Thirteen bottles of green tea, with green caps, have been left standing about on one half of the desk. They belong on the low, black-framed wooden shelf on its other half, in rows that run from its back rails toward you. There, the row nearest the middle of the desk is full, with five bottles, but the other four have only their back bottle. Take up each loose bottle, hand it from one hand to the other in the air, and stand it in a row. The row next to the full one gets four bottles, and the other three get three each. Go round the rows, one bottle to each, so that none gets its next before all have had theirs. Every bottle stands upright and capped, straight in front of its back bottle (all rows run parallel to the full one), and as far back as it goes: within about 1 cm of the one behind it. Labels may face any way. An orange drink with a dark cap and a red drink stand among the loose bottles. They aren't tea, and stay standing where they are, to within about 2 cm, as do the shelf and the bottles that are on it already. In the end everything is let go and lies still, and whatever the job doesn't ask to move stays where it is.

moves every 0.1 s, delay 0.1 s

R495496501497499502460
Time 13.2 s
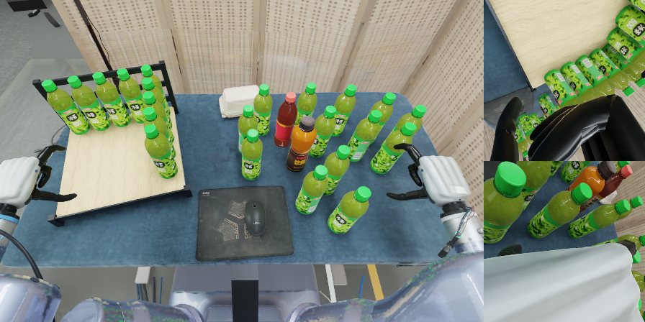C555 R594635333446563556514441579105e618575254 L391634332556560557474448581104e382572251

R491492502494497503460
R484485504489495506485
R479481505485494508500
R476479505484493508500
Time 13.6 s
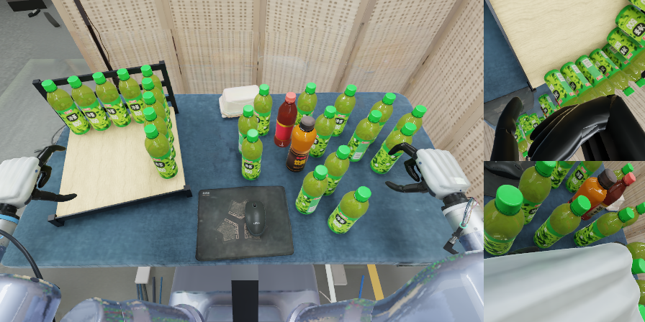C555 R589631334439565546514452586063e618565256 L391634332556560557474448581104e382572251

R476480504484493507500
R472489503485494506500
R468497502487494506500
R464504499488495506500
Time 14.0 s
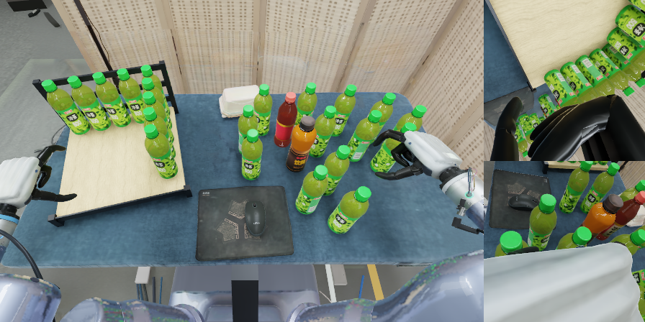C555 R578625335429565526510473596063e614546262 L391634332556560557474448581104e382572251

R465506499490495505500
R467507499491496505500
R473506500492497504500
R477505500494497503500
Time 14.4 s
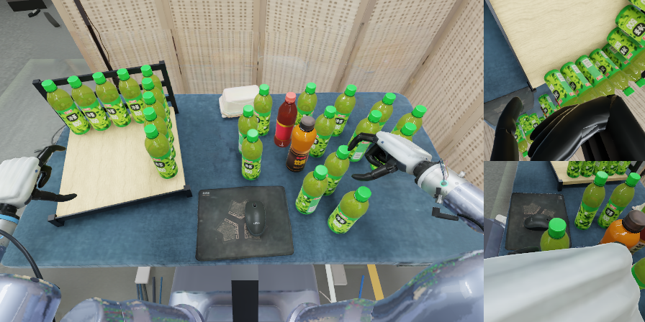C555 R565627335423562512506488599063e612543266 L391634332556560557474448581104e382572251

R487502500497498502500
R489502500497498502500
R488502500496499502500
R488501500497499502500
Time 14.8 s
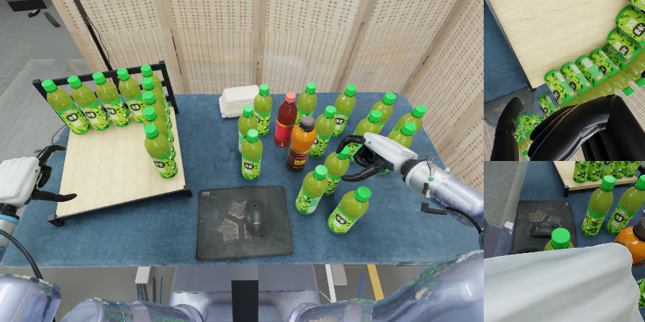C555 R559629335421561506504494600063e611542269 L391634332556560557474448581104e382572251

R490501500498499501500
R491502500498499501500
R491502499498498502500
R491502499498498502500
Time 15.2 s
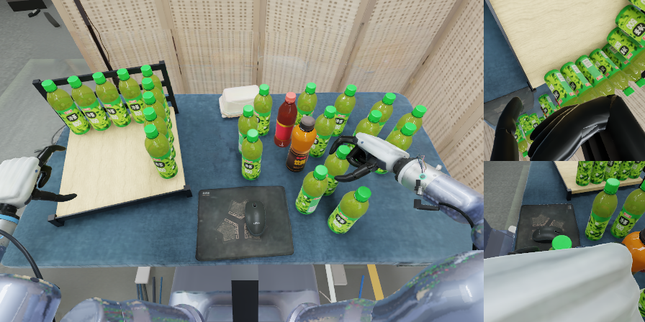C555 R555629334420559503503498600063e610542270 L391634332556560557474448581104e382572251

R492501500498499501500
R494500501
R497500500
hold
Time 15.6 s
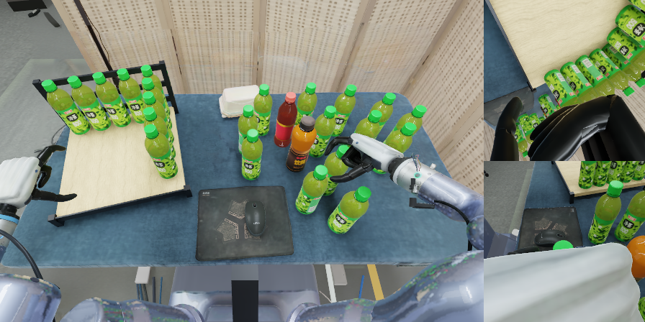C555 R553630334419558501502500600063e610543271 L391634332556560557474448581104e382572251

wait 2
R495506500
R492511500
R492510500
R496505500
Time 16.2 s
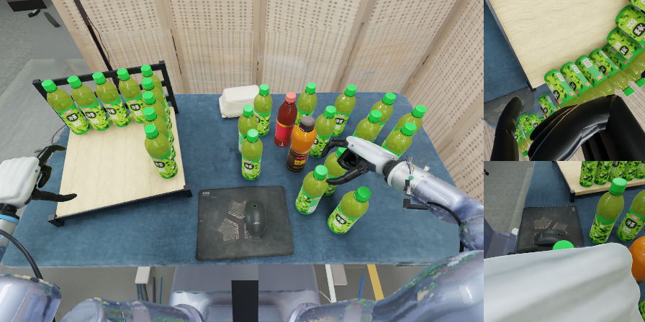C555 R551633334419558501501500600063e611546273 L391634332556560557474448581104e382572251

R497505501500500500491
R497506501500500500491
R496506500
R497506501
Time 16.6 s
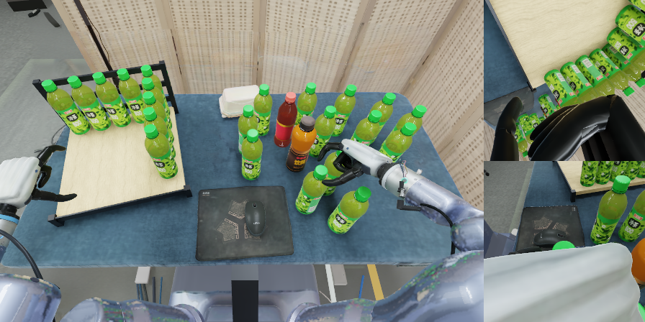C555 R549635334419558501501500600057e611549274 L391634332556560557474448581104e382572251

R496506501
R497505501
R499502500500500500460
R501501501500500500460
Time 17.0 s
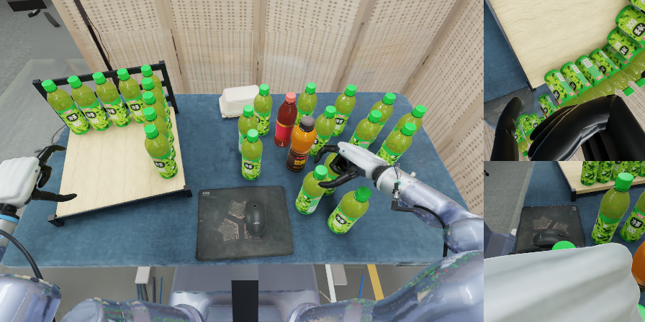C555 R548637334419558501501501600044e611551275 L391634332556560557474448581104e382572251

R501500501500500500483
R501500501501500500486
R500500500501500500486
R501500500500500500486
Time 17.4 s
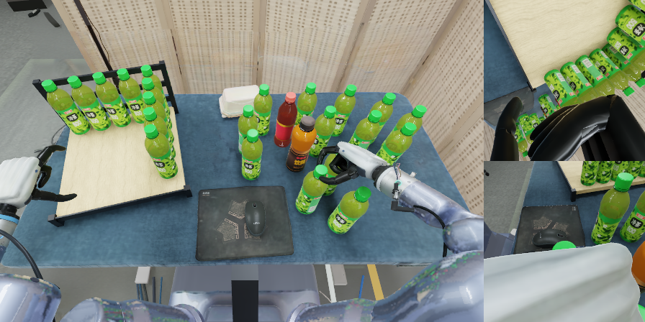C555 R548637334419558501501500600029e611552275 L391634332556560557474448581104e382572251

hold
hold
hold
hold
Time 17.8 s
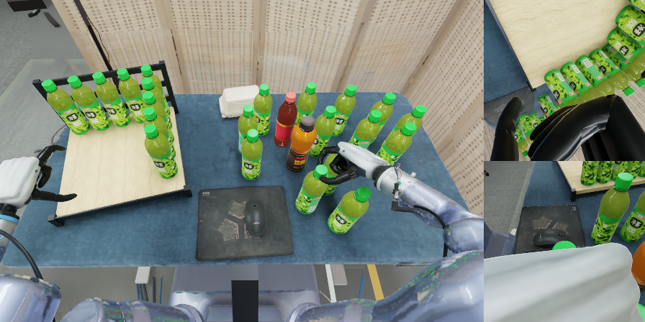C555 R548637334418558501501500600029e611551275 L391634332556560557474448581104e382571251

R498491501 L507499500499501499495
R496481501 L514498501497503498495
R483477504501496500490 L524497502495505497500
R472478506502493501490 L531496502494507496500
R468481506501491501490 L534496502494508496500
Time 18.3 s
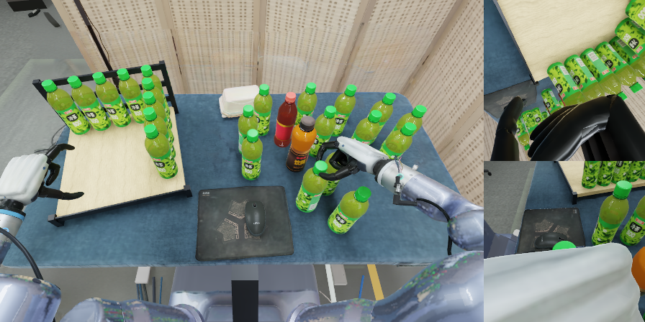C555 R545632335419559498498501600029e609546276 L398633332561561551476452585102e382567253

R469483506501492501490 L534496502493507496500
R469483506501492501490 L534497502493507496500
R468484505501492501490 L533496503494507496500
R468485505501493501490 L533496502493507496500
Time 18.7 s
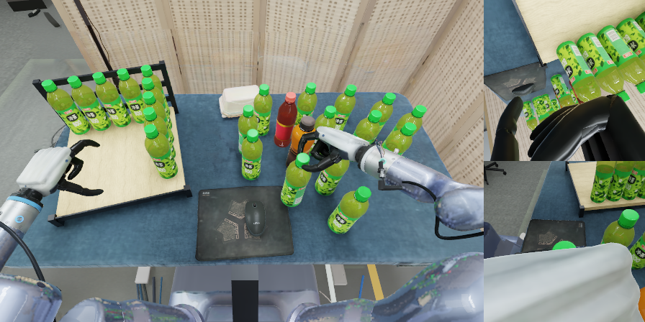C555 R533627336420558489487501599029e605542280 L412632333570560539482462591102e383561257

R467485505501493501490 L533496502493507496500
R466485504501494501490 L532497502493507496500
R466485504501494501490 L533497502493507496500
R467486503500495501490 L533496503494507496500
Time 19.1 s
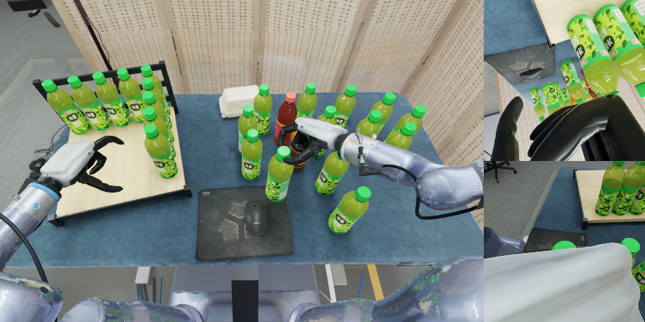C555 R522622338421559482479501598029e600539285 L426630334577559526490472595102e384555261

R467486502501495501490 L533495503494507496500
R467486502501496501490 L534495503494507496500
R466486501500496501490 L534495504494507496500
R466485500500496501490 L533496504493507495500
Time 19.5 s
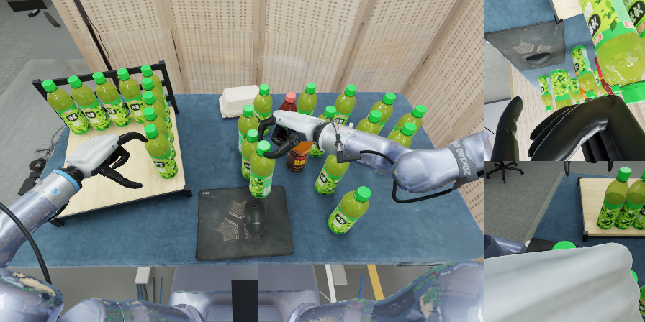C555 R510618339422559478474501596029e593537290 L440628335582555513498481598102e387550266

R466485500501497501490 L533496504493507496500
R467485500 L534496503494507496500
R467486499 L534495504494507496500
R479491499 L520498502496504498500
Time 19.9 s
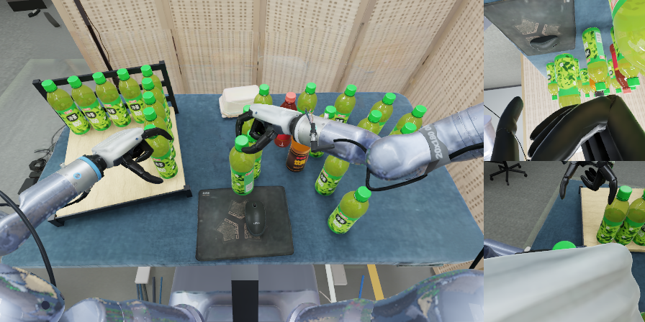C555 R497614338423559476471501596029e585533295 L453627337586550499507490599102e390548272

R482491498 L517497502497504498500
R482491500 L519498502496504497500
R478489499 L521497503497504498500
R486492500 L512499502498502499500
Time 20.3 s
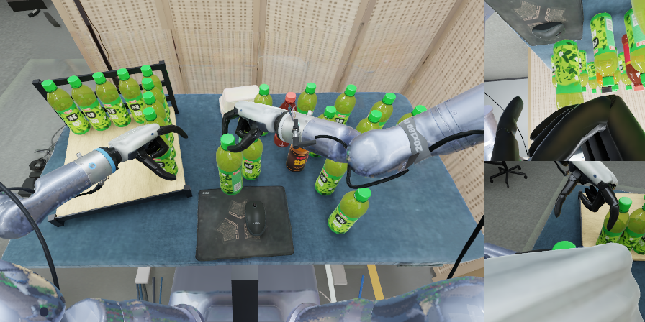C555 R490611337423558475471502596029e578531297 L461626338588547492512495599101e392547275

R489492501 L510499501498502498500
R489493501 L511499501497503498500
R488493500 L512498501498503499500
R490493500 L510499501
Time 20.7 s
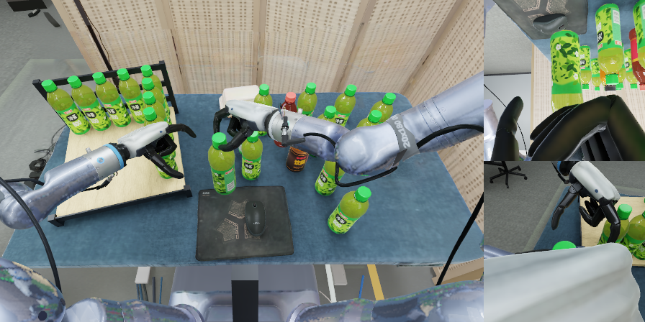C555 R486610337423558475471502596029e574530298 L466625339589544487515498599101e393546278

R491493501 L508499501499501499500
R491493501 L509499500498502498500
R491493501 L508499501
R491493501 L508499500499502500500
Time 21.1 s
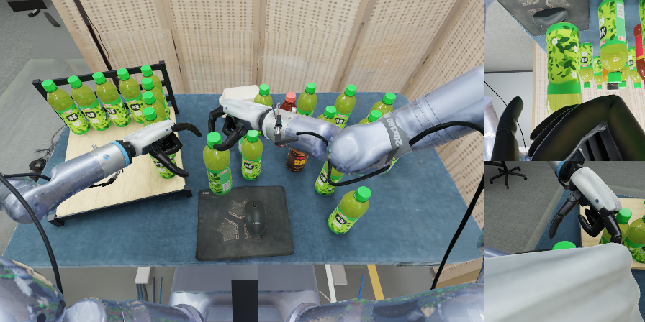C555 R484609337423558475471502596029e572529298 L469625339589543485517499599101e394546279

R494494501 L505499500
R496495501
R497496501
R497496501
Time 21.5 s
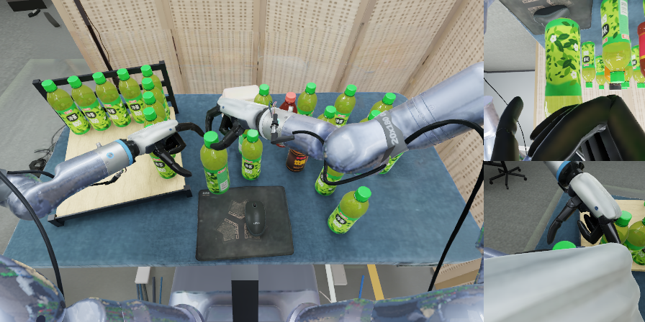C555 R482608337423558475471502596029e571529298 L471625339589543483518500598101e394546280

R497496501
R498496501
R498497501
R499498501
R499498501
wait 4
L508501499
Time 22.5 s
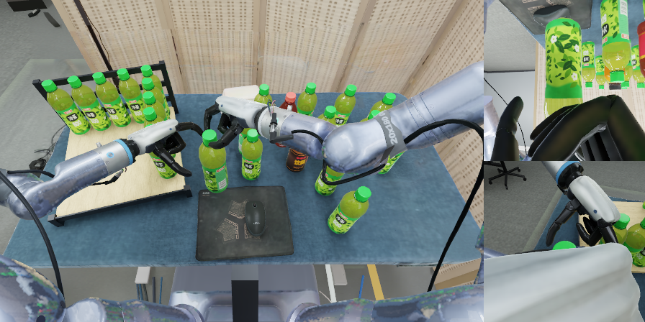C555 R482608337422558476471501596029e570529298 L471625339589543483518500598101e395546280

L515501498
L517500497499500498500
L509500499
L507500499500500499485
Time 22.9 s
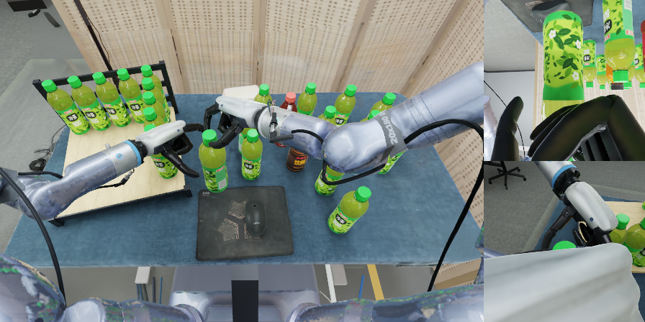C555 R482607337422558476471501596029e570529298 L475625338589542483518500598101e395547282

L509500499500500500485
L510500498499500499494
L508500499
L507501499
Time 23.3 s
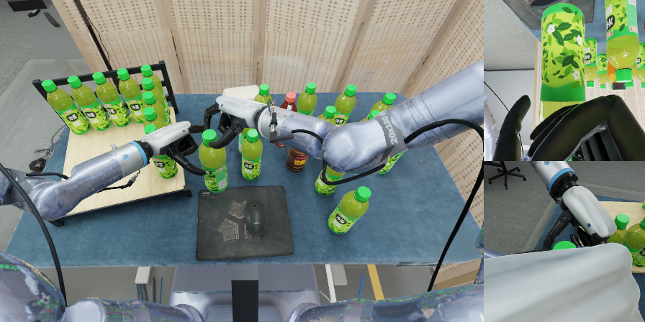C555 R482607337422558476471501596029e570529298 L478625338589542483518501598085e396548284

L508500499
L507500498
L503500499500500500460
L501500500500500500460
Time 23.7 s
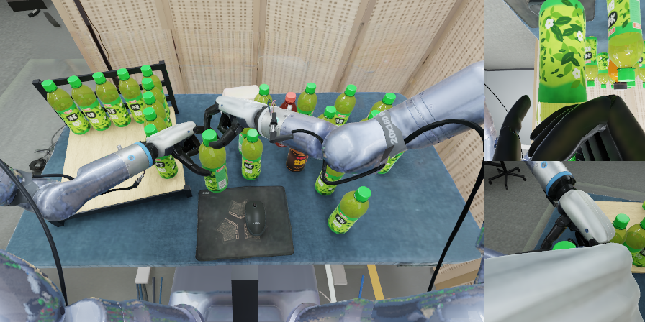C555 R482607337422558476471501596029e570529298 L481625338589542483519501598072e397549285

L500501500500500500482
L499501501500499500487
L499501501500499500487
L499501501500500500487
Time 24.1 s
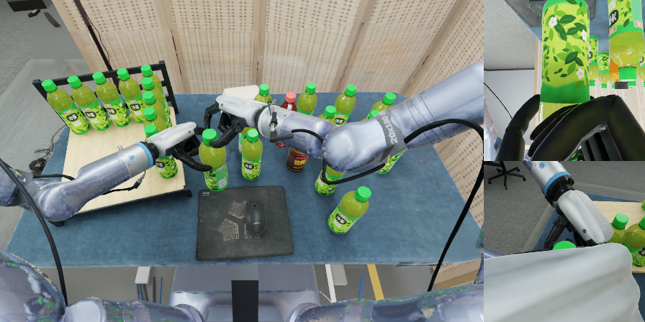C555 R482607337422558476471500596029e570529298 L481625337589542483519501598056e397549285

hold
hold
hold
hold
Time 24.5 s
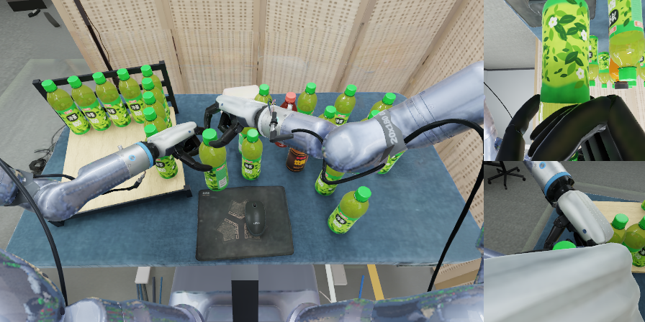C555 R482607337422558476471500596029e570529298 L481625337589541483519501598056e397549285

R500501499500499500540
R500501499500499500540
R503500500500500500523 L493500498
R509501503499501499506 L489497496501499499490
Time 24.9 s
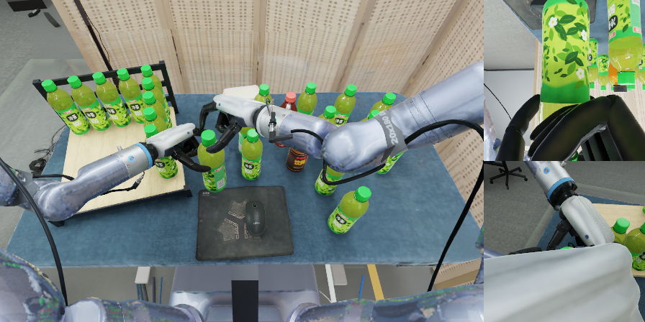C555 R481606337422558475469499595056e571528298 L480626337589542483518502598056e397549285

R512498504 L477499497501496500490
R514496505 L470499498501494500490
R515498508500502500500 L466500500501492500490
R514501509 L467501501501490499490
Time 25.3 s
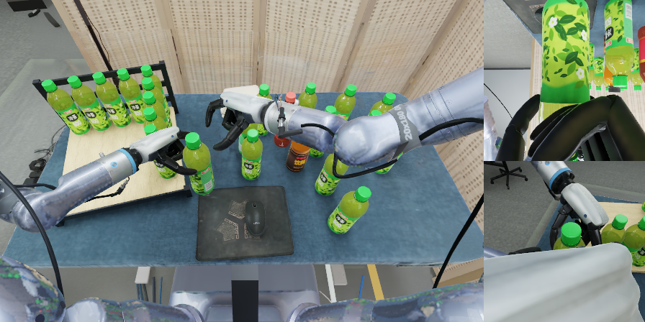C555 R485605338422558475470500595058e574527296 L470627336590542488512502599056e393548279

R513506509499503500500 L467501502501490499490
R511509510500504499500 L467500502501490500490
R511511510500504499500 L466500503502490500490
R511512510500504500500 L467501503501489500490
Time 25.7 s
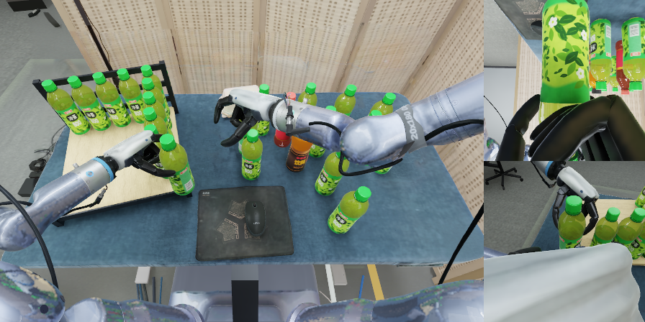C555 R488606341421558478473500596058e576528296 L456628336591542502497502600056e390548273

R511512510500504500500 L467501503501490500490
R511512509499503499500 L467500504501490500490
R511511510499503499500 L466501506501489500490
R511511510499504500500 L467501508501488499490
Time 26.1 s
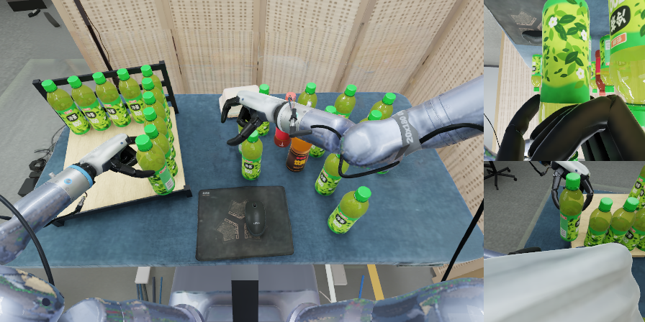C555 R492610345420558482477500597058e577531297 L442630337589542515482502598056e388548269

R511512509500504500500 L468502511501488500490
R511512509500503499500 L470502513501488500490
R511512509500503499500 L472501517501488500490
R511511509500503499500 L473501522502487499490
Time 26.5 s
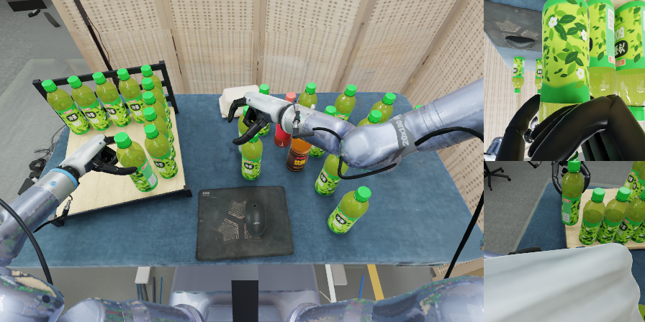C555 R495613348420558485481500598058e578534299 L429632341585543530465502594056e388550268

R511512509499504500500 L478500527502487499490
R511511510499504500500 L483500529501488500490
R511512509499503499500 L486499532501488499490
R511511509500503499500 L487500533502488499490
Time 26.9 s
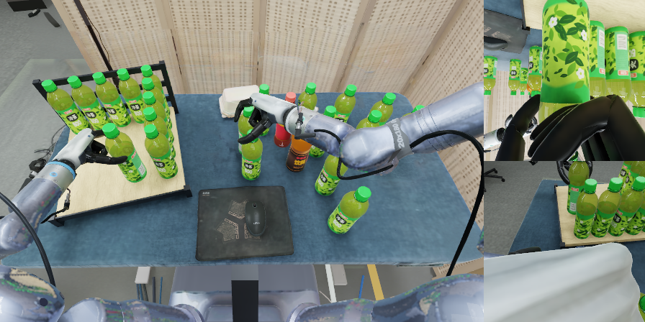C555 R498617352419558488486500599058e579537301 L419634351578543545449502586056e388553272

R511512508500504500500 L489500534502488500490
R512512509500504500500 L490500535502488500490
R512512509499503499500 L492499535502489499490
R511511509499503499500 L492499535501489499490
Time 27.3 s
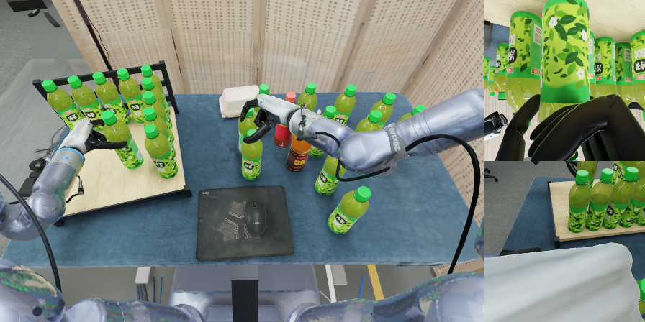C555 R502620355419557492490500599058e580541302 L413637364569543558435502576056e391558280

R510512508499503500500 L493499535501489499490
R511513508500504500500 L493499536502489500490
R512512509500504499500 L494500535502489500490
R511512508500503499500 L494499535502489500490
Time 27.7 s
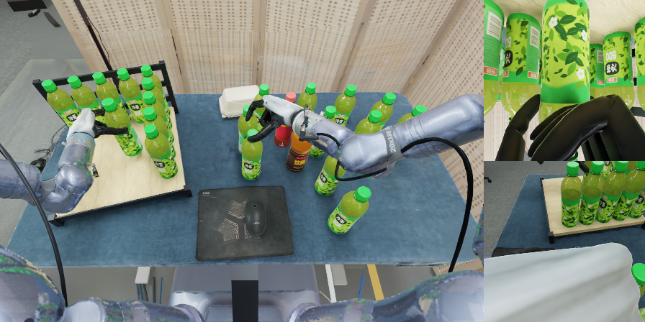C555 R505624359418557495494500600058e580544303 L409638377558543569423502564056e397562289

R508508505 L498497522501493499490
R508508504499502499500 L498497519501494499490
R507508506 L495499521501494500490
R508509505499502500500 L497497523502494500490
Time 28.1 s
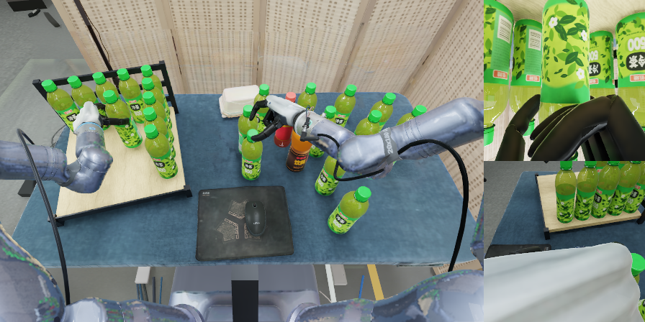C555 R507626361418558498497500600058e581546304 L406639386550543575416502555056e402566295

R506507502 L501497515501497500490
R506506502500502499500 L501497512501497500490
R505506503 L499497512501497500490
R505506502 L499496512502497500490
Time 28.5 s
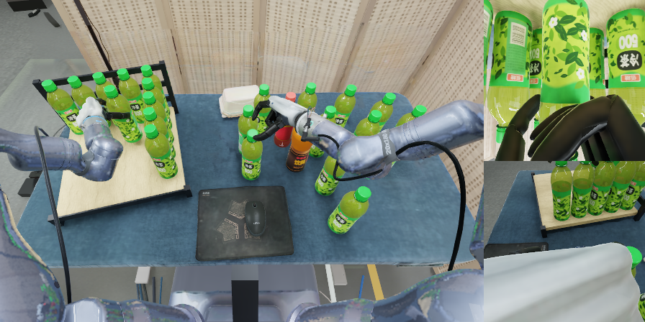C555 R509628363418558499499500600058e581547304 L405640392545543578413502549056e406568298

R505505502 L500496511
R505506502499501500500 L500497510501498500490
R505506502 L500496510
R505506501 L501496510501498500490
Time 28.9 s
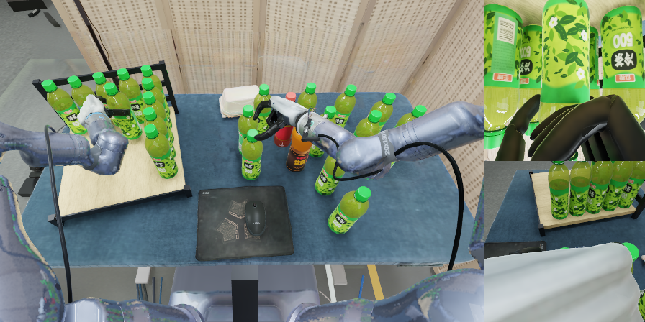C555 R509628364418557500500500600058e581548304 L404640395542543580411501546056e408570300

R504505501499501499500 L501497509
R503504500 L501496506
R502503499 L501495503
R502503499 L501495503
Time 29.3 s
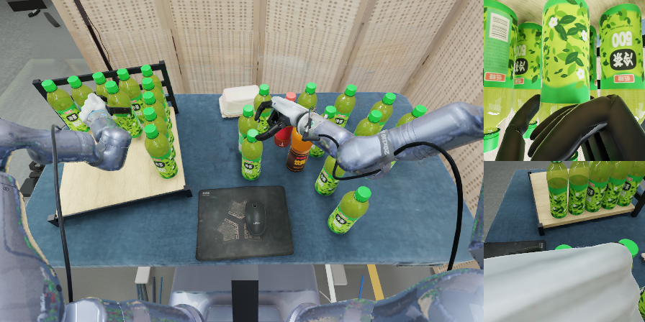C555 R510629364418557500501500600058e581548304 L404641397541543581410502545056e410571301

R502503500 L501495503
R502503500 L500495503
R502502500 L500496502
R501502499 L500496502
L500497501
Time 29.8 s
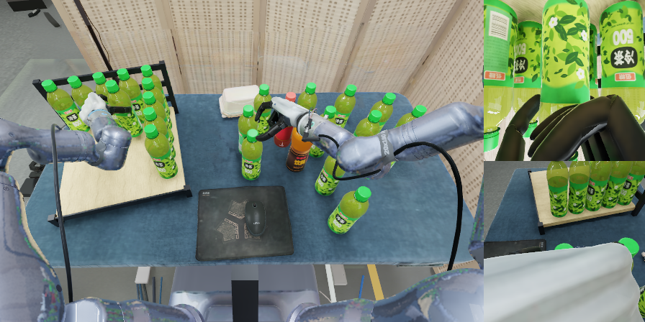C555 R510630364418558500501501600058e581548304 L404640397541542581411501545056e410571301

hold
hold
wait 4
R497504500 L504503504
R494509501 L509505508
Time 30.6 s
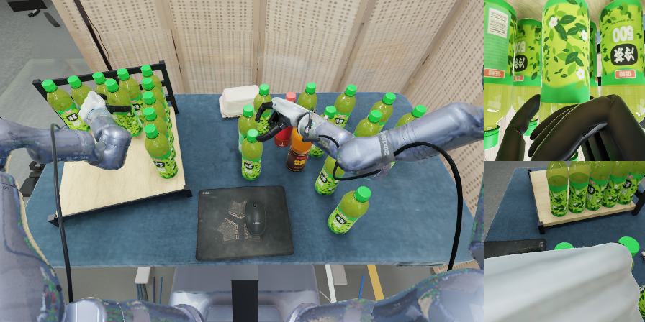C555 R510630364419558500501501600058e581549305 L404640398541542581411501545056e410571301

R496507500 L509505506
R496505500501500500494 L509507504
R495506501501500500494 L506508504
R494507500 L508508504
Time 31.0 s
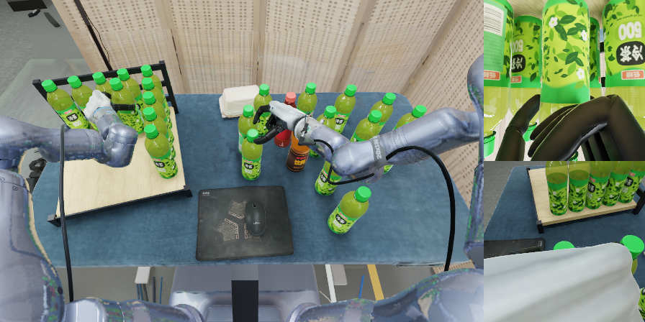C555 R509633364419558501501500600058e580552306 L406641400541542581410500545056e413573303

R497503501 L506506502
R497502501 L504506501
R496504501 L503508501500500499490
R495505500 L504510502
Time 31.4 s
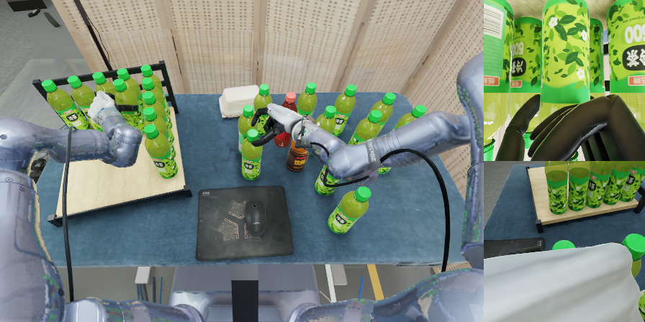C555 R508635364419558501501500600058e579554307 L408643401541542581410501544056e415575304

R495505500 L504510502
R496502500 L503507501
R498500500501500500460 L503503500
R499499501501500500460 L502503499
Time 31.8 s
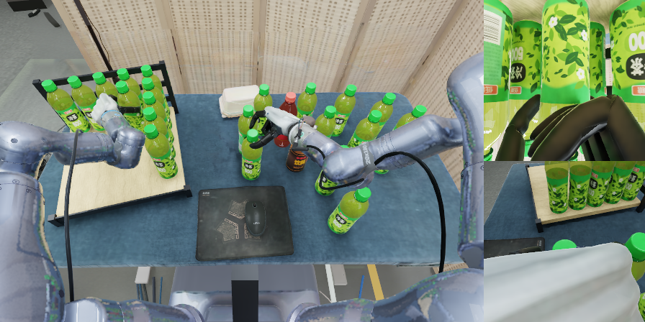C555 R507637364419558501501500600044e578556308 L409645402541541582410501544056e416577304

R498499500500500500483 L502503499
R498499500500500500486 L502503499
R499499500500500500486 L502503499
R499499500500500500486 L502502499
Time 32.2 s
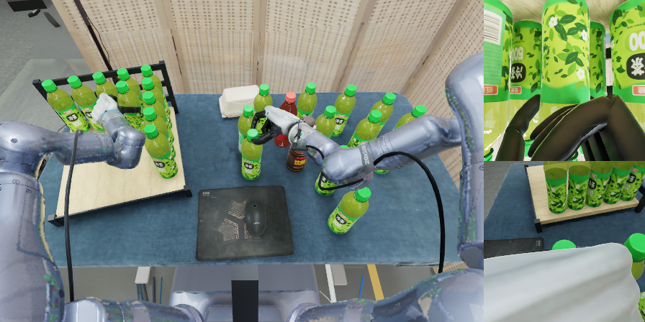C555 R507637364419558501501500600030e577556308 L409645402541541582410501544056e416577304

L502502499
L501502500
L501502500
L501502499
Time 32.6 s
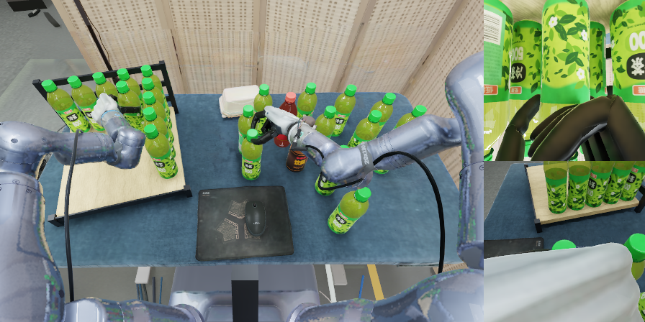C555 R506637364419558501501500600030e577556308 L409645402541541582410501545056e416577304

L501502499
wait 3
R500495500 L501501499500500500530
R500491500 L500501499500500500530
R497484499501499501490 L499498496500500500518
R494479497501498501490 L496495493500500500505
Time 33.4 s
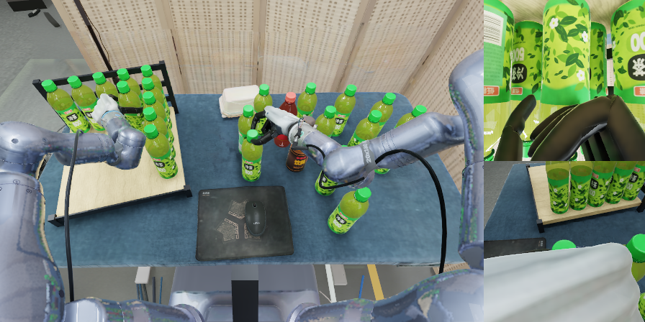C555 R506636363419559500501501600030e577554307 L409645402541541581411501545072e415577304

R491481495501497501490 L491487485
R490486494501497500490 L487480478501500501500
R491489493501497500490 L491476476501504501500
R490488493501497501490 L498475476501507501500
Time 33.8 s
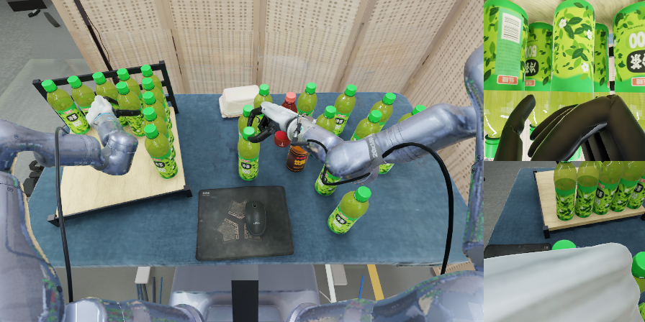C555 R503630360419559497497501600030e577549306 L409641395544541580412502547074e410571301

R490488493501497501490 L505474476501510501500
R490488493501497500490 L509475476501512501500
R491488494501497500490 L510476477501512501500
R491488494501497501490 L511477478501512501500
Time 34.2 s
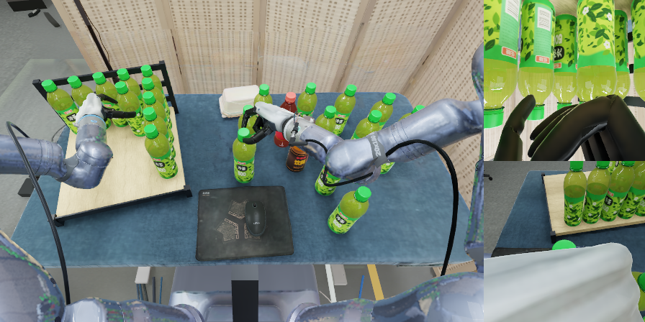C555 R500627356419559493493501600030e577546305 L413632385556541572420502561074e401560293

R490488494501497501490 L513477478501512501500
R490488493501497501490 L513478478500512502500
R490487493501497501490 L516481478500513501500
R491488493501497500490 L517482477501513501500
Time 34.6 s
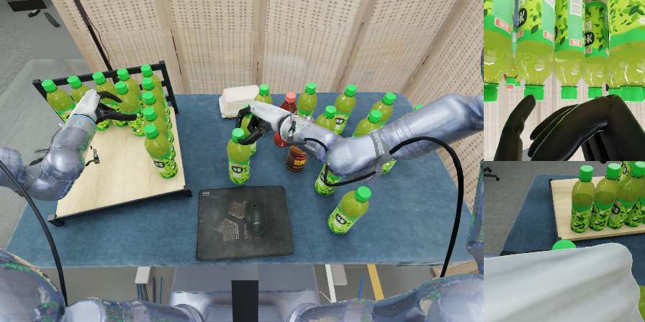C555 R497623353419558490488501599030e576543305 L420623375568541561433501574074e396550285

R490488493 L519486476501513501500
R490488493501497501490 L520487478501513501500
R490488494501497501490 L521491478501513501500
R491488494501497501490 L523493477501513501500
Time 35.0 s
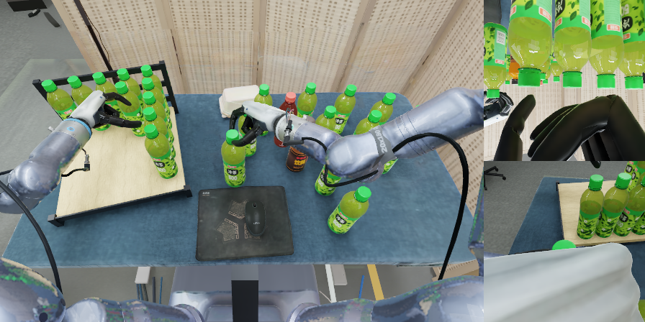C555 R493620349420558487484501599030e575540304 L429619366578541547448501586074e394544277

R490488493501497500490 L524496477500512501522
R490488493501497500490 L524497478501512501522
R490487493501497501490 L525499479501513500512
R490488493501497501490 L525500480501513500500
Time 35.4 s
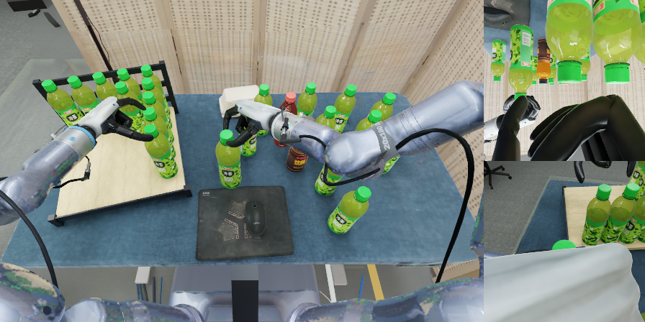C555 R490617345421559483480501598030e574537302 L440618356585541531465501594092e392542272

R491489493501497501490 L526501481501513501500
R491488493501497501490 L527503481501514501500
R490488493501497500490 L528505482501515500500
R490488493 L528506483501515501500
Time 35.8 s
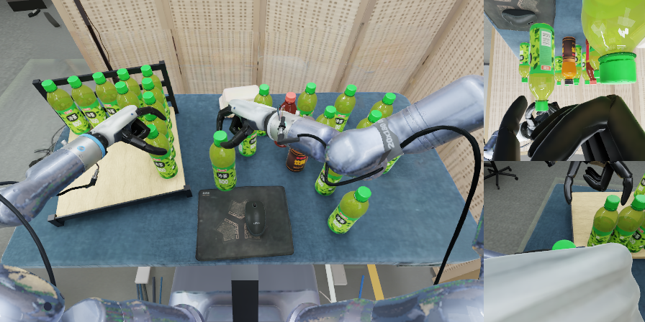C555 R487613342421558480476501597030e573534301 L452619348590541514484501599093e391544271

R490489494501498501490 L526506486501514501500
R492490496501498501490 L523505490500512500500
R494491497501498501490 L519504493501510500500
R496493498 L511501496501506501500
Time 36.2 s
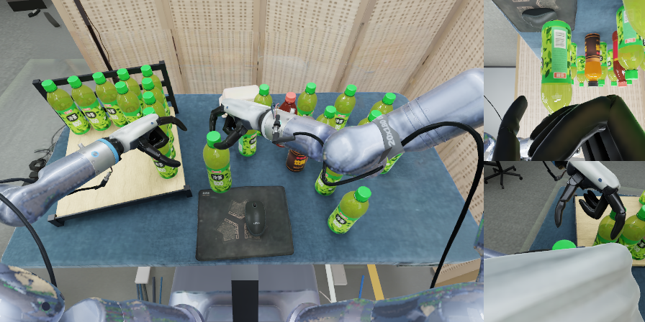C555 R484610339422559478473501596030e572532300 L462622342591541497503501600093e390547272

R496494499 L508501497501505501500
R496494499501499500490 L509501498501505500500
R496494499 L509501498501505500500
R497494500 L508501498501504500500
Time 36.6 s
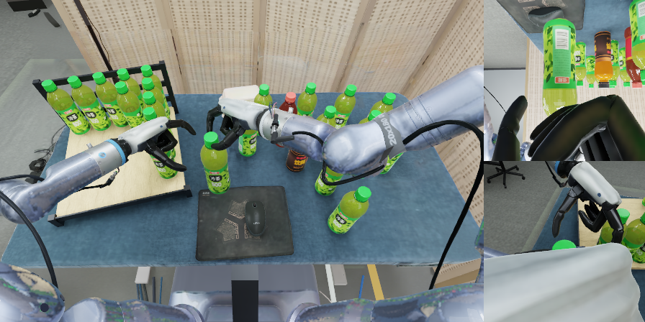C555 R483609337423559476471501596030e571530299 L467623340590542490511501599093e390548273

R497495500 L507500499501504500500
R497495500501499501490 L507500499500504500500
R497495500 L506500499501503500500
R497495501 L506501499501503500500
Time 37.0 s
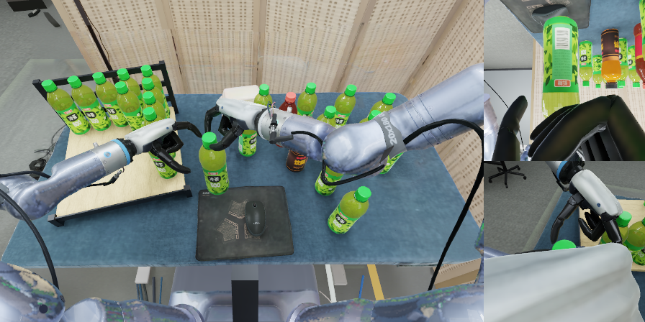C555 R482609336423559476470501596030e571530299 L470624339590542485516501599093e390549274

R498496502 L503500500
R498496502
R499496502 L500498502
R499496502 L500498502
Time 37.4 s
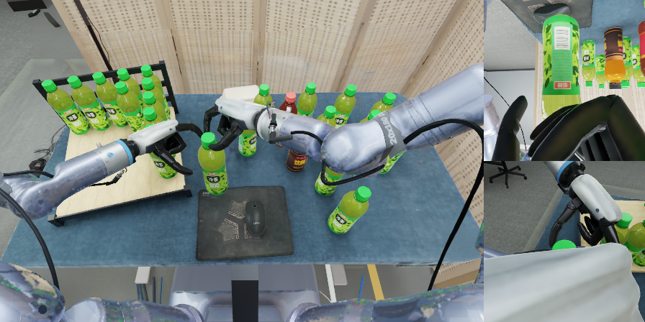C555 R481608336423559475470501595030e571529299 L471624339589542483518501598093e390550275

R499497502 L500498502
R499498501
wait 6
L507501498
L513501496
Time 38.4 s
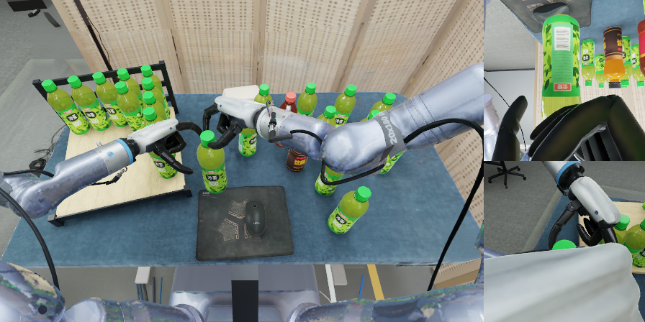C555 R481607337423558476470500596030e571529298 L471624339589542484518500598093e391550275

L515501494
L511502496499500499487
L509502496499500499487
L508501496499500499495
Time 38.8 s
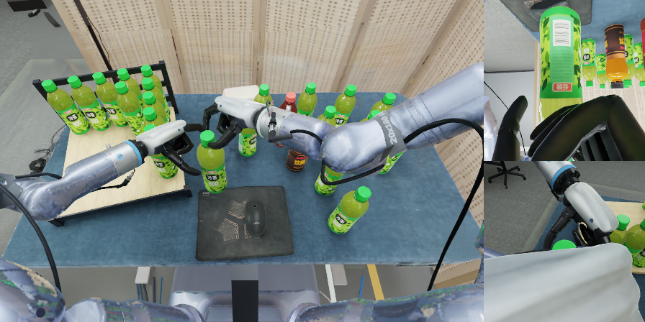C555 R481607337423558476470500596030e571529298 L476624338589542484518499598089e391552278

L508501497
L508501497
L508502496
L506502497
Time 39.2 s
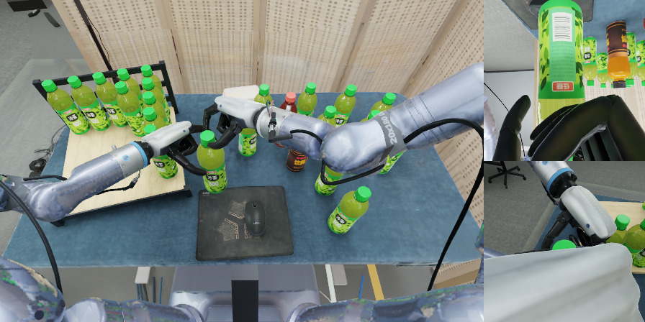C555 R481607337423558476470500596030e571529298 L479624338589542484518499598085e392552279

L503501498499500499460
L501501499499500499460
L500501499499500500482
R500501498 L499502499499500500487
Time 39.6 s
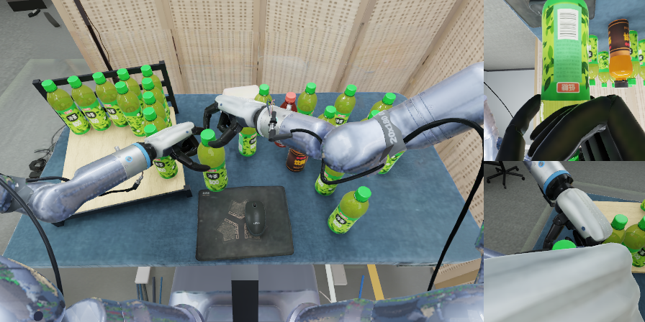C555 R481607337422558477471500596030e571529298 L480624337589541483519500598056e392553280

R500501498 L499502499499500500487
L499501500500500500487
hold
hold
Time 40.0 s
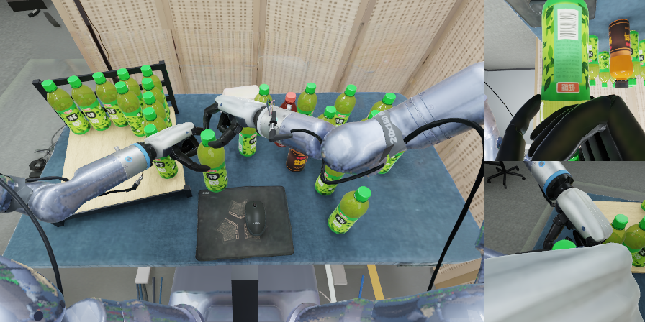C555 R481607337422558476471500596030e571529298 L480624337589541483519500598056e392553280

hold
hold
R500500500500499500540
R500500500500499500540 L499501500
R503499501500500500523 L493500498
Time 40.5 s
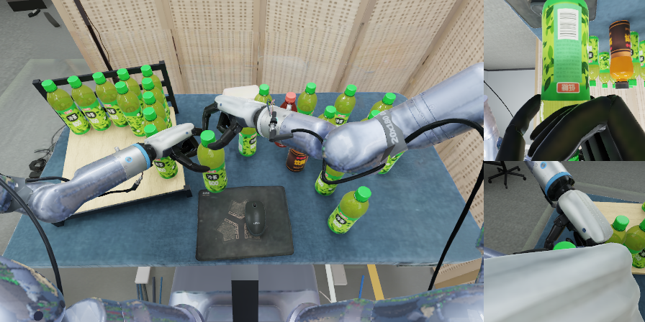C555 R481606337422558476469499595047e571529298 L479625337589542483519501598056e392553280

R510500504499501499506 L490496496501500499490
R514497506499502499500 L477499498501496500490
R516496508 L470500499501494500490
R515500512499504500500 L466500501501491500490
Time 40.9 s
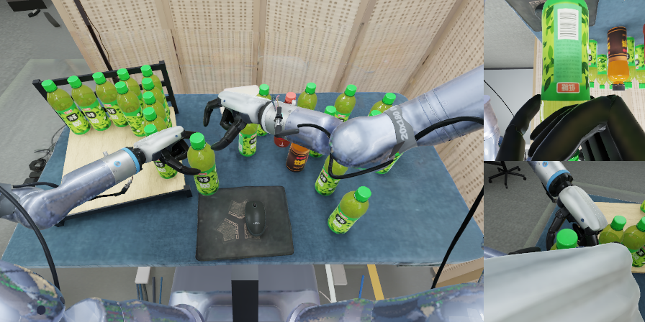C555 R484605338422558476470499595059e574528296 L472626336590541486515502599056e390552275

R513505515499505500500 L467501502502491501490
R511509516500506499500 L467501503501490500490
R510512517500507499500 L467501503501490500490
R509512516499507500500 L466500504501490500490
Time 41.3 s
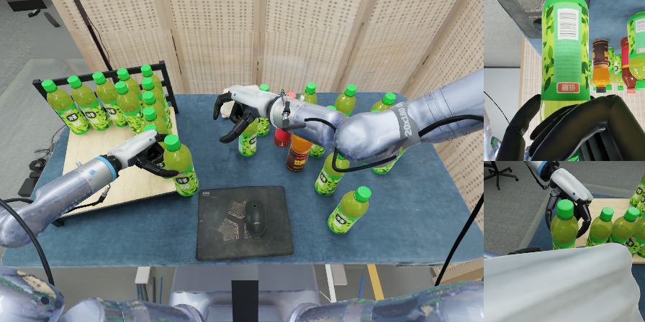C555 R488606344421558481477499597059e575529296 L458628336591542499501502600056e387551268

R509511516499506500500 L467500504501489500490
R510511517499507499500 L467501505502489500490
R510512517500507499500 L467501506501489499490
R509511516500506499500 L467501508501489500490
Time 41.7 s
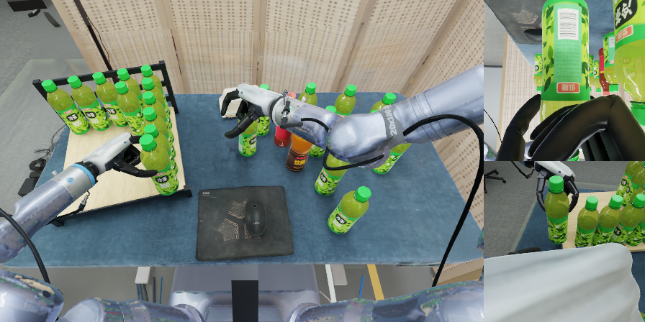C555 R491609350419558488486500599059e573531299 L444630337590542513485502599056e386551263

R509511516499506500500 L468501509501489500490
R510512517499507500500 L468501513501488500490
R510512516499507499500 L469502515501488500490
R510512516500507499500 L473501519502488499490
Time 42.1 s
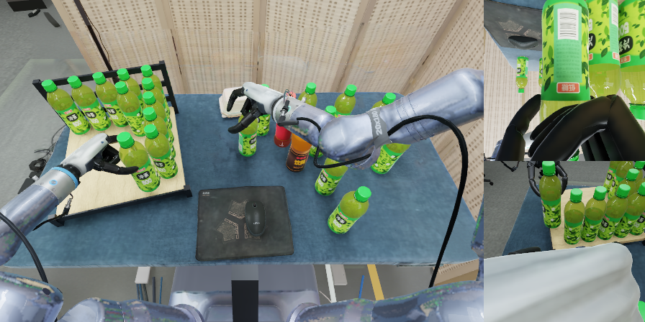C555 R493613356418558495494500600059e572534302 L430632341586543527469502595056e385551261

R509511516500507499500 L474501522502488499490
R509512515499506499500 L476500525502488499490
R509511516500506500500 L478499526502488500490
R509511516500506500500 L480499528501488500490
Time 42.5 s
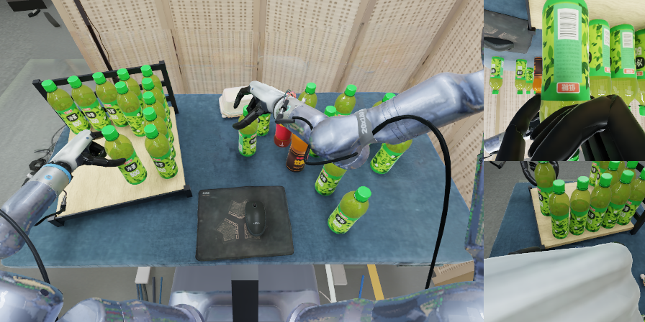C555 R496616363418558503503500600059e569537304 L418634349580543542453501588056e385555264

R510512516499507499500 L481500530501488499490
R510512516499507499500 L482499531502489499490
R509511516500506499500 L482500531502489500490
R509511516500506499500 L483500531502488500490
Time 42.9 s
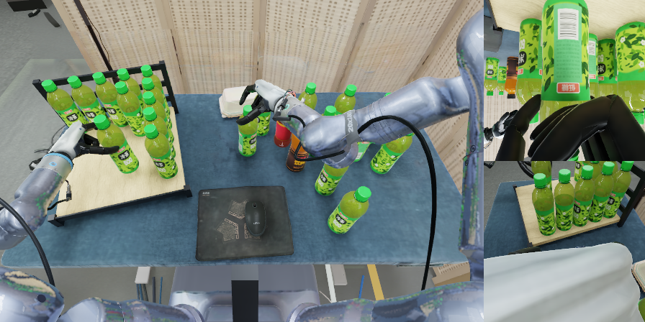C555 R499619369419558510512500599059e567541306 L409636359572543555438502579056e386558270

R510511516499507500500 L484499531502488499490
R509512515499507500500 L484499532502489500490
R509512515500506499500 L483499533502489500490
R508511515500506499500 L484500533501488500490
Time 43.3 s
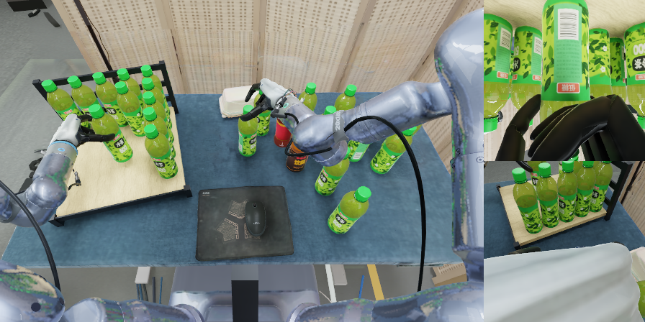C555 R502623376420557517521500598059e565544308 L401638371561543567426501567056e389563278

R509511515499506499500 L485500532501488500490
R506508509499504499500 L493497520502494499490
R505508508499503499500 L494498518502495500490
R505508509500503500500 L492500520501493500490
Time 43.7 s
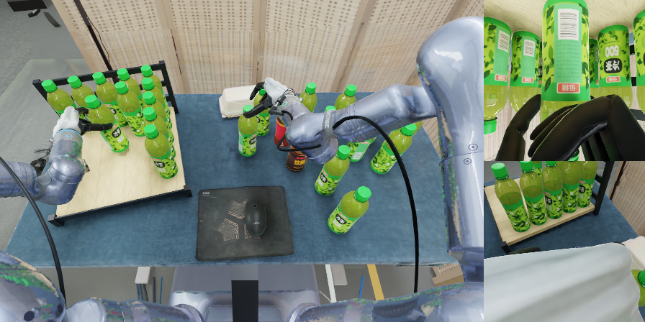C555 R505625381421558523527500596059e562547309 L395640381552543574417501556056e394566286

R506508509500504500500 L493498521501493500490
R505506505 L497496514502497500490
R505505504499502499500 L497497512502497500490
R504505505499502499500 L497498512501497500490
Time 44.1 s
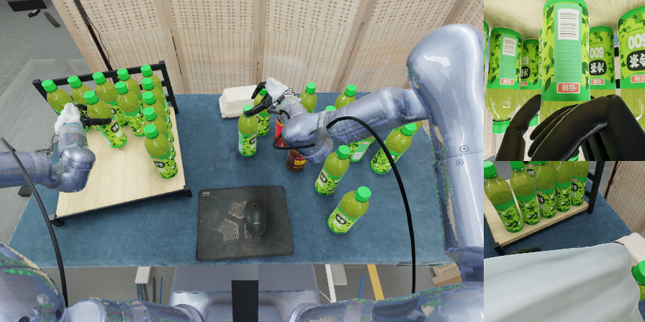C555 R506627384422557526531500595059e561549310 L392641386545542578413501550056e397569290

R503506504 L498496513501497500490
R502506503500501499500 L499496511501498501490
R503505503500502499500 L499497510501498501490
R503505503 L499497509501498500490
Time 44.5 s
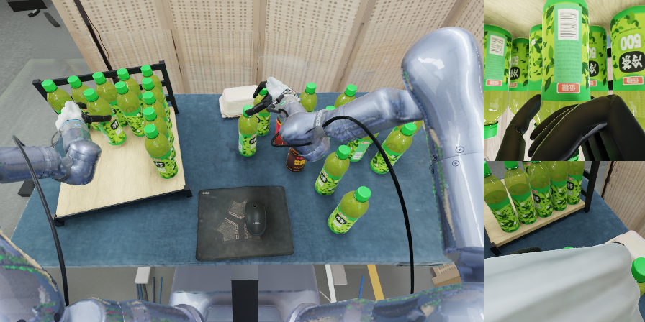C555 R506628385423557527533500594059e560550310 L390642390542543580411501546056e399571292

R503504503 L498496509502498500490
R503504503499501499500 L499496509
R503504502 L500496507
R502503500 L502495505
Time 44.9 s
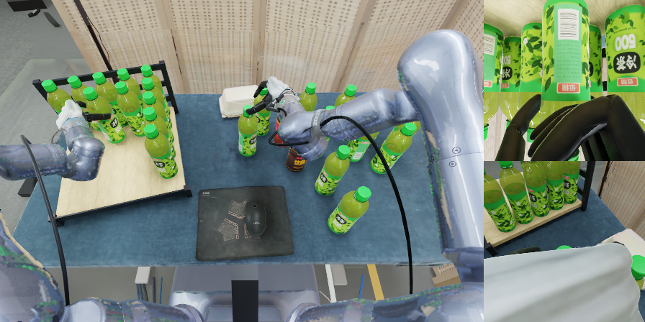C555 R507628387424558529535500594059e560551311 L389642392540542582410501543056e401573294

R501503499 L502495503
R501503499 L502495503
R501503500 L501495503
R501503500 L501495503
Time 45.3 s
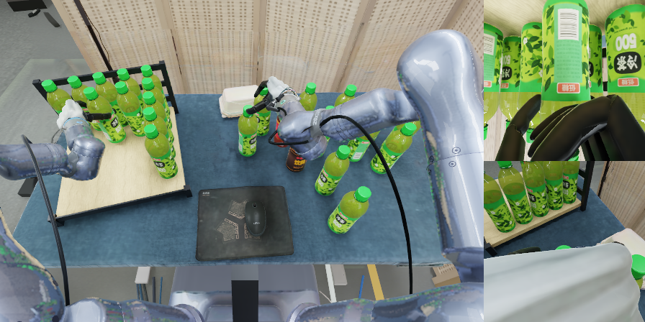C555 R507629387424558529535500594059e560551311 L389642392540542582410501543056e401573294

R501502500 L501495503
L500496502
L499497501
hold
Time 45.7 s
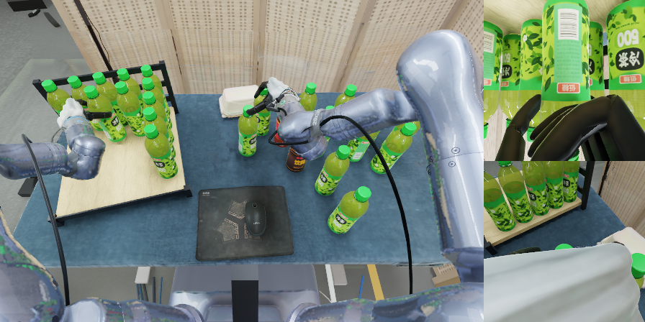C555 R507629387424558528535500594059e560551311 L390641393540542582410500544056e401573294

hold
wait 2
R498505501 L502501504
R495510502 L504503509
R496508501 L505504506
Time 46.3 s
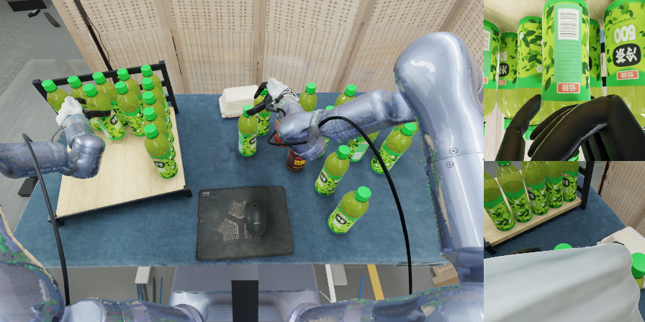C555 R507630387424558528535500594059e559552311 L389640394539541582410499543056e402573294

R497507501500500501493 L506507504
R497507502501500501493 L504508504
R497508501 L505508504499499499490
R499504501 L504506502
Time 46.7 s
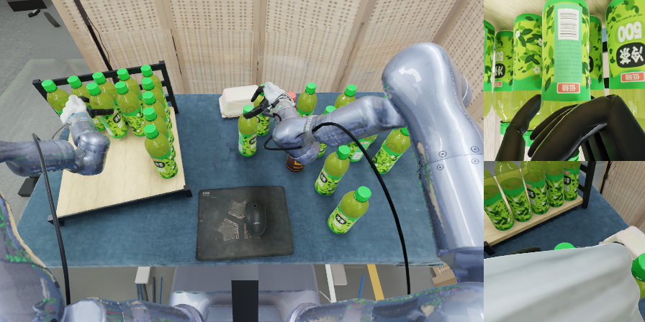C555 R505634387423558528535500594058e557555312 L391642396539541582410499543056e404575296

R499503502 L502506501
R499505502 L501508500
R498506502 L502509500
R498506502 L503509501
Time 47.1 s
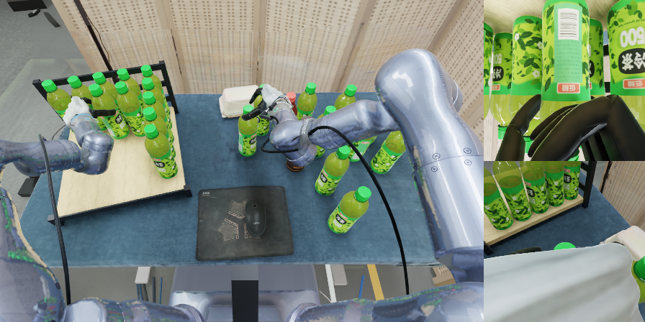C555 R504636388423558528535500594058e556558312 L391644397539541583409500542056e405576297

R499503501500501500460 L502506500
R500501500500501500460 L502504499
R500499501500500500483 L502504499
R500499501500500500486 L502504499
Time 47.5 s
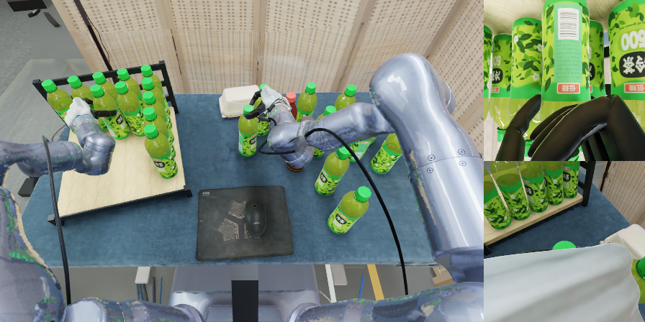C555 R504637388424558529535500594029e556559312 L391644398538541583409500542056e405577297

R500499501500500500486 L502504499
R500499500500500500486 L502504499
L502503499
L501503499
L501503499
L501503499
L501503499
L501503499
L501503498
L501503498
R500494500 L501502498499501500530
R500488500 L501502498499501500530
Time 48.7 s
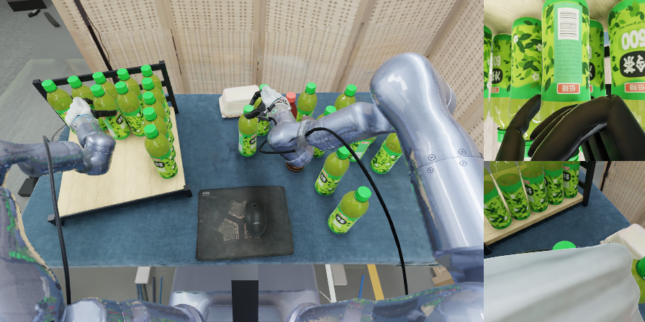C555 R504637388424558528535501594029e556558312 L391644398539541583410500543057e405577297

R497482495501498500490 L499499495499500499518
R495479490502496501490 L495494493500500500505
R494484486501494500490 L491486484
R495487487501494500490 L490480477501501501500
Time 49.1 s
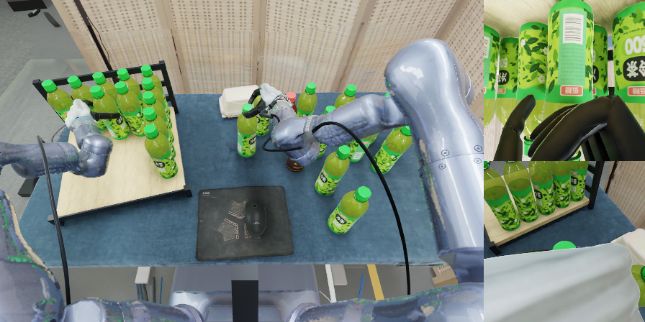C555 R502632384423558525531501595029e558553311 L392644395540542581410501544073e403575295

R496490487501495500490 L496478474501503501500
R495490486501495501490 L504478473501506501500
R495489486501495501490 L513480475501508501500
R496488486501495501490 L515481477501509501500
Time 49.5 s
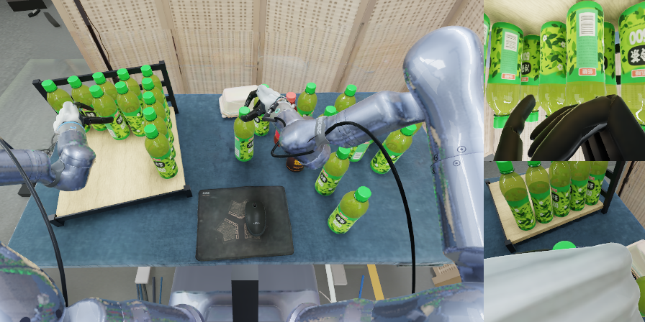C555 R500629377421559518523501597029e561550310 L394637384546542578413501550074e396566288

R496489487501495501490 L520483480501511501500
R495489487502495500490 L520484480501511501500
R495489486502494500490 L523486481500511501500
R494488485501494501490 L524486482500512501500
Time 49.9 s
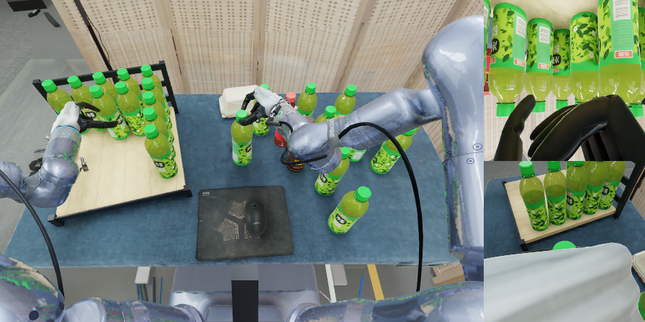C555 R498626370420559512515501599029e564546309 L403632375558541570422501563074e392559282

R495488486501495501490 L525486482501512501500
R494489486501495501490 L524487482501512501500
R494490486501494501490 L525488482501512501500
R495489486501494501490 L525488482501512501500
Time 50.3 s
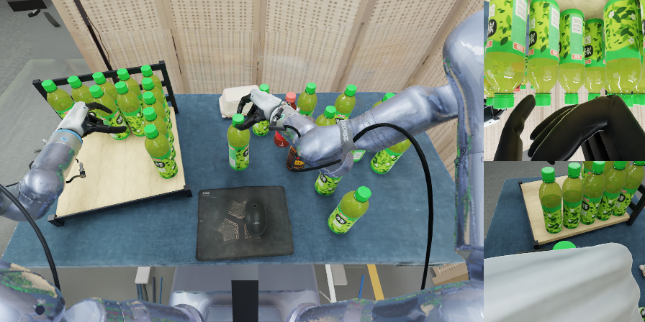C555 R496622364419559505507501600029e567543307 L415627368569541559434501576074e390554276

R495489485500495500490 L527489482500512501500
R494489485500495500490 L527489483500513501500
R493489486501494501490 L527489483501513500522
R492489485501494501490 L527490483501513501522
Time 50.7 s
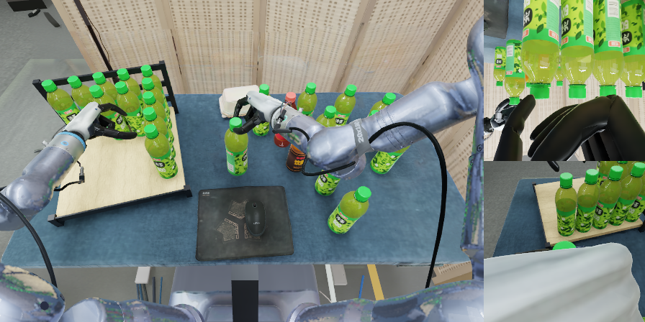C555 R494619357419559499499501600029e569540305 L426623361579541546449501586079e389549272

R493490485501494501490 L528491483500513501511
R493490485501494501490 L529492484501513501500
R492489486501494501490 L529495484501514501500
R493489486501494500490 L530496484501514500500
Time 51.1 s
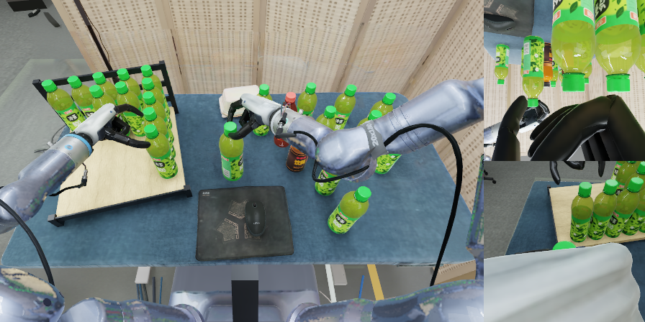C555 R492616351419558492491501600029e571537303 L439621354586542531466501594093e389546269

R492489486501494500490 L530498484501514501500
R490489486501494501490 L530499484500514501500
R488489486501494501490 L531501485500515500500
R488489486501494501490 L531502486501515501500
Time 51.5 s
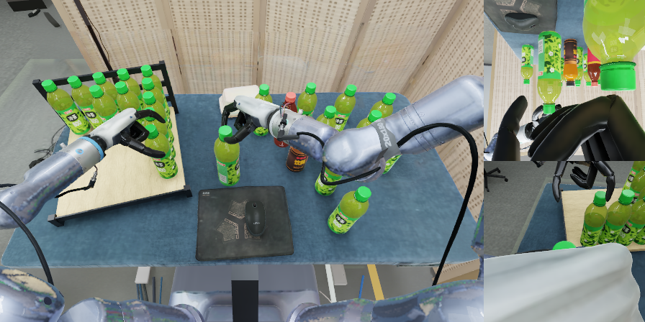C555 R489613345420558485483501598029e573534301 L451620347590542513486501599093e389546268

R492492493501496500490 L519501492501509501500
R492493494501496500490 L517501493501508500500
R492492494500496501490 L519502493501509500500
R491492493500496501490 L521503492501510500500
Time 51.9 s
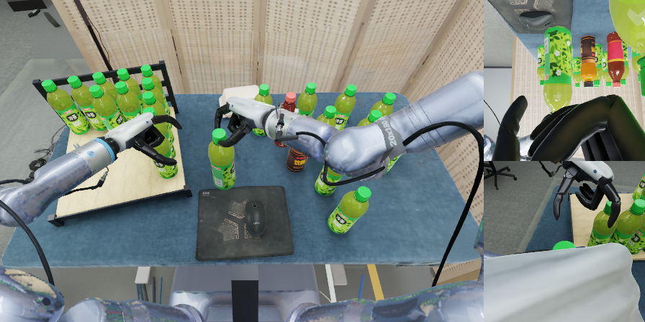C555 R486611341421559480477501597029e573532300 L460622343591542500500501600093e389548269

R494494497 L512500496501506500500
R495495498 L509501497501505500500
R495495498501499500490 L510500498501505500500
R494495498501498500490 L511501497501505501500
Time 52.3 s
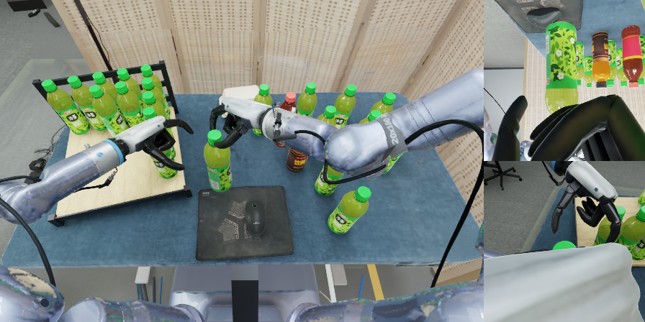C555 R484609339422558478474501596029e573531299 L465623341591542492509500600093e388550271

R495495498 L509500498501504500500
R496495499501499501490 L507500498500504500500
R496495499 L507500498500504500500
R496496499501498501490 L507500498501504501500
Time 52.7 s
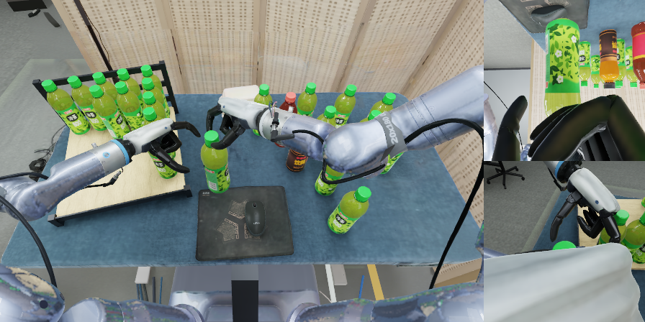C555 R482609337422559477472501596029e572530299 L469624340590542486515501599093e389551272

R496496499 L507500498501503500500
R497496500 L504499500
R499497502 L502499501
R499497502
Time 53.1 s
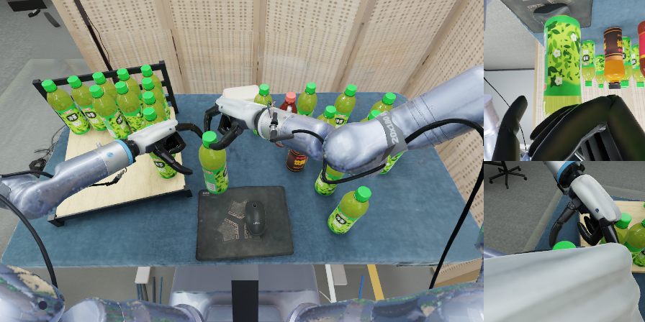C555 R482608336423558475470501595029e572530299 L471624339589542483518501598093e389552273

R499497502
R499497502
R499498501
hold
hold
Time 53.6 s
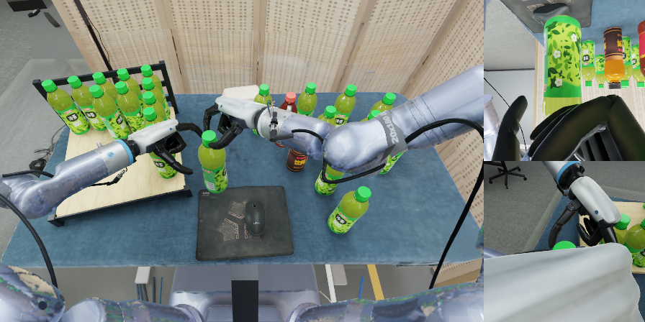C555 R481608337422558476470500595029e572530299 L471624339589542483518501598093e389552273

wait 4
L507500498
L513500497
L515500496
L511501497499500500488
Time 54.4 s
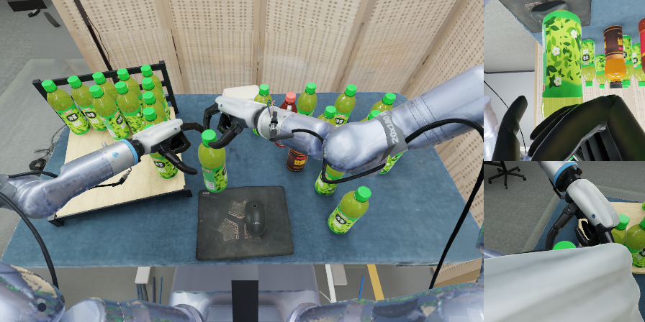C555 R481607337422558476470500596029e572530299 L474624339589543484518499598093e389553275

L510501497499500500488
L509501497499500499495
L508502497
L507502498
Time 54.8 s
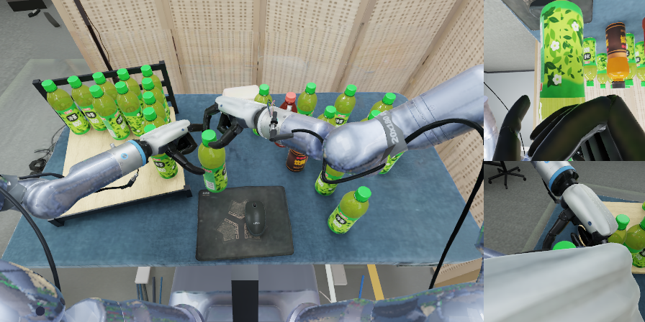C555 R481607337422558476470500596029e572530299 L478624338589543483519500598086e391553277

L507501498
L506501498
L503501498499500500460
L501501498499500500460
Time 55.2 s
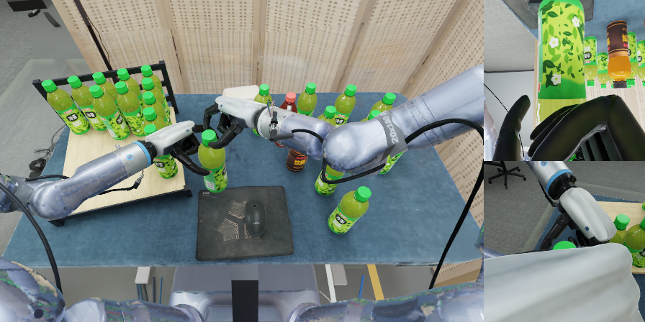C555 R481607337422558476470500596029e572530299 L480624338589542483519500598073e391554279

L500501500500500500482
L499501500500499500486
L499501500500499500486
L499501500499500500486
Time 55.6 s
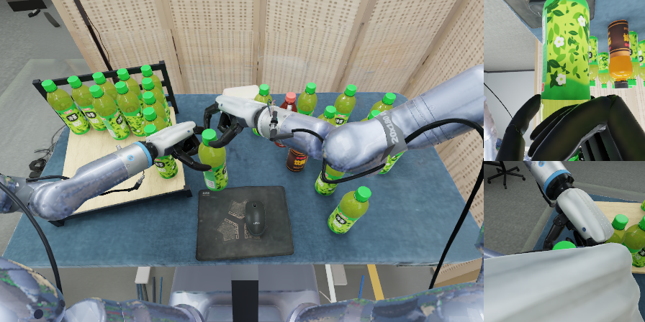C555 R481607337422558476471500596029e572530299 L481624337589542483519500598057e392554279

hold
hold
hold
hold
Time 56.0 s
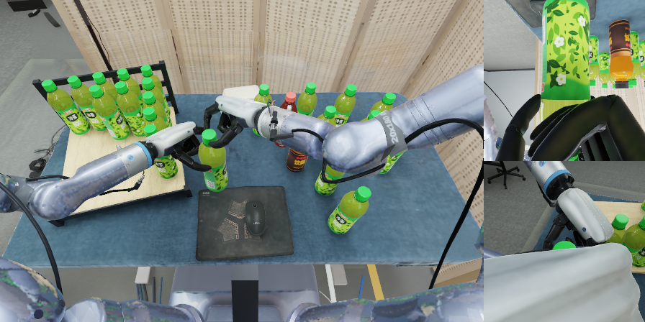C555 R481607337422558476471500596029e572530299 L481624337589542482519501598057e392554279

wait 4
R500499500500500500540
R500499500500500500540
R506498502500500500523 L492500499
R512498504499501499506 L487498497501499500490
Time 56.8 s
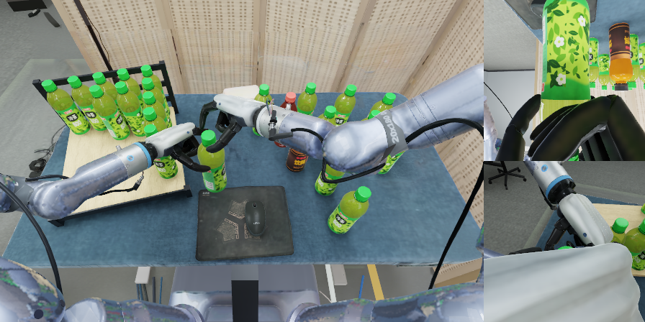C555 R481606337422558476470499595056e573530298 L480625337589542482519502598057e391554279

R521496505 L476500498501496500490
R527496504500500500500 L470500498501494499490
R531503503500499499500 L466501500502492500490
R531508501 L465501502502490500490
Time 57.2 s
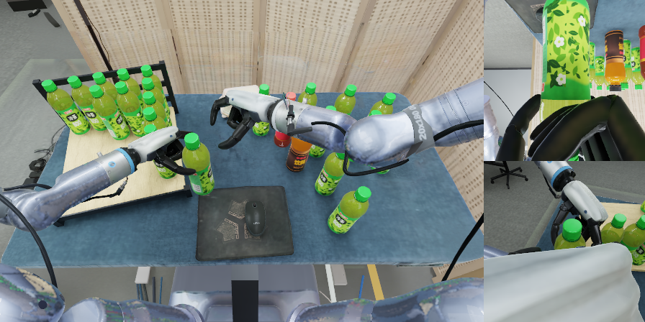C555 R488604338422558475469499595058e580529294 L470626336590542488512502599057e388553272

R530510499499500499500 L465501503501489500490
R530510498499499500500 L466502503500490500490
R531510497 L467501503501490499490
R532511498 L466502504501490500490
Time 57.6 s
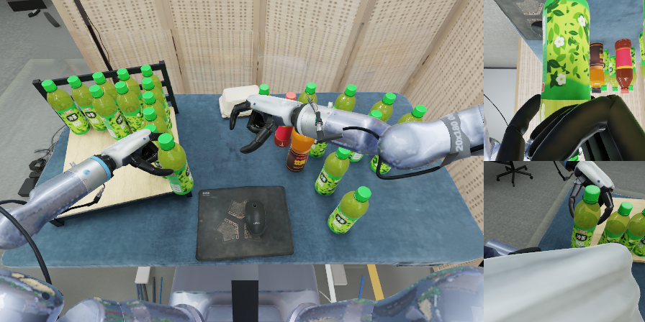C555 R499607337423557473466499594058e591532289 L455628337591542502498501600057e386551265

R530510498 L466502505501489500490
R530510497 L466501507501489500490
R530510497500502499500 L466502508501489499490
R531511497500503499500 L466502510501489500490
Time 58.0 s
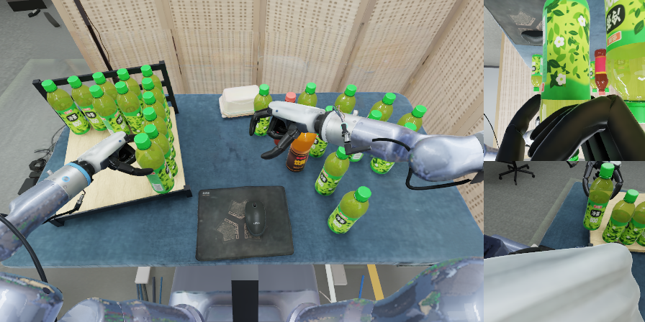C555 R510610335423557473466499594058e600535282 L441629338589543515483501598057e385551260

R530510495499503499500 L467502512501489500490
R530510494499503499500 L468502513501489499490
R530510495500504499500 L468502515501489499490
R530511494500505499500 L469502516501489499490
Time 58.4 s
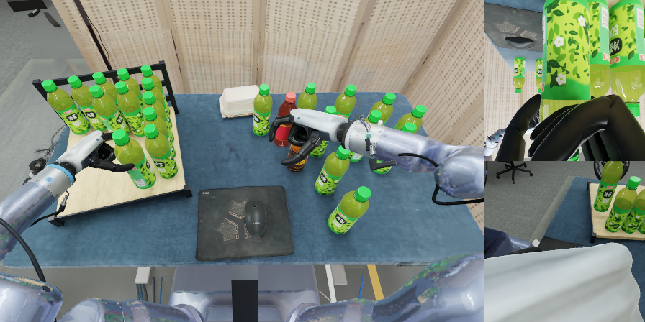C555 R521613333422558475469500595058e607538274 L427631343586543529468501595057e385552259

R529510494500505500500 L471501519501488499490
R528509494500504500500 L473500521501489500490
R529510494500505499500 L474500522502489499490
R530510494500505499500 L473500522502489499490
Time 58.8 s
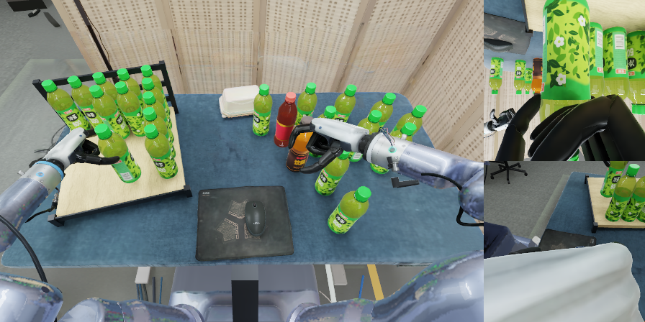C555 R531617331421557479474499597058e610539266 L414633349580543542453501588057e384554260

R530510493499505500500 L473501522501489499490
R530510493500505499500 L473500523501489500490
R530510493500506499500 L475501523501489500490
R529510493500506499500 L475501524501489499490
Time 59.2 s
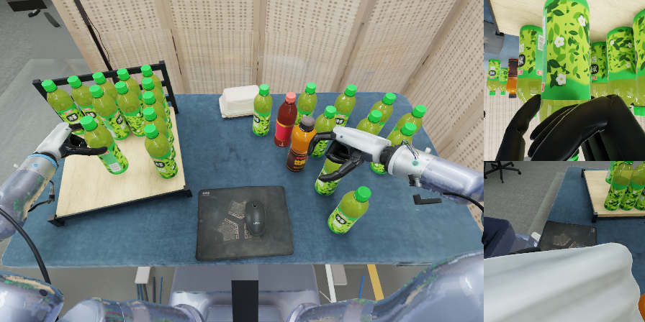C555 R542620328420557484480499598058e612539260 L402635358572543554439501579057e385557264

R529510493499506499500 L475501525502489499490
R529509493499506500500 L475501525501490500490
R530510493500505500500 L476502525501490500490
R530510492500505499500 L476502526501489500490
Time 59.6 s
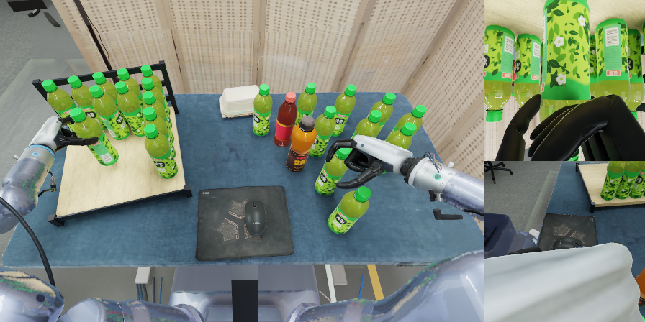C555 R553623325419557490487500599058e612539255 L391637367563542565428501569057e386560270

R528510492500506499500 L477503525501489499490
R528509492500506500500 L477502526501489499490
R518506495499504500500 L487501516501493500490
R516506495499503500500 L491501515501494500490
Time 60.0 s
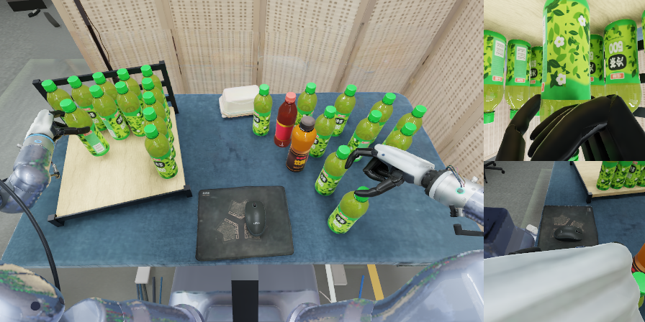C555 R563626322419558495493499600058e613539252 L381638376553542574418501558057e389564277

R517505495500503500500 L488503517500494500490
R520507495500504500500 L486500518501493500490
R511504497499503500500 L494500510500496500490
R509504497 L496500509500497500490
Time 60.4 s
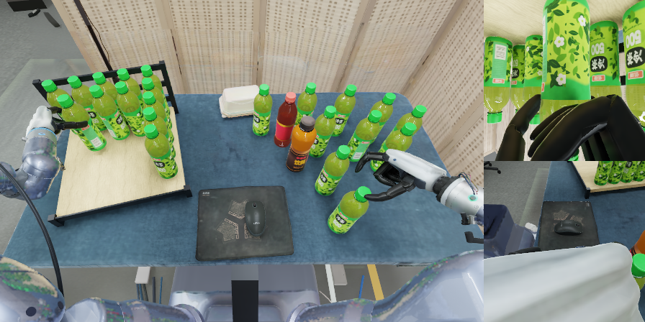C555 R568627321418558497496499600058e613540251 L377639382546542578414501551057e391567282

R510504497500503500500 L493500510501497501490
R512505497500503500500 L494500510501497500490
R510504497 L497500508500497500490
R508503497 L497499508
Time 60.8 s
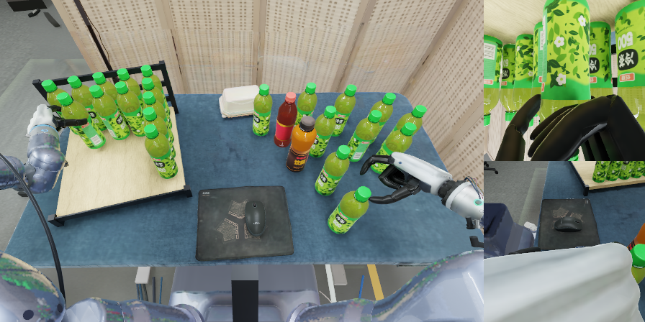C555 R571628320418558499498499600058e614541250 L375640385543542580412501547057e393568285

R507503497500502500500 L496499507501498501490
R508503498 L495499507501498501490
R508503498499503500500 L496499507500498500490
R506502498 L498498505
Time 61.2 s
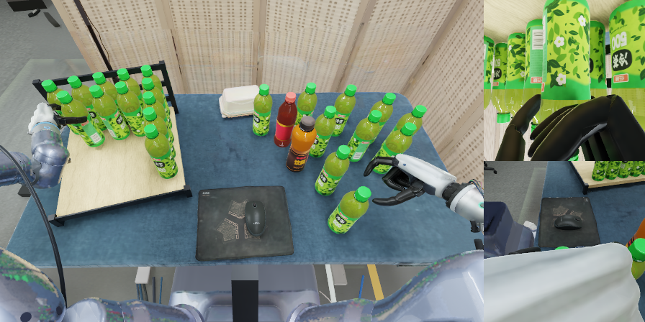C555 R573629319418558500499499600058e614541249 L373641387540542581410501544057e395570287

R504502499 L500499502
R503502499
R503501499 L499498501
R503501499 L499498501
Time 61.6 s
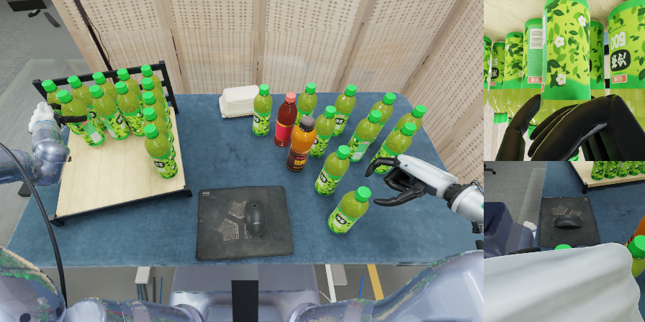C555 R574629319418558501500500600058e614541249 L373641388540542581410502543057e395570288

R503502500 L499498501
R502501500 L499498501
L499498501
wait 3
R497505500 L502500505
R495510500 L504502509
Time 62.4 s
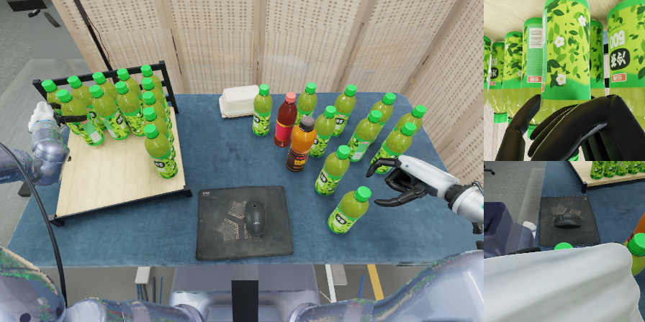C555 R574630319419558501501500600058e614542249 L372640389540542582410501543057e395570288

R495507500 L505504506
R495506500500500500494 L505507504
R495507500500499500494 L503507504
R494507500 L504507504
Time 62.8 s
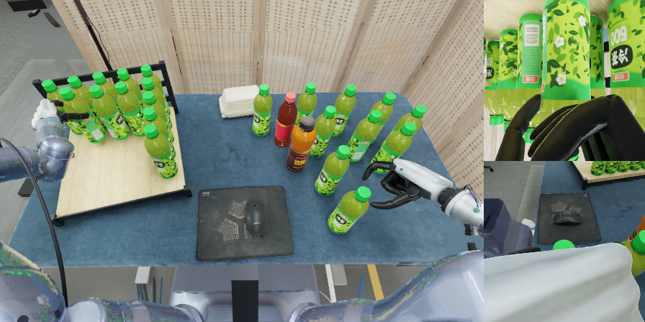C555 R573633319419558501501500600058e615544249 L373641391539542582410500543057e397571290

R496505501 L504505502
R496504501 L502506501
R496505501 L501507501
R495506501 L502509501
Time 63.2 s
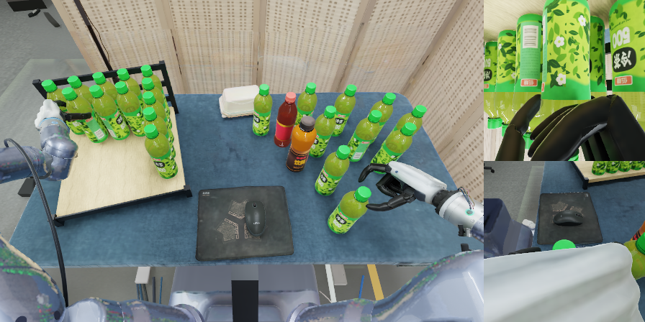C555 R572635319419558501501500600058e616547249 L374643392539542582410500543057e398573291

R495506501 L503508501
R497503500500500500460 L503505500
R498500500500500500460 L502503500
R499500500500500501485 L502503499
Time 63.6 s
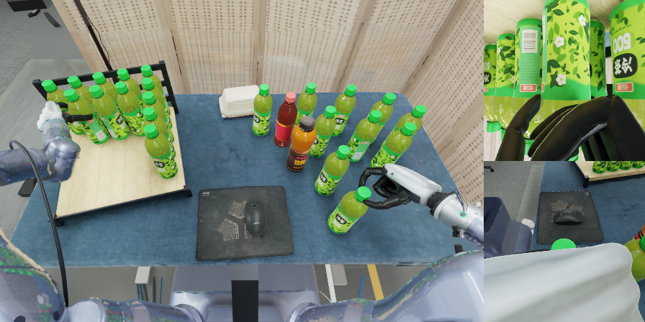C555 R571637319419558501501500600030e617549249 L374644393539542582410500543057e398575291

R499500501500500501486 L502503499
R499499501500500500486 L502503499
R499499500500500500486 L502503499
L502503499
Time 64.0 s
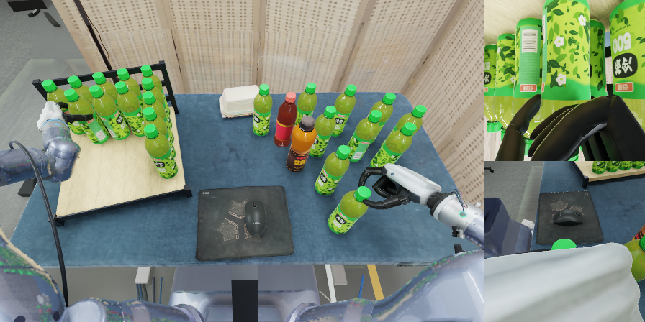C555 R571637319419558501501500600029e617549249 L374644393540542582410500543057e398575291

L502502499
L501502499
L501502500
hold
L501502500
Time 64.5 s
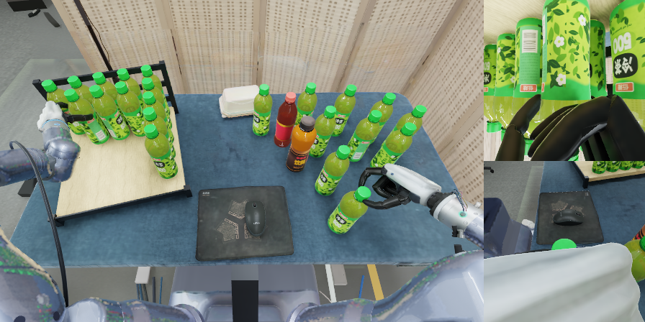C555 R571637319419558501501500600029e617549249 L374644393540542582410500543057e398575291

L501502499
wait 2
R498492501 L501501499500500500529
R497484501 L500501499500500500529
R488482505501497500490 L498498496500500500517
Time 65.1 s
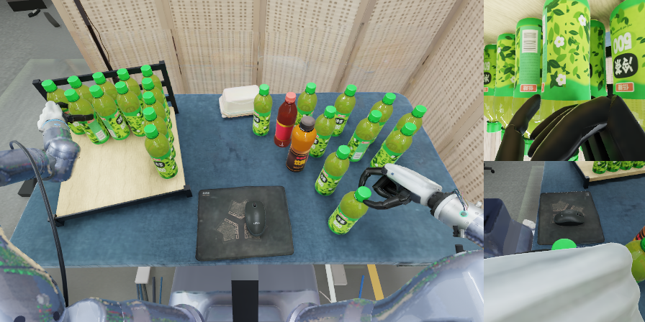C555 R570636319419558500501501600029e616547249 L374644393540541582410500543065e398574291

R481484508501496500490 L496494493500500500505
R475488509501495500490 L492486484
R475490509501495500490 L489480477
R475491509501495501490 L495477474501502501500
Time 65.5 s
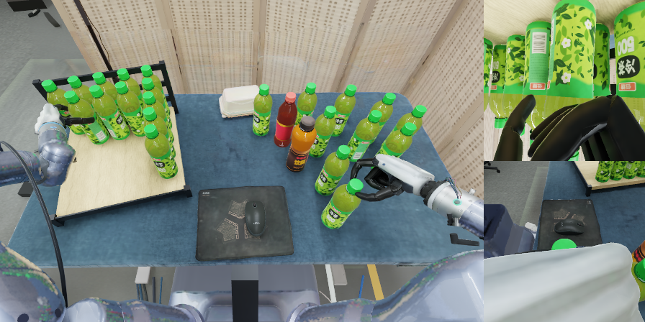C555 R563631321419559496496501600029e615543251 L374643388541542581410502544073e395571288

R475490509501495501490 L503477475501505501500
R474491508500495500490 L513479478501507502500
R474491508500495500490 L517481480501508502500
R474490509501495501490 L522483483501509501500
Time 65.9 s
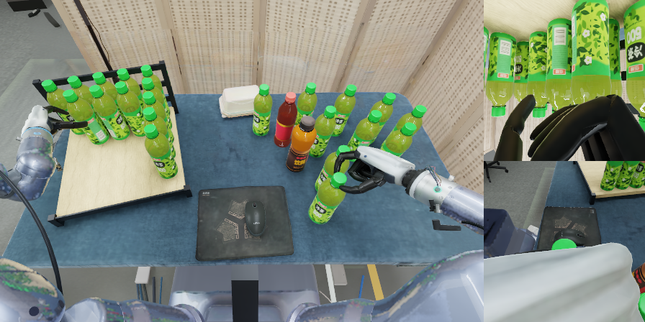C555 R553628324419558491489501599029e614543255 L379635378548542577414502551074e390562280

R475490509501495500490 L522484484501510501500
R474490508500495500490 L525485486501510501500
R473490508500495501490 L526486486501510502500
R474490508501495501490 L527486487501511501500
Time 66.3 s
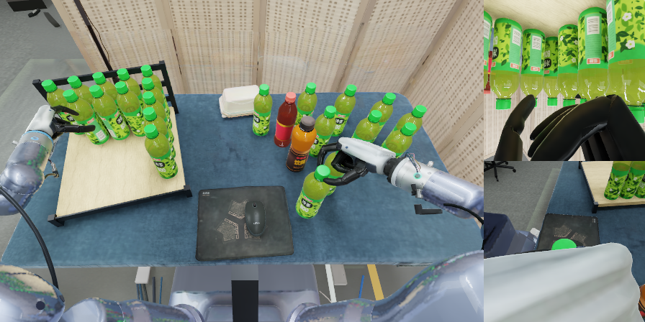C555 R544625327420559486483501599029e613542260 L390631371558542570423502564074e388555274

R474491507501495501490 L526487488501511501500
R473491507500495501490 L527488488501511501500
R473491507500495501490 L529489488501511501500
R473490507500496501490 L528489489501511502500
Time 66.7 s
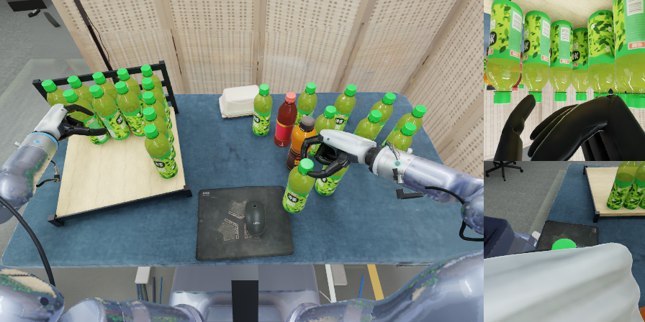C555 R534622329421559481477501597029e612543266 L403627366569541560434502575074e388551269

R473490507500496501490 L528489489501511501500
R473491506500496501490 L528489488501511501500
R473492506500496500490 L528490488500511501500
R473492506500497500490 L529490488501512501500
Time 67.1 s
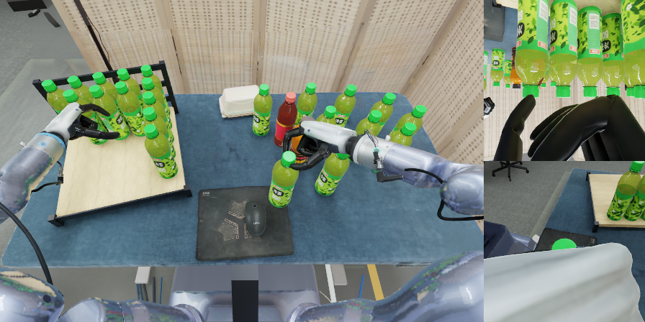C555 R524619332422559477472501596029e609542273 L415623361577541548447501585074e388548266

R473491505501497501490 L529491488501512501500
R473491505500497501490 L529493488501512501522
R474491505 L530493488501511501522
R474491506501498500490 L530495488501511501512
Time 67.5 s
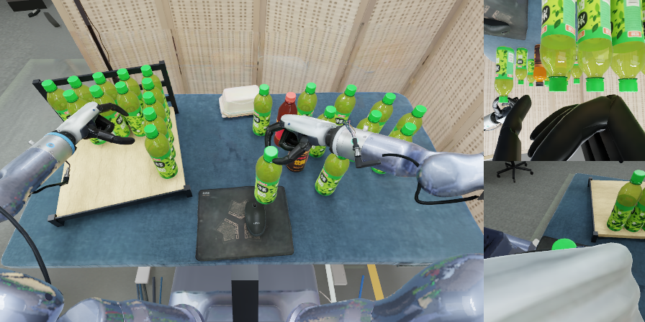C555 R514617334423558473468501595029e603540281 L428620356584541534462501593088e388545264

R474491505 L530495488501512501500
R473491504 L530496488501512501500
R473491504 L530498487500512501500
R473491503 L531500487500512500500
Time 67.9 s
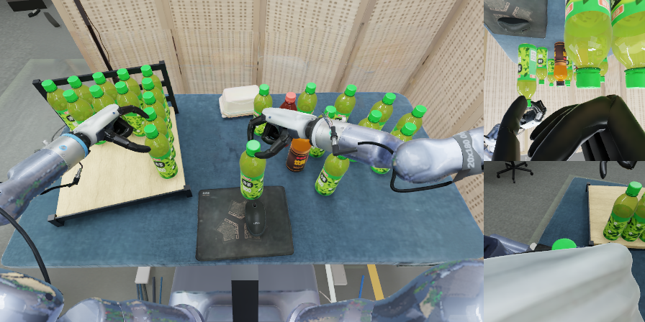C555 R504614336424558473467501594029e596537289 L441620350589542520478500598093e388545264

R474491503 L532500488501513500500
R474491502 L532502488501513500500
R473491503 L531503488501513501500
R484494503 L518501494501507501500
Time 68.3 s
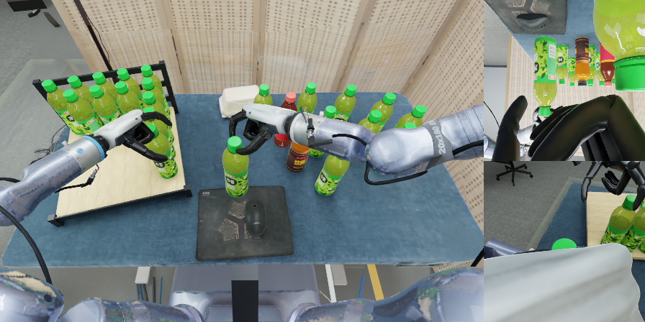C555 R494611336424558472467502594029e587535294 L455621345591542503496501600093e388547266

R486494502501501501490 L516501495501506500500
R485494503 L518502495501507500500
R482493501 L520503493501508500500
R490496501 L510501497501505500500
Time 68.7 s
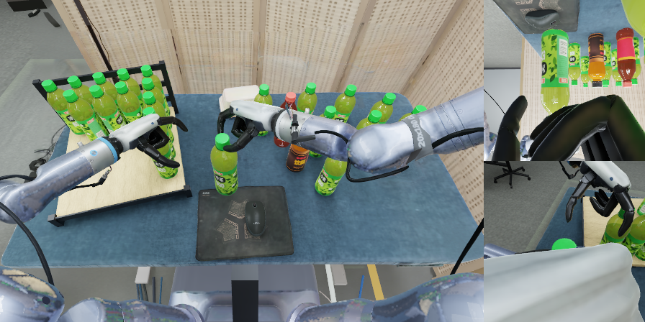C555 R488610336423558473468501595029e581533297 L462622342591542494507500600093e388549268

R492496502501501500490 L508501498500504500500
R492495503 L509501498501504501500
R491495501 L510501497501504500500
R493496502502501500490 L508501498501503500500
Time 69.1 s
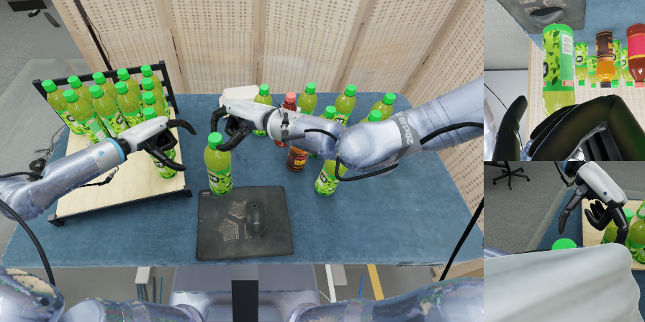C555 R485609336423557474469502595029e577532298 L466623341590542488513500599093e388551270

R493496502 L506501499501503501500
R493496501 L506501499
R493497501 L506501499500502500500
R494496502 L507500499500503499500
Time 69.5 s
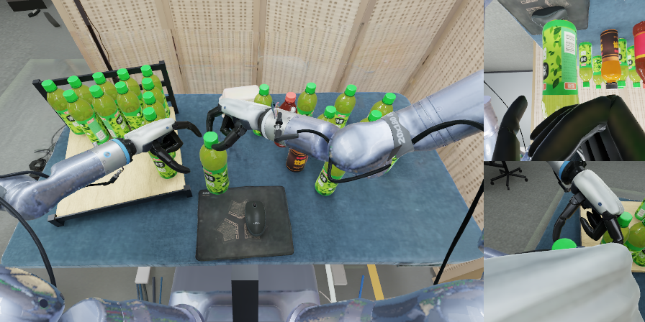C555 R483608336422558475470501595029e575532299 L469624340589542485516500599093e388552271

R496496502 L503500500
R498497502
R499497502 L500498501
R499497502 L500498501
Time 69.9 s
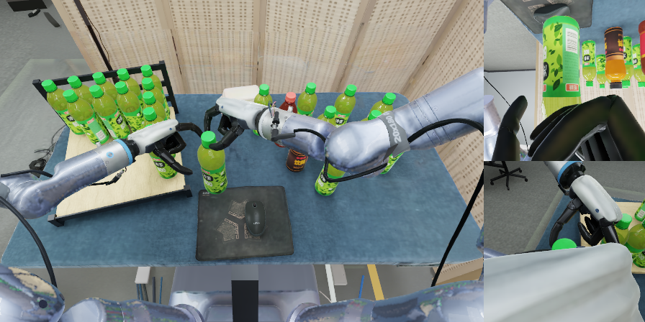C555 R482608336422558475470501595029e574532299 L471624339589542483519500598093e388553272

R499498502 L499499502
R499498502 L499499502
R499498502
R499498501
hold
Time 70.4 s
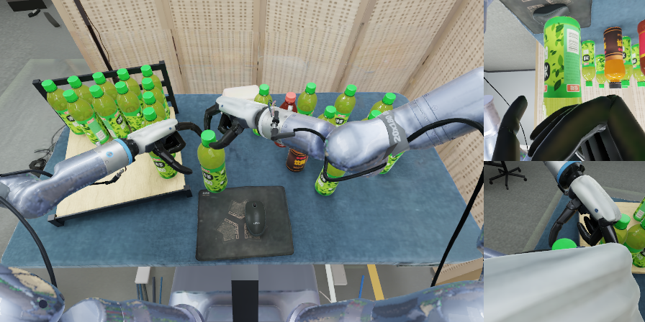C555 R482608337422558475470500595029e574532299 L471624339589542483519500598093e388553272

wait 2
L508500498
L514500497
L515500496
L510502498498499499487
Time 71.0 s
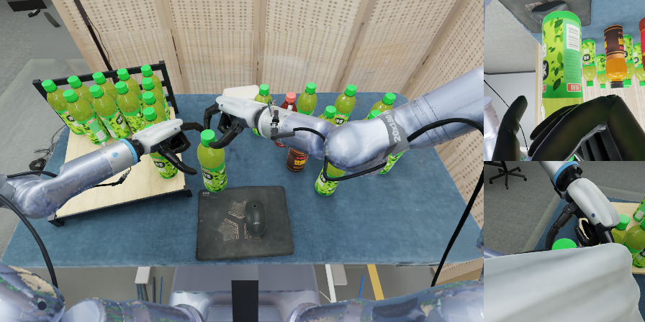C555 R482607337422558475470500595029e574531299 L474624339589543483519499598093e389553274

L509502498499499499487
L508501497499499500494
L507501497
L507501498
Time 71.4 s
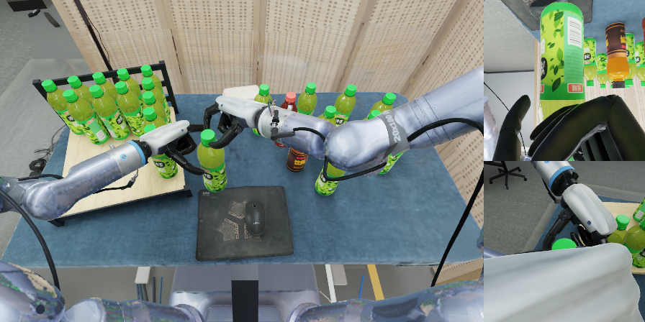C555 R482607337422558475470500595029e574531299 L478624338589543484519499598086e390554277

L507501499
L506501498
L502501499500500499460
L500502499500500499460
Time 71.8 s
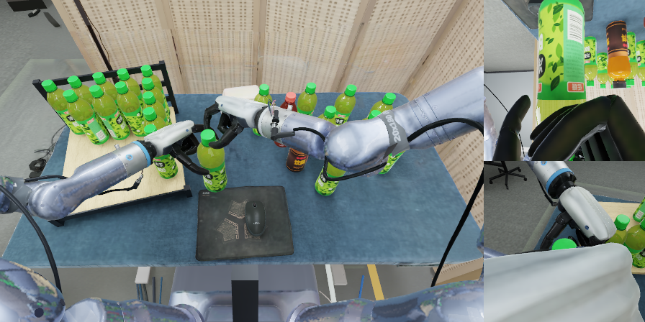C555 R482607337422558475470500595029e574531299 L480624338589543483519499598073e391554278

L499502500500500500483
L498502500499499501487
L498502501499499501487
L498501501499500500487
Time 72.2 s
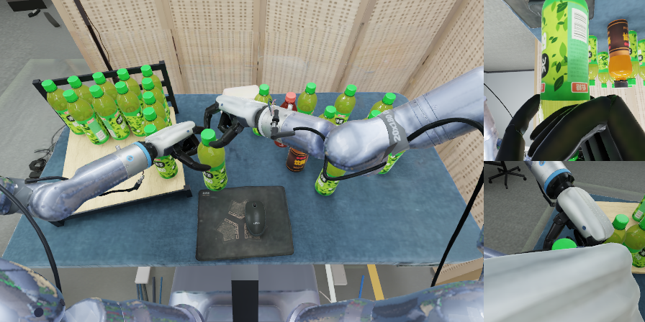C555 R482607337422558476470500595029e574531299 L481624337589542483519499598056e391555279

L498501501
L498501501
L498501501
L498501501
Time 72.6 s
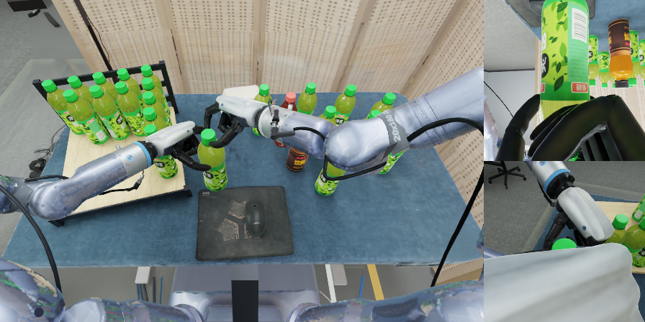C555 R482607337422558476470500595029e574531299 L481624337589542483519500598056e391555278

L498501500
L498501500
L499501501
hold
R499500499500500500540 L498501501
R500500499500500500540 L498501500
R504499500499500499525 L492500498
R511499504499501499506 L489497497501499499490
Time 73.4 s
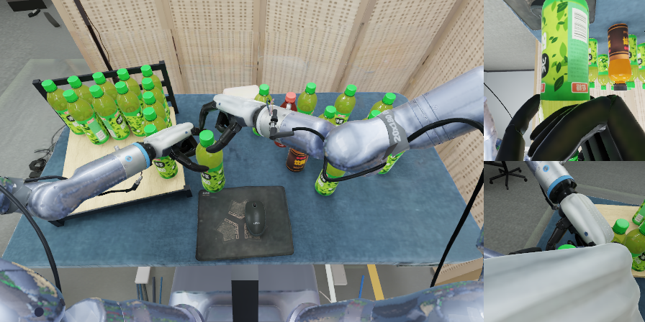C555 R481606337422558475469499595057e574531299 L479625337589542483518501598056e390554277

R518497506 L478499497501497500490
R523497507 L470499498501494500490
R526501507499503499500 L467500501502492501490
R526505505499503499500 L467499502502491500490
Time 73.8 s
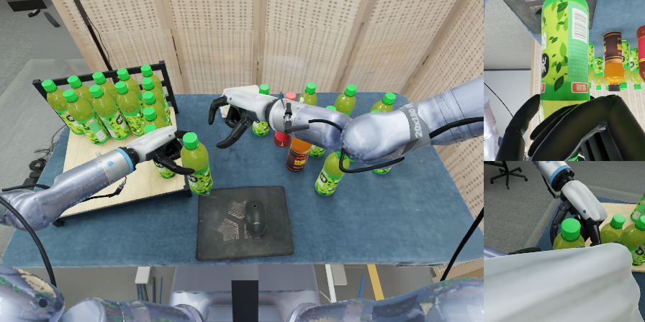C555 R487604339422558476470499595058e580530295 L469626336590543489512501599056e388553271

R526509504 L468499502501491499490
R526510504499502499500 L467500503501491499490
R526510504499503499500 L467501504501491500490
R525510504500503500500 L467501505501491500490
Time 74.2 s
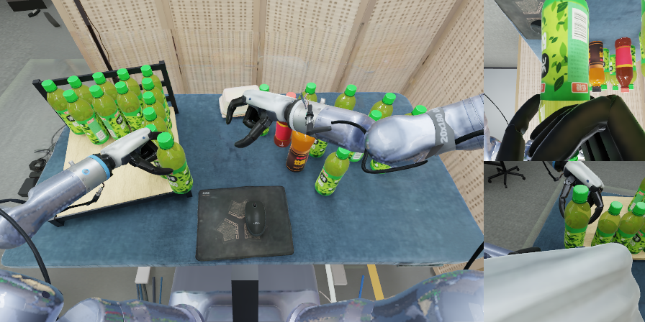C555 R496606340422558477472500596058e587531291 L455627337591542501498501600056e386551264

R526511503500503500500 L467500506501491500490
R526511503499503499500 L467500506501491500490
R525510503499503499500 L468501507501491500490
R525509504499503499500 L468501508501491500490
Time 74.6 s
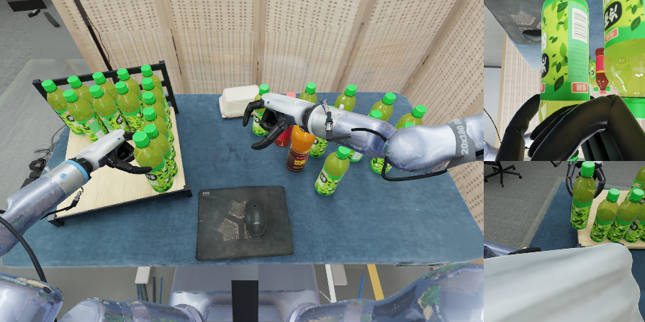C555 R505609341421558480475499597058e593533288 L441628339590543513485501599056e385550259

R526510504499504500500 L468500510501490499490
R527510504500504500500 L467500510501490500490
R527510504500503499500 L468501511501491500490
R526510504499503499500 L469501512501491499490
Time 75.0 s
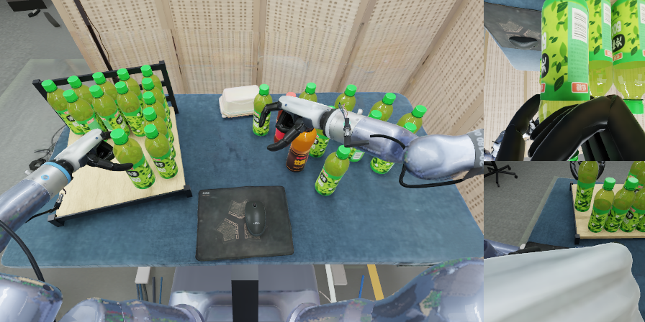C555 R514612343420558483478499598058e599536284 L427630342587543525471501596056e385550257

R526510503499504499500 L469501513501490499490
R526510503499504499500 L470501513501490499490
R526510503499503500500 L469501514502491500490
R526510503500503499500 L470500515502491500490
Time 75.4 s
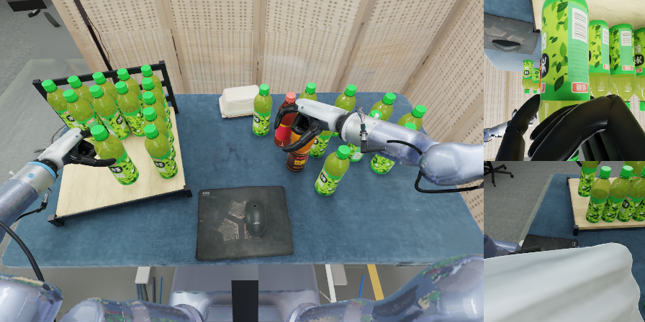C555 R523615344420557485482500598058e603538279 L413632347582543537458501591056e384552257

R526511502500504499500 L471500515501491499490
R525510502499504500500 L472500516501491499490
R526510503499503500500 L471501517501491499490
R526510503499503499500 L472501517501491499490
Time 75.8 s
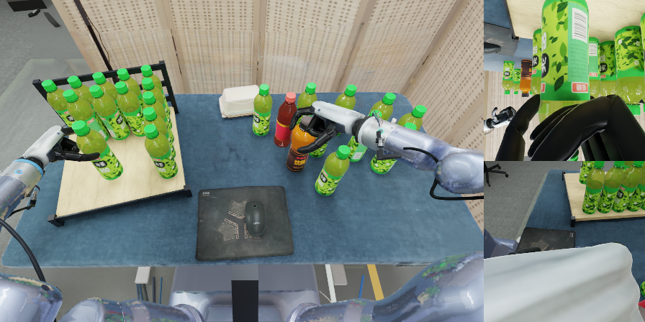C555 R533617345419557489486500599058e608541275 L400633352576543548446501584056e384554258

R526511502500503499500 L472500517501491500490
R525511502500503499500 L473500518501491500490
R526511502499504499500 L472500518502491499490
R525510502499504500500 L472501518501491499490
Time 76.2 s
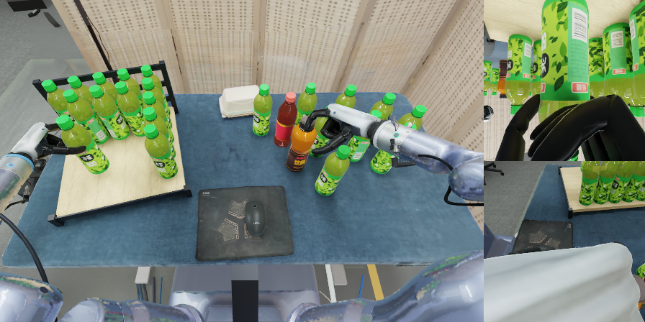C555 R542620347419558492489499599059e611544270 L387635358569543558435501576056e384556261

R525510502499503500500 L472502519501491500490
R526511501500503499500 L473501520501491500490
R526511502500503498500 L474502519501490499490
R525510502499503500500 L473502521501490499490
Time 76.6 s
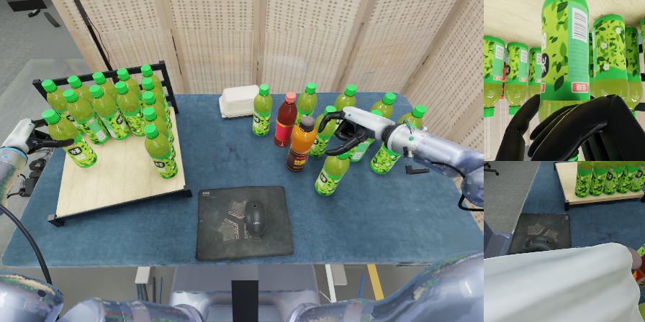C555 R551623348419558495493500600059e613546267 L375636365561543567426501567056e385560266

R525510502500503499500 L474502522501491499490
R526511501500503499500 L475502523501491500490
R516507500 L487501514501494500490
R514507500 L491500514501495499490
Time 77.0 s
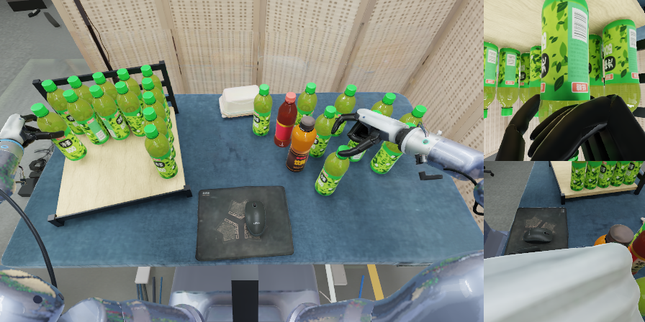C555 R560626349418558497497500600059e614547265 L364638372551542575417501556056e386564272

R514506501500502500500 L487501517500494500490
R517508501 L486499518501494500490
R510505499 L494499511501497500490
R509505499499502499500 L496500509501497500490
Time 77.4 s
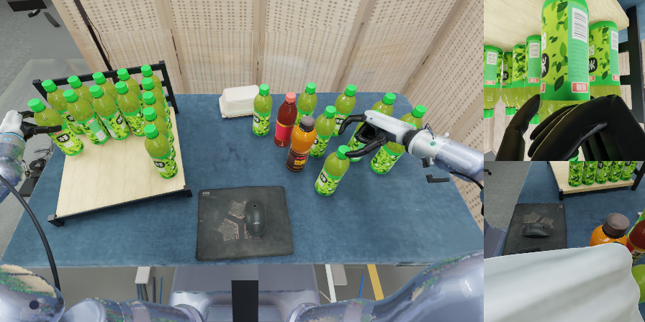C555 R564627350418558499498499600059e614548265 L359639377546542578413501550056e389566277

R509504500 L494499511501497500490
R510505500 L494498511501497500490
R509505500 L496498509
R506504500 L497499508501498500490
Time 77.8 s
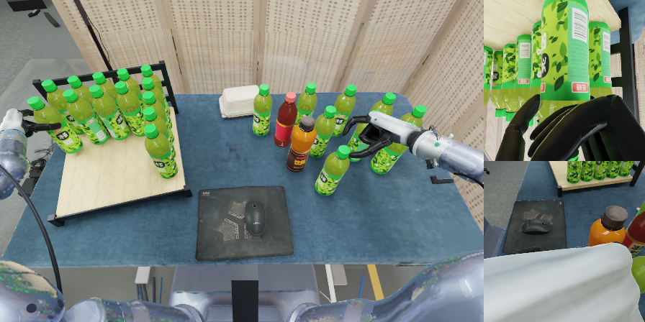C555 R567628350419558500499500600059e614548265 L357640380542542580411501546056e390568280

R506503500500501500500 L497498508501498500490
R506503500 L496498508501498500490
R506503499 L496497508501498501490
R505504499 L498498505
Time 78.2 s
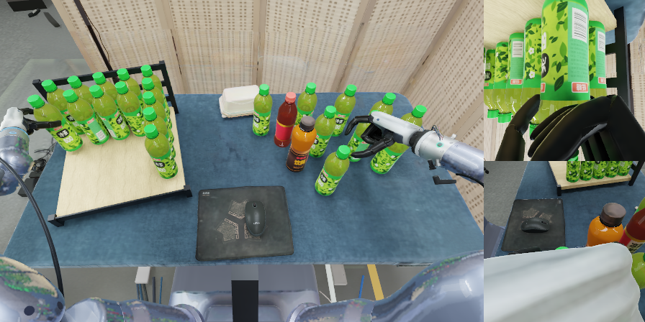C555 R569629350419558500500499600059e614548265 L355641383540542581410501544056e391570282

R503503499 L500497503
R502502499 L499496502
R502502499 L499496502
R502502499 L499496502
R502502499 L499496502
R501502499 L499497502
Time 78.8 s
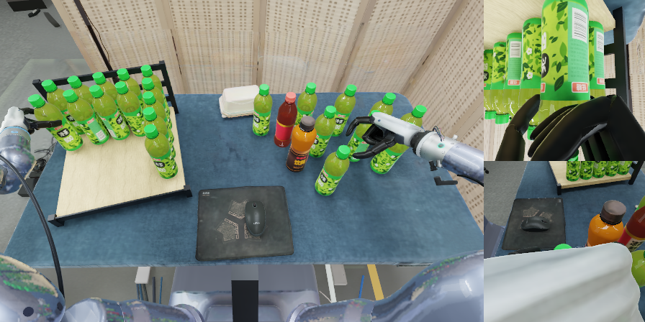C555 R570629350419558500500500600059e614549265 L355641383540542582410501543056e392570283

L499497502
hold
hold
hold
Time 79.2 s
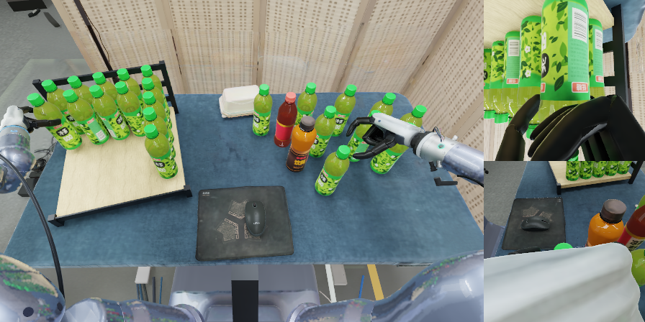C555 R570629350419558500500500600059e614549265 L355640384539542582410500543056e392570283

hold
R497505500 L502501504
R495510500 L504503509
R493511500500501501494 L506507509
R494509500500501501494 L506509506
R494507500 L503507504
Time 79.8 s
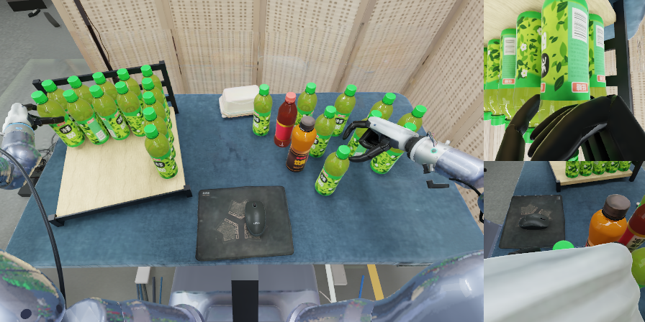C555 R568633350419559501501499600059e615552266 L356641387539541582410500543056e394572285

R497504500 L501504502
R497503500 L501505501
R497505501 L501508500
R496506500 L502509501
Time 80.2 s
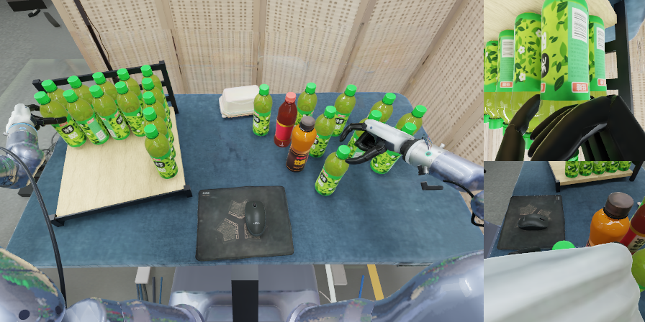C555 R567635350419558501501499600059e616555266 L356642388539541582410500543056e395574286

R496506500 L502508501
R498503501500500500460 L502504501
R499501500499500500460 L502502500
R500500501500500500484 L501502500
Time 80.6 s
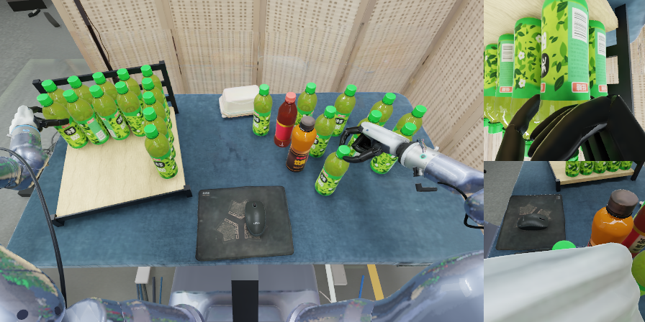C555 R566637350418558501501500600029e616557266 L357644388539541582410500543056e395576287

R500500501500500500486 L501502499
R500500501500500500486 L501502499
R500500500500500500486 L501502499
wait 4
R499493500 L500501499500500500529
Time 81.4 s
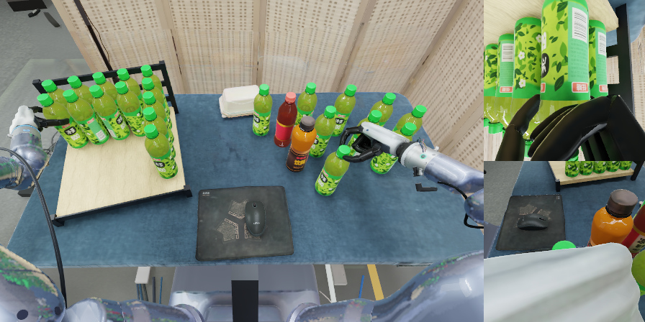C555 R566637350418558501501500600029e616556266 L357644388539541582410500543056e395576287

R498486500 L500501499500500500529
R490481500501499500490 L498498496499500500518
R482479501 L497496492499500500506
R478483501501498502490 L494489483
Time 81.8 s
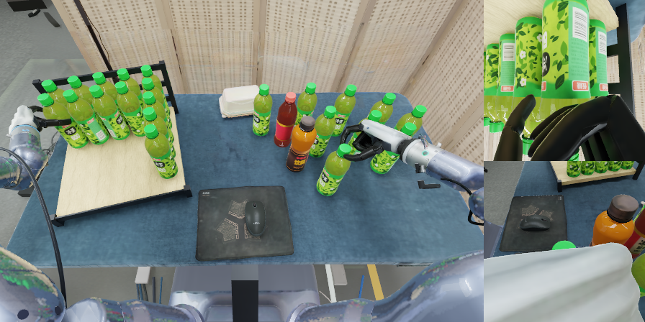C555 R564634349420559500500501600029e615553266 L357643388539542582410500543073e394574286

R478486500501497502490 L493485475500501500500
R477488500501497501490 L498481473500503501500
R476487500501497501490 L506481473500504501500
R476487500501497502490 L517483477500506500500
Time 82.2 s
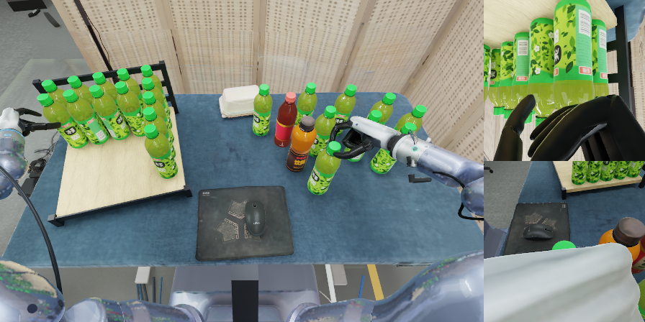C555 R556630348419559496497501600029e615551266 L357637378542542581411500546073e390566279

R477487501501497501490 L521485480500507501500
R477487501 L525487483500509501500
R477487500502498502490 L527489484500509500500
R477487499501498503490 L528490486500510501500
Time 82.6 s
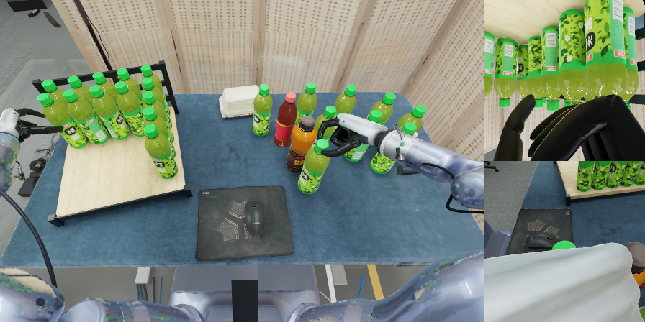C555 R547627347420559493493501600029e613548269 L367632370550541576417500555073e387557271

R478488500501497501490 L530491487500510501500
R477487501501497501490 L530491488500510501500
R477488501 L530492488500510500500
R477488500502498501490 L530492489500510500500
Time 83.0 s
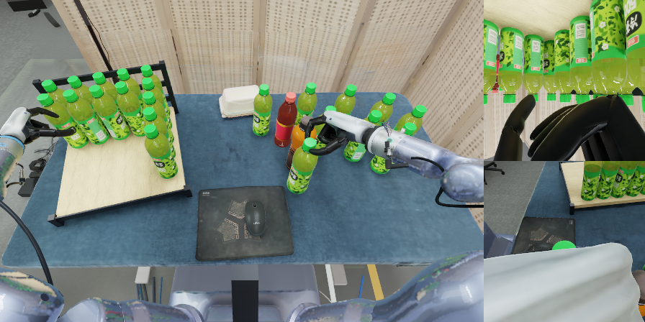C555 R539624346420559490489502599029e611546273 L379628366561541568426500567073e386552266

R477488500501498502490 L531493489500510501500
R478489500501498501490 L532493490500511501500
R478489500502498501490 L531493490500511500500
R478489500502498501490 L531494489499510500500
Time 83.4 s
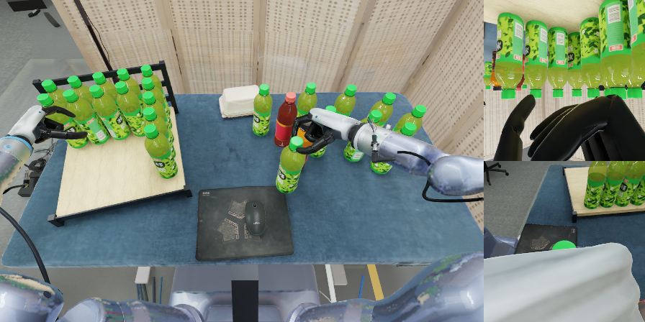C555 R530622345420558487486501599029e607544278 L393624362570541558436499577074e387548263

R478489500501497501490 L532495489499510500500
R477490499 L532495489500511500500
R477490499501498500490 L532495489500511501500
R477490499501498501490 L532496489499511501500
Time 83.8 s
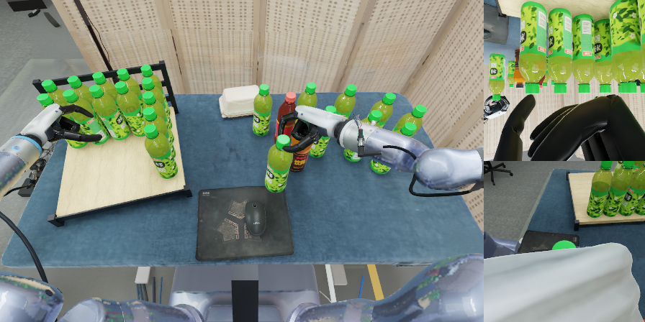C555 R522619344420558485482501598029e604541282 L406622358578541547449500586074e387545261

R478490500502497501490 L533495490499510500500
R478491500 L532497489500510500522
R477491499501498501490 L533497489500511500522
R477490499501497501490 L533498490500511501512
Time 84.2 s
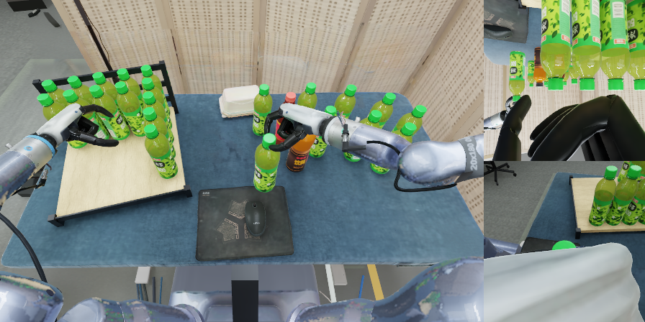C555 R513617343421558482479501598029e599540287 L420620354584541535462500593088e388543261

R478490499 L533498490500511501500
R478491499501498501490 L534499490500511500500
R477491498 L533500490500511500500
R478491498501498500490 L534501490499511500500
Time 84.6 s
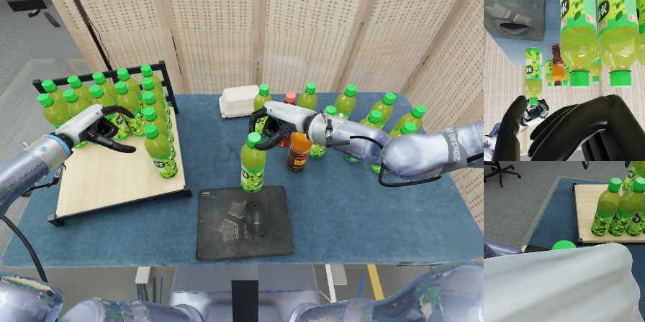C555 R505614341421558479476501597029e593538291 L433619350588542522477499597093e388543261

R478490499 L535502489499511500500
R477491498501498501490 L535503489500511500500
R477491498 L535504489500511500500
R478491498501499500490 L535505490499511500500
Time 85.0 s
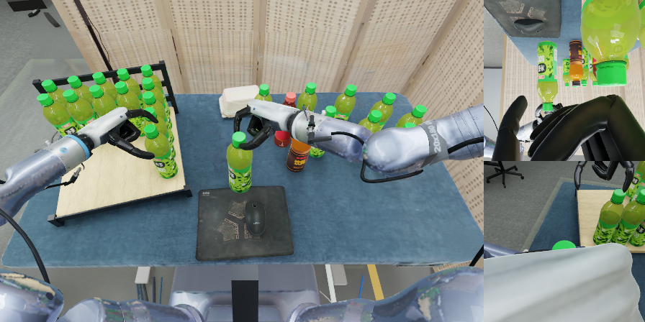C555 R496612340422558477473502596029e587536295 L447619346590542508492499600093e388544264

R478490499502499500490 L534506490499511500500
R486493500 L521505493500507500500
R488494500 L518505493500506500500
R488493501 L520506493499506500500
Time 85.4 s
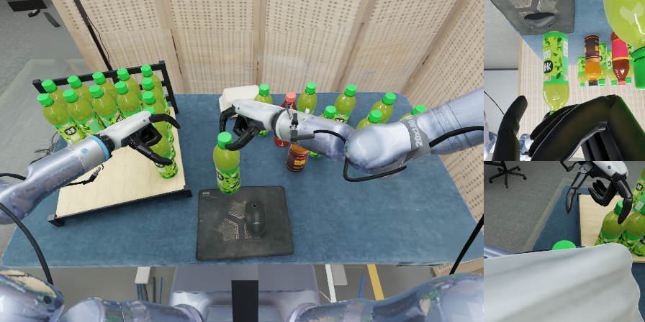C555 R489610338422558476472501596029e581534297 L458621343590542497504499600093e388547267

R486492500501499501490 L521505493499506500500
R492494501 L512504496499504500500
R493495501 L509504496499503500500
R492495500 L510504496500503500500
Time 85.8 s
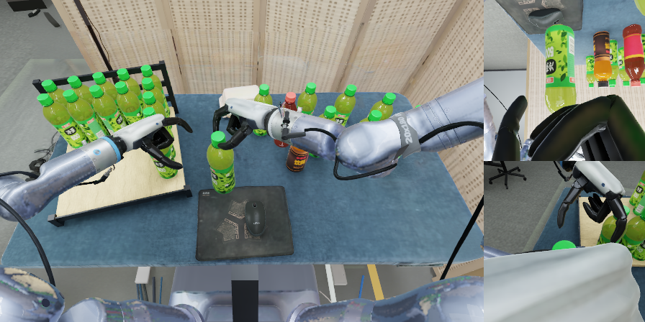C555 R486609338422558476471502596029e578533298 L464622341590543490511500599093e389549270

R492494501 L511504496500503499500
R493494502 L509503497499503500500
R494494502 L508503497
R494494502 L507503497500502500500
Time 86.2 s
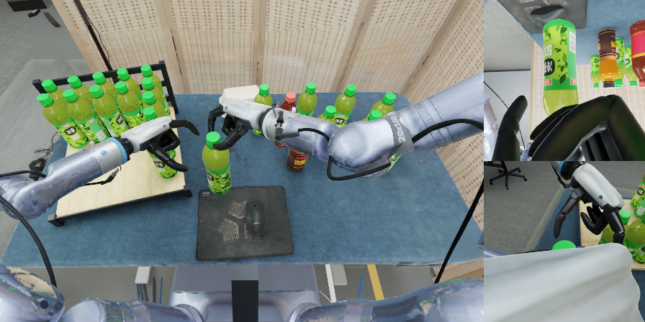C555 R483609337422558475471502596029e576533299 L468623340589543487515499599093e389550272

R495495502 L507503497499502499500
R495495502 L507503497500503500500
R496495502 L505502498
R498495503 L502502499
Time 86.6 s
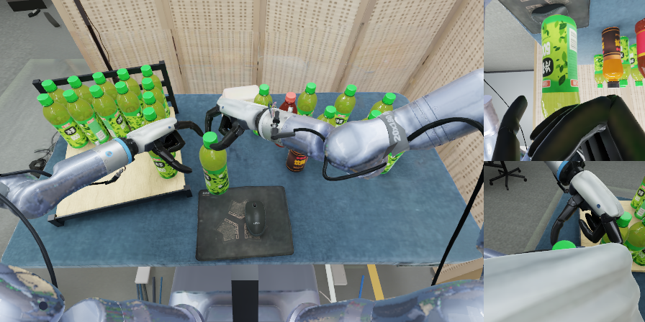C555 R482608336422558475471502596029e574532299 L470623340589542484518499598093e389551273

R499496503
R499496503
R499496503 L501501499
R499496503 L501501499
R499496502
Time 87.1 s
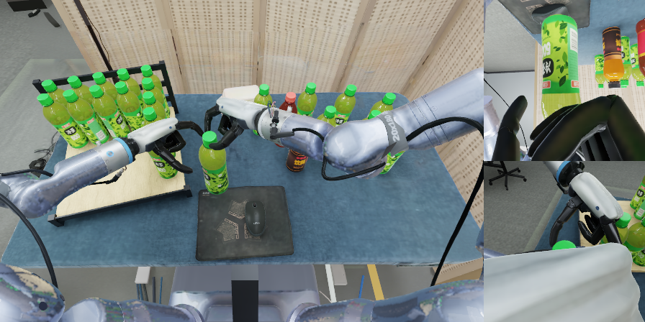C555 R482608337422558476471501596029e574532300 L471624340589543484518499598093e389552273

R499497501
hold
hold
hold
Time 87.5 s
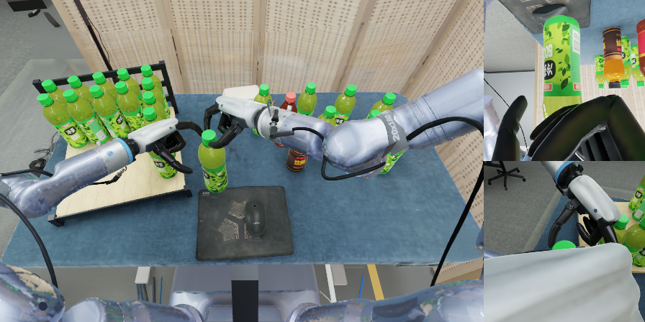C555 R481607337422558476471501596029e574532299 L471624339589543484518499598093e389552274

hold
L507501498
L514501497
L515499497498500498500
L511499498498499498487
L509501498500499500487
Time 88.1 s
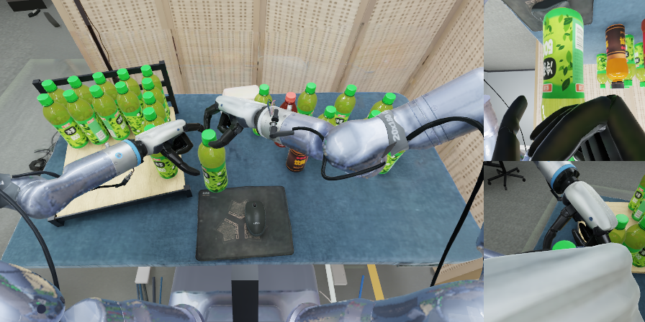C555 R481607337422558476471500596029e574532299 L475624338589542483519500598093e390553276

L508500499500500500494
L507499500
L507500499
L508500498
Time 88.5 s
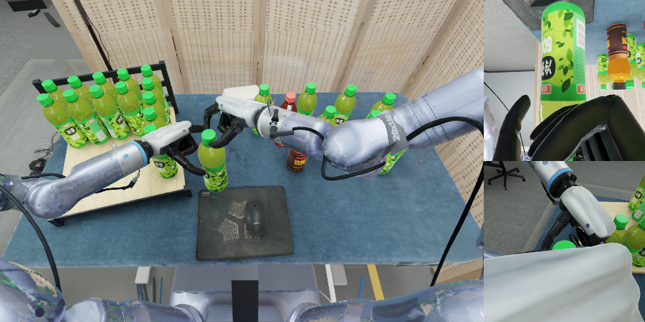C555 R481607337422558476471500596029e574532299 L479625338589543483519501598086e391553278

L506499500
L502499501500499499460
L500499501500499499460
L499499500500500500482
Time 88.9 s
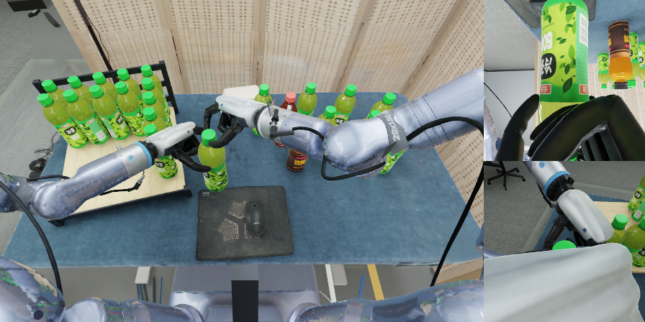C555 R481607337422558476471500596029e574532299 L481625337589542483519501598058e392554280

L499500501500500500487
L499500501500500500487
L499500501500499500487
hold
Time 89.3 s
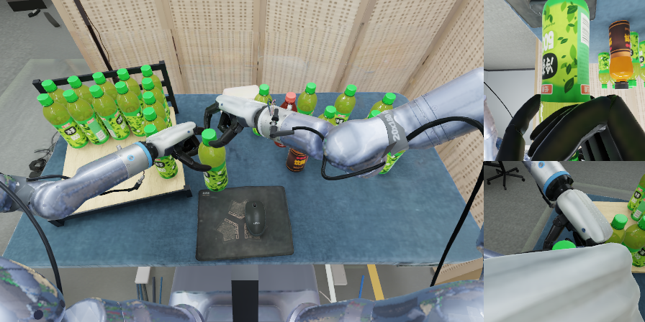C555 R481607337422558477471500596029e574532299 L481625337589542483519501598056e392554280

hold
hold
hold
R500501499500499500540
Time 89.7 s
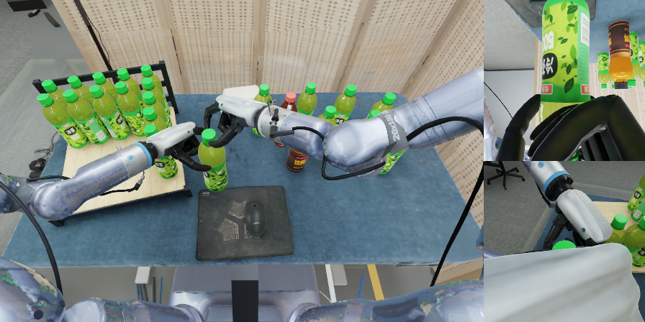C555 R481607337422558477471500596029e574532299 L481625337589542483518501598056e392554280

R500500500500499500540 L499500500
R506498502500500500524 L493499498
R514497505500501499506 L490497496
R518497511500502499500 L478500497501497500490
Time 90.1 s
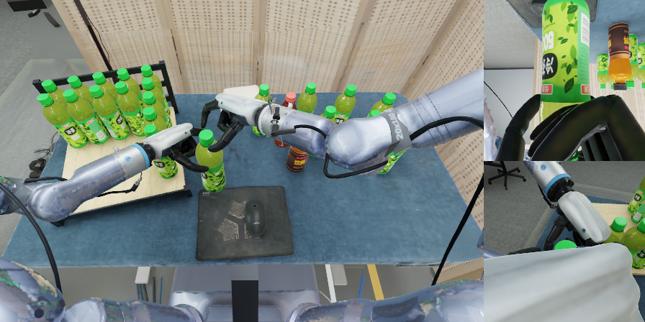C555 R482606338422558476470499595058e575532298 L478625337589541483517502598056e391554278

R520498517499503499500 L471501498501493500490
R520504524499504498500 L468502500501490500490
R517509526500505497500 L469502501501489500490
R516512526500505497500 L468502502501489500490
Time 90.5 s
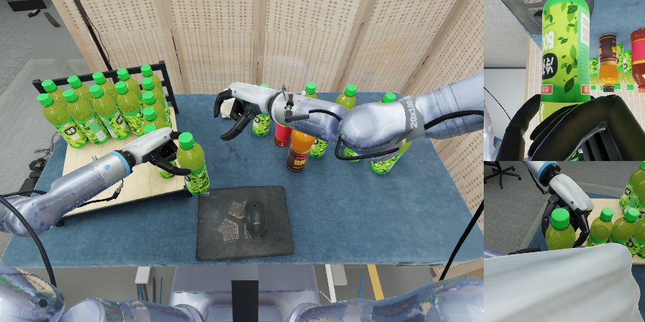C555 R489605345422559480474499597058e579530296 L466627336591542493507502600056e388553271

R515513526499505497500 L468502502501488500490
R515513526499505497500 L468503502501488500490
R515513525499506497500 L468503502501488500490
R514512525499505497500 L468503503501488500490
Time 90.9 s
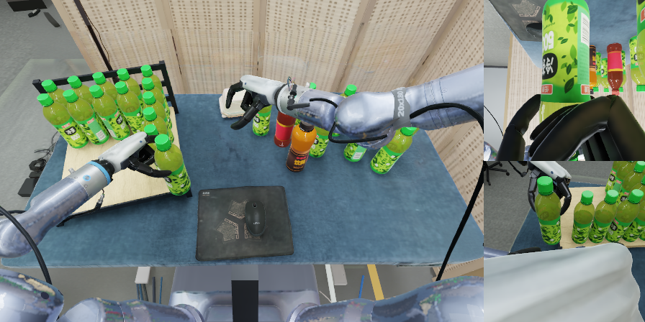C555 R494609356423561485482500598058e578532298 L453629337590542509490502599056e386553265

R514512525500505497500 L469502504501488499490
R514512525500505497500 L469503505501488499490
R514513525499505497500 L468503506501487500490
R514512526499505497500 L469503508500487500490
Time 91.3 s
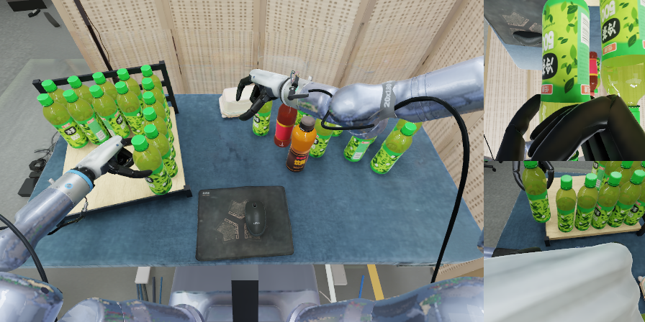C555 R499612367424564491489500599058e576535300 L439631338587542525472501596056e384555261

R514512525499505497500 L470503510500487499490
R514512525500505497500 L472504514501486500490
R514512525500505497500 L473503518501485500490
R514513524499504497500 L479502524502486499490
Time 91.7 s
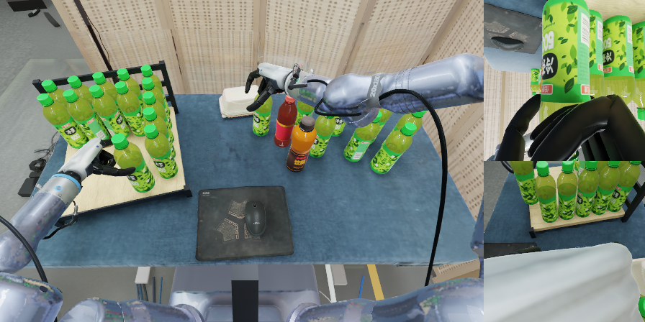C555 R504616378426567497496500600058e573537303 L426634342580543541453502588056e384558261

R513512525499504497500 L482501527502486500490
R514512525499505497500 L486501529501486499490
R513512524499505497500 L488501532501487499490
R514513524499505497500 L490501533502487500490
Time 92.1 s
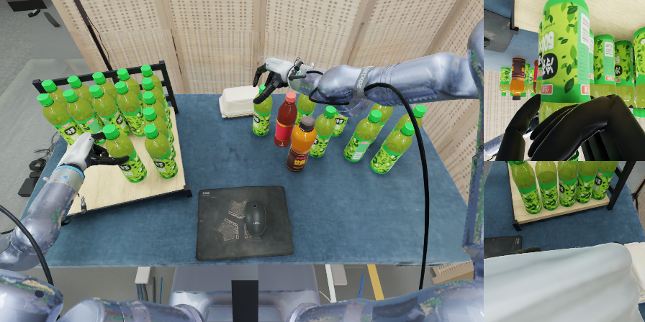C555 R510619389428569502503501600058e569540305 L418637352570543557436502577056e385564268

R513513524500505497500 L491501533502487500490
R513513524500505497500 L493501534502487499490
R513513524499504497500 L493501534502487499490
R508509514499502498500 L498499521501493499490
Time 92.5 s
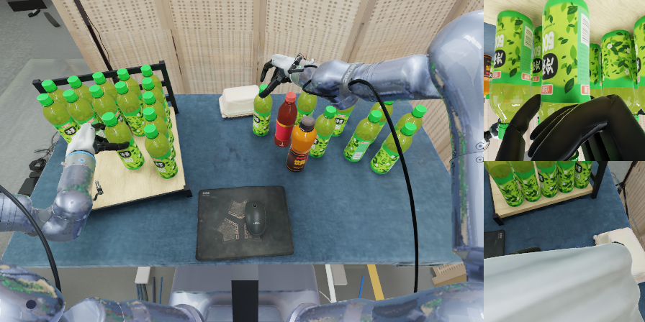C555 R515623399431572507511500599058e564544308 L413639365558543570423501563056e389571278

R507508512499502498500 L499498518501494500490
R508509514499503498500 L496499521501493500490
R509509515500503498500 L498498523502493500490
R505507507 L500497514502496500490
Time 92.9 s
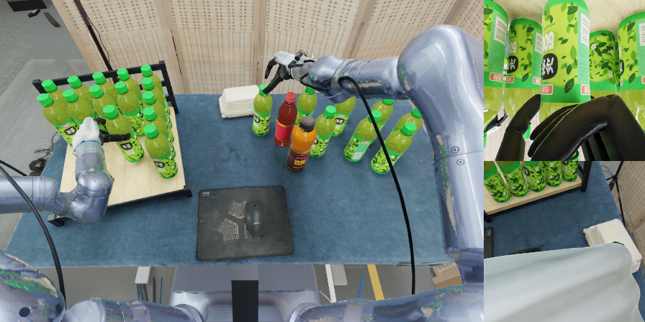C555 R518626406432573510515500599058e560548310 L410641372550543575416502554056e394575285

R504506505499501499500 L501497511501497500490
R505506506 L499497512501497500490
R505506506500501498500 L500496513502497500490
R504506505 L500497511502497500490
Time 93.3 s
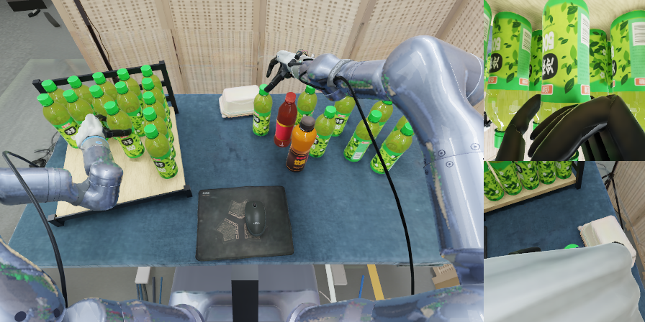C555 R519627409433574511517500599058e557550311 L409642376545543578413502549056e397577289

R504505505500501499500 L500496510
R504505504 L500496510501498500490
R504506504499501499500 L501496510501498500490
R505506504 L502496509501498500490
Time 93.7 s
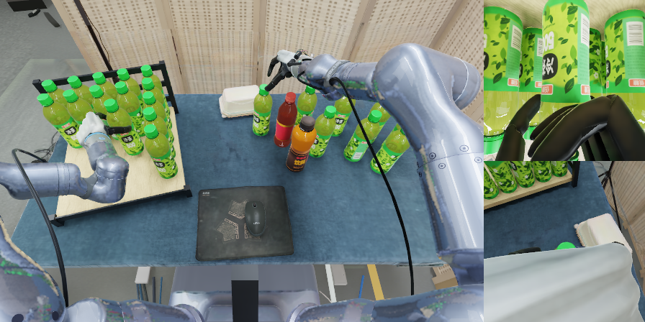C555 R520628411434574513518499598058e555552311 L409642379542543580411502546056e399578291

R502504501 L501496507
R501503499 L501495504
R501502499 L502495503
R501502499 L502495503
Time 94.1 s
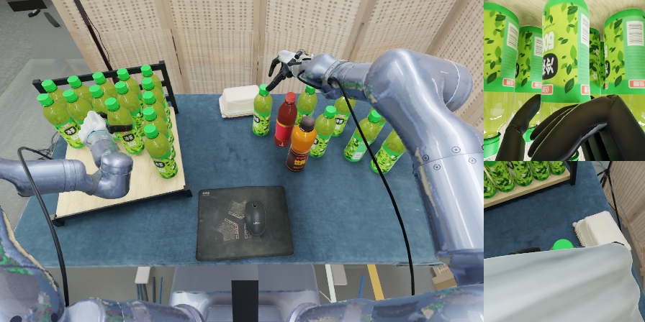C555 R521629412434574513519500598058e554553311 L408642381540543581410502544056e400579292

R501502499 L501495503
R501502499 L501495503
L501495503
L501496502
L500498501
hold
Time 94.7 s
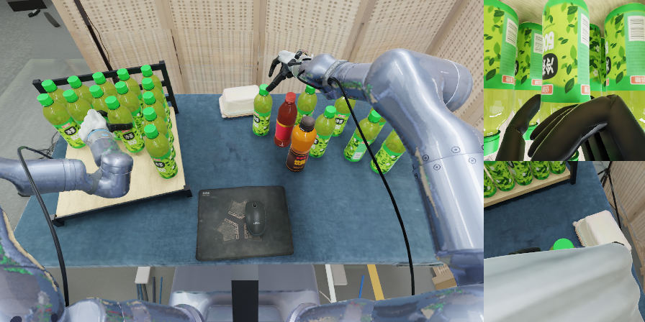C555 R521629412434574512519500598058e554553311 L409641381541542581410502544056e401579292

hold
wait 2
R497505501 L504501504
R494510501 L509502508
R495507501 L509503506
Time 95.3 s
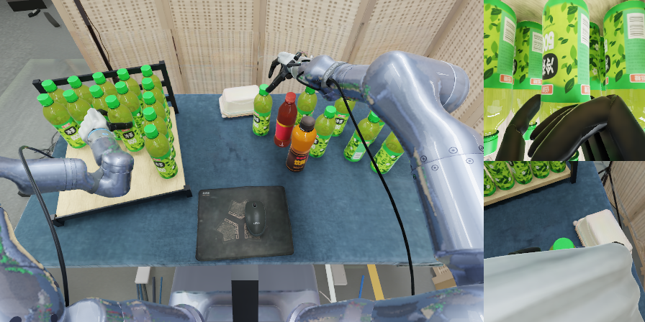C555 R520631412435575512518500598058e553554312 L409641382540542581410501544056e401579293

R497505502500501500494 L508505504
R497505503501501500494 L505506504
R493506501 L508506505
R496503501 L505504503
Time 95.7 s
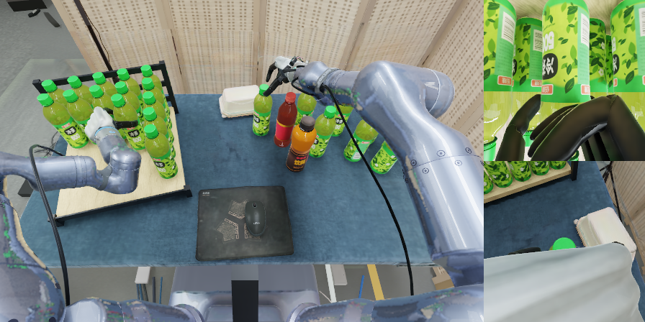C555 R518634412435575512518500598058e551557312 L412642385540542581410501544056e404581295

R499502502 L504506501
R498503502 L503508501
R496505502 L505509502
R497505502 L505507502
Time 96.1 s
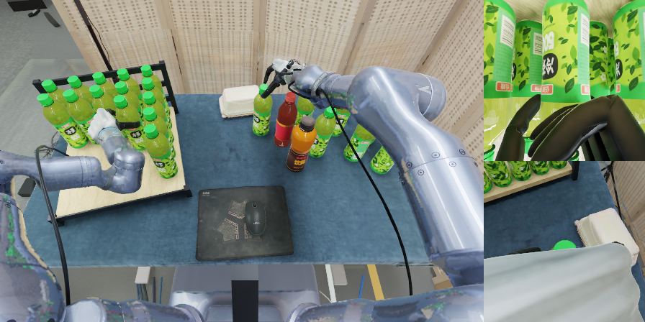C555 R517636412435575512518500598058e550559312 L413644385540542581410501544056e405582295

R498502502500501500460 L504505501
R499500501500501500460 L503504500
R498497501501500501483 L502504499
R498497501501500501487 L502504499
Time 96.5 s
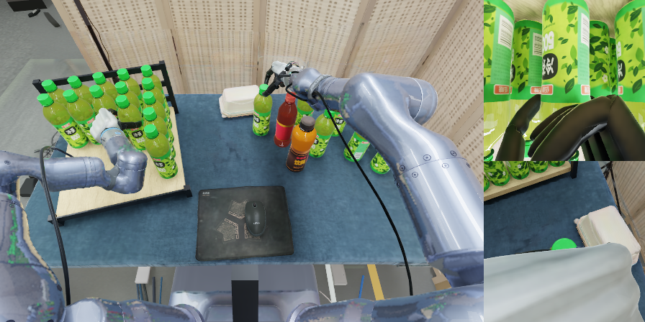C555 R517638412435575512519500598028e549560312 L413645386540542581410501544056e406583296

R500497502500500501487 L502504499
R500497502500500500487 L502503499
R499497501 L502503498
R499498501 L501503498
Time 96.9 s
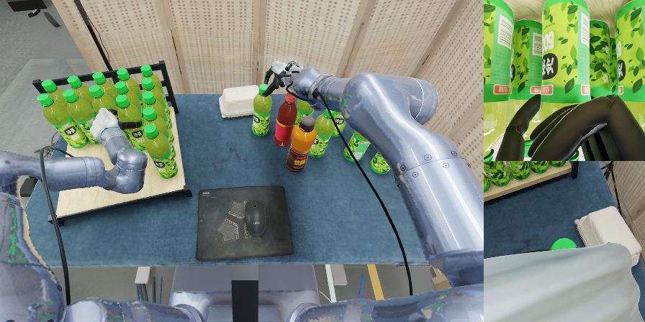C555 R517638412435575512519501598029e549560312 L413645386540542581410501544056e406583296

R500498501 L501503499
R501498502 L501503499
R501498502 L501503499
R501498502 L501502499
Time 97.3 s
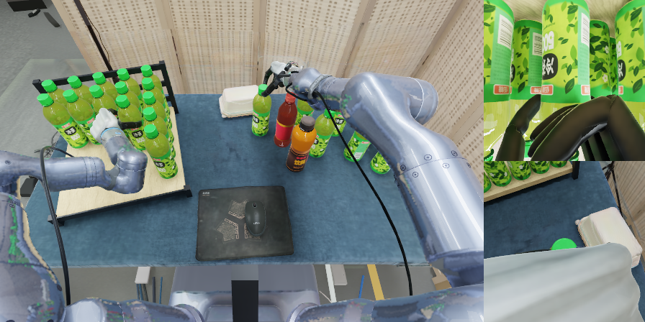C555 R516638412435575512518501598029e549560312 L413645386540542582410501544056e406583296

L501502499
L501502499
L501502499
R498491498 L501502499500500500530
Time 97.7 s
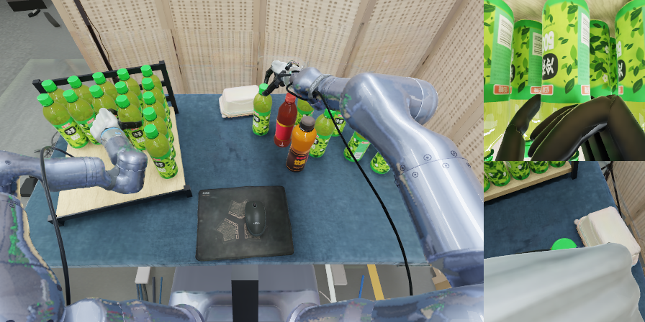C555 R517637412435575512519500598029e549560312 L413645386540542582410501544056e406583296

R498482496 L501502498500500500530
R496480488501498501490 L499499495499501500518
R494483481501497501490 L494492493500500500505
R491489474500495500490 L489485485501500501500
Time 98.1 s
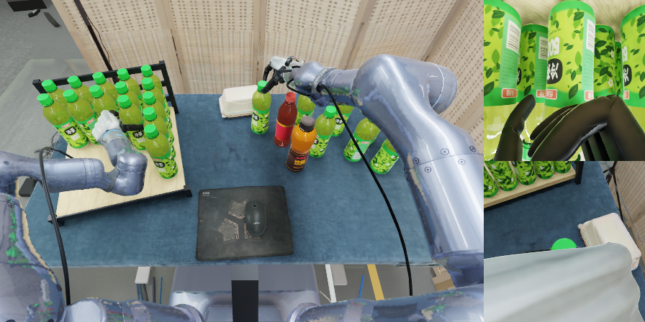C555 R515632408435575511516500599029e552553311 L414646385542543580411502545073e405583295

R490490473500495500490 L488480478502501501500
R491489473501495500490 L492476475502506501500
R491489472501495500490 L499477474501511501500
R491489472500496500490 L507477475501515501500
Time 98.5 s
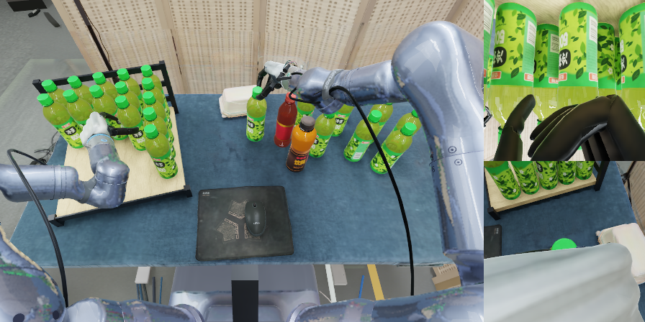C555 R510628396434575505509500600029e558545309 L413639375548542577415502552074e397576289

R490489472500496500490 L510479476501517501500
R488488472501495501490 L514479477502518501500
R487487471501494501490 L515480478501517501500
R489488471500495500490 L519480480501517501500
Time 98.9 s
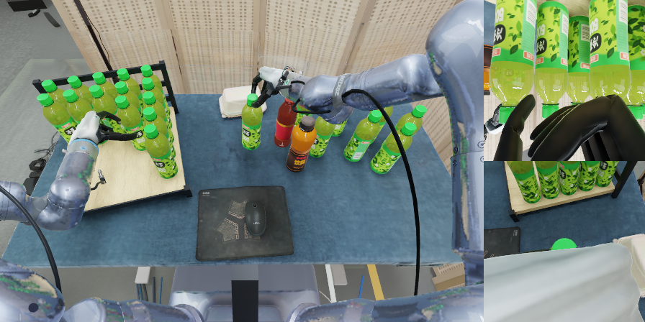C555 R506625384434575501502501600029e561538306 L420631365565542563430502571074e389564278

R490489472500495500490 L520480481501517501500
R487488472501494500490 L522483483501516501500
R487489471501495500490 L524484485501515502500
R487488471501495500490 L527484486502515501500
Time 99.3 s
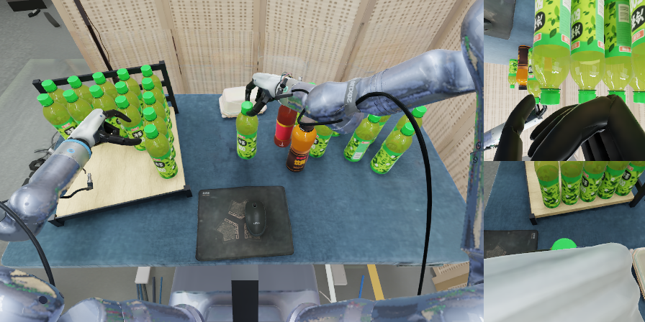C555 R502621373435575496494501600029e564533302 L429625357578542546448502586074e387554269

R487488471500494501490 L528485486502515501500
R487488472500494501490 L528489486501515501522
R486488471501495500490 L530491487501515501522
R485488471501495500490 L530495486501515501512
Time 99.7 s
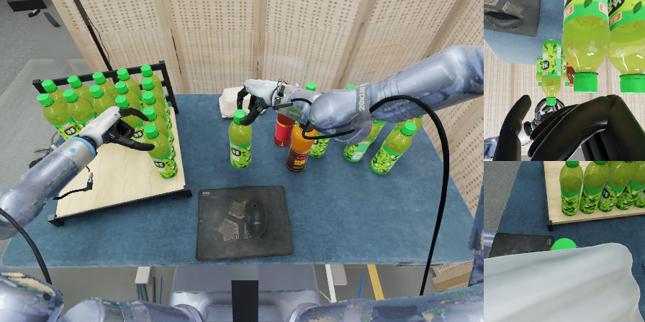C555 R498617361435575491487501599029e565528299 L442621351586542528468502595088e387549265

R484489471501494500490 L530497486502516500500
R484489472501494500490 L529500486502516501500
R483488473500494500490 L529503486501515501500
R489492484500496501490 L518501493501509500500
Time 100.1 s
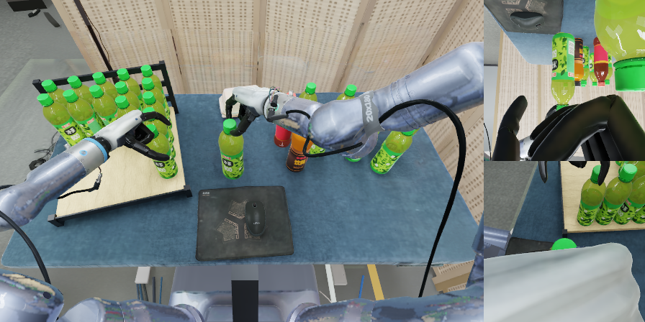C555 R492613349436576486480501598029e563524296 L454621345590542509490502599093e387549264

R489493486500497501490 L516501495502509501500
R489494485500497500490 L518502494502510500500
R487493484501496500490 L520502493501510500500
R492495491 L511500497501506501500
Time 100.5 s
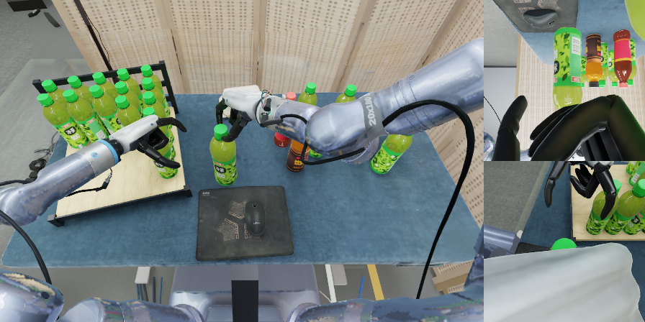C555 R487610343436575483475501597029e562521294 L462623342591542497503502600093e386553265

R493496493 L510499498502505500500
R493496493500499500490 L510500498502505500500
R492496492500497500490 L510501498501505500500
R493497493 L508499499501504500500
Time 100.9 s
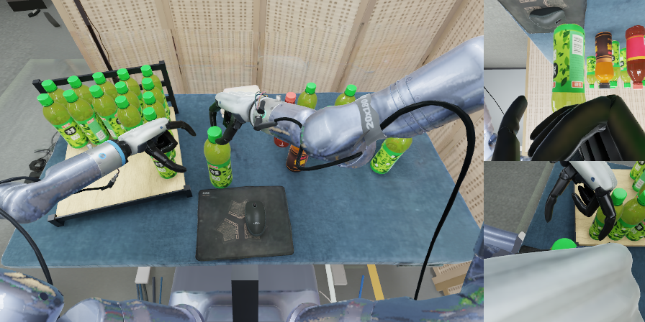C555 R485609340437575482473500596029e560520292 L466624340590542490510501599093e386555267

R494497494 L507499499502504500500
R494498494 L507499500502504500500
R494498494500498500490 L507500499501504501500
R494498494 L507499499501504500500
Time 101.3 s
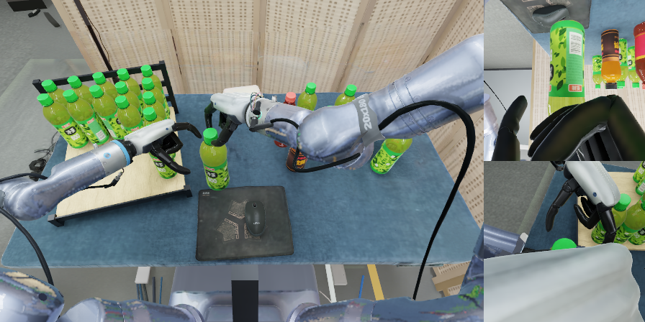C555 R482608338437575481472500596029e559519292 L469624339590542485516501599093e386556268

R496498496 L504498500
R498498498 L501498502
L500498502
L500498502
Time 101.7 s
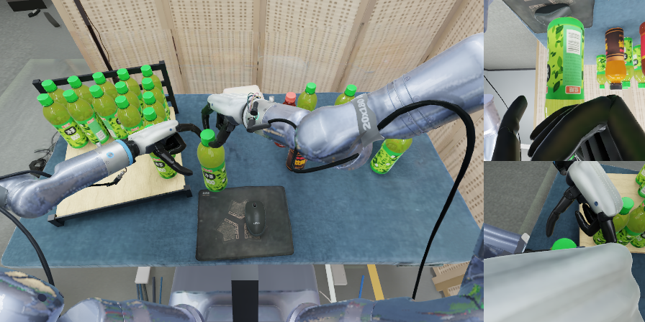C555 R481608337437575480471501596029e559519291 L471625339589542483519501598093e386557268

L500498502
L500498502
L500498501
hold
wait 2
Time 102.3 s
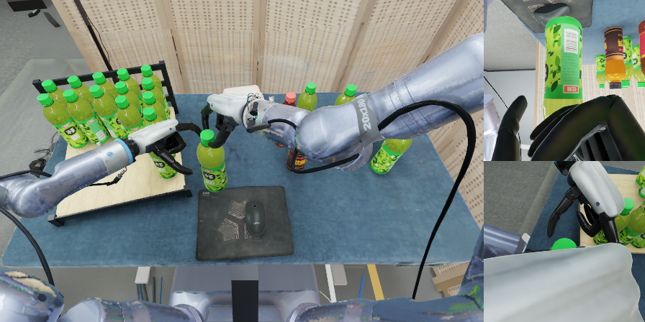C555 R481607337437575480471501596029e559519291 L471624339589542483519500598093e386557269

hold
L507500499
L512500497
L513500496
L510501498499499499487
L509501498500499499487
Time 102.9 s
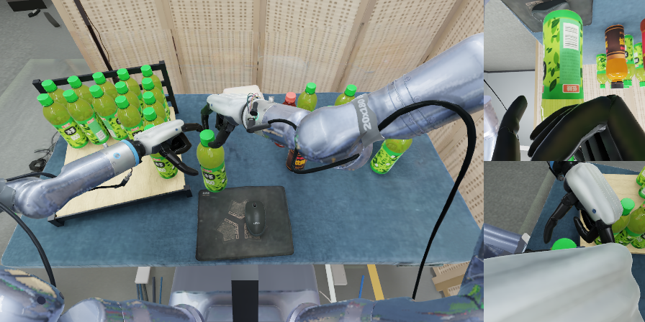C555 R481607337437575480470501596029e559519291 L474624338589543483519500598093e387557271

L509500498499500499494
L507501498
L507501498
L508501498
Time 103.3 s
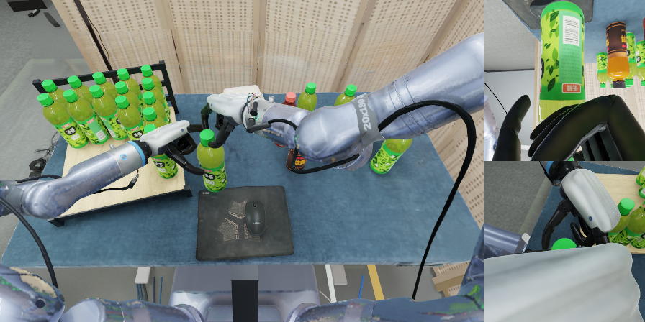C555 R481607337437575480470501596029e559519291 L478624338589542483519500598086e388558274

L506500498
L503500498500499499460
L501501499500499500460
L500501500500500500481
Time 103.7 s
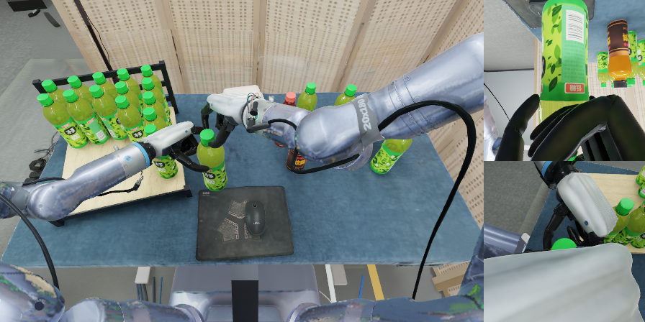C555 R481607337437575481471500596029e559519291 L480624337589542484518499598058e389558275

L499501501500500500487
L499501501500500500487
L499501500500500500487
hold
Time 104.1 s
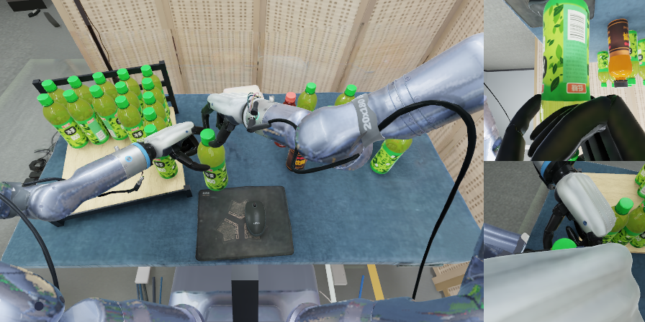C555 R481607337437576481471500596029e559519291 L480624337589541483519499598056e389558275

hold
hold
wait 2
R500500500500500500540
R500500500500500500540 L499501501
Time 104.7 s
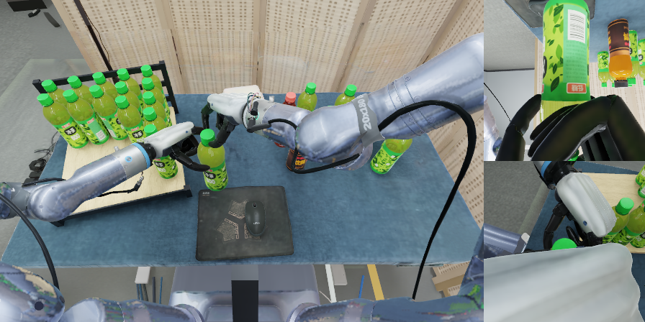C555 R481607337437575480471500596033e559519291 L480624337589542483519499598056e388558275

R507498502500500500526 L493500499
R515496505500501499506 L490497496500499499490
R525497510500503500500 L477500497501496501490
R532500513500504501500 L470500498501493500490
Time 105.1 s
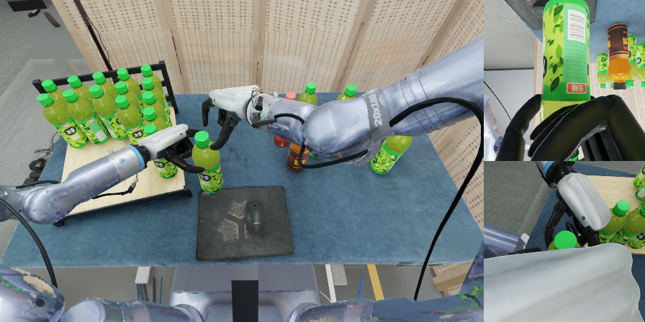C555 R483605338436575481470499596058e562518290 L476625336590541485517501599056e387558271

R536506516499506501500 L466502500501490500490
R534509516499507501500 L467501502501488500490
R533511516499507501500 L467502502501488500490
R534512516500507502500 L466503502501487500490
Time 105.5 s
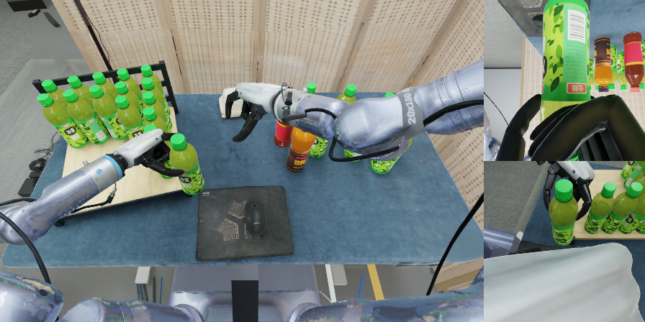C555 R496606345433573485477499597058e571520289 L462627336591542498502501600056e384557263

R534511517500508502500 L466503503501487500490
R534512516499508501500 L467502503501487499490
R533512516499507501500 L467502504501487500490
R534512517500507502500 L467503505500487500490
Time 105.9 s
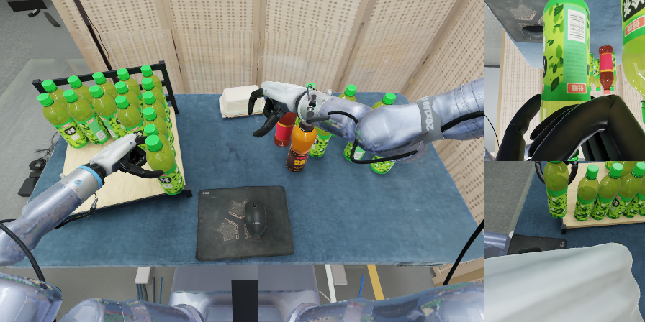C555 R508609351430571492487498599058e578524290 L448629337590542515483501599056e383557257

R534512517500507502500 L468502507500487499490
R534512516499507502500 L467503509501487500490
R533512516499508502500 L468503512501487500490
R533513515499508501500 L469503514501487500490
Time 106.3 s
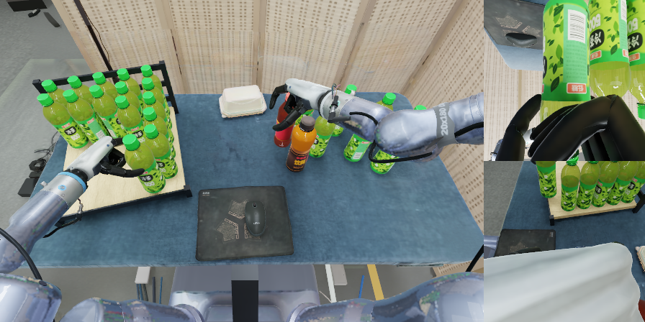C555 R520613359427568499497498600058e585528290 L434632339585542531465501594056e383558254

R533512515500507501500 L471503517501486500490
R533512516500507502500 L473503520501486500490
R533513515499507502500 L475502522501487499490
R532513515499507502500 L475501524502487500490
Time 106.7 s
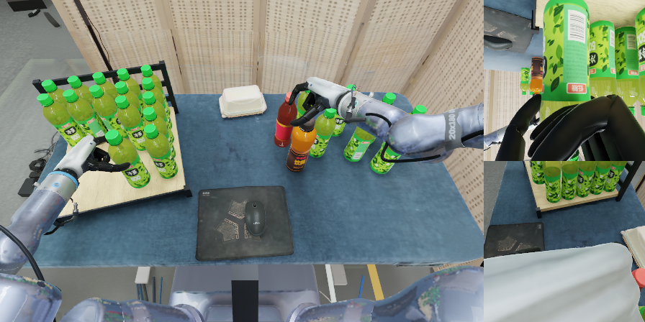C555 R532616365425566507506497600058e590533290 L421635345577543547447502585056e383562256

R532513515499507502500 L477501526502487500490
R532514514499507502500 L478501527501487499490
R532514514499507501500 L479500527501487500490
R532514514499507501500 L479500528502487500490
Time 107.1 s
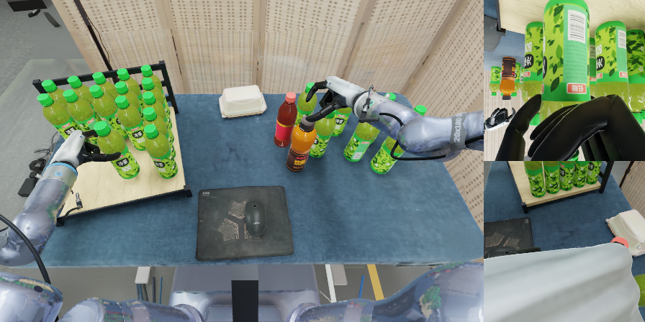C555 R545620372424563514516498599058e594537290 L410637354567543561432501573056e383566263

R531513515499507502500 L480501529502487500490
R531514515499507502500 L480501529501487500490
R520511508499505501500 L490498519501493500490
R517510506499504501500 L493497517502494500490
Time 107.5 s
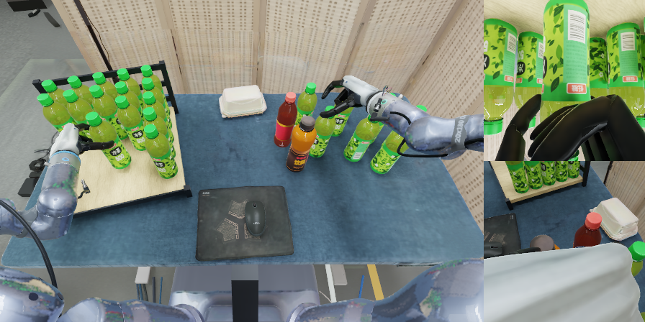C555 R556623379423561521525498597058e597542290 L402639364555543572420501560056e386571272

R518510508499504502500 L490499519501492500490
R521511508499505501500 L490498520502492500490
R512509503 L495496513502496500490
R509508502499502501500 L497497511501497500490
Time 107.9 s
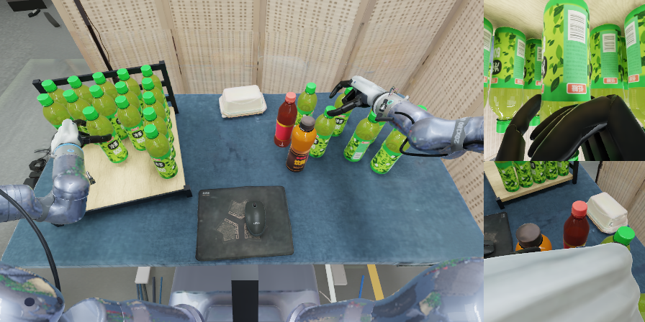C555 R562626383423559525530499595058e599545291 L398640370547543577414501552056e389574277

R511508503499503501500 L496497513501496501490
R512508503 L497496513502497501490
R509507502499502500500 L498496511502498500490
R508507502499502500500 L498496510501497500490
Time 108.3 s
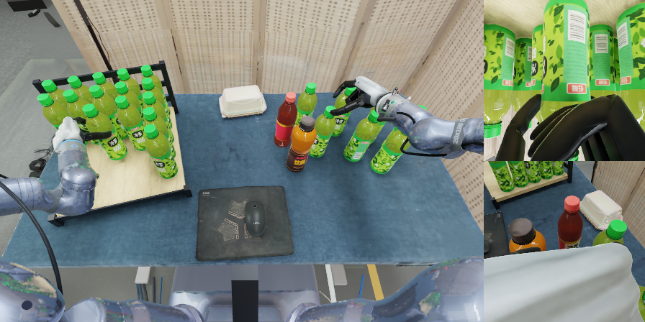C555 R565627385423559527532499595058e599547291 L396641373543543579412501547056e391576280

R508507502499502501500 L499496510
R509507502 L499496510502498500490
R508507501499502500500 L497496509502497501490
R505505499 L500496507
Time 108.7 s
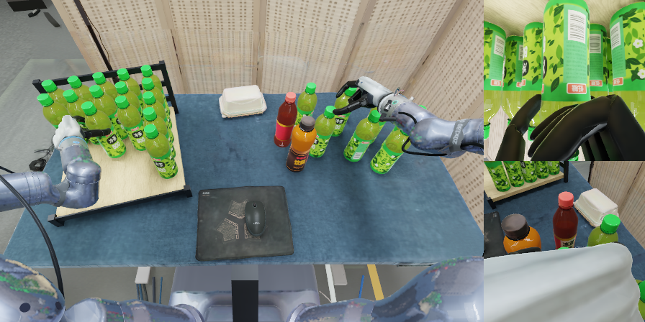C555 R568628386423558528534500594058e600549291 L394642376540543581410501543056e392577282

R503504498 L501494505
R501503499 L501495503
R501503499 L501495503
R501503499 L502495503
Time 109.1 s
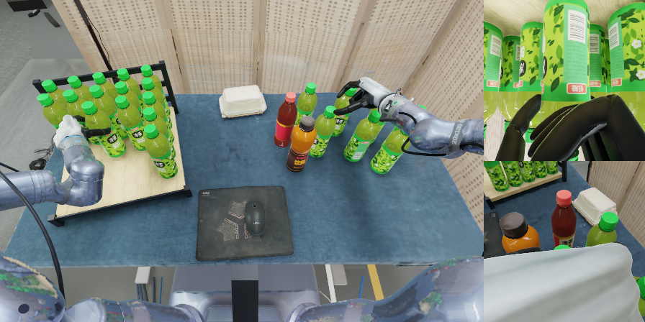C555 R568629386424558529535500594058e600549291 L394642376539543582409501542056e393578283

R501502499 L501494503
L501495503
L500497502
L500498501
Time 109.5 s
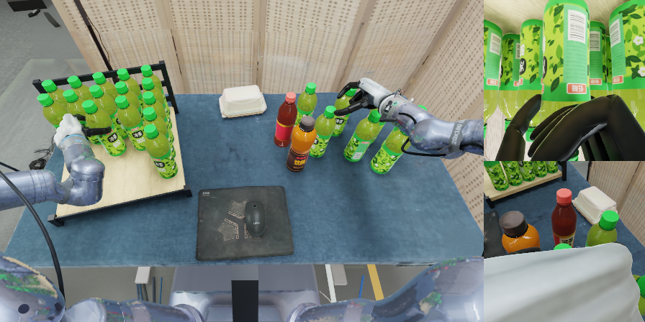C555 R568629386424558529535500594058e600549291 L394641377539542582410501543056e393578283

hold
hold
R497506501 L502501505
R495511502 L504503509
R493512502500500500494 L506507508
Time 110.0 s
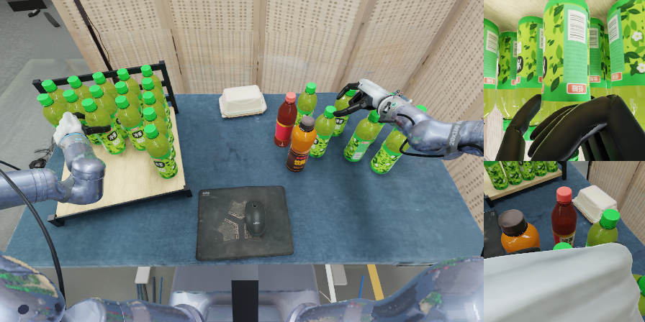C555 R568631386424558529535500594059e600550292 L394640379538542582409499542056e393578284

R495509502501500500494 L506509505499501498490
R496507502 L503508503
R498503502 L502506502
R499503501 L502506501
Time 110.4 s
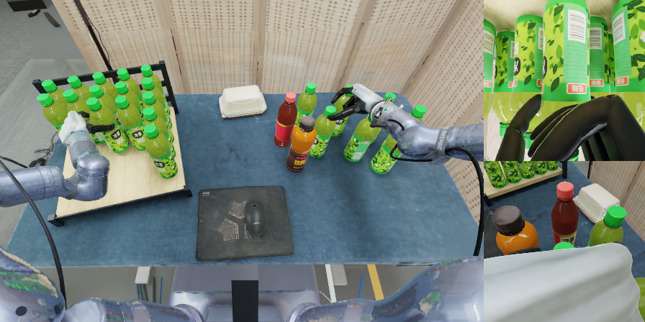C555 R566634387424558529535500594058e599554294 L395642381539542582410500543056e395580285

R498505502 L503508500
R497506502 L502509500
R497505502 L502508500
R498502501500500500460 L502505500
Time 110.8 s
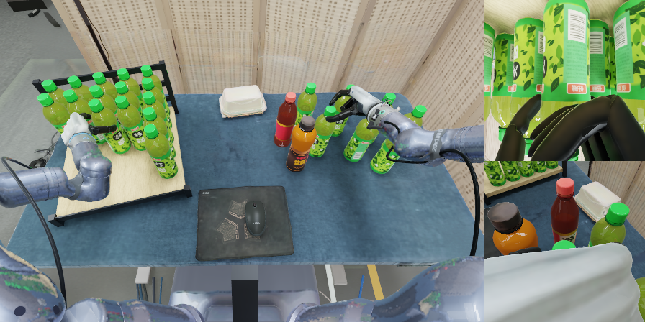C555 R565637387424558529535500594058e598556295 L396644381539541582410501543056e395581286

R499501501500500500460 L502504500
R500500501500500500483 L502503499
R500500501500500500487 L502503499
R500499500500500500487 L502503499
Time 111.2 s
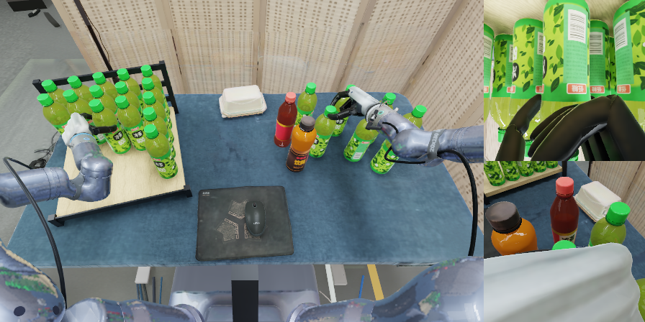C555 R564637387424558529535500594029e598556295 L396645382539541582410501543056e396582286

R500500500500500500487 L502503499
L501503499
L501503499
L501503499
L501503499
L501503499
L500502499
L500502498
L500502498
L500502499
L500502499
L500502499
hold
R501490497 L500501499499500500530
R502481493500499500490 L500501499499500500530
R505479484501496500490 L499499496499500500516
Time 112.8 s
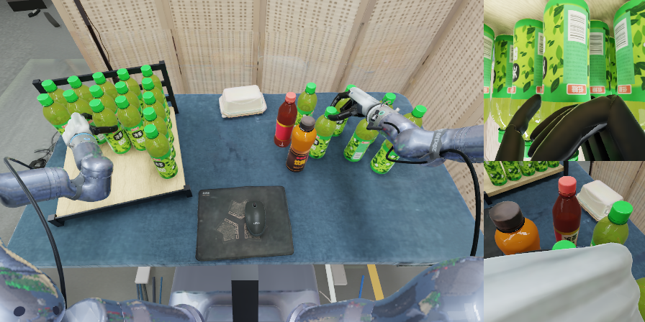C555 R564636385424559527535501594029e599554294 L396645381539542582410501543065e396581286

R509481476502495500490 L496492494501500501505
R510488468501494500490 L492486486
R506489468501494500490 L489481480501500501500
R500487469502493500490 L494477478501503501500
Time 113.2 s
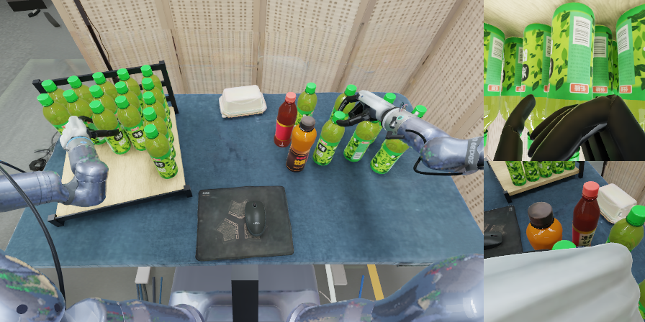C555 R567631374422558521527502596029e604549285 L396643377541542581410502544074e393579283

R497486469502493500490 L501475478501505501500
R491486471502493500490 L509476481501507501500
R486486473502493500490 L514477484501509501500
R479485477502492500490 L519479487502511501500
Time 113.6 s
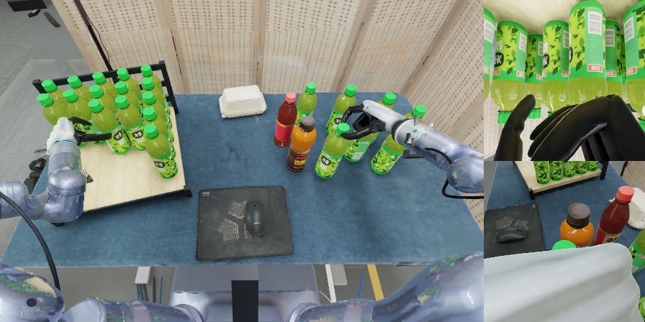C555 R565629361420559513517502599029e608544277 L399636367548543577414502552074e388570275

R475485480502492500490 L522481488502512501500
R471485485502493501490 L524484489501512501500
R469486488502493501490 L524485490501512501500
R466486492502493501490 L525485491501513501500
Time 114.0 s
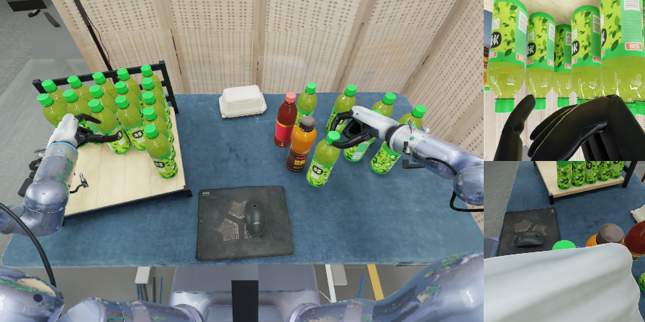C555 R555625352419559504506502600029e608540275 L409630362560542568425502566074e386563270

R465485494502493501490 L525486491501513501500
R464485495502493502490 L526486492501513501500
R464486496502493501490 L527487492501514501500
R463487496501494501490 L527487492501514501500
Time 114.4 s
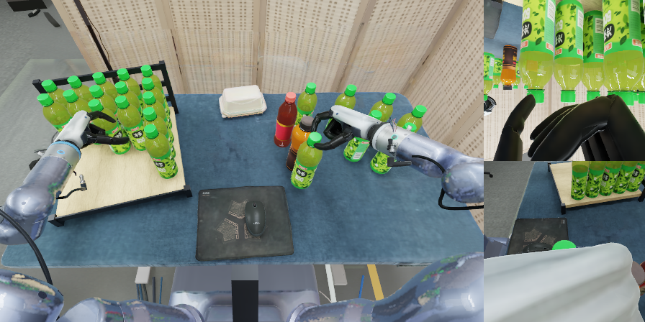C555 R541622348419559496496501600029e605538277 L420625358572542555438502579074e385557266

R462487496501494501490 L528487492501514501500
R463488496501494501490 L528488492502514501522
R463488497501494502490 L528489491502514501522
R463488497501495502490 L528491490501514501511
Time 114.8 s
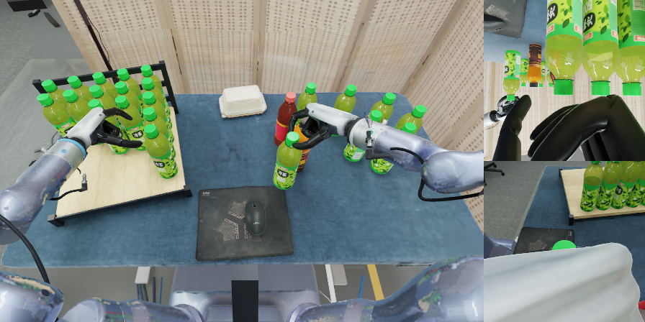C555 R527618345420559489487501599029e601536282 L432622354582542540455502589088e385552262

R463488497501495501490 L529492491501514501500
R463488497501495501490 L529494490502514501500
R463488496501495501490 L528496490502514501500
R463488495501496501490 L528498490501514501500
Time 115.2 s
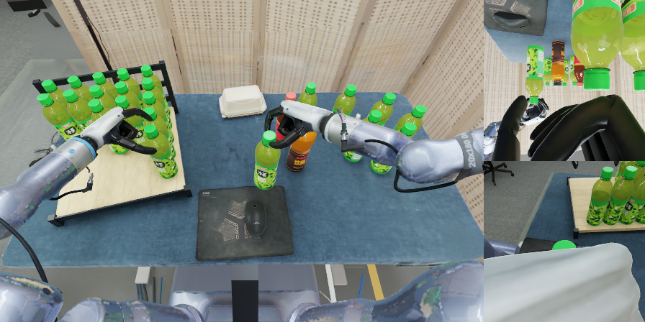C555 R513615344421559483480501598029e594535288 L444620349588541523474502596093e385551261

R463488495501496501490 L529499490501514501500
R464488495501496501490 L529501490502514501500
R464488495501497501490 L529502490502515501500
R467489495501497501490 L527502491502514500500
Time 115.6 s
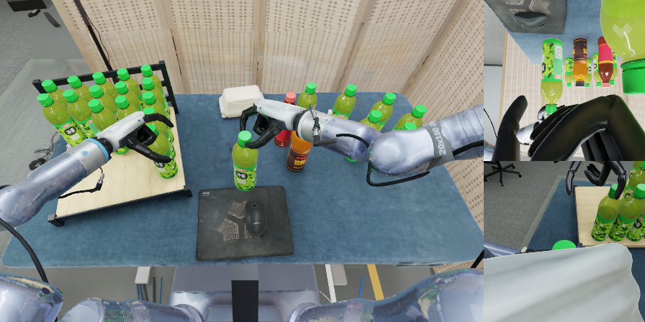C555 R499612341422559479475501597029e585533294 L456621344591542506493502600093e385553261

R471490495 L523502493502511501500
R477491497 L518502495502509501500
R487493500 L510499498501505500500
R489494500501499501490 L508499499502504501500
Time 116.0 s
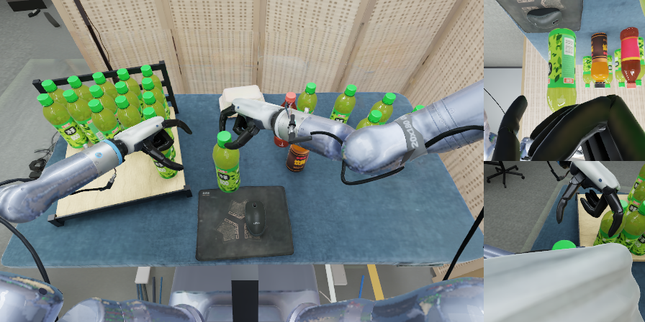C555 R489610338422559477472501596029e577531297 L464623341591542493507502600093e384558263

R489494500 L509499499502505501500
R487493499 L510500499501505500500
R489494499 L508499500502504500500
R491493500 L507498500502504500500
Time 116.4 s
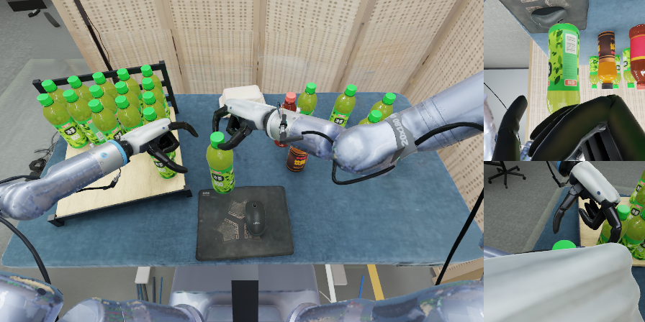C555 R485610337423558476471502596029e574531298 L467624340590542488513502599093e384560263

R491493501501499501490 L506498500502503500500
R490493501 L505500500502503501500
R491494500 L506499499501503501500
R493495500 L504498500
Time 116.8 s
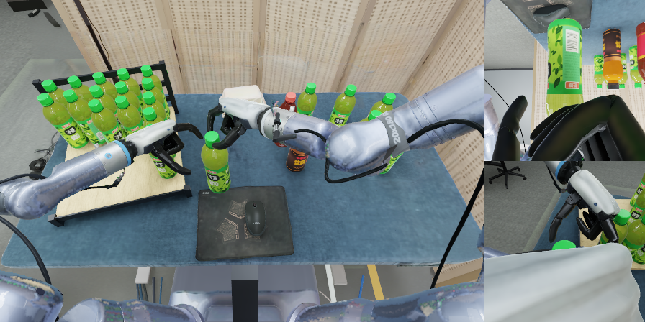C555 R483609337423558475471502596029e572530298 L470625339589542484517501599093e384562264

R496495502 L502497502
R498495502 L500497503
R498495502 L500497503
R498495502 L500497502
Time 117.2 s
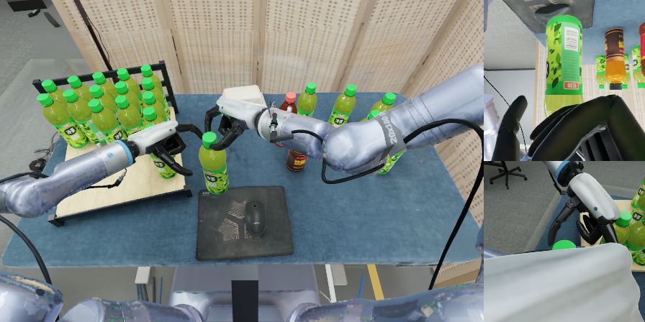C555 R482609337423558475471502596029e571530299 L471625338589542483518502598093e384562264

R499496501 L500497502
R499497501 L500497502
L500498502
hold
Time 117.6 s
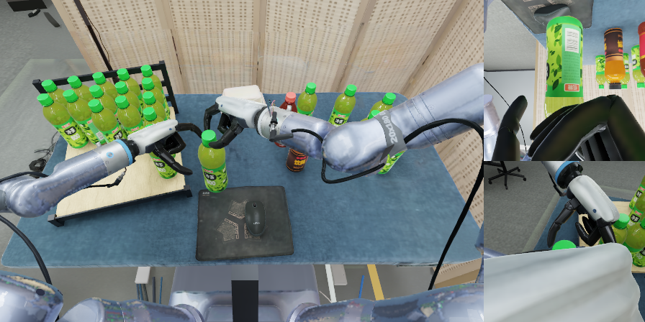C555 R481608337422558476471501596029e571530299 L471624339589542483518501598093e384562264

hold
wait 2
L508500498
L514501497
L512501497
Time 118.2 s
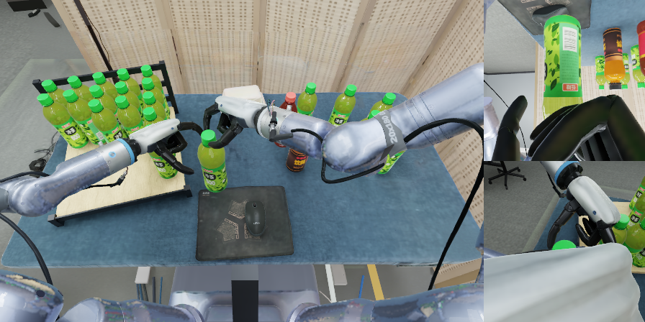C555 R481608337422558476471500596029e571530299 L473624339589543483519499598093e385561266

L508501498499499498487
L508501498500500499487
L510501497499500499494
L508501498
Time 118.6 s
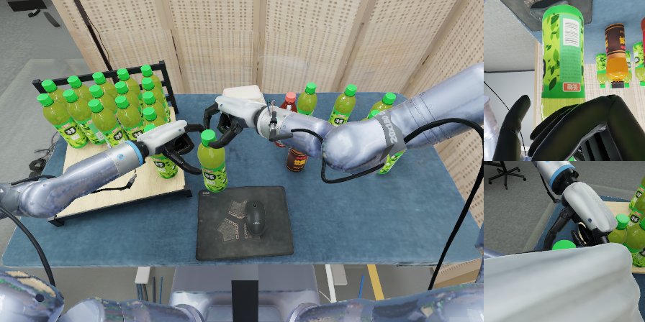C555 R481607337422558476471500596029e571530299 L476624338589542483519499598086e386561270

L508501498
L507501498
L508501497
L504501498500500500460
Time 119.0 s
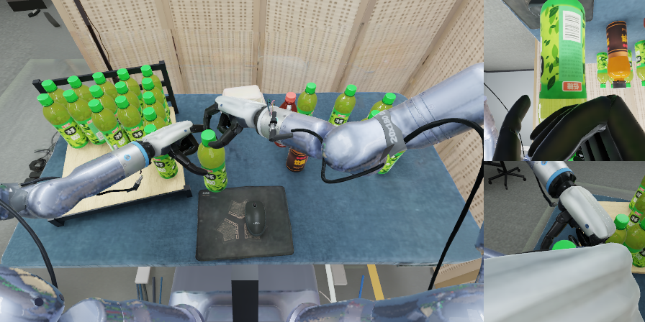C555 R481607337422558476471500596029e571530299 L479624338589542484518500598086e387560273

L502501499499500500460
L500501500499500500482
R500501498 L499501500500500500487
R500501498 L499502500500500500487
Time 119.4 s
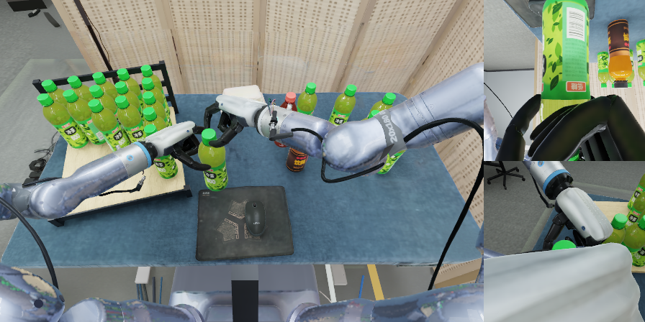C555 R482607338422558476471500596029e571530299 L480624337589542483519500598056e388560274

L499502500500499500487
hold
hold
hold
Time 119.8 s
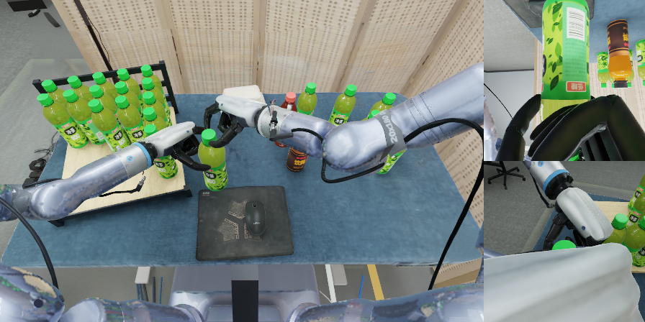C555 R482607337422558476471500596029e571530299 L480624337589542483518499598056e388560274

hold
R500500499500500500540
R500500500500500500540
R506498502500500500526 L495500499
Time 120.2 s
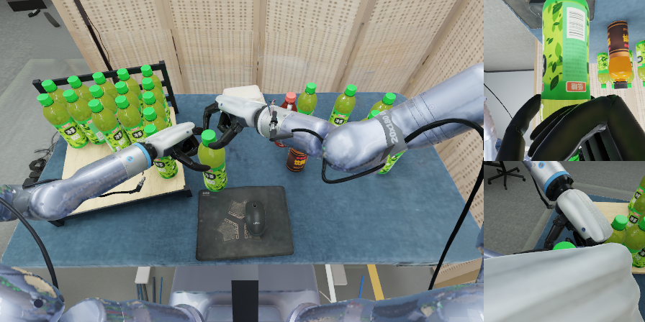C555 R481607337422558476470500596046e572530298 L480625337589542484518500598056e387560273

R514496504500500499507 L492497497
R525496508500502499500 L482499497501498500490
R532497509499503499500 L476499498501496500490
R536503510499504499500 L473501500501493500490
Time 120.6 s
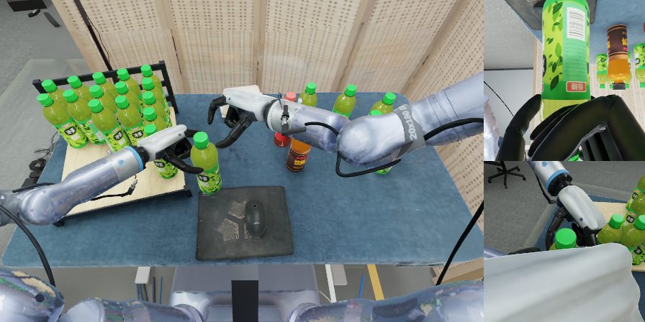C555 R487604339422558477471499596059e577528295 L475626336590541485516501599056e385561268

R536506509500504500500 L473501501501492501490
R536510508499505500500 L474500502501491500490
R536510508499506499500 L474501502501491500490
R535509508499506499500 L474501502501491500490
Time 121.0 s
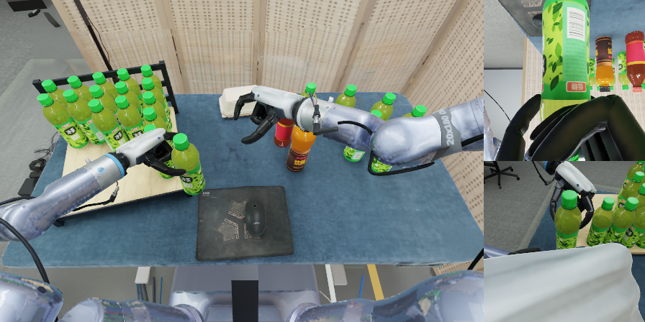C555 R501606343421558481476499597059e587529290 L463627336591542496504501600056e383560261

R535509507499505500500 L474501503501491500490
R536509507499506500500 L474501503501491500490
R537509508500507499500 L473501503501491500490
R536509508500507499500 L473501504501491500490
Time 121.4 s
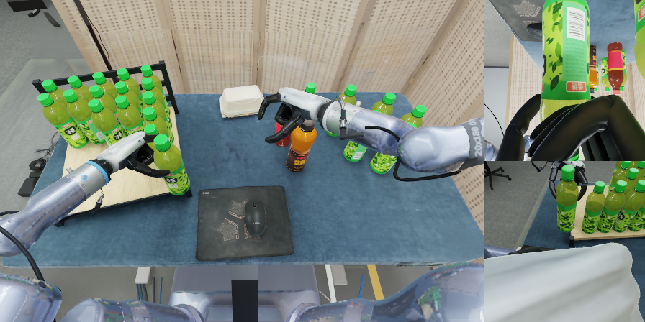C555 R514609346419558487484499599059e594531285 L453629336590542508491501600056e383559255

R537509508499507499500 L473501505501491500490
R537509508499507499500 L474501506501490500490
R537509507500506499500 L473501507501490500490
R537509507500506500500 L474501507501491499490
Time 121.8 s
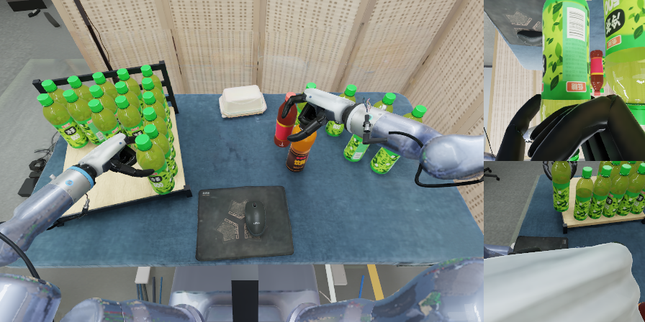C555 R527611349419558494492499600059e599532280 L442630338588542519478501598056e382559251

R537509507499507499500 L474501507501491500490
R537509507499507499500 L474501508501491500490
R536509507500507500500 L474501509501490500490
R537510506500507499500 L474501510501490500490
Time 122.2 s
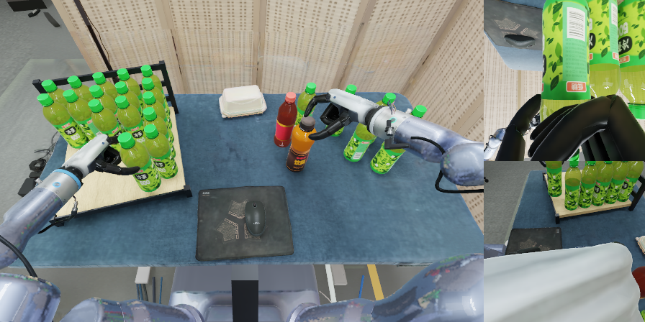C555 R541613352418558501501499600059e603533275 L431632341585542531466501594056e382559249

R536509506499507499500 L475501510501491499490
R536508507499507500500 L475501511501491500490
R537509506499507500500 L475501511501491500490
R536510505499507499500 L477500512501491500490
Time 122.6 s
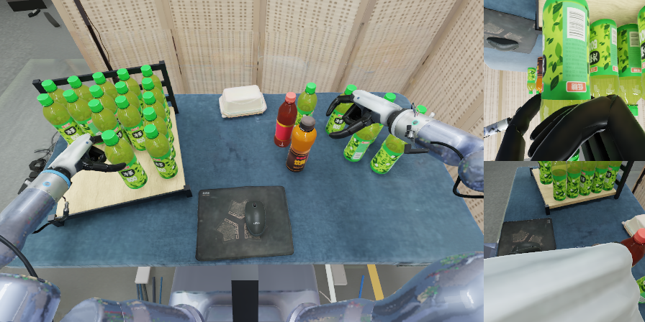C555 R555616355418557508510500599059e606535272 L420633344580542542453501588056e382560250

R536510505500507499500 L477500512501491500490
R536509506500507500500 L477500513501491500490
R536510506499507500500 L476501513501491500490
R536509506499507499500 L476500514501491500490
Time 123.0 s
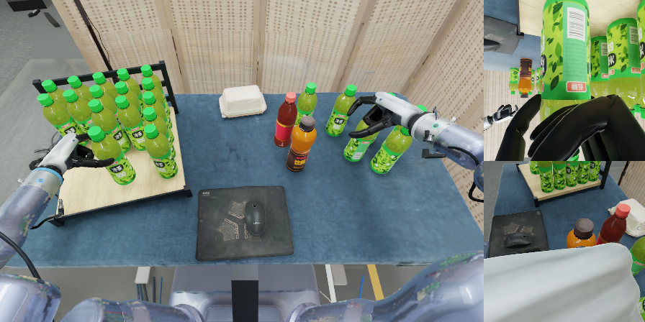C555 R569619358420557516519499598059e608537269 L410635348574543552442502582056e382561252

R536510505499507499500 L477500514501491500490
R536510505499507500500 L477500515502491500490
R536511504499507500500 L477501514501491500490
R536510504499507499500 L477501515501491501490
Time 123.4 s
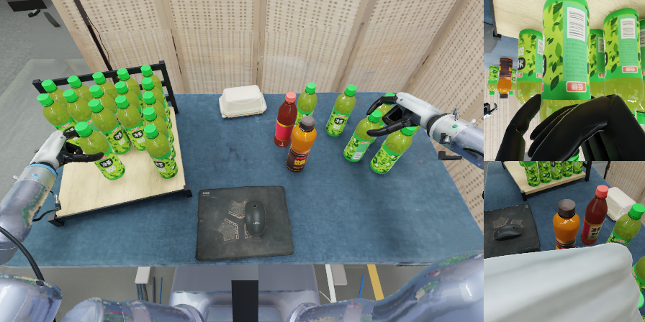C555 R582621361421557523528499596059e610540268 L400636353567542561432502573056e382564255

R536510504499507499500 L478500516501491501490
R536510505499507500500 L479500516501490500490
R536511504499507500500 L479500517501490500490
R536512504499507499500 L479501518501491500490
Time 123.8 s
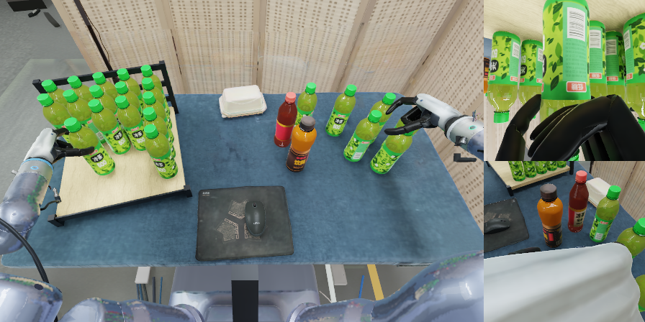C555 R596623364424557530537499593059e612543268 L390638358558543570422502563056e383566260

R536511504499507500500 L480500519502491500490
R522508501499504500500 L488498513502494501490
R520508500499503499500 L492497513501495501490
R521508502499504500500 L490498515501495500490
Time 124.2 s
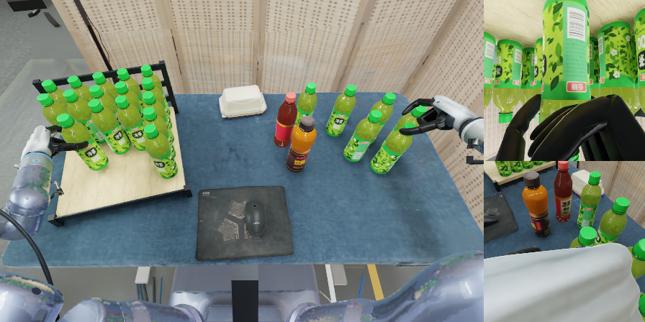C555 R607626366426557536543499590059e613547268 L383640363550543576416501554056e384569265

R524508502499505499500 L489497515502494500490
R514507500499503500500 L494497509501497501490
R511506499499502500500 L497497509501498501490
R512506499499502500500 L495497510501497501490
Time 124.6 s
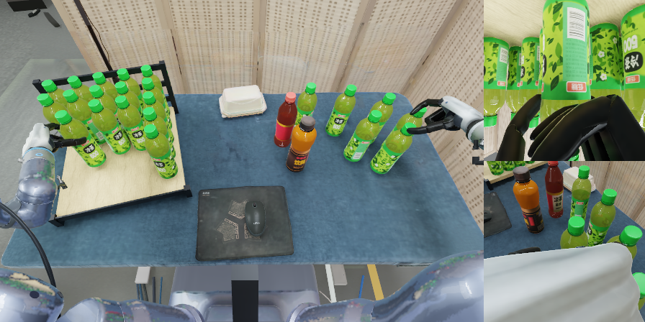C555 R613627367428558539547499588059e613549269 L380641367545543579413501549056e385571269

R513506500499503500500 L496497510501497500490
R511506500 L497496508
R509505499500502500500 L497496508502498501490
R509504499 L497497508
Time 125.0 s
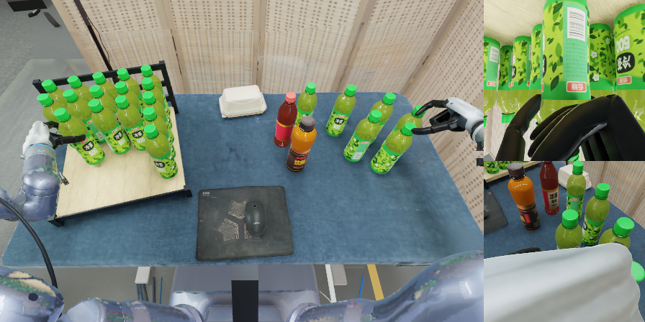C555 R617628368429558540549500587059e614550269 L378641370542543580411502545056e386571271

R509504500499502500500 L498496508501498500490
R509504500 L497496507
R505504499 L499496506
R502503499 L500496504
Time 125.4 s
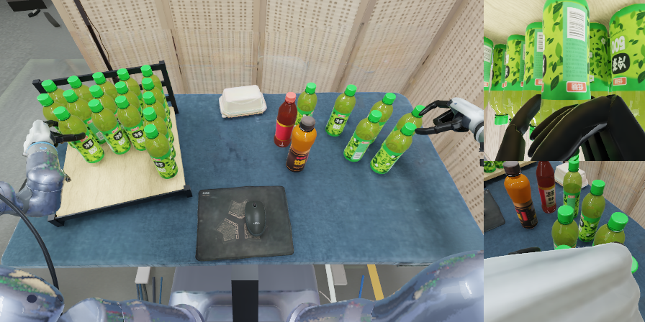C555 R620629368430558541550500586059e614551269 L377641371540543581410502543056e387572273

R501503499 L501495503
R501503499 L501495503
R501502499 L500495503
R501502499 L500495503
L500496502
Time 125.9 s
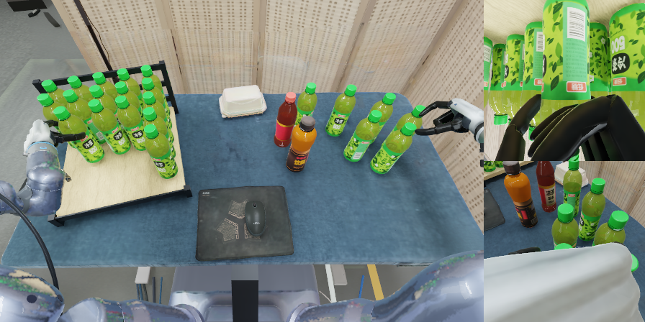C555 R620629368430558541550500586059e614552270 L377641372540542581410502543056e387573273

L500497502
L499498501
hold
hold
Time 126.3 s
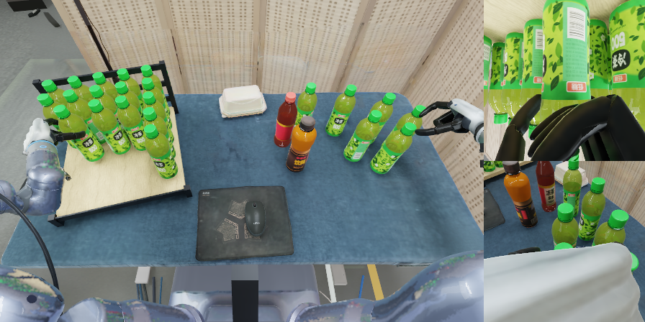C555 R620629368430558541550500586059e614552270 L377641372540542581410501544056e387573274

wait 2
R498505501 L502501504
R495510503 L504503508
R493511504500501501493 L506506509
R494508504501501501493 L506508506
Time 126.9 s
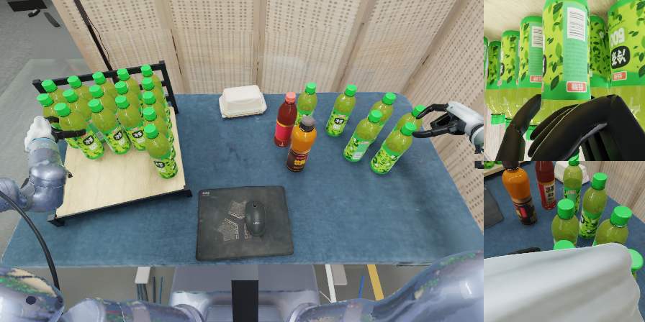C555 R619632369430559541551500586059e614553270 L377640374539542582410500543056e388573275

R495507503 L504508504
R496503502 L503507502
R497502502 L502507500
R497503502 L503508500
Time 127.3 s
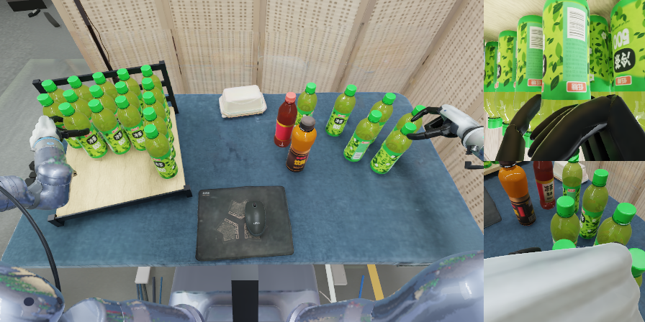C555 R618635369430558542551500586058e614556271 L378642376539542582410500543056e389575276

R496505503 L503509501
R496505503 L503508501
R497502502500500500460 L503506500
R499499501500500501460 L503504499
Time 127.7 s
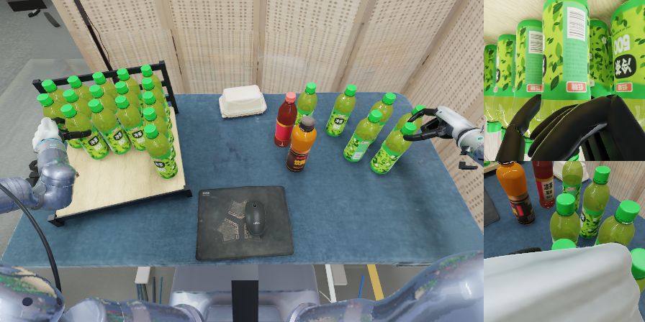C555 R617637370430558542551500586044e614558272 L378644377539542582410500543056e389577277

R500499501500500500485 L503504499
R500499501501500500486 L503504499
R499499500501500500486 L503504499
R500499500 L502504499
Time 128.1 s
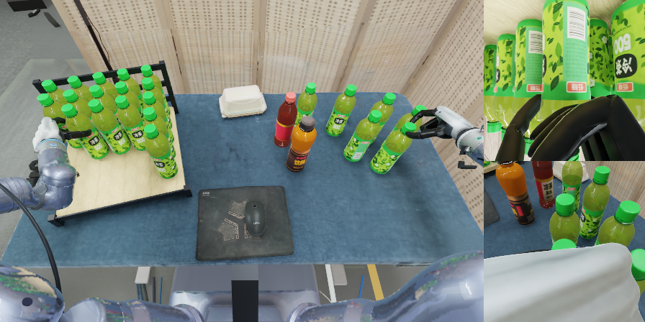C555 R617637370430558542551500586029e614558272 L378644377539542582410500543056e389577277

L502504499
L502504499
L502503499
L501503498
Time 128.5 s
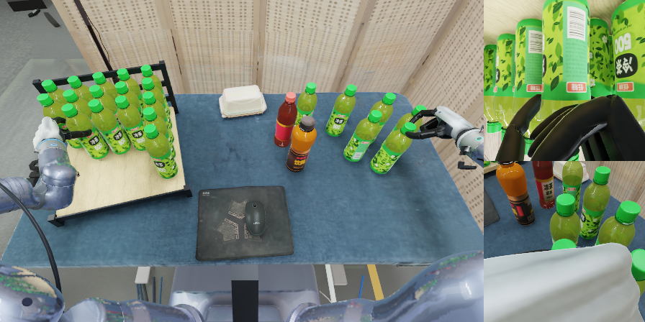C555 R616637370430558542551500586029e614558272 L379644377539542582410500543056e389577277

L501503498
L501503499
L501503499
L501503499
R497490498 L501502498500500499530
R494481496500499500490 L501502498500500499530
R485479491501496501490 L499500495500500500518
R477484486501494500490 L496494494501499500505
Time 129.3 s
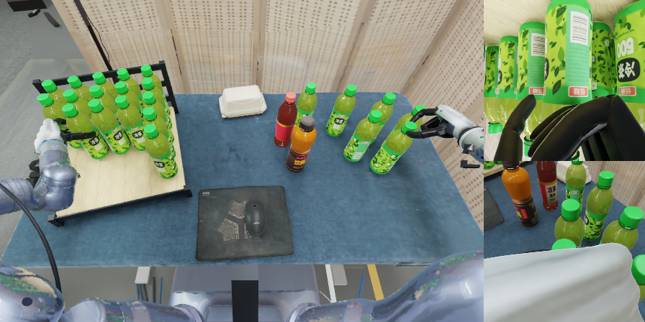C555 R614634368429558540550500587029e614554270 L379645376540542582410501543073e389577277

R470491484500493500490 L492487486501500501500
R470491487501494500490 L489481480
R469489490501494500490 L493476477501502501500
R468490490501494501490 L501474478501504501500
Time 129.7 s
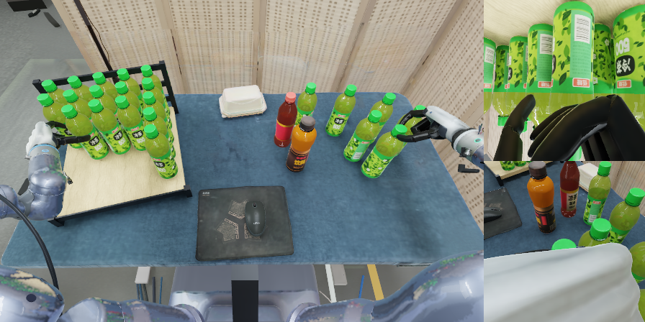C555 R603631362426559533541501591029e614548267 L378641370541542581411502545074e386572272

R467490492501493501490 L510475481501506501500
R467490493501493501490 L515478484501507501500
R466490494501493500490 L519481488501508501500
R464489496501493500490 L521482489501509501500
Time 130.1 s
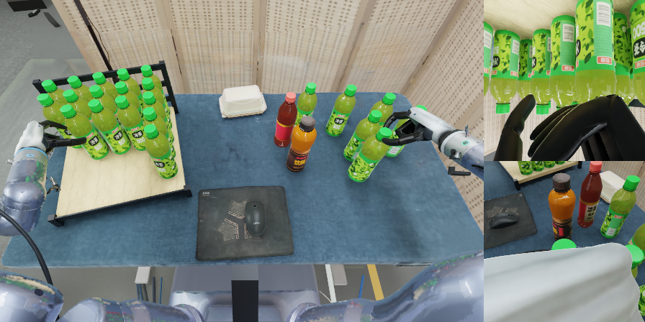C555 R590628357423559526532501595029e613544266 L384634362549542577415502553074e384563264

R464489496501493501490 L524484491501510501500
R465489496501493501490 L524486492501510501500
R465490496501493500490 L526487493501511501500
R464490496501493500490 L526487493501511501500
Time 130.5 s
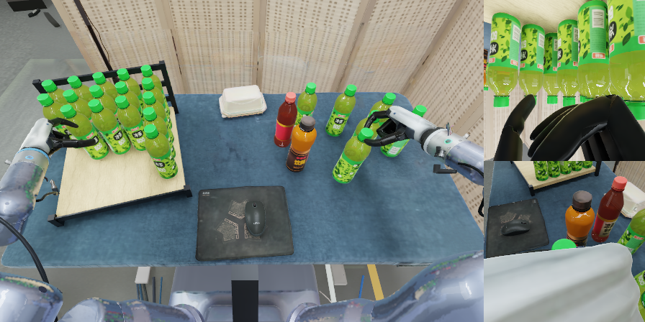C555 R576626354421559518523501597029e611542267 L395629358559542569424502565074e384558260

R463490496501493501490 L526487494501511501500
R464490496501493501490 L526488494501511501500
R464490497501493501490 L527489495501510501500
R464490497501493501490 L527489494501511501500
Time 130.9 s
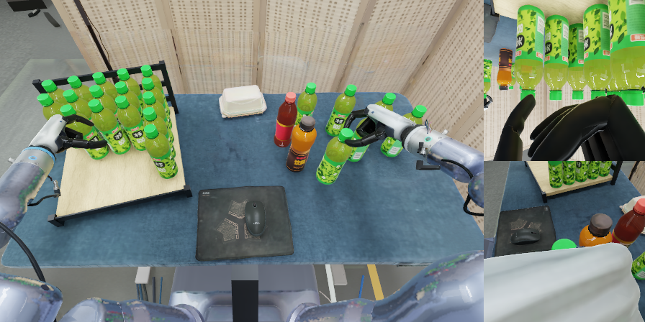C555 R562623352420559510513501599029e609539270 L407625355569542558435501576074e384553258

R463490496501493501490 L528489494501511500500
R463490496500493500490 L527490494501511501500
R464490496500493501490 L528491495501511501500
R464491495500493501490 L527491495501511501500
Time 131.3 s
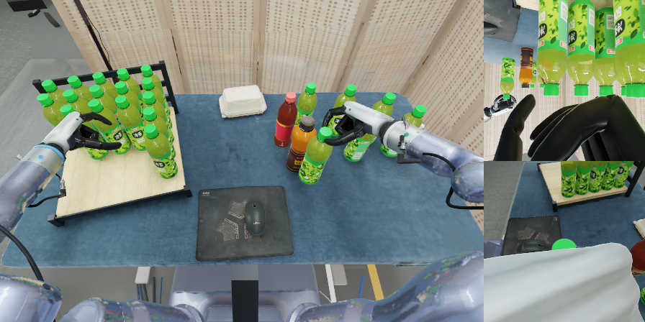C555 R548620350419558503504500600029e607538273 L419622353578542547448501585074e385551256

R463493494500493500490 L529492494501511500522
R462492494500493501490 L529492494501511501522
R463492495500494501490 L528494494501512501511
R464492496501494500490 L529494495502512500500
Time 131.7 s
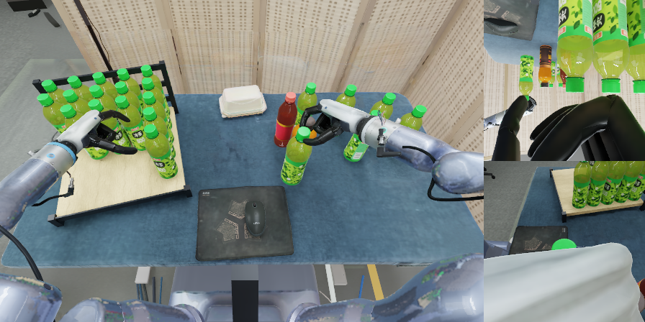C555 R534617348419559495494500600029e603537278 L431621350584542534462502593092e385549256

R463492495500494501490 L529496494501511501500
R463491494500494501490 L530497494501511501500
R463492494500494500490 L531497494501512500500
R464492494500494500490 L530499495501512500500
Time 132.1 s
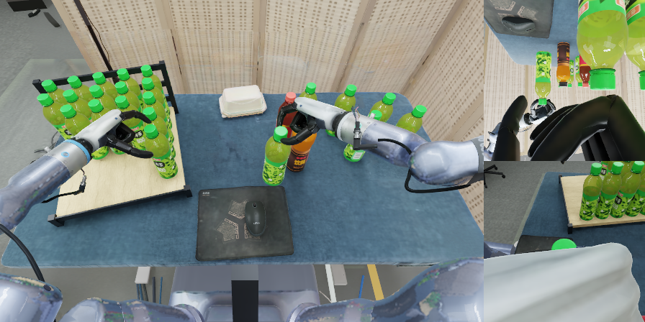C555 R520615346420559489486500599029e598535285 L444620347589542520478501597093e385550258

R464492494500494501490 L530500495501512501500
R463492494500494501490 L531500495501512500500
R463492493500495500490 L530501495501511500500
R464491494501495500490 L530502495502511500500
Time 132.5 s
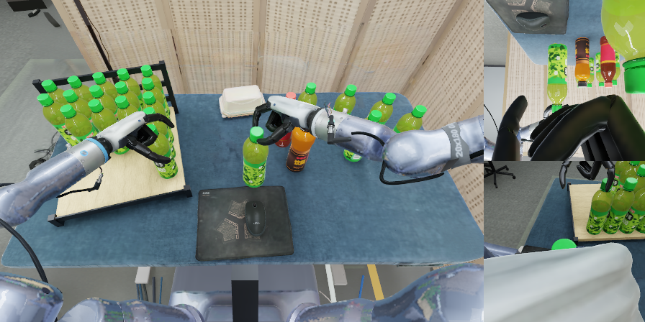C555 R506612343421558482479501598029e591534291 L456621344591542505494501600093e385553261

R467492494501495501490 L527503495501510500500
R472494494500496500490 L522503496501509500500
R478494496 L518501498501507500500
R486495498 L510500499501504500500
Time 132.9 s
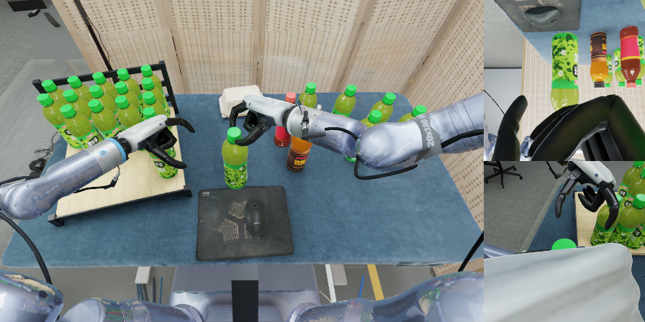C555 R494610341422558478474501596029e583532295 L466623342591542492508501600093e385557266

R489496499501499500490 L508499500501503500500
R489497499 L508500500501503500500
R488496498501498501490 L509500499501504500500
R491497498 L507500500501503500500
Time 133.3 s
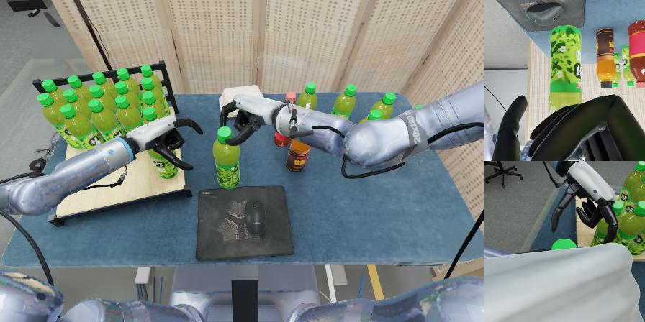C555 R490609340422558477473501596029e579531296 L470624341590542488513501599093e385559268

R491497499 L506499501501502501500
R491496499 L506498501501502500500
R491496499501498500490 L506499500501502500500
R492497499 L506499500501503500500
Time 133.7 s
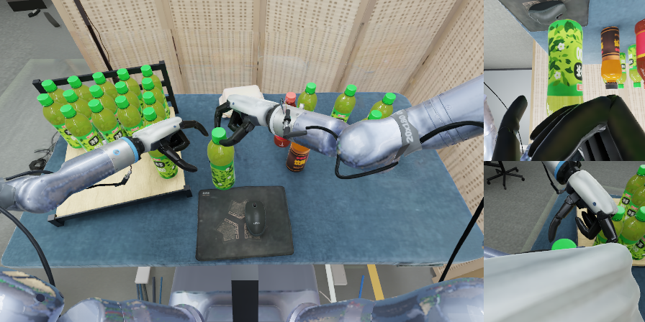C555 R487608339422558477472500596029e577531297 L473624341589542485517501599093e386560269

R494498499 L503498501
R496498499 L500498502
R498498500 L499498502
R498498500 L499498502
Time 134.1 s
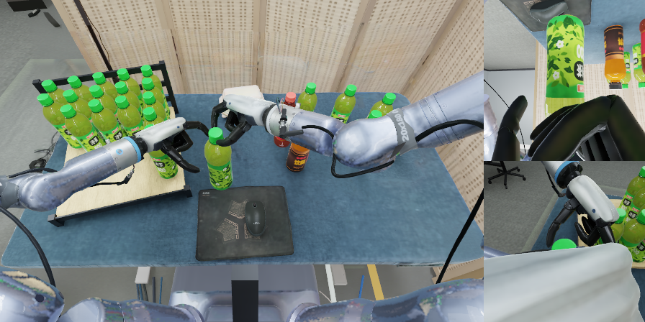C555 R485608339422558476471500596029e576531298 L475624340589542482519501598093e386561270

R499498500 L499498502
R499498500 L499498502
R499498500 L499498502
L499499501
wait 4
L507500499
L513500498
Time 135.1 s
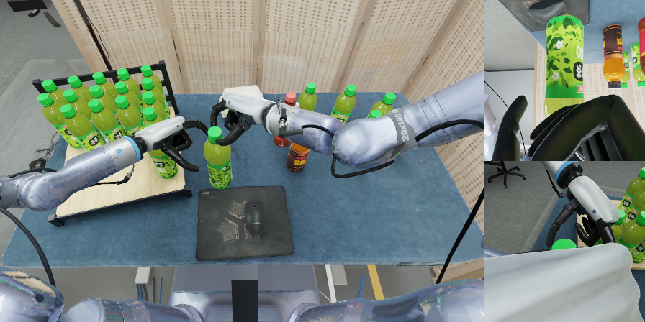C555 R485608339422558476471500596029e576531298 L475624341589542483519500598093e386561270

L514500497
L510500498500499500487
L509500499500499500487
L509500499500500499495
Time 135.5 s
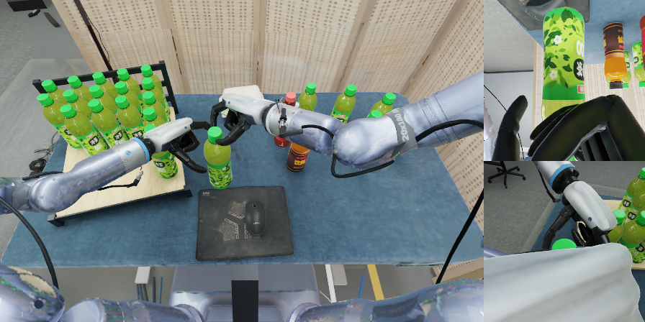C555 R485607339422558476471500596029e576531298 L479624340589543484518499598089e388560275

L508501499
L509501497
L509500498
L507500498
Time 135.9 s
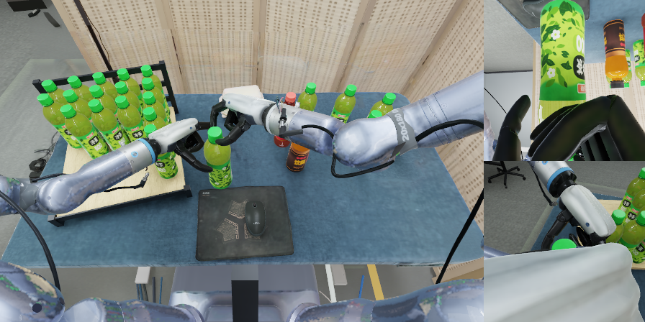C555 R485607339422558476470500596029e576531298 L482624340589543484518499598086e389560277

L504500499499500500460
L502501499499500500460
L501500500500500500483
R499501498 L500501500500500500487
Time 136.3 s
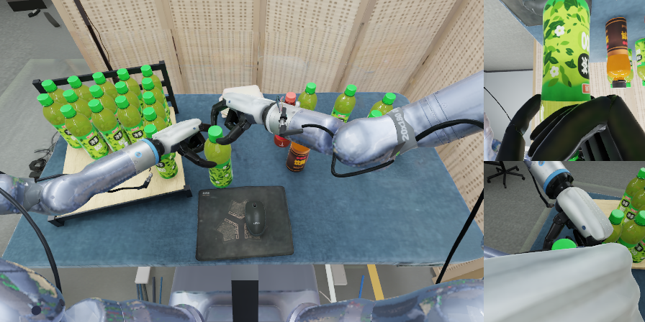C555 R485607340422558477471499596029e576531298 L484624339589542483519500598056e390560279

L499501500500500500487
L500501500500500500487
hold
hold
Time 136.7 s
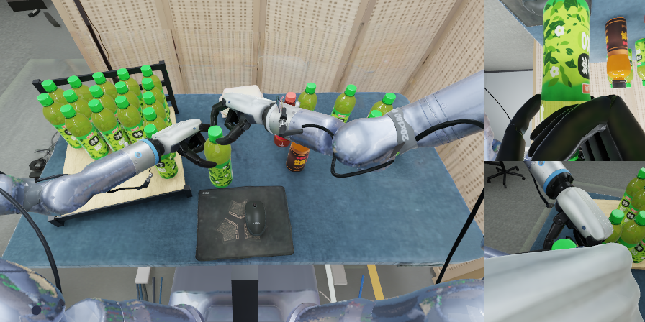C555 R485607340422558477471500596029e576531298 L484624339589542483519499598056e390560279

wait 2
R500500500500500500540 L499500500
R500500500500500500540
R506497502500500499526 L493500498
R515496505499501499506 L488497497501499500490
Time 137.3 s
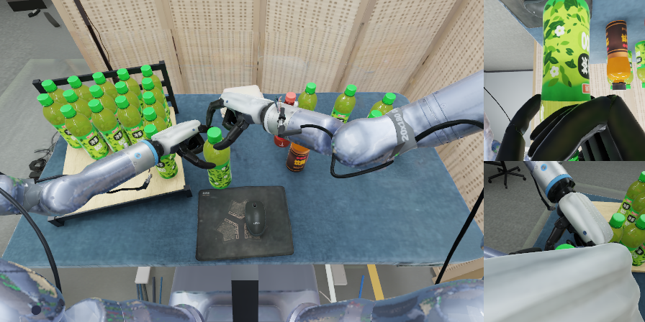C555 R484606339422558476470499595057e577531297 L483625339589542483518500598056e390560278

R525496509499503500500 L476499497501496501490
R532498512500505500500 L469499497501494500490
R535503513500507499500 L466500499501492500490
R534507512499508499500 L466500500501491500490
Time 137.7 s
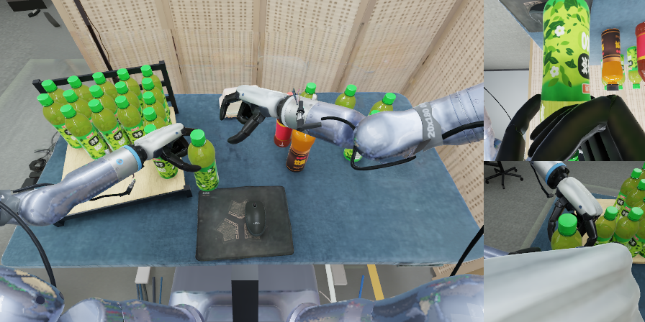C555 R493604342421558479473499596058e583529293 L472626338590543489511501599056e386559270

R534509512499508499500 L467499501501490499490
R536510513499509499500 L466500502501490500490
R536510513499509500500 L466500502501490500490
R535510513500509500500 L466500503502490500490
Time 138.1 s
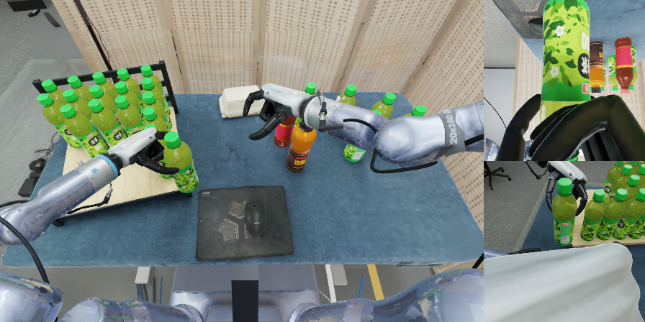C555 R505607346420558486483499599058e588530289 L458627337591542502497501600056e384557261

R536509513500509499500 L466500504502490500490
R536509512499509499500 L466500504501490500490
R536510512499509499500 L466501504501490500490
R536510512500510500500 L465501505501490500490
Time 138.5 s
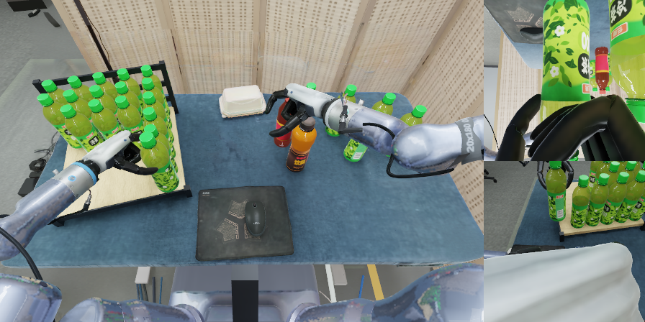C555 R518609351419558495494500600058e593531287 L444629338589542515483501598056e383556254

R536509512500510500500 L466501506501490500490
R536510511499509499500 L466501506501491501490
R536510512499509499500 L466501506501490500490
R537510512499510499500 L465501506501490500490
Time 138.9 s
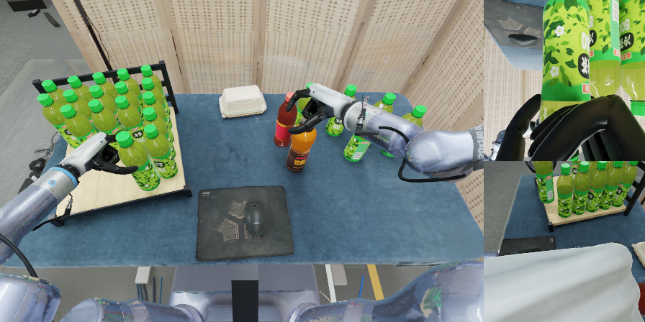C555 R530612356418558505506499600058e596533284 L430630340586542528469501595056e383556250

R536510511499510499500 L466501507501490499490
R536510511500509500500 L467502508501490500490
R537510511500509500500 L467501508501490500490
R537511510499510499500 L467501508501490500490
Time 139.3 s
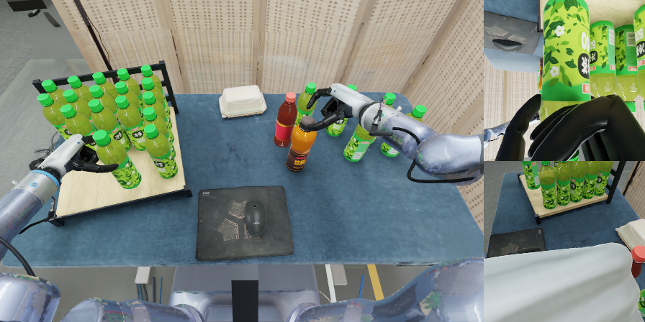C555 R543615360419557515517499598058e599534283 L416632342581542540456501590056e383556249

R535510510499510499500 L466502508501490500490
R536510510499509500500 L466502509501490499490
R537510510499509500500 L466501509501490499490
R536511509499509499500 L467501510501491500490
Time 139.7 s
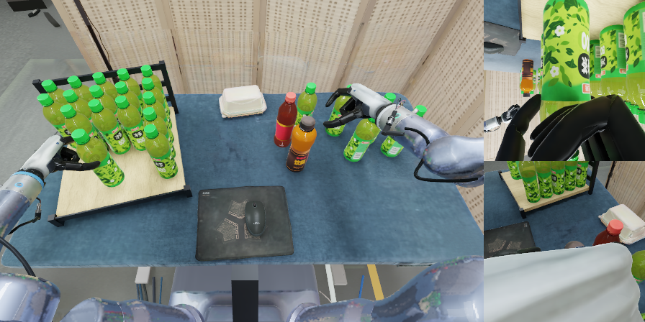C555 R555617365422557524529499596058e601536282 L401634345575542551443501582056e383557248

R535512509499510500500 L469500511501491500490
R536511509499510500500 L469501511501490500490
R537511509499510500500 L468502512501490500490
R536511509499509500500 L467501513501490500490
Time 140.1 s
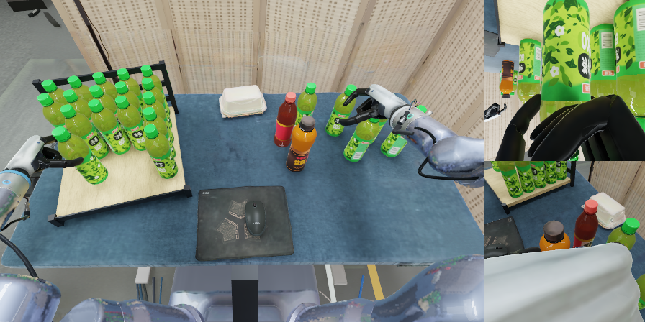C555 R568620369425557533540499592058e602539282 L388636348567543561432501574056e382559250

R536512508498509499500 L468501514501490500490
R536512508499510499500 L470502515501490499490
R535512509499510500500 L471502517501490499490
R535512509499509500500 L472502519501489500490
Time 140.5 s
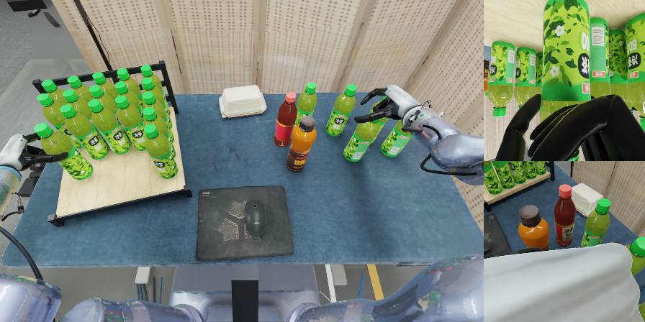C555 R580623374430557542551499586058e603541283 L374638353557542570422501563056e382562254

R524508504499506500500 L485500512501494500490
R521509502499505500500 L488499513501494500490
R522509503499506500500 L484500516501493500490
R524509504499506500500 L484498517502493500490
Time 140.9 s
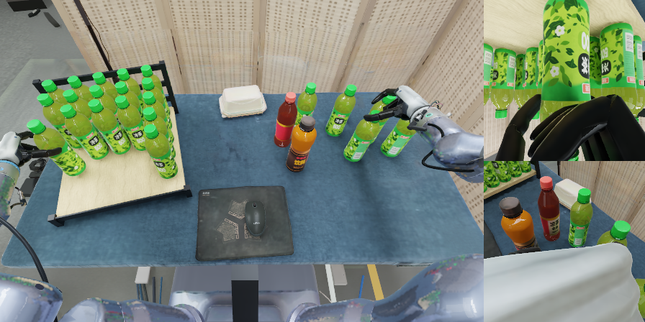C555 R589626377433557547557499582058e604544284 L367640358549543576416502554056e383564259

R515507501499504500500 L491497510501496500490
R513507500498503499500 L494498509501497500490
R514507501498504499500 L493498511501497501490
R514505502499504500500 L494497511501497500490
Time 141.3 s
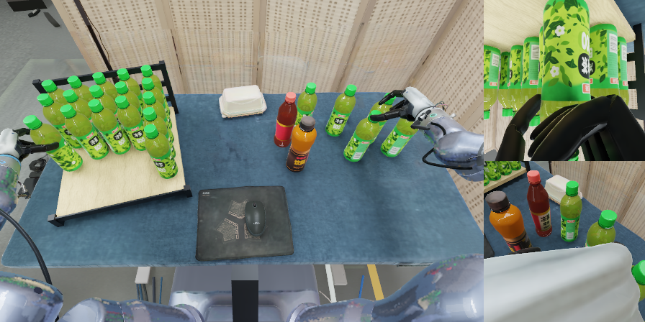C555 R594627379435558550561500579059e604545284 L363640362545542579413502548056e384566264

R511505500 L496497510501497500490
R511505500499502500500 L496497509
R511506500499503500500 L496497508501498500490
R511505500500503500500 L495497508501497501490
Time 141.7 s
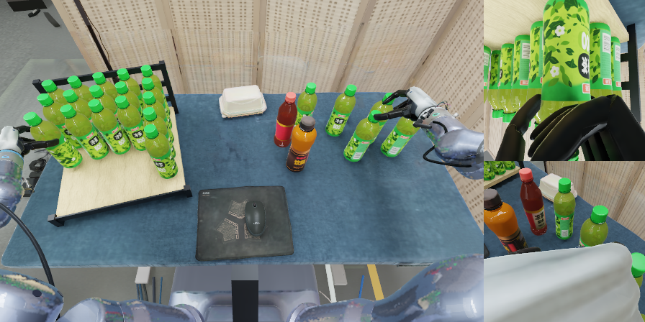C555 R597628380437557552563500577059e604546285 L361641365542542581411502545056e384567267

R510505500 L496498508
R509504499 L497497506
R506503498 L498496503
R504503497 L500497502
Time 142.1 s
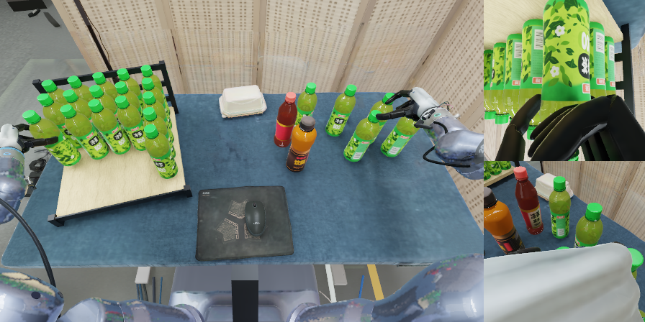C555 R599629380437557553564499576059e604547285 L359641367539542582410501543056e385568269

R504503497 L500497502
R504503498 L500496502
R504503498 L500496502
R503502498 L500496502
R503502498 L500497502
R502501499 L500498501
hold
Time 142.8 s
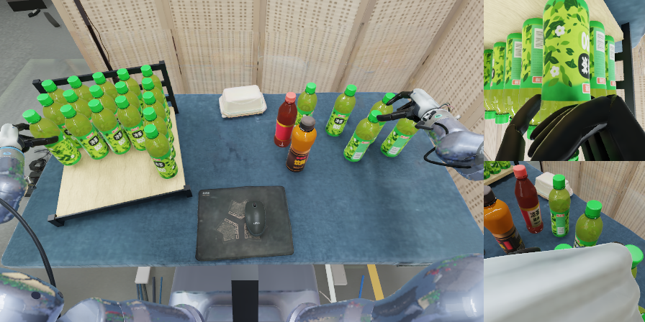C555 R600629380438557553565500576059e604547285 L360641368540542582410501543056e385568269

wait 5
R498505502 L502502504
R496510504 L504504508
R495508503 L504504507
R495506503500500500494 L503507504
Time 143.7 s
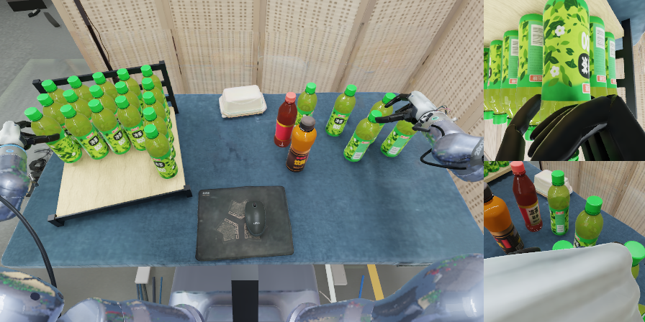C555 R599632380438558553565500576059e604549286 L360640370540541582410500543056e386569270

R496506504500501499494 L502508503
R494507504 L504509504
R495503503 L503506503
R497503502 L501507501
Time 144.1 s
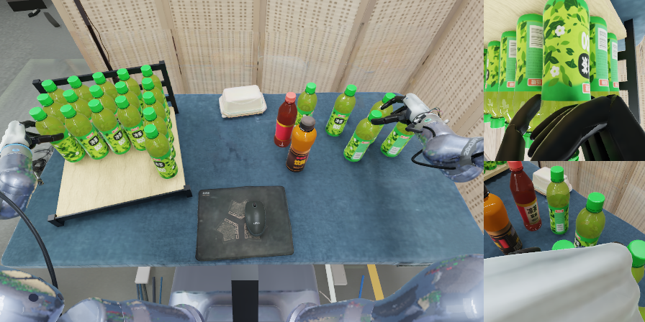C555 R598634381439558554566500575058e603551288 L361642372540541582410500543056e386571272

R497505503 L501508500
R495506503 L502509500
R495505503 L503509501
R497502503500499500460 L503506501
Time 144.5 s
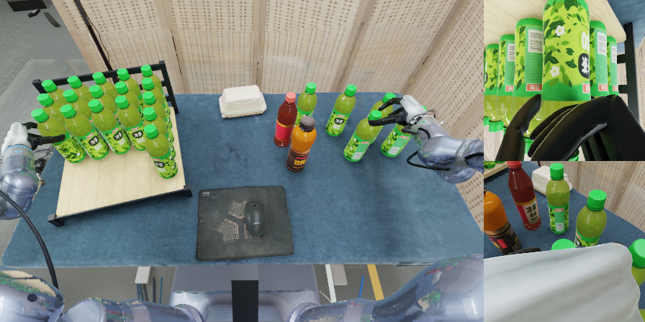C555 R597637382439558554566500575058e603553289 L361644372539541582410500543056e387572272

R498500502500499500460 L502504500
R498499501500499500485 L501504499
R498499501500500500487 L501504499
R498499501501500500487 L501504499
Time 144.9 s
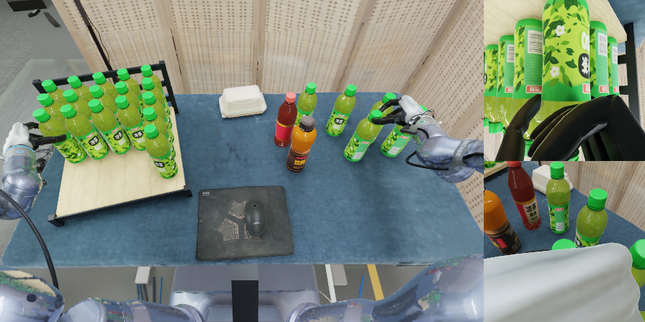C555 R597637382439558553566500575028e603554289 L361644372539541582410500543056e387573273

R498499501501500500487 L502504499
L502504499
L501503499
L501503499
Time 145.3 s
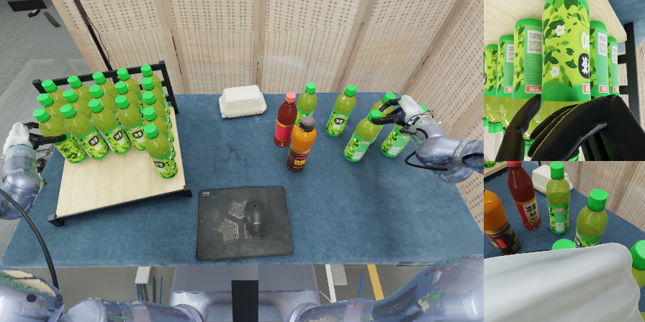C555 R597637382439558553566500575028e603554289 L361644372539541582410500543056e387573273

L501503499
L501503499
L501502498
L501502498
L501502499
L500502499
R499491499500499500490 L500502499499500500530
R497483497 L501502498499500500530
R491481492501496500490 L499499495499500500516
R484484488501493499490 L497494493500500500505
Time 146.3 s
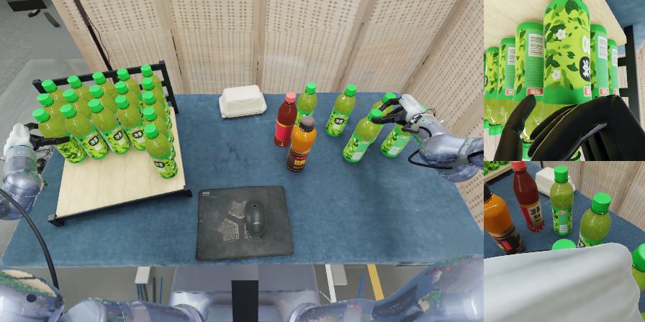C555 R595634381437558552564501576028e603551288 L361645372539542582410500543073e387573272

R480490484500492499490 L493486483
R482491483500492499490 L492480476
R482490484501492499490 L498475475501502501500
R482491484501492499490 L508474476501504501500
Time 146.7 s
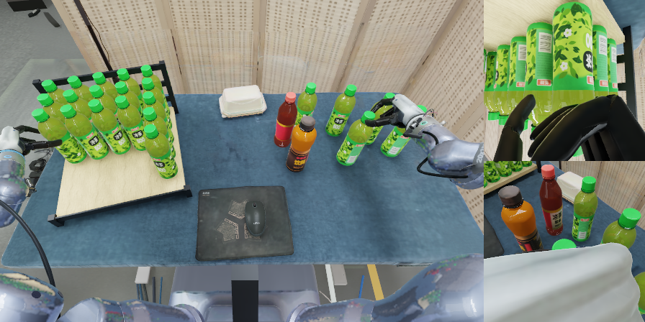C555 R586631374432558544555501583028e604546284 L360640364540542581410501544074e385567267

R489494491501496500490 L506484486
R489494491501496500490 L510486490500504501500
R485492488501494499490 L521484488500506500500
R480492485501492499490 L528483489501508500500
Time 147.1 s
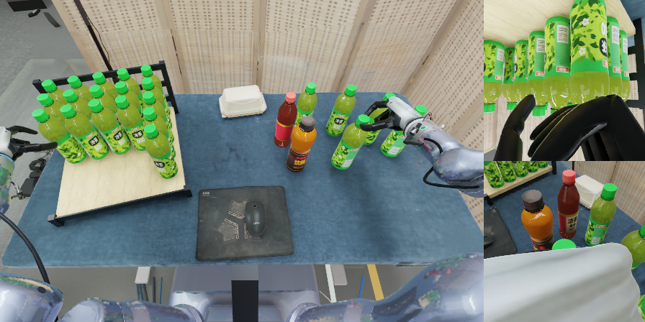C555 R580629369428558539548501588028e605544281 L366634358545543578413501550074e384559261

R480491485501491499490 L529485491501509500500
R481491485501492500490 L530486493501509501500
R480492485501492500490 L531487494500509501500
R478493485501492499490 L532489494500510501500
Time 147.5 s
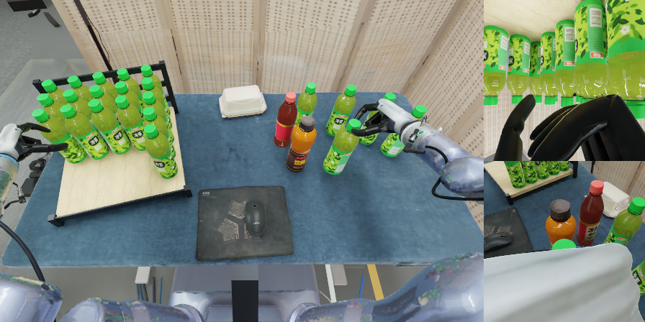C555 R571626362424558530537501593029e606541278 L379629354555542572420501560074e384553257

R478492486501492499490 L532489495501510501500
R478491487501492500490 L533491495501510500500
R477492487501492500490 L533490496501510500500
R476493488500492499490 L533491496500510500500
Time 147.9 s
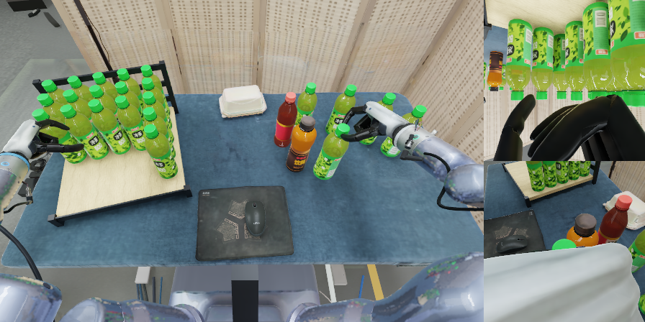C555 R562623356421558521527500596029e606539276 L393626352565542563430501571074e385550255

R475493489500491499490 L534491497500510500500
R474491492501491500490 L534492497501510500500
R473492492501492500490 L534492497501511500500
R472492493501492500490 L534492497500511500500
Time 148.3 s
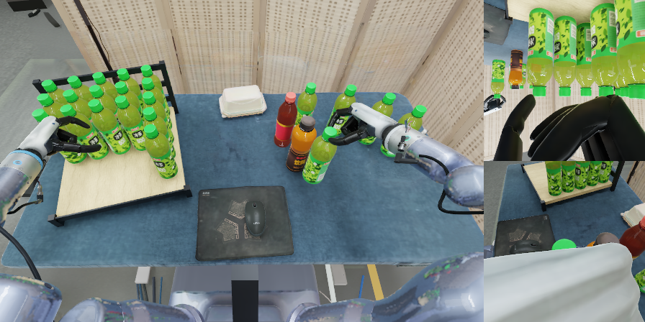C555 R552621351419558512515501599029e605537276 L407623351573542553441501581074e386547255

R472492494500492500490 L534492496500510501500
R472492495500492499490 L536493497501511501500
R472492496501492499490 L536493497501511500500
R472492497501492500490 L535494497501511500522
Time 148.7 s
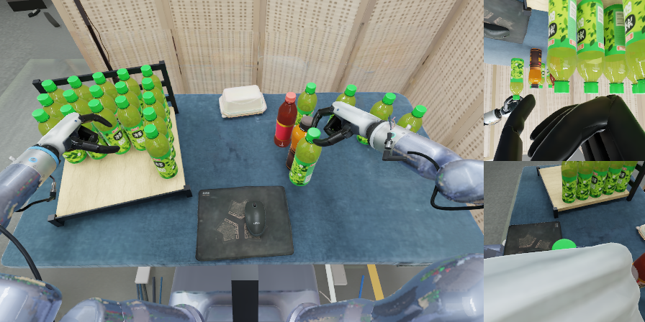C555 R541619349419558503505501600029e603535278 L421621349580543542454501589074e386545256

R471493497500493500490 L536494497501511500522
R471493496500493500490 L536495497501511500512
R470492496501493500490 L537497497500511500500
R471493497501493500490 L537498497500511500500
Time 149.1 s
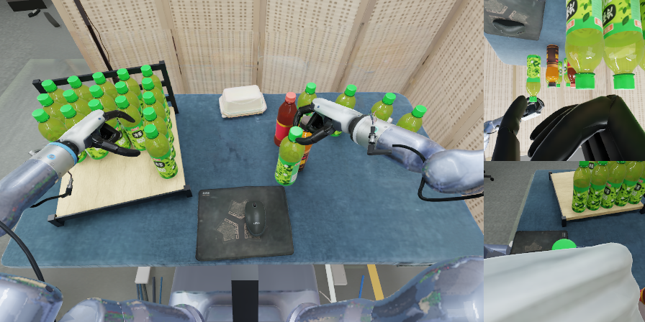C555 R530616347419558496495501600029e600534281 L435619348586543529468500595093e387546258

R471493498500493500490 L536499497500511499500
R471493498500494500490 L536501497500511499500
R471492498501494500490 L536501497501511500500
R471492497501494500490 L536501497501511500500
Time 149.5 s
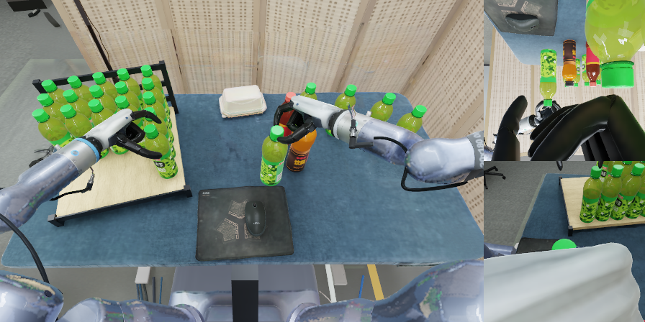C555 R518613346420558489486501599029e596533285 L450620347589542515483501599093e387548263

R471493498500494500490 L535502497500511500500
R471493498500495500490 L535503498500511500500
R471493498501495500490 L536504498500511500500
R483495499501497500490 L521503498500506499500
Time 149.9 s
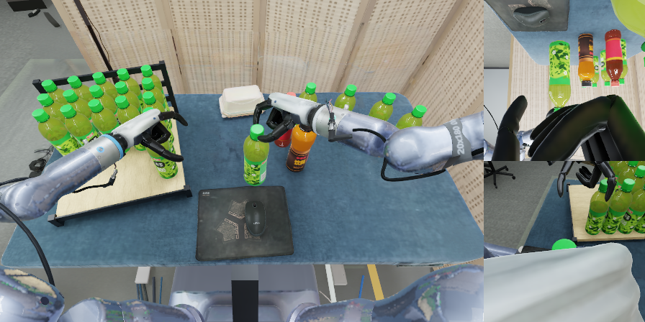C555 R506611344421558482479501598029e591532290 L464621346590543501499500600093e388551270

R486496500501497500490 L518502498500505499500
R485496501501497500490 L520503500500506500500
R482495499500497500490 L523502499500507500500
R489497499 L512502499500504500500
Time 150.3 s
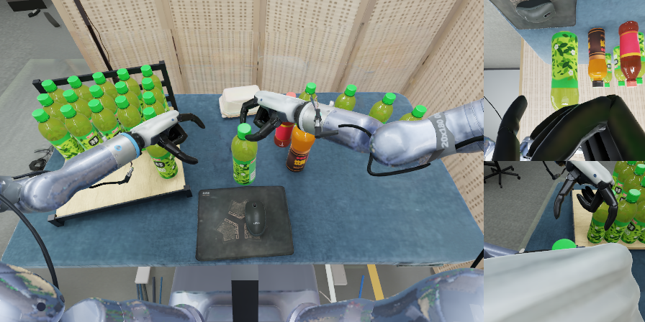C555 R500609344421558479475500597029e587532292 L473622345590542493508500600093e389554275

R492497500501498499490 L509502500500503500500
R493498501 L511501500500503500500
R491497501 L512501499500504500500
R493498501500499500490 L509501500500503500500
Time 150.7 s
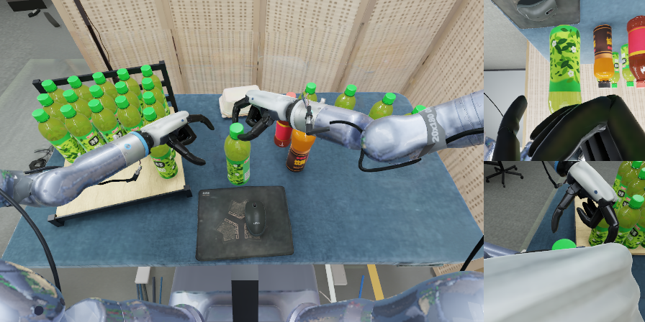C555 R496609343422558477473501596029e584531293 L477623345590542488513501599093e390556278

R494497501 L508500500500502500500
R494497501501499500490 L508500500501502499500
R493498500 L507501500500502499500
R494498501501499500490 L507501500500503500500
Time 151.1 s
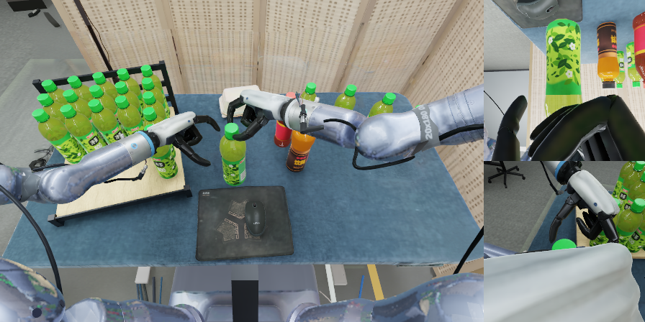C555 R494608343422558476472501596029e583530294 L480624345589542485516501599093e391557280

R497498502 L505499501
R499498502 L503498500
L501498500
L501498501
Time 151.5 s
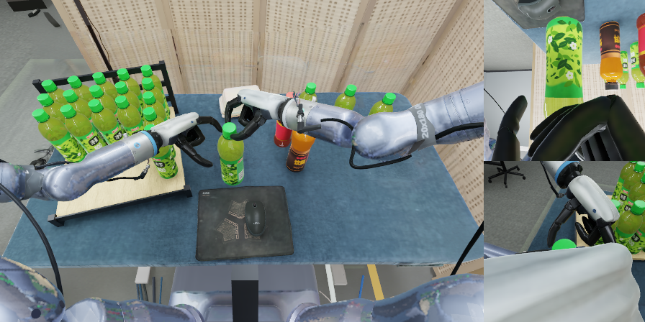C555 R493608343422558476471500596029e582531294 L482625345589543483519501598093e392558281

L501498501
L501498501
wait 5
L507500498
L513501497
L515502496
L508502498
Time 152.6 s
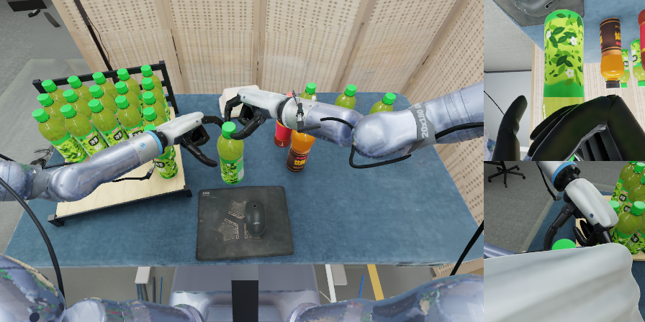C555 R492608343422558476471500596029e582530294 L485624344589543483519500598093e393558283

L506501498500499499487
L506502498500499499487
L508502497499500499494
L507502498
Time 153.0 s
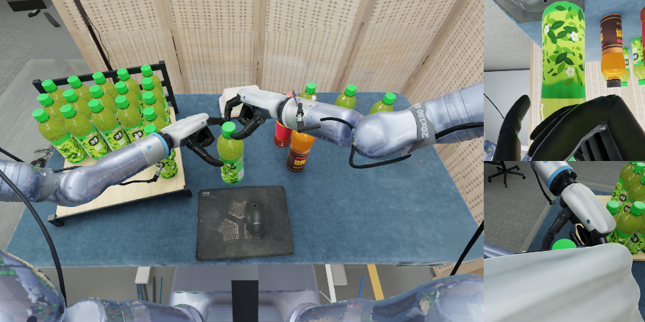C555 R492608343422558476471500596029e582530294 L488624344590541484518500598086e395559286

L507501498
L507501498
L504502498500500500460
L501502499500500500460
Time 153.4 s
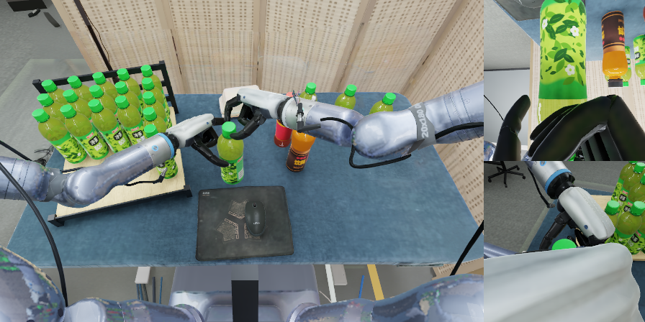C555 R492607343422558476471500596029e582530294 L491624343590541484518500598073e396559288

L499502500500500500483
L499502500500500501487
L499502500500500501487
L498502500499500500487
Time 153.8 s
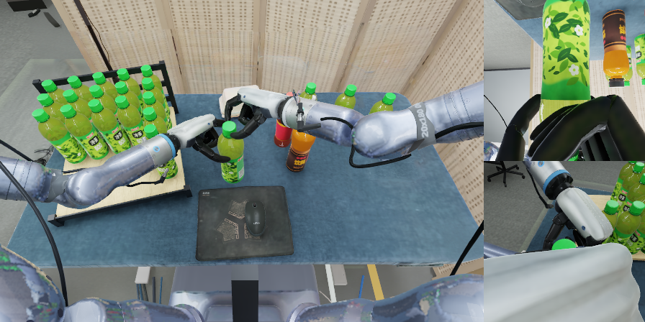C555 R493607343422558477471500596029e582530294 L492624343590541484518499598056e396560288

L498501500
L498501500
hold
hold
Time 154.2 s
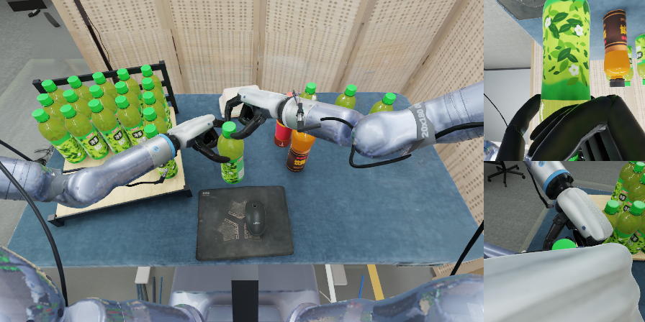C555 R493608343422558476471500596029e582530294 L492624343590541483519500598056e396560288

hold
R500500500500500500540
R501500500500500500540
R507498502500500500526 L495500499
R515497504499501499507 L494495498
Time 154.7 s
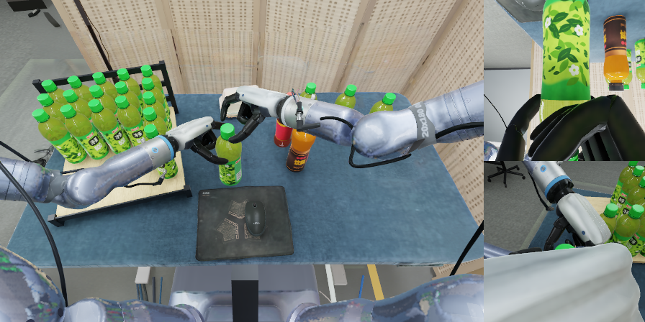C555 R492606343422558476470499595056e582530294 L490626343589541483518502598056e396559287

R526496507499503499500 L487497496501499500490
R533498509499505499500 L483498495502498500490
R538504510499507499500 L481499497501496499490
R538507510500508499500 L480498498501495499490
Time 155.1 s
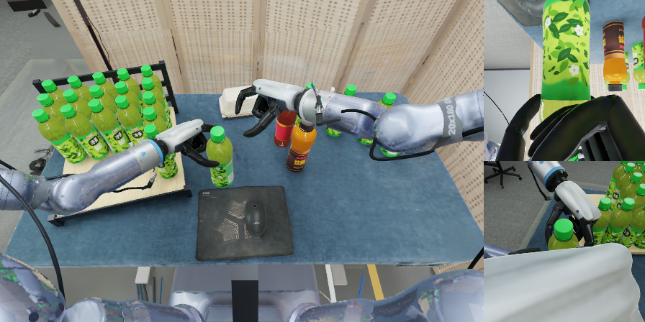C555 R502604346421558480475499597059e588529289 L484627341590542486515502599056e392559282

R538510509499509499500 L480498498502495500490
R537509509499509500500 L480499498501494500490
R537509509499509500500 L480500498501494499490
R538510509499509499500 L480500499501494499490
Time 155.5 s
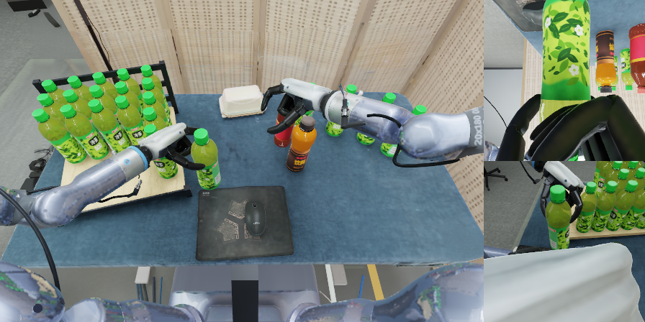C555 R516606350419558489486499599059e594529284 L475627340591542493507501600056e389559276

R537509509500509499500 L480501499501494500490
R538509509500509499500 L480500498501494500490
R538510509499509499500 L480500498501494499490
R539510509499509499500 L480500498501494499490
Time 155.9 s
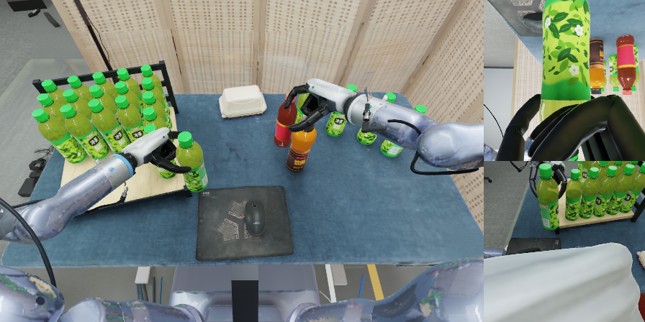C555 R529609354418558499498499600059e597530280 L465629339591542502498501600056e386559271

R538510509499509500500 L480500498501494500490
R538510509499510499500 L480500499501493500490
R538509509499510499500 L480500499501493499490
R538509508499509499500 L480500499501493499490
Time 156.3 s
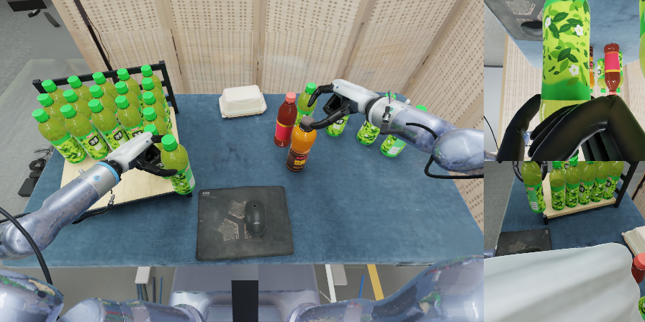C555 R543611358419558508510500599059e600532278 L456630338590542510488502599056e385559265

R540510509499509499500 L479500500502493500490
R539510508499509500500 L479499501502493500490
R538511507499509500500 L480499501501493499490
R537511507499509499500 L480500501501492500490
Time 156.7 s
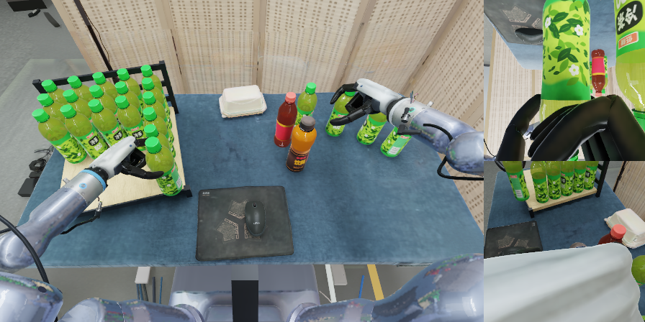C555 R557613363420557518522499598059e603533276 L447632337589542520477501597056e384559261

R537510508499509499500 L479500502501492500490
R537510508499509500500 L480500503501491499490
R538511507499509500500 L480501505501491499490
R537512506498509500500 L480501506501490499490
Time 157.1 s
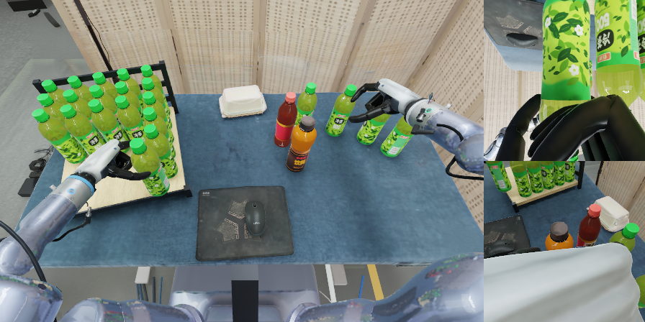C555 R571615367423557528533499594059e604535275 L438633338585542531466501594056e383560258

R537512506498509500500 L481501507501490499490
R537512507499510500500 L481501508501489499490
R538512506499510499500 L482501510501489500490
R537511506498509499500 L483500513501489499490
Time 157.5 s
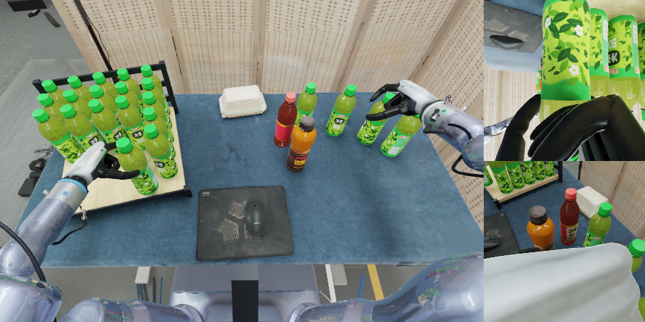C555 R585618371427557537545499589059e606538275 L429635340579543543452502588056e383563257

R538511507498509500500 L487498516502489499490
R537512506499509500500 L488499517502488499490
R537513505499509500500 L489499519502488499490
R537512506498509500500 L491499520502488499490
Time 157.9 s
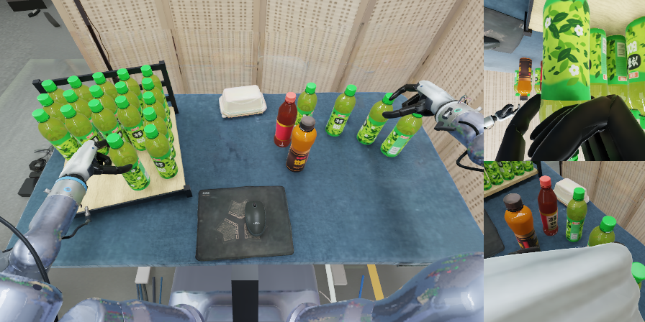C555 R599621375432557546555499583059e607541277 L422637345571543556438502578056e383569261

R537512506498509500500 L492498521502488499490
R535512506499509500500 L493499522501488499490
R534512507499509501500 L494498523501488499490
R535512507498509501500 L495498523502488499490
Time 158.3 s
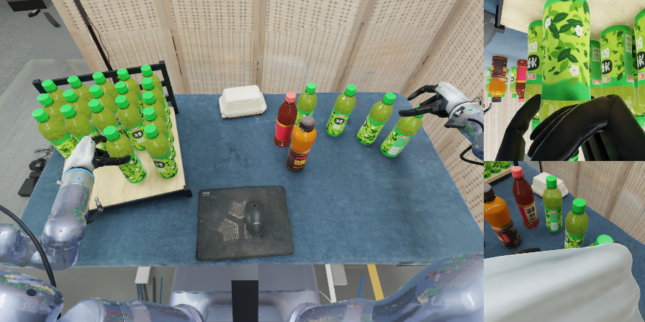C555 R613624379438557554565499576059e607545279 L417639352560543567425502566056e386576269

R521509503498505500500 L499497514502493500490
R517508502499504500500 L500497513502494500490
R520509503499505500500 L498497515502493500490
R522509502499506500500 L499496516502494499490
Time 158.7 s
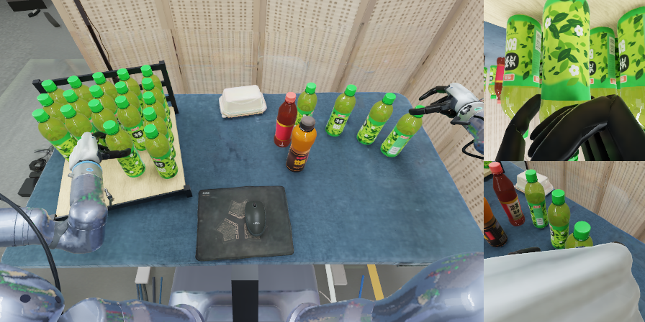C555 R622626382443557559571499570059e607548281 L415640358551543574417501556056e389582276

R512507500499503500500 L501496510501497499490
R510507500499502500500 L501496509501497500490
R512507500498503500500 L500497510502496500490
R512507500498503500500 L501496510502497500490
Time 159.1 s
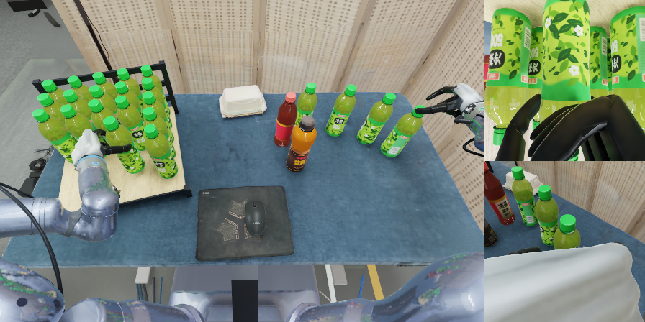C555 R628627383446557561574499567059e607550282 L414640361546543577414502550056e392584279

R509506500 L501496508502497500490
R508506499499502500500 L501495508502498500490
R508506499 L502496508502498500490
R509506499499502500500 L502496508502498500490
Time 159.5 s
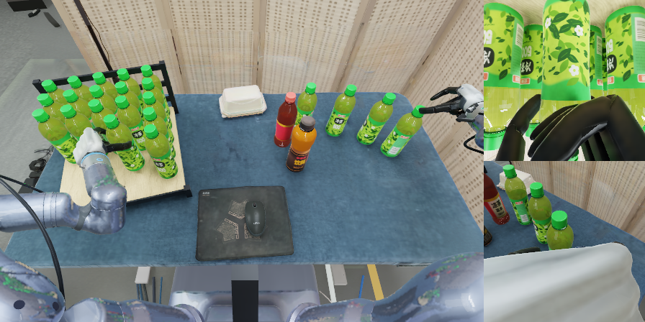C555 R631628384447557563576499565059e607552283 L413641363542543580411501546056e394586282

R508506499 L502496507501498499490
R505506498 L501495505
R503505497 L502495504
R502504497 L503495503
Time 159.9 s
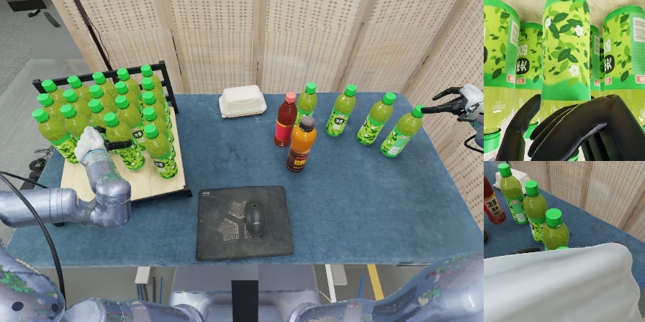C555 R633628385448557563577499564059e607553284 L413641365541543580410502544056e396587283

R502504497 L502495503
R502504497 L502495503
R502504497 L502495503
R502504497 L502496503
R502503498 L502497502
R501501499 L501498501
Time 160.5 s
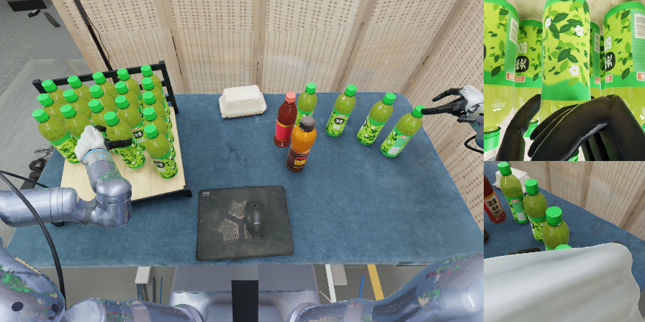C555 R633629385448558563577500564059e607553284 L413640365541543581410502544056e396587284

hold
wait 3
L502501502
L504503504
L504503504
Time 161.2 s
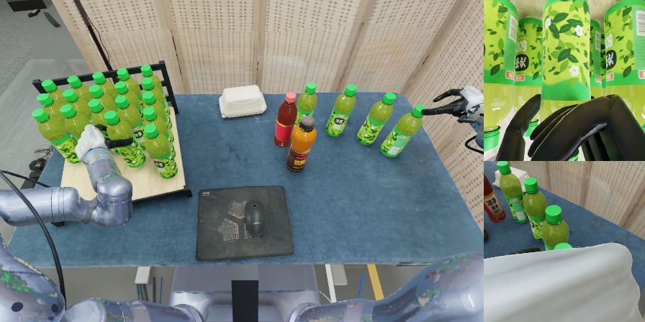C555 R634629384448558563577500564059e607553284 L414640366541542581410501544056e396587284

L504503503
L505503504
L505503503
L504504503
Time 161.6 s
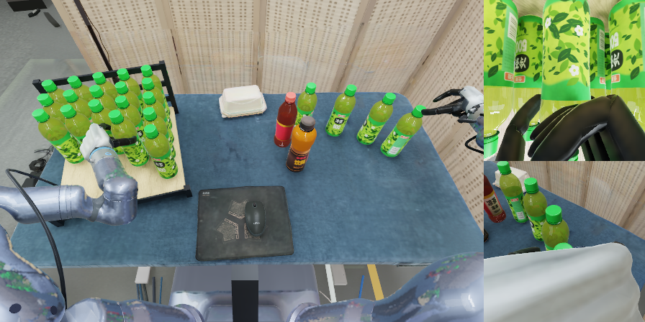C555 R634629384448558563577500564059e607553284 L416641368541542581410501545056e398588285

L503505503
L503505503
L504506503
L505507503
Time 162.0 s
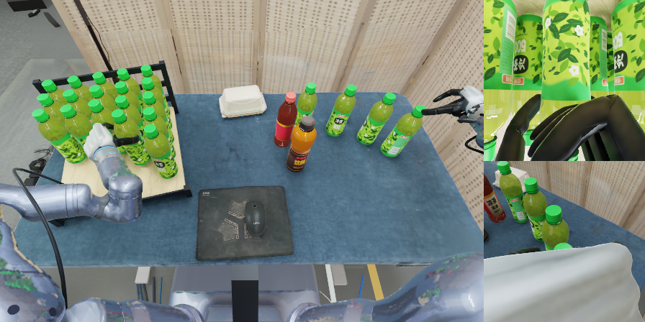C555 R634629384448558563577500564059e607553284 L417642369541542581410501544056e399590287

L504506502
L502505501
L502505500
L502505500
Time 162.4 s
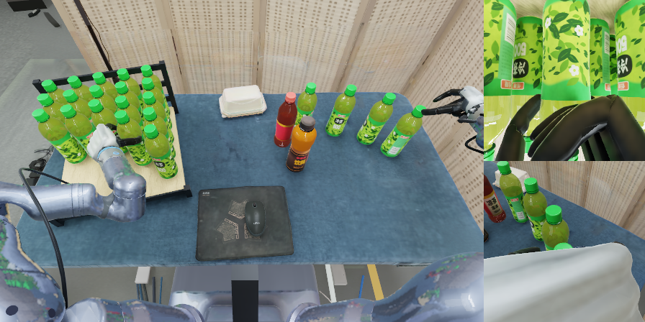C555 R634629384448558563577500564059e607553284 L418644370541542581410501544056e400591287

L501504500
L500504500
L501505499
L501505499
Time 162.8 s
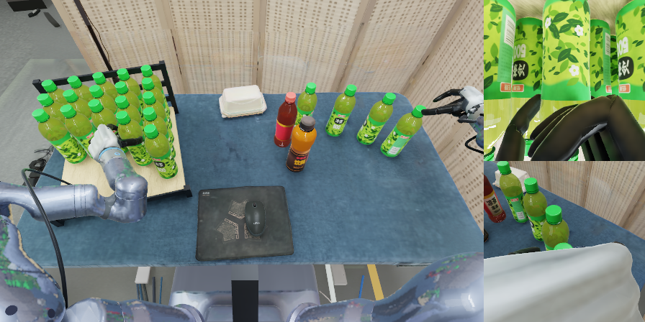C555 R634629384448558563577500564059e607553284 L418644370541541581410501544056e401592287

L500506498
L500507498
L500500500500500500490
hold
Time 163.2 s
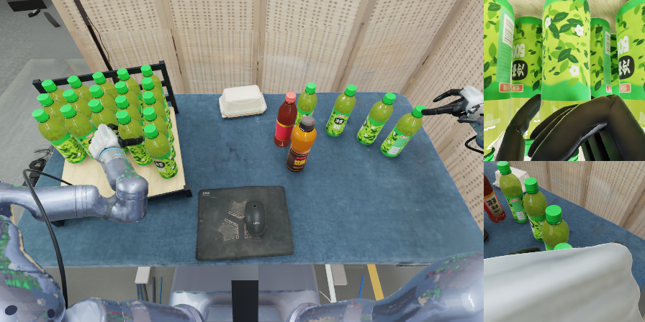C555 R634629384448558563577500564059e607553284 L418644371541541582410501544056e401592288

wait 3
R498506502
R496511504
R495513505
R498507504
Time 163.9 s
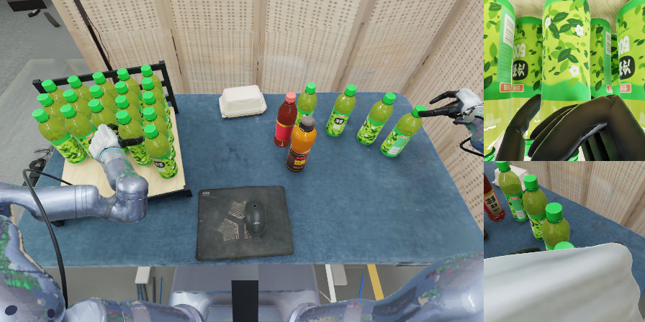C555 R632632385448558563577500564059e607555285 L418644371541541582410501544056e401592288

R499505503500501500493
R499505503500501500493
R497506503
R498506503
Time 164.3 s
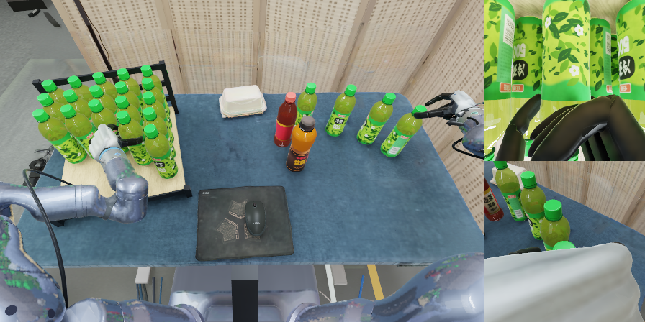C555 R632635386448558563578501563058e606557287 L418644371541541582410501544056e401592288

R498506504
R498505503
R499503502501500500460
R501501501501500500460
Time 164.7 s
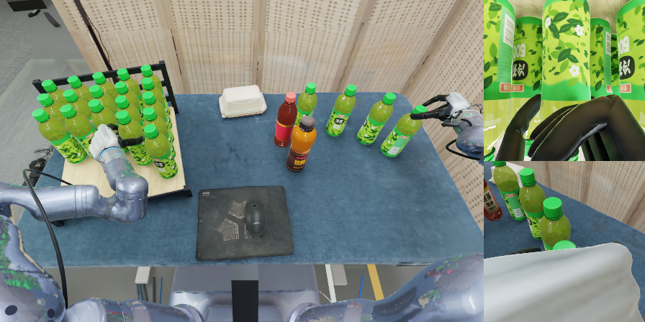C555 R630637387448558563577501563044e606559288 L418644371541541582410501544056e401592288

R501500500500500500483
R502500499500501500486
R502500500500501500486
R501500500500500499486
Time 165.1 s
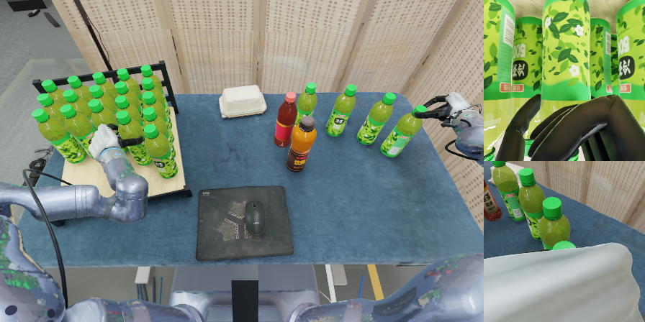C555 R631637387448558563578501563029e606560288 L418644371541541582410501544056e401592288

hold
hold
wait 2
R497491498 L500500500500500500530
R494482496500499500490 L500500500500500500530
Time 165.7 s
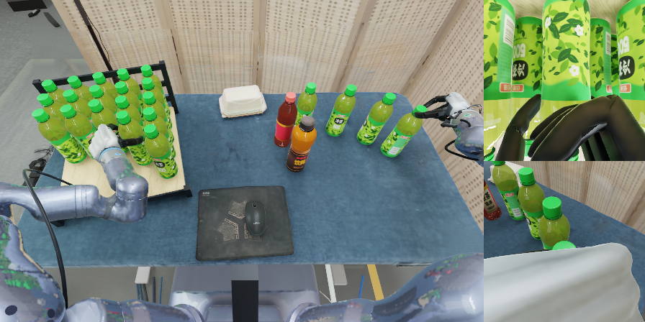C555 R630637387449559563577500563029e606559287 L418644371541541582410501544057e401592287

R486479492501495501490 L499500497500500500518
R478480490502493500490 L497499494500500500505
R473486486502492500490 L494497486500501500500
R473488486502492500490 L492496479
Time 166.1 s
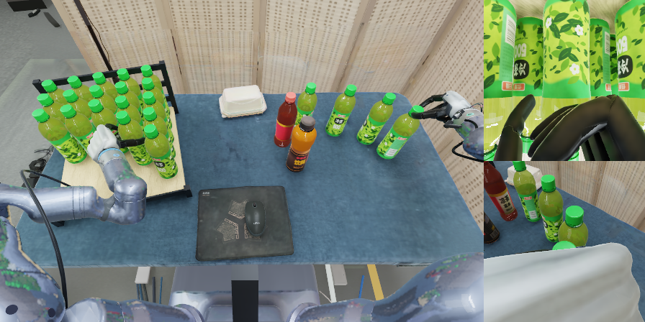C555 R623633382443559558572502569029e607552284 L418643369541541582411501545073e400591286

R474486487502492499490 L494496475500505500500
R473486488502493499490 L498495475500509500500
R472486488502493500490 L503495477500512501500
R471487488502492500490 L508495479500514500500
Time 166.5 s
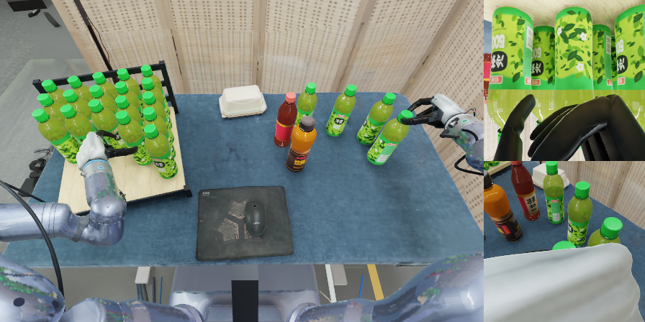C555 R611630375437559551564502577029e608547279 L416641359548540578415500553073e393586279

R472487488502492500490 L510496480499514500500
R472487489502492500490 L509496481499514501500
R471487489502492500490 L512495482499514500500
R470487489502492500490 L512495482499514500500
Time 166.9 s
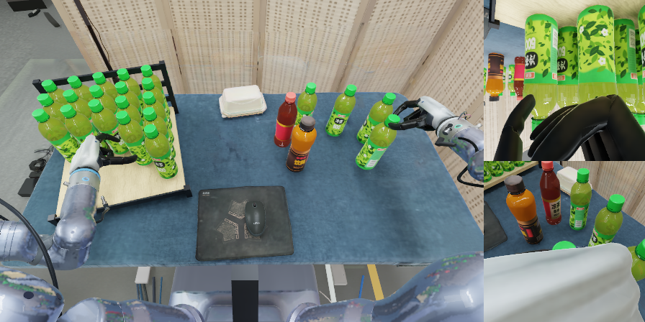C555 R599628369432559543554502584029e608543275 L420638352562541567427500568073e386577270

R470488489502492500490 L514495483500514500500
R471488489502492500490 L514496482500514501500
R470488489502492500490 L516495482499515501500
R469487490502492500490 L516494482499515500500
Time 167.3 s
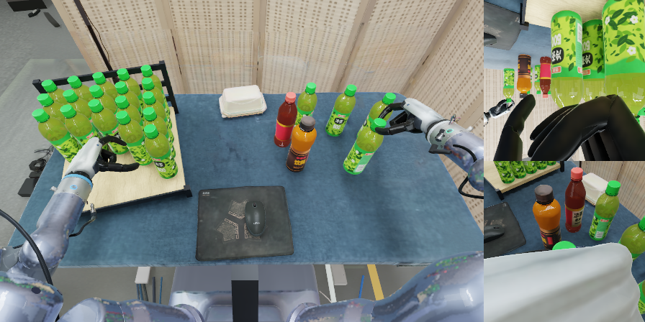C555 R586625362427559535544502590029e608540273 L426636346574541553442500581074e384568264

R469487491502492501490 L517494482499514500500
R469488491502491500490 L518496482499514501500
R468488491502491500490 L521495485499514501500
R468488491502492500490 L522495486499513501500
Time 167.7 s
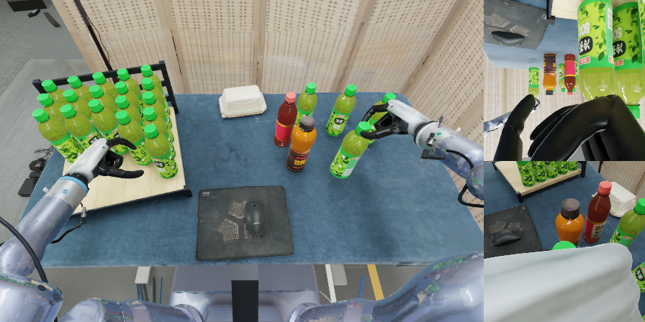C555 R574623357423559526533502594029e607537272 L433632339583541537459500591074e383560259

R466487493502491501490 L523495489500512501500
R465487493502491501490 L524496491500512500500
R465488493502491500490 L525496495499511500500
R465488493501492501490 L526497498499511501500
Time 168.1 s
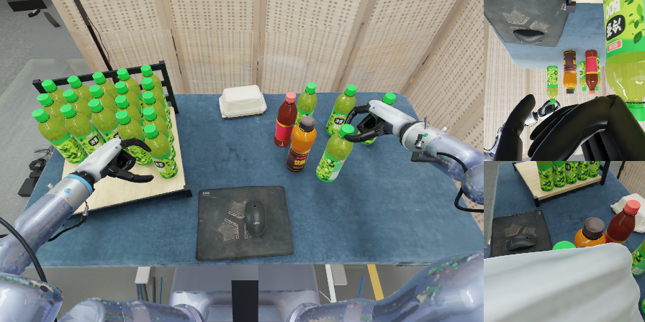C555 R561620352421559516521501598029e606535272 L443630336588541522475500597074e384555260

R465488496502492501490 L527496501500510500522
R465489496502491500490 L527496502500509500522
R463489496501491501490 L526497504500508500512
R463489496501491501490 L526497505499507499500
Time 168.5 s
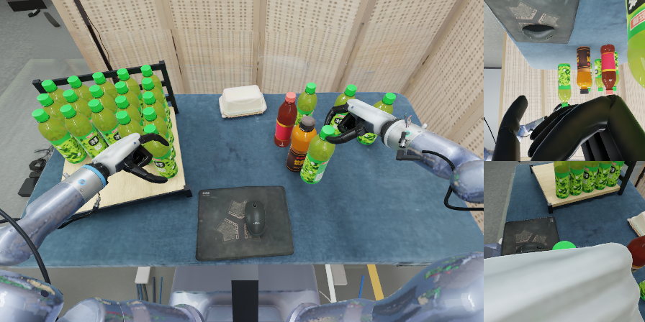C555 R548617349420559507510501600029e604534274 L453628336590542510489500599092e386554265

R463489497501492501490 L526498506499507499500
R463489498501492501490 L526498507500506500500
R462489498501491501490 L526498507500506500500
R462489498501491501490 L526497507499506499500
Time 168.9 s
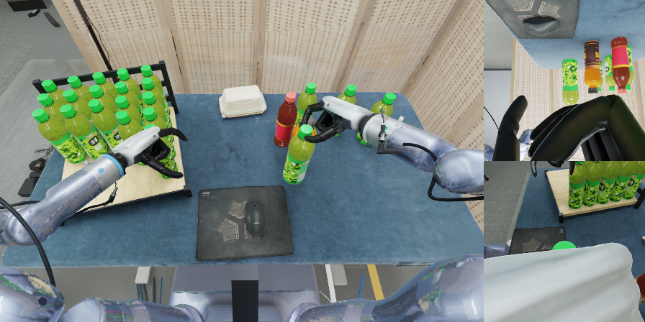C555 R534615348419559498498501600029e601533278 L463627339590543502498500600093e388554271

R462489499501491501490 L525498507499506499500
R462489500501492501490 L526498507499506499500
R463490500501492501490 L526498507499506500500
R463490500500492501490 L526497507500506500500
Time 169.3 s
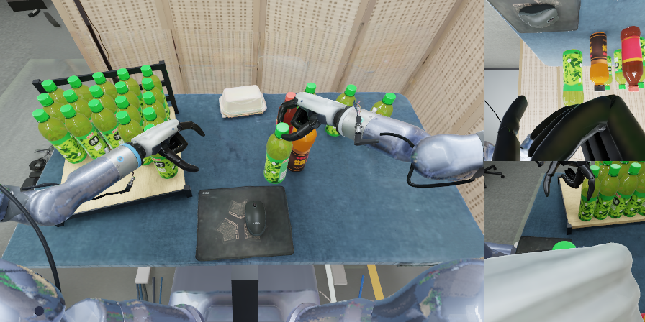C555 R520612347420559489487501599029e597532283 L473626343590542494506500600093e391555278

R466490500501493501490 L524498507500505500500
R470490501501494501490 L520499505499505500500
R476492501501495501490 L516499504499504499500
R486494501501497501490 L509500502
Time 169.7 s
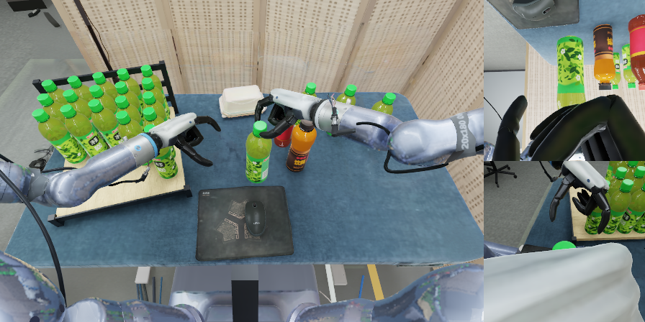C555 R508610346421559481478501597029e592532288 L481625346590543488513500599093e395555284

R488495501501497501490 L508500501
R488495502 L509500501499502500500
R486493501501497501490 L509500501
R488494501 L507501501
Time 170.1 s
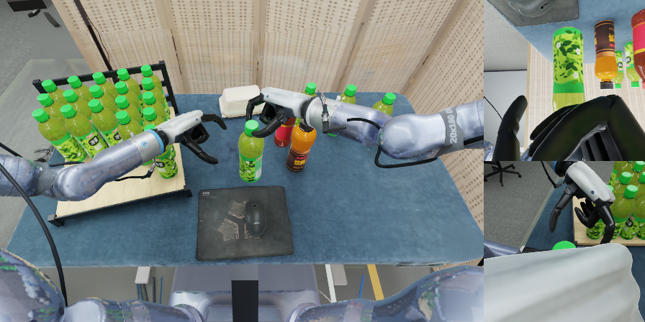C555 R504609346422559479474501597029e590532290 L485625347589543486516500599093e396555287

R490494502 L507500501500502500500
R490494501501498501490 L506500501
R491494502 L506500500
R491494502501498501490 L506501500499501499500
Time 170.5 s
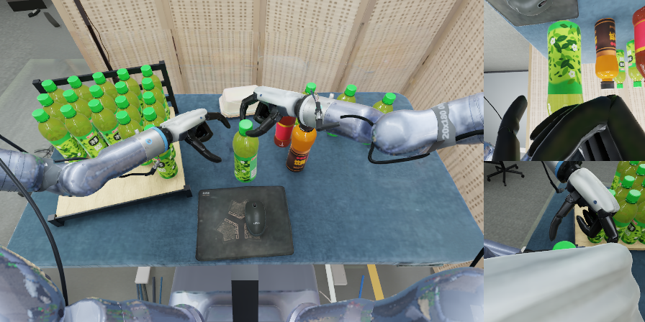C555 R501609346422559477472501596029e588532291 L487624348589543484517500598093e397555288

R493495501 L504501500
R496496502 L502501499
R497496501 L502500499
R497495501 L502501499
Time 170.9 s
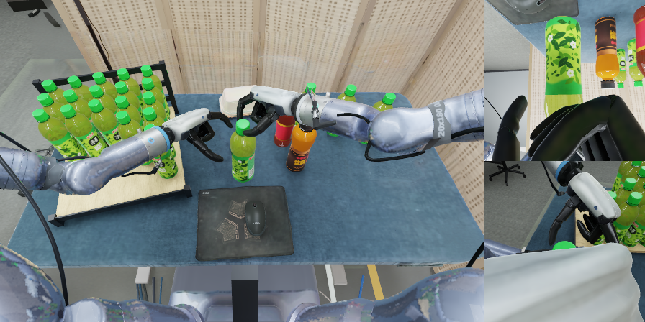C555 R499609346423559476471501596029e587532292 L488624348589542484518500598093e398556289

R497495501
R498495501
R498496501
R499498501
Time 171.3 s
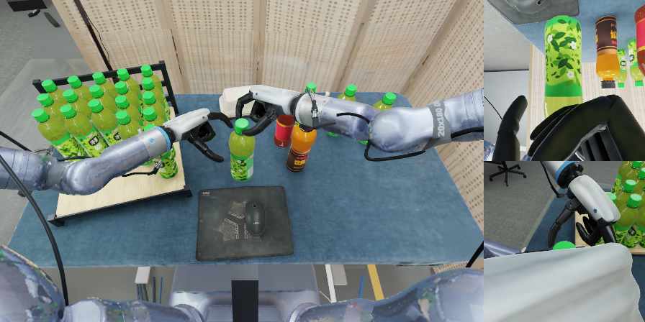C555 R499608346422558476470500596029e587532292 L488625348589542484518500598093e398556289

hold
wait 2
L507500499
L514500498
L515500497
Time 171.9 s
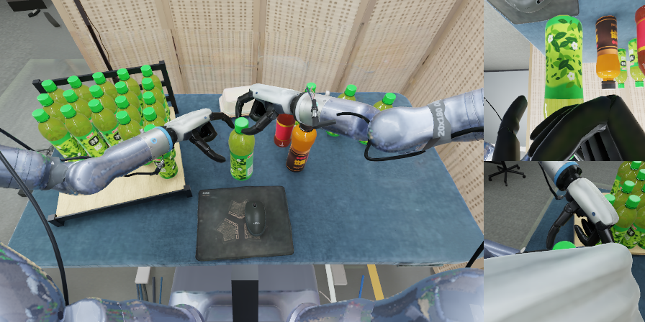C555 R499607346422558476471500596029e587532292 L490625348589542484518500598093e399556290

L508500498
L506501499500500500487
L507501499500500501487
L507500499500500500495
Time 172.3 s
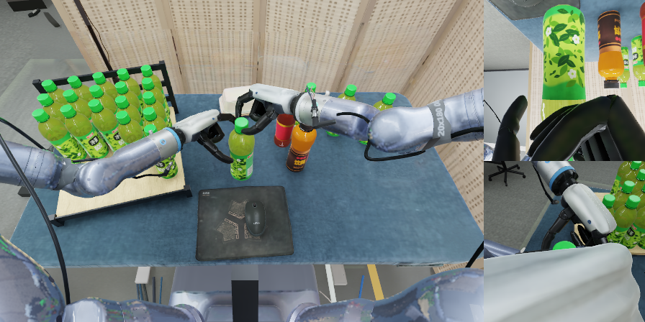C555 R499607346422558476471500596029e587532292 L494625347589542483518500598089e402556293

L507500499
L507501499
L507500498
L504500499
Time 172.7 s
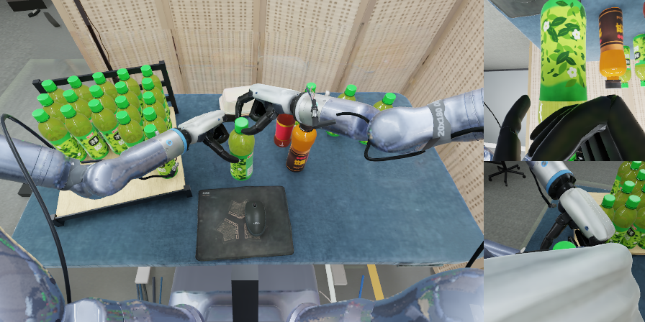C555 R499607346422558476471500596029e587532292 L497625347589542483518500598086e404557295

L501501500500500501460
L500501500500500501460
L499500500500500500482
L499500501500500500487
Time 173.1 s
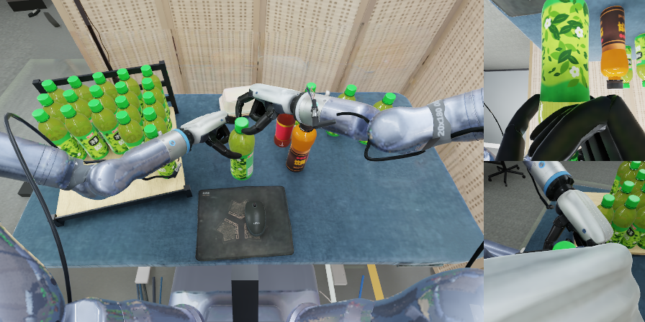C555 R499607346422558476471500596029e587532292 L498625346589542483519501598056e405557296

L499500501500500500487
L499500501500500500487
hold
hold
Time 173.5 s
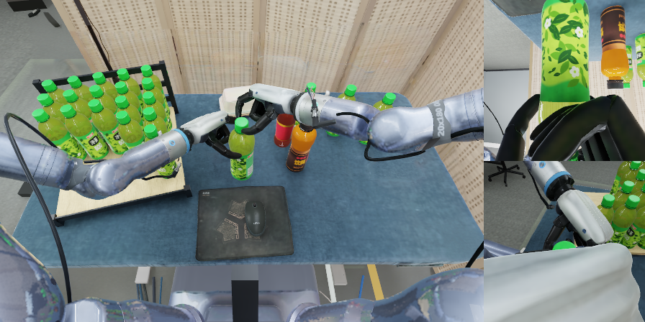C555 R499607346422558476471500596029e587532292 L498625346589542483519501598056e405557296

hold
hold
R500499500500500500540 L499500500
R501499500500500500540
R507497502500500499526 L494500499
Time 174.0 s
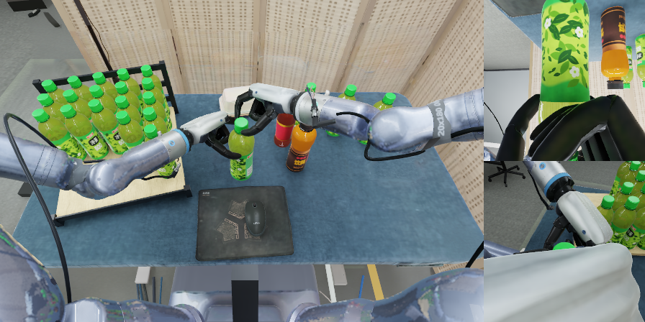C555 R498607346422558476470499596046e588532291 L498626346589542482519501598056e404557295

R514497504499501499506 L491497497
R525496509499504499500 L482498495501498500490
R532498511499505499500 L478498493501497500490
R536503513500508499500 L474500494501496500490
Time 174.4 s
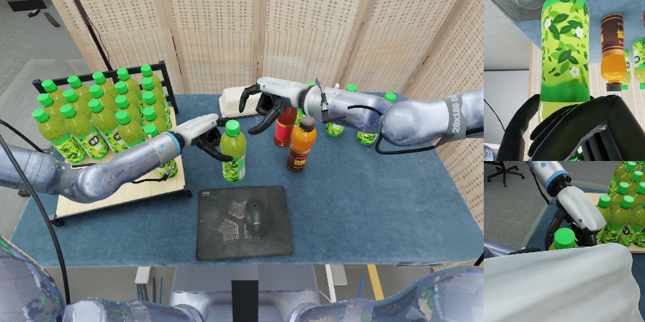C555 R504604348421558478473500596058e591530288 L492626345589543484517502599056e401556292

R536508514500509499500 L473501495501495500490
R534510513499510500500 L474501495501494499490
R535510514499510500500 L474501495501494499490
R535509514499510500500 L473501496501494500490
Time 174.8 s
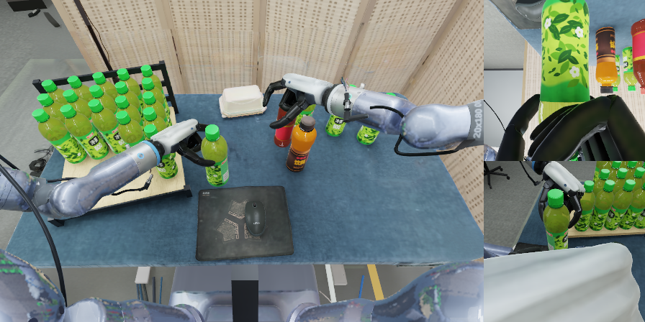C555 R517606354419558487484499599058e595531284 L480627342590543491509502600056e395556285

R536509514499511499500 L473501496501494500490
R535509514500511499500 L474500496501494499490
R535510514500510500500 L474501495501494499490
R536511513499510500500 L474501495501493500490
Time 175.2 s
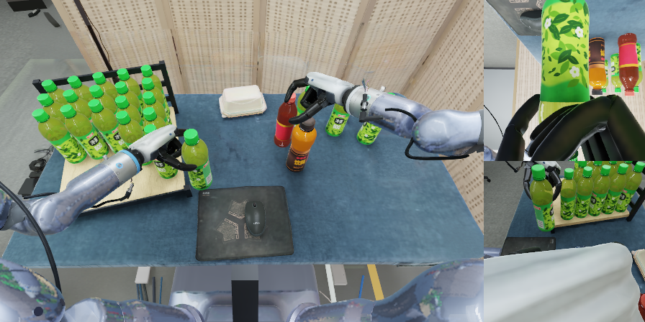C555 R529608360418558499498499600058e597532282 L468629341590543500500502600056e390556277

R535511513499510499500 L474501496501493500490
R534510513499510500500 L474500497501493499490
R535510513499511500500 L474500497501493499490
R535511512499511500500 L474501498501492500490
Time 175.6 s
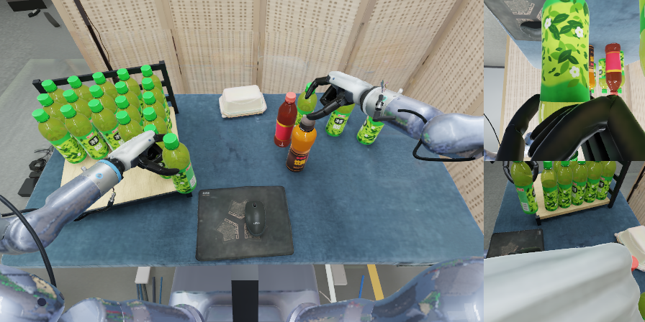C555 R542611366419558510511499599058e599534281 L457631339590542509489502599056e387556271

R535510513499510500500 L474501499501491500490
R535511513499510500500 L474500500501491500490
R535511512499510499500 L474500501501490499490
R534511511498510500500 L474500503501489499490
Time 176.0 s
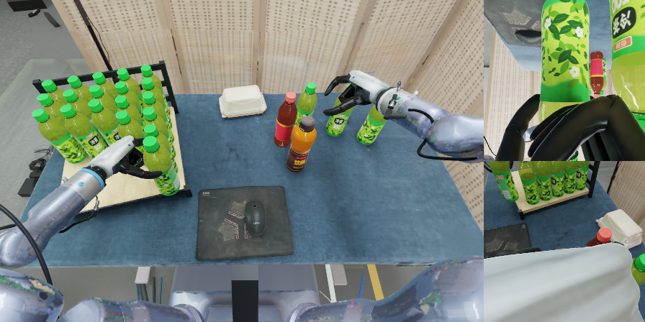C555 R555614372421558521524499597058e600536282 L445632338588543521476502597056e385556266

R535510512499510500500 L474501503501489499490
R535511512499511500500 L474501505501489499490
R535512512499511500500 L474502507501488499490
R534511512499510500500 L474502509501487500490
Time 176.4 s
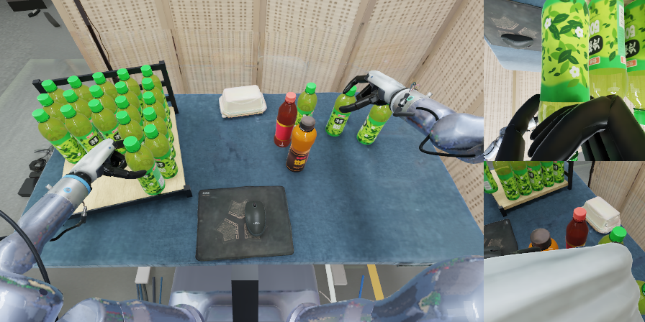C555 R568617377424558531538499593058e601538283 L434634339584543535461502592056e384557263

R533510512499509500500 L475501510501487499490
R534510512499510500500 L476500511501487499490
R534512511498510500500 L476501512501487500490
R533511511499510500500 L477501514501487499490
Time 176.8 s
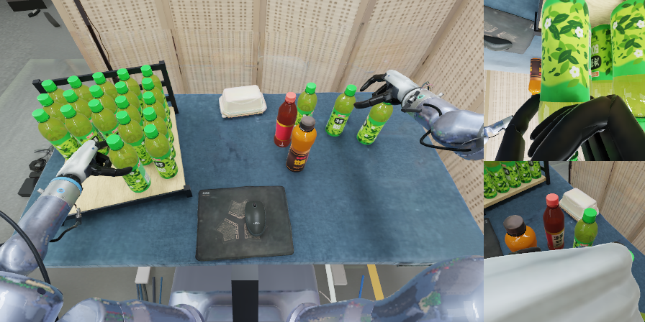C555 R581620383429557541550499587058e601541285 L422636342575543549444502583056e384561263

R532510512499510500500 L479500515502487499490
R532511512499510500500 L479501516502487500490
R532511512499509500500 L479501517501487499490
R532512511499509500500 L479501519501487499490
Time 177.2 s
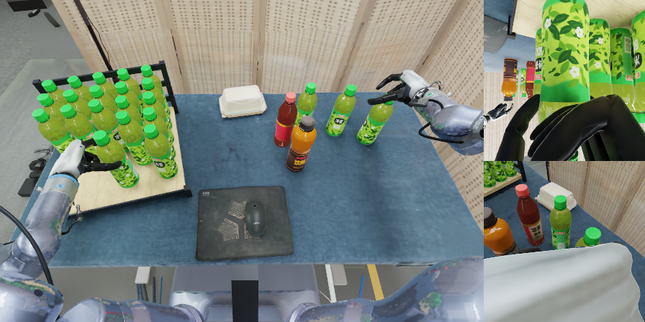C555 R594622389435557551561499579058e600544288 L412638347565543563430502571056e384565266

R532512511499509500500 L480501520502487500490
R518509506499506500500 L490499512502492500490
R516508504498505500500 L493498512501493499490
R518508506499505500500 L492499515501492499490
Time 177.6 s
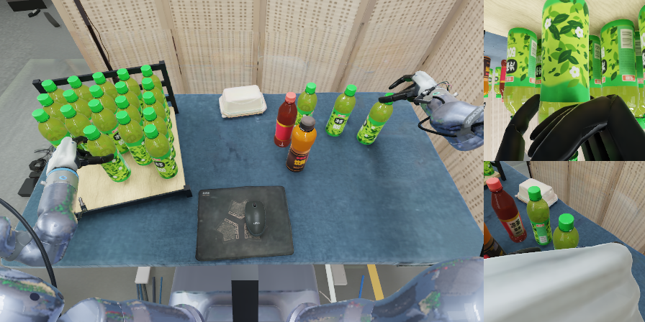C555 R604625393441557557569500572058e599548291 L405639353554543572419502559056e386570271

R521508506499506500500 L491498515502492500490
R511508502499504500500 L496498509501496500490
R509506502499503500500 L498498508501497500490
R510505503 L498498510501496500490
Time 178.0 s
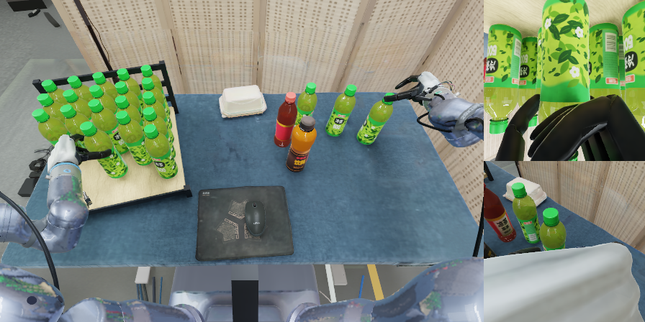C555 R609627396445557560574500568058e598550294 L401640357547543577414502551056e388572275

R511505502499503500500 L498498510501496500490
R509506501499503500500 L499497509502497500490
R508506501 L499497508502497500490
R508505501499502500500 L499497507
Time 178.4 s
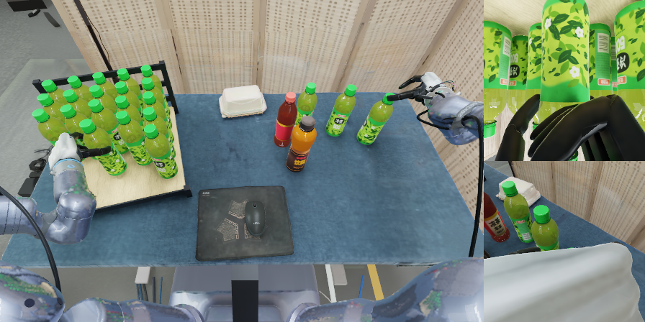C555 R613628398447557562576500565058e597552295 L399641359543543580411502546056e389574277

R508505500 L499497507501498500490
R507505500499502500500 L499498507501498500490
R505504500 L501497506
R502504499 L502496504
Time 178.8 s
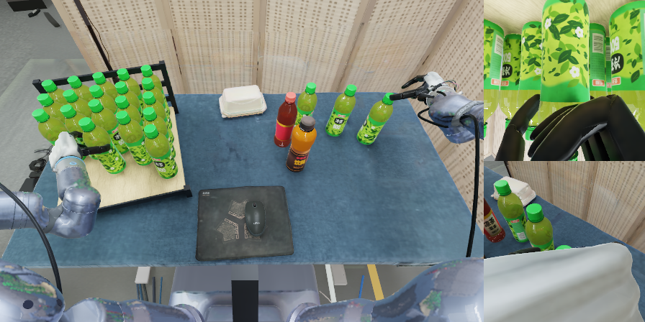C555 R615629398448557563577500563058e597553296 L398641361540543581410502543056e390575279

R502503499 L503496503
R501503498 L503496503
R501503498 L502496502
R501503498 L502496502
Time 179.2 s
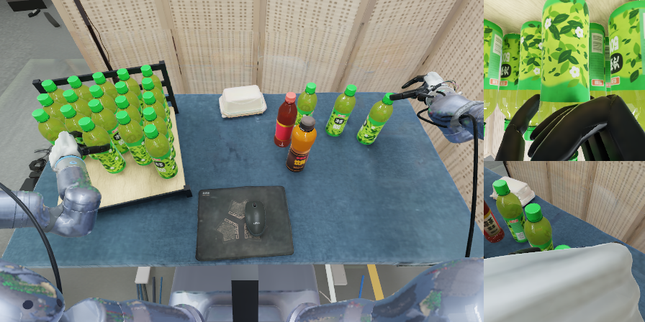C555 R616629399448558563578500563058e596553296 L398641361540543581410502543056e390575279

R501502498 L502497502
L501498502
L501499501
hold
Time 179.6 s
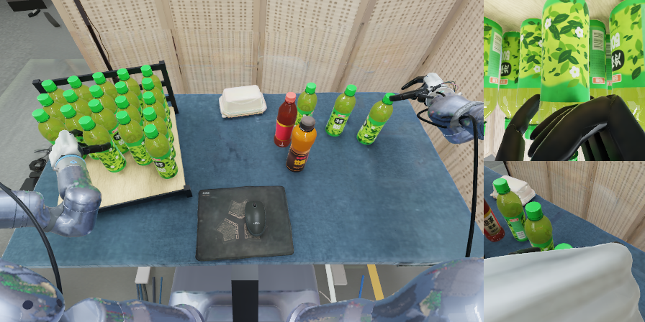C555 R616629398448558563578500563058e596554296 L398640362540542581410501544056e390575279

hold
R499505502 L502501505
R497510504 L504503509
R496512505500500500494 L506506509
R496509505500500500494 L505508506
R497506505 L503507504
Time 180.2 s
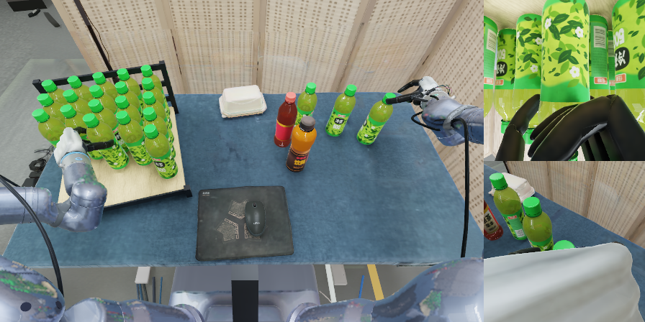C555 R615633399448558563578501563058e596557297 L400641365540541582410501544056e391577281

R498503503 L501505502
R497504503 L501506501
R497504503 L501507500
R497506504 L501508500
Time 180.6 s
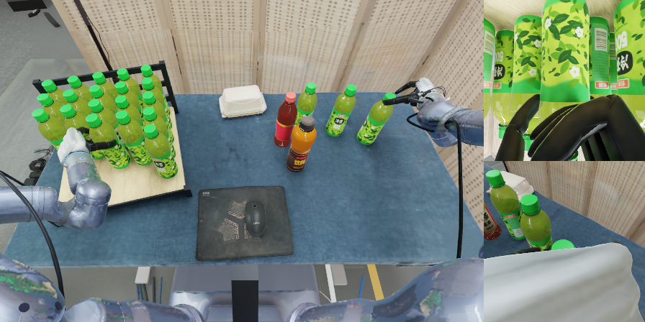C555 R614635400448558563578501563058e595559298 L400643366540542582410501543056e392578282

R498505504 L501507501
R498502503501500500460 L501505501
R498500501500500500460 L501503500
R499498501501500500485 L501503499
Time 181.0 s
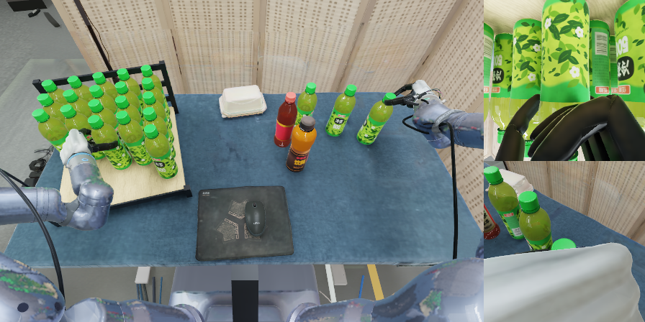C555 R613637401448558563578501563029e594561299 L400645367540541582410501543056e393580282

R500498501501500500486 L501503499
R500498501501500500486 L500503499
R500498502500500500486 L500502498
R500498501 L500502498
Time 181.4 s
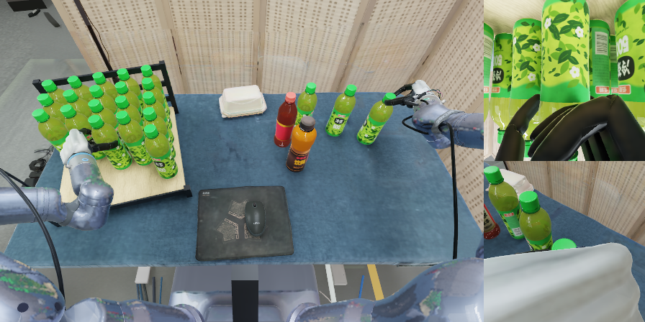C555 R613637401448558563577500563029e594561299 L400645367540541582410501544056e393580283

L500502499
L500502499
L500502499
L500502499
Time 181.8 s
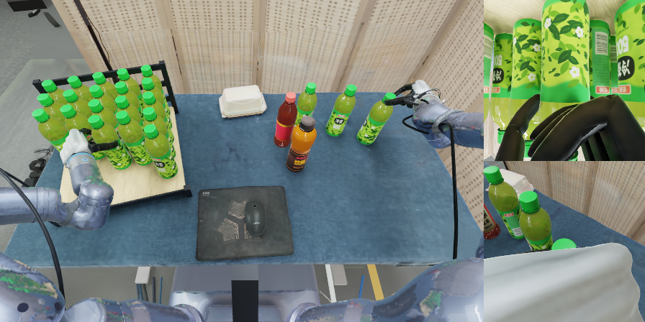C555 R613637401448558563577501563029e594560299 L400645367540541582410501544056e393580283

L500502499
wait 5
R498491499 L500501499500500501530
R496483496500499500490 L500501499500500501530
R489481489501495500490 L499499496500499500518
R483485481501493499490 L498494495500499500505
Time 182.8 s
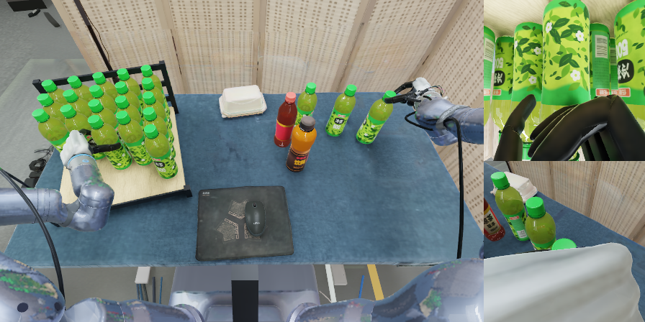C555 R611633400447558561576501565029e595556298 L401646366540542581410501544072e393580282

R479492476500491499490 L494489489
R479494475500491500490 L490484485501500501500
R479493476501491500490 L492480481501503501500
R479493476501492500490 L496477479501506501500
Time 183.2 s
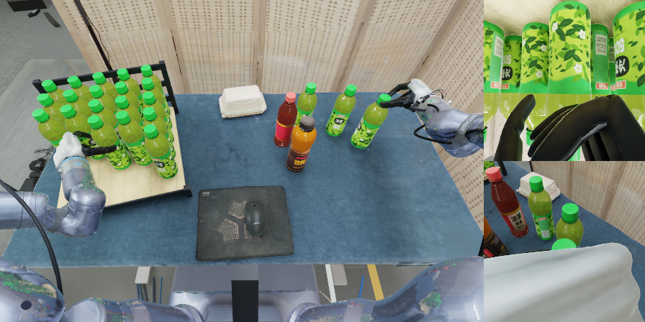C555 R602630390439558554567501574029e600550291 L399642361541543581410502545073e390575279

R478493476500492500490 L504477481501509501500
R478493476500491500490 L511478484501512501500
R477493477501491500490 L516480488501514500500
R478493477501491500490 L516483490501514501500
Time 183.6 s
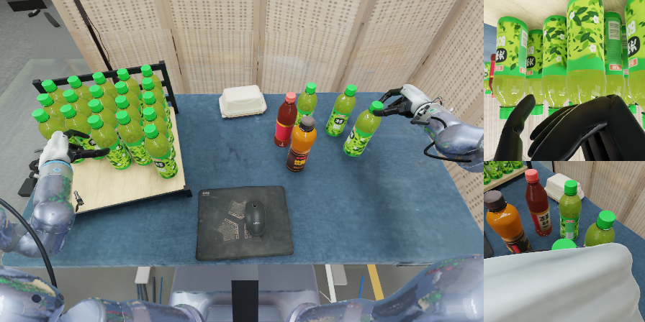C555 R592628380433558546557501582029e604545285 L402633353552542574418501557074e386565271

R477493477501491500490 L518485492501514501500
R477492478501491499490 L519487494501514501500
R476493478500491500490 L521488495501514501500
R475493478500491500490 L522488495500514500500
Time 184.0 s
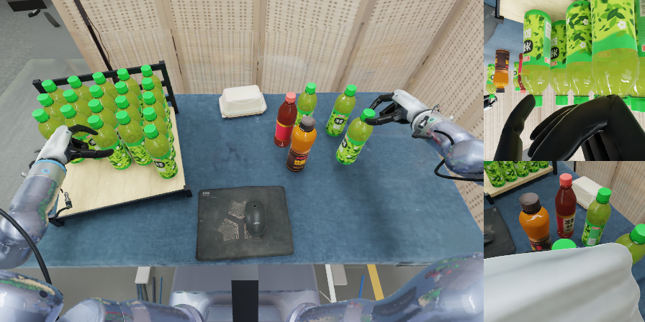C555 R583625371428559537546501589029e606542279 L410628350566542563431501572074e385555264

R474493478500491500490 L523488496500514500500
R474493479501491501490 L523489497501514501500
R473492481501491501490 L524489497501513501500
R473493481500491500490 L523489497501512501500
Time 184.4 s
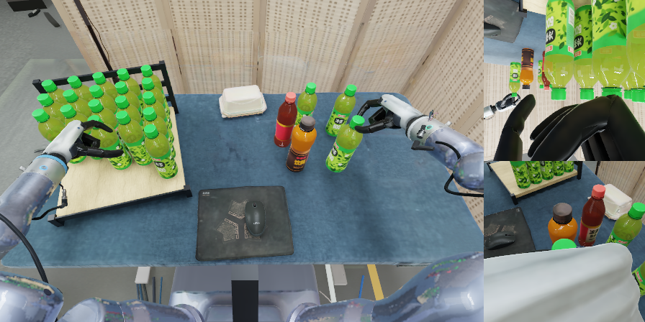C555 R572623362423559527534501594029e606538275 L420624348577542549446502584074e386548261

R471493482500491500490 L524489498501511501500
R470493483500490500490 L525491498501511501500
R469493485500490500490 L526491498501511500500
R469493486501491501490 L527492498501511501500
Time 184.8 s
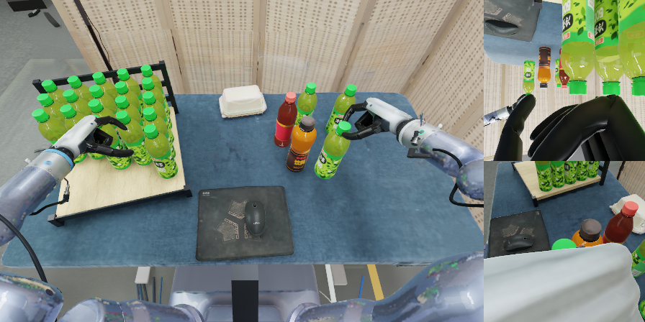C555 R561620355421559516521501598029e606536273 L430621347583542536459502591074e387545261

R467493487500491501490 L526493499502510501500
R465492489500490501490 L527493499502510500500
R464492491501490500490 L528495499501510500522
R464493491501491500490 L528496499501510500522
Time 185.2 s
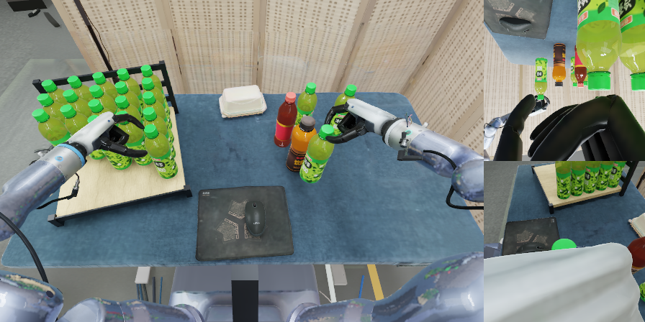C555 R548618350419559506508501600029e604534274 L440620346587542525472501596079e388544262

R464493493500492501490 L527498499501510500511
R464493494500492501490 L527499499501509500500
R463493494499492501490 L528499500501509500500
R462493494499492501490 L528500500501509499500
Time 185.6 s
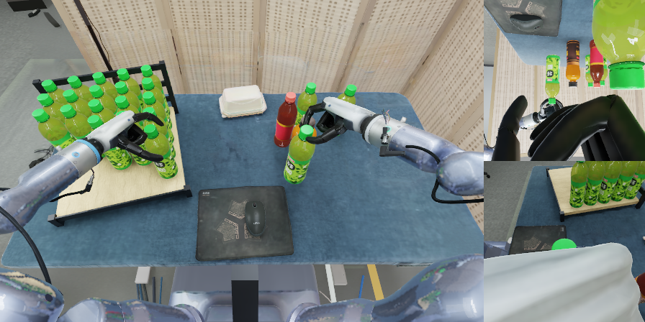C555 R535615347420559498497500600029e601533277 L451620345590543513485502599093e389545266

R462493495500492501490 L527501500501508500500
R463494496500492501490 L527501500501508500500
R463494496499493501490 L527501500501508499500
R463494496499493501490 L526502500501508500500
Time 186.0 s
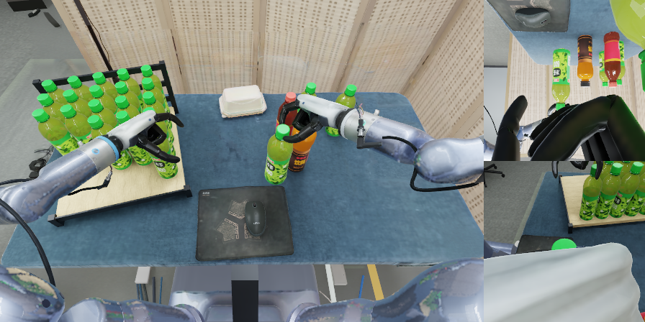C555 R521612346420559489487501599029e597532283 L461621345591542503496501600093e389548271

R463494497500493501490 L527502499501508500500
R464494497500494501490 L527503500501508500500
R467495497500495501490 L524503500501508500500
R472495497500495500490 L520502500501506499500
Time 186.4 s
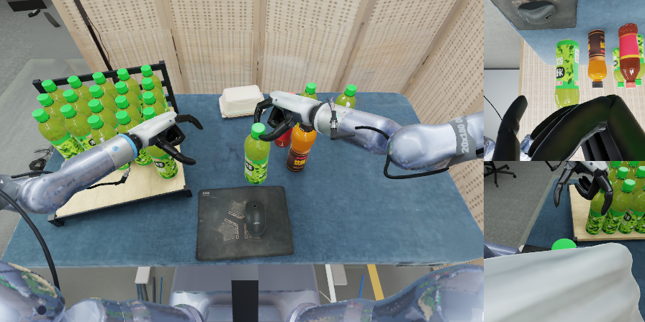C555 R507610344421559482478501598029e591531288 L472623345590543493507501600093e391552276

R478496498500496500490 L517501501501505499500
R487498499 L511499501501503500500
R489500498 L509498501501503500500
R489500499499499500490 L509499501
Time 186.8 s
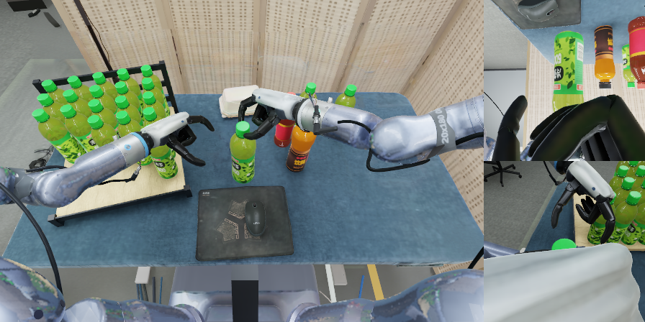C555 R500609344422559479474500597029e586531292 L477624345590542488513501599093e392554280

R487498498500498501490 L509499500501503500500
R490498499 L508499500
R491498499500498500490 L507499501501502500500
R491498500 L507499501
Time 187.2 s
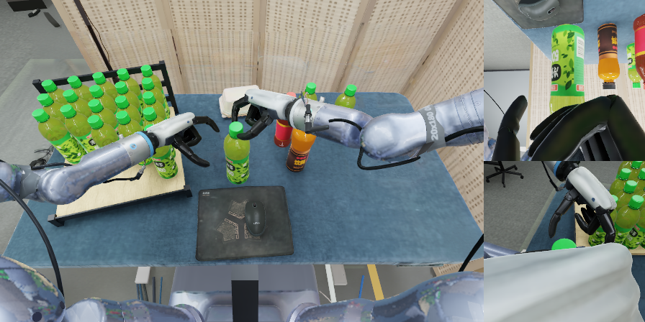C555 R496608344422558477473501596029e584530293 L480624344589543485516501599093e393555281

R491499499 L506499501501502499500
R492500498500498500490 L506499501
R495500499 L504498502
R497500499 L502497501
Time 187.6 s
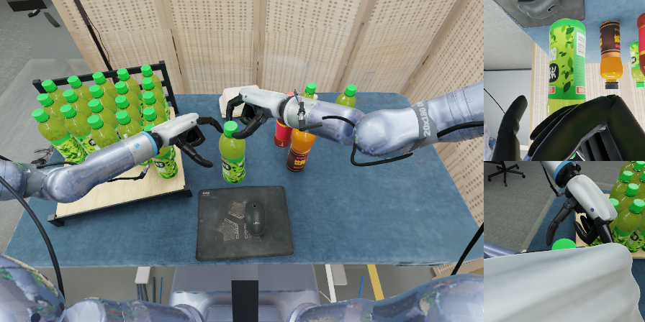C555 R493608344423559476471501596029e582530294 L482625344589542483518501598093e393556282

R498500498 L501498501
R498500499 L501498502
R498500499 L500498502
L501498501
hold
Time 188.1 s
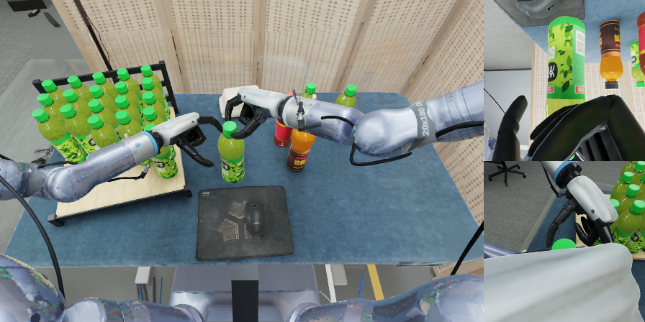C555 R493608343423559476470500596029e582530294 L482624345589542483518501598093e393556283

hold
hold
hold
L507500499
L513501498
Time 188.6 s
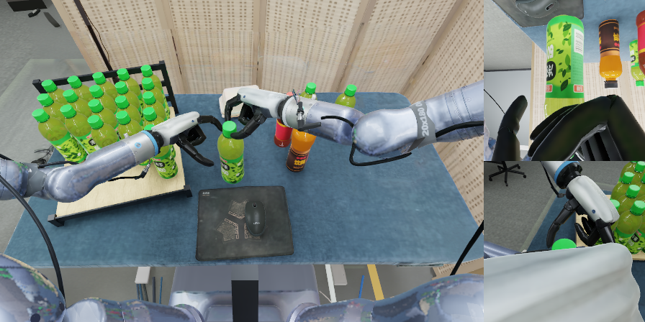C555 R493608343423559476470500595029e582530294 L483624345589542484518500598093e394556283

L514500498
L507500499
L506500500500500499488
L506501500500500500488
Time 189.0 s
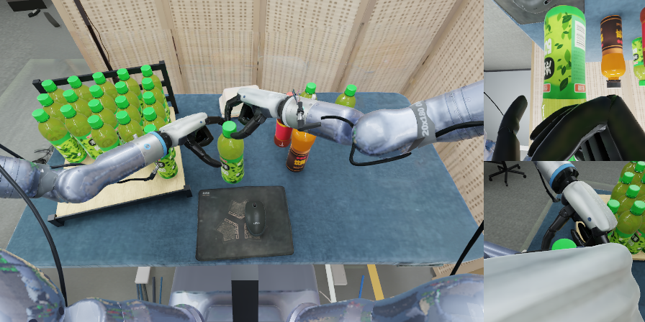C555 R493608343423559476470500595029e582530294 L487624344589542483519500598093e396556287

L507501499500500500494
L507501499
L507501499
L507500499
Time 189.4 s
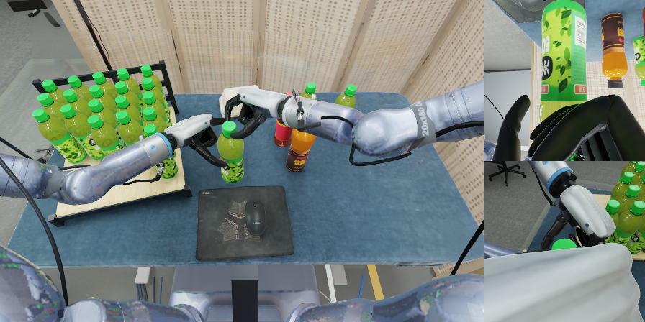C555 R493608343423559476470500595029e582530294 L490625344589542483519499598086e397557289

L503500500500500500460
L501500500500500500460
L499500500500500500481
L499500501500499500487
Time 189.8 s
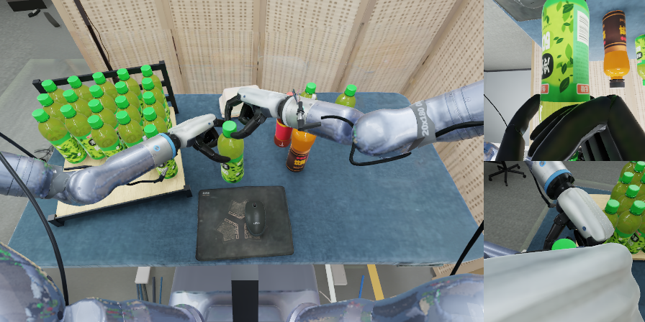C555 R493607343423559476470500596029e582530294 L492625343589542483519499598056e398557290

L499500501500499500487
L499501501500500500487
hold
hold
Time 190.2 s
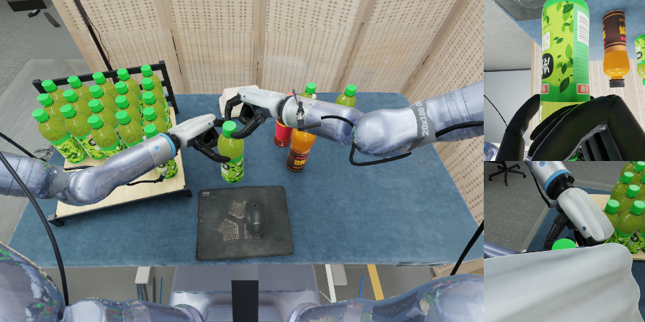C555 R493607343423559476470500595029e582530294 L492625343589542483519499598056e398557290

hold
hold
R500500500499500500540
R501500500499500500540 L499500500
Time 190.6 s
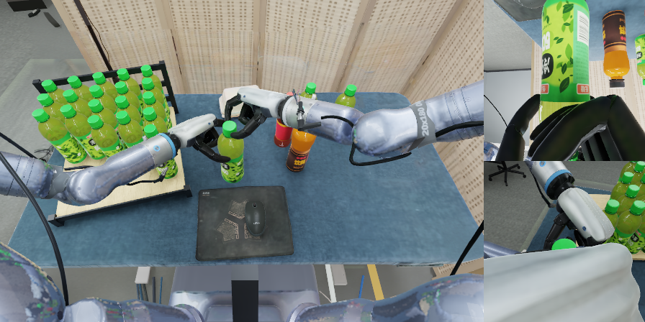C555 R493607344423559476470500596032e582530294 L492625343589542483519499598056e398557290

R505497501500500500526 L493499499
R511496502500501500506 L489496497
R519496509499503500500 L478499495501497500490
R523497513499504499500 L471500495501494500490
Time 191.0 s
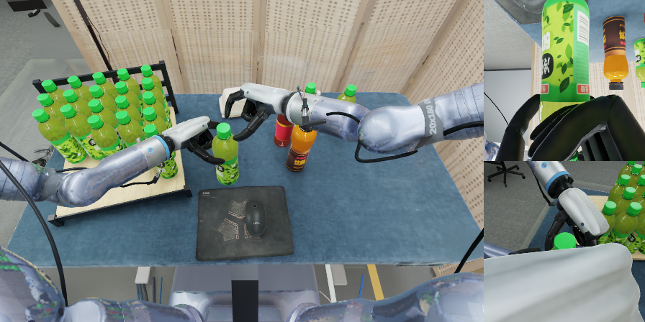C555 R495605345422558477471500596058e584530292 L487626342589542484518501598056e396557286

R525502518500507499500 L467501496501492499490
R522506519500509500500 L467502497501491500490
R522510520499510500500 L468502497501491500490
R522511521499509500500 L468501497501491500490
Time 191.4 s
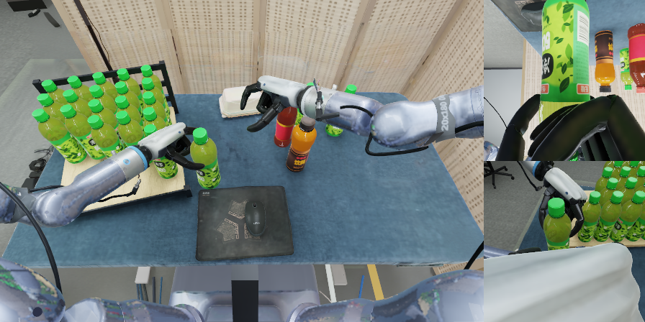C555 R503606352420558484480499598058e586529290 L474628340591542494506501600056e390557278

R522511521499509500500 L467501498501490500490
R522511521499510500500 L468501498501490500490
R521510520499510499500 L468501498501490500490
R521510520499509499500 L467501499501490500490
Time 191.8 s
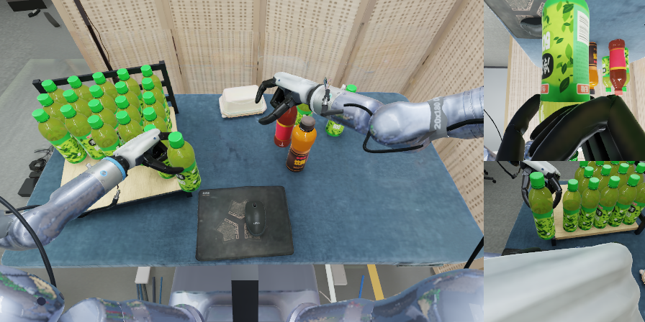C555 R511609360419558495493500600058e587532292 L460630339590542507492501600056e387557270

R520509520500509500500 L467502500501490500490
R521510521499510500500 L467501500501489500490
R522512520499510500500 L467501501501489500490
R521510520500509500500 L468501502501489500490
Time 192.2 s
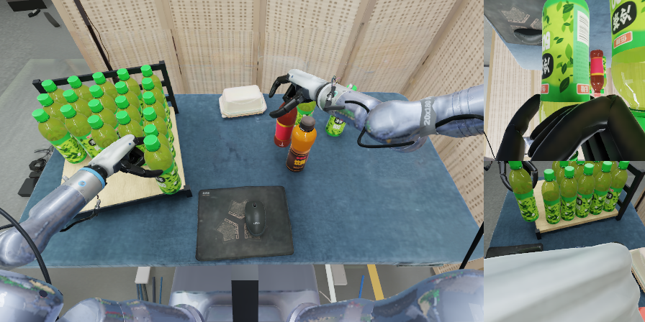C555 R519612369419558505507500600058e586534294 L446631338588542521476501597056e385557264

R521511520499509500500 L467501503501489500490
R522511521499510500500 L467501504501488500490
R521511520499509499500 L467501504501488500490
R519510519499509499500 L467501505501488500490
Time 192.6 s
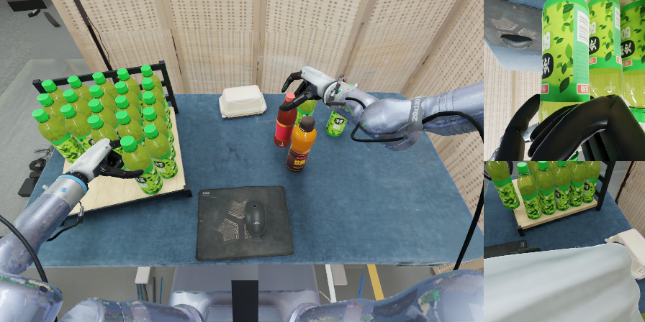C555 R527615377420558516519500598058e584537297 L432633339583543535461501592056e384557260

R520510520499509500500 L467502505501488500490
R520510520500509500500 L467501506501488500490
R521510520500509500500 L468501507501488500490
R520511519499509500500 L468500508502488500490
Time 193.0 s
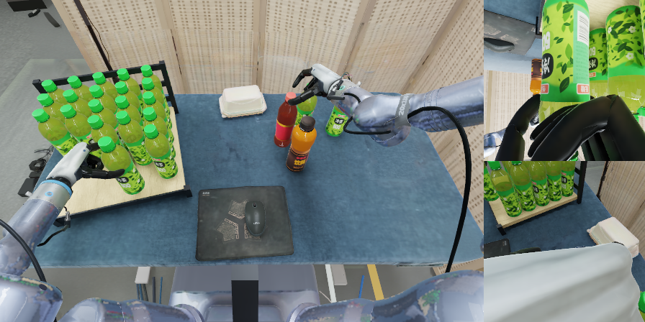C555 R535618386423558526532500595058e582540300 L418635340576543549445501584056e383558258

R519510520499509500500 L468500508502488500490
R519510520499509500500 L468500509501488500490
R519511520499509500500 L468500510501488500490
R519511519499509500500 L469500512501488500490
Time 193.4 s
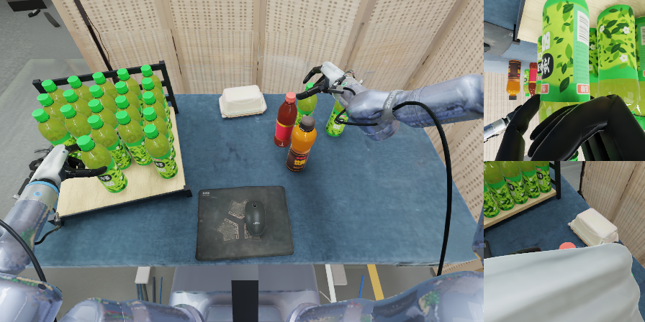C555 R543622395427558536544500590058e579543303 L404637342566543561431501573056e383560258

R518511519499509500500 L470500514502488500490
R518511520499509500500 L471500516502488500490
R510508511499505500500 L484498511501493500490
R508507509500504500500 L488497512501493500490
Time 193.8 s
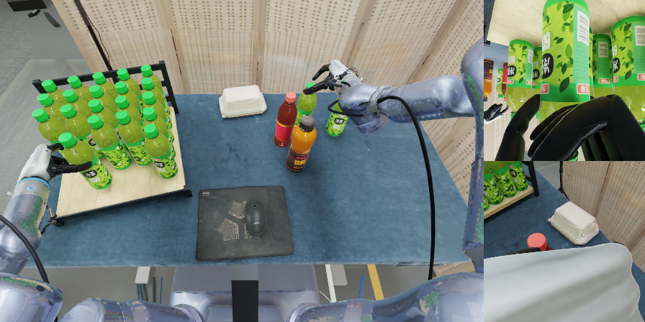C555 R550625402432558545555500584058e576548306 L392639346555543572420502560056e383562261

R509508511500505500500 L486498515501492500490
R511508512499506500500 L484497516502492500490
R506505507499503500500 L491497510502496501490
R504504505500502500500 L495497510502497501490
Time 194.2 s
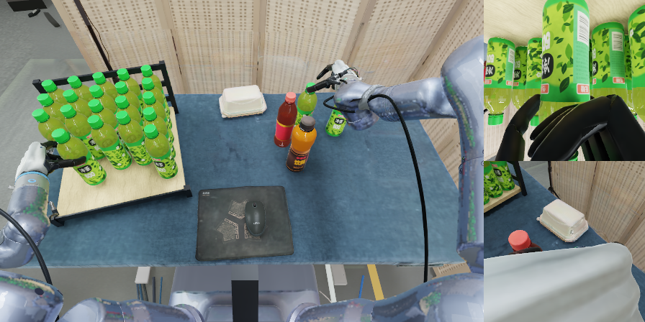C555 R554627407435558549560500580058e573551308 L386640350547543577414502552056e384564264

R505505506499503500500 L495497511501497500490
R506505506499503500500 L495495512501497500490
R504504505 L496496510501497501490
R504505503499502500500 L497497510502498501490
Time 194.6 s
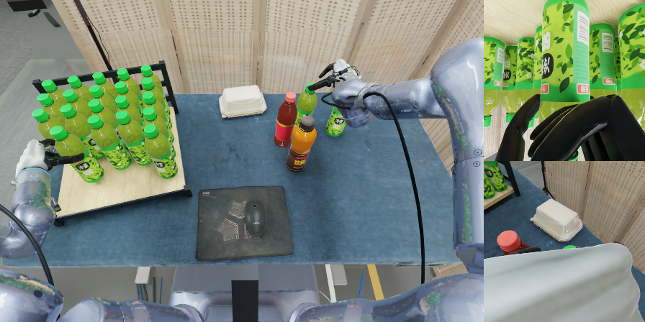C555 R556628409437558552563500578058e572553309 L383640353543544579412502547056e384565267

R505505503 L497497509502498500490
R504504504500502500500 L496496509502497500490
R503503504 L497496509
R502503501 L499495507
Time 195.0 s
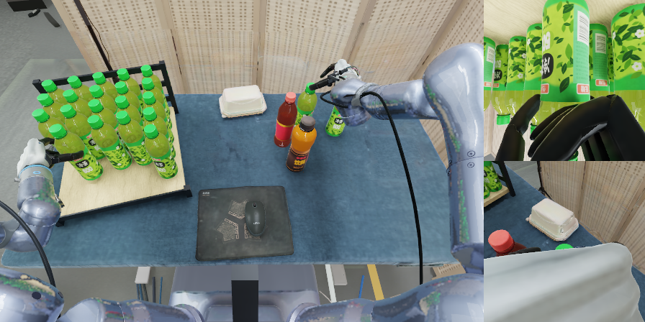C555 R557629411438558553565500576058e571554310 L381641355540543581410502544056e385567269

R501502500 L500495505
R501502500 L502495504
R501502499 L502495504
R501502499 L502495504
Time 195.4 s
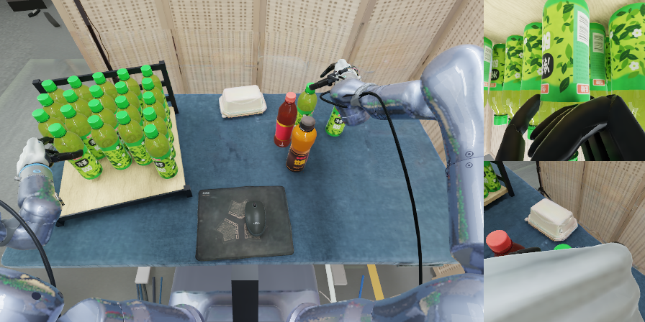C555 R557629411438558553565500576058e570555310 L381641356540543581410502543056e385567269

R501502499 L501495503
L501496502
L500497502
L500498501
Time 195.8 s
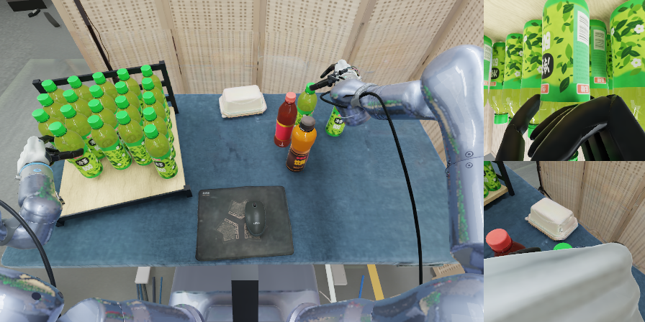C555 R558629411438558553565500576058e571555310 L381640356540543581410501544056e385567269

hold
hold
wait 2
L501501502
L502503505
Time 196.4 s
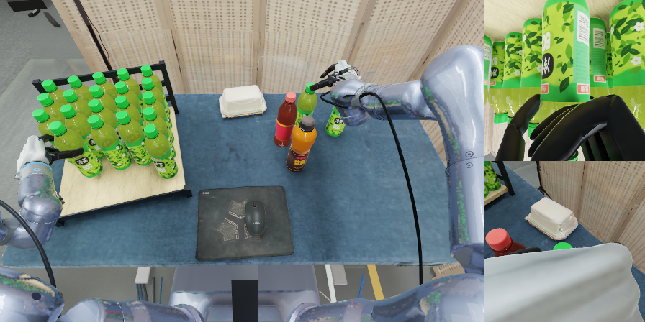C555 R558630411438558553565500576058e571555310 L381640357540542581410501544056e385567270

L502504504
L503505503
L502506504
L502505504
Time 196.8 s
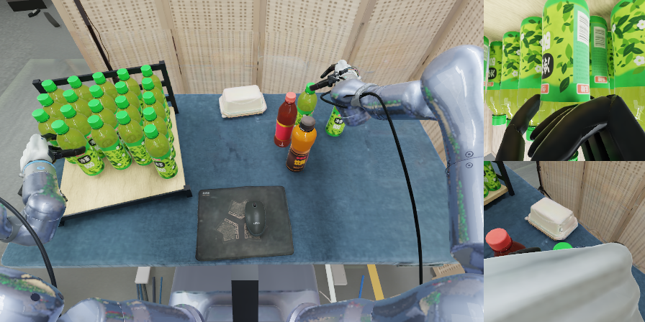C555 R558630411438558553565500576058e571555310 L382641359540542581410500544056e386568271

L502505503
L503507504
L503506503
L503507502
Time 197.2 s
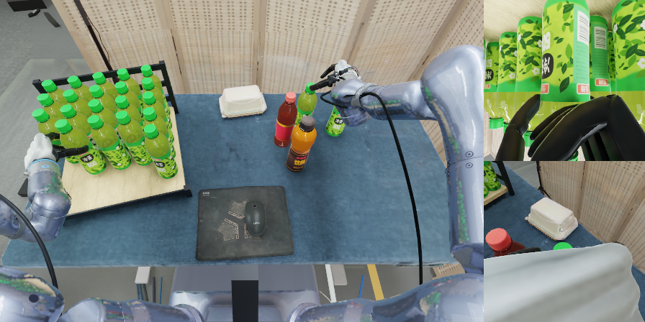C555 R558630411438558553565500576058e571555310 L383642360540542582410500544056e386570272

L502508501
L501507500
L501505500
L501504500
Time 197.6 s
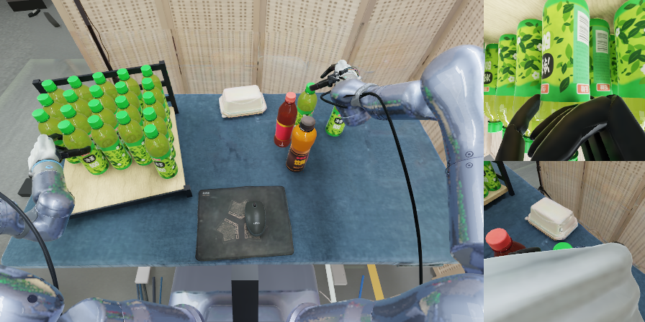C555 R558630411438558553565500576058e571555310 L383644361540542582410500543056e387572273

L501505499
L501505499
L501505499
L500505499
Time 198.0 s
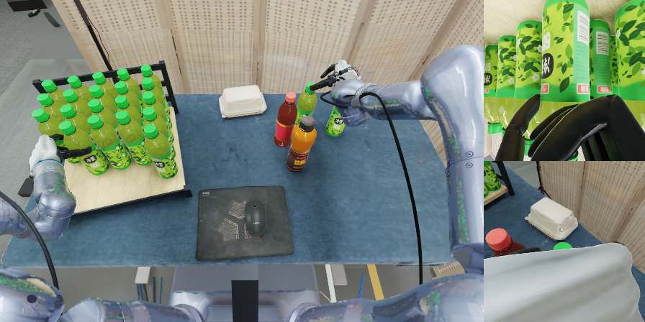C555 R558630411438558553565500576058e571555310 L383645361540542582410500544056e387573273

L500505499
L500506498
L501507498
L501507497
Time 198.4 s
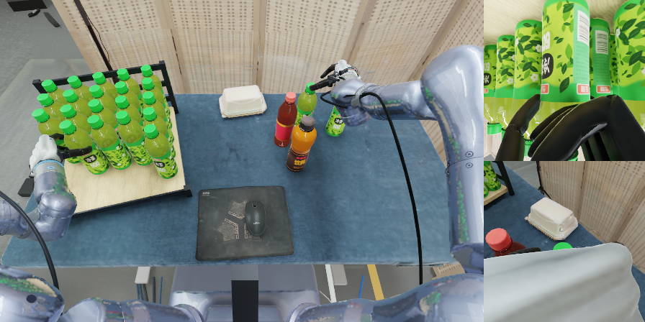C555 R558630411438558553565500576058e571555310 L383645362540541582410500544056e387573273

L500500500500500500490
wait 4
R497506503
R495511504
R494513503
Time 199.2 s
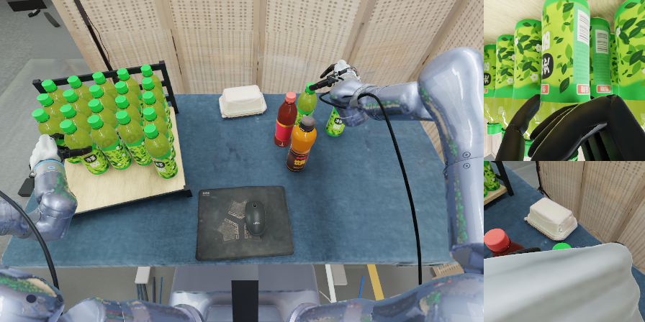C555 R557631412438558553565500576058e570556310 L383645362540541582410500544056e387573273

R497507502
R497505502500501500494
R497506503500501500494
R495507502
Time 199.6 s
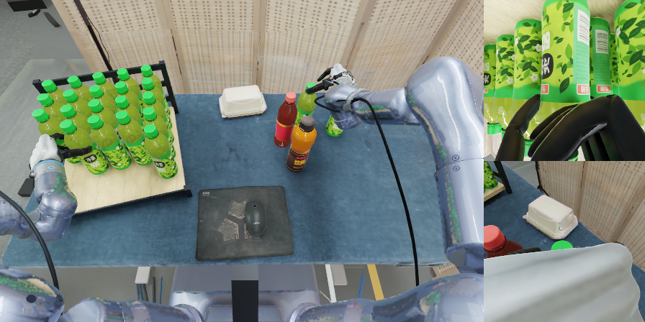C555 R556634413439558554566500575058e568559311 L383645362540541582410500544056e387573273

R495505503
R495505503
R496505502
R496503501500499500460
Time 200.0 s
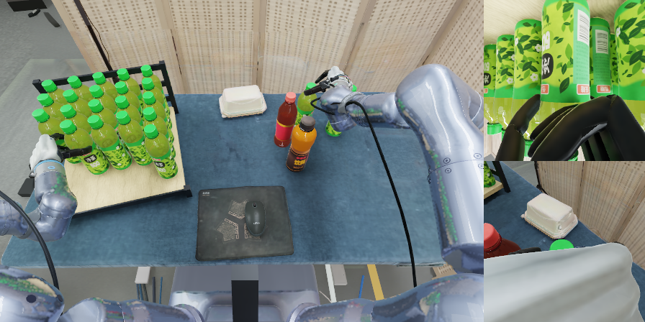C555 R555637414439558554566500575058e567562312 L383645362540541582410500544056e387573273

R498500501500499500460
R500499501500500500483
R500499500500500500487
R499499500500500500487
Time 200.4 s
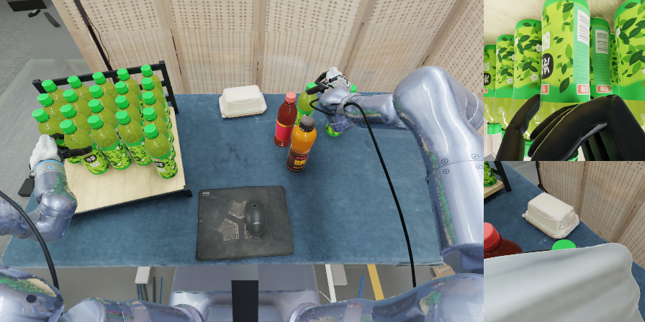C555 R554637414439558553565500576029e567563312 L383645362540541582410500544056e387573273

R499499501500500500487
hold
hold
hold
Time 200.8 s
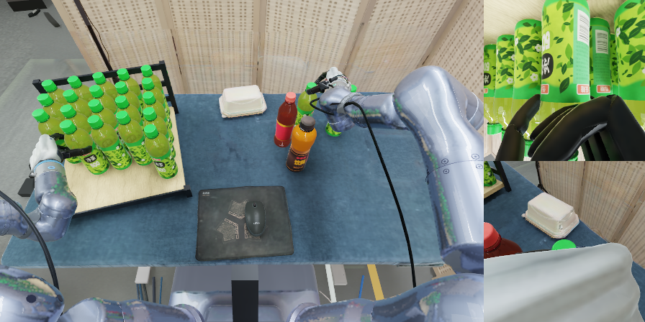C555 R555637414439558553565500576029e567563312 L383645362540541582410500544056e387573273

hold
R496491501 L500500500500500500530
R493482503500499501490 L500500500500500500530
R482479508501496501490 L498499496500500500518
R474480513502495500490 L497499492500500500505
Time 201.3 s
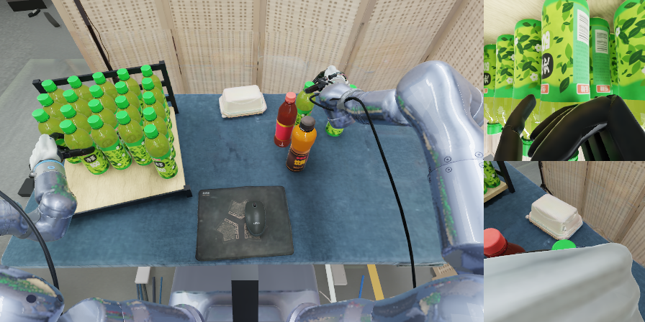C555 R552635414437559551564502577029e566561312 L383644362540541582410499544073e387573273

R467486512501493500490 L494497481
R465489510501493501490 L493496474500501500500
R466489506501493501490 L498495470500503501500
R466489502501492500490 L508495470499505501500
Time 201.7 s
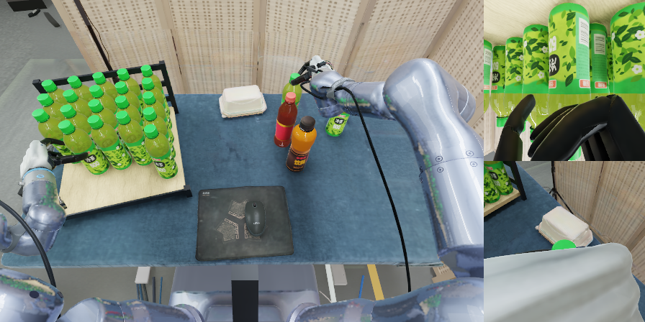C555 R539631417433559545556501583029e561560312 L382643354541540582411499545073e385570268

R466488496501492500490 L516495474499507500500
R468488492501492500490 L519494477500508500500
R472487487501491500490 L524494481500509500500
R476486483502491500490 L526495484500510500500
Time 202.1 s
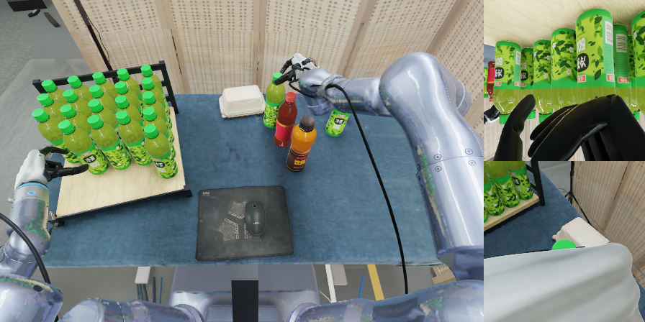C555 R525628414428559536546502589029e559557312 L389640344549541577416500554073e383566261

R479486479502492500490 L528494488500511500500
R482487476501492500490 L529495489499512500500
R486487475501492500490 L531495492499513500500
R488487474502492500490 L531495493500512500500
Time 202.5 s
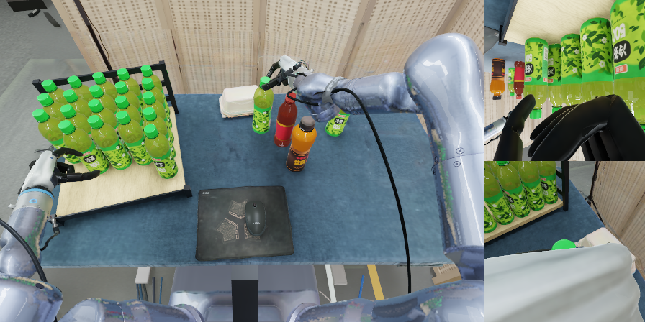C555 R516625403423558526534502594029e563551310 L400637340561541568426499567073e383563258

R489488473502493500490 L531495493500512500500
R490488473501493500490 L531495493499513500500
R490488473501492500490 L530495494499513500500
R490487472502492500490 L531495494500513500500
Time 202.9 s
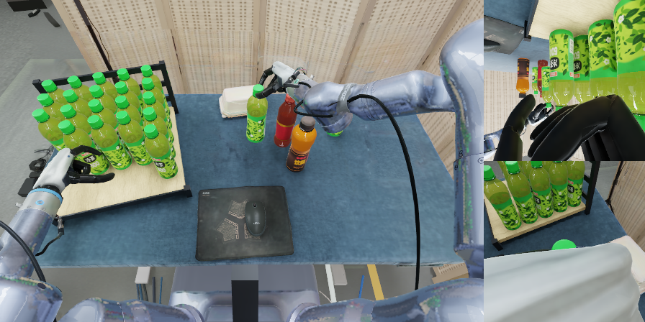C555 R510622391421559517522502597029e569546308 L413635338572541556438500579074e383560257

R489488472502493500490 L533495495500513500500
R489488472501493500490 L533494495500513500500
R489488472501493500490 L533494496500514500522
R489488472502493501490 L532495497499514500522
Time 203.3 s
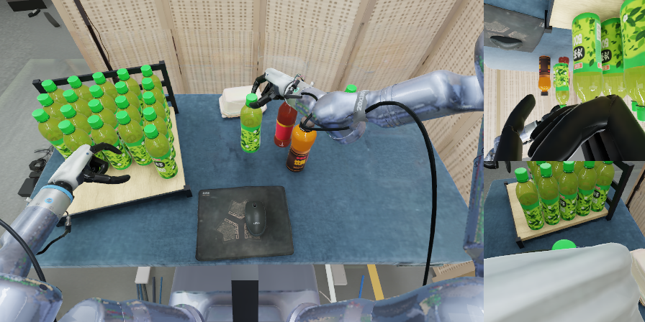C555 R505619378420559508511502599029e573542305 L426632336581541542454499589079e383557258

R488488472502492501490 L532495497499514501512
R488489472501492500490 L532494498500513501500
R487488473501493500490 L533494499500513500500
R486488472501492501490 L533494499500514499500
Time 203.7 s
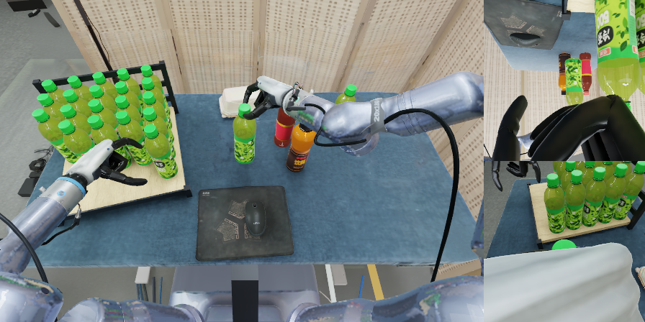C555 R500616365419559499500502600029e576538302 L439630336587542526471500596093e385553262

R483487472502491501490 L533494500500514500500
R484488473502492501490 L532494501500514501500
R483489473501492500490 L532494503500514500500
R481488474502492500490 L531495503500513501500
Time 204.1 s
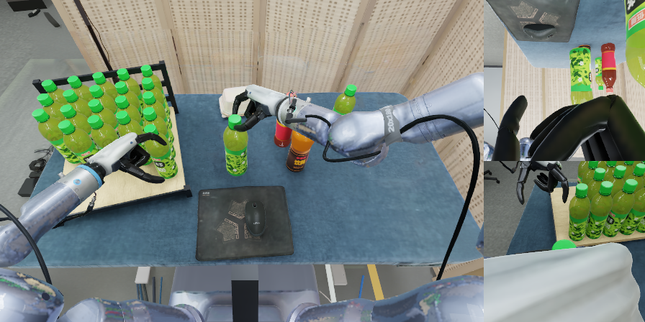C555 R494613353420559489488502599029e577536300 L452628336591541509490500600093e387551266

R480489476501492501490 L529495503500512501500
R483491481501494501490 L525495503500511500500
R485491486502495500490 L520497502500509500500
R491493493502497500490 L512499500500505500500
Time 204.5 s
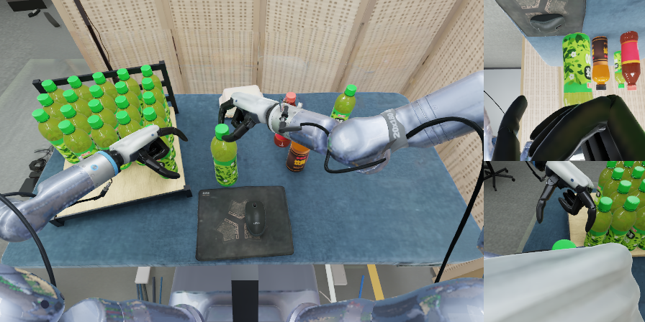C555 R487611344421559481478502598029e576534300 L462625338591542495506500600093e389549271

R493493495501498501490 L510499501500504500500
R493494495501498501490 L510499501500505500500
R491494494501497501490 L511498501500505500500
R492495495 L509500500500504501500
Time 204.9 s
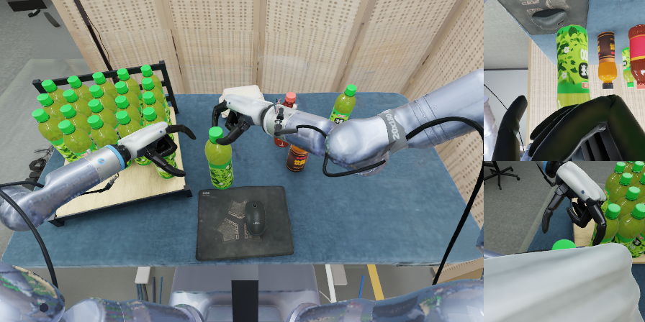C555 R485609341422559479475501597029e575533299 L466625338590542489512500599093e390549274

R492495495501498500490 L509499500500503500500
R493495495501498500490 L508499501500503500500
R493495496501498501490 L508499501500503500500
R494495496501498501490 L508499500500503500500
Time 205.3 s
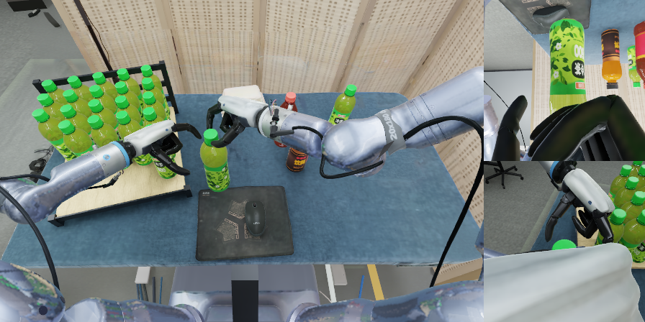C555 R482609338422559477472501596029e573532300 L469624339590542486516500599093e391549275

R495496498 L505500499
R497496499 L502501500
R498497500 L501501500
R498497500 L502500499
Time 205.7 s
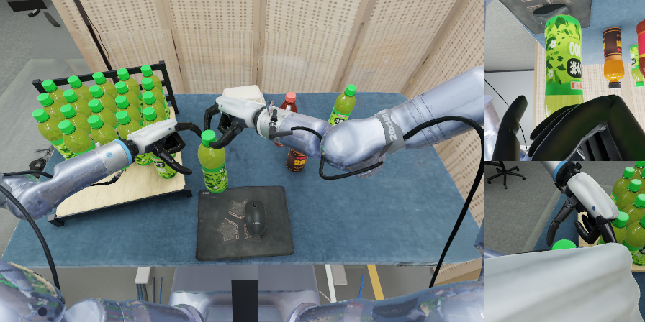C555 R481608337423559476471501596029e573532300 L470624339589542484518500598093e391549276

R498497501 L502500499
R498496501
R499497501
R500498501
hold
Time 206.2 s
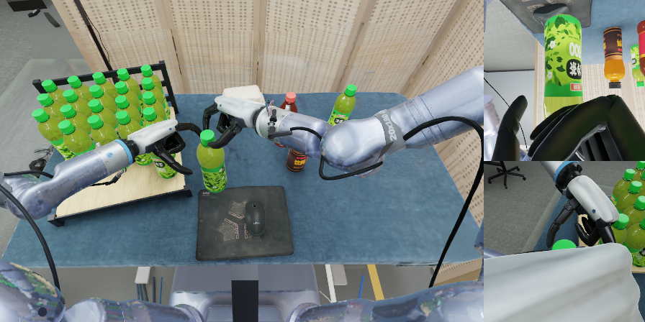C555 R481608337422558476471500596029e573532300 L471624339589542484518500598093e391549276

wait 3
L507500499
L513501498
L514500497
L507499499
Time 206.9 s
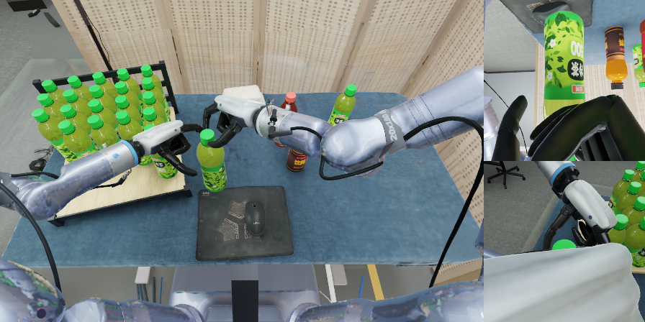C555 R481607337422558476471500596029e573532300 L474625338589543483519500598093e392550278

L505500499499500499487
L506501499499500500487
L507501499499500500494
L507500499
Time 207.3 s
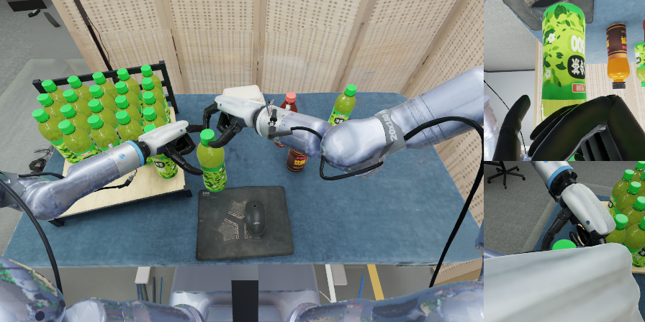C555 R481607337422558476471500596029e573532300 L477624338589542483519500598086e393551279

L506500499
L506500499
L503501500500499500460
L501500500500500500460
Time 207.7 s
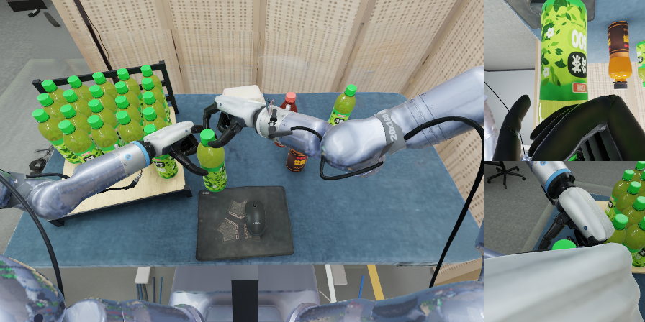C555 R481607337422558476471500596029e573532300 L480624338589542483519501598073e393551281

L499500500500500499482
L499500501500500500487
L499501501500499500487
L499501501500499500487
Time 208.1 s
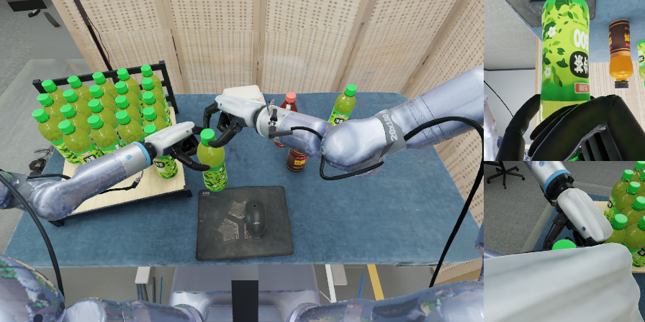C555 R481607338422558477471500596029e573532300 L480624337589542482519501598056e394551281

L499500500
hold
hold
hold
R500500500500500500540 L499500500
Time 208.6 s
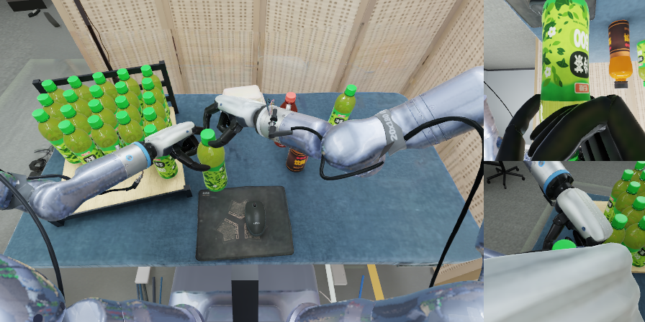C555 R481607338422558477471500596029e573532299 L480624337589541483519501598056e394551281

R500500500500500500540
R506497502500500499526 L493500499
R513495504499500499507 L489497498
R524496510499503500500 L479499498501497501490
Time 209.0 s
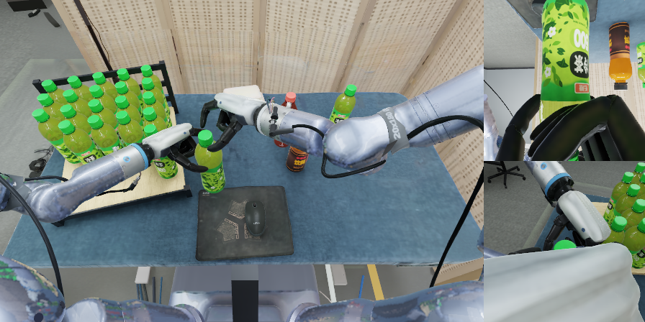C555 R482606338422558476470499595058e575531298 L478625337590541483518502598056e393551280

R531498515499505500500 L473500498501495500490
R533504517499507499500 L470501500501492499490
R531507518500508499500 L469502501501491501490
R531510519499509500500 L470501502501491500490
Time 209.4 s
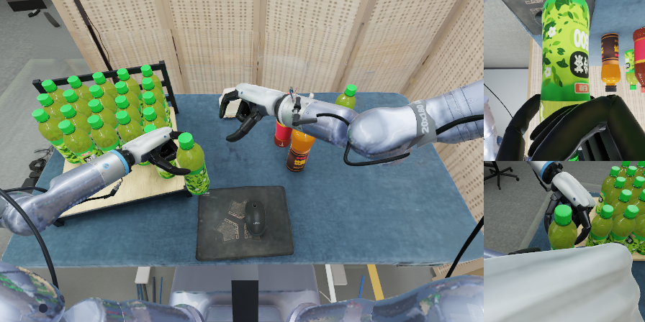C555 R492605344421558481477499597059e582530294 L466627336590542491509502600056e390550273

R532510520499509500500 L470501502501491499490
R533510520499509499500 L469501502501491500490
R533509520500509499500 L469501502501490500490
R532509519500509500500 L469501502502490500490
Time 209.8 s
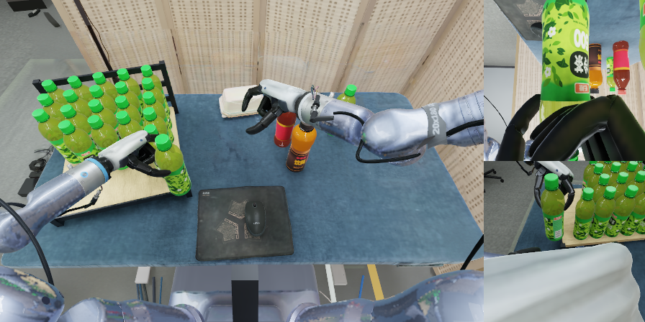C555 R504607352419558491488500599059e586531292 L453628336591542503495502600056e388549268

R532510519499509500500 L470502502501491500490
R532511519499508499500 L470501502501491500490
R531511518499508499500 L470501502501491500490
R531511518499509500500 L469501502501490500490
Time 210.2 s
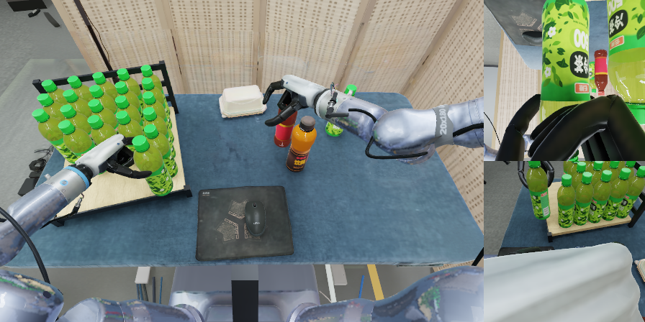C555 R516610360419558500500499600059e589533291 L440630337589542516482502598056e386549263

R531511518499509500500 L470501503501490500490
R532510518499509500500 L469501503501490500490
R532510518499508500500 L469501503501490499490
R532511517499508499500 L469502503501490499490
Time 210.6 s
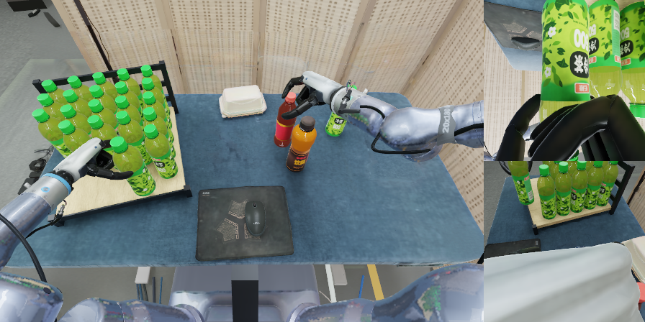C555 R528612368419558510512499599059e592536291 L427631337586542529468502595056e385550260

R531512517499508499500 L470502503501490500490
R531512517499509500500 L470502502501490500490
R532512517498509500500 L470501503501490500490
R531511517498509500500 L469501503501490500490
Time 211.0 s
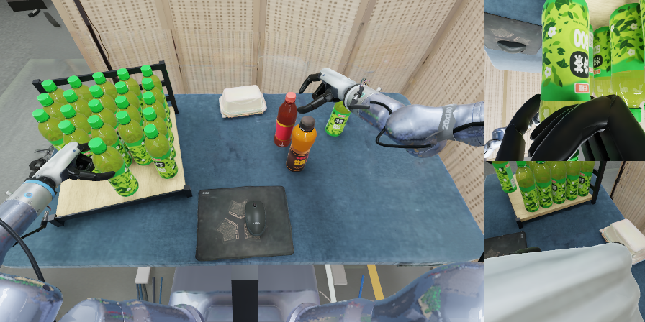C555 R539615376421558519522499597059e593538291 L415633337581542541454502589056e385551257

R531511518499509500500 L469501504501490500490
R531512517499508500500 L469502504501490500490
R531512516499508500500 L470501504501490499490
R531512516499509500500 L470501505502490499490
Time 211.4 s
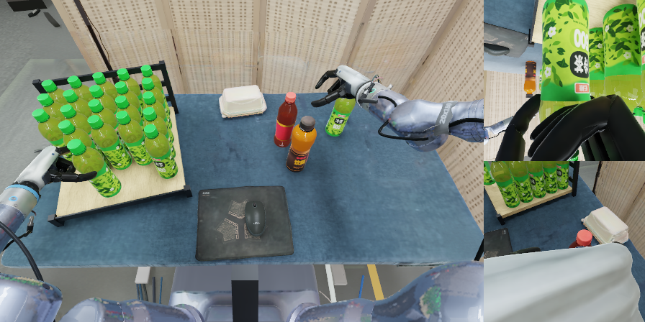C555 R551618384423558528533499594059e594541293 L401635338574543552442502581056e384552256

R531513516498509500500 L470501506502490500490
R531513517498508500500 L470501506501490500490
R530512517499508500500 L470500507501490500490
R530512516499508501500 L470501508501490500490
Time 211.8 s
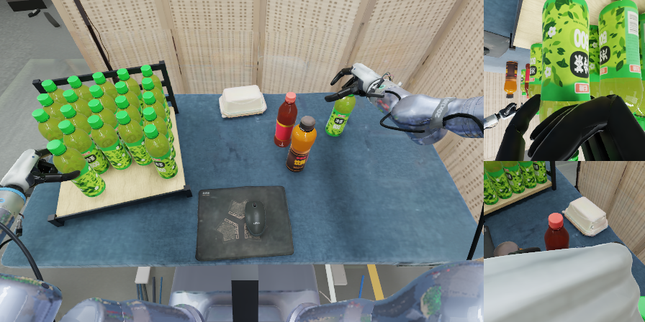C555 R563621392427558536544499590059e594544295 L388637339566542562430502572056e384554256

R530513516499509501500 L472501510501490500490
R531513516499509500500 L473501512501490500490
R529513516498508500500 L473501514502489500490
R525511515499507500500 L477502516501490500490
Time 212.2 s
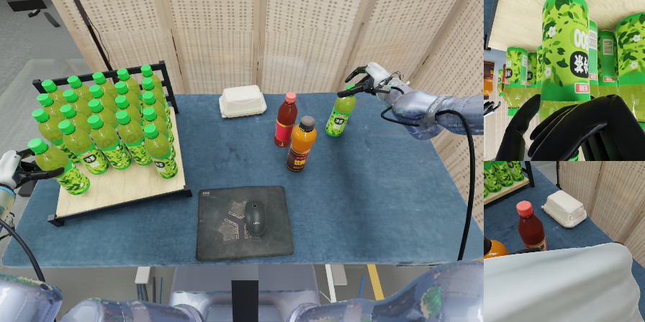C555 R575624399432558545555499584059e593549297 L376639342555543572420502560056e384556258

R521510513499506500500 L481500516501492500490
R517510509499505500500 L486498515502494500490
R510507505 L493499510501496500490
R507507503499502500500 L496499510501497500490
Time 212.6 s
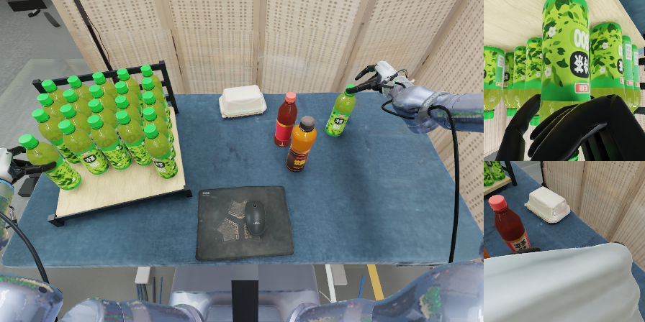C555 R583627405436557551561499579059e591553300 L368640346547543578414502551056e384558261

R508507504 L496497512502497500490
R509506504499502500500 L495497511502497500490
R508506502 L496497510501497500490
R507506502499502500500 L496497509
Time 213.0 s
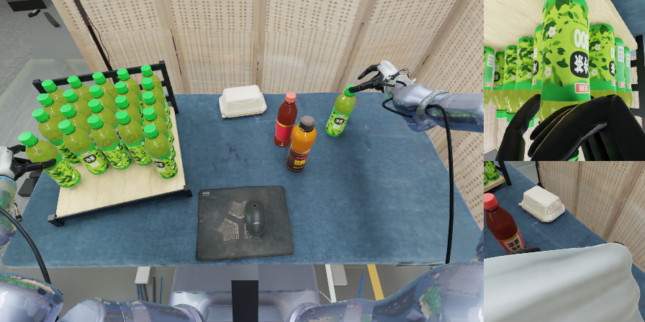C555 R586628407437557552563499578059e590554301 L366641348543543580411502547056e384560264

R506506502 L497496510502498500490
R506506502499502500500 L497497509
R506506502 L498497509501498501490
R503505500 L499496507
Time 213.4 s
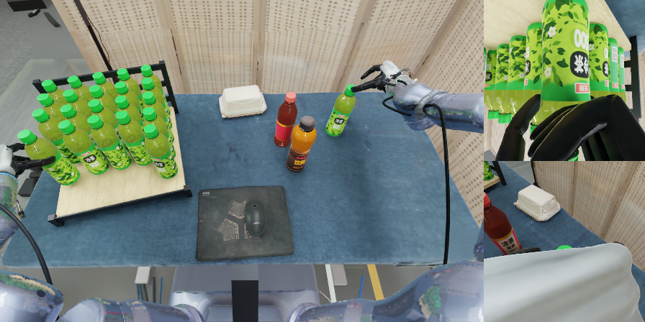C555 R589628409438557554565500576059e590556302 L364641351540543581410502544056e384560265

R501504499 L501496505
R501504498 L501496504
R501504498 L501496503
R501504498 L500495503
R501504498 L500495504
R501503498 L500496503
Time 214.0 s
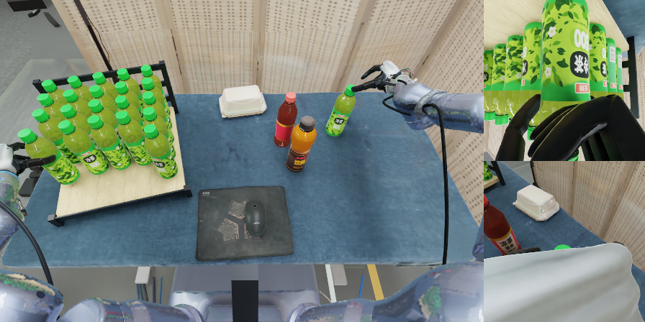C555 R589629409438557554565500576059e590556302 L364641351539543581410502543056e385561266

R501502499 L500497502
L500498501
hold
hold
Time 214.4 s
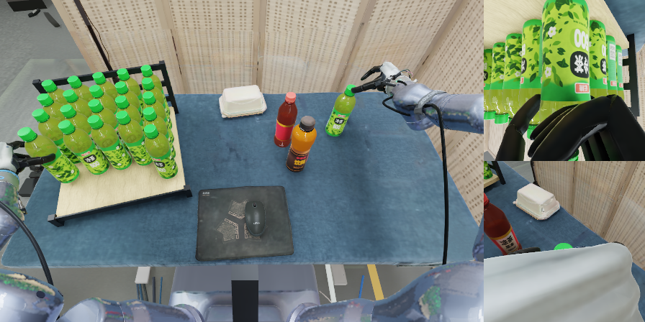C555 R589629409438558553565500576059e589557302 L364641352539542582410501543056e385561267

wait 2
R498505502 L502502504
R496510504 L504503508
R496508502 L504503506
R496506502500500500493 L503505504
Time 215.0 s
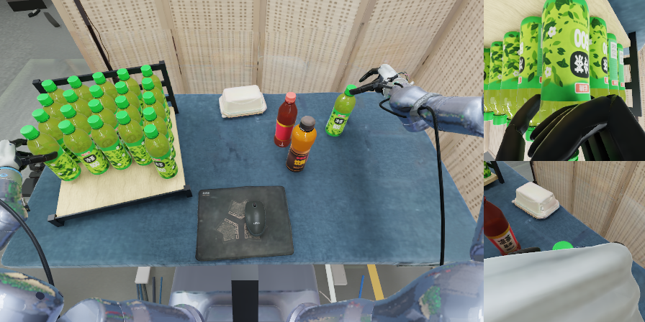C555 R588632409438558553565500576059e589559303 L365641354540542582410501543056e385561268

R496506504500501499493 L501507504
R495507504 L502507504
R495502503 L502505502
R498502503 L501506501
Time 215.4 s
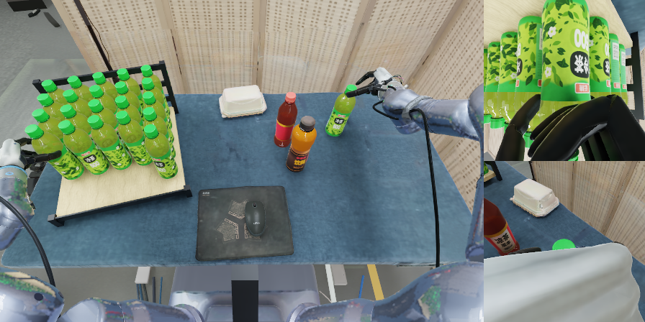C555 R587635410439558553566501575058e587561304 L366642356539542582410501543056e385563269

R497503503 L500507501
R495505503 L500508500
R495505503 L501508500
R497501503500499500460 L501505500
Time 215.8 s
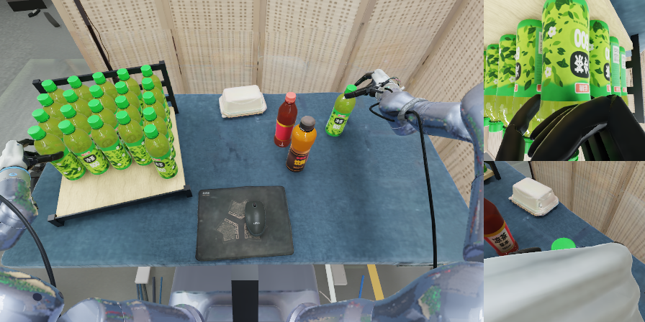C555 R586637411439558554566500575058e586563305 L366644356539542582410501543056e385565270

R498499502500499500460 L501503499
R499498501501500500483 L501503498
R499498501501500500487 L501503498
R499498502501500500487 L501503498
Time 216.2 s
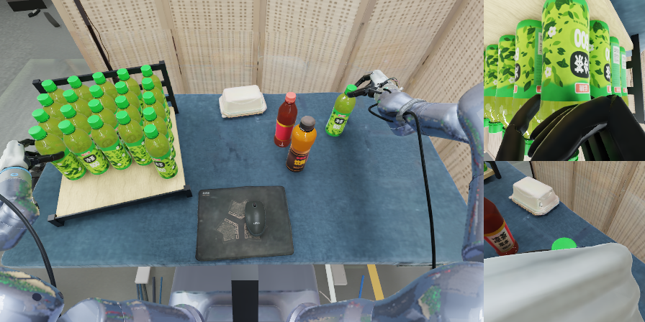C555 R586638411439559553566501575029e586564305 L366644357539542582410501543056e385566270

R499498502501500500487 L500503499
R499498501 L500503499
R500498501 L500503499
L501503499
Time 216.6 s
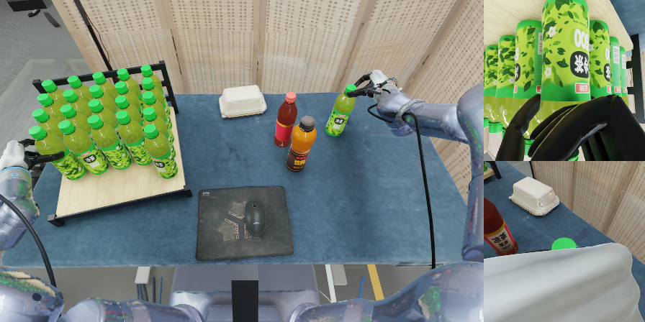C555 R586638411439558553566500575029e586564305 L366644357539542582410500543056e385566270

L500503499
L500502499
L500502498
L500502498
L500502499
L500502499
R499489499 L500502498500500500530
R498480499500499500490 L500502498500500500530
R492470497500497500490 L499501495500500500518
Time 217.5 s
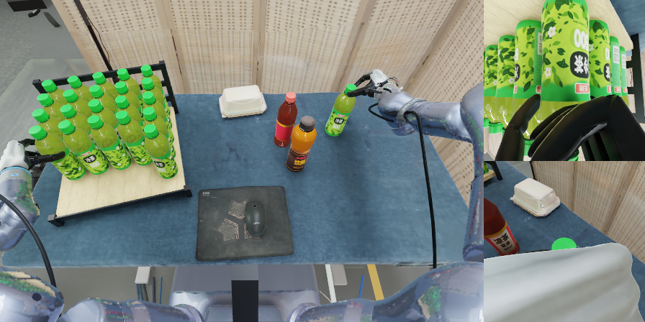C555 R585636410438558553566501576029e586561304 L366645356539542582410500543065e385566270

R487466494500495500490 L498497494500501500505
R485471493500494500490 L496496493
R485471492500494500490 L496495487
R483470491500494500490 L497495480
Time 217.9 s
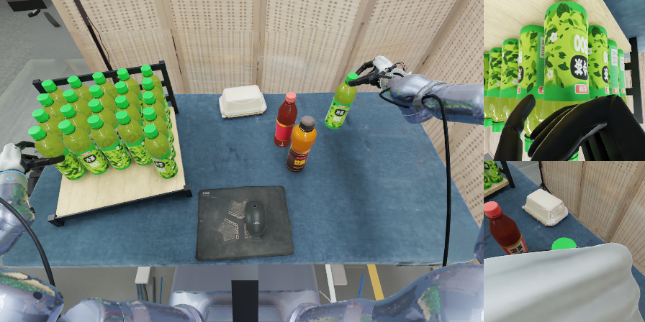C555 R581624408435558549561501579029e588551301 L365645354540542581410501544073e385565268

R484472492501494500490 L495494479
R484472492501494500490 L502494481501502501500
R482471490500494500490 L511494480501504500500
R483472492500494499490 L511494482501503500500
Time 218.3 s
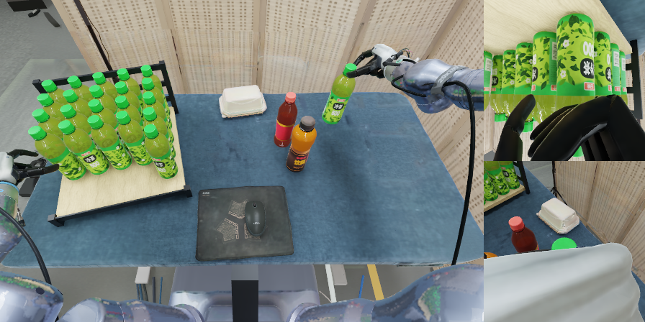C555 R575613404431558544554501584028e589542297 L366643345542542581411501545073e384562263

R483472492500494500490 L514493486501504501500
R483472489500493500490 L519493487501506501500
R484474490500494500490 L518495489501506500500
R483473490500494500490 L519494491501506500500
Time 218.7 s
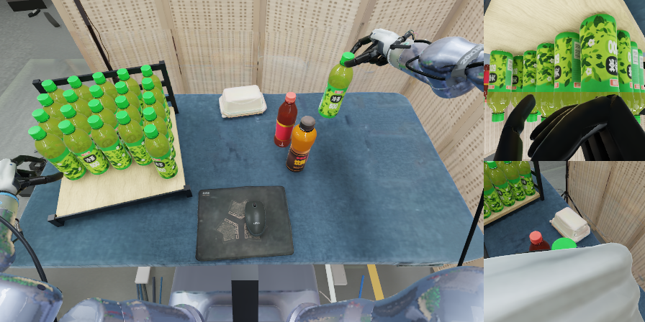C555 R569602400428558538547501588029e589533292 L373642339547542578414501551073e383560259

R480472489500493500490 L523493493501507500500
R482475491500494500490 L521494495501506501500
R482476490500494500490 L522494495500507501500
R479475487500493500490 L527493495500509500500
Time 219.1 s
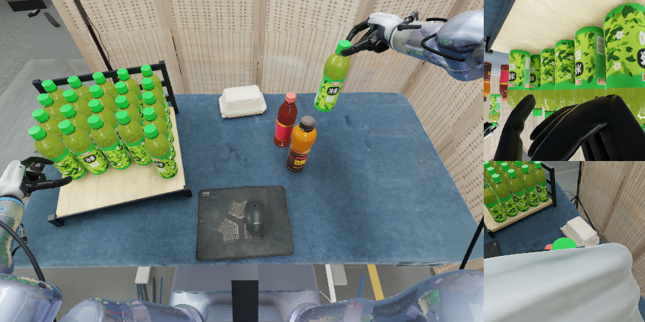C555 R562592397425558531539501592028e587526287 L382640336554542573419501559073e383559257

R483480490500495500490 L520494497501507500500
R483482490500495500490 L523495498501508500500
R481482487500493500490 L529494497501510500500
R476480485500492500490 L535492498501512500500
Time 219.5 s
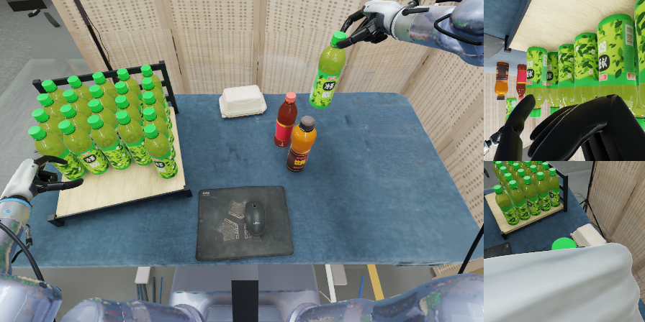C555 R555584392423558525532501595029e585521282 L392639335562542566427501568073e383558256

R476482484500493500490 L534493498500512501500
R475487483500493500490 L535493499500512500500
R475490483500493501490 L536492500501512500500
R474494482500492500490 L536492500501512500500
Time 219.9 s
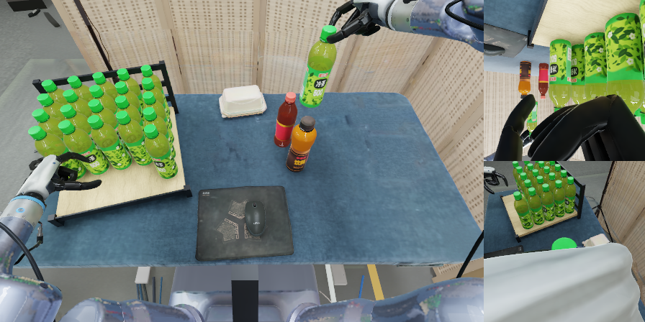C555 R546578386421558518522500598029e584518278 L406637334572542555439501579073e383556256

R473496481500492500490 L536492500501512500500
R475501481500493500490 L536493500501512500500
R476504481500493500490 L536493501501512500500
R477506482500493500490 L536493502500512500500
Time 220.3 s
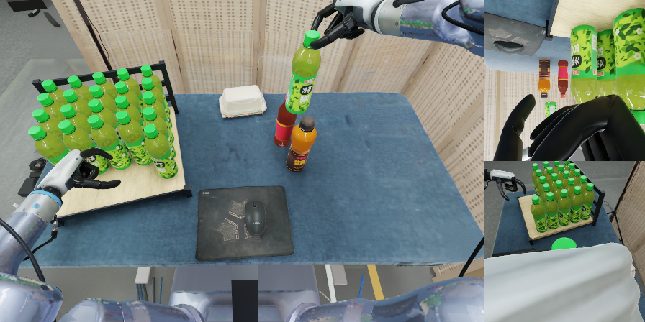C555 R535577378419558509511501599029e586517275 L420634334580542543453500588073e384554258

R478508482500494500490 L536492502500511500500
R479511482500494500490 L536492503501511500522
R480512482500494500490 L536492504501511499522
R480514482500494500490 L536492505501512499512
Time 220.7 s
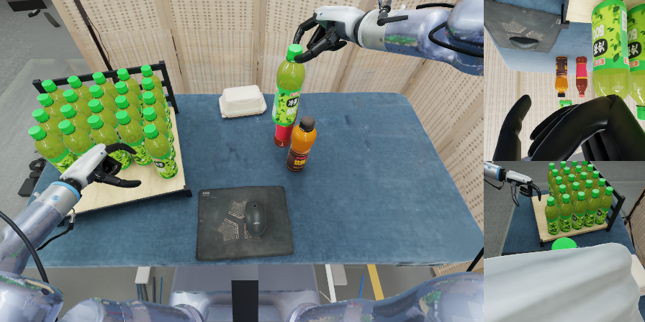C555 R526580371419559501502500600029e588518275 L434632335586543529467501594088e385553263

R479516482500494501490 L537492505501512499500
R480517482500494501490 L536492506501511500500
R481517483500494500490 L536492507501510500500
R481518483499494500490 L536493508500510499500
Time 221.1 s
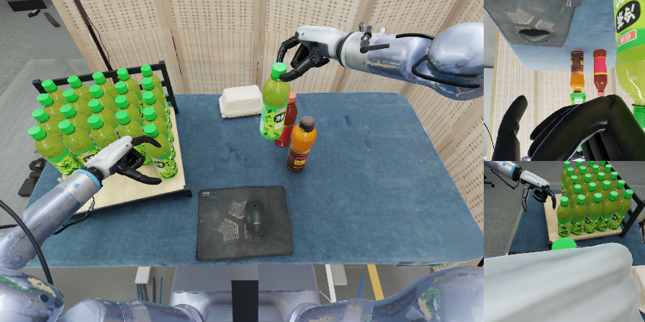C555 R518587363419558494493500600029e591522277 L449630337589543516482500598093e387552268

R480518483499494500490 L536493508500510499500
R480519483500494500490 L535493509501510499500
R480518483500494500490 L535493509501510499500
R480519483500494500490 L535493509500509500500
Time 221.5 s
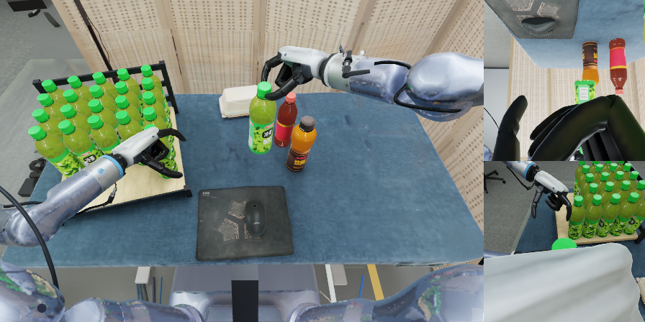C555 R511594357420558488485500599029e592525281 L463628340591542503497501600093e390552276

R480519483500494500490 L536492510500509500500
R488512489500496500490 L522494507500505499500
R489510490500497500490 L519496506501505499500
R488511491500497500490 L521497507500505499500
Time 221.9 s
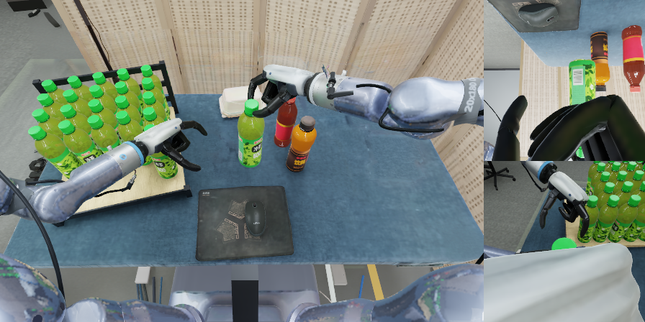C555 R505600352421558483479500598029e592530286 L474626343590543494507501600093e394552282

R487513488499496500490 L523494506501506499500
R491508492500497500490 L513496504501503499500
R493506495500497500490 L511497503500503499500
R493507494 L512496504
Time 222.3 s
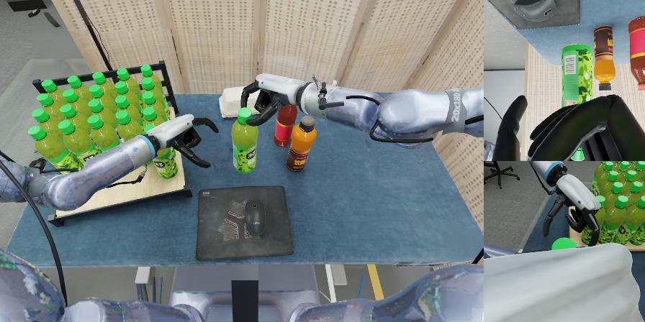C555 R501603349421558480475500597029e591532289 L480626345590542488512501599093e397552286

R493507493 L512495504501503500500
R494506494500498500490 L510497503
R494505495 L509497503500502499500
R495505495500498500490 L509497503500502499500
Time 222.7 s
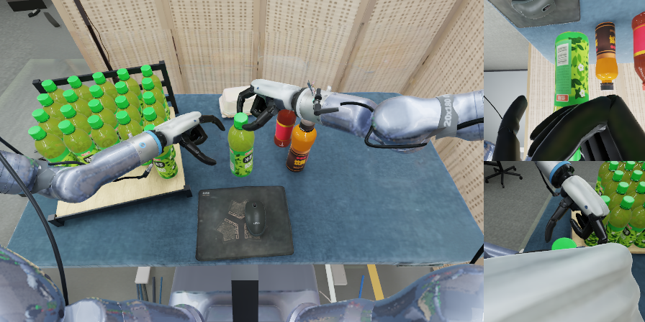C555 R499606347422558478473500596029e591534291 L484625346589542486515501599093e398552288

R496504496 L509497503501503500500
R495505495500498500490 L509497502
R497504496 L506497501
R498502497 L503497501
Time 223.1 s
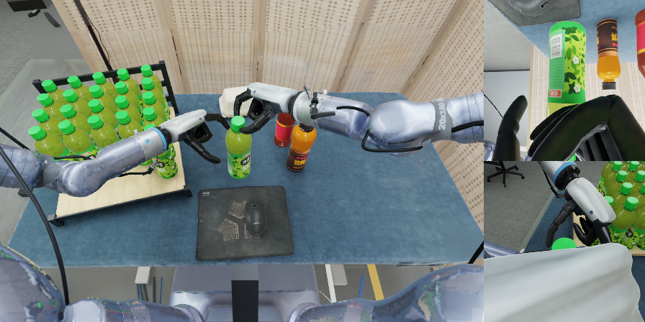C555 R497607346422558477471500596029e591536292 L486625347589543483518501598093e400552290

R499501498 L502498501
R499501498 L502498500
R499501498 L502497500
R499501498 L501497501
L501498501
hold
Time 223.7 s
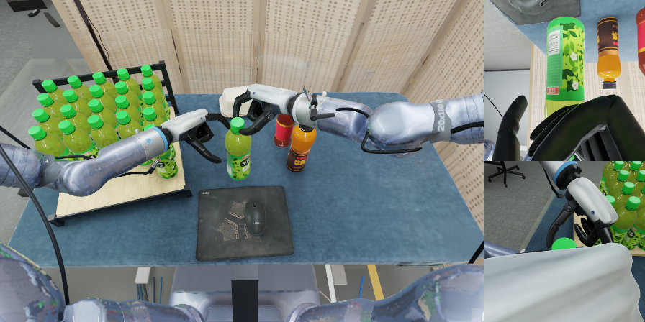C555 R497607346422558476471500596029e591536292 L487624347589542483518501598093e400552290

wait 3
L507500499
L513500498
L514501496
L507501498
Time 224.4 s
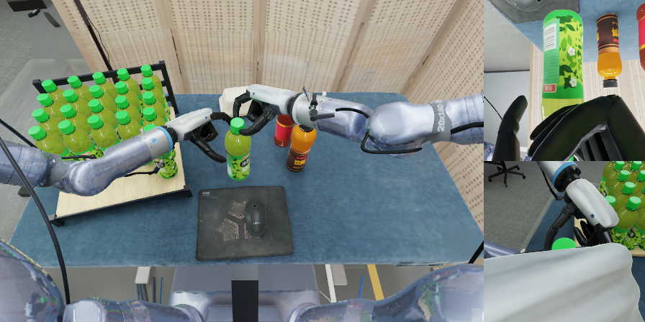C555 R497607346422558476471500596029e591536292 L490624347589542483519500598093e402552292

L506501498500500499488
L506502498500500500488
L508502497499500500494
L507501498
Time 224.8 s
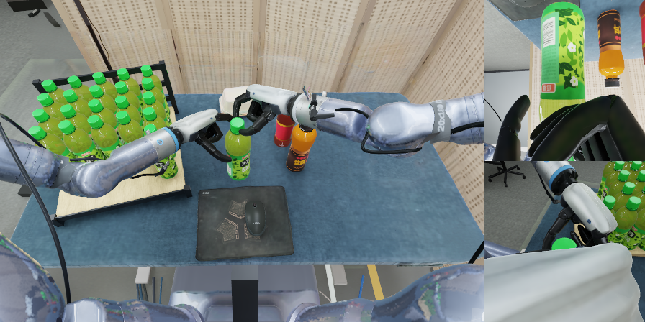C555 R497607346422558476471500596029e591536292 L493624347589542483519499598087e403553294

L507502497
L506502498
L504502498500500500460
L501502499500500500460
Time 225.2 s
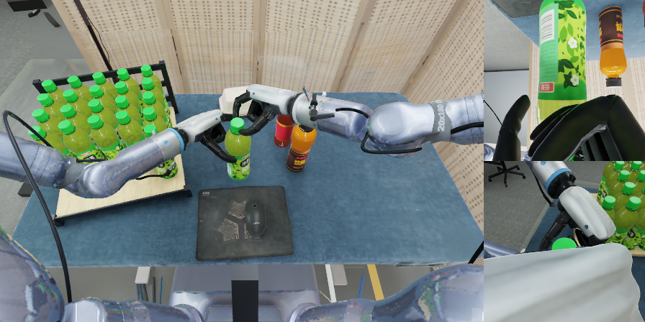C555 R497607346422558476471500596029e591536292 L496624346589542483519499598073e405553295

L499502499500500500483
L498501500500500500487
L499501500499500500487
L499502500499499500487
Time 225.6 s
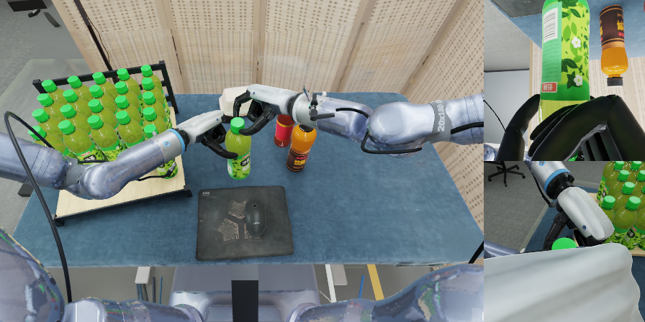C555 R497607346422558476471500596029e591536292 L496624346589542483519499598056e405554296

L499502501
L499501501
hold
hold
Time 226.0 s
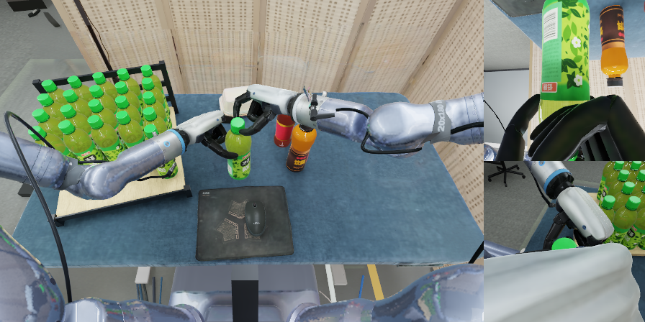C555 R497607346422558476471500596029e591536292 L496624346589541483519499598056e405554296

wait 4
R500499500500500500540
R500499500500500500540 L498501500
R505498501500500499526 L493500498
R511498502500500499507 L490496497
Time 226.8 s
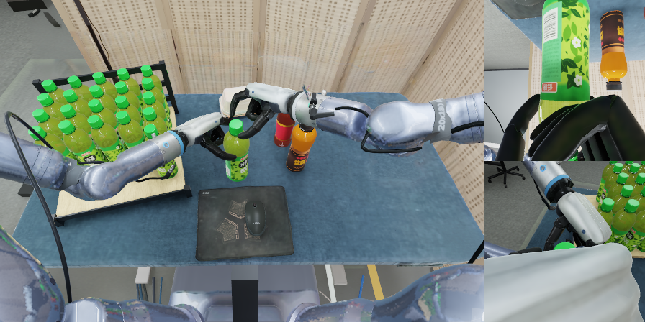C555 R497606346422558476471500596056e591536292 L495625346589542483518501598056e404554295

R519495504500501499500 L479498495501498500490
R526494505500503499500 L472499493501496500490
R529497503500505499500 L468501494501494500490
R530502500499505500500 L468502496502493500490
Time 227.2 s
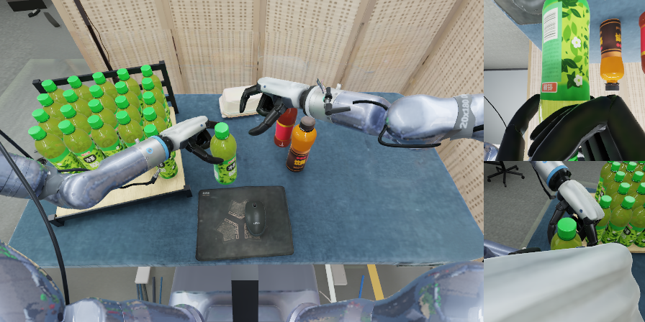C555 R504604347422558478473499596059e595534287 L485626343590542487514501599056e399553290

R529505498499505500500 L469501496501492499490
R530505499500506499500 L469501495501492499490
R529504498500506499500 L468501496501492499490
R530504499500506499500 L469502496501492499490
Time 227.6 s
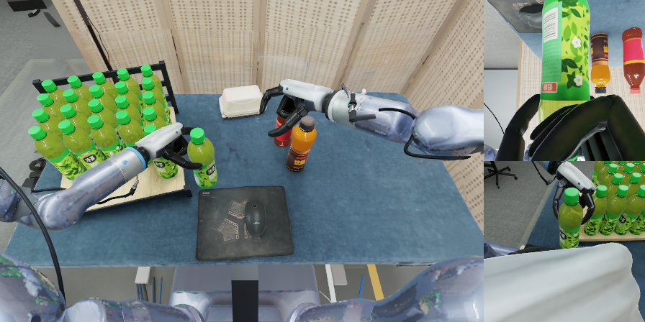C555 R515604346420558483479500598059e601534280 L472628341591542497503501600056e393554282

R530505498500506500500 L469502496502492500490
R529505498499506500500 L469501495501491500490
R529505498499506499500 L469501496501491499490
R529505498500506499500 L469501497501491499490
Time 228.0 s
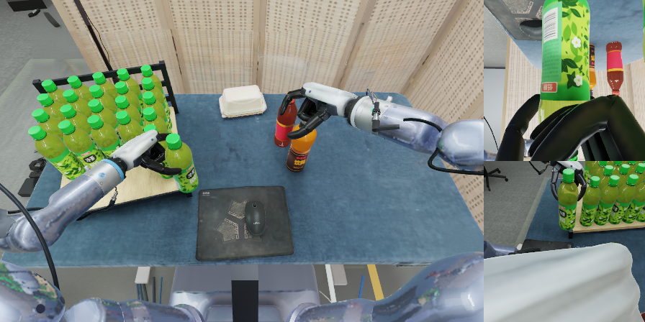C555 R526605346419557489487500599059e605534272 L458630339590542509490501599056e389554275

R529505497500506499500 L469502498501490500490
R530505497500506499500 L468502499501489500490
R530505498499506499500 L469503500501488499490
R530505497499506500500 L469504502501487499490
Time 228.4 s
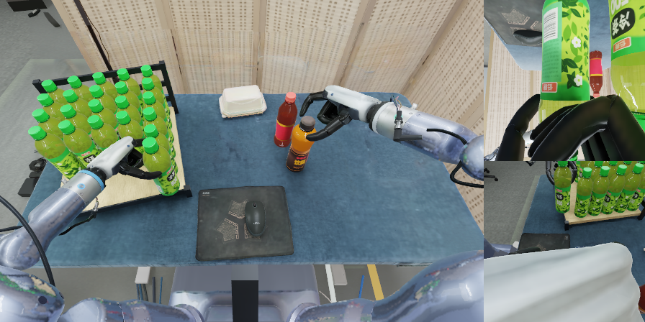C555 R536606345418558496495500600059e608534265 L445632338588542522475501597056e387555269

R529505497500507499500 L470505505501486500490
R530506497500507499500 L470505508501485500490
R529504497499506500500 L472505511501483499490
R530505497499507499500 L474505515502482499490
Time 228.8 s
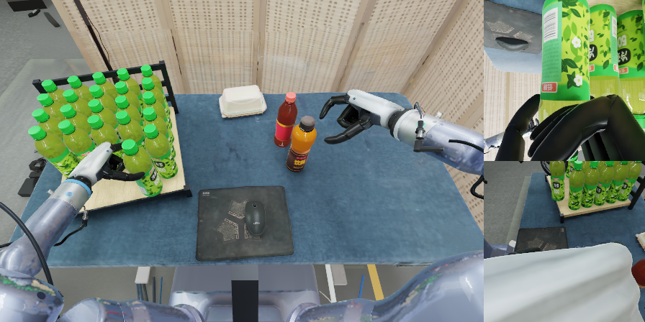C555 R547607344418557503503500600059e610534258 L432636339581543540456501590056e385560267

R530506497500507499500 L478504516502482498490
R528504496500507500500 L481503517501482498490
R529505496499507499500 L486500517501482499490
R529505497499507499500 L489500515502482499490
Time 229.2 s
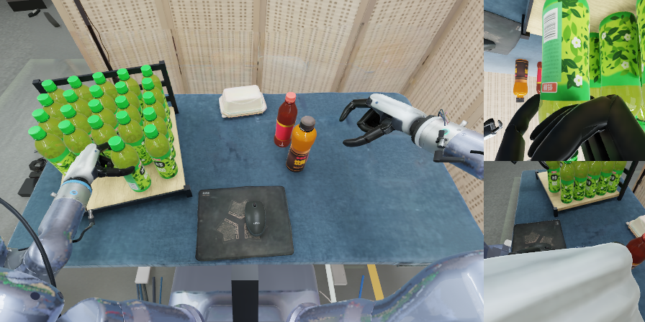C555 R558608343419557510512500599059e611535251 L422640345568543559434501575056e386570270

R519504498500504499500 L496498509502490499490
R517504497500504500500 L497497506501491499490
R518503497499504500500 L497496507502489500490
R519504498499505499500 L499496507502489499490
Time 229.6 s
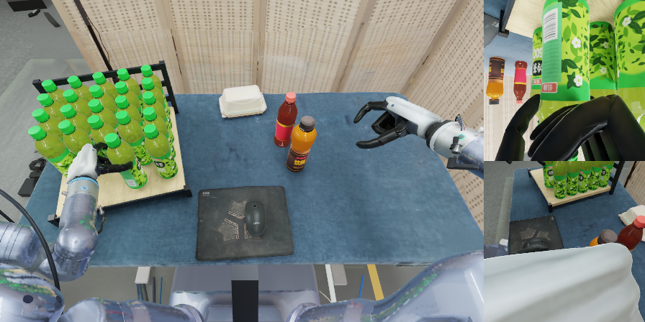C555 R565609343420558515518500598059e611535247 L419641348556543571422501562056e389578275

R511503498 L499496505502494499490
R510503498 L499495504502495500490
R510503498499502500500 L500495504501494500490
R512503498499503500500 L501495504501495499490
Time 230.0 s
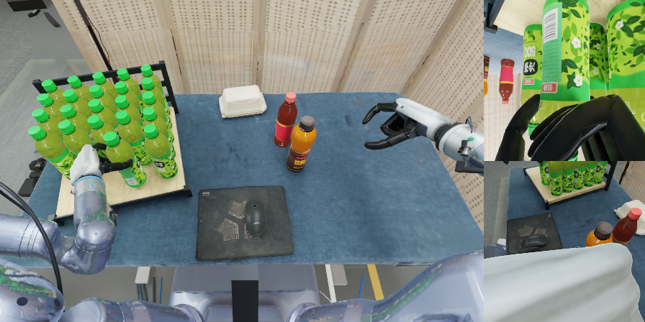C555 R570609342420558518522500598059e611535245 L418641349549543576416501554056e392584279

R510503498 L500495504502495499490
R510503498500503499500 L499496503502495500490
R510503498 L501495503502495500490
R508502498 L500495503501496500490
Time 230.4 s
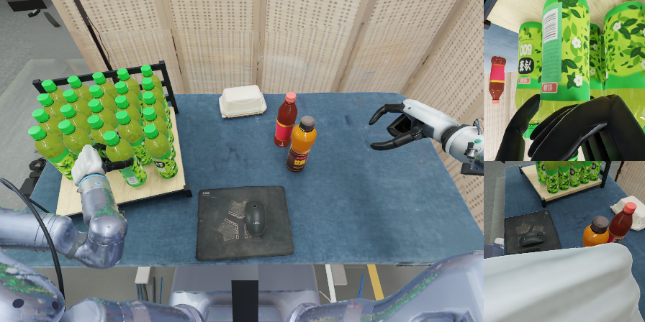C555 R573610342421558520525500597059e611536243 L417641349543542580412501547056e395588281

R506502499 L501495503
R503503499 L501496503e500504498
R502502499 L501496503e500504497
R502502498 L501496502
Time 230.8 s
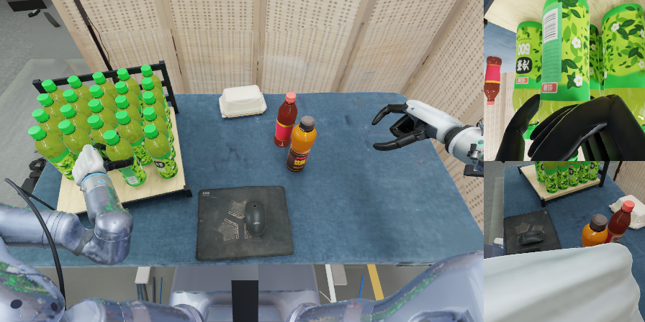C555 R574610342421558521525500597059e611536243 L417641350541543580411501545056e396590282

R502502499 L501496502
R502502499 L500497502
L500498501
hold
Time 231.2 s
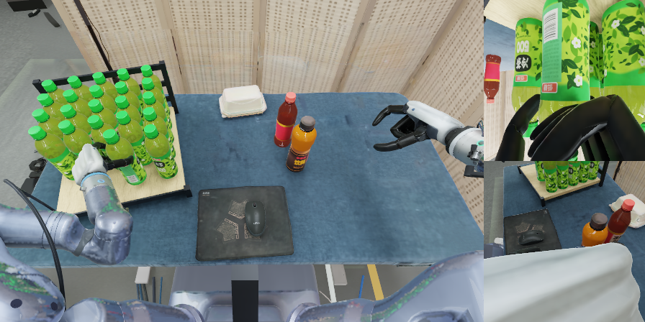C555 R575610342421558521525500597059e611536242 L417640350541542581411501545056e396590282

hold
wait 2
L502501502
L504503504
L505503503
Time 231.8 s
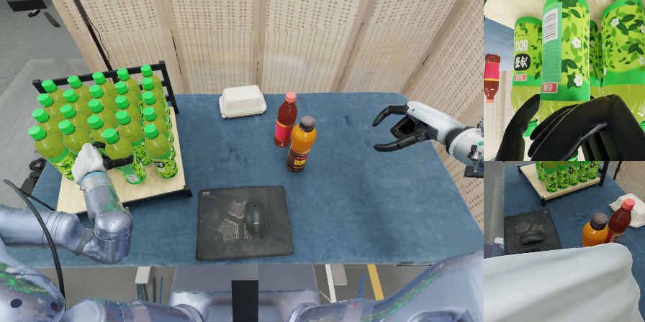C555 R575610342422558521526500597059e611536242 L417640351541542581411501545056e396590282

L506503503
L505504504
L503503503e503508498
L504503503e502509497
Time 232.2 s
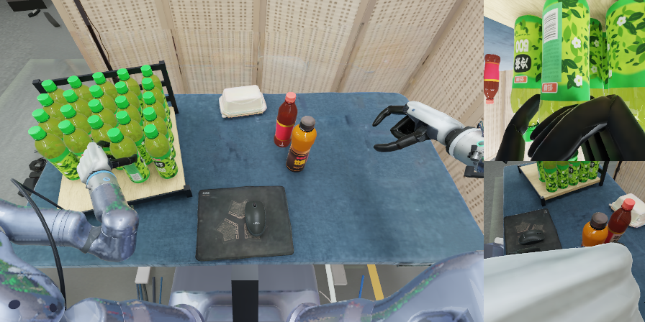C555 R575610342422558521526500597059e611536242 L419641352541542581411501545056e397592283

L504504504
L504503503
L505503503
L505504504
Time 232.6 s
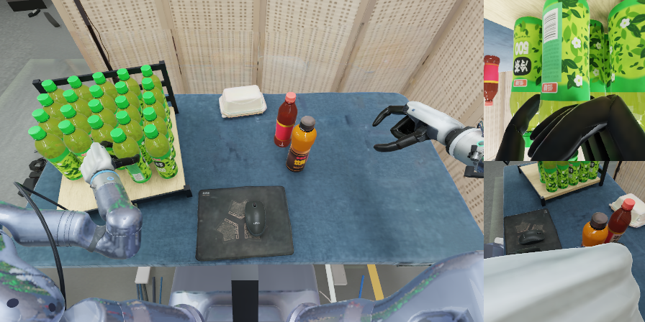C555 R575610342422558521526500597059e611536242 L420642353541542581411501545056e398594282

L504504503
L504504502
L504506502
L504504502
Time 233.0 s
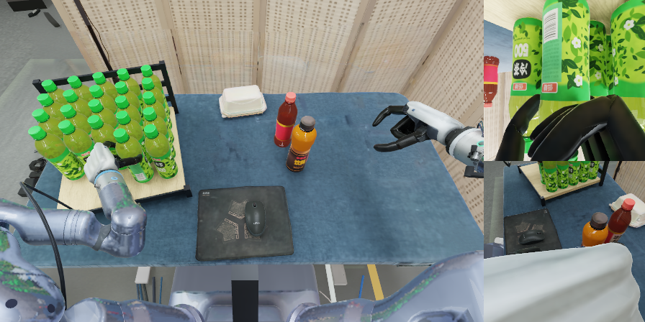C555 R575610342422558521526500597059e611536242 L421644354541542581411501545056e400596283

L503503501e501506495
L502503500e500507494
L500503499
L501504499
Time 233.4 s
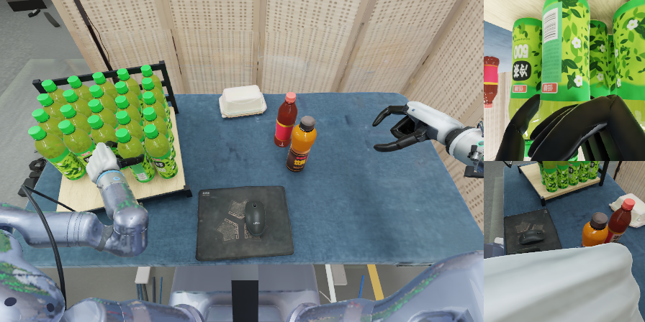C555 R575610342422558521526500597059e611536242 L422644355541541581411500545056e400598282

L501505499
L501506499
L500506498
L500500500500500500490
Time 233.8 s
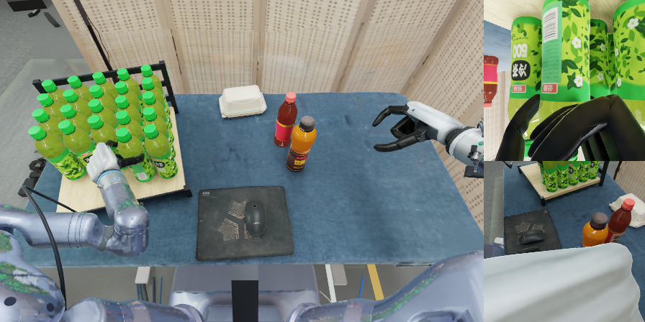C555 R575610342422558521526500597059e611536242 L422644355541540582411500545056e400598282

hold
hold
hold
L500501499500500500529
L500502499500500500529
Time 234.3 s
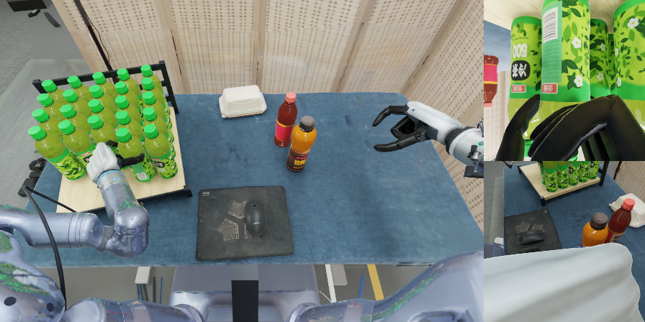C555 R575610342422558521526500597059e611536242 L422644355541540582411500545057e400598281

L498501496500500500518
L497502492499500500505
L492499483
L488497477499501500500
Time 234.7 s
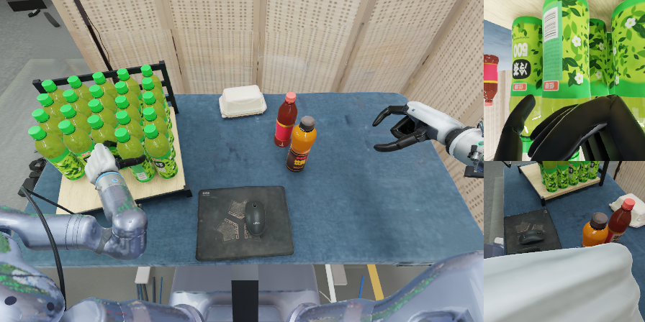C555 R575610342422558521526500597059e611536242 L421643353541539582411500545073e398598280

L481498476500503500500e477491470
L479498477501504499500e474485464
L478499477501505498522
L478500479501507499522
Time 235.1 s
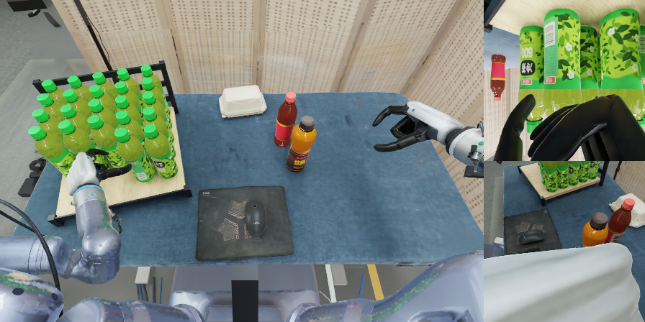C555 R575610342422558521526500597059e611536242 L414641344545537581413500549078e391593269

L486502487500504500512
L490502488499503500500
L490499487500504499500
L486500484499503500500
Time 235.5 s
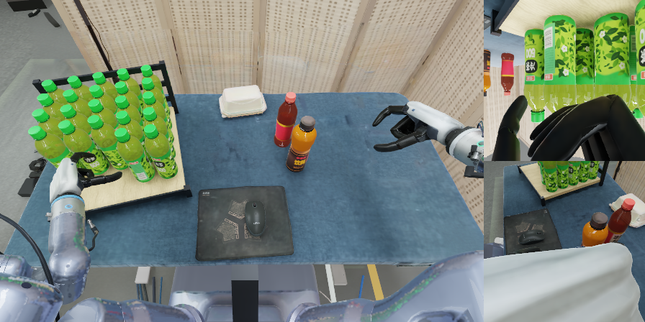C555 R575610342422558521526500597059e611536242 L408640339551535579416500554092e385584261

L493501490
L495501492
L495500492500501499500
L494500491
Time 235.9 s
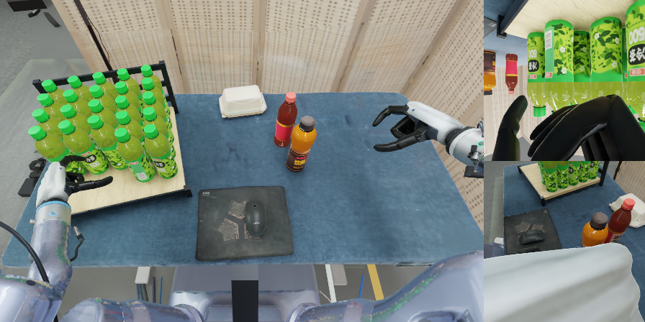C555 R575610342422558521526500597059e611536242 L405638336553534578417500556092e383578256

L495501492
L496500492
L496500492
L495501493499501500500
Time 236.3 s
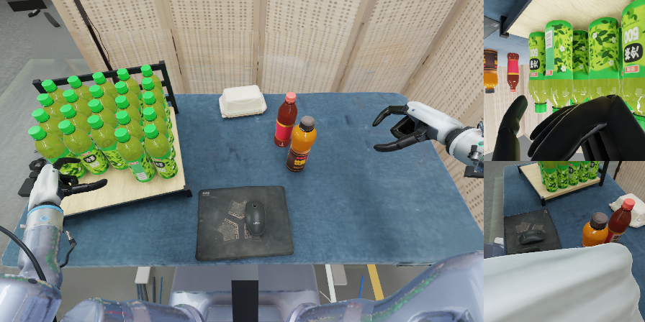C555 R575610342422558521526500597059e611536242 L403637333553534578417500556092e382575253

L497502494
L498503496
L500503498
L500503498
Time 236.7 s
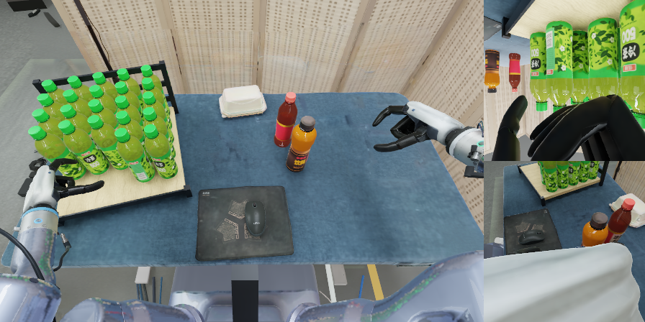C555 R575610342422558521526500597059e611536242 L402637332554534577418500557092e382573252

L500503498
L500503498
L500503498
L499502498
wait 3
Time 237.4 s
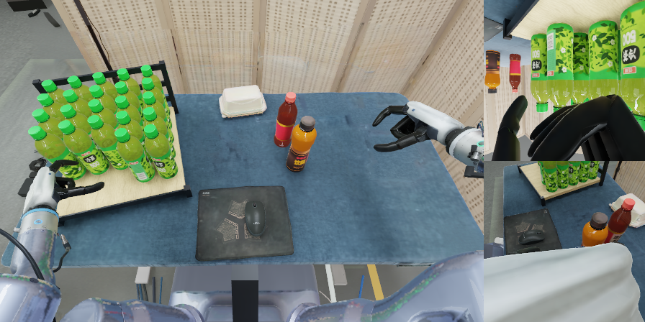C555 R575610342422558521526500597059e611536242 L402637332554535577418500557092e382573252

hold
hold
hold
hold
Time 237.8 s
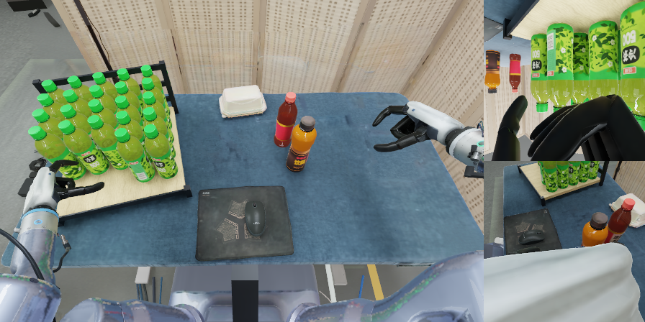C555 R575610342422558521526500597059e611536242 L402637332554535577418500557092e382573252

hold
hold
hold
hold
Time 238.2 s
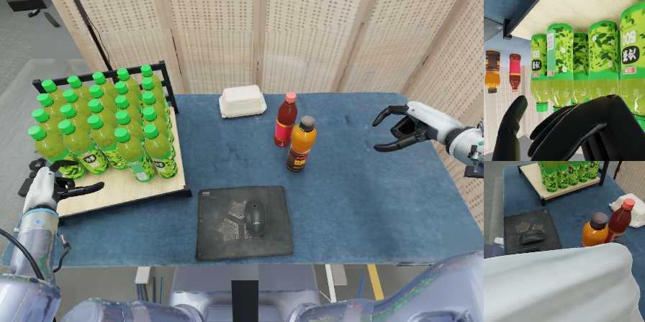C555 R575610342422558521526500597059e611536242 L402637331554535577418500557092e382573252

hold
hold
hold
hold
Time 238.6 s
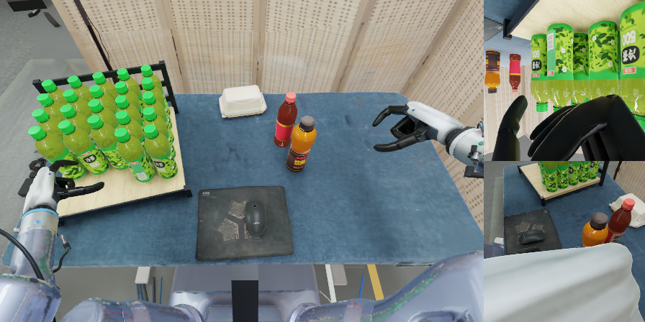C555 R575610342422558521526500597059e611536242 L402637331554535577418500557093e382573252

done
